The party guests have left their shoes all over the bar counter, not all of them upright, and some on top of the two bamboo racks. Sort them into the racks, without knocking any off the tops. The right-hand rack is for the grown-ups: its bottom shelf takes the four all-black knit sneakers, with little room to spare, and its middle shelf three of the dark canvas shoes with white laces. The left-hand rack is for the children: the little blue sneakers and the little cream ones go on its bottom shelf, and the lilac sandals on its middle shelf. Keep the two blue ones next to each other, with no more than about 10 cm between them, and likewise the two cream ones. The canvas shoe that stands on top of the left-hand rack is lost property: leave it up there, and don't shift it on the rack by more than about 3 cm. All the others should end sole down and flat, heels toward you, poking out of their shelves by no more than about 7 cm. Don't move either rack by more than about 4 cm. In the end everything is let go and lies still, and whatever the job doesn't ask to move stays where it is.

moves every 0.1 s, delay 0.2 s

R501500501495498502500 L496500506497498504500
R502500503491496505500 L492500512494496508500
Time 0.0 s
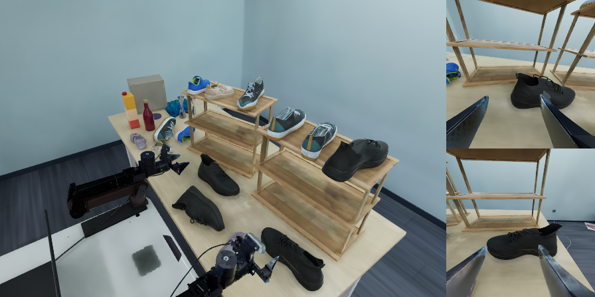C535 R536694380581509558558501419088 L452695507578510561562490422088

R504497504487493507500 L487498518491495511500
R506497506484491508500 L485498522488495513500
R507498506482490508500 L483499524487495515500
R507499506482489507500 L482500523486495515500
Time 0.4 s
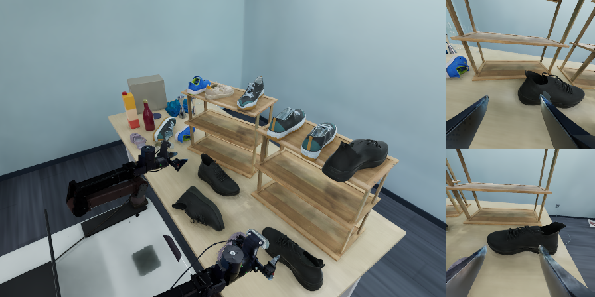C535 R538694380575526561564496423088 L447695514570527566570489429088

R507500504482489506500 L480501524486495514500
R508500503481488506500 L479501525485495514500
R509500502481488506500 L478501526485495513500
R509500501482487506500 L477500525485495512500
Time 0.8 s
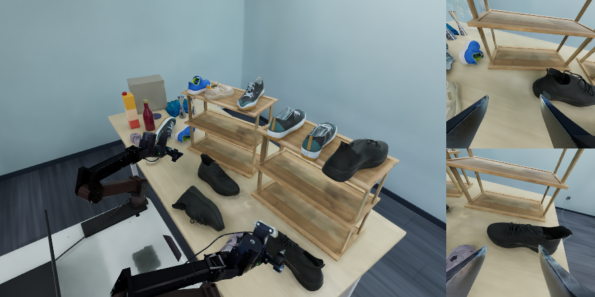C535 R542693382563547562574486434088 L439695524556552564579490439088

R505501501489491504500 L485501514490497508500
R505501500489491503500 L485501514490497507500
R507500500487490504500 L480501520487495509500
R506499500489491503500 L483500518490496507500
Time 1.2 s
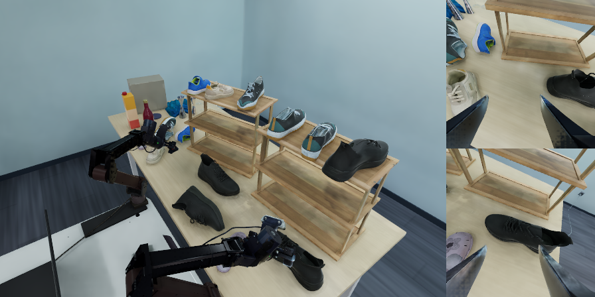C535 R545693382552562559583481447088 L431695532545568558584491446088

R505501499489490503500 L482501516490496508500
R507501499487489504500 L477502520487495509500
R506499500490491503500 L480501518490496507500
R506500498489490503500 L480503516489495507500
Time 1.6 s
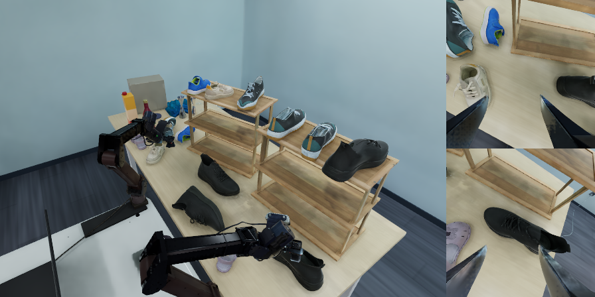C535 R549693383542573554589477461088 L424695541533580550588492454088

R508501497487489504500 L478503520487494508500
R507501497489490503500 L480503517489495507500
R505501497489490503500 L479505516488495507500
R507500497488488503500 L477505519487494507500
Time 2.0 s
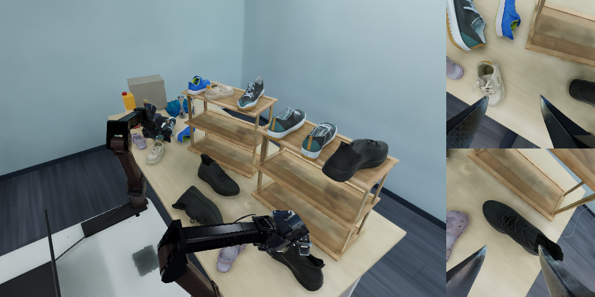C535 R553692382533581548594476475088 L416697549522589540592495462088

R506501497490490502500 L479506517489494507500
R506502496490488503500 L480509515488494506500
R508500496488486504500 L479511519487493506500
R506501497490489503500 L482510514490494505500
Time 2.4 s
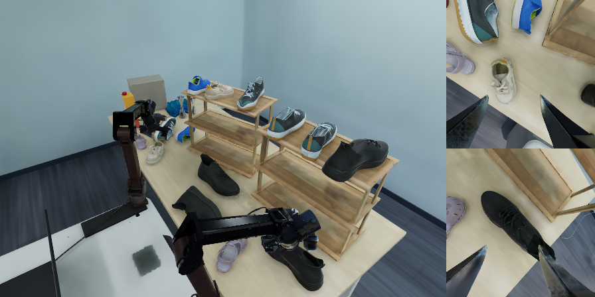C535 R557692382525587542597477490088 L409698557512595529595498469088

R504501496490488503500 L487509508492496504500
R507501496488485504500 L490507507493496503500
R510502496487481504500 L493506504495497502500
R509503495487480505500 L497503498496498501500
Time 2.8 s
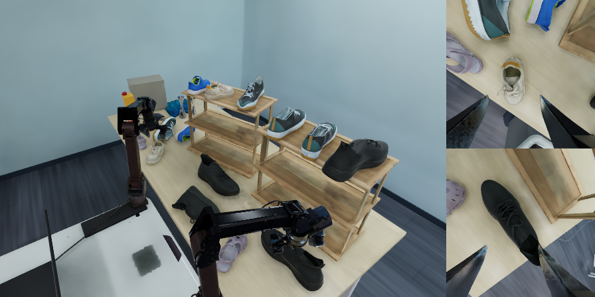C535 R562692381517593533597479509088 L403703563504598519597501474088

R509503495488480505500 L499499497
R507504496489480506500 L499499497
R502503497493486505500 L500499497
R500503497495488505500 L500499497
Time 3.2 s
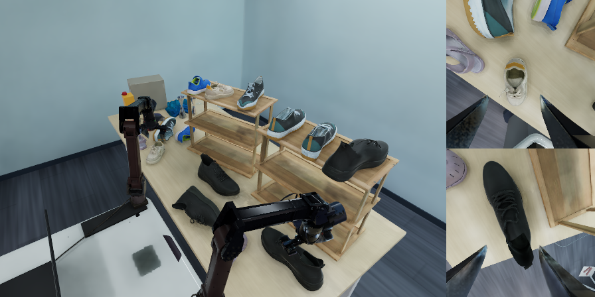C535 R568693380506597522593487534088 L402703564503598517597501475088

R501503497496489504500
R502505497496489505500
R501504497497490505500
R500504498498491505500
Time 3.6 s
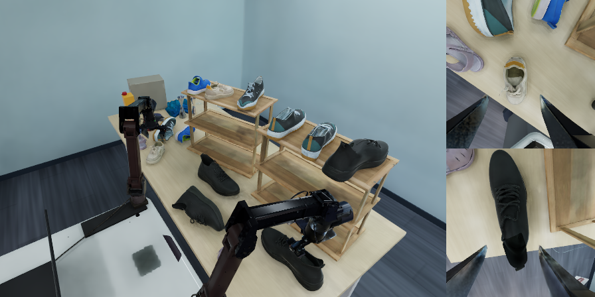C535 R570695380499598517588492547088 L402703563503599516597501476088

R499504498498492505500
R498504498498493504500
R497502497499496503500
R496500497499498502500
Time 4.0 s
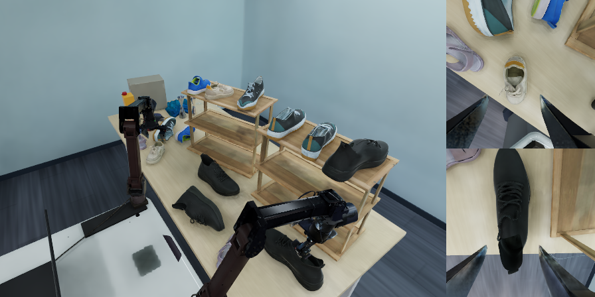C535 R572696381494599516583496556088 L402703563503599516597501476088

R496499498
R496499498
R496499498
R495499498
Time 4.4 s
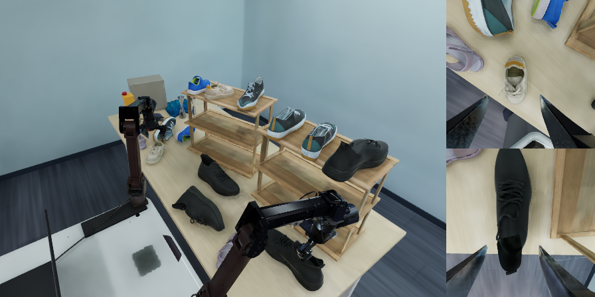C535 R572697381494599515582496557088 L402703563503599516597501476088

R496499499
R498499499
hold
hold
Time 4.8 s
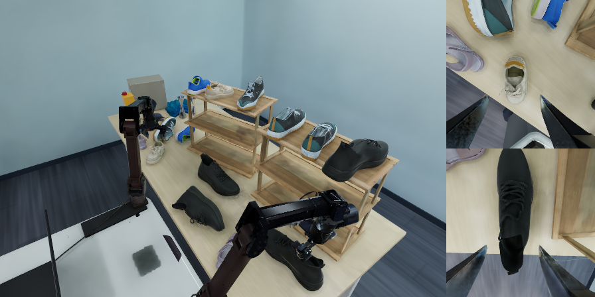C535 R571696380492599515582498558088 L402703563503599516597501476088

hold
R499507501503500502500 L499510503
R499515503506500505500 L499521505501501500500
R499525505511501507500 L499533507
R499531507514501508500 L500538509500502500500
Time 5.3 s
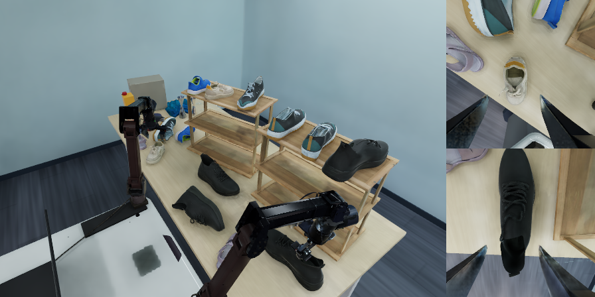C535 R570699380489598517582500558088 L402706563503599516597501476088

R500525506512501507500 L500531509
R500524507512500506500 L501527508
R499526508513500507500 L502527507
R499524507512501507500 L503527506501502500500
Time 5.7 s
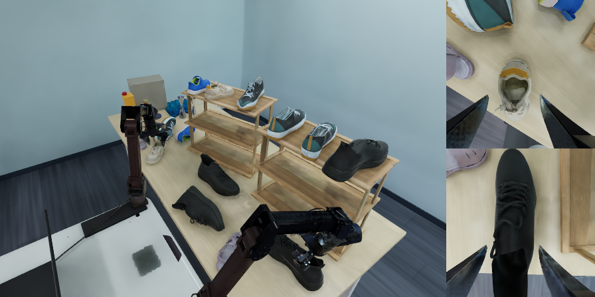C535 R570709381480593530583499556088 L401718565503599516597501476088

R499519505509501505500 L503523505
R500508505506500502460 L502513504501502500460
R500503504503500501460 L501506502501502500460
R500502502502500501460 L501503500500501500460
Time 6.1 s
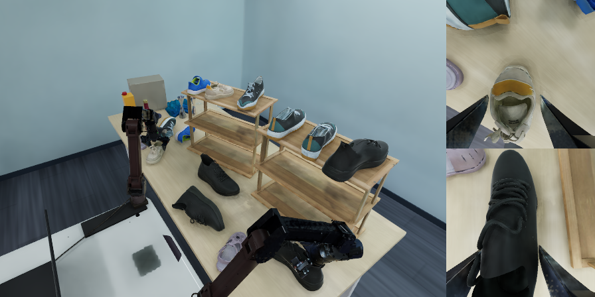C535 R570716382474588540583499556077 L402726567503599516597501475075

R501502503502500501460 L501503500500501500460
R501501503502500500460 L500503500500501500460
R500501503502500500460 L500503500500501500460
R499493502502501500490 L501493498500500500490
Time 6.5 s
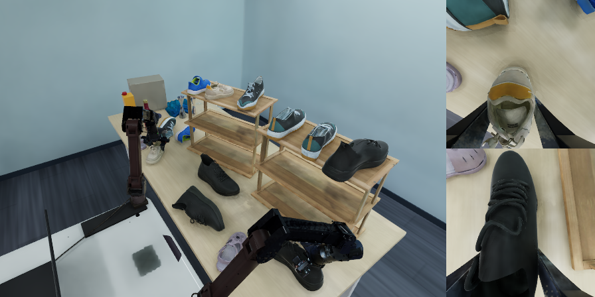C535 R569716382473588540583500556075 L402726567504599516597501475064

R497484502502502500490 L502484497500499500490
R490479499502507500490 L507477488499492500490
R482475497501512500490 L511473482500486500490
R475477496501517501490 L514477474499481500490
R474481496502520501490 L515482470498479499490
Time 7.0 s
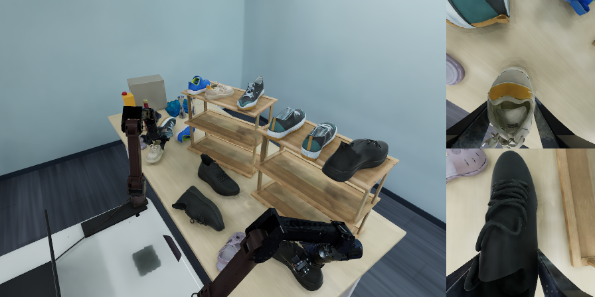C535 R566712381477588541586499551075 L404720564502599517598501481064

R474486496502521500490 L515486468498477499490
R475488496503522500490 L514487469498476499490
R476494497503521500490 L515490469498476499490
R478498497504520500490 L515492469499476500490
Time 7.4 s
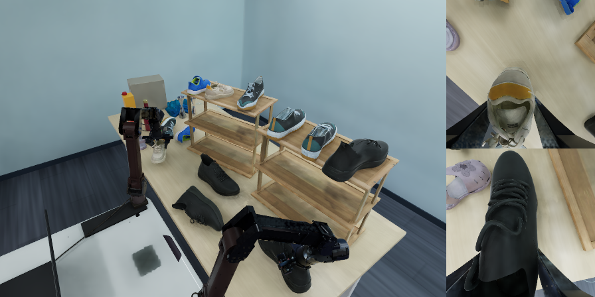C535 R555709378487589544596500529075 L411715552499599514600500505064

R484500499504516500490 L514493468499476500490
R490499501504512500490 L513494468499476500490
R497496503504507499490 L513495468499475500490
R500494504503503499490 L513497468499475500490
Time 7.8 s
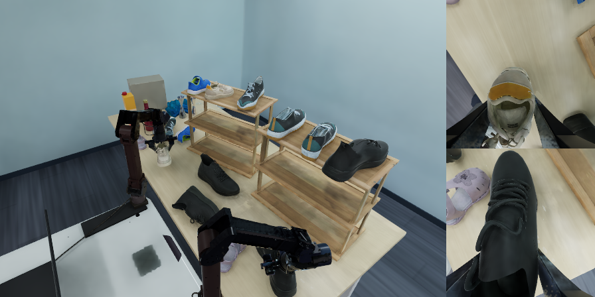C535 R547710375495588546599501510075 L416713541495599512595500532064

R502494505503501499490 L513498468500475500490
R501494505503501499490 L513498468500476500490
R501494504503501499490 L512500468500476501490
R501494504503501500490 L511501468500475501490
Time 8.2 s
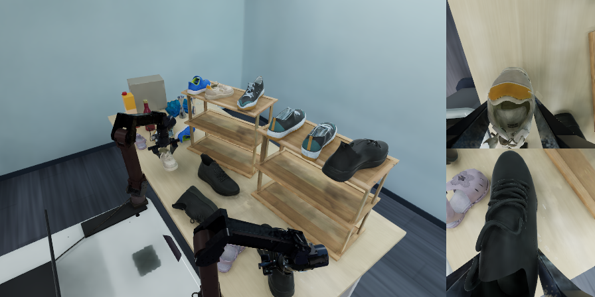C535 R547711375496588547600500508075 L422712529492599510582501557064

R500495503 L510504468500475501490
R500497502 L509505471501477501490
R500498501 L505503480501483502490
L504503485501486502490
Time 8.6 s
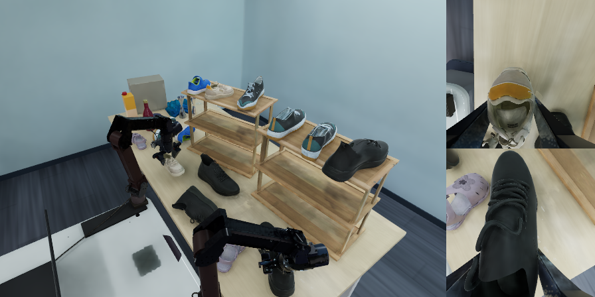C535 R547709376496587549600500507075 L427714517489599508565501576064

L503505486501488502490
L503506486500489501490
L502504489500490501490
L502502492501492501490
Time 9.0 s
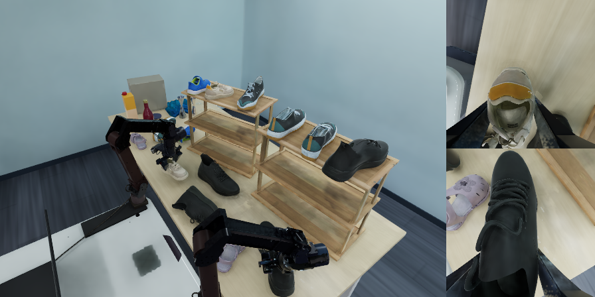C535 R547709376496587549600500507075 L430716512487599507554501584064

L501502493501493501490
L500503493500494501490
L500503494500495502490
L500503494500495502490
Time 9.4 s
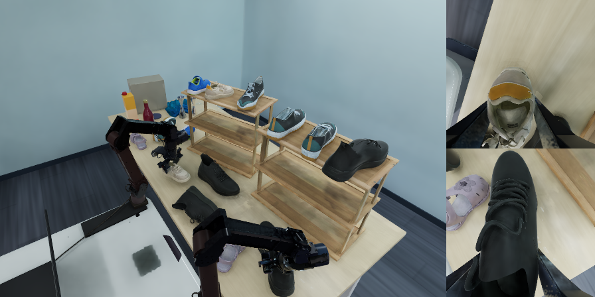C535 R547709376496587549600500507075 L431718509486599507547501588064

L500502495500496502490
L498501497500497501490
L497500499
L497499499
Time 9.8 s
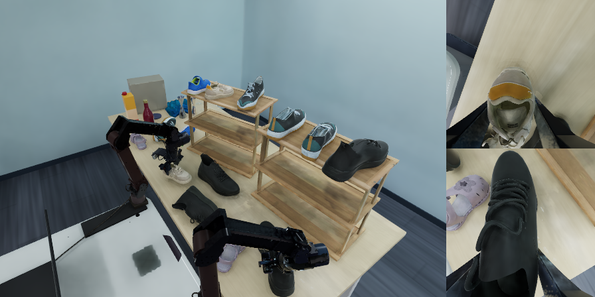C535 R547709376496587549600500507075 L432719508486599507544500590064

L498498499
L498498499
L498499499
L498499500
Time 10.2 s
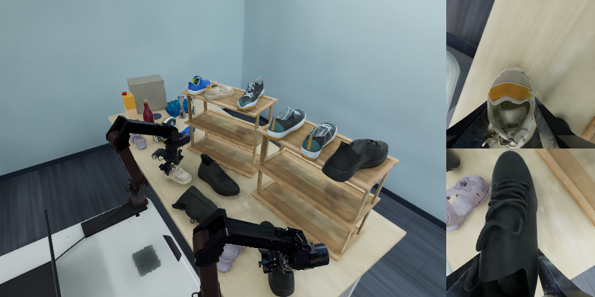C535 R547709376496587549600500507075 L432719508486599506543501590064

hold
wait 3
R500509500 L500508500501500502490
R500518500 L499516500502500504490
R500522499 L498520500502499504490
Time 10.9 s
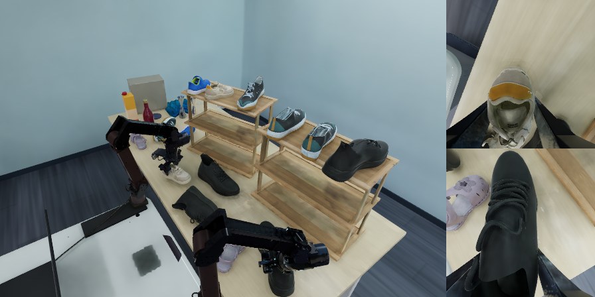C535 R547709376496587549600500507075 L431719508484599507542500591064

R501520499500499499490 L498519501503499504490
R502512499500499498514 L500512501502499502525
R501505499500500499514 L500505501501500501525
R501505499499500499512 L501503500500500500521
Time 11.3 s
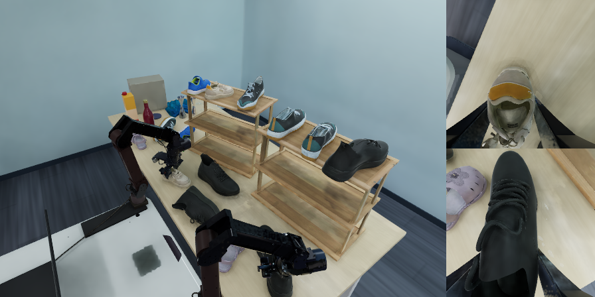C535 R547715376496587550600501507075 L430725508479597509542500591066

R502507494496500499500 L500503498
R500507494496500499500 L499502498
R500507494496500499500 L499502499
R500506494496500500500 L499502499
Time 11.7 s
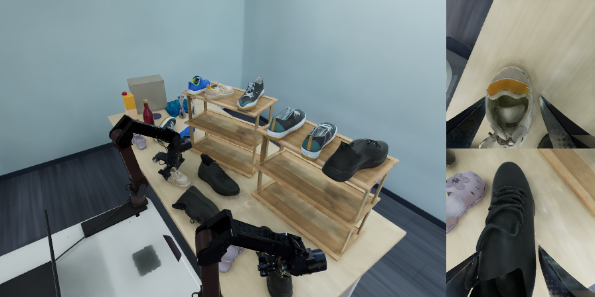C535 R547715377496585553600500507087 L431726508480597510542499591087

R500492487496500500500 L502488498499500499500
R501478480496500500500 L505473497
R502460474 L508456495498500497500
R500450475 L508449492497500496500
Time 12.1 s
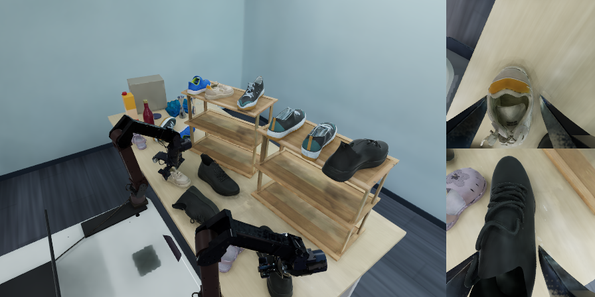C535 R548713373497587549600500507087 L431721509480598510542499591087

R497459478503499501500 L504456494497501498500
R495473482505499502500 L500467496497501499500
R496490481511499503500 L491479507500504503500
R499501478517499502500 L483485517503507505500
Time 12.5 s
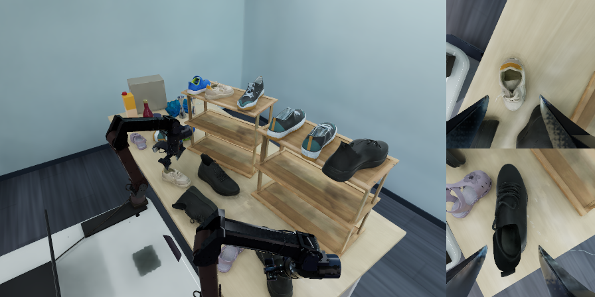C535 R550699363498587549600499506087 L434705508484598509542498591087

R500508481519498501500 L476492526506509508500
R500509488518498500500 L474495530507510508500
R501508491517498500500 L476497530507510508500
R501505495514499499500 L476499530508510509500
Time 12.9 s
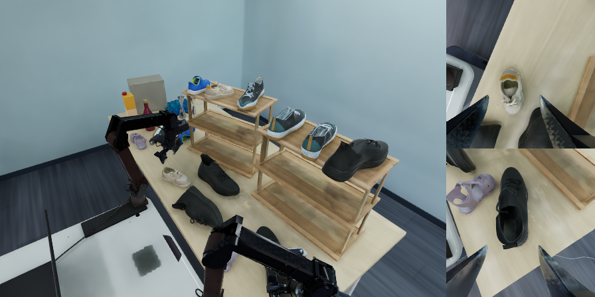C535 R550702354495576564600501506087 L426701516477596515549498587087

R501502498511500499500 L475500531508510509500
R501500501509500499500 L475501532509510509500
R500499502507500500500 L476501533509510509500
R499496503504500500500 L476502533509509510500
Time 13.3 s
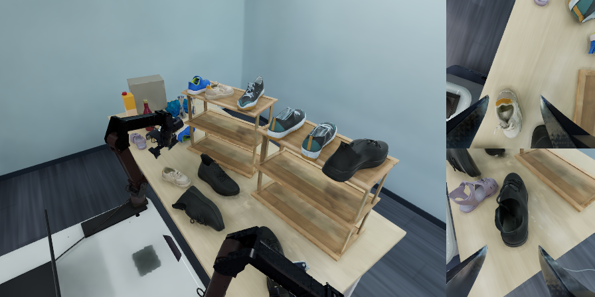C535 R551706352495568573600500507087 L417702527469591526558496581087

R499495504503501500500 L476501534509509510500
R500495504 L475502534510509510500
R500495503 L475502535510509510500
R500494503 L476501535510508510500
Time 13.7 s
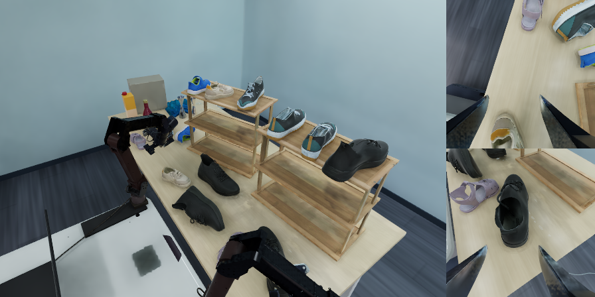C535 R550706351494567574600500508087 L407704538463585538567496574087

R500495502 L476500536511508510500
R500497502 L476502536510507510500
L476501536511507510500
L476501536511507510500
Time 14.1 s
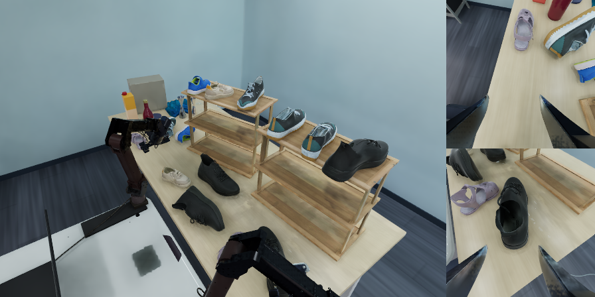C535 R550705352495565576600500507087 L398707549457575550573496568087

L476501536511507510500
L477500536511506510500
L486498524508505506500
L489497522507504505500
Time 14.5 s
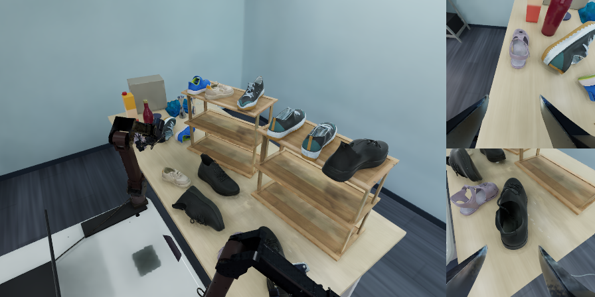C535 R550705352495565576600499507087 L389710561453565560578499563087

L489500522506504504500
L488501521506504504500
L490499519506504503500
L493497516506503503500
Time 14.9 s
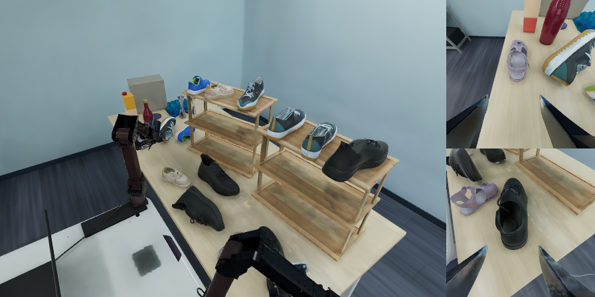C535 R550705352495565576600499507087 L384712567452559565580500560087

L496497512505503502500
L497497510504502502500
L496497510504502501500
L496497510504502501500
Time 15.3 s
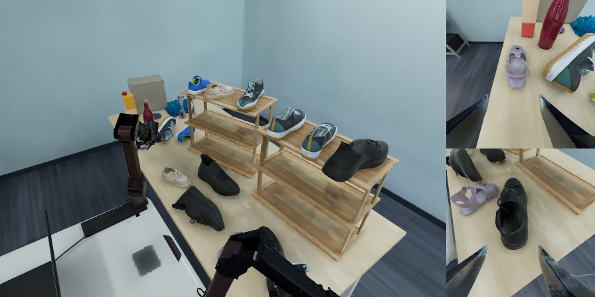C535 R550705352495565576600500507087 L381712571451555568582500558087

L496497510504502501500
L496498510504502502500
L496497509504502502500
L498496507503502501500
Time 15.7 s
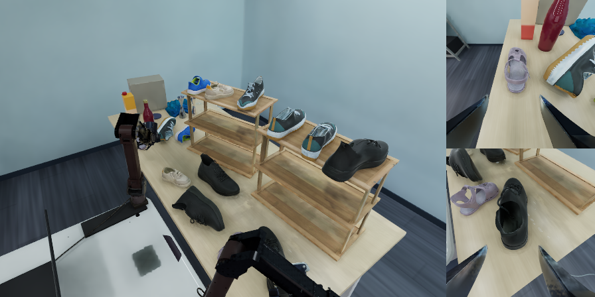C535 R550705352495565576600500507087 L380713573451553569582501557087

L500495505503501500500
L501495504
L501495504
L501495504
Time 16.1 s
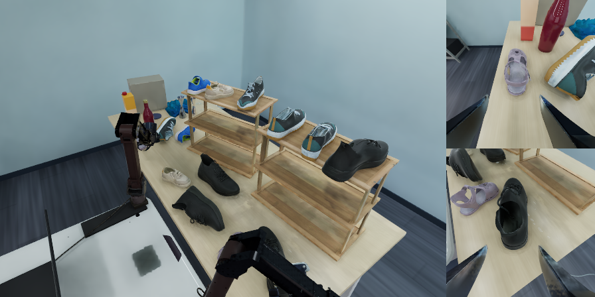C535 R550705352495565576600500507087 L379714574451552570582501557087

L501496503
L501497502
L501498501
hold
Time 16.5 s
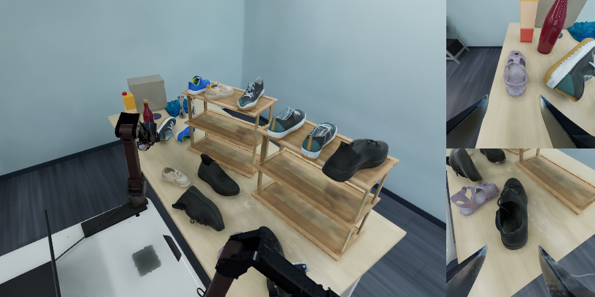C535 R550705352495565576600500507087 L379713575451551571583500556087

hold
R499505506504499501500 L492506509
R499510513508499501500 L484514518
R499519522513499501500 L480520524
R499523527516498501500 L481520526
R500517520512499500500 L488512519
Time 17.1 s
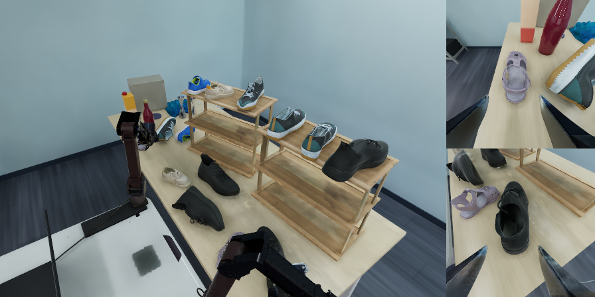C535 R549708357494558581600501507087 L374717580451551571582500557087

R501516519512499499500 L490509514
R500518522514499499500 L490509515501499500500
R499518522513499500500 L492508510500499500460
R500512520509499499500 L496504503500499500460
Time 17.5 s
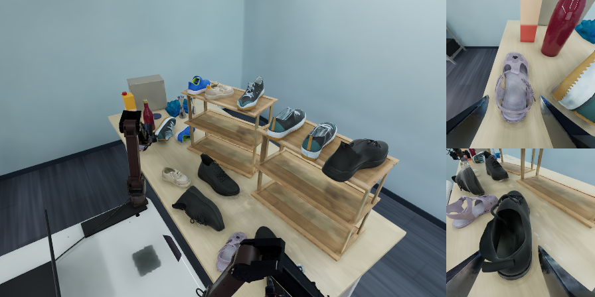C535 R549716365491542590600502509087 L370722587452550571582499557087

R501505511504500499460 L499500500500500500460
R501503504501500499460 L498500500500500500460
R502502500501501499460 L499501500500500500460
R502501500501501499460 L499501500500500500460
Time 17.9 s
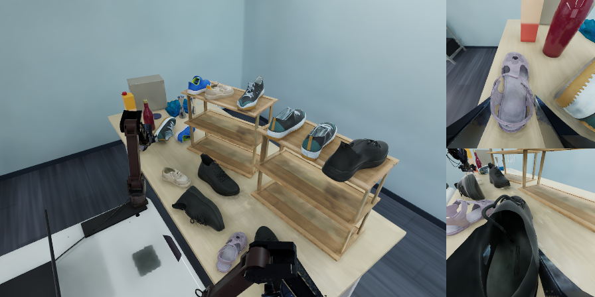C535 R548718370489535593599501511074 L370723588452551571582499557070

R503501500501501499460
R503501500501501499460
R503501500 L501489498
R503501500 L503477496499502500490
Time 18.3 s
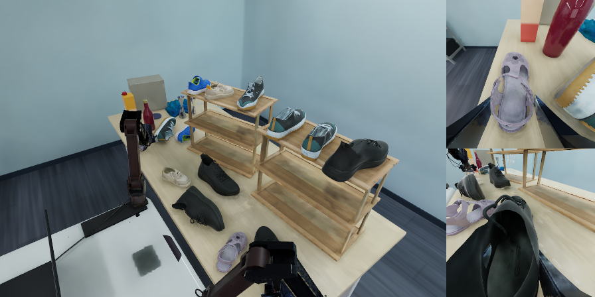C535 R548718370489535593599501511073 L370723588452551571582499557070

R502494500500501499490 L511468490498506500490
R502487500499502499490 L517465487499509500490
R502482500499503499490 L519471484498509499490
R499479500498506502490 L522476482497511499490
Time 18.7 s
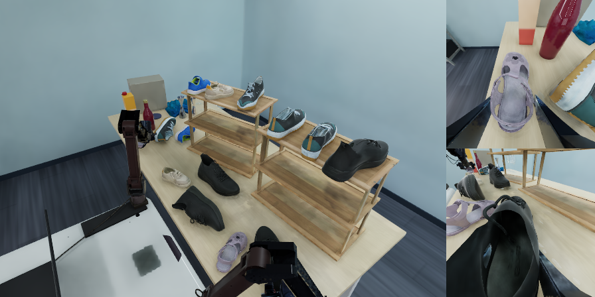C535 R549718370491536593599499510073 L372713585456552573586499552070

R497479501498509504490 L524477480497512499490
R498479501497512504490 L527476479498513500490
R499484501499509503490 L519484486498509500490
R500485500500510503490 L519486485498509500490
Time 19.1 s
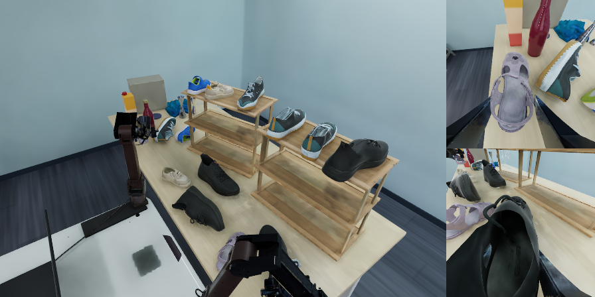C535 R548712370499541591600498502073 L381704578467555577592500539070

R499485500500512503490 L522485481498511500490
R501482499499514503490 L527478478499513499490
R501486500500510503490 L519485486499510499490
R501488500501511503490 L519488485498510500490
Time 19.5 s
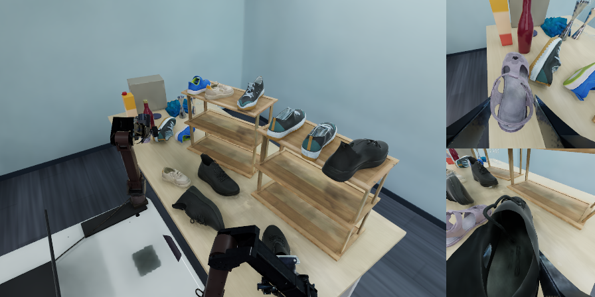C535 R548708369510546588599498489073 L388698571478556580596500527070

R500489500500512503490 L523486481498511500490
R501486498499514502490 L528480477499514500490
R501490499500510502490 L520487484499510500490
R501491499500510502490 L520489484498511500490
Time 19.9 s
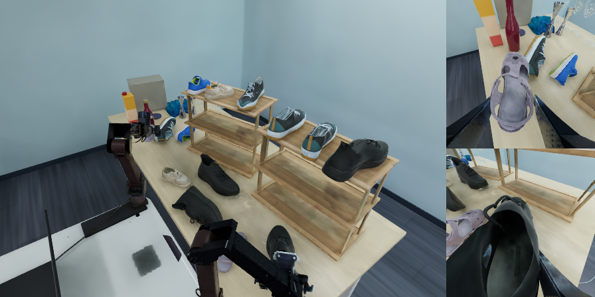C535 R548705368522548585597500475073 L396692565488558581599501514070

R501491499500511502490 L523486480499512500490
R503489499500513501490 L529479477500515500490
R503491500501509500490 L521484486501510500490
R503492499500510500490 L520487485500510500490
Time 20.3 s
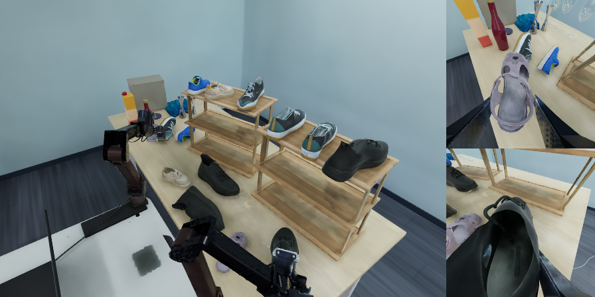C535 R548704367532551580592501462073 L404688558500559580600501500070

R503492499500512500490 L523485481500512500490
R504491499500513500490 L528479476500515499490
R504492500500509500490 L521485485501511499490
R505493500500509499490 L520487485500510499490
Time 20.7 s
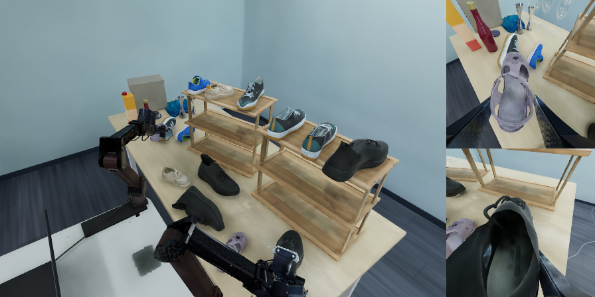C535 R548702367543552574586502449073 L412683551511560580599501486070

R506493501500512499490 L523485481500512500490
R508491500500514498490 L529480477501515500490
R510491501500515498490 L531480477501516499490
R512492501500515497490 L531482477500516499490
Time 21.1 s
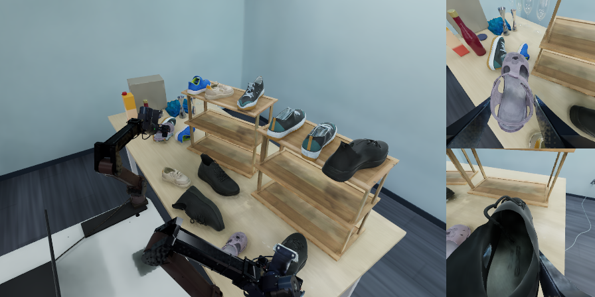C535 R549702367551554567578503438073 L420677544522560577596501472070

R513492501501515497490 L530482479501515499490
R513491500501512496490 L528484483501514499490
R512490500500509495490 L524486487501511499490
R511490500500507495490 L521488491501509499490
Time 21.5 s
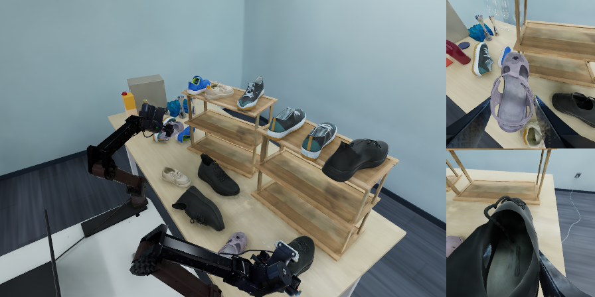C535 R550702368560554558568504427073 L431672537537559572589500454070

R510490500500506494490 L517490493501507499490
R510490500500505494490 L513492495501506499490
R509489499500503494490 L508494496501504499490
R508488498499502494490 L508494497501504499490
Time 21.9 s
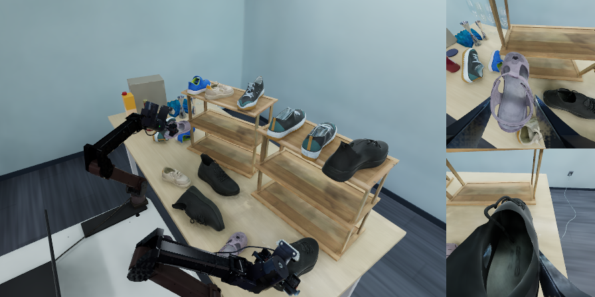C535 R551703369563554555563504423073 L437669534543559568584500446070

R507489498499502495490 L509494498501504499490
R507489498499502495490 L511493499501504498490
R507489498499502495490 L511493499501504498490
R507490499500501495490 L511492499501504498490
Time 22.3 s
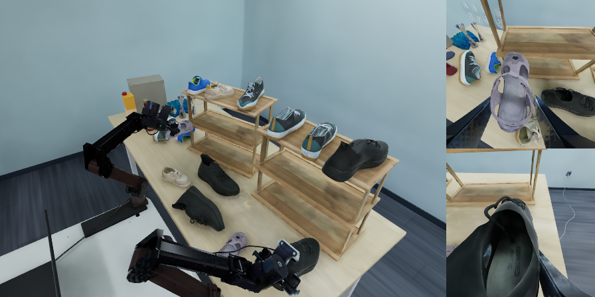C535 R552703369564554554563504422073 L439668534545559567583501444070

R505492499500501496490 L509492499501503498490
R502496500 L506494499501502498490
L504495499
L503495499
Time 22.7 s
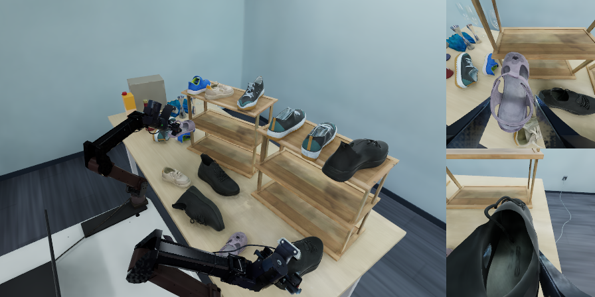C535 R553700369567551554562501421073 L441667533547559566581500441070

L503495499
L503495500
L503496500
L502497500
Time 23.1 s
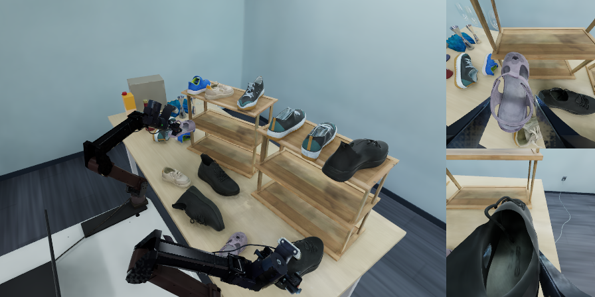C535 R553700369567551553562501421073 L442667533548558566581500441070

hold
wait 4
R511502509501499500490 L507501509502500499490
R521504518502499499490 L514502517503500498490
R528504523503499497490 L520504526504500497490
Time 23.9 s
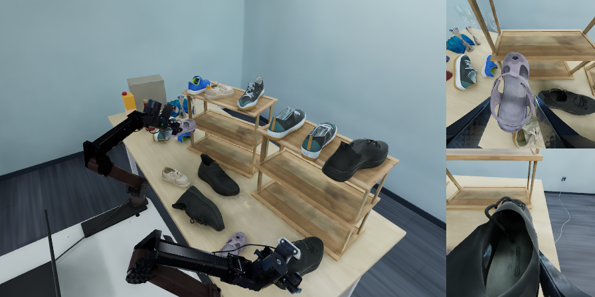C535 R554701370567551554562501422073 L443666534549557566580500440070

R530501522503500495490 L521506530503499497490
R527500518503501495490 L519505528503499498490
R527501518503501494490 L519506528503499498490
R529503520503501494490 L520506530503499498490
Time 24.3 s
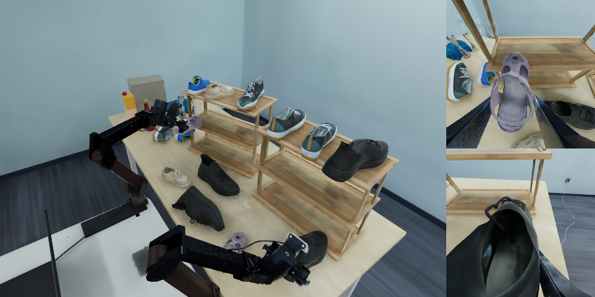C535 R564704378567548557564502423073 L451668544552553567579499439070

R527502518503501495490 L519505529503498499490
R527501518503501494490 L519504529503498499490
R529502519503502494490 L520503530504499498490
R526502518503501495490 L518504528503499498490
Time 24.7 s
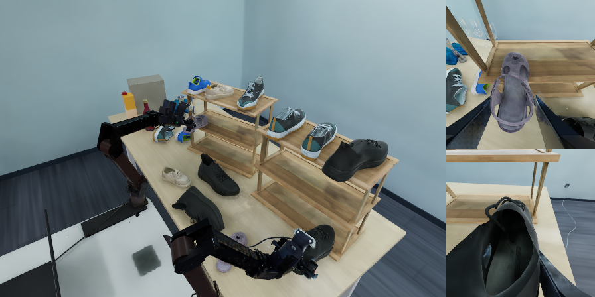C535 R573706386569544558564502423073 L459671554552550569579500439070

R528502518504501495490 L516503525503499499490
R531503519504501494490 L516501524502499499490
R526502516503502494490 L512501519
R528502515503502494490 L508502514
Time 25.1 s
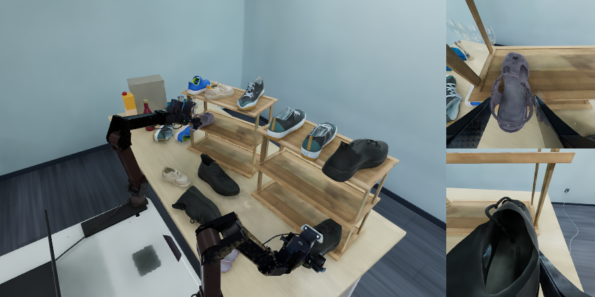C535 R583710394570538560564502424073 L467673564554548570579500439070

R532503515504502494490 L506503511
R527503511503502495490 L504503509
R524502510502501496490 L501502505501498500515
R526501513502501496490 L499499503501498500515
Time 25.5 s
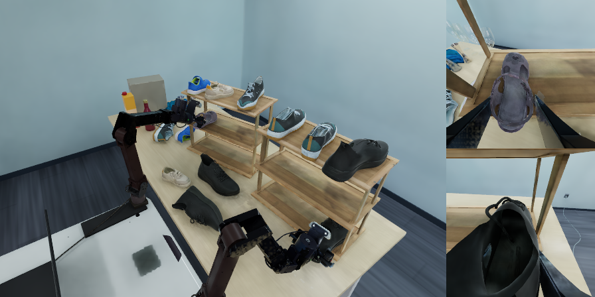C535 R593713400572533561564502423073 L470675568554548570579500439070

R522505513501501497490 L499500502501499500513
R516508510 L498504500
R509505504 L489503487
R505501499 L480502475
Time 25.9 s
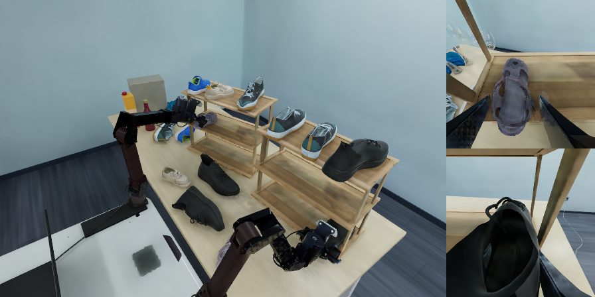C535 R601715405572530562565502424073 L470673569554545571580500439083

R502500497 L484500481
R502500497500502499514 L483502481498500502500
R502500497500502499512 L478507475496501503500
R502500497500502499510 L482505479497501503500
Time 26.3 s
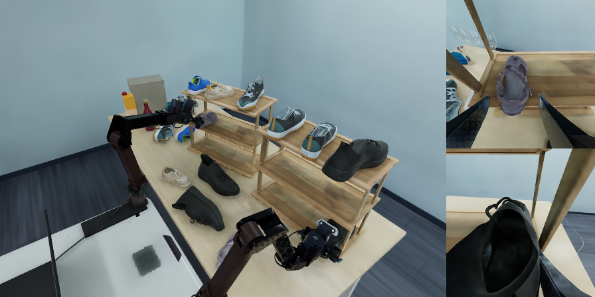C535 R601715406572529562565501424074 L465672562554545571580500440083

R499507497499502502500 L482509481496506505500
R498510497498501503500 L476518477493511509500
R498509498499501503500 L481516481494510507500
R487504489 L483518480494512508500
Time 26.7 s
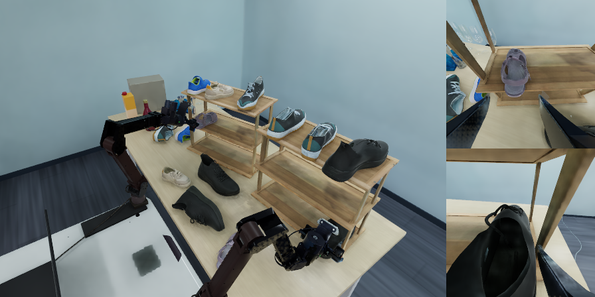C535 R602713405574526562564500423083 L457672554556549567576501435083

R476500480 L480522477493515510500
R482493485 L483519481494512508500
R482488486500500499500 L484520480494514508500
R474489484500500501500 L480522478494517508500
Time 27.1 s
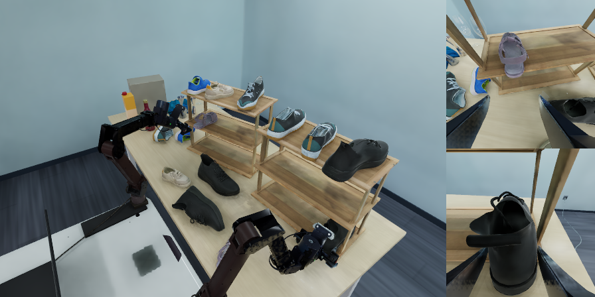C535 R596715400574530561563502422083 L451676548560557555566503425083

R480492489 L485518482495513507500
R478494494499503506500 L487517481496515506500
R469494496498506512500 L484519480496517506500
R475495497498505510500 L486518482495514505500
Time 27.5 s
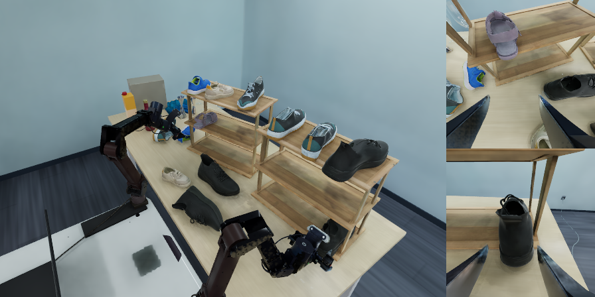C535 R588712396574532559561503421083 L445681543564564543553505415083

R474499500498507513500 L487519481496515505500
R468500502498509517500 L485520480496518505500
R473498503499507513500 L488517482496515504500
R473500503499509514500 L488517479496516503500
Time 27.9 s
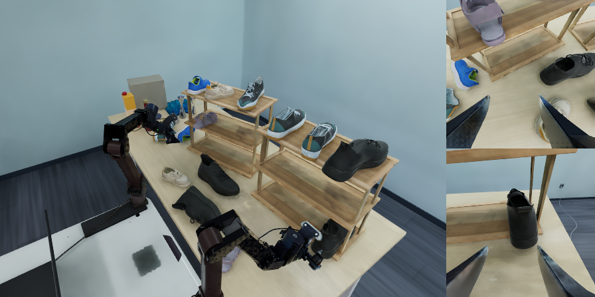C535 R577708396573544552554510416083 L438687538565570530537505407083

R469499505499511517500 L485518478497519502500
R476496505499508513500 L488517480496515501500
R475498504499509513500 L489516479496516500500
R469498506499511516500 L487517478496519500500
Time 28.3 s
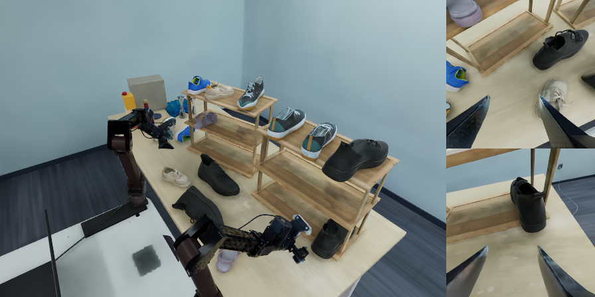C535 R566706400569556545544517412083 L433694533566574516519505402083

R475496506500509512500 L489515480496515500500
R475498504499510513500 L490514479497516498500
R470497506499512515500 L487517477496517498500
R475495506500510511500 L490514479495514498500
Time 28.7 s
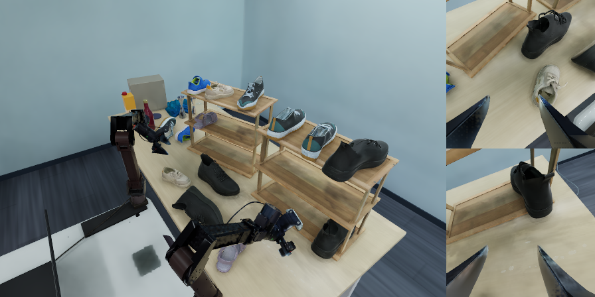C535 R557705402564568537531522407083 L428699529567574504500505400083

R474496504500511512500 L491514478495515497500
R470496506499513514500 L489518476495517496500
R474496506499511511500 L490515478495515497500
R473498504499512511500 L493514477495514496500
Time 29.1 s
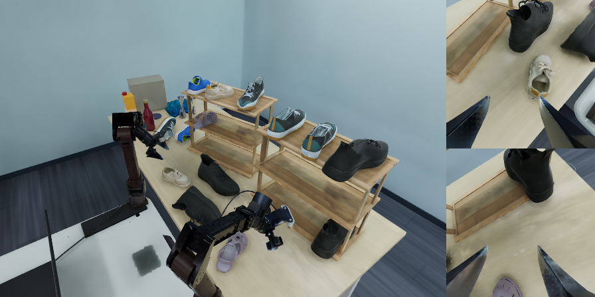C535 R546702407556577531516527405083 L423705524568573489481503402083

R470496505499513513500 L494516475494515494500
R474496505499511511500 L495514477493512495500
R474497504499513511500 L497509480494510495500
R470496506499514511500 L499506482494508495500
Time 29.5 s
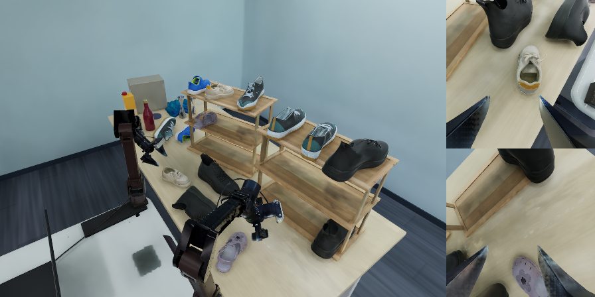C535 R536700411548584525500529404083 L420712519567570477464503407083

R474495505499512509500 L500505483493506495500
R473496504498513510500 L502500486494503497500
R470495506498515511500 L502497488494501498500
R473496505499512509500 L502496489494500498500
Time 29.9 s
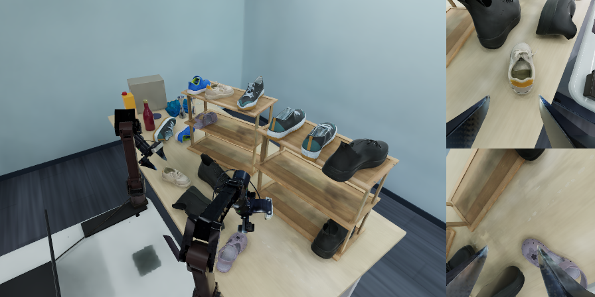C535 R526698415540590519483528406083 L419715516568568471458504409083

R472497504499513510500 L502496489494500498500
R468496507498515511500 L502496489494500498500
R471497506498513509500 L502496489494500498500
R471498504498514509500 L502497492495500499500
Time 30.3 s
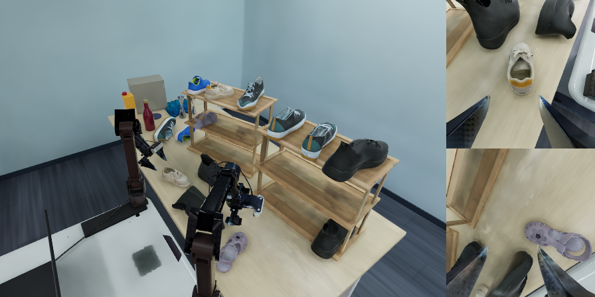C535 R515695419531594514465525410083 L419715515568567470457503410083

R468496506498515510500 L501498496
R472497506498512509500 L501499498
R472499505497514509500
R470499506497515508500
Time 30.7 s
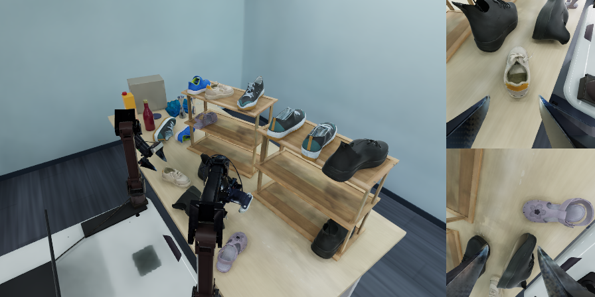C535 R503693424522597510449520417083 L420714514569565468457500410083

R472500505497513507500
R477502502497512506500
R482504502497511505500
R482504502497509505500
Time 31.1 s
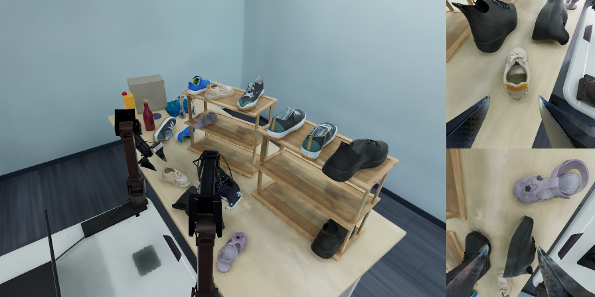C535 R494693428515599506434515426083 L420714514569565467457500410083

R486503501497508504500
R489502499497506503500
R493502497497504502500
R494502497497503502500
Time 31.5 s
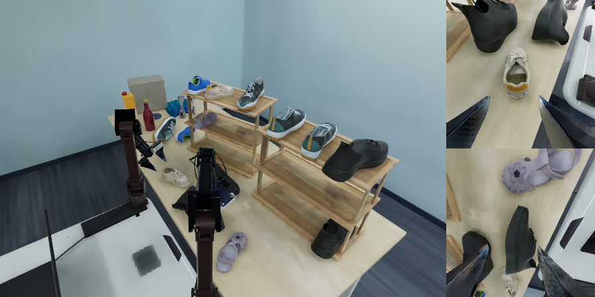C535 R489694430511599504427511433083 L420714514569565467457500410083

R494503498497503501500
R493504498497503501500
R493504498497503502500
R493504498497503502500
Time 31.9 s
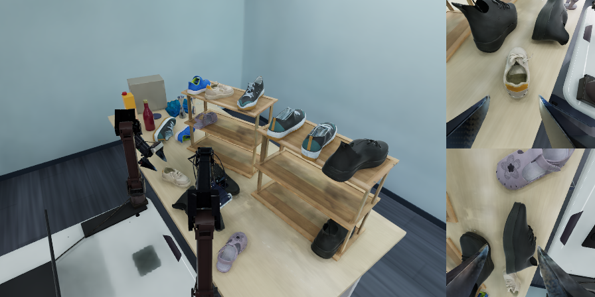C535 R486695431509600503424509436083 L420714514569565467457500410083

R496502497498502501500
R498501496
R499500496
R500500496
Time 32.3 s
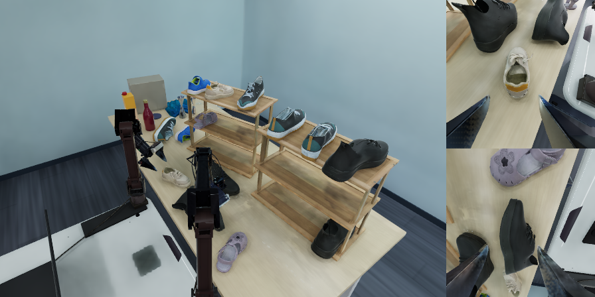C535 R485696432508600503422508438083 L420714514569565467457500410083

R500500496
R500500496
R500500496
R500500497
R499500498
hold
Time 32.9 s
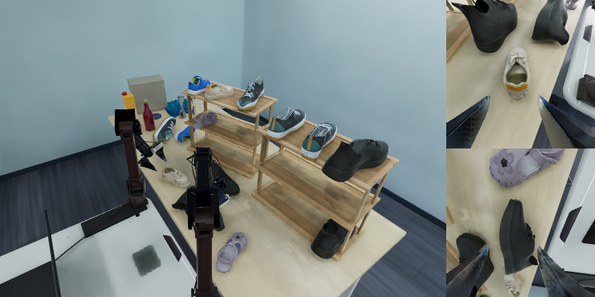C535 R485696431508600502422507438083 L420714514568565467457500410083

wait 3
R500511500 L507508496499499497500
R500522501 L513515492498499494500
R501531504 L519520492497498491500
R502535506 L522521495498497490500
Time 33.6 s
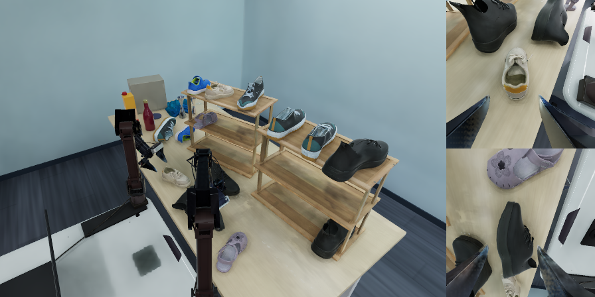C535 R485700430508600499422506437083 L422716511570562466457498410083

R502527506 L518516498499497492500
R500524507 L515513499500497493500
R501525506 L514512498499498493500
R502526505 L510508499500498495460
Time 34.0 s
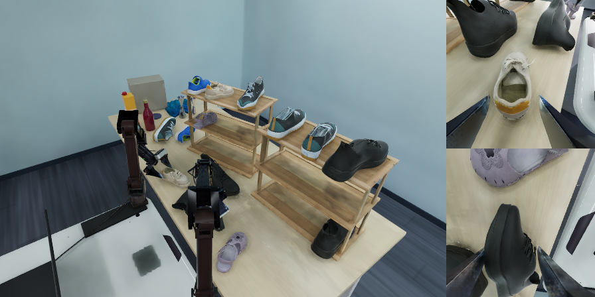C535 R485711430508600501422507438084 L428723509576554465459499409083

R502522505 L505503502501498498460
R501512504500500500460 L502500503501499499460
R500505503500500500460 L501500502501499499460
R498502501500500501460 L501500502501499499460
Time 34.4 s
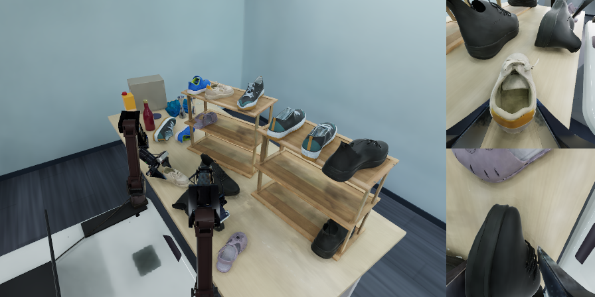C535 R486718432509600501421508439071 L431725508578551465460499409063

R497502501500499502460 L501500501501499499460
R497502500500499502460
R497502500499499502460
R497502500 L501490502501498500490
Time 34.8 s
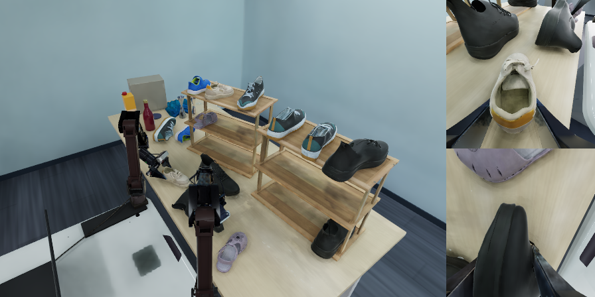C535 R486719432509600501421508439066 L431725508579551465460499408063

R498502500 L502481503501497501490
R500491499499498501490 L504476506500491503490
R503480497499497500490 L506476507498485504490
R514471493498494498490 L506481509498481504490
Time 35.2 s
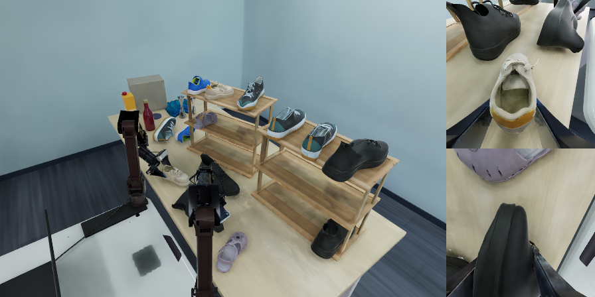C535 R486718432508600500422507438066 L431721510578554470463502407063

R527467491497491495490 L505487510498481503490
R529471490497491494490 L504491510498484502490
R533474489497490492490 L503493510498485502490
R536474487496488491490 L503493511499484502490
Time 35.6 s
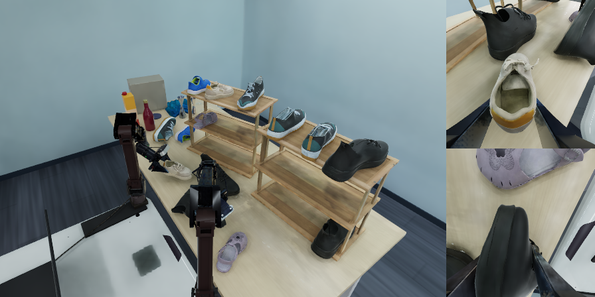C535 R491710429507600497428502431066 L432716513579559487483501401063

R538474487496487491490 L504493511499484501490
R540475485495486490490 L504493513499484500490
R541475485495486490490 L503494513499483500490
R540476485495487490490 L503494513500484500490
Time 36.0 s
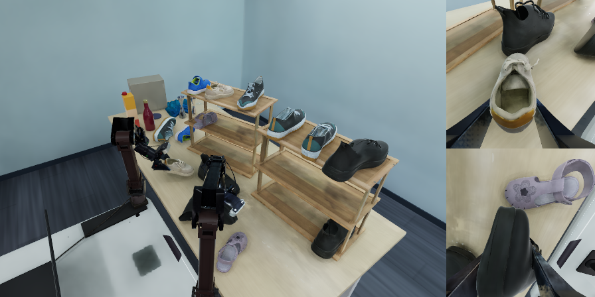C535 R501703425512599493440501420065 L433715516578563501502500400063

R540477485495487490490 L502495513500484500490
R541477484494486490490 L501496515500483500490
R539478485494487490490 L501497515500484500490
R539478484493486489490 L501497516501484500490
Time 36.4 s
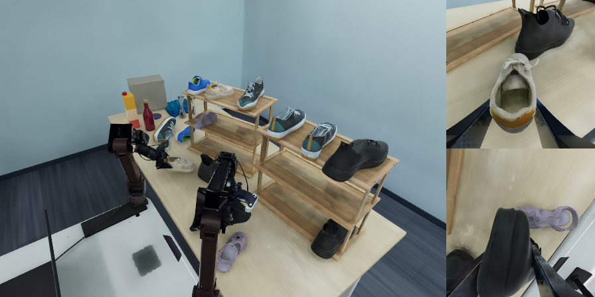C535 R513697421519597489454499411065 L433714520575564516522499402063

R540477484493486489490 L501497517501483500490
R538478484493487490490 L500497517501484500490
R539477484493487490490 L500496518502484500490
R541477482492486489490 L501496519503482499490
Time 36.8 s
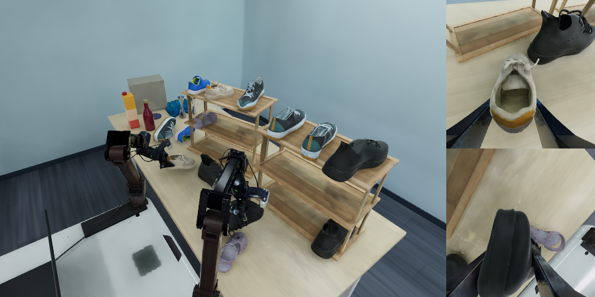C535 R524692416527595486470494405065 L434714524571564529540498408063

R537478484493488489490 L501496519503484499490
R539477482490486488490 L502495522504483498490
R542475480488485487490 L503495524505481498490
R538477481489488487490 L502493522505484498490
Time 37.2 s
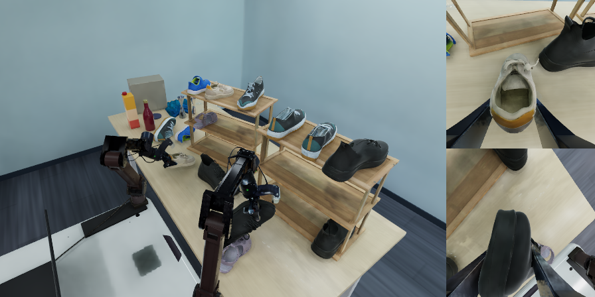C535 R534688413532593485486489402065 L435715528564564542556497417063

R538477480487488487490 L503492526506482498490
R540476478485486488490 L506493530507480497490
R540478475481484488490 L507492529507481497490
R537483473479485488490 L506490527508484496490
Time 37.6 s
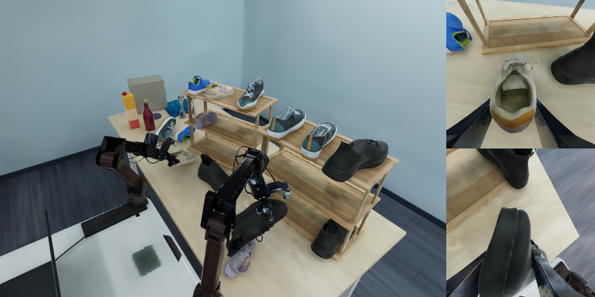C535 R544683408540590482502479402064 L437716533556563554571498430063

R530490474477485489490 L503489520507490497490
R526495474476486490490 L499489514506494498490
R522497473476486490490 L498489511506497499490
R521497472475487489490 L499490510506498500490
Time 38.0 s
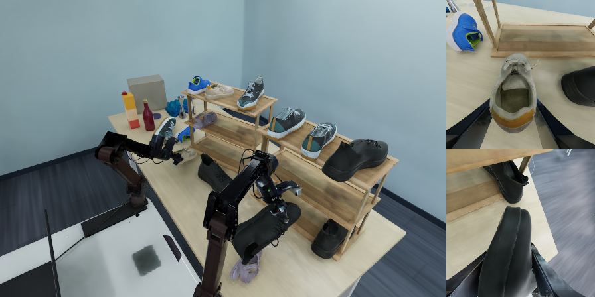C535 R552684403549583473518460410064 L439717538550560562579497439063

R520500474477488489490 L499490510505498500490
R519503478478489489490 L499490509505498500490
R518504479478489490490 L499491507504498500490
R518504477476489489490 L500493505503499500490
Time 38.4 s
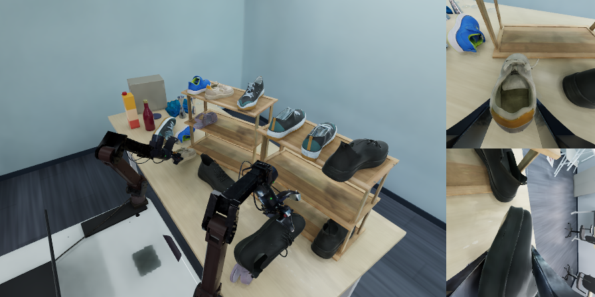C535 R556691396557574463531439427063 L439716539550559564580498439063

R517506476475489489490 L500496503
R514509478476490490490 L500498502
R511502485484494492490
R509500488487496493490
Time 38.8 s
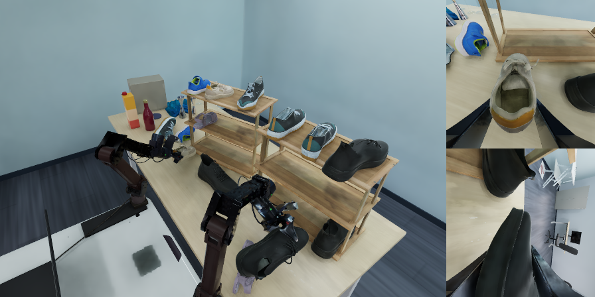C535 R559699389566560454537422450062 L439714540549558565580500440063

R509501488487497492490
R509503487486497493490
R508501489488497493490
R508496491490498493490
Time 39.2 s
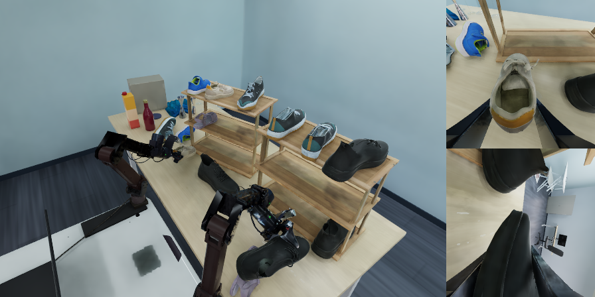C535 R560705386568555452539417461062 L439714540549558566580500440063

R508494492491498493490
R507494492492499493490
R507494492492499493490
R507494492492499493490
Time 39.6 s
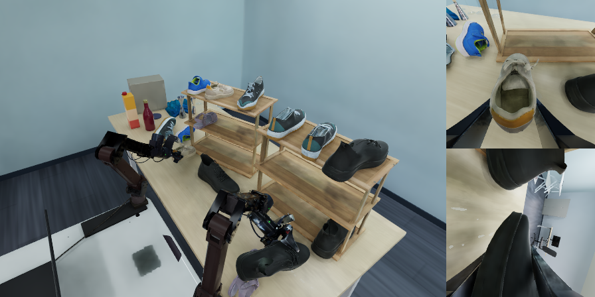C535 R560709385570552451540414467062 L439714540549558566580500440063

R507494492492499493490
R506492493493500493490
R506489495495500493490
R506487495496500493490
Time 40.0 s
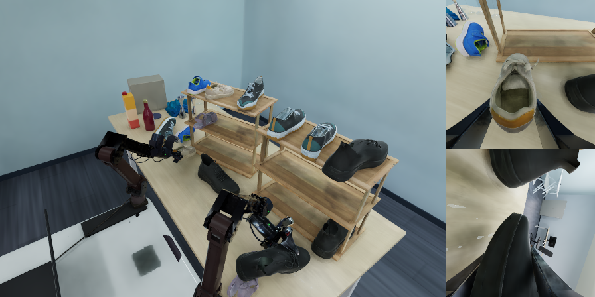C535 R560711384571549450540413471062 L439714540549558566580500440063

R506486495496500493490
R506485496496500493490
R506485496496501493490
R506486497497501493490
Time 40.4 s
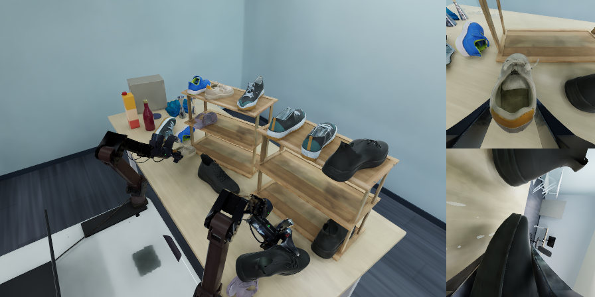C535 R560711383571549449540413472062 L439714540549558566580500440063

R504489498498500495490
R502494499499500497490
R501497499
hold
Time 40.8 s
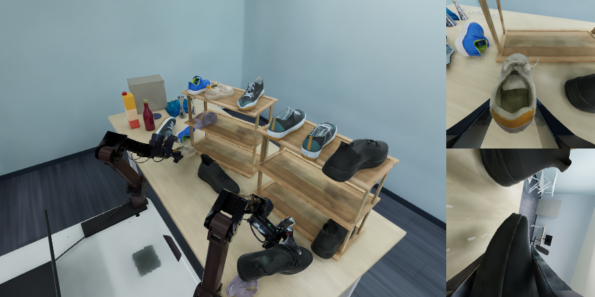C535 R562708382573544448535410474062 L439714540549558566580500440063

hold
hold
R501490500 L509501512501500499490
R501480501 L517501524
R501481501 L515498522
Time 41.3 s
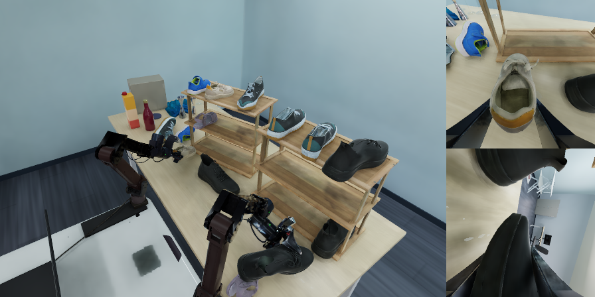C535 R562707382573543447535410474062 L439715542549558565580500440063

R500483501 L515499523503499499490
R499484502 L518504527503499499490
R499480504 L520505532503499499490
R498485503500499500490 L515500523503499498490
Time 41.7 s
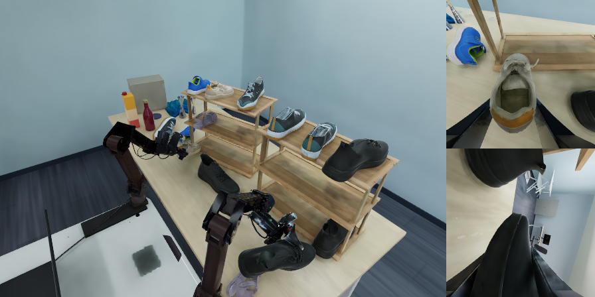C535 R563700383573543447534410474062 L446716551550557565580500439063

R494489508500497500490 L515501522503499498490
R491490515501496500490 L519505526
R490489519501495499490 L521506531503499499490
R493493513501496499490 L515502522503499499490
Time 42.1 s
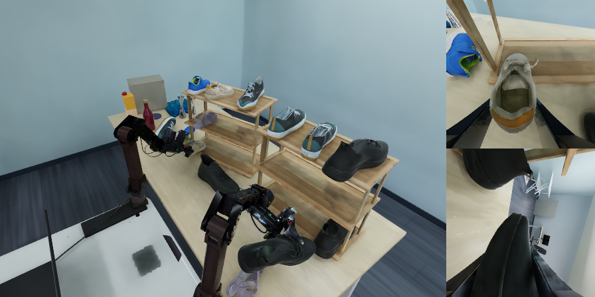C535 R561695386575543450535410475062 L453718561551554566579499439063

R489495517500495499490 L515502522503499499490
R485493525501494499490 L518503526503499498490
R485493527501493499490 L517503526502498498490
R485496527501493498490 L513503519
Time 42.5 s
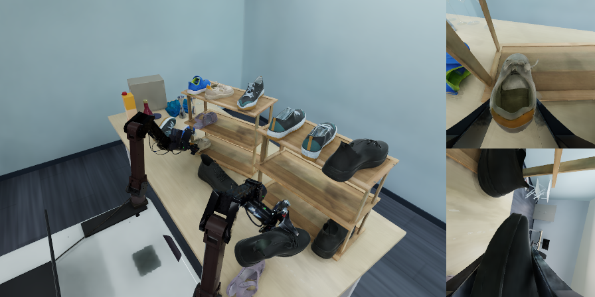C535 R557692394579542456535409476062 L461720570553551568579500439063

R483498530501493498490 L510503515
R485500526501494498490 L506504509
R485503525501494499490 L502502505501499501516
R484505528500493498490 L500500502501499500516
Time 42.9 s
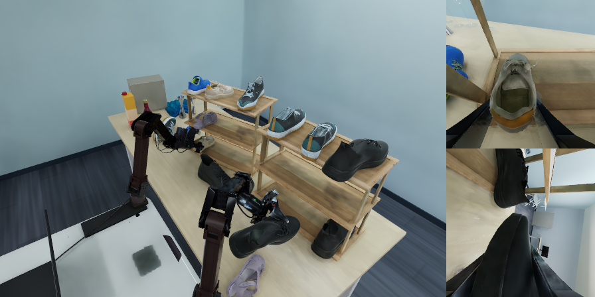C535 R551691404584541465535409477062 L465722576553551568579499439063

R486505526500493498490 L500499501501499500514
R485506527501493498490 L498503499
R485506530502493498490 L498505498
R487506527502493498490 L498505498
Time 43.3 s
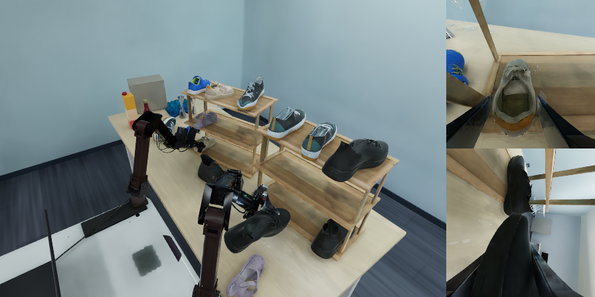C535 R546693413588539472534408480062 L466720577553548569579500439077

R486509527502493499490 L491503488
R485511530501493498490 L484501479
R486511526500494499490 L485497481
R487516523501494499490 L483492481
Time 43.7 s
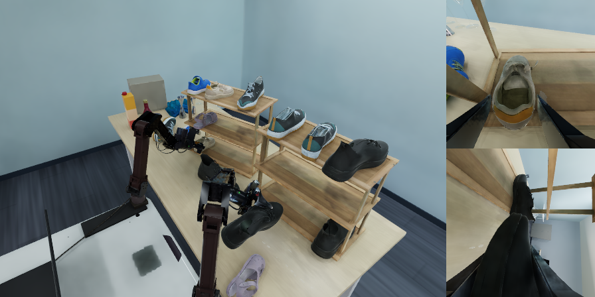C535 R540696424591537481534408481062 L463722573552551569580499440077

R488521523502494498490 L480492476
R489521520501494499490 L483493480
R490519517500495499490 L479492493500501502500
R492516516500496499490 L473491502499501504500
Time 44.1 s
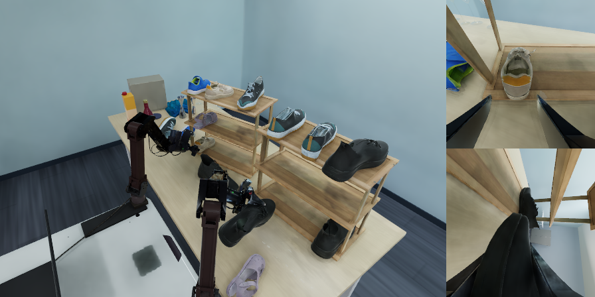C535 R535703432593536488534408482062 L456720565552550569581499441077

R494512511 L466492509498500506500
R497504506 L468493513498500506500
R500499502 L469493515498501506500
L471493518497501506500
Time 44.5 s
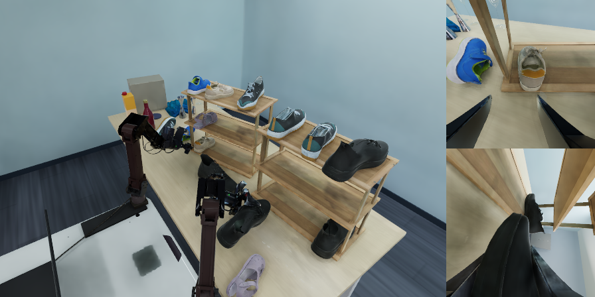C535 R533708436593535491533407483062 L445716569548554569581502442077

L473493520497501506500
L474495521497501507500
L484500511497501505500
L491501512497501504500
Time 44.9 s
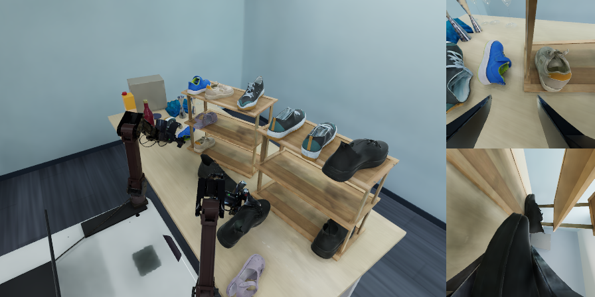C535 R533708436593535491533407483062 L433712578543558569582507443077

L494501516497501504500
L493500519497500505500
L493500515498500505500
L494502511498500504500
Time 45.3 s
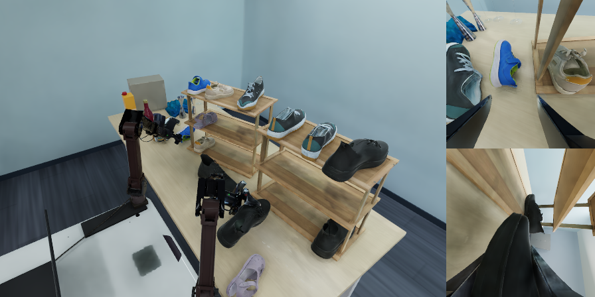C535 R534708436593535491533407483062 L431711585540562568581510443077

L495502506498500503500
L497502505498500502500
L499501506498500502500
L499502507499500503500
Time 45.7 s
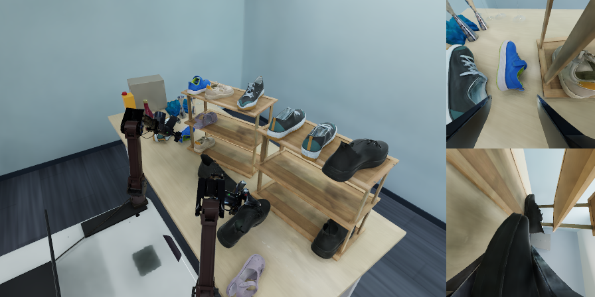C535 R534708436593535491533407483062 L429711588538564567581512442077

L499502507499500503500
L500502506
L500501505498500502500
L500501502
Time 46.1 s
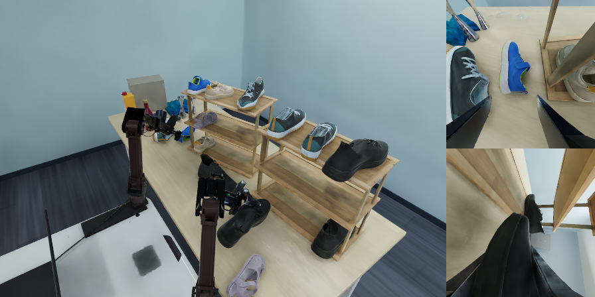C535 R534708436593535491533407483062 L429711591536565566581514443077

hold
L500502499
hold
hold
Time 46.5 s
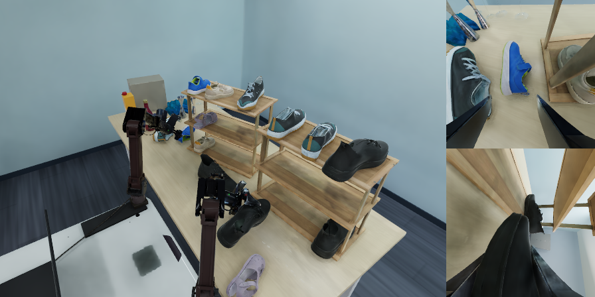C535 R534708436593535491533407483062 L429712592535567566581514442077

hold
hold
R499508501 L504509507501499501500
R499517502 L509517515501499503500
R500522501501500500490 L511523522501499503500
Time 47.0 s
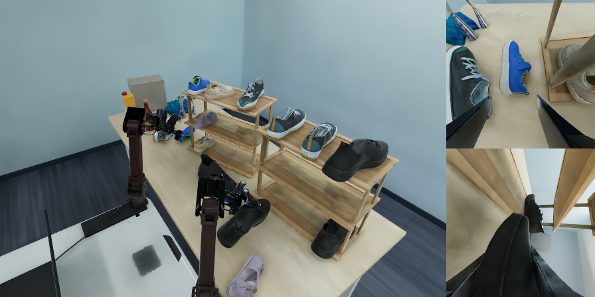C535 R534708436593535492533407483062 L429713593535567566581514443077

R499522500 L512521525502499503500
R500513500500501500527 L509517522502499503500
R500507500499500500527 L508515518
R499504499500500500522 L509513506499501500460
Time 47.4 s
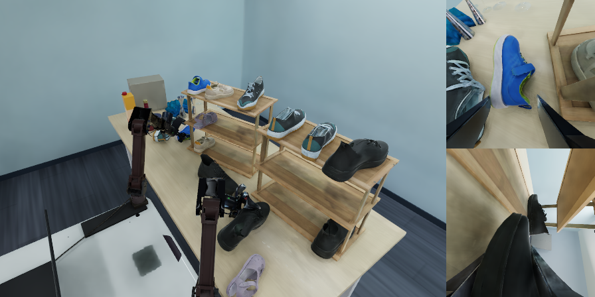C535 R534714437593535492533407482065 L432720602529567568581521445077

R499505499501501502505 L504503502500500500460
R498506499 L502497501501500499460
R498506499 L501497501501500499460
R498507500 L501497501501500499460
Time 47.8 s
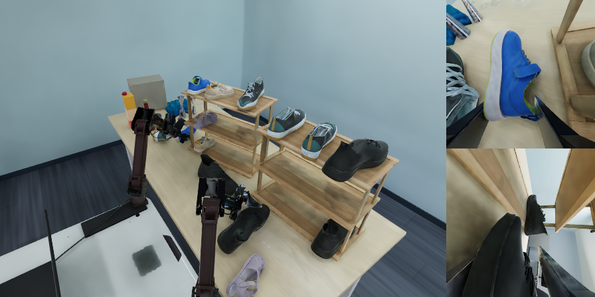C535 R534713437594533491531406483087 L434724603529569566580520443069

R487505501 L502497501
R476501502 L502497501
R466496502 L501497501
R465494500 L501497501
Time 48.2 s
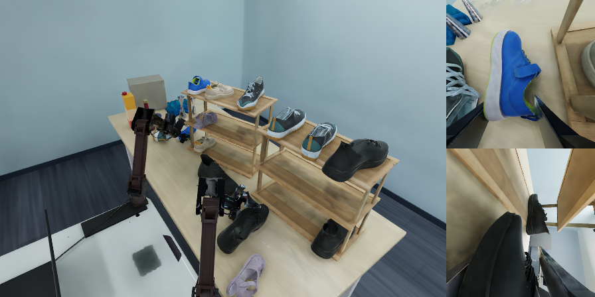C535 R530714438594534492532407482087 L434724603529569566580520443069

R465491498 L499490499
R464488498 L497481497500501498490
R470489497 L497480497
R477491490502500502500 L490479488497501495490
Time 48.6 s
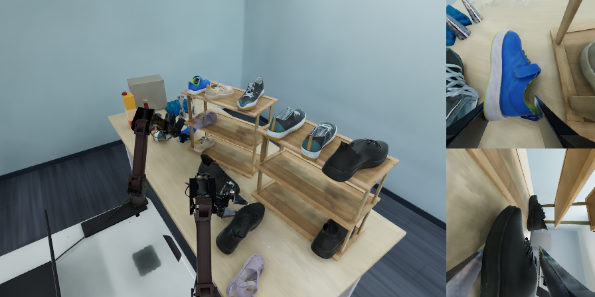C535 R517710439594534493532407481087 L435722602531569566580519443069

R481493485505499504500 L485480478494501492490
R485493487506499505500 L485483478494501492490
R485492487510499506500 L486488475493501491490
R485493481512499507500 L488491468491502490490
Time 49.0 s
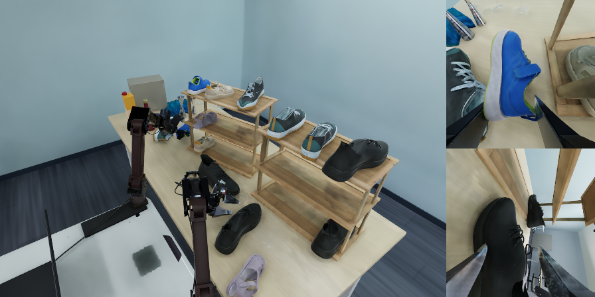C535 R509706436593536497535409479087 L430714597536568563581511442069

R483492479513498507500 L486489464490502488490
R484493480514498507500 L487490463490502488490
R486495479514498508500 L488493461489503488490
R488495480514499508500 L490495461489503488490
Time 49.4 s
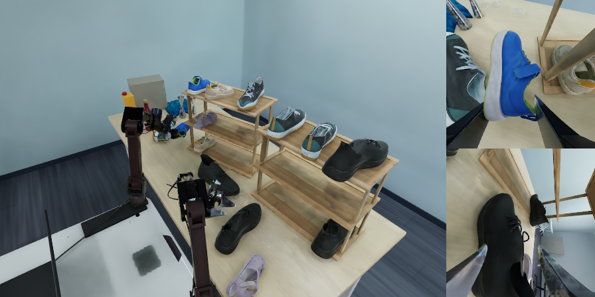C535 R504703429591541506541415467087 L424710586546569556581494441069

R489495480514499509500 L492495460489503488490
R490497479514499509500 L495496459489504488490
R490497481513499508500 L497496460489504488490
R490499482514499508500 L499497459489505487490
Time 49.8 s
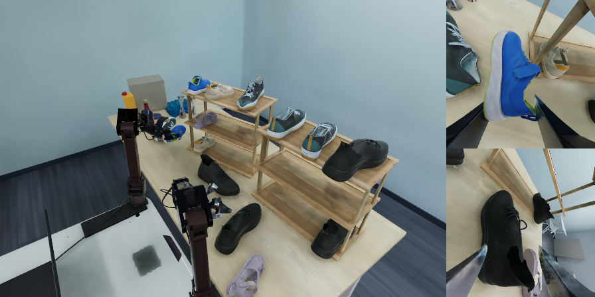C535 R501699420587547516549426454087 L420708572556569546578475443069

R491499480514498509500 L502497457488505487490
R492499482513499509500 L504497461489505488490
R492501483513499509500 L510497461489506487490
R491503482514499510500 L514497460488506486490
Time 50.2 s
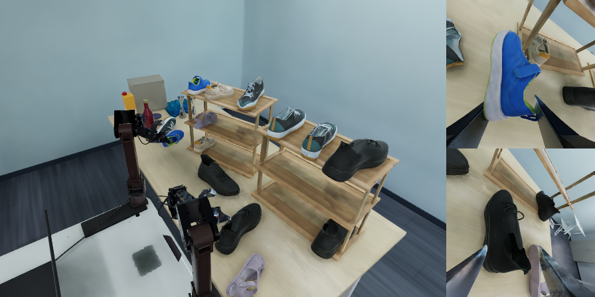C535 R498698413582550527556439444087 L419707558566567535572458445069

R492503485512499509500 L515496465489506487490
R492505487513500510500 L518496466489506487490
R492508485514499511500 L522496464489507486490
R492507487512499509500 L521496468490506487490
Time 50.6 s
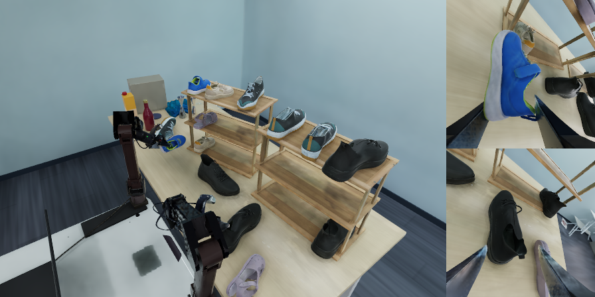C535 R496698407577552537562454436087 L423707547575562524563443447069

R492509490512500509500 L524497470490507486490
R492511490513500510500 L526497469489508486490
R493510491512500510500 L524498471489507487490
R494510494511500509500 L521500475490506488490
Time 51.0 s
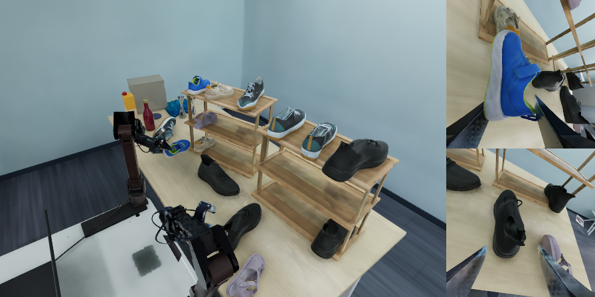C535 R494701401571553547567472431087 L430708536583554510551430450069

R495510496510500508500 L518501480492505489490
R495509497509500507500 L516501482492505490490
R496507498507500505500 L513499485493504491490
R497506499506500504500 L511498487494503492490
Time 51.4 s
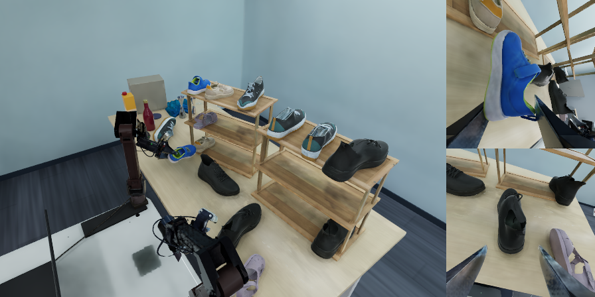C535 R492704399565553554569487429087 L437710529588548499541423452069

R498503500504500502500 L508496490495501494490
R498502500504500502500 L507497491495501494490
R499503500504500502500 L507498492495501494490
R499504500504500502500 L508499491495501494490
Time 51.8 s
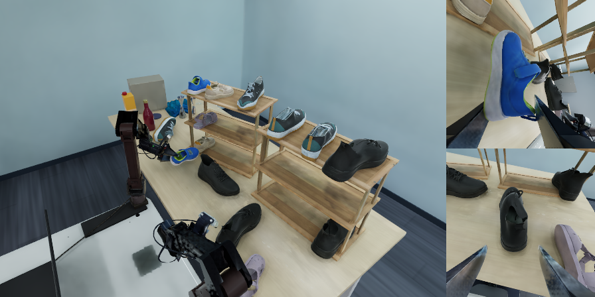C535 R492706398564553556570493429087 L439711527589545495538420453069

R499504500505500502500 L508499491495501494490
R498503500505500502500 L507499492495501493490
R499502501503500501500 L506497493495500494490
L504495494496499495490
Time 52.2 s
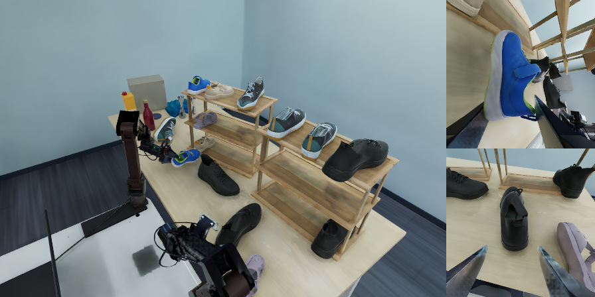C535 R492707398562552559570498428087 L441713525590543491535418454069

L503494496497499495490
L503494497497499495490
L503494497497499496490
L503494497497499496490
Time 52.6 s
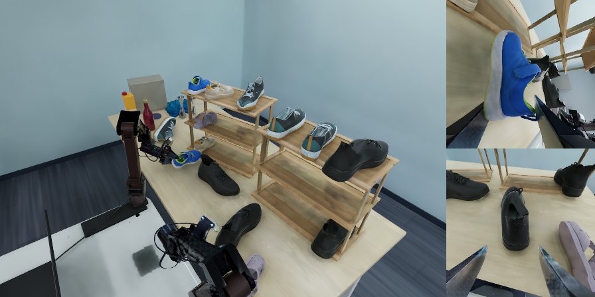C535 R491707398562551559570499428087 L441713524590542491534418454069

L502496497497499497490
L501497498498499498490
hold
hold
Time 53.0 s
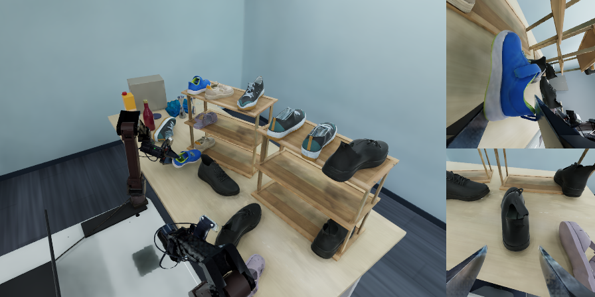C535 R491707398562551560570500428087 L442711523592539491532416457069

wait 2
R507505504500499500500 L500510500501500501490
R514510509500497500500 L500520500503500502490
R517515517500494501500 L500524501503499503490
R516519525500490502500 L499522502503499503490
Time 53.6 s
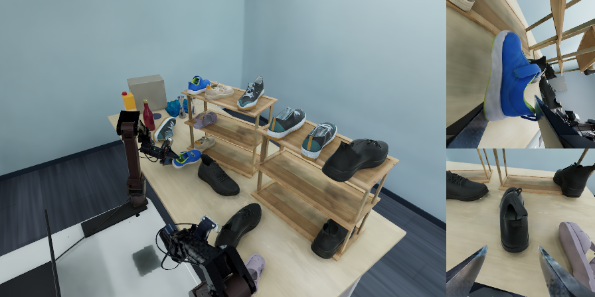C535 R495709399563550560569499428087 L442714523592539492532416456069

R508513522500490502500 L499515502502500503490
R503509523501490501500 L499509501501501503514
R505511523501491501500 L499505501501501503511
R507510523501492502500 L499505500500500503509
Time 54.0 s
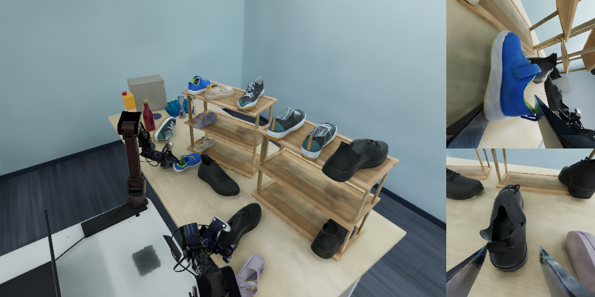C535 R501716405559551563574498433087 L442719523592540494533417454069

R505505523503493502500 L499505500
R501501515503495502460 L487503501
R497499509502496502460 L476500501
R498498504501498501460 L467497500
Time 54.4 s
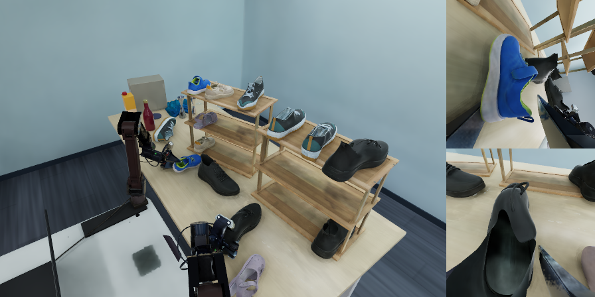C535 R505719411554552566578499437075 L441719524591540494533418454079

R498498504501498501460 L466496497
R498498504501498501460 L465492496500503502500
R497498504501498501460 L465488495500504502500
R497498503 L474490495500503501500
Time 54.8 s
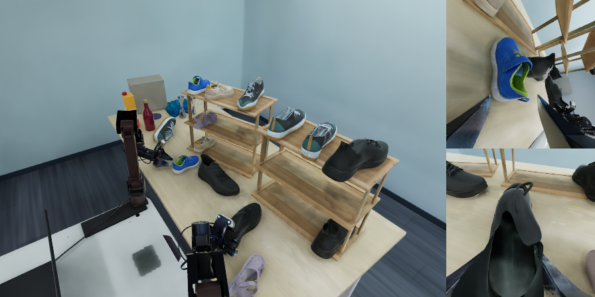C535 R505719411554552567578499438073 L428716526591541496535418454079

R499487502 L486491493501506502509
R502477500501500501490 L493491493503509504509
R511469494500503501490 L499489493505513506505
R520467488499505501490 L505489493506515506500
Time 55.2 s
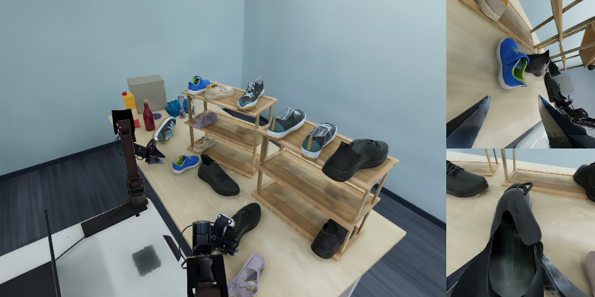C535 R504717411552553567580499439073 L421712526590542493534420450087

R521472487498505501490 L507491493506513506500
R521475485498505501490 L508492492506513506500
R523475483498505502490 L509492493506513506500
R523473483499505502490 L510492493506513506500
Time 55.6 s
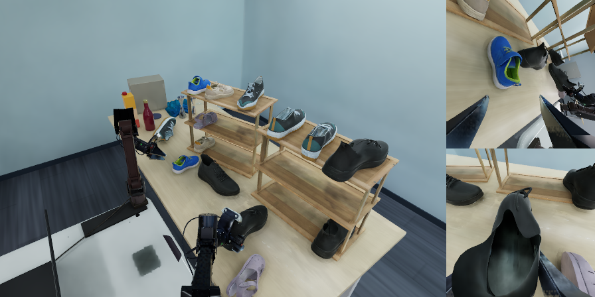C535 R511707406554557562576499435073 L424708525586549485530428438087

R525477481498506502490 L510493493506513506500
R526481480498506502490 L511493494507514506500
R525483480499506502490 L511493494506513506500
R527488481500506501490 L512493493507513506500
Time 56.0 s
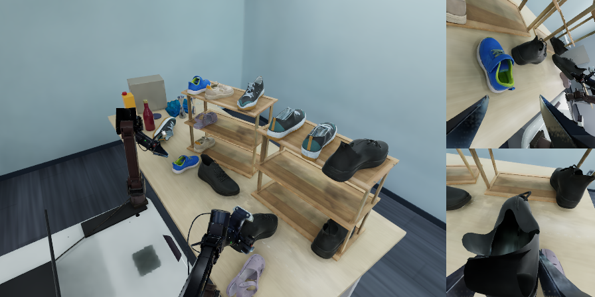C535 R521701398556562555571499429073 L429704524580555476522436427087

R529493482500505502490 L513492493508514507500
R525495486500504501490 L511494494506512506500
R520496491501502500490 L513493494507514507500
R519498493502502499490 L516492493509516508500
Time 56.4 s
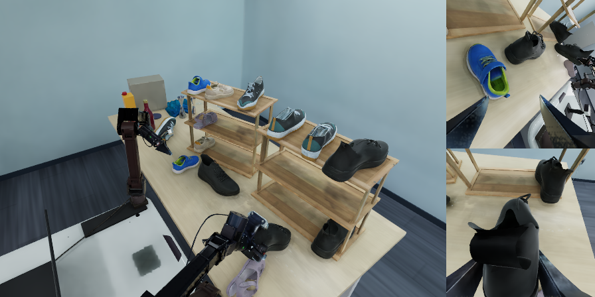C535 R531700389558567547564499423073 L435701523573562470512445417087

R514498496502502499490 L520490493511518508500
R508497498 L520491493510517509500
R504496501 L520492494511517509500
R503496501 L520492494512517509500
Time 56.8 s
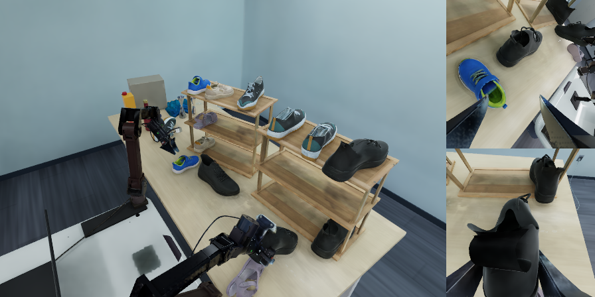C535 R535700388557567547563501423073 L443697520561571464496457410087

R503496501 L520493494512517508500
R503496501 L521495494513516508500
R503495501 L522497495513516508500
R503496501 L523497496514516508500
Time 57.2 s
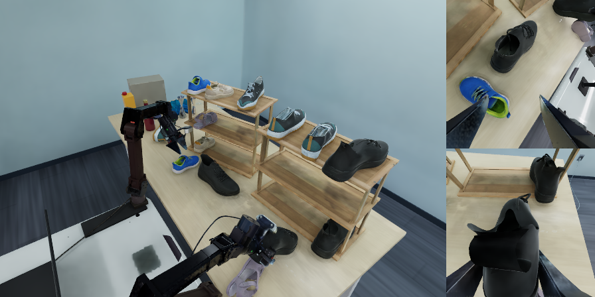C535 R535701388557567547563501423073 L452694517547580463477470407087

R502496501 L524499496514516508500
R501497501 L524501496514515508500
R500498501 L524502497515515508500
R500498502 L525503497515515508500
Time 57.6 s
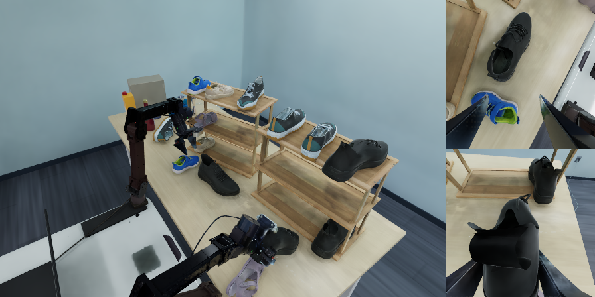C535 R536700388558567547563500422073 L462692514533589468458483411087

L526506497515515507500
L525507497515514507500
L516505501511509505500
L513506503509507503500
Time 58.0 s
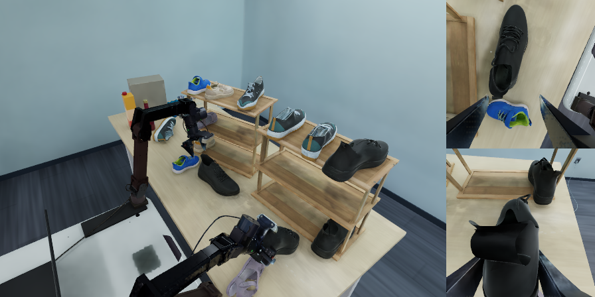C535 R536700388559566547563500422073 L472693510520595477440493420087

L512508503508506503500
L514508501508507503500
L512506502507506502500
L508504504507504502500
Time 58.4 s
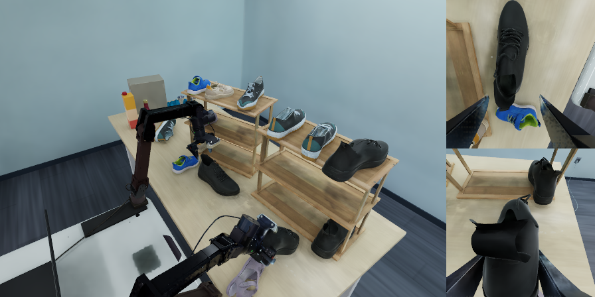C535 R536700388559566547563500422073 L478696509515597482433496426087

L506504504506503501500
L506505505505503501500
L506505504504503501500
L506506504504503501500
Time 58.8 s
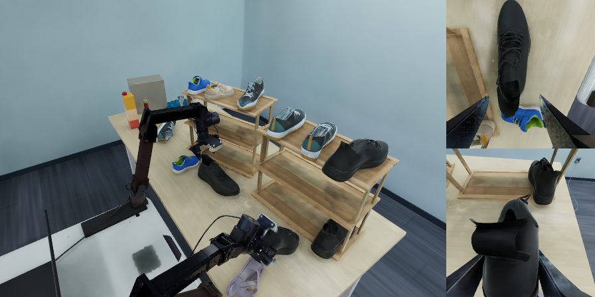C535 R536700388558566547563500422073 L481697508514598485429499429087

L506504504505503501500
L504503504505502501500
L502501505504501501500
L500501506503500501500
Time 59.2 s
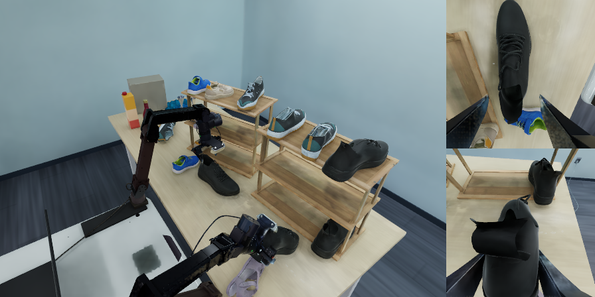C535 R536700388558566547563500422073 L483699508512598486426499432087

L500501505
L499501505
L499501505
L500500504
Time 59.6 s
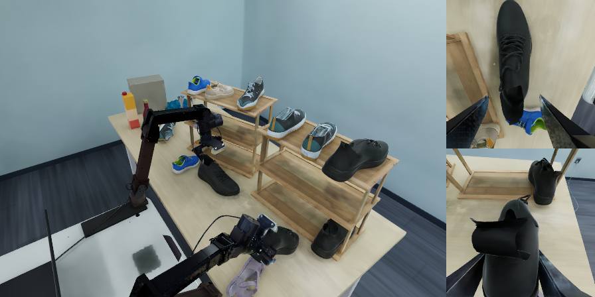C535 R536700388558566547563500422073 L483699508512598487426500433087

L500500502
hold
hold
hold
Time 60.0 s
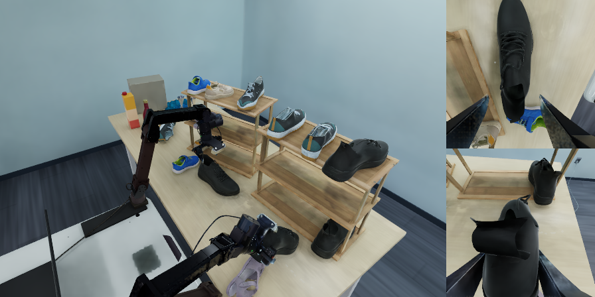C535 R536700388558566547563500422073 L483699509511599488426500433087

R500489499 L502508499497500497500
R500479500 L504516498494500494500
R503482502501500498490 L507525495490500490500
R505495503502500497490 L510530494488501486500
R503503501 L509519496491501489500
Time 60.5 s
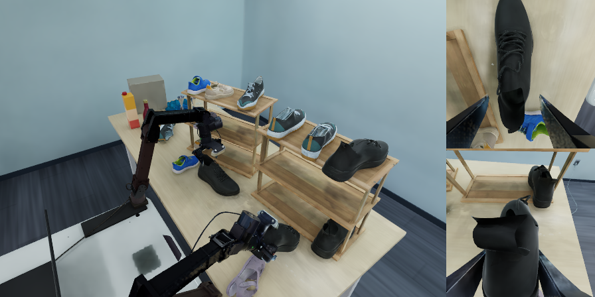C535 R537693389560564548563501422073 L483705508515597482427499432087

R510510508505500493490 L510516496492502489500
R518516513509500489490 L510520494490502489500
R522517516510500487490 L507522494490501490500
R524511519510500487490 L507517496492501491500
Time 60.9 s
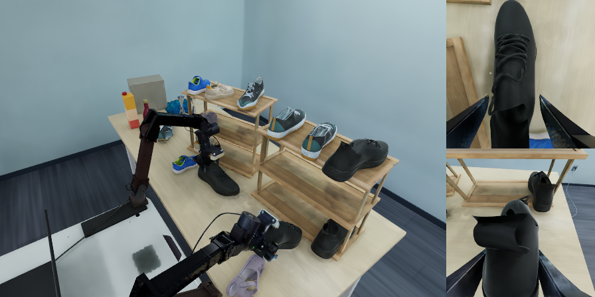C535 R539698391563559551562501422073 L485714506527592470426500433087

R527504523509499489490 L506507496495501494460
R530501525507499491490 L504501497497501496460
R524497520505500493490 L503499498498501498460
R523498520505500493490 L502499497498501498460
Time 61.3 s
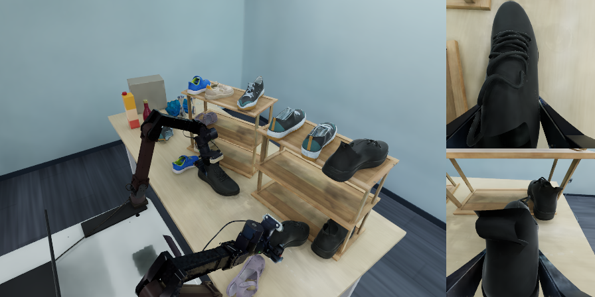C535 R549705398568547555562501422073 L486719506532588465426500433075

R527499523505500493490 L502499497498501498460
R524498519504500494490 L502499498499501498460
R524498519504499494490 L502499498
R527500522504499494490 L502499498
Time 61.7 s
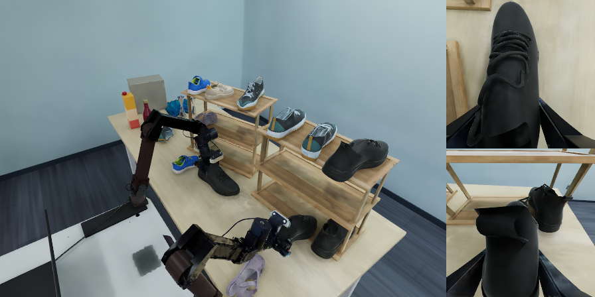C535 R557707405571542557562501422073 L486719506532588465426500433075

R522499519504499495490 L502499499
R522500519504499495490 L502491497500499499490
R526502521504500494490 L502483495500498500490
R522501517504500495490 L502481495
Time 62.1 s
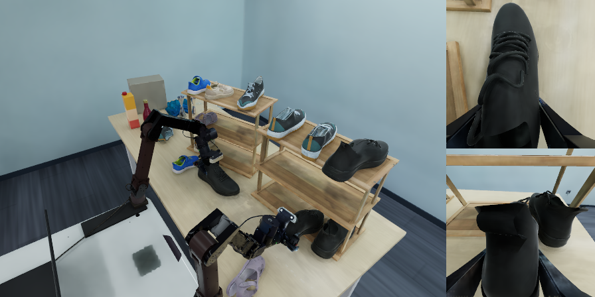C535 R566709413572537559563501422073 L486719506533587464426500433075

R522502516504500495490 L502477486500493501490
R527503519504500494490 L502477476501488502490
R520502515503499495490 L502481479501489502490
R517501509502500496490 L504484478501487501490
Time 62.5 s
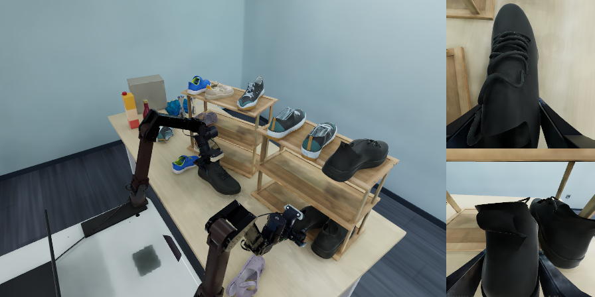C535 R576712421574531560563502422073 L487712500534588467429500429075

R517501510502500497490 L504487475502483502490
R516501510501501497490 L505486474501484502490
R512503506 L506486473501483501490
R510506504 L505489473502481501490
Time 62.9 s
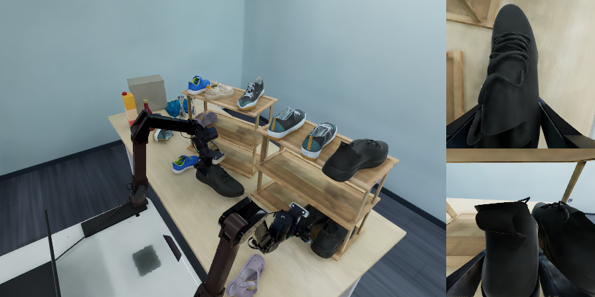C535 R582713425574527562564502423073 L488708489535589472440499420075

R508506503 L505490476502483500490
R504504500 L507491475501482499490
R501503497 L507492474502480499490
R501503497 L507491477502482499490
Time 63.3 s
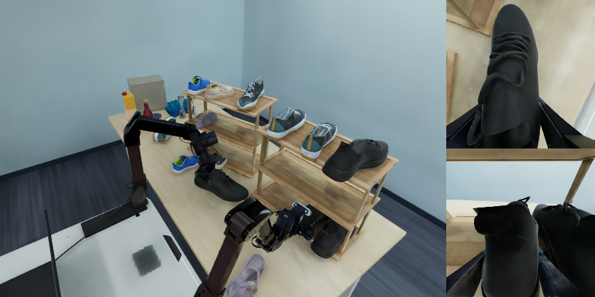C535 R585714428574525562564502423073 L489706478537591480455498411075

R500502497499501500514 L508491476501482498490
R500502497499501500511 L508493475502479497490
R500503497499501500510 L507493479502482497490
R499506497 L508493478501481496490
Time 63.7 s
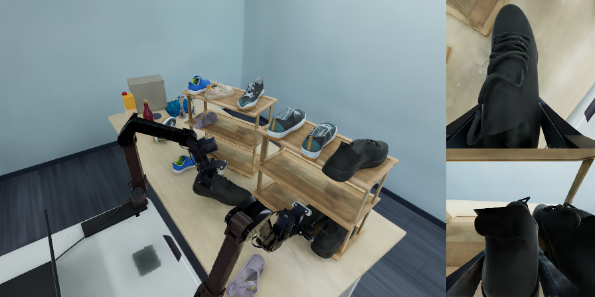C535 R585713428575524562563502423083 L489706465538592488473499404075

R498507498 L509494476502479495490
R498507498 L508494478502482494490
R490499492 L509496478501481494490
R481491485 L509498477502478494490
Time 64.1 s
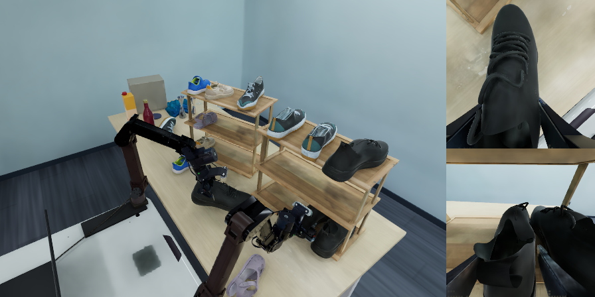C535 R585714427575524561563501422084 L489706453540591494489498401075

R483487486 L509498481503481494490
R482483487 L510499481502482493490
R477482484 L512500482503481491490
R480482486 L512500485503483491490
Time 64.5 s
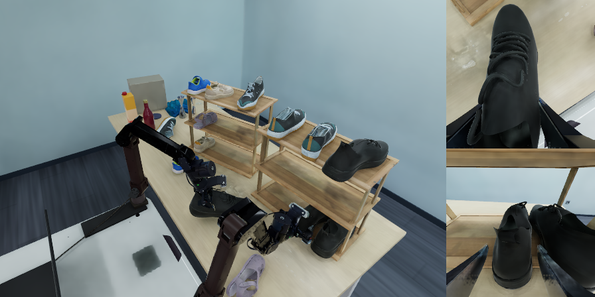C535 R579710421575526561563501422084 L489709443541591501506499400075

R482478495499499501500 L511498491502486492490
R481474501 L511496497503488492490
R480469503499498501500 L511496499503489492490
R482470505 L510493501503492493490
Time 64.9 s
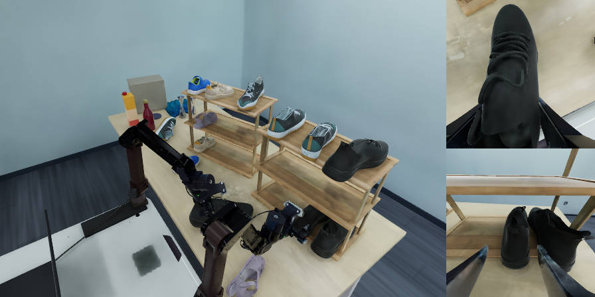C535 R571700418575525561563501422084 L489713436542590507519499402075

R484470507499498501500 L511491505503494493490
R484468508 L511490508504495493490
R489480505 L510490508504495493490
R489480506500499502500 L510490508504495494490
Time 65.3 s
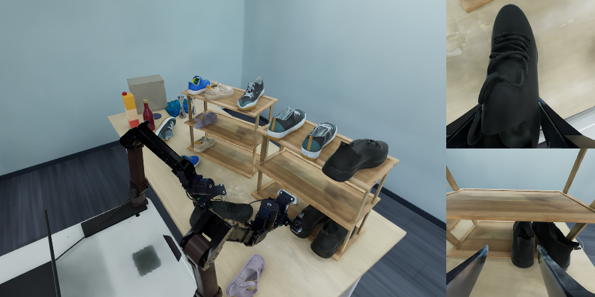C535 R565687421574525563565500424084 L490714434543590508522498402075

R488476508 L509490508504496494490
R485465511501498501500 L508492506503497495490
R490477507 L504495504502498497490
R490480506499499501500 L503496502
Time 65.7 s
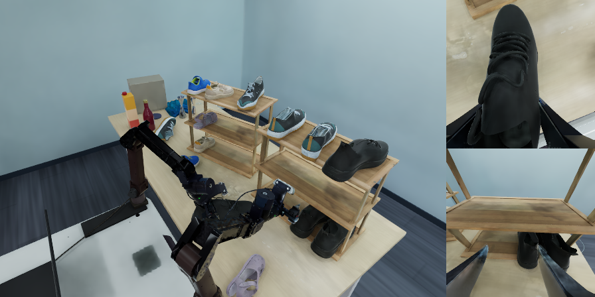C535 R560677424572525565567500425084 L491712436546588512525500403075

R489475508499499501500 L502497501
R486464511501498500500 L501498501
R490476507
R490479508500499501500
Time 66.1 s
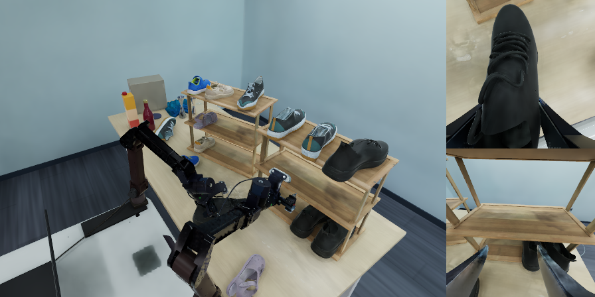C535 R556666427571524566568500427084 L492711436547587513526501403075

R489475510499498502500
R487465513
R491479508
R491482508499499501500
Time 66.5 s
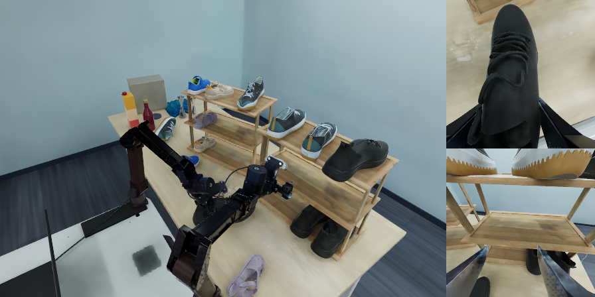C535 R552655431569524568570500429084 L492711436547587513526501403075

R490477510
R487467514501498501500
R492479509
R492482510499499501500
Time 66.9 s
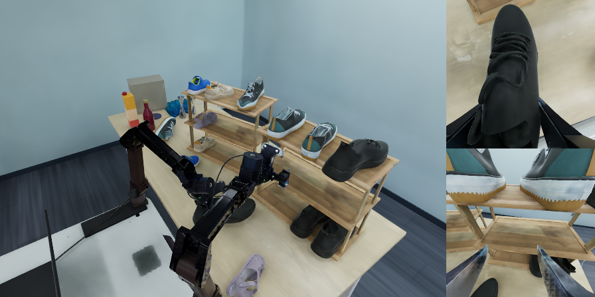C535 R548644435568523569571500430084 L492711436547587513526501403075

R491477512499498501500
R488468515
R492478510
R493483512499499501500
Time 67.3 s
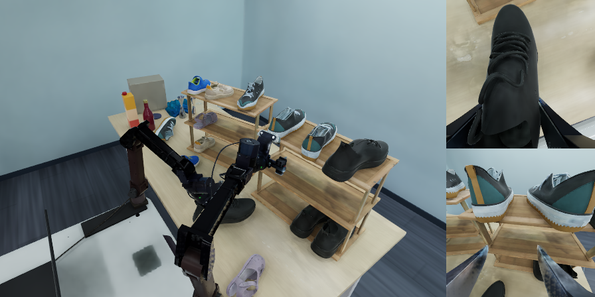C535 R545634439566523571573501432084 L492711436547587513526501403075

R495482513
R494479514500498501500
R495483511
R496489509
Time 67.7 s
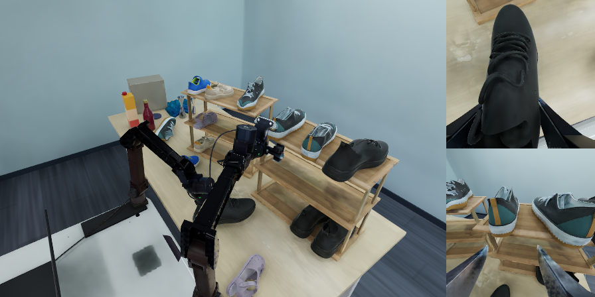C535 R543626444565523572574501433084 L492711436547587513526500403075

R497492508
R498493508
R499495507500499501500
R499496506
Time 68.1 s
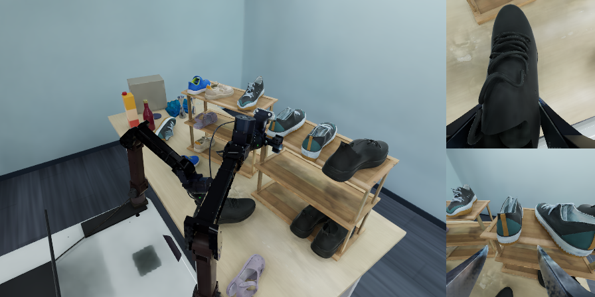C535 R542621447565523573575501433084 L492711436547587513526500403075

R499496506
R498495507
R497495507
R498498505
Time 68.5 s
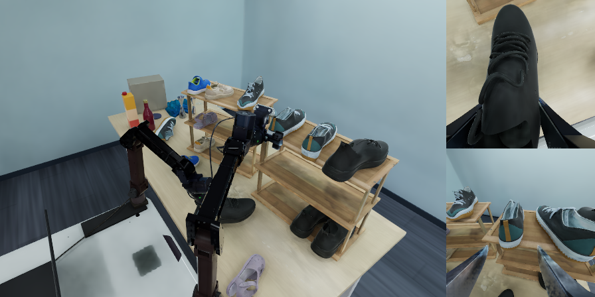C535 R542619449564523573575501434084 L492711436547587513526500403074

R499501502
hold
hold
hold
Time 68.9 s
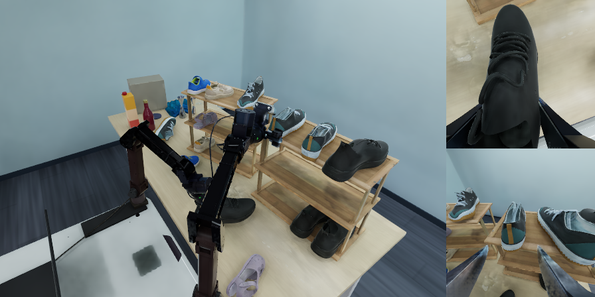C535 R542618449564523573575501434084 L492711436548587513526500403074

hold
R507504511 L500509500
R514507521 L500518500500500499490
R520510528500499500500 L500519500
R522508530 L501516500
R520503526 L502512499
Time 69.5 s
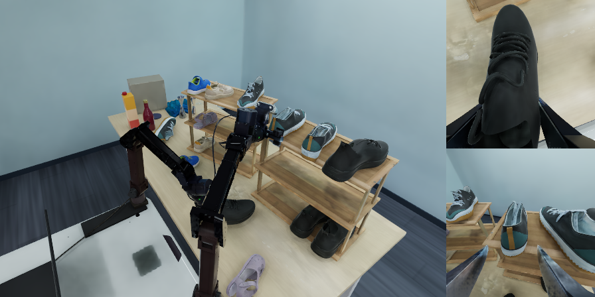C535 R545622456564525573575501434084 L492715436548587513526500403074

R518503525 L501508499500501499514
R518503525501497499500 L500505500500501500514
R517503522 L500503500500500500512
R514503519 L497504499
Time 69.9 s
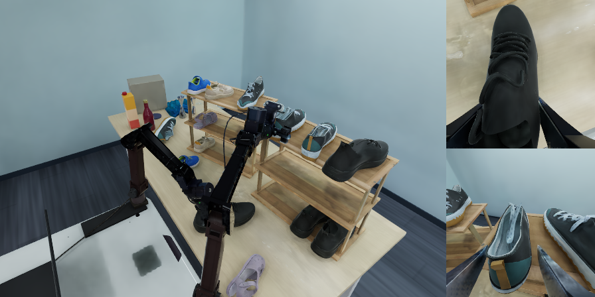C535 R554624466564524573575502434084 L493718436550585513526499404085

R507501510500499499460 L488493497500501504500
R502502504500499500460 L481482496500501504500
R501502502499499500460 L477472494500501504500
R502503500499500500460 L476471495500500504500
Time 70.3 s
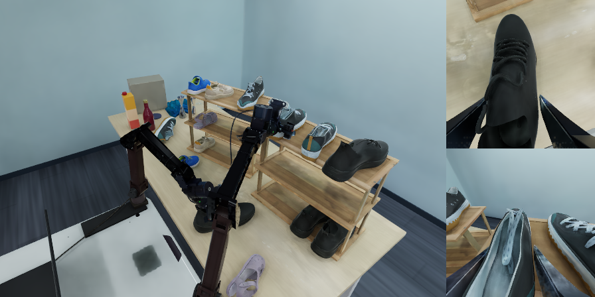C535 R557624470563523574576502435065 L491713436551585513526499403087

R502503500499500500460 L475474496500500505500
R501503501500500500460 L475478501500499505500
R501503501 L475480505501499504500
R500497500501500499490 L475487517501498503500
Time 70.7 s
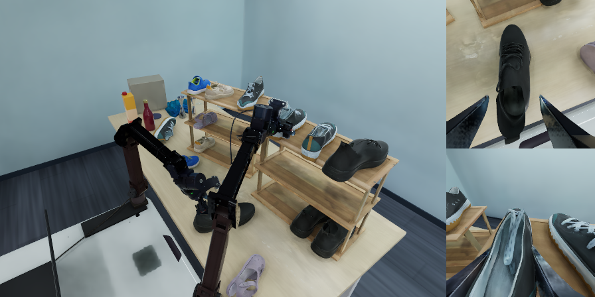C535 R557624470563523574576502435064 L485701434550586512526498403087

R498491499503500497490 L475493527501497503500
R497487498504500496490 L477499529501497503500
R489483489504501496490 L477503530501498503500
R479480482505501496490 L477505531501498503500
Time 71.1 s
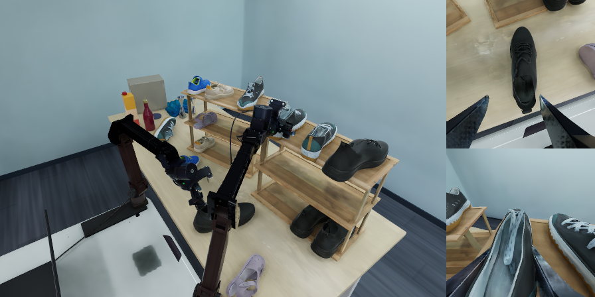C535 R557624470563521575576502435064 L477694442551585514530498405087

R472478476505501496490 L477506532501498503500
R467476476506500495490 L478508530500498503500
R466475474507500495490 L478509530500498503500
R466474473508501496490 L478509529500499503500
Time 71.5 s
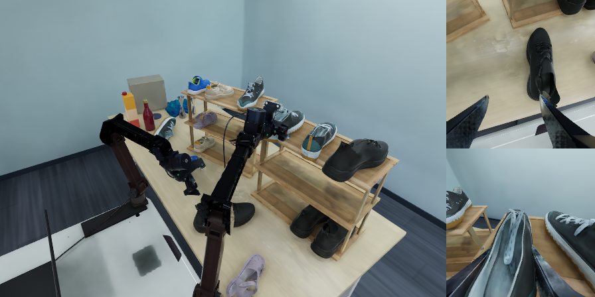C535 R550624464566520573574500433064 L470694455551584518536498407087

R477474480509501496490 L484508518500500504500
R479475479509502496490 L485509517500500504500
R476476474510503496490 L482511522500499503500
R470475468510503496490 L479510528500498502500
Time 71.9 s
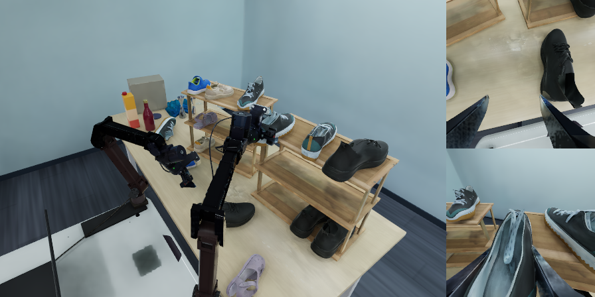C535 R540623457566519573574498433064 L465695465551584520539498408087

R479475477509501497490 L486509517
R482478477509502498490 L487510516499500502500
R478483473509503498490 L484511520499499501500
R472485469509503498490 L481511526500498501500
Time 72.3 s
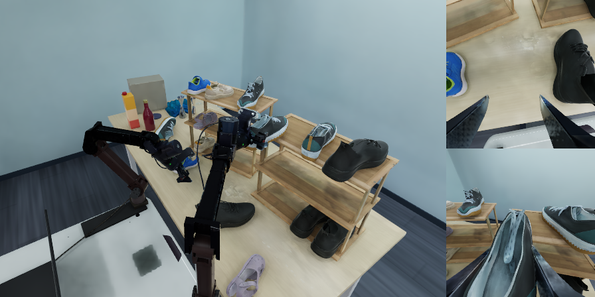C535 R531623449567516572573498432064 L459697475551583524544499410087

R481481477509502498490 L487509515
R484486478508503499490 L488510514499501501500
R481492474508504499490 L485512519499500500500
R475496470508504500490 L482513525500498499500
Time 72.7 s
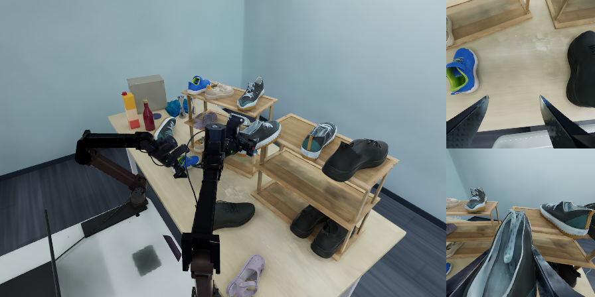C535 R522624442569514571572497431064 L453698485551581528549499413087

R484491478508503500490 L489509514
R489497480507504502490 L490510513500501499500
R488506479507504503490 L487512518500500498500
R485514476505504503490 L483514523500499498500
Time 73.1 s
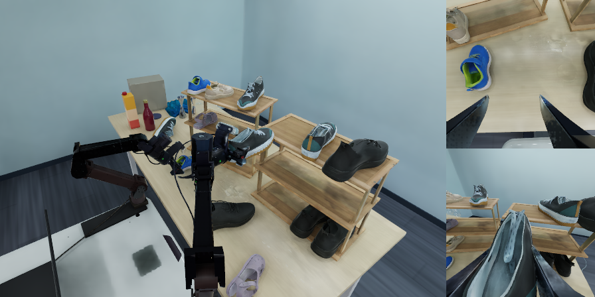C535 R514628434570513570571496430064 L447701495551579534555500416087

R490509483504504502490 L491509513500501498500
R495511488504504503490 L493509512500502497500
R499517488504505504490 L490512518501501495500
R499524488503506504490 L486515523502500495500
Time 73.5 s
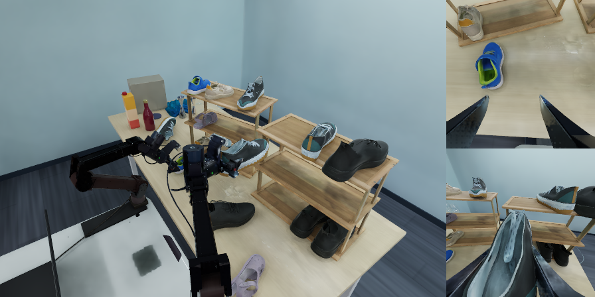C535 R508637429571516569570496429064 L440704504551576540560502420087

R499513492504504504490 L494509513501502495500
R503512495505505504490 L497508512501503495500
R506512497505505504490 L497510513501503494500
R507515497504505503490 L495512513501502494500
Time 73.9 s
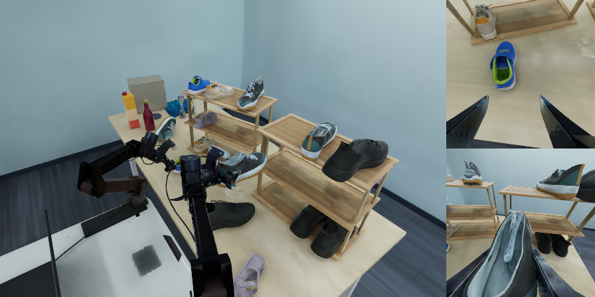C535 R507648427572520566568496427064 L435708512552573545564502423087

R506509498504504503490 L498508510501503494500
R505505500505504503490 L500506508501503495500
R503497500506503502490 L503504502500503496500
R503496500506503502490 L504504500499503496500
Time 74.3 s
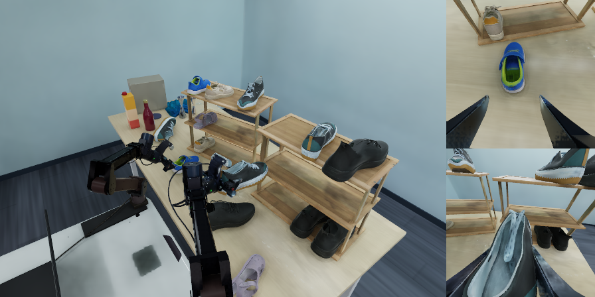C535 R509657427574524563565495424064 L431711518553569549566502425087

R504495500506503502490 L504504500499503496500
R505497501505503502490 L503505501499503496500
R504497501505502502490 L503504500499503496500
R504496501505502502490 L503504500499503495500
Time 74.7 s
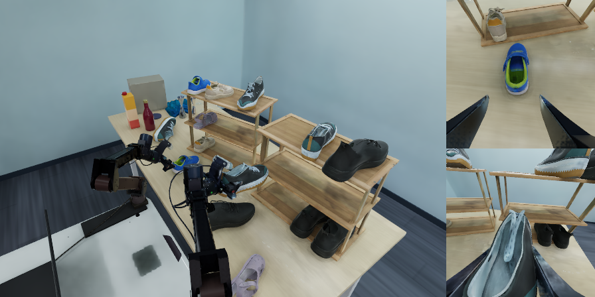C535 R510660427575526561564495424064 L430712520554568550566503425087

R504496501506503501490 L503504500499503495500
R504495501506503501490 L504504499499503496500
R503492500506503501490 L505503497499504497500
R503488499506502501490 L506502496498504497500
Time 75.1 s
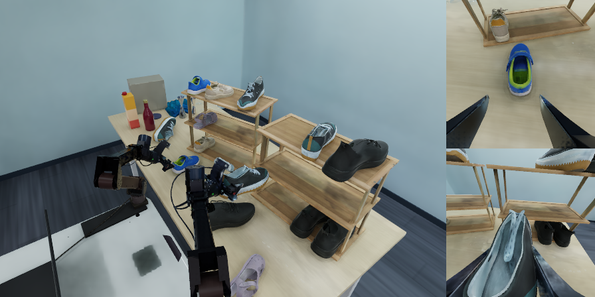C535 R511663428574527561564495424064 L429713522555566551567502426087

R502488499506502500490 L506502495498503497500
R502488499506502500490 L506501495498503497500
R502487499506502500490 L506502495497503497500
R502489498505502500490 L504501496498502497500
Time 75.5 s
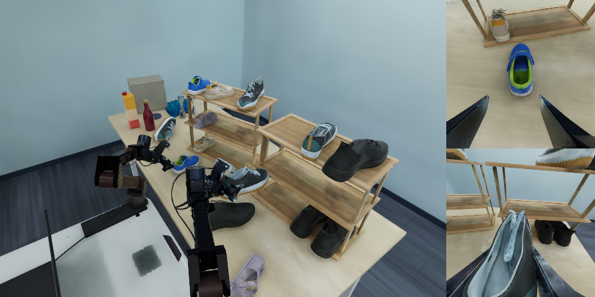C535 R511663428574527561564497423064 L430713522556566551566502425087

R502492498503502500490 L502501498
R502494499 L502501498
R501497500
hold
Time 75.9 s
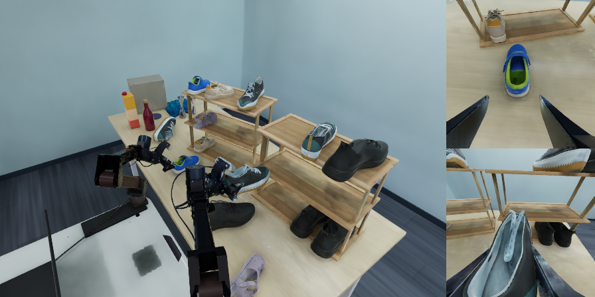C535 R511660428575525561563500422064 L431714521558565549565499424087

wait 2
R510501509502500498490 L507507505502499498500
R520502519504499496490 L515514510504499495500
R526505527503498496490 L516516515506497494500
R525506530502496496490 L514513518507495494500
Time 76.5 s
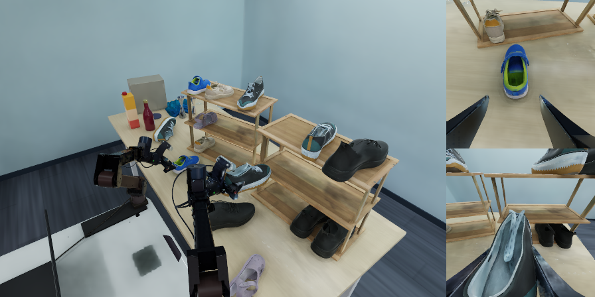C535 R515660430577521560561502421064 L434717521561563549564498423087

R524505531502496497490 L513511520508495494500
R513503521501496498490 L508504515506496496500
R514501521501496499490 L505500513506497497500
R520499525502496499490 L505503511505497497500
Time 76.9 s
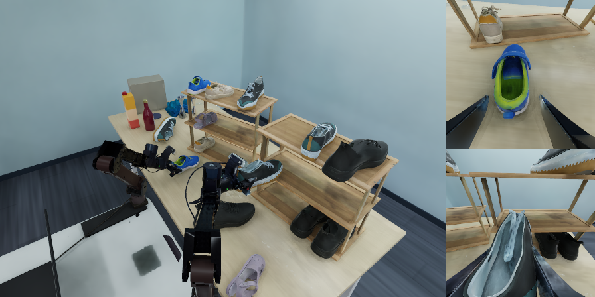C535 R526663439578518560561500421064 L439723526563556554566498425087

R526501530502496499490 L506507510504497497500
R516501521501496499490 L504502509504497498500
R516500522502496499490 L501497507503498499460
R519499527503495499490 L499497504502498500460
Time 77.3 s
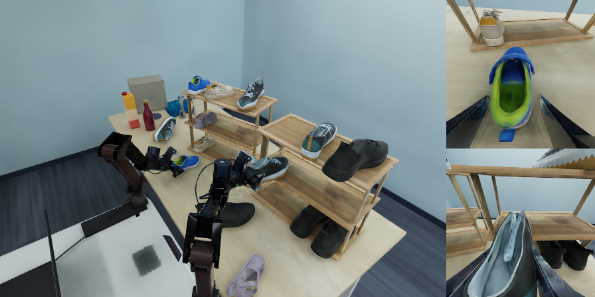C535 R535665446579517559560499420064 L441725528564552557567499426087

R525500531503495499490 L499499502501499500460
R517499521502496499490 L499499502501499500460
R516498522502496499490 L499499502501499500460
R519498527503495498490 L499499502501499500460
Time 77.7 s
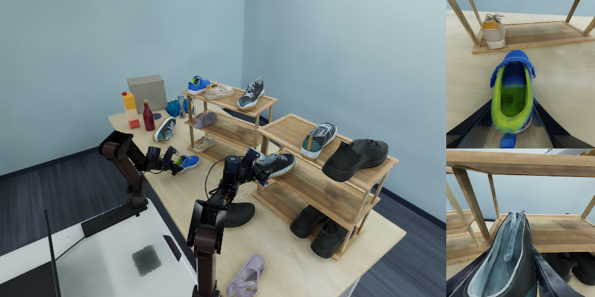C535 R544666453579516560560500420064 L441725529564551558567499426056

R522500529503495498490 L499499502
R522502526502496498490 L500499502
R522500525503496498490
R516502522503496499490 L502491500
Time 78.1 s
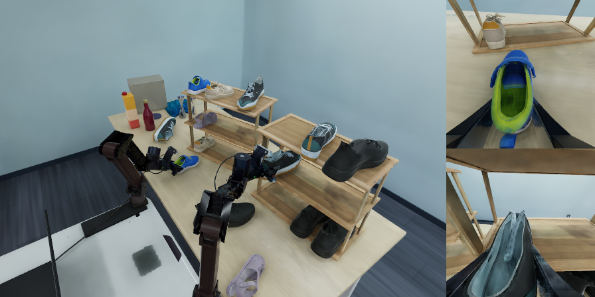C535 R553668462579515560561500421064 L441725529563551558568499427056

R509505518502495499490 L505482499499499500490
R502502512502495499490 L517479493498499501490
R499499508502495499490 L526484487496497501490
R497498506501496500490 L521492488496497501490
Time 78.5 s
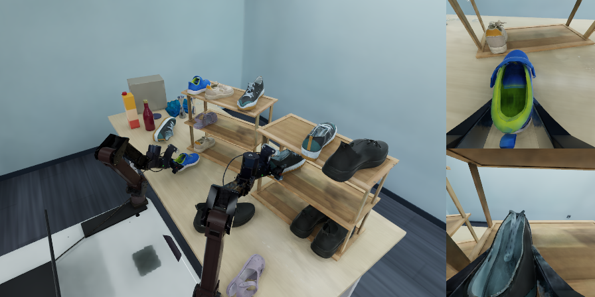C535 R559670466579513560561501421064 L444719529563550560569501427056

R496498506501496500516 L520493489497495501490
R496498505501496500516 L526491487498494501490
R496499505501496500514 L529489485498495500490
R496505503498497500500 L527491486498493500490
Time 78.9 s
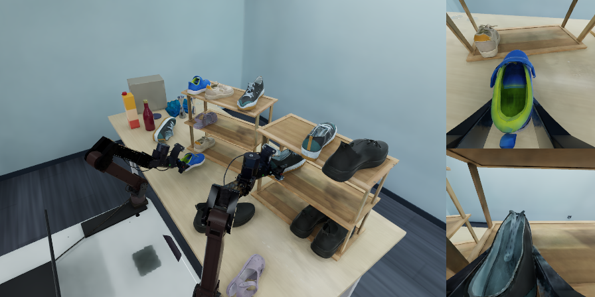C535 R559668467578511561561502421076 L454717522560554559570500429056

R497507502497498501500 L528494484498493501490
R498507501497499501500 L527494485499493501490
R490505493 L528494486499492500490
R482501486 L530495487500492500490
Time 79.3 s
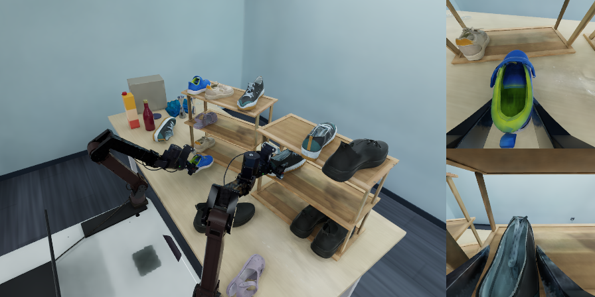C535 R559668468577511563563502423078 L466715515556557560573500431056

R481497484 L526496489500493499490
R479495481 L518496493500494499490
R475496477 L513497496500494500490
R473495476 L511497497501495500490
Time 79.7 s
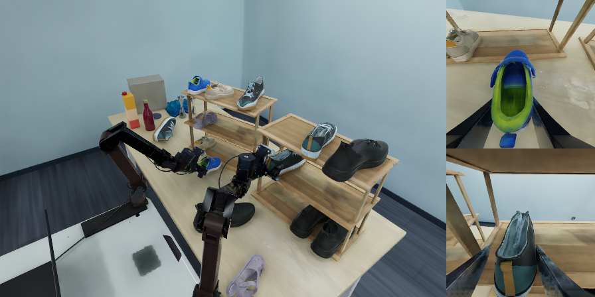C535 R551668463576512564564501423079 L476714510553557562577499436056

R472499478498502503509 L506498499501496500490
R470505480496503505509 L501498502501497500490
R480508487496503504505 L499497503
R481512488495504506500 L499497502
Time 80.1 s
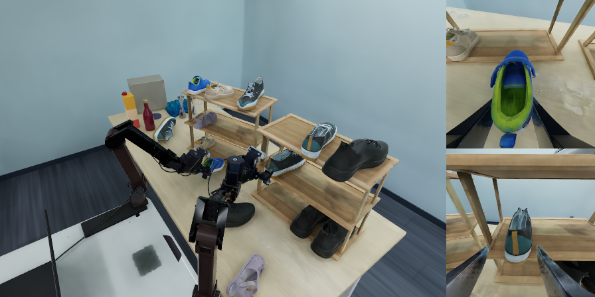C535 R539665455576514564564502423086 L479714509551557564579499438056

R475516486494505508500 L499497503
R467517484493506510500 L499498503
R480513488495505506500 L499498502
R482514488495505506500
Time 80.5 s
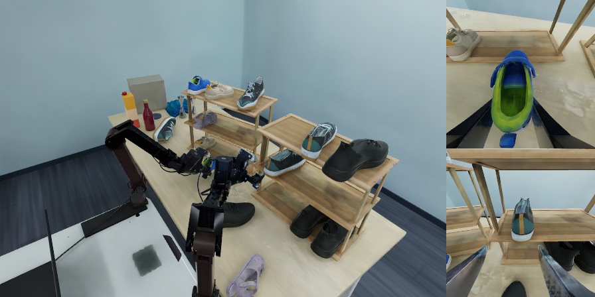C535 R529668451576524560561503421087 L479713509550557565579500439056

R476514487495506507500
R468517485494506509500
R481513488495505506500
R483514487495506506500
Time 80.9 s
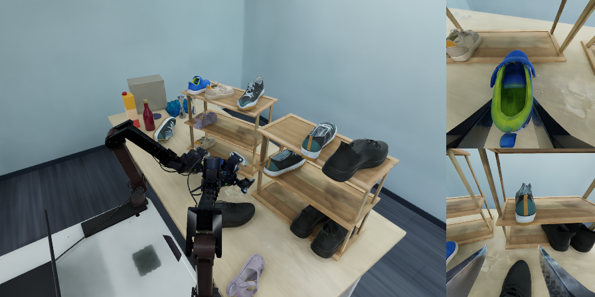C535 R519673448576534556558503419087 L479713509550557565580500439056

R477516487495507506500
R469521485494507507500
R482517488495505504500
R483516487495506504500
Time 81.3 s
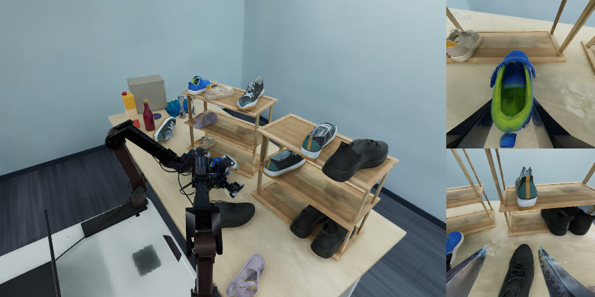C535 R509677444574544550554505416087 L479713509550557565580500440056

R478516487496507504500
R470521484494507505500
R483515487495506502500
R484513487496507502500
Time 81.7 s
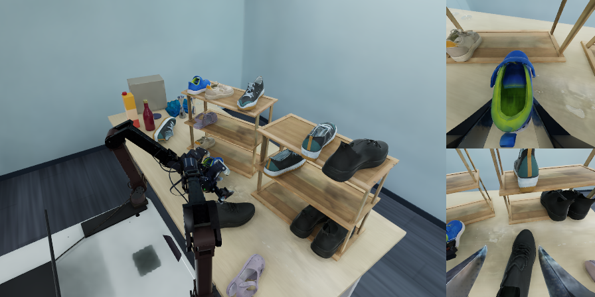C535 R499683441573552545550505413087 L479713509550557565580500440056

R479515487496507503500
R471520484495507503500
R483514487496505502500
R483514487496506502500
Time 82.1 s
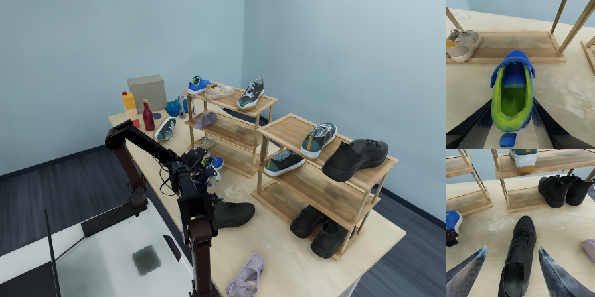C535 R490688437572558538544504410087 L479713509550557565580500440056

R478515488496507502500
R470521485495507503500
R483514487496505501500
R487512488497506500500
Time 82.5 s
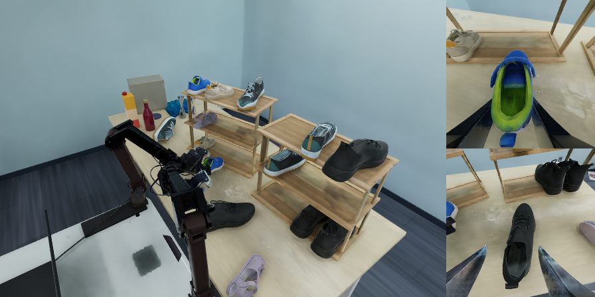C535 R481694434571563531537504407087 L479713509550557565580500440056

R486512490497506499500
R484515489496506499500
R488512489497505499500
R492508491497504498500
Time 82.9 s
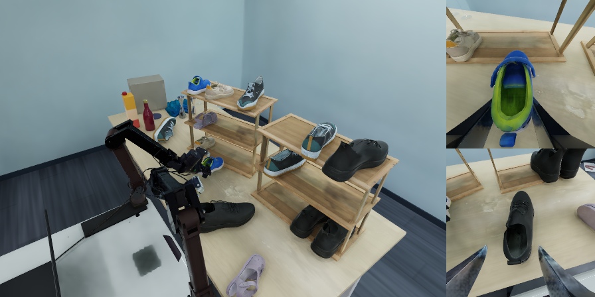C535 R474699432571566526531504405087 L479713509550557565580500440056

R496505493497502498500
R498505494497502497500
R499505494497502497500
R498506493497502496500
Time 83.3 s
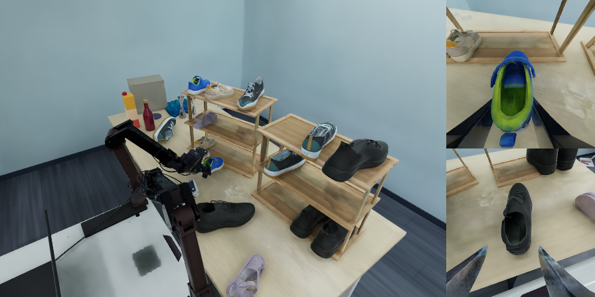C535 R470701431571567523527504404087 L479713509550557565580500440056

R498505494497502496500
R498505494497502496500
R498505494497502497500
R500503494497501497500
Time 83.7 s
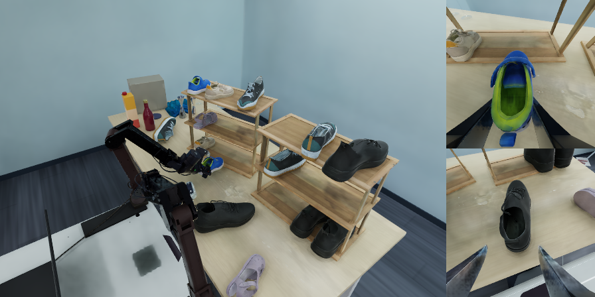C535 R468703430572566520525503403087 L479713509550557565580500440056

R503501495497500497500
R504499496497500496500
R504499496497500496500
R504500496498499496500
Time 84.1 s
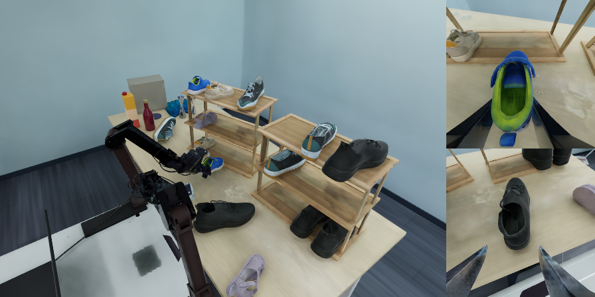C535 R467704429572567520523503403087 L479713509550557565580500440056

R504500496498499497500
R503499498498499497500
R502498500
R502498500
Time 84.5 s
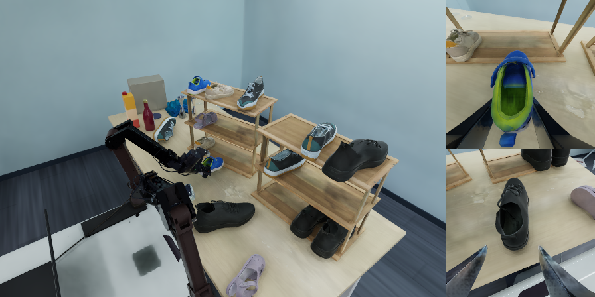C535 R468704428573566518523501403087 L479713509550557565580500440056

hold
hold
hold
hold
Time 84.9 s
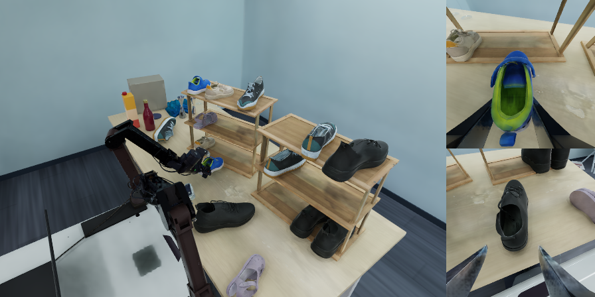C535 R468704428574565518524500403087 L479713509550557565580500440056

R506505502501500496500 L509501512502501499490
R512511504503500492500 L518501524503501498490
R517516507504500490500 L525502530503501496490
R518517509505500489500 L528502529503502496490
R518517509506500489500 L528504528503503497490
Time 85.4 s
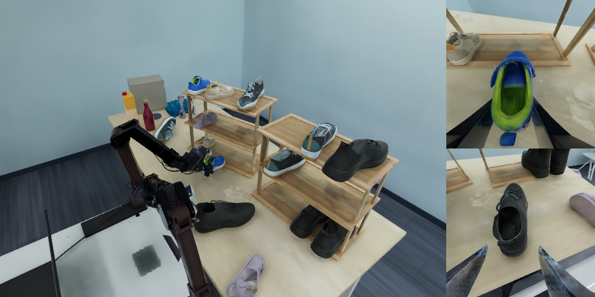C535 R472707429579558520525499403087 L483714517550555568581500441056

R511512507504500492500 L519502518502503498490
R510510506504500493500 L519503518502502497490
R512511506504500492500 L522505523502502497490
R516515506505500491500 L526507529502502497490
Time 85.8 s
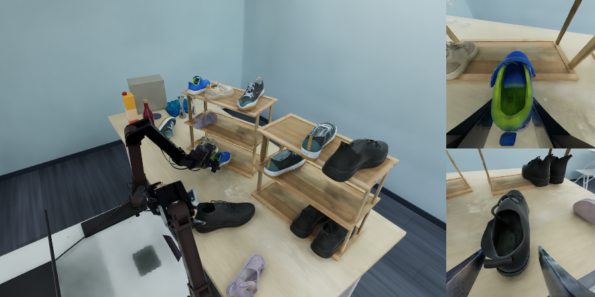C535 R477712431585547522526499403087 L491716526551552569580500440056

R511510505504500494500 L519503519502502498490
R509506505504500496500 L519502518502502498490
R510505505503500496500 L522504523502502498490
R510506504502501497500 L521504522502502497490
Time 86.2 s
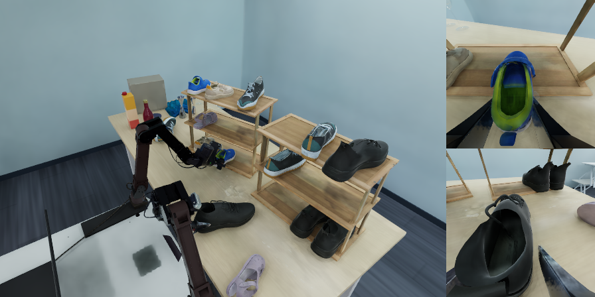C535 R481716432589538524526500403087 L498718535552549570580500440056

R506504503502501499460 L516504517501502498490
R502501502501500500460 L515504513500503498490
R501501500500500500460 L511503506500503499522
R501501499500501500460 L505501502500502499522
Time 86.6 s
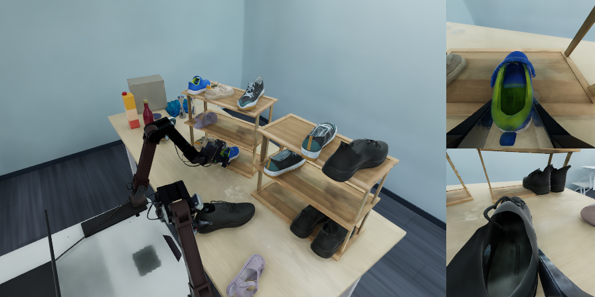C535 R484718434590535525526501403073 L504721542553548570580500440056

R501501499500501500460 L503500499500502499519
R501501499500501500460 L501503498
L501504497
L501504497
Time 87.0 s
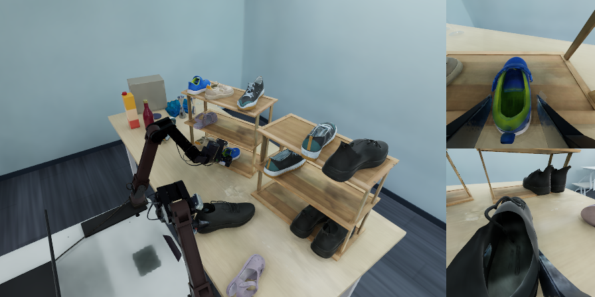C535 R484718434591534525526501403073 L505720544553546571580499440077

L501504498
R502492499500499501490 L491501487
R504483499 L482498475
R503484500 L486494481
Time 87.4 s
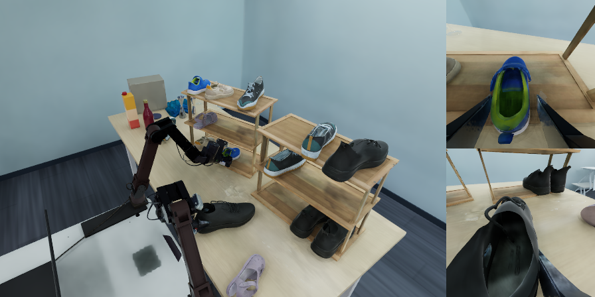C535 R484718433591534525526501403073 L504721542554548569579499439077

R511479501500492500490 L485489484501499499511
R518474499499486500490 L477490482500498500511
R519472500501483500490 L468487490499497501506
R518477501502482497490 L466487501498497502500
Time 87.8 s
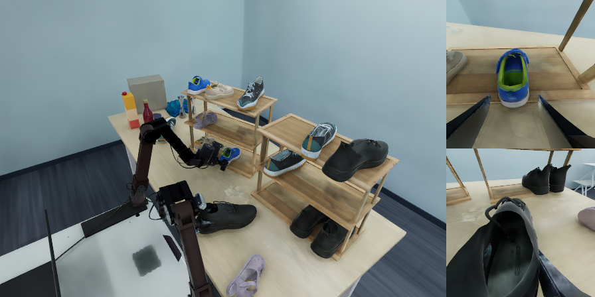C535 R488713430587541528531500405073 L497719534554548570579501439086

R515481501502483495490 L466488508498496503500
R515482503504486495490 L467490510497497504500
R515484503505487495490 L467491512497498504500
R515485501505488495490 L466490515497497504500
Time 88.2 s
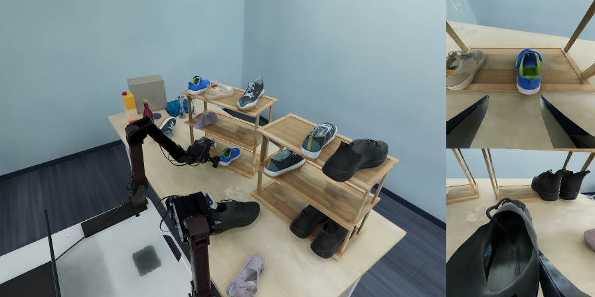C535 R496710427579542544549499413073 L485713536550550571581501442087

R509485504505492496490 L478495509498499503500
R507484506506495497490 L479495510498499503500
R507486505507496498490 L474492513497498504500
R508486504507496497490 L469488518497497504500
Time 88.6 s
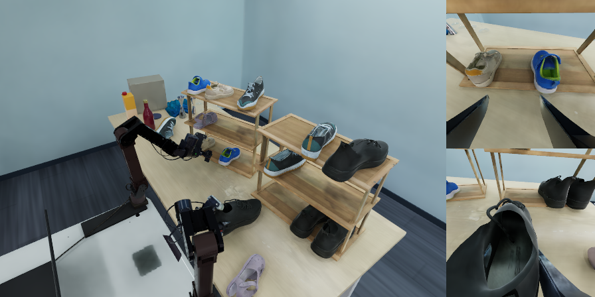C535 R500709425574540554560497420073 L474709541546553571583502445087

R505486505507497498490 L480492512498498503500
R501486507507499499490 L481493512498499503500
R500486507506500500490 L476491515498498503500
R500487505506501499490 L470486520499497503500
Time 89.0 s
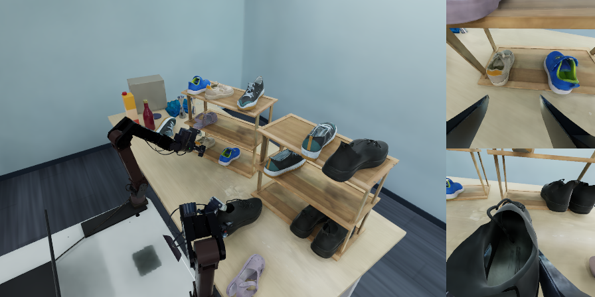C535 R502709425572538557563496423073 L465706547541557571585503448087

R500487505506501499490 L481491513
R500487505506501500490 L482491512498499502500
R501489504505502500490 L478489516497498502500
R501493502504502499490 L471486521498497502500
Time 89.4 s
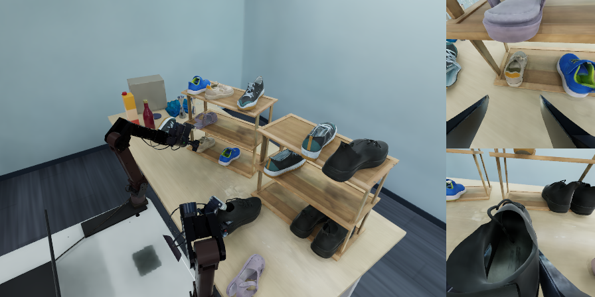C535 R502708426572538559564498423073 L456702553537558572587505451087

R501496501502501499490 L481492513
L482493512498499502500
L479490517498499502500
L472487523498497503500
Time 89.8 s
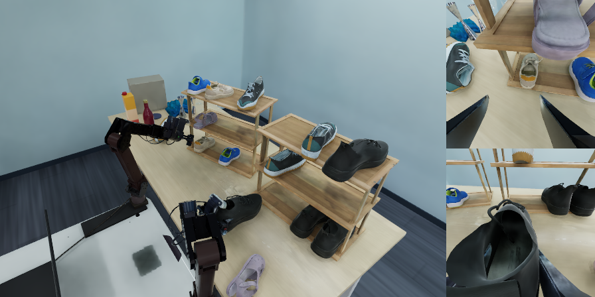C535 R502706426573535559563501422073 L447698560533560573589506455087

L481493514498498502500
L483494512497499502500
L479492517497499502500
L472489522498497502500
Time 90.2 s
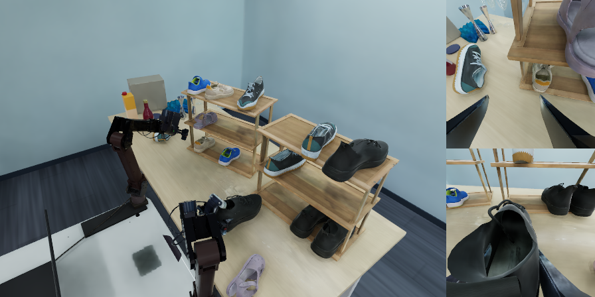C535 R502706426573535559563501422073 L438694567528562573591508459087

L482493514
L483494513498499501500
L479492518497499501500
L472489523497497502500
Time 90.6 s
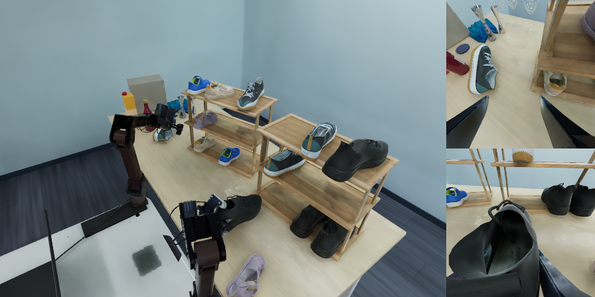C535 R502706426573535559563500422073 L430691575524564573592509462087

L482494514498498502500
L484496514498499501500
L480494519498498501500
L473491524498497501500
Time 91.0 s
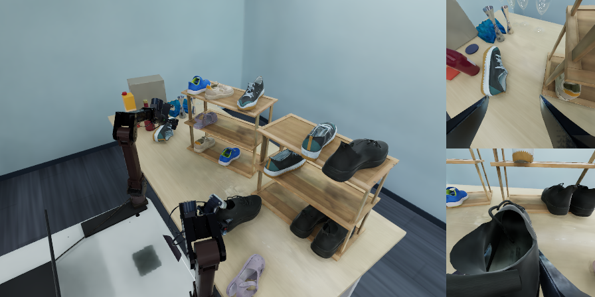C535 R502706426573535559563500422073 L421688582520565573593511465087

L483494515
L485497515498499501500
L485498517498499501500
L483497519
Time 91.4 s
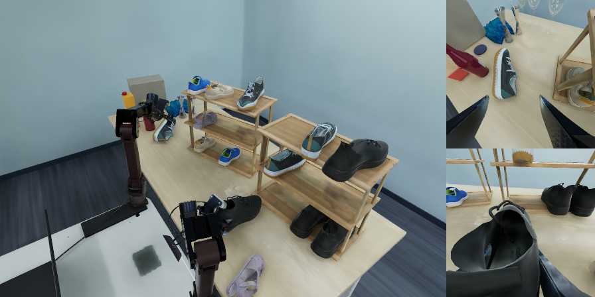C535 R502706426573535559563500422072 L413685590516566573594512468087

L486498514498499500500
L491498511
L493499509498500500500
L495500507
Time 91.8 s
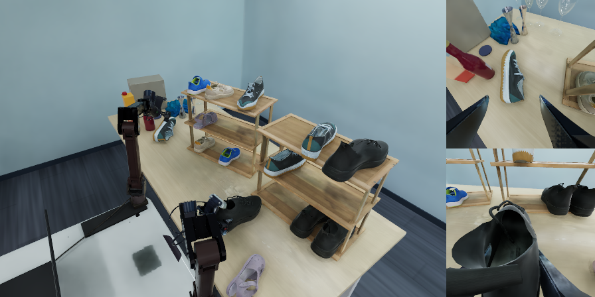C535 R502706426573535559563500422072 L407684597514567573595513471087

L496500506
L496500505499500500500
L496500505
L496500505
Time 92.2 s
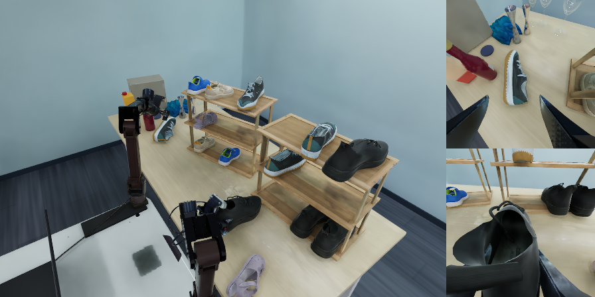C535 R502706426573535559563500422072 L405684600513568572595513471087

L496500505499499500500
L499499502
hold
hold
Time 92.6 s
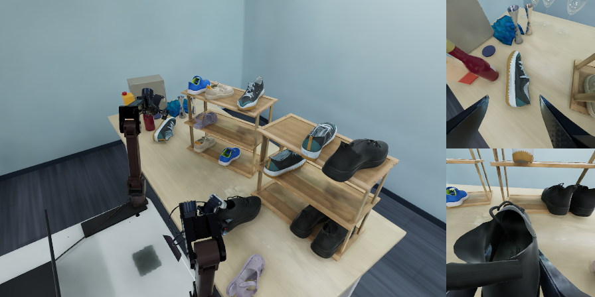C535 R502706426573535559563500422072 L403685602512568572595513472087

hold
R503496502501500499490 L498506509500501497500
R506491505502500498490 L496514518500501494500
R512495512505500496490 L495521525500502492500
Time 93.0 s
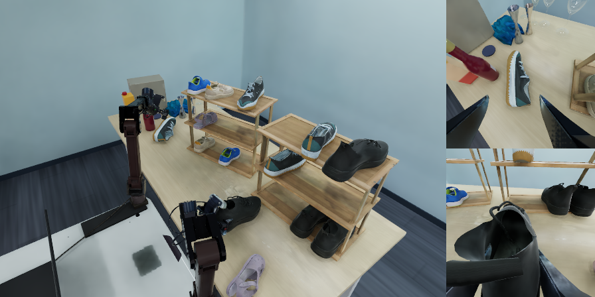C535 R503706426573535559563499422072 L403685603513568572595513471087

R517500517507500494490 L497522528500502491500
R517503519507499494490 L499519529501503491500
R518499521507498496490 L501520529502502493500
R519497523507498498490 L503521529502502494500
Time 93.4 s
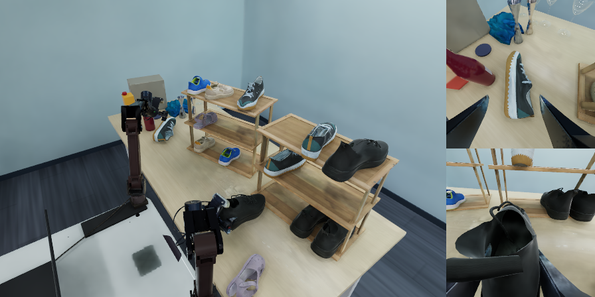C535 R509708430576528559562498421072 L401695613520568570595504469087

R519498524505498498490 L505521528502501495500
R520497525505498499490 L508521527501501496500
R521496526504497499490 L511521528
R521496526504497499490 L513521527
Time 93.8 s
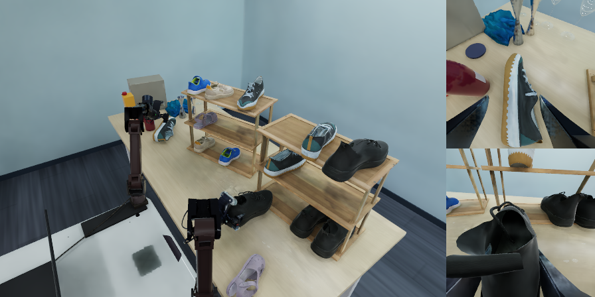C535 R517709437577524559561498421072 L402704623524566571595499469087

R522497527504497499490 L512521525
R524497529505497499490 L509520524
R520496525505497500490 L506516519
R520495526505497499490 L505513514
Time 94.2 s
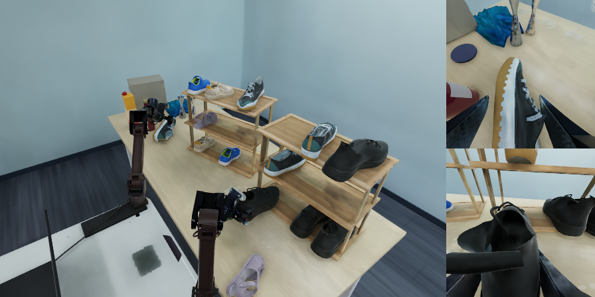C535 R528711446577523559561498421072 L406713634526565571595498467087

R522496530505497499490 L505511513
R519496527504496499490 L505509510
R518495528504497499490 L503506504500500499460
R518496532504497499490 L501501501500500499460
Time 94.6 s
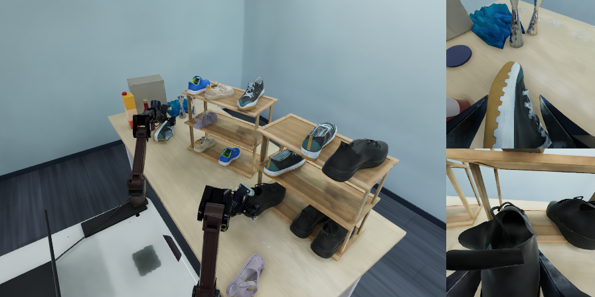C535 R537712454578521559561499421072 L408718639525565571595498468087

R514497529504496499490 L500497501501500500460
R515498526504496499490 L501499499500500500460
R517498527503497499490 L499500499500500500460
R515502523503497499490 L499500498499500500460
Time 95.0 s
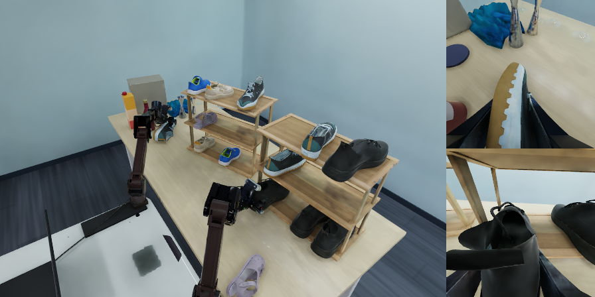C535 R544713463578519560561500421072 L409718639526565572595498468050

R511505517502497500490 L499500498499500500460
R504503511502497500490 L500490495499499499460
R499500508501496500490 L501480491
R497500505501496500514 L505475480499496495490
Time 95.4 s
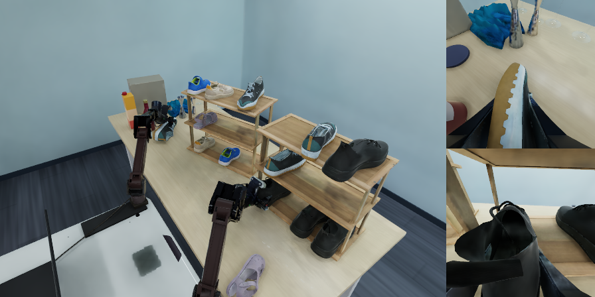C535 R549715468578518560561500420072 L409718639526565572595498468050

R497500505501496501512 L509471474502494492490
R497500505501496501510 L512466478505494491490
R496501505500496501500 L513465481508494491490
R497501503 L513468478508493490490
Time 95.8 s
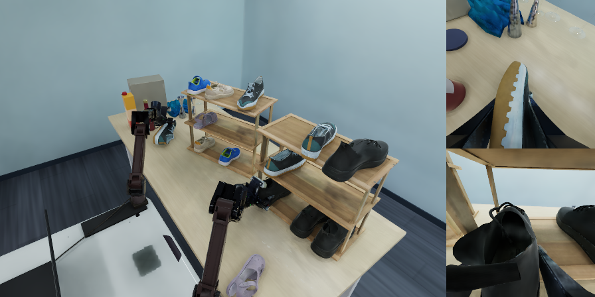C535 R550715469578517561561501421083 L410716627525569568596490475048

R497501503 L513472474506492489490
R497501502 L511475485506494492490
R490500496 L511477485507494492490
R483498490 L511478479507493491490
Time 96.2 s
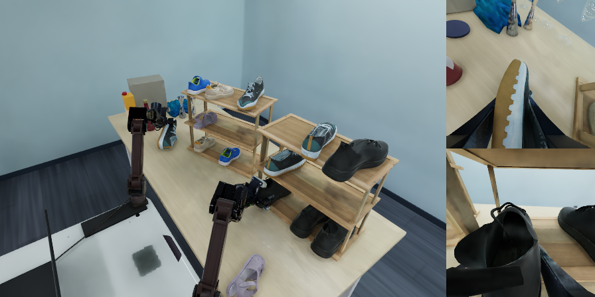C535 R550715469577517561562501422083 L414711616526566570597481483048

R478495486 L514479472506493489490
R485492490 L511480484506495491490
R488490488 L512480484507495491490
R488488483 L512480479507493490490
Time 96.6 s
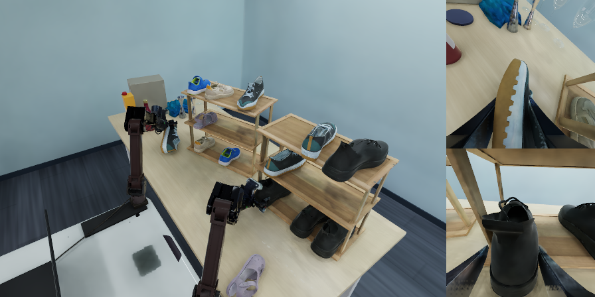C535 R543715465575519564565500424083 L418710604525564573596472491048

R485485480502503500500 L514481472506492489490
R492488484502504500500 L513482484507495491490
R497483482501504500500 L512482484507495491490
R500476477499504501500 L512482479507493490490
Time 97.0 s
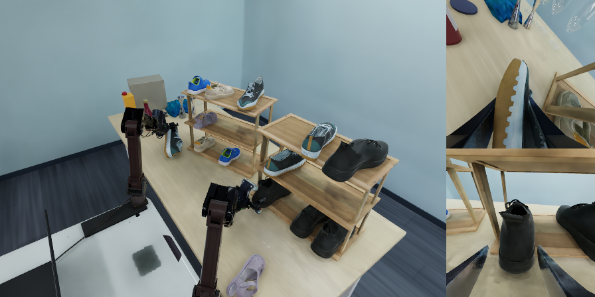C535 R537711460574518564565501424083 L421709593525561575593464498048

R500470475499504501500 L516484472506492488490
R500481481499503501500 L514484483506495490490
R503484481498503501500 L513483485507495490490
R505479478497503501500 L513483480507493490490
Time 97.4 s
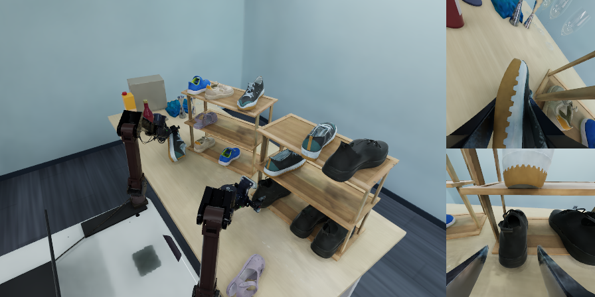C535 R536701454575519563564502423083 L425708582525559577589455505048

R507470476499504501500 L518484474507493488490
R506481482499503501500 L515485483506495490490
R507484482498503501500 L515485485506494489490
R509480479497503501500 L517485481506493488490
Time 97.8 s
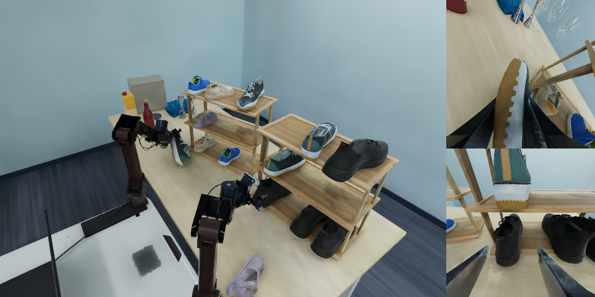C535 R537691447576520562563502422083 L430708571525555579584447510048

R511471477498503501500 L522486476506493487490
R508481483498503501500 L518485486507495489490
R509482484498502501500 L518485488507494489490
R511479481498502501500 L521485485507492488490
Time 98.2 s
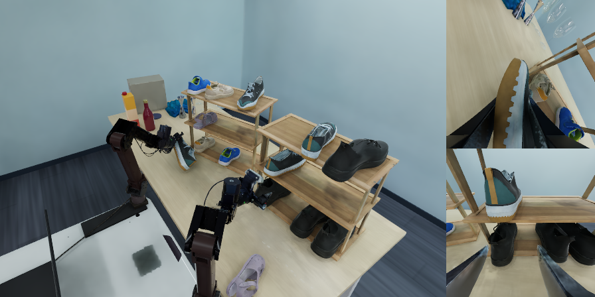C535 R540682441577521560561501421083 L436709560525553581578440515048

R513470478499503500500 L528486479506493485490
R510479484499503500500 L521487487505495487490
R509482484498502501500 L520487490506494487490
R512479482498502501500 L524487488506493487490
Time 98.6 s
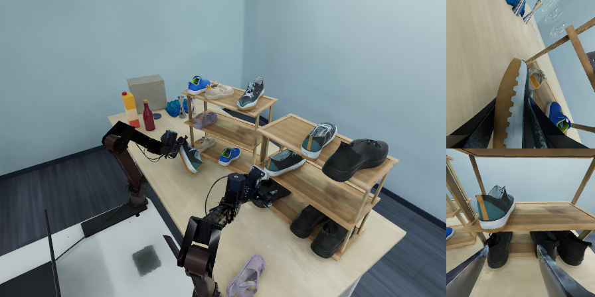C535 R543673435577522559560502420083 L444709552525550583572433519047

R514470478499503500500 L532489482505494485490
R510480484498503500500 L523489489505495487490
R510482484497502500500 L520492490505494487490
R512479481497502501500 L523494488505493487490
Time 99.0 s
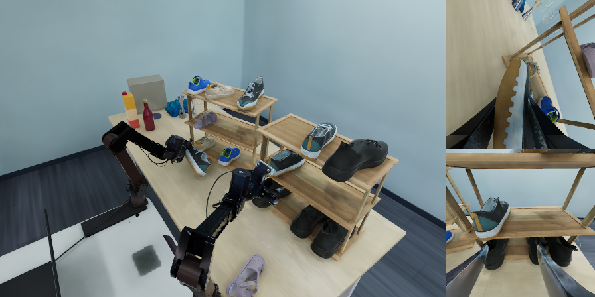C535 R547664429578523558559502419083 L453710544526547584564426521047

R515470477499503500500 L530497484504494485490
R510480484 L521494491503495488490
R510483485498502501500 L514494496503495490490
R512479482497502501500 L512494497503495491490
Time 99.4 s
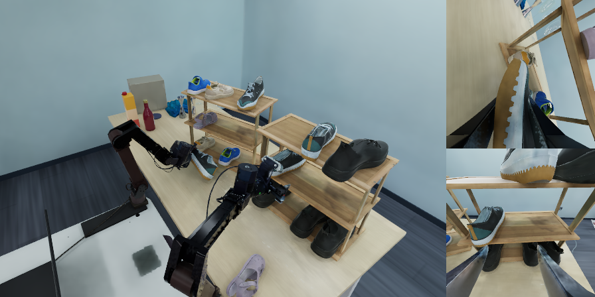C535 R551655422579524557558502419083 L460712538526544586557421523047

R516470478498503500500 L514495496504495490490
R510481484 L513494497503497491490
R510484485 L508492501503498493490
R513479483498502501500 L504490504503498495490
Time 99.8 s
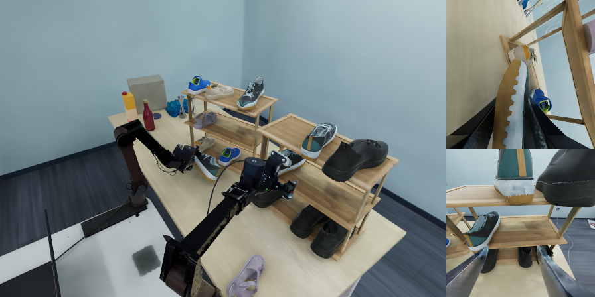C535 R555645417580525555557502418083 L463714535525542587552418524047

R517470479499503501500 L504490504503498495490
R511483486498502501500 L504490504503498495490
R511487486497502501500 L504490504503498495490
R515482484497502501500 L503490504503498496490
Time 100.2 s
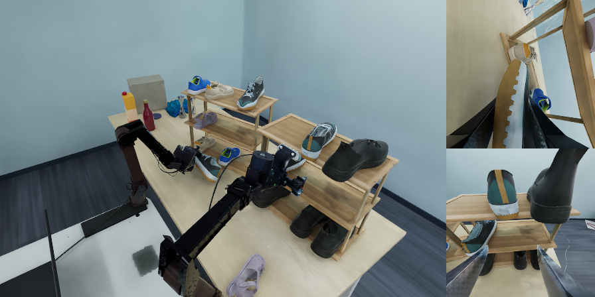C535 R560636411580525554556502417083 L464714535525542587552418524047

R519473479499503501500 L502493502502499497490
R512483486 L501497501
R513488489498502501500
R516487489497502501500
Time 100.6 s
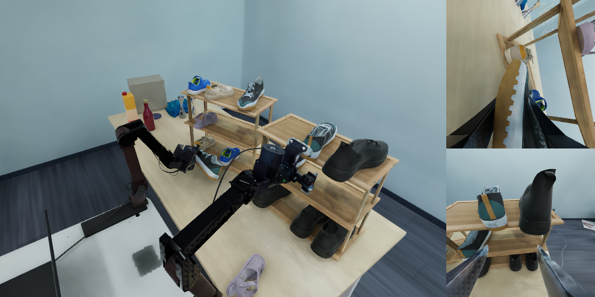C535 R565627405581526553554503416083 L464712536525539589549416523047

R517484487498502501500
R513487489
R511492492
R510494493498502501500
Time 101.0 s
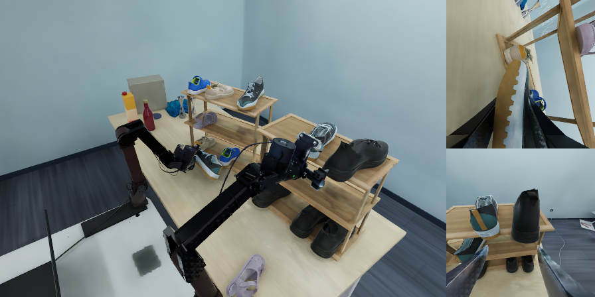C535 R569621402581527553554502416083 L464712536525538589548416523047

R510496495
R509497495
R509498495
R508497495
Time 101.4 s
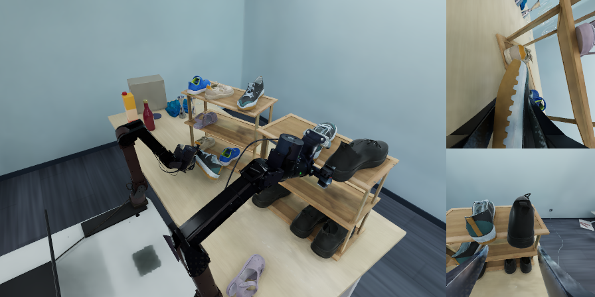C535 R572618400581528552554502416083 L464712536525538589548415523047

R508497496
R508498496
R506500497
R504501497
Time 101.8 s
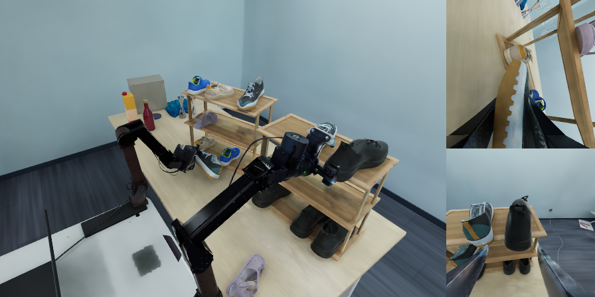C535 R574616399581528552554502416083 L464712536525538589548415523047

R503501498
R503501498
R503501498
R503502498
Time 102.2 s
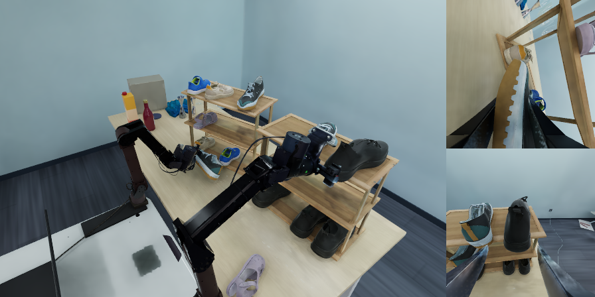C535 R575616399580529552554502416083 L464712536525538589548415523047

R502501498
R502501498
R501501498
hold
hold
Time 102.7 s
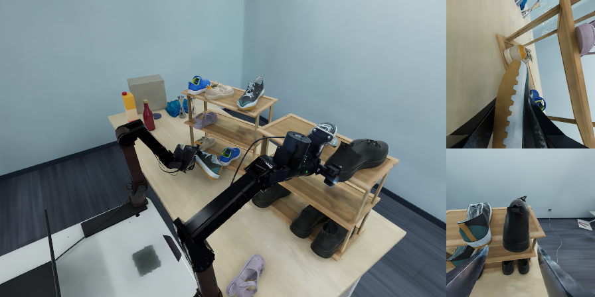C535 R575616399581529551553501415083 L464712536525538589548415523047

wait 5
R510502506 L497505500499503499490
R520506513 L494510499498506499490
R529510519 L492513498497509499490
R532510520 L493512498497510499490
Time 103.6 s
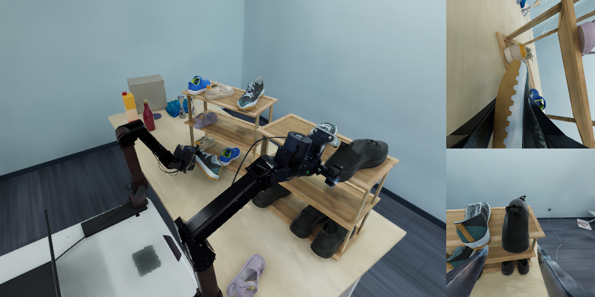C535 R579618401581530551553501415083 L464714536529540587548415523047

R527505516501501498500 L496508499498509499490
R524504515 L497509498498509500490
R524503515 L496511497498509501490
R522502514 L497509496499506502536
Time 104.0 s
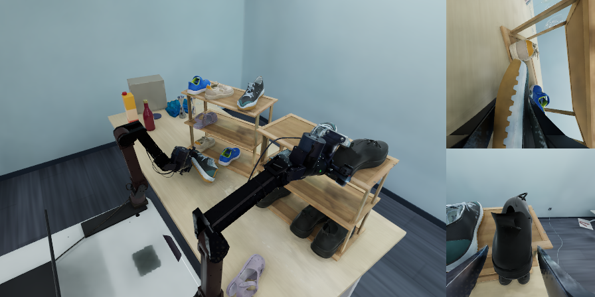C535 R589623407581530549552501414083 L462717536538541583546414521047

R519502512 L498508496499504503536
R511499507501500499460 L498508496499502504530
R504498503501500499460 L497511496498502505510
R502498500501501499460 L497510496498502505500
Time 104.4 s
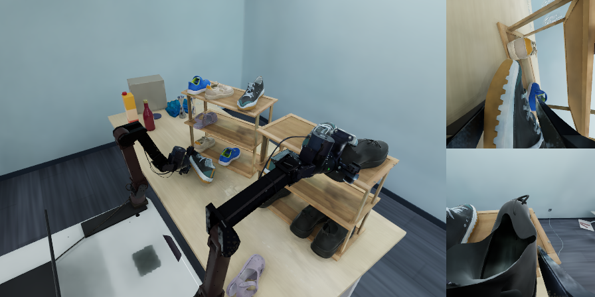C535 R596625412581530551553501415075 L461717536543539581545413519081

R502498500501501499460 L497509496498502505500
R502498499501501499460 L498508497498501504500
R502498499 L494503488
R502498499 L489499479
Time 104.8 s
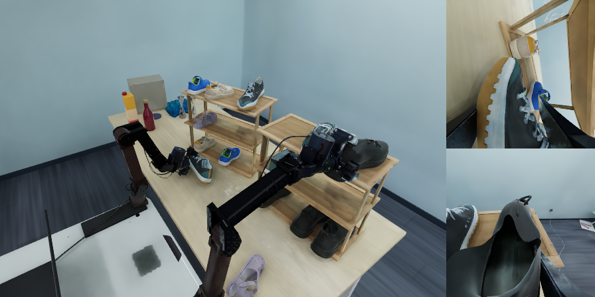C535 R596625412581529551553501415074 L461718535542542580548415519082

R501498499 L485497474
R501498499 L484496474
R498490497 L483493472
R494481496 L482490470
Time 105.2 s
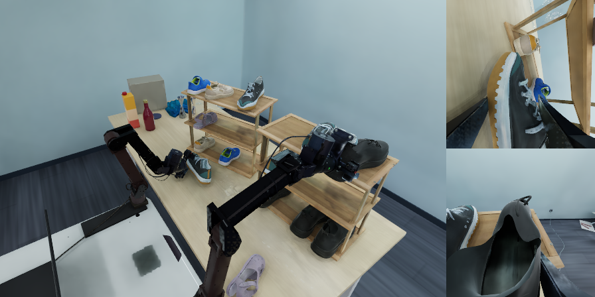C535 R596625412581529551553501415074 L457717526543542580549415518082

R493480495 L483495477498498503500
R482480491502500497490 L486497487498498505505
R471481488503499496490 L489494494499500506505
R466477485504499494490 L492489496501500505500
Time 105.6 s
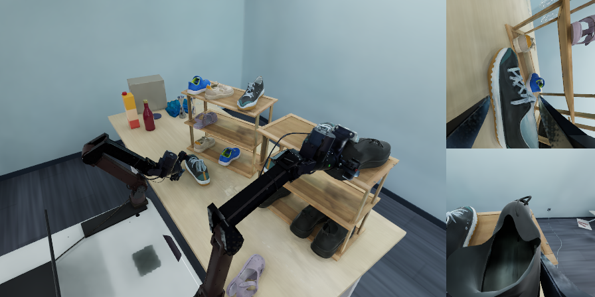C535 R594622410582531548550500414074 L452712518543541580549414518084

R464474484505500493490 L494483500502503508500
R463477485505499493490 L494476505504504510500
R462481485504499494490 L495471507505505511500
R475483490504499495490 L497483503503504509500
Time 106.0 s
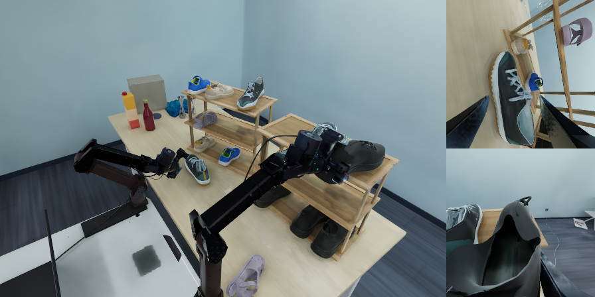C535 R582619402584529547549500413074 L451704518544541580553416514087

R475485490504499495490 L498482505503505510500
R470490488504499495490 L498476509504506511500
R462490485504499495490 L499467512506507511500
R473485490505499494490 L499479507504505509500
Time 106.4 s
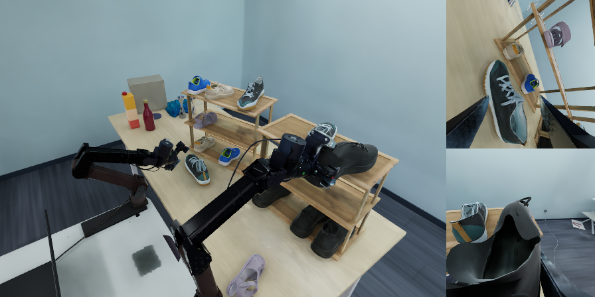C535 R572619397585527546548499412074 L450694521544541580562422506087

R474488491505499495490 L499480507504505510500
R471495490504499495490 L499476511504506511500
R463497487503498496490 L500467514506507511500
R474492491504499495490 L500479508504505508500
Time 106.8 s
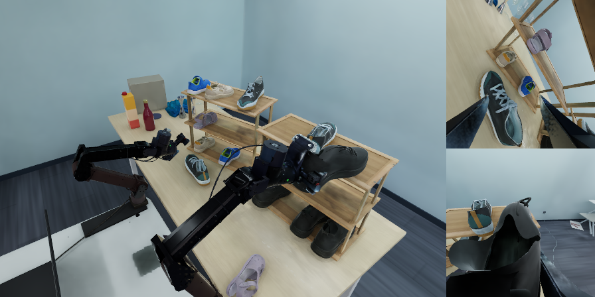C535 R561619392585523547548499412074 L450684525545540580570428497087

R475497492504499496490 L500481508504505509500
R472505492503498497490 L499477512504505511500
R465506490503498497490 L500467515506506511500
R476499492504499497490 L500479509504505508500
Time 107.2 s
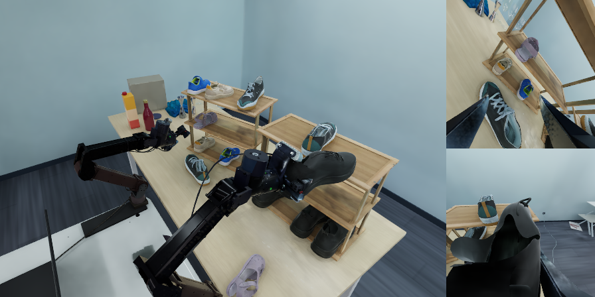C535 R551622388586520547549499413074 L450673530546539580576436488087

R480506495503498499490 L500481509504506509500
R477516497502497500490 L500477512504506510500
R472521497502496500490 L500467515506507510500
R481511497502498499490 L500479510504505508500
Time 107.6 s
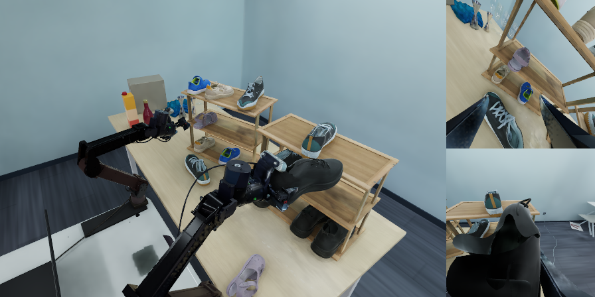C535 R541627385585519549550499413074 L450663535547539579581445478087

R487514500502499500490 L500481510504505508500
R487522504501498501490 L500477513504506510500
R484528506501497503490 L501469516506507510500
R489516505502498502490 L501480510504505508500
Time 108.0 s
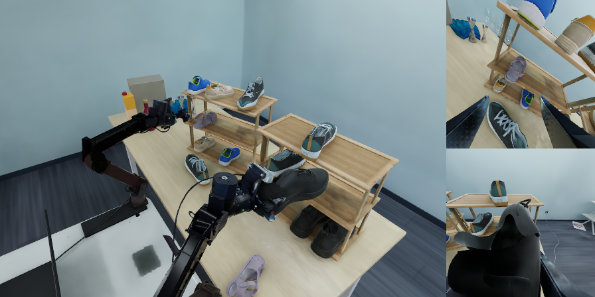C535 R534637385583521551553498415074 L450653540548538579585455470087

R491516505502499501490 L501482510504505508500
R491523507502499502490 L500477514505506510500
R489530510501498503490 L501470518506507510500
R493517508502498502490 L501481511504505508500
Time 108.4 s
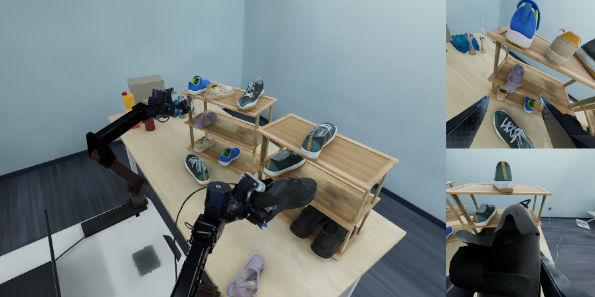C535 R530647387581524553555498416074 L450643546549537579586467462087

R493516508502499502490 L501483511503505508500
R493521510502499502490 L501478515504506509500
R491530513501498503490 L502473519506507510500
R494519509501499503490 L502484511504505508500
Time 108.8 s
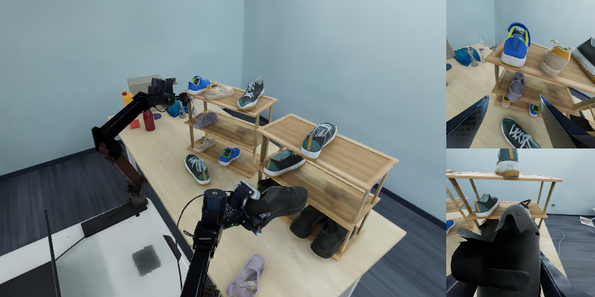C535 R527658390579528554557498418074 L451633552551537578586478455087

R494516509502499503490 L503488511503505508500
R494521511502500503490 L503486515502505508500
R493531514500499503490 L504482519503506509500
R495519510 L503490511502504506500
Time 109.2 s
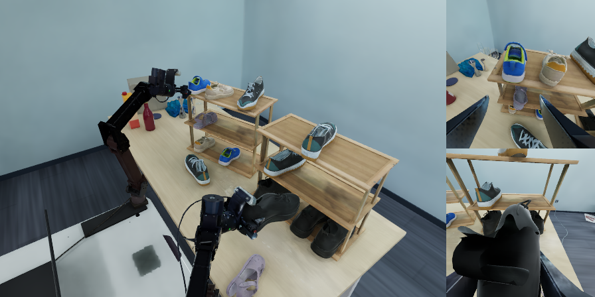C535 R524669394577533555559498419074 L452625559552537577585489448087

R496516510502500502490 L502496507501504505500
R496520513502500503490 L502496507500503504500
R495529516500499503490 L503496509501503504500
R496519512 L502499505500502503500
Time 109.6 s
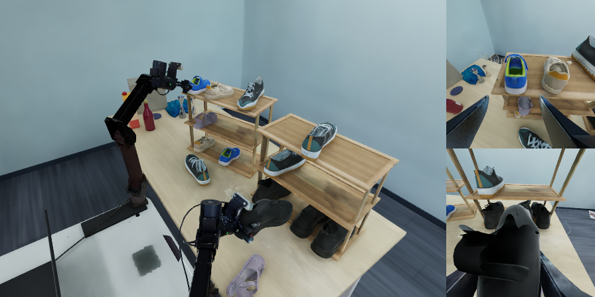C535 R522680398575537555560498420074 L453621564553538576583497444087

R496516514502499503490
R498516515502499503490
R497519515501499503490
R497515514
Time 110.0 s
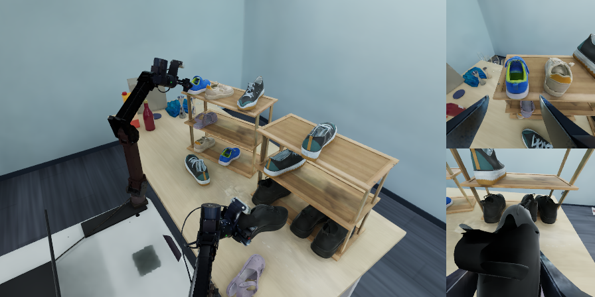C535 R521690403573541555561497421074 L454620565553539576582500443087

R499509511503500501490
R500506509502500501490
R500503509
R500503508
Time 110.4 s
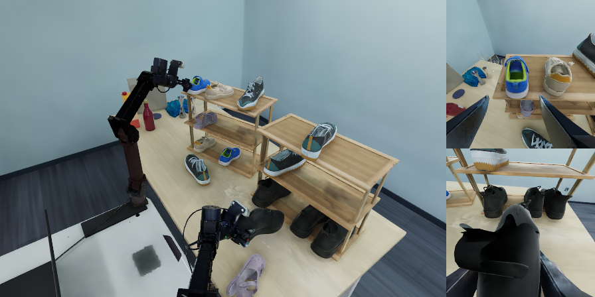C535 R520696406572543555562498421074 L454621565553539575582499442087

R500502507
R500502506502499501490
R500502507
R500502507
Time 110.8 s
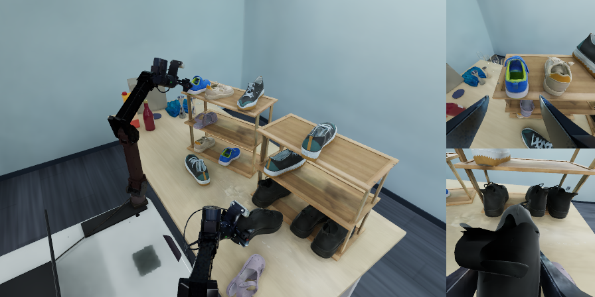C535 R520699408571544555562498422074 L454621565553539575582499442087

R500500505
R500497504
R500496503
R500496503
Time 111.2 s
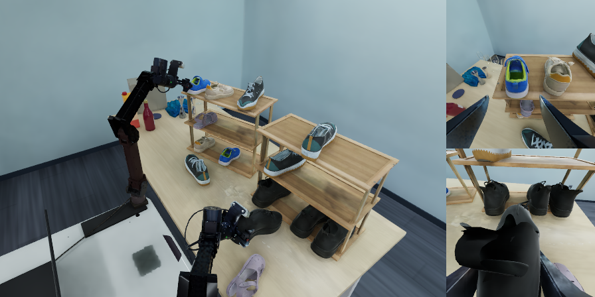C535 R521701409570544556563499422074 L454621565553539575582499442087

R499496502
R499496502
R500496502
R501496501
R500497501
R500497501
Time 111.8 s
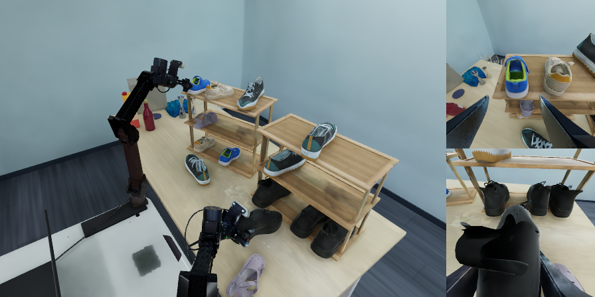C535 R521700409570544556562499422074 L454621565553539575582499442087

hold
hold
hold
hold
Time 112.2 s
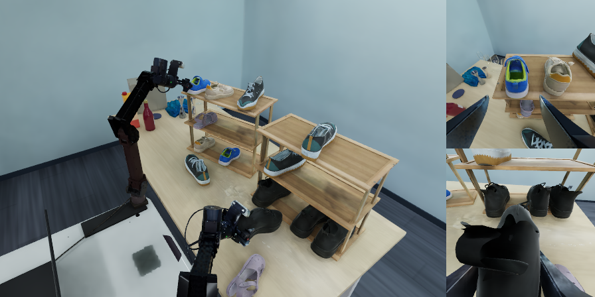C535 R521700409570543556562500422074 L454621565553539575582499442087

R509503508502500498490 L507506509498499502500
R519504517504499496490 L514513518495499503500
R526506523506499494490 L517519524493498504500
R527505526506498494490 L516520524493498505500
R523503523506498495490 L512514519495498504500
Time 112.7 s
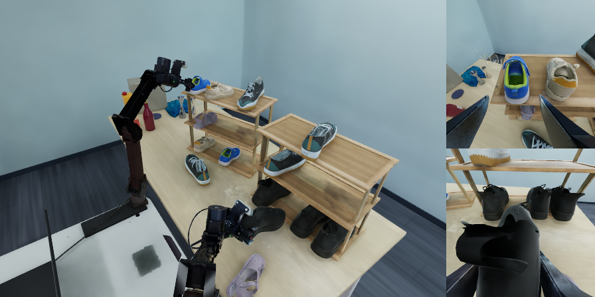C535 R527702414572539557562500421074 L458624571552544573582499443087

R523502523506498496490 L508511514496498503500
R525502525506498495490 L507509511497498503500
R521501524505498496490 L506507509497498502500
R522500524505498496490 L502506505498499502460
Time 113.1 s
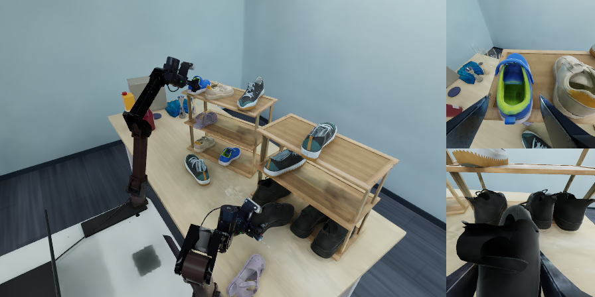C535 R537706422574533558562500421074 L462628577549550572583500444087

R525502525505498496490 L500503501499499501460
R522502522505498496490 L500500499500500500460
R522502522505498496490 L500499499500500500460
R525502524506498495490 L500499499500500500460
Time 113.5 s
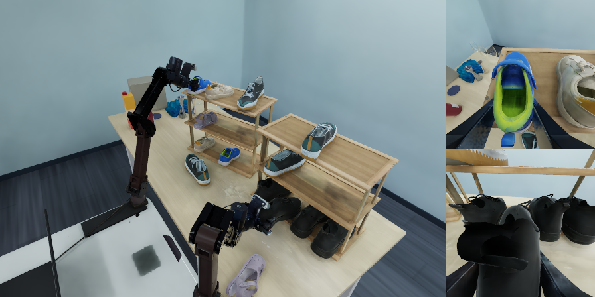C535 R547708430575528559562500421074 L463630579548552571583500444051

R521502523505498496490 L500499499500500500460
R522502522505498496490 L500499500501500500460
R525503523505498495490
R520503520505498496490
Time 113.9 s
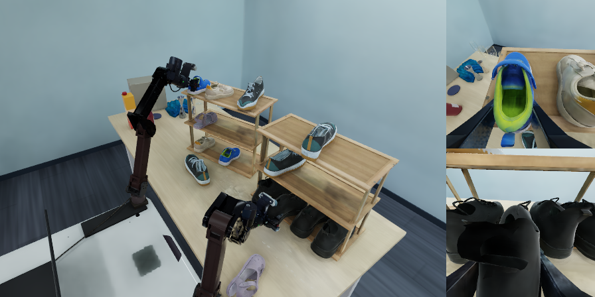C535 R556711438576522560562501421074 L463630578548552571583500444051

R519503519504498496490 L499491498503499498490
R522502520504499496490 L498484496505499497490
R517505517503498498490 L493480484506499496490
R511506512 L489478472506498496490
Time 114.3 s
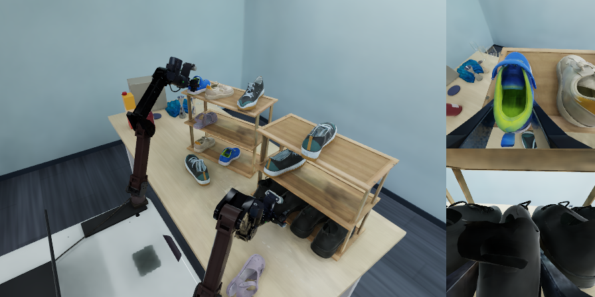C535 R565714446577517562563501422074 L463630578547551571583500445051

R506505507 L489479474506498496490
R502502504 L490484474506498497490
L489492471504498498490
L486493466503498498490
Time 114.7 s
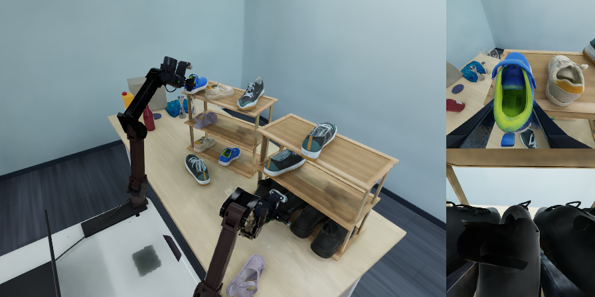C535 R568716449577516562563501422074 L459625568548547574584500446051

L491490479504499497490
R498500501500499500514 L494494479504499497490
R499500501500499500510 L494500473503498498490
R499501500500499500509 L491500465502498498490
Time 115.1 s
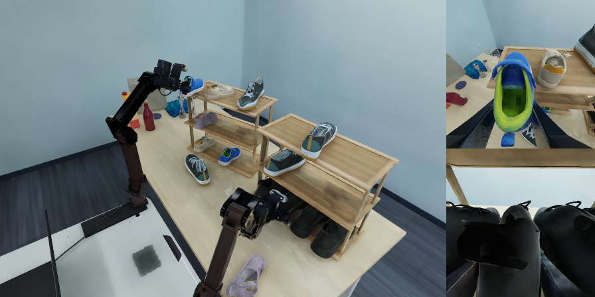C535 R568716449577515562563502422075 L455624557547545576585500447051

R498506499 L493494478503498498490
R497508499 L496500480502499498490
R498506499 L496509474
R499505500 L496509465
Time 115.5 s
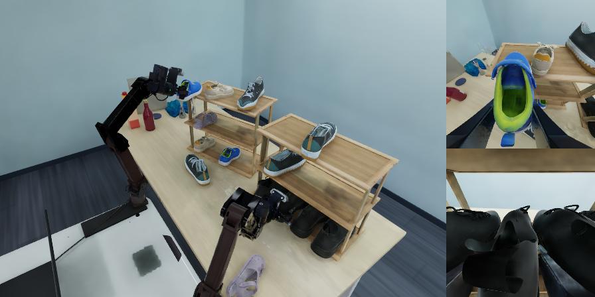C535 R569714449577513563563502422083 L453626546547544576585500448051

R499503500 L497501478503499498490
R492500494 L500506482502498499490
R485498488 L503515479
R481493485 L504518472500499499490
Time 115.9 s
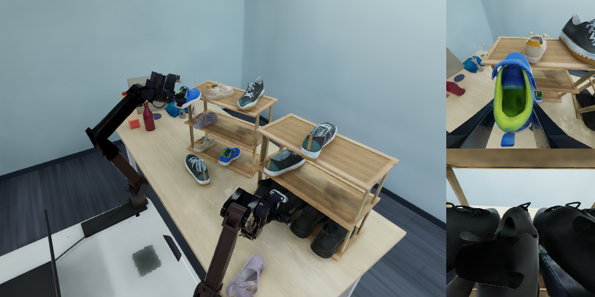C535 R568716448576516563563501423083 L452629535547544576585500447051

R489490490 L501508483
R489491488 L504511487501498498490
R485491483500502500500 L509519485500499499490
R481490480499502501500 L512525480
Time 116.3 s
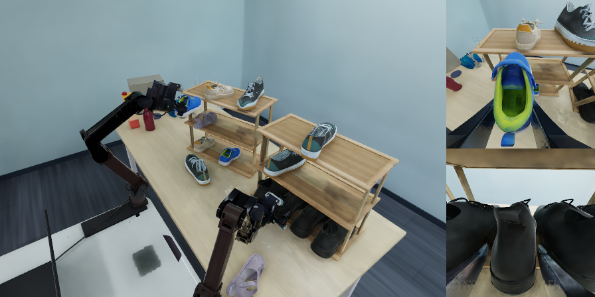C535 R561715443576517563564501423083 L454636525548545575584500446051

R488492487 L507514489
R488495483497501503500 L508514491500498498490
R484495476494501505500 L512518489
R481492472493501506500 L516527484499499500490
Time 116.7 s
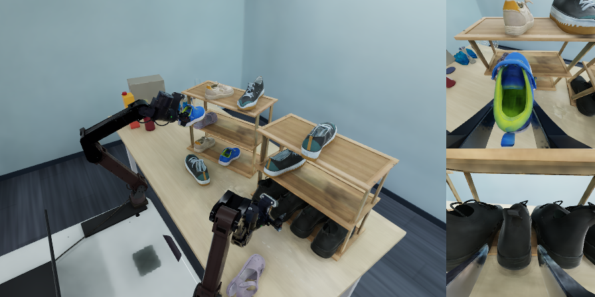C535 R555712437576519563564500423083 L458645518549547574583500445051

R488497481494501505500 L509516491
R488500478493501505500 L509515494500498498490
R484498472491501506500 L513520492500498498490
R481495467490501507500 L517528487
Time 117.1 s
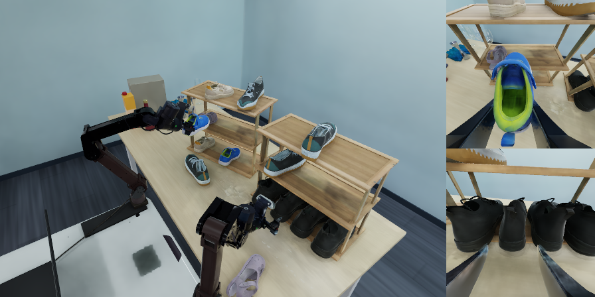C535 R549709429574528561564497423083 L463653513550549572582500443051

R487499478492501506500 L511517492500498499490
R487503476491501506500 L511516494500498499490
R484501471490501507500 L514520493
R482497465490501507500 L518529489500499500490
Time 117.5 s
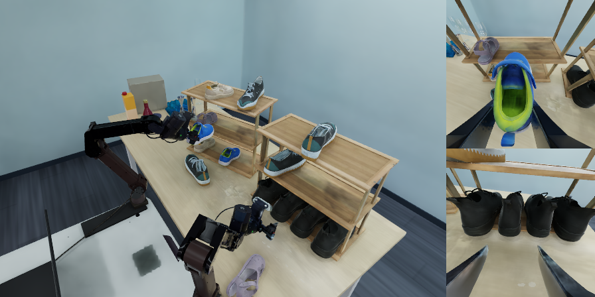C535 R543706419572538558565494424083 L468662508550550570582499442051

R488502475492501505500 L511518493
R487504474491501506500 L511515495501497499490
R484501470490500507500 L514520494501497499490
R482498465489500507500 L518529490
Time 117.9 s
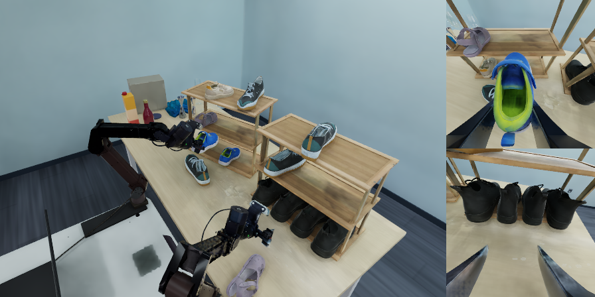C535 R538704409569548554566491425083 L474672503551552569581499441051

R487501476492500505500 L512518494500498499490
R487502475492500506500 L512516496500498499490
R484499471491500506500 L514520495
R482496466490500507500 L517529492
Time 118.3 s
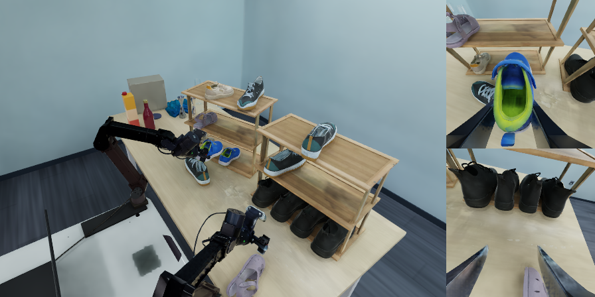C535 R532702399565558550567488427083 L480681499550554567580499441051

R488500475492501505500 L511518495
R487502474491501506500 L512516497501498498490
R484500469490501506500 L515521498
R481498464490500507500 L518530495500499500490
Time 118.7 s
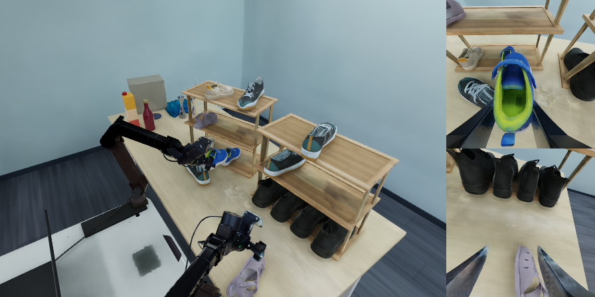C535 R527701389561566544568485428083 L486690496550555566580499440051

R487501474492500505500 L512518497
R488504477492500505500 L513516499
R489503477492500505500 L514518501
R489502476492501505500 L513521501501499500490
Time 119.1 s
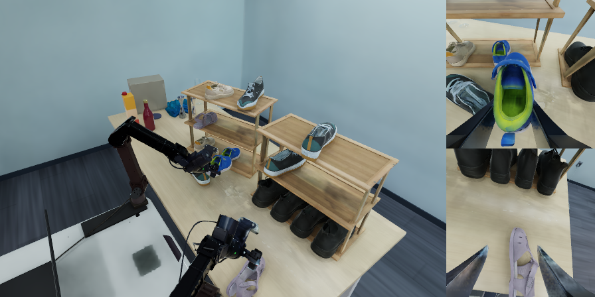C535 R521700379556573538570483430083 L491700494550557565580499440051

R491502480493500504500 L511516501
R492502484494500503500 L509512501
R494502488495500503500 L507509503
R496503490496501502500 L506507504
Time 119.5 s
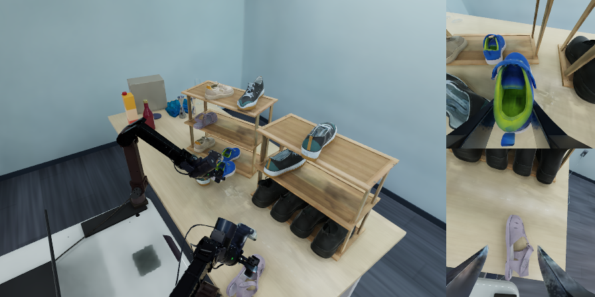C535 R517700372553578533570481431083 L496708493550557565579500439051

R497502492497501502500 L505506504
R498502493497501501500 L504505504
R498502494 L503505504
R498501493497500501500 L504505503
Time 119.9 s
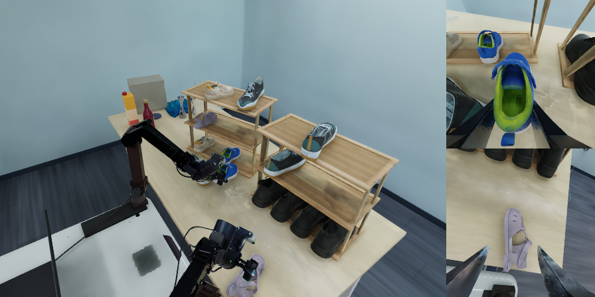C535 R516701369551580530571480432083 L498711493550557565580499439051

R498502493497500501500 L503504503
R498501495 L502501503
R499501497 L501499504
L500498503
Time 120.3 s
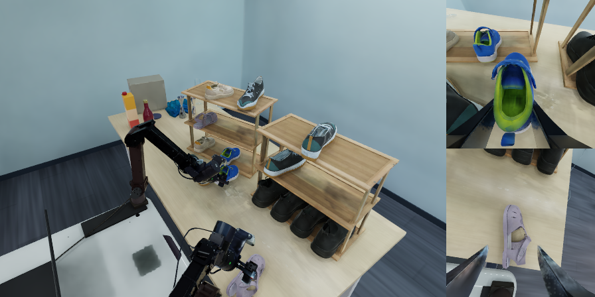C535 R515701368551581529571480433083 L500713493550557565580499439051

L500498503
L499498503
L499498503
L499498503
L499498502
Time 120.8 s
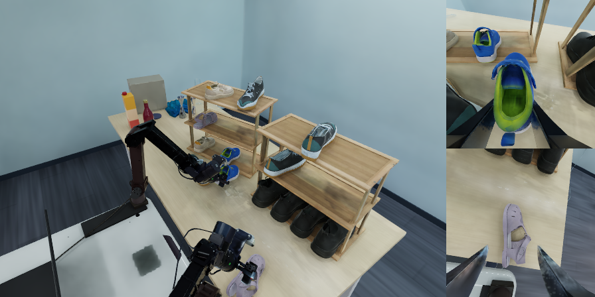C535 R515701367550582529571480433083 L500713493550557565580499439051

L499499502
L499499501
hold
hold
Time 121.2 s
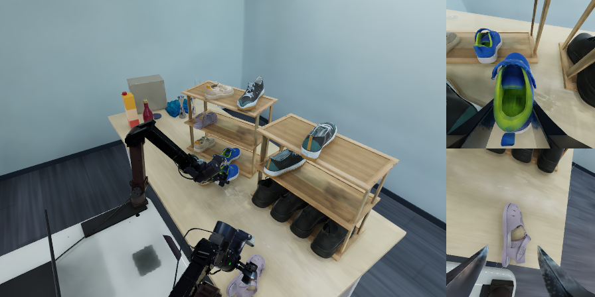C535 R515701367550582528571480433083 L500713494550556566580499440051

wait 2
R505508503 L508500512
R510517506 L516501524501501499490
R513524510 L523503530
R514525513 L526505528501502498490
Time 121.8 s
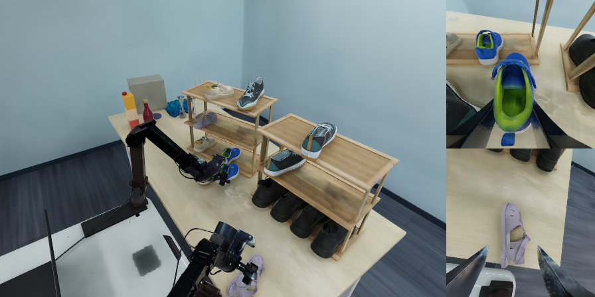C535 R517704367550582526570479432083 L501713499549556567581500441051

R515524513 L527506526501502498490
R513520512502498499500 L527508526501503497490
R512516511502498499500 L528508527501503497490
R511514510502498499500 L528508527501503497490
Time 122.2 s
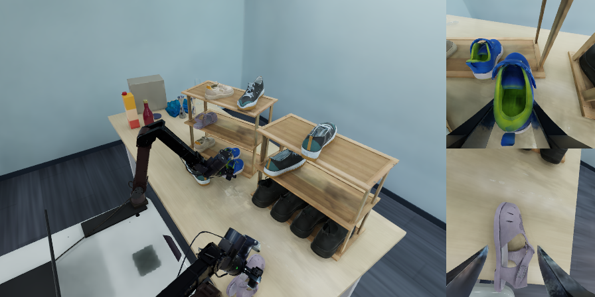C535 R522714370550583526570479432083 L510716510549553569581500442051

R510513509 L528505527502502497490
R509513508 L528504527502502497490
R507509507 L521502518501503497490
R504503505502499499460 L516503512500503498490
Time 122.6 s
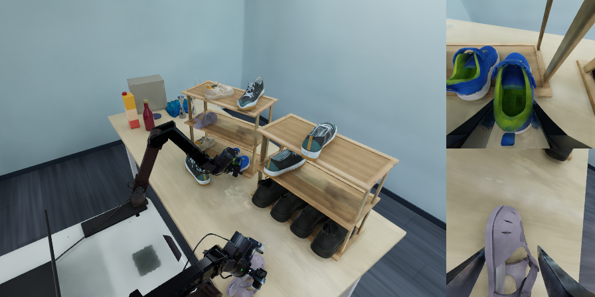C535 R525720372549583527571479433083 L519719522550551570581501442051

R501500503502499499460 L515504510499503498490
R500500502501499500460 L512503505499503498527
R500501502501499500460 L508501500499503498527
R500500502501499500460 L505499498499502499523
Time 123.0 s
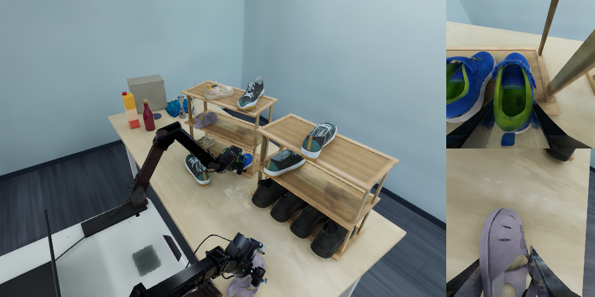C535 R526721373550582528571479433059 L523721527551550570581500441054

R500500502501499500460 L503501497499502500505
L502503497
L502504497
L502503497
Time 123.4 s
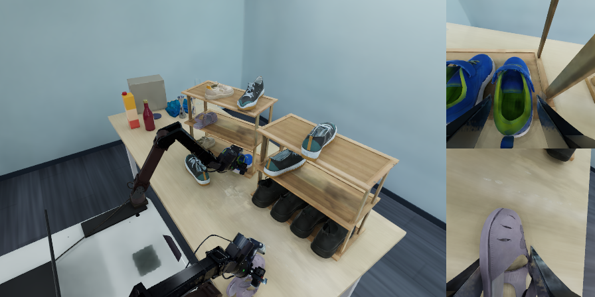C535 R526721373550582528572479433058 L523720527552549570581499441076

R499490505 L492500486
R499481507500499499490 L483497475
R500482505 L486494478
R499483512497500495490 L487489484500500498511
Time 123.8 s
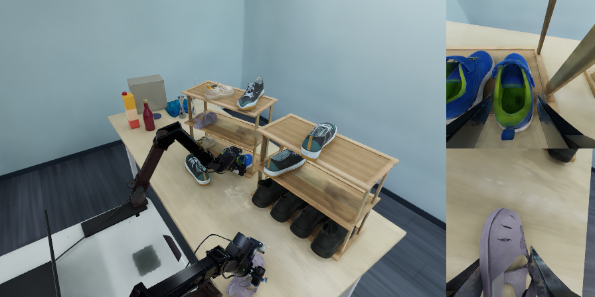C535 R525718375549582530573480435058 L520721523552551569579501439076

R496483521496498493490 L483487485500499499511
R498480523497499492490 L483486486500499499507
R499482524497500491490 L484480491
R497483529497499490490 L481474498499501500500
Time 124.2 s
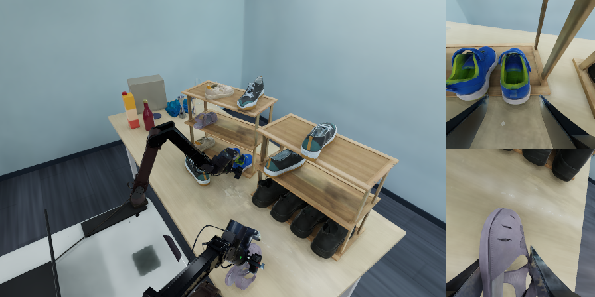C535 R523713383551581530576474440058 L515717516553550568579500438087

R496484533497498489490 L481467501499502500500
R501486521499500491490 L487479501
R500487521499500491490 L487481502499503502500
R497488526497499489490 L484477504499503503500
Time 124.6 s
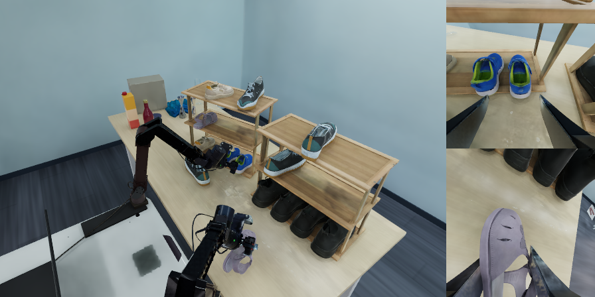C535 R520709394556577530577465447058 L510706516555549567578498438087

R494487534497498488490 L482466507500503501500
R499488522499500491490 L489476504
R499488522499500490490 L489478504500503501500
R496489527498499489490 L487474506500504501500
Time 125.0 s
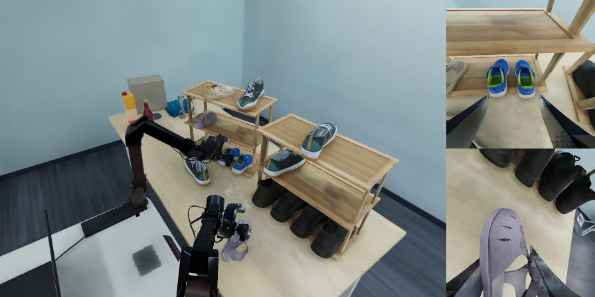C535 R517708405561574530576456453058 L504696518556550566576499436087

R493489533497498488490 L485465509500504500500
R498489522499500490490 L490474506500503500500
R498490522499500490490 L489478505500504501500
R495490527497499488490 L487475507500504501500
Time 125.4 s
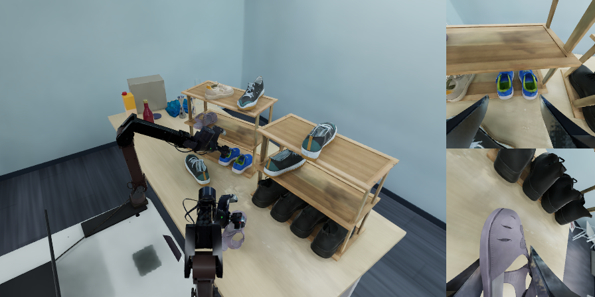C535 R513706416566569530574448458058 L500686521558550564574499433087

R492490533496497488490 L485465510501504499500
R497490521498499490490 L490474506501503499500
R498491520497499489490 L490477505500504500500
R495491526496498487490 L487474507500504501500
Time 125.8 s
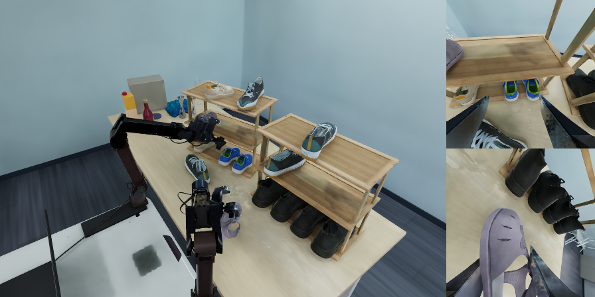C535 R509706427569565531572440464058 L495676525561549562572499430087

R491492532496497487490 L485465510501504500500
R497491520497499489490 L490475506501503500500
R498492520496499489490 L490478506500504500500
R496493525495498487490 L488475508500504500500
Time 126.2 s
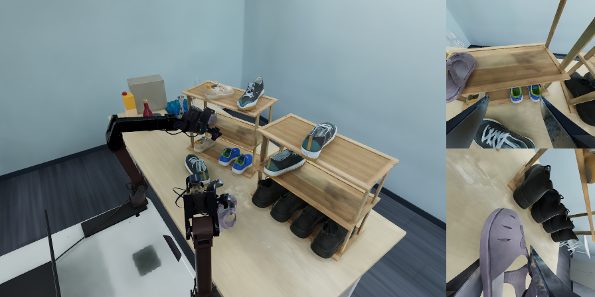C535 R505707438573560532568433470058 L490665529563548561570500429087

R491495531495497486490 L485465511501504499500
R495493520496498489490 L490475506501504499500
R497494518497499489490 L491478505500505500500
R497496521496499488490 L490475508500505500500
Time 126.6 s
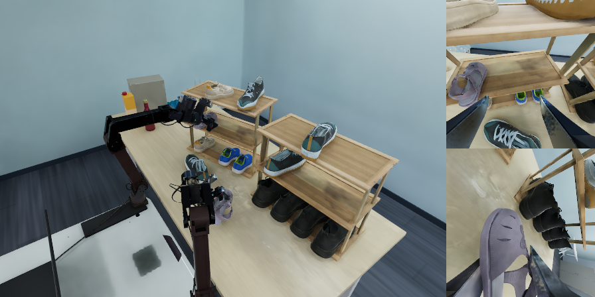C535 R500708449577555532563426477058 L486655533565547559567500426087

R493499526495498487490 L487467513501504499500
R496496516496499490490 L492479508500504499500
R500494509498500491490 L493481508500504500500
R502493508498500491490 L493477512500505499500
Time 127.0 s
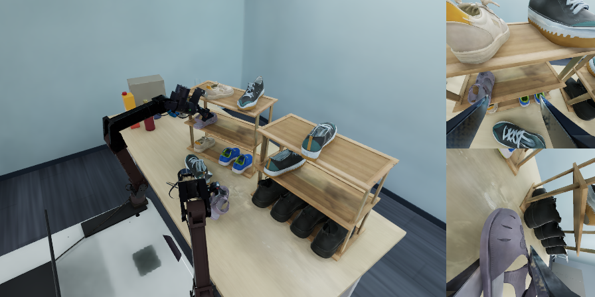C535 R497711458580551532558420483058 L481644537568546557565500424087

R500496510498500491490 L490469516501505498500
R500494506499500492490 L494479510501505499500
R503491501500501493490 L496483510500505499500
R505488499501502494490 L497483513500505499500
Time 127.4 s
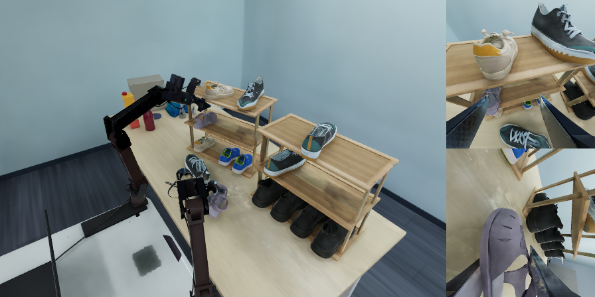C535 R496714461581549532555418486058 L478634543571543555562500421087

R505488499501502494490 L496481515501504499500
R505489497500502494490 L497485510501504499500
R505489497500501494490 L498489508500504499500
R503491498501501496490 L500494503500503499500
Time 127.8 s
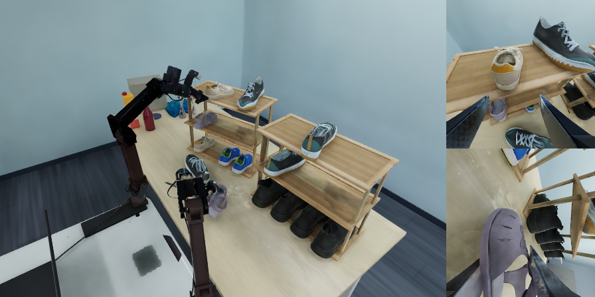C535 R496713461582548532554417486058 L476627548574542553559500419087

R502494499 L500496503500503499500
R501496500 L500494503500503499500
R500496500 L500493505
R500497500 L501495503
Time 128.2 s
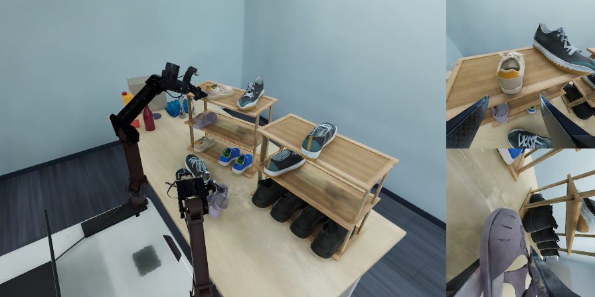C535 R497711461584545531551415485058 L476625551575541552557500418087

R500498500 L500496503500502499500
L500495504
L500495503500503499500
L501498501
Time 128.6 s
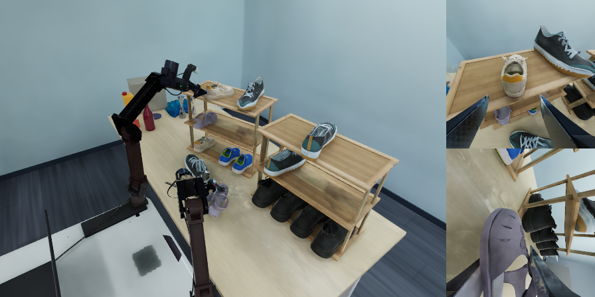C535 R497711461584544531550415485058 L475623553576540552556500417087

hold
L502500498
L501499498
hold
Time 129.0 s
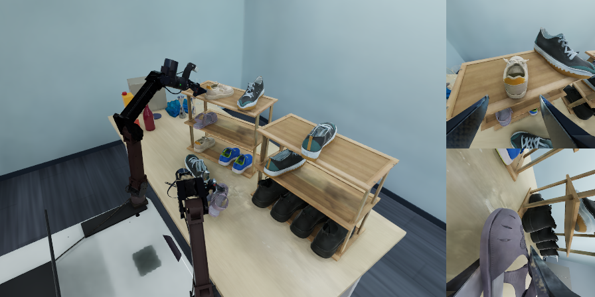C535 R497711461584544531550415485058 L475622553577540550555499417087

hold
hold
hold
hold
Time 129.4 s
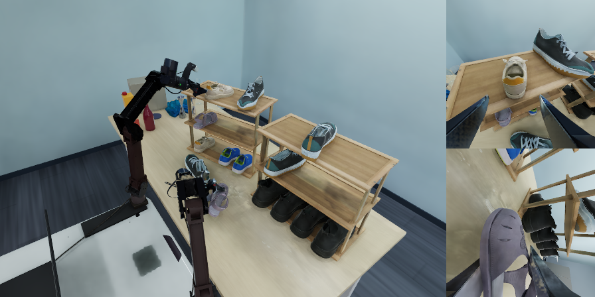C535 R497711461584544531551415485058 L475622553577540550554499416087

R500509500499502500490
R499519499499503501490
R500525498497504500490
R500525497496504500490
R500515498497502500517
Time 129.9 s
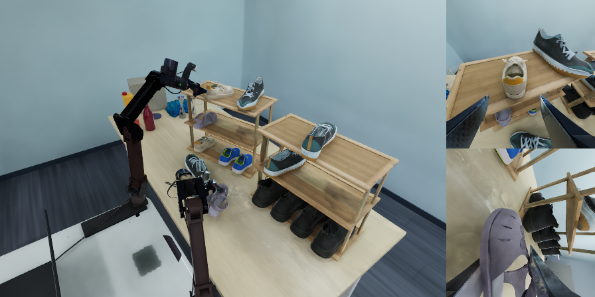C535 R497715461585545529550415483058 L475622553577540549554499416087

R500508498498501500517
R500505499499500500515
R500505498
R500506498
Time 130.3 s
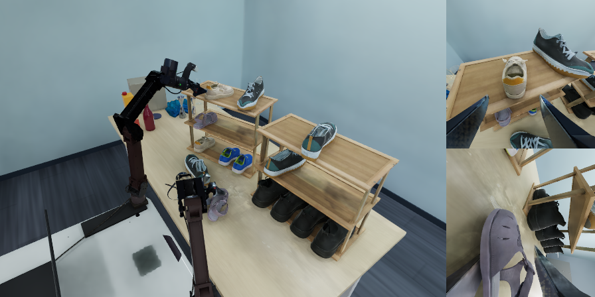C535 R497717461585545527550415482074 L475622553577540549554499416087

R500505498
R500504499
R489502495
R478500492
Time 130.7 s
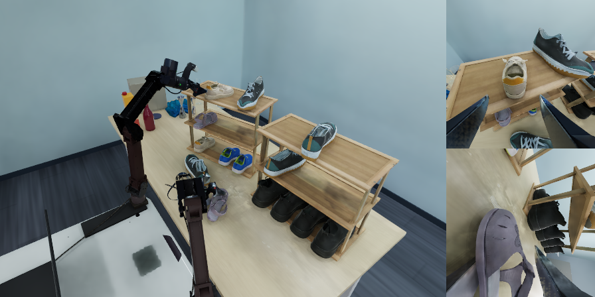C535 R497718461585545527550415482074 L475622553577540549554499416087

R469496489
R468493488
R469489487
R469486487499501501500
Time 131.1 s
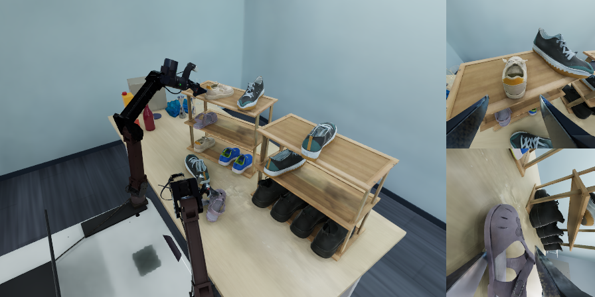C535 R487716458585545527550415484074 L475622553577540549554499416087

R476488489
R483492493499498504513
R487495497499494507513
R487493504501489512508
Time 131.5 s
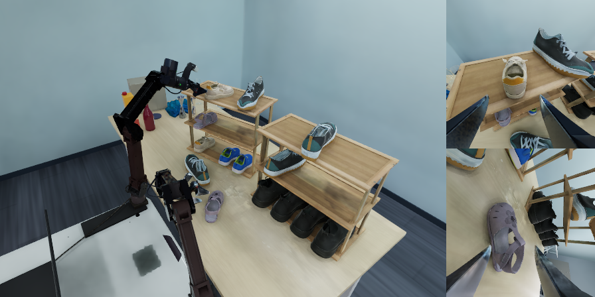C535 R477711456585544529550415484079 L475622553577540549554499416087

R487491512502485515500
R490494517503483517500
R493497519503482517500
R496498520504482517500
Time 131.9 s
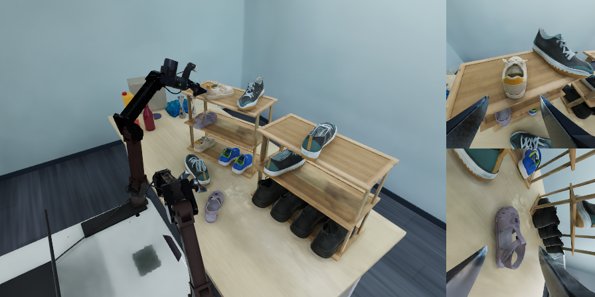C535 R474708457572555542563423491087 L475622553577540549554499416087

R496498521505481516500
R496498522506481516500
R496497523507481517500
R497497523508481518500
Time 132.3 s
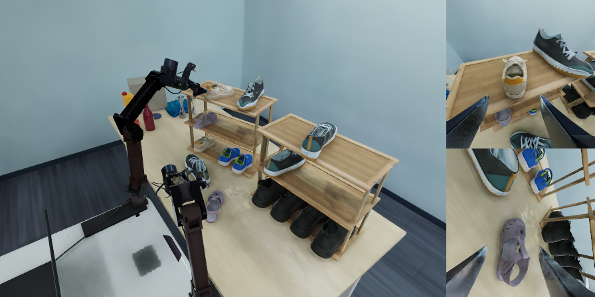C535 R476708463552564557577436502087 L475622553577540549554499416087

R497496522509482518500
R497496522510482518500
R496495521511482518500
R497495521511483518500
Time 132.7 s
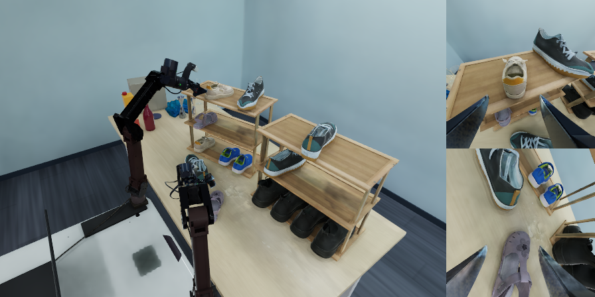C535 R478709469527567570587452512087 L475622553577540549554499416087

R497494521511483518500
R496494521512483519500
R496496521511484519500
R495498521510484519500
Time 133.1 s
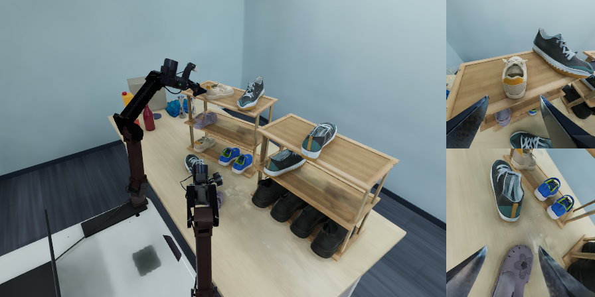C535 R481708475501561579593470522087 L475622553577540549554499416087

R495497521511484520500
R494494515509489514500
R493493513507491511500
R491493514507491510500
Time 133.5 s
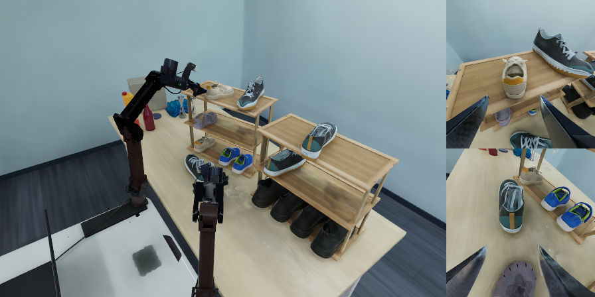C535 R482711481479552583594486532087 L475622553577540549554499416087

R493496513506491511500
R494497511505492510500
R494493508505494507500
R493493507505494506500
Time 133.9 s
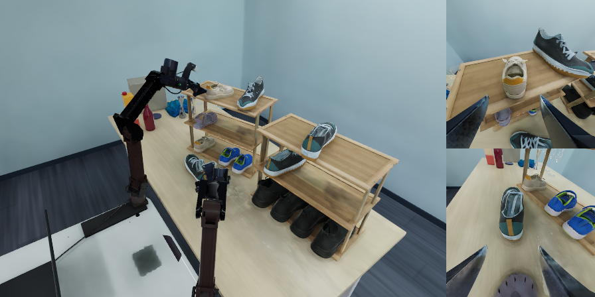C535 R482712486469546583593494537087 L475622553577540549554499416087

R494494508505494506500
R494496508504494507500
R494496507504494506500
R494494505504495504500
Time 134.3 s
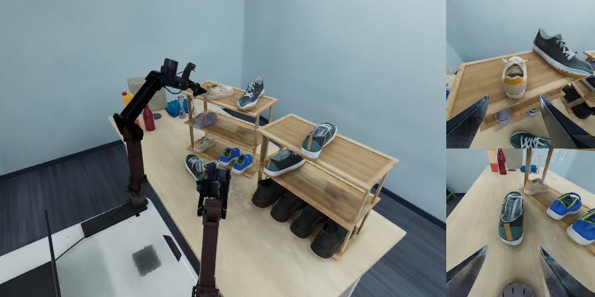C535 R482712488465542583592499540087 L475622553577540549554499416087

R495493503504496503500
R495493501503496502500
R495493501503496502500
R495494501503497502500
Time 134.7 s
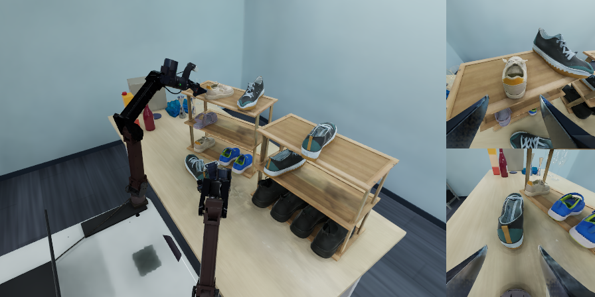C535 R481713489463541583591500541087 L475622553577540549554499416087

R495494500502497502500
R496496500502497501500
R497498500
R499498500
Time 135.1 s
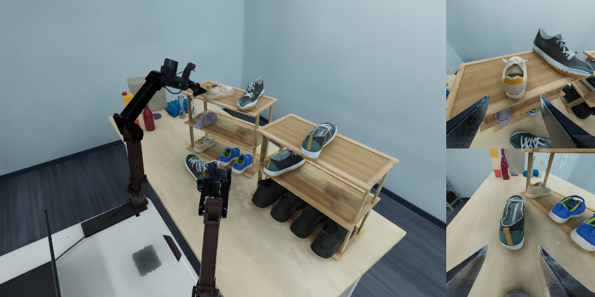C535 R480712489460539583590501543087 L475622553577540549554499416087

hold
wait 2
R494504509 L510506508
R487509517 L519512515500499500500
R482515525499501500500 L524515519
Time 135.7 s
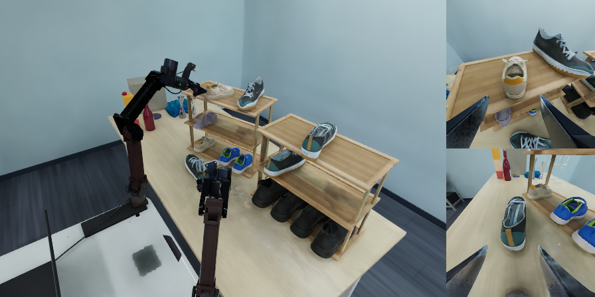C535 R480711491459538583590501544087 L476622554577540549554499416087

R481518528 L523514518501498499500
R487515524 L518509515501498499500
R489515521 L516507513
R490514522499502500500 L516506512501498499500
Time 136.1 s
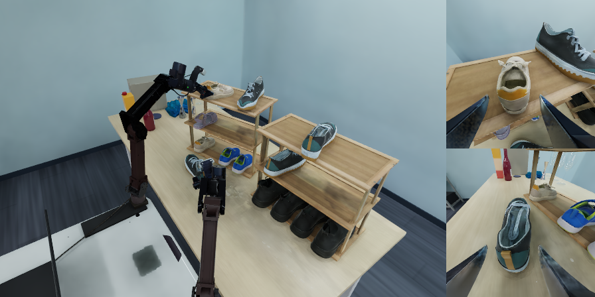C535 R473717500459537583590500544087 L485629560577540550554499416087

R489512521 L510502508501498499460
R490510518 L504499504501498499460
R495506510499501500460 L500496501501499499460
R498504503498501500460 L499496501501499499460
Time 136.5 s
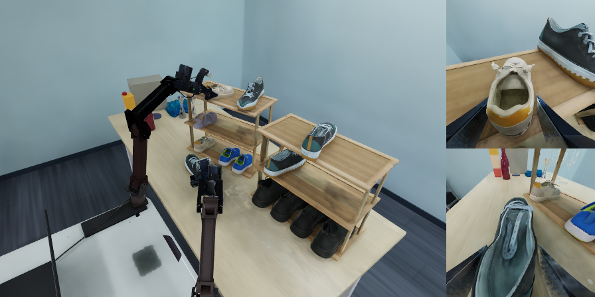C535 R469720509460537584590500544087 L489632562576541550555499416062

R498505499498501500460 L499496501501499499460
R500505499498502500460 L499496501501499499460
R500505499498502500460 L499496501
R500505499498502500460 L499496501
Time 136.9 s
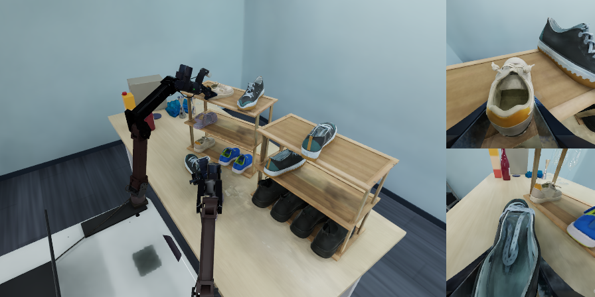C535 R469720509459536584590500544063 L489632562576541550555499417062

R500505499 L498487497
R500505499 L496478494502500498490
R501496497 L488481482502499498490
R502487495498502500490 L482490473501498499490
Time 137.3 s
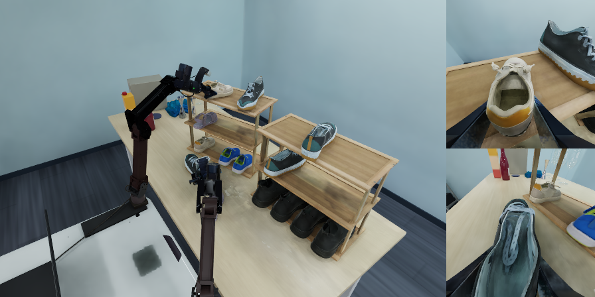C535 R469720510460536584590500543063 L488627562576538552556500417062

R503483494 L482492474501498498490
R507475487499503500490 L483491473503498497490
R511468481500505500490 L482496472503498497490
R513461479502507500490 L479498469502498498490
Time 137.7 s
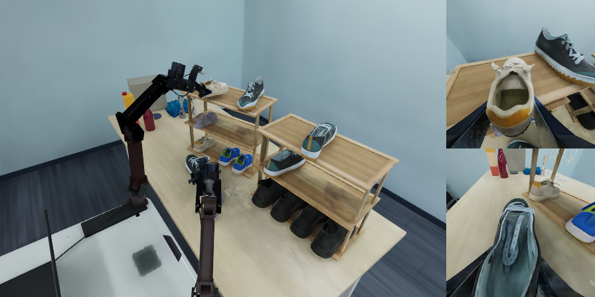C535 R469719506463541583592501540063 L481624553575537555559500419062

R513456479504508500490 L479499469503498497490
R513452478507508500490 L480503470503497497490
R513449478508508501490 L480505471502497498490
R512449478508508501490 L480509473502497498490
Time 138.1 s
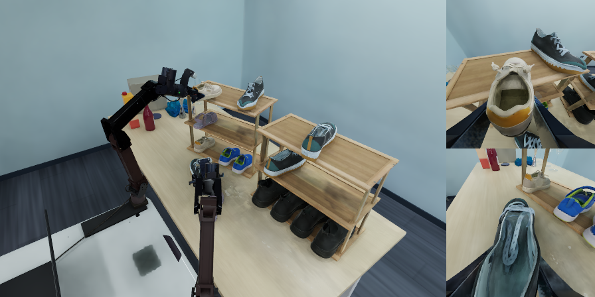C535 R475714495475549584596502528063 L472625540574534558561501421062

R512451478508508501490 L481514474502497498490
R512454477508508500490 L482517474502497498490
R507462488508505500490 L490509485502498498490
R508463488508505500490 L492513489501498499490
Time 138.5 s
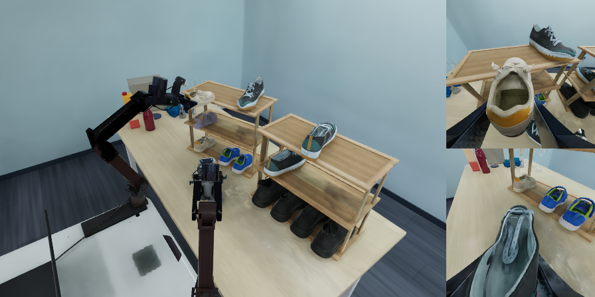C535 R480705483486550586599502515063 L464631529572532561564501423062

R510462481508507501490 L492523489501497499490
R513459475508509501490 L488532485500497500490
R509462489509505500490 L493517491
R509465488508505500490 L497518496500497499490
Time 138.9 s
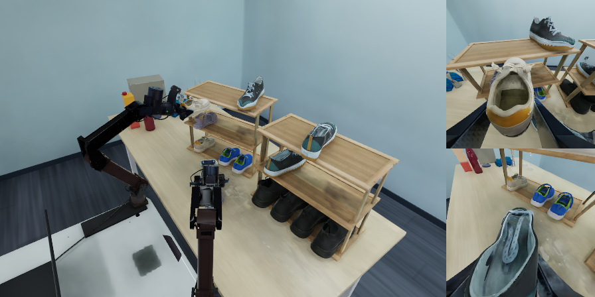C535 R484700473495551586600501505063 L460640524571531563567501425062

R510466481507507500490 L498527496500497499490
R515462474507510500490 L497537495498496501490
R510466488509506500490 L498522498
R510468487508506501490 L500520501
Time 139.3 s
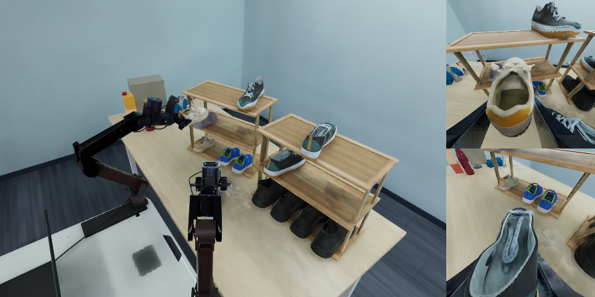C535 R488695464504552586600500495062 L458650521568533565569501428062

R511469480508507501490 L501527501500497499490
R516464474508510500490 L501537500499497500490
R512467487508507500490 L501522501
R511470486508507500490 L502520503500497500490
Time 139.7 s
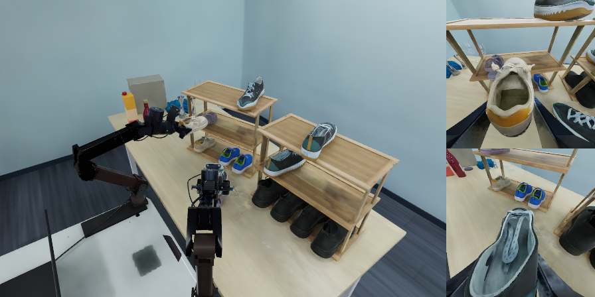C535 R492691454513551585599500485062 L458662520567535566570500429062

R512471480507508500490 L503525503500497499490
R517467473507511499490 L502538503498497501490
R513470485508508499490 L501523502
R512473485507507500490 L502520503500497500490
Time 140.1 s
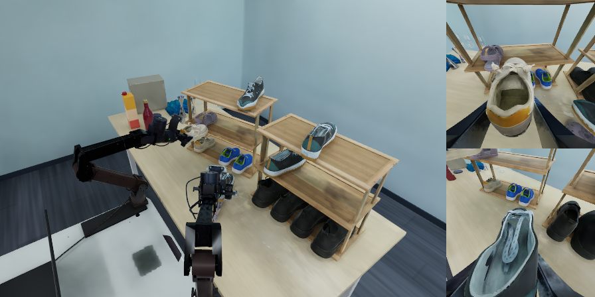C535 R496686445522551583597499475062 L458673520564537567573500431062

R513473479507508500490 L504525504500497499490
R518469472507511500490 L503537505499496501490
R515473484507509499490 L502523504
R515476484507508499490 L503520504500498500490
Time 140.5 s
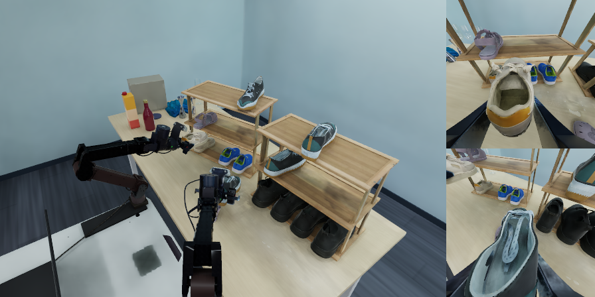C535 R500682435531550581594499465062 L458685521561539569575500434062

R515475479506509500490 L504525505500497499490
R520470472507512499490 L503537505498497501490
R516474483507509499490 L502522504
R517474484507509499490 L503519505500498500490
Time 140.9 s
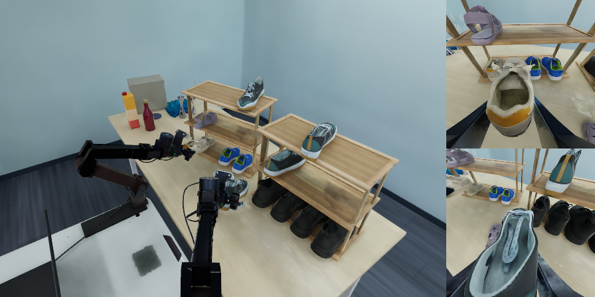C535 R505678426539550577590498456062 L459696522558542570577500436062

R519473479507510499490 L504525506500497500490
R523469473508513498490 L502536506499497501490
R518472483508510498490 L502520505
R519474484507510498490 L502510504501499499490
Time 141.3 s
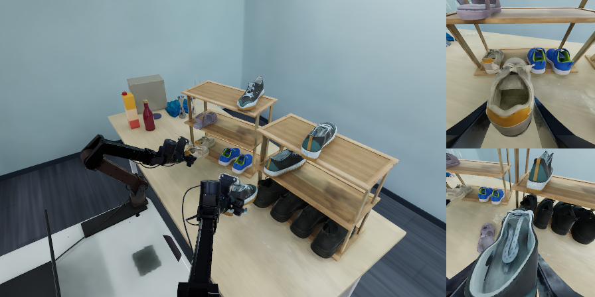C535 R510675417548550572584498446062 L459708524555545570578500438062

R522473481507510498490 L502509505501499499490
R527470477508513498490 L500517504499498501490
R521473485508510498490 L501511502
R519476489507508497490 L501503502
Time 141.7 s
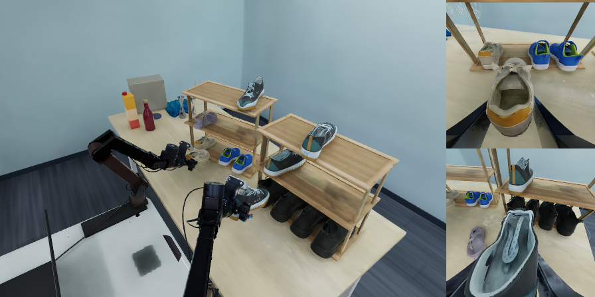C535 R517671409557548566576498436062 L460713525555545570579500439062

R519478491506507497490
R519476492507507497490
R517476494507506497490
R513478496507505497490
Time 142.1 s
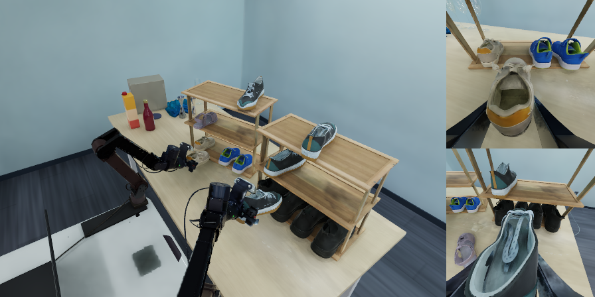C535 R524669404565547560569497428062 L460713525554545571579499439062

R508480499507502498490
R508480501506502497490
R509479502507502497490
R510479501507502497490
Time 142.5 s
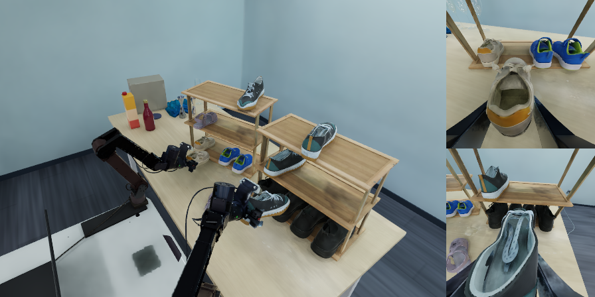C535 R527667402567547557566498425062 L460713525554545571580500440062

R510479501507502497490
R510479503507502497490
R509480504507502496490
R506480504507501496490
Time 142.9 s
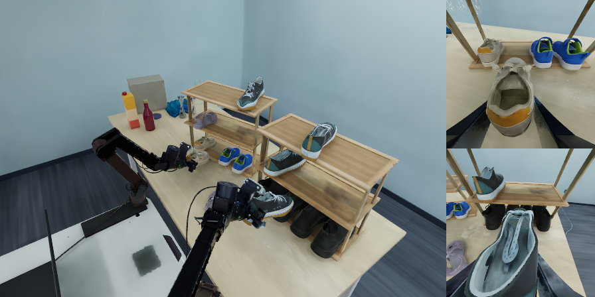C535 R530667400569547555563498422062 L460713525554545571580500440062

R504479504507500496490
R504480504507500496490
R503480504507500497490
R503480505507500497490
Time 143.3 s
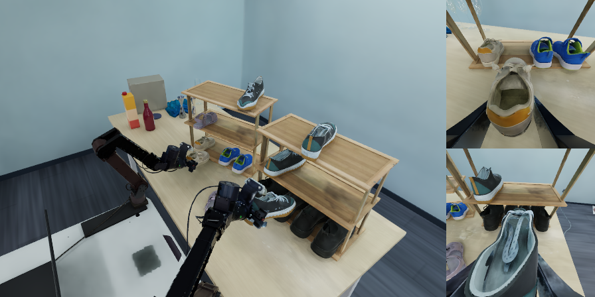C535 R530667400570547554562497422062 L460713525554545571580500440062

R503480505507500497490
R503485504506500497490
R502492502503500498490
R500496501
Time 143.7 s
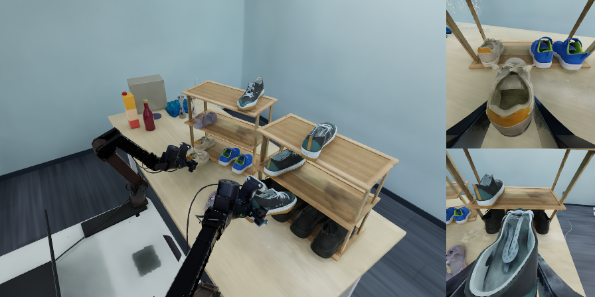C535 R531663401571543556562500422062 L460713525554545571580500440062

hold
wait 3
R502493501501500499490 L508501512
R503488502502500498490 L517501524
R502490502 L516498520
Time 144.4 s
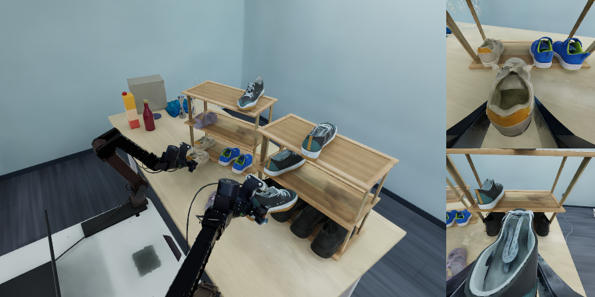C535 R531661402571541557562500422062 L461715526553546571580500440062

R505498506503499497490 L519496521503501497490
R509505510504499495490 L522500526502501498490
R511508514505498493490 L525500531503501498490
R507504511504498495490 L518497522503502498490
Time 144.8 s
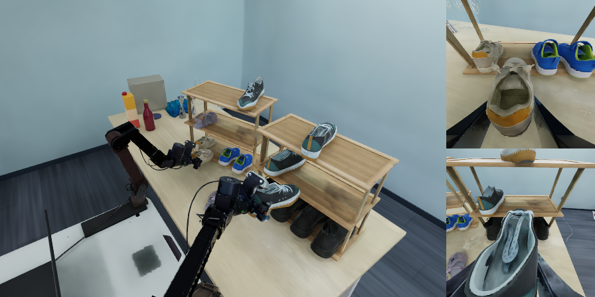C535 R534660403573536558562501421062 L467716535553546572581499441062

R508502512504498495490 L518499521502502498490
R510504513505498494490 L522501526502501498490
R511507515506497493490 L525501530503501498490
R507504512505497495490 L518499521502501498490
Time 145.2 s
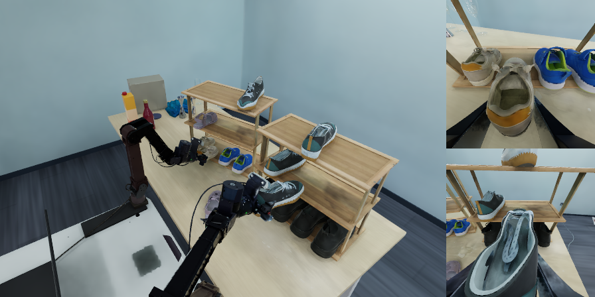C535 R538662407575528560562500422062 L475717545553543573581499441062

R514500517504498497490 L517501521502501498490
R522500523503498498490 L521504525502501498490
R523501524502498498490 L521504525503502498490
R522498524503497498490 L515503517502502499490
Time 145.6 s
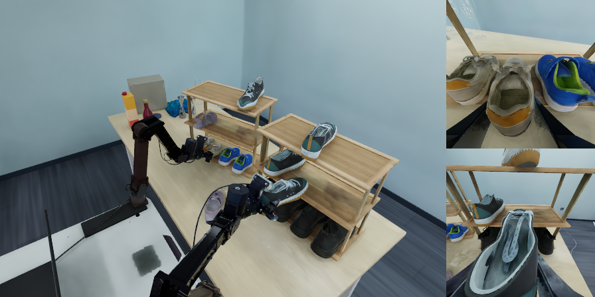C535 R544665412576524560562500422062 L482719555554541574581499442062

R525495526504498497490 L510503511
R527497528504497497490 L508505508
R516497519503497498490 L505503505
R516496518503498498490 L503499502501501499517
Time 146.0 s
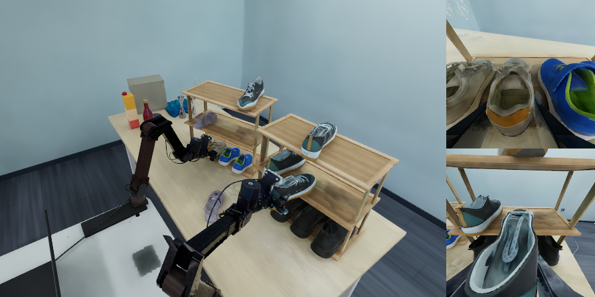C535 R555667421576522561562500422062 L486722560554540574581499441062

R522495523503498498490 L502496501501501499517
R527498528503498498490 L502496501501501499514
R516497518502498498490
R516497518503498498490 L500502499
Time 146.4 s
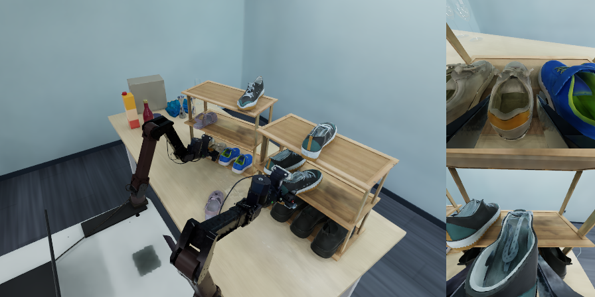C535 R563668429576520561563500422062 L487721561555538575581499441077

R522496522503498497490 L500502499
R522497524503497497490 L500502499
R520499521502497498490 L491499488
R520498521503497498490 L482496476
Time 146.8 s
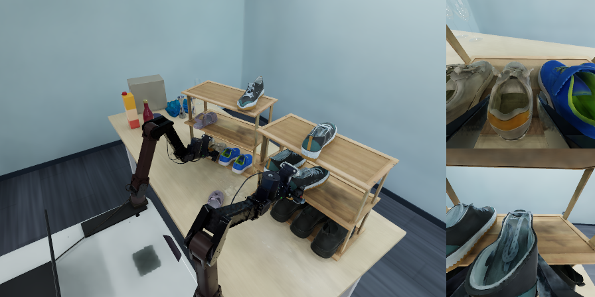C535 R572669435577519561562500421062 L487722561555538574580499440077

R512497515503498498490 L486495481
R506499511502498498490 L488493480500500499505
R505501509 L484493474500499500505
R505502508 L484493475
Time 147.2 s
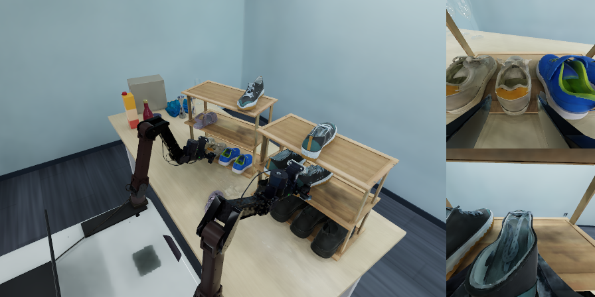C535 R578671440577517561562500422062 L481721553556540573580499439079

R502501505 L490495473497498501506
R499500503 L495495467493497503506
R497500503 L497498468492496503500
R497500503500498500517 L497501468491495504500
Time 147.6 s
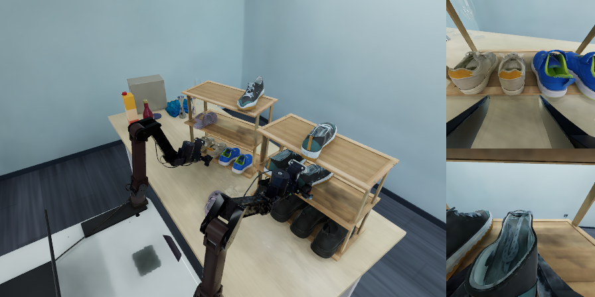C535 R580671442577516561562501422062 L478716542555542572580499440087

R498500502500498500517 L497503465490494505500
R498500502500498500515 L499500462490494505500
R498509500498499503500 L498501475493495504500
R498511500497499503500 L498501476493495504500
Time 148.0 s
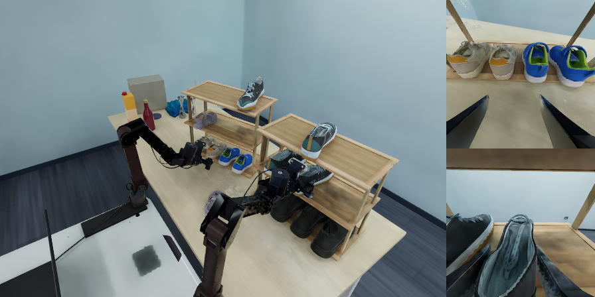C535 R580668442577512563563501422078 L478715528550552569582497443087

R498510499497499503500 L499500470491494505500
R499507499 L502498463490494505500
R499504499 L497501475493494504500
R493499494 L496502476494494504500
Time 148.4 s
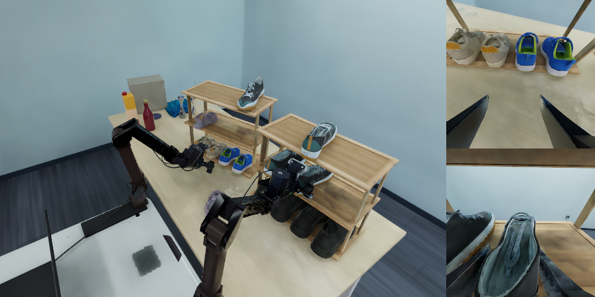C535 R580671442576515563564501423078 L480714517545560566584495446087

R487497489 L499498471493494504500
R483495487 L502496464492494504500
R488497491 L497500476494494504500
R485498488 L495502476495494505500
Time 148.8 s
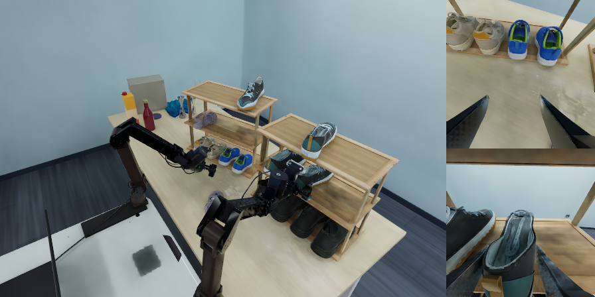C535 R576670439576515564564501423078 L482712505541568561586493450087

R480497483 L498499471494493505500
R475494480 L500497464493494505500
R484496486 L496500478496494505500
R490496490499501501509 L495500478496494505500
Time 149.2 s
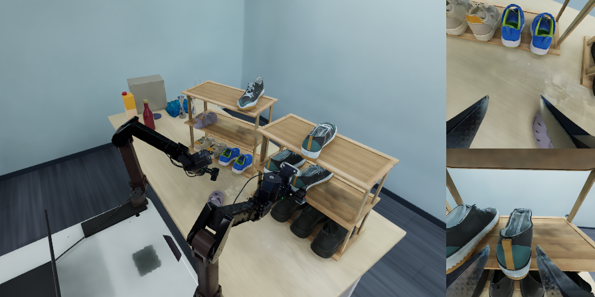C535 R568668433576515564565501424078 L483711493535575556589493455087

R492494490498500502509 L498498472495493505500
R491489489499499501506 L500497464494493505500
R494493493 L496500477496494504500
R495487493498498502500 L495500477496494504500
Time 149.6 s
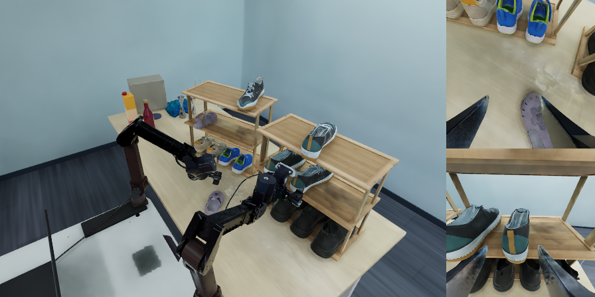C535 R564664429575516564565500424087 L485710482529580553592493460087

R496480490497496503500 L498498471496494504500
R496469488497495503500 L499498462495494505500
R497480493498497502500 L496500476497495505500
R497483494497496503500 L495501478497494505500
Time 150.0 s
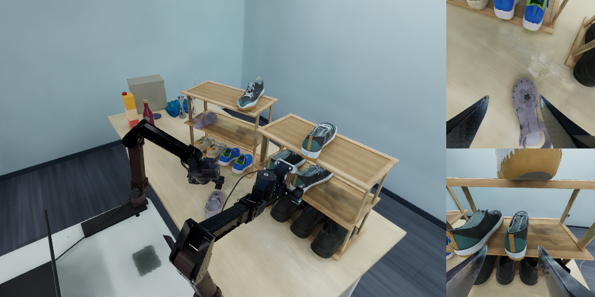C535 R563655425573518567567501426087 L486709470524584548594493466087

R499479494496495504500 L496500472497493505500
R499467492497494503500 L497500463496493505500
R499479494497496502500 L495500476498494504500
R499481495496495503500 L495502478499494504500
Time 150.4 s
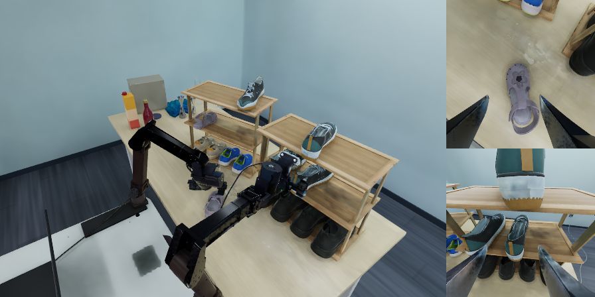C535 R562645423568521570571502430087 L487708458518588544596495472087

R501476495495495504500 L495502472500493504500
R501468495496494503500 L495504465500493505500
R503474496496494503500 L494504474501494504500
R504482498496494504500 L493503487502495503500
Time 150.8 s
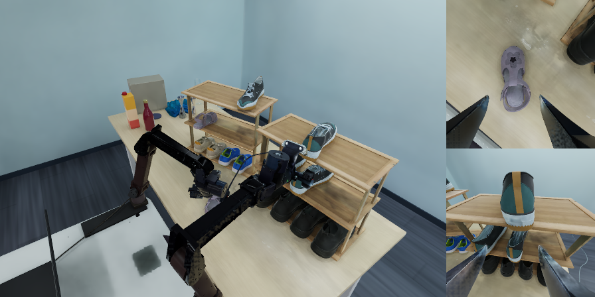C535 R563633420564524573575501434087 L488709446513590542598496478087

R504486500496495503500 L494502493503496503500
R503489500497496503500 L495502494503497503500
R502491501497496502500 L495502496503498503500
R501496501498497502500 L494501499503498502500
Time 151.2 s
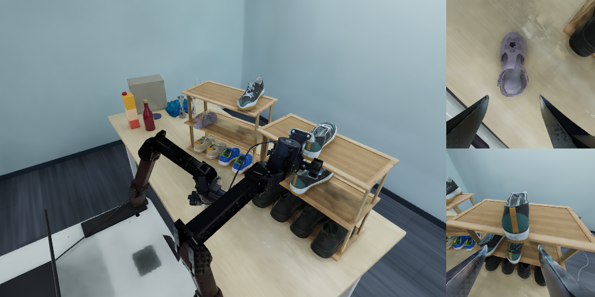C535 R564624419559528575578501438087 L488710440510590543599497483087

R502498502498498502500 L495500501502499502500
R503498502 L495500503502500502500
R504497502498498501500 L495500503502500502500
R503496501498498501500 L495500504502500502500
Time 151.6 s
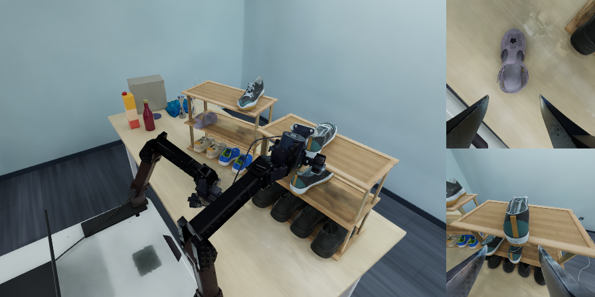C535 R565622419557530576580502440087 L487710439510590543599497484087

R503496502498498501500 L495500504502500502500
R503497502 L496500503502500502500
R503501502 L498500502
R502503501
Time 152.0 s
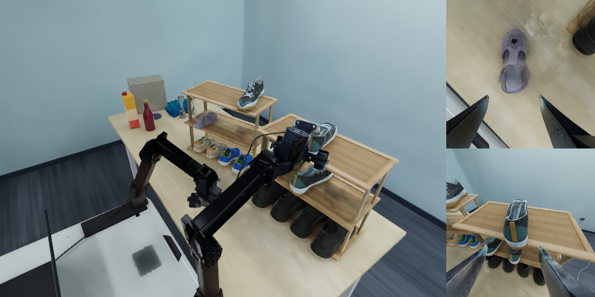C535 R566618419556531577581501441087 L486710440508589544599499484087

R501503502
R501502502
R502503501
R502503501
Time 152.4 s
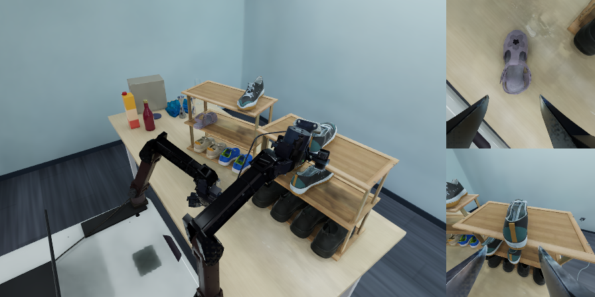C535 R566619419555531577581501441087 L486710440508589545599500484087

R501502501
R501502501
hold
hold
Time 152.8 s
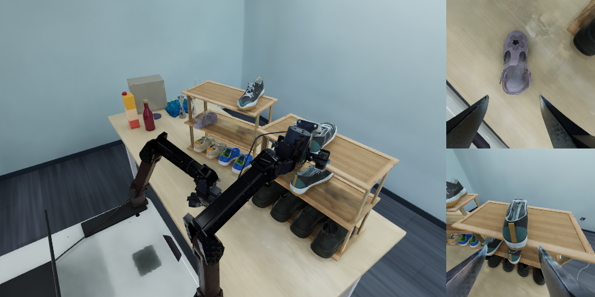C535 R566619419555532577581501441087 L486710440508589545599500484087

hold
R506504509 L500504502505500499500
R512508518 L500508505510499498500
R519511525 L500512507514499498500
R521510529501502499500 L500514509516499498500
R518506524502502499500 L500511508514500498500
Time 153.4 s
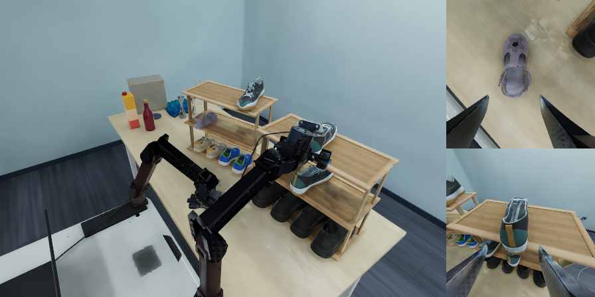C535 R570623425554534577581501442087 L487713441509584554599499484087

R517505521502502499500 L500512509516500497500
R517504520502502499500 L501513510518500496500
R515503519502502499500 L500516511520499497500
R513502517 L500515511520499496500
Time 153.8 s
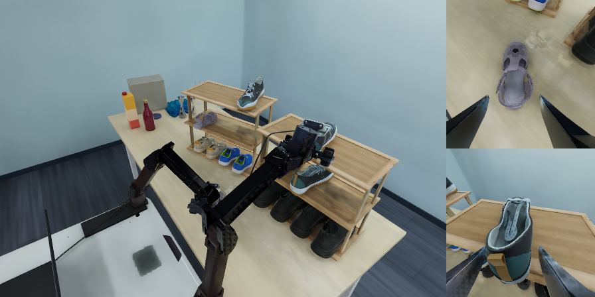C535 R577627434555533576581501441087 L487718444512570570599499484087

R508497509501502499460 L501511510517499497500
R503496503501502499460 L501507507513500497500
R501498501501501499460 L500501505507500498460
R502498499501501499460 L499499502503500499460
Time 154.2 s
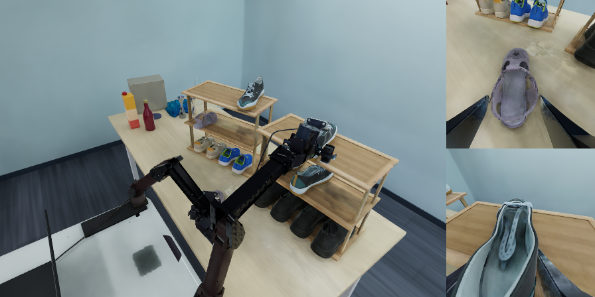C535 R580628438556533576580501441063 L487723448514553583599499484087

R502498499501501499460 L500498501501500500460
R502498499501501500460 L500499501501500500460
R502498499 L500499501501500500460
R502498500 L499499502501500500460
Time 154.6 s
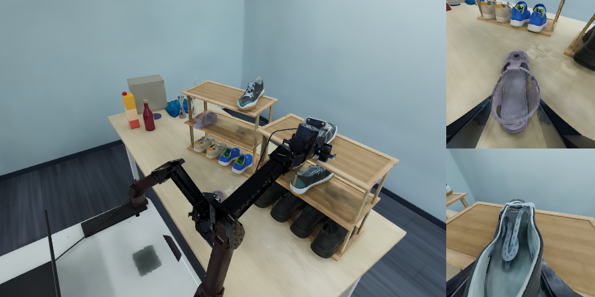C535 R580628438556532576580501441061 L487723448514552584599498485073

R499489497 L499499501
R497480494501501499490
R489477483502502498490 L499492502498501501490
R481474473504502496490 L499485503496501502490
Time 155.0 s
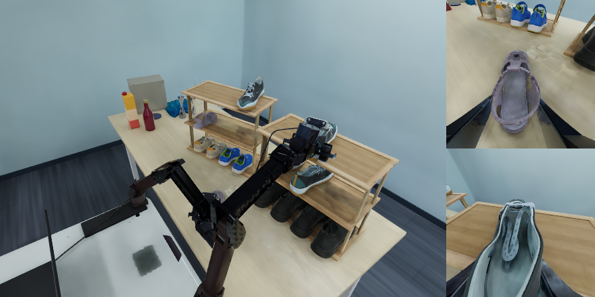C535 R580627438556534575580502440061 L487723448514551585599498485073

R480472474505501495490 L500483502495501501490
R480471472506501494490 L497480509495502501490
R478475471506501494490 L493478516495503502490
R476476470506500495490 L493475518494504501490
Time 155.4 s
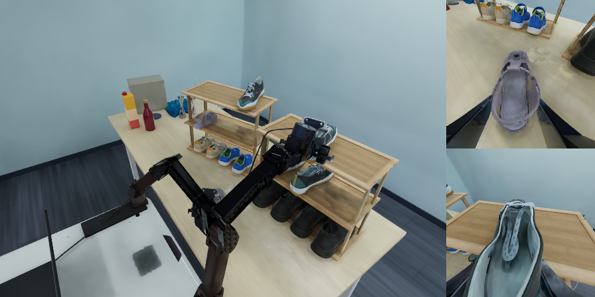C535 R574624428559534574578502437061 L486718450515555582599499483073

R476475471506500493490 L493475521495505501490
R476478471506500493490 L492476524496506501490
R476481470506500494490 L492475525497507501490
R476483470506500494490 L493475526498508500490
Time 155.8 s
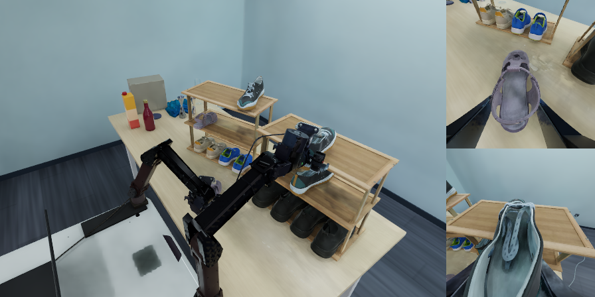C535 R566622416562532572576502435061 L483708458517560578598499479073

R476485470506500493490 L494474527499508500490
R476486471506500493490 L494474528500508499490
R477489472505500493490 L493474528501508499490
R477492472505500493490 L493475529501508499490
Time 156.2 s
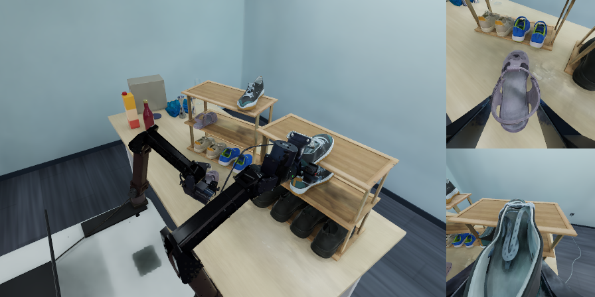C535 R558623404565529571573502432061 L478699468523563574596500471073

R478494472504501494490 L494475529501508499490
R480498474503501494490 L494474529502508498490
R481504475503501495490 L493474529502508498490
R482508476502500495490 L494474529502508498490
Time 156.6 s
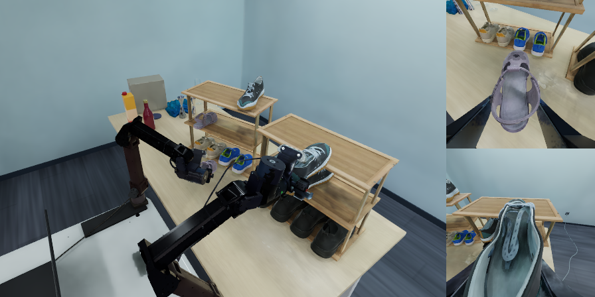C535 R551626392568525568570502429061 L473691479528564572593501463073

R487512479501500496490 L494475529502508498490
R491515483500500496490 L494477527501508498490
R493519486500500497490 L494477527501508498490
R498521489499500497490 L496477527501508498490
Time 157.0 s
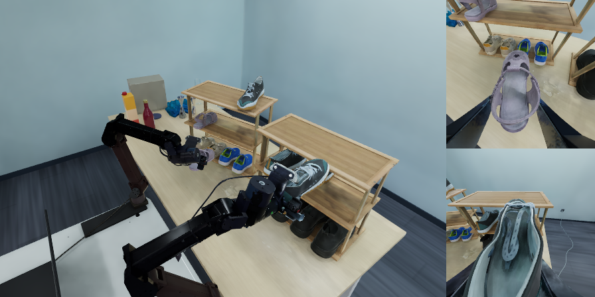C535 R547635382571527565567503426061 L469682491534562570590501456073

R501520492499500497490 L497476528502508498490
R504521494499500497490 L498476528502509497490
R502508497500499496490 L502483517501507496490
R504505500500498495490 L505485516502507496490
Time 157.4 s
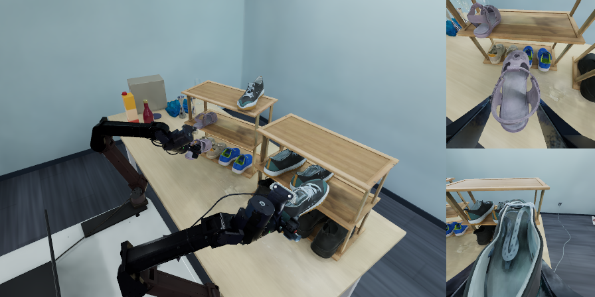C535 R548649377573532561563504422061 L464675503538562569586502450073

R506504502500497495490 L506485518501507496490
R507508502500498496490 L504481521502506495490
R506506502500498496490 L506481516502506494490
R505501502500498496490 L508482513503505493490
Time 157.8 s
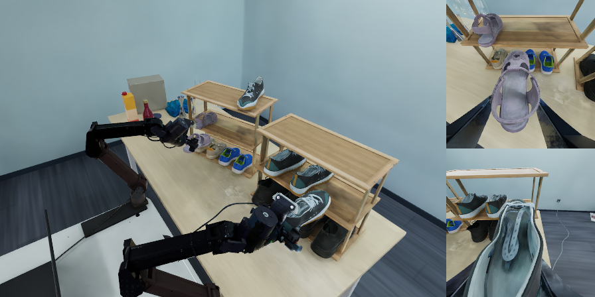C535 R550657376573535559562504422061 L462672510541562567584503446073

R503494502500498495490 L509484508502504494490
R503493503500498495490 L510485507502504494490
R504494503500498495490 L509486508502503494490
R505496503501498495490 L509486509502503493490
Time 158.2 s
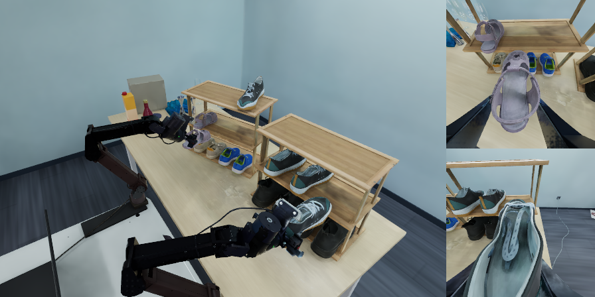C535 R551660375573536558561504421061 L462670513543561566582503443073

R504496503501498495490 L510485508502503493490
R504494504501497495490 L510484508503504493490
R504494504501498496490 L510484508503504493490
R503492504501497495490 L510485507503503493490
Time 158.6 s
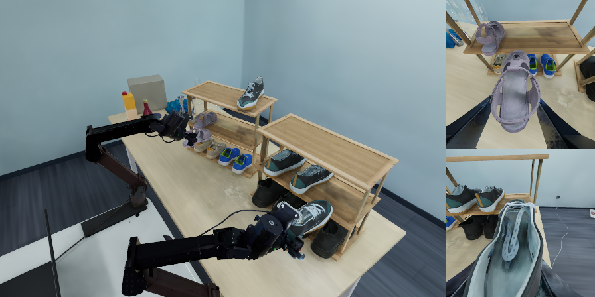C535 R553663375573537558561504421061 L461670516544561565581503442073

R501490503501498495490 L510485504502502493490
R500488504501497495490 L510486502502502494490
R500488504501497495490 L509487501502502494490
R500488504501497495490 L508488501502502494490
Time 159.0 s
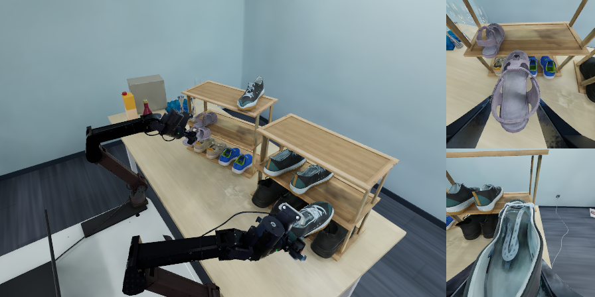C535 R554664375573537557560504420061 L462669517545561565581503441073

R499488504501497495490 L508488501502502494490
R499490504501498496490 L507490501502502495490
R499492502500498497490 L504493501501501497490
R500494501 L502496501
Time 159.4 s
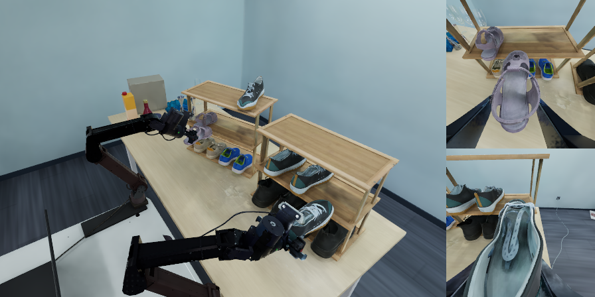C535 R554663376573535559562503421061 L463667517549558565580500440073

R500497501 L501498500
hold
hold
hold
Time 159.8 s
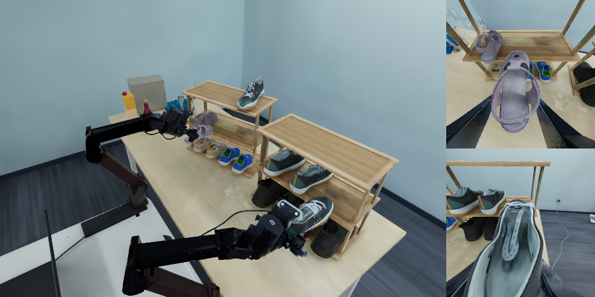C535 R554661376573534560563502422061 L464666518549557565580500440073

hold
R510507509502501499490 L507501510502500499490
R520513517503500497490 L513502519503500497490
R528514522503501497490 L518504526504500497490
R531509522502502497490 L521505527503500498490
R532504522503502496490 L521505527503501498490
R520501513502502497490 L513502516502501498490
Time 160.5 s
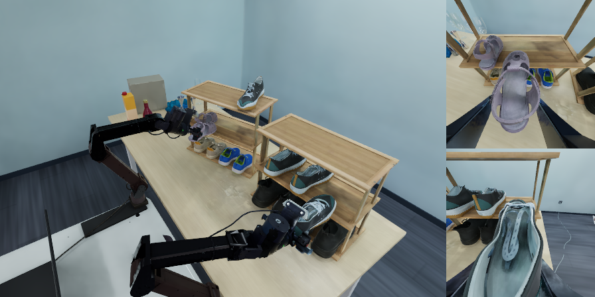C535 R562667384573531561564501423061 L470668526550554568580500441073

R519499513502502498490 L513499516503501497490
R525499518502502498490 L517502521502500498490
R531501523502502498490 L520506526502500498490
R522498514501502498490 L514502517
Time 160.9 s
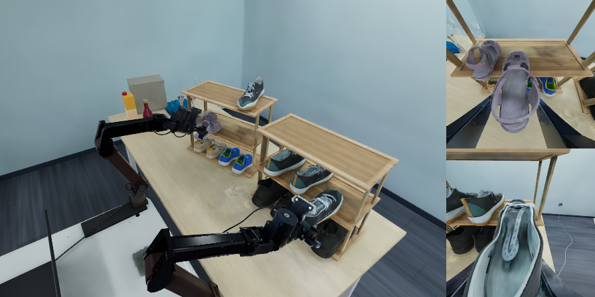C535 R571669391573529562564502423061 L475670534551552568580500440073

R522495514502502497490 L514500517502501498490
R526495518502502497490 L517499522503501498490
R531498523502502497490 L520503526503500498490
R521498515502502498490 L514501517
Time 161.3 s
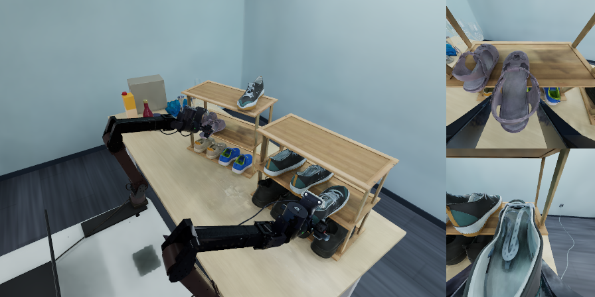C535 R580670398574528562564501423061 L481672542552550569580499440073

R521497514502502497490 L512498515
R526497518502502497490 L513497516502501498490
R530498522502502497490 L514500518502501498490
R528500520502502497490 L512503515
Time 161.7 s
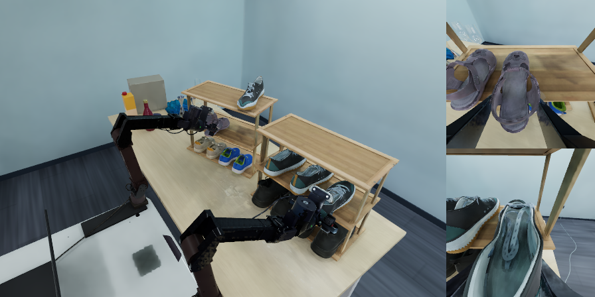C535 R589671406574526562564501423061 L487674548552548570580500440073

R527499519502502497490 L510502514
R522501514502502497490 L506499508501500499514
R516504510502502498490 L503497503501500499512
R509502504 L500498500500500499511
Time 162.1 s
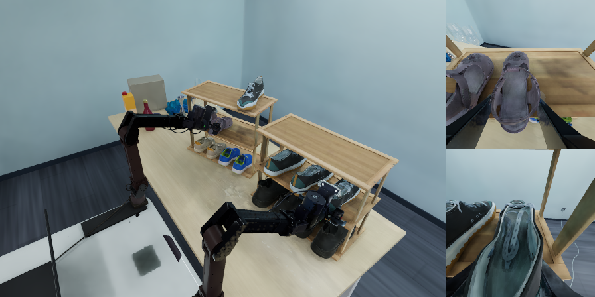C535 R599674414574524562564501423061 L491676553553548570580499440072

R504502501
R501501499500502501518 L492501490
R501500499500502501518 L485499481
R501501498500502501516 L479496473
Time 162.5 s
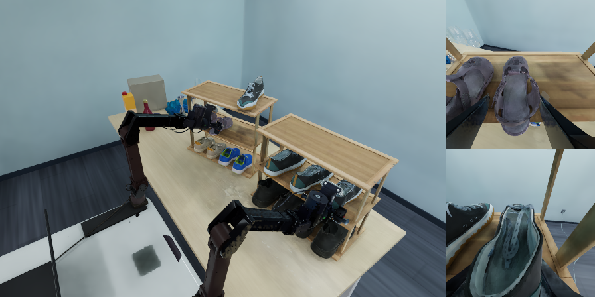C535 R601674416575522563564501423063 L490674553554546571580499440084

R499510496499502503500 L477496469
R499512497498502504500 L479499473
R489506490498501503500 L479497474
R480501483 L478494473498499502500
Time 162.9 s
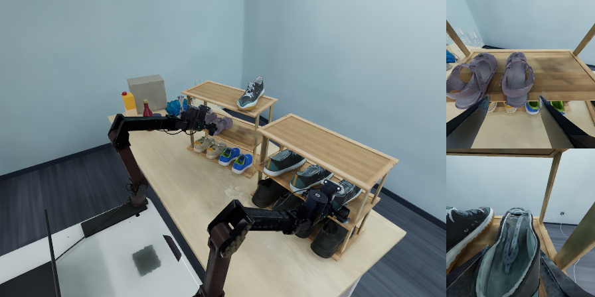C535 R601673415576521562563501423078 L483670543554545571580499439084

R481497483 L481494477
R479497482 L486499484498499502500
R474499479 L489504488498499503500
R470496476 L489503488498500503500
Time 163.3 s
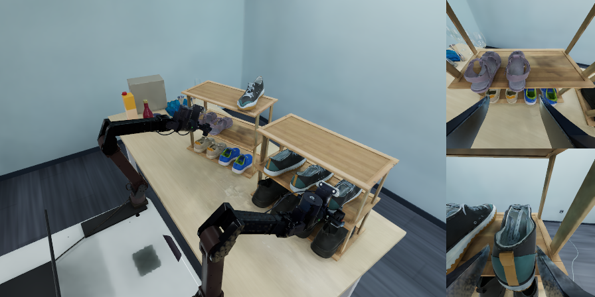C535 R594672410576522562563501422078 L477666535554545571580499440084

R481498485 L492503492
R483498486499500501509 L495505496
R481498485499500502509 L497507498
R479494484499499501505 L498506498
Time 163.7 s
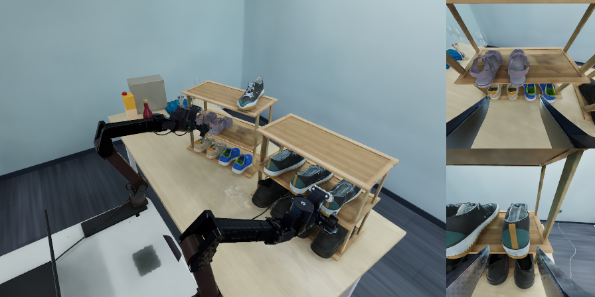C535 R585669403576521561563501422082 L475665533554545571580500439084

R483496487 L498506499
R487501490 L498506499
R490502492 L498504499
R491502494 L499502499
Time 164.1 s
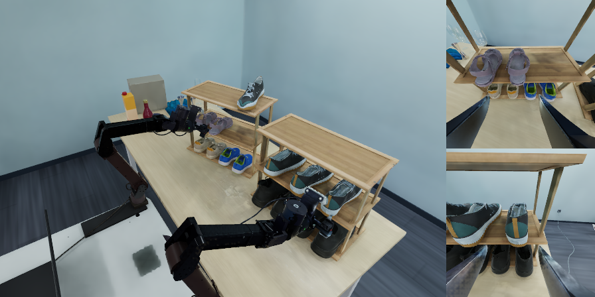C535 R579665397576521562563501422087 L474666532554546571580500440084

R492502495
R493502495
R494502495
R494503496
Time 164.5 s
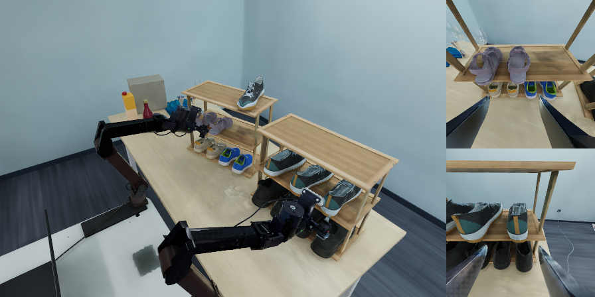C535 R576664395576521562563501422087 L474666532553547570580500440084

R494503496
R496504497
R498505499
R499506500
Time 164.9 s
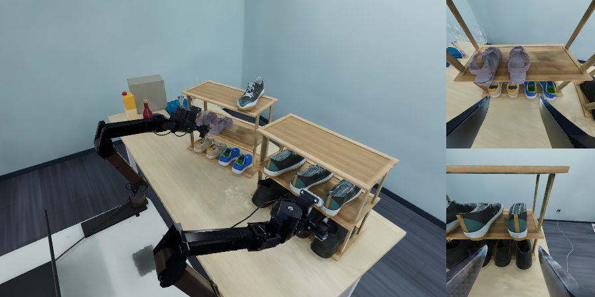C535 R574663394576521562563501422087 L474666532553547570580500440084

R500505500
R500505500
R500504500
R500504501
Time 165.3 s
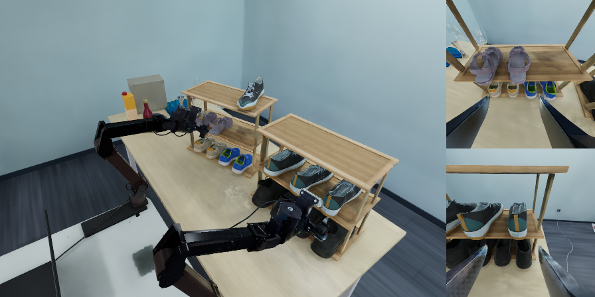C535 R574664393576521562563501422087 L474666532553547570580500440084

R500503501
R500502500
hold
hold
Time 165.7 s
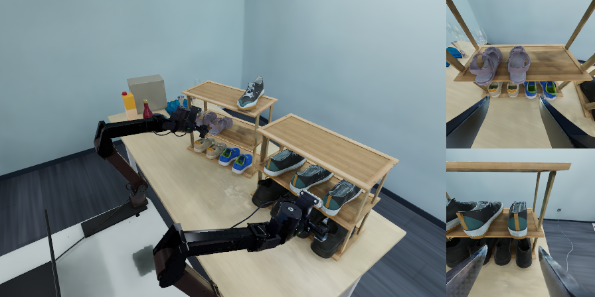C535 R574664393575522562563501422087 L474666532553547570580500440084

hold
hold
hold
hold
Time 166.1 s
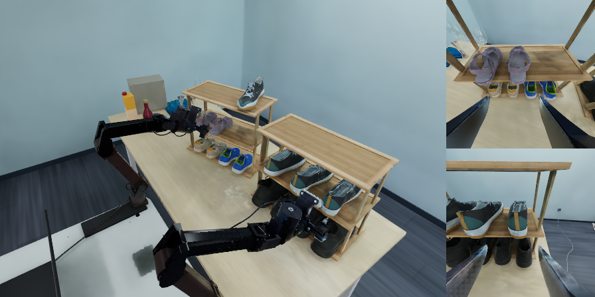C535 R574664394575522562563501423087 L474666532553547570580500440084

hold
hold
hold
hold
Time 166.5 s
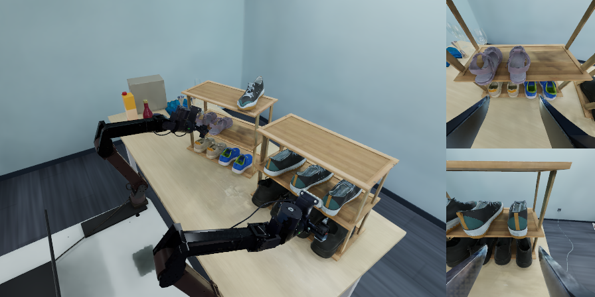C535 R574664394575522562563501423087 L474666532553547570580500440084

hold
hold
hold
hold
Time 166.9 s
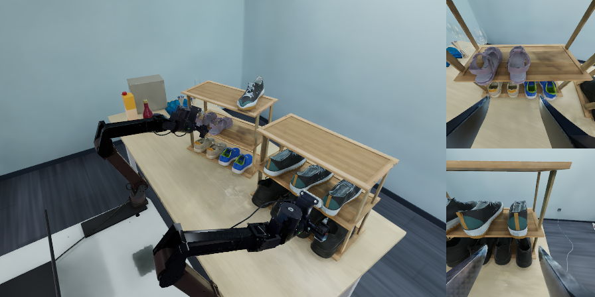C535 R574664394575522562563501423087 L474666532553547570580500440084

done
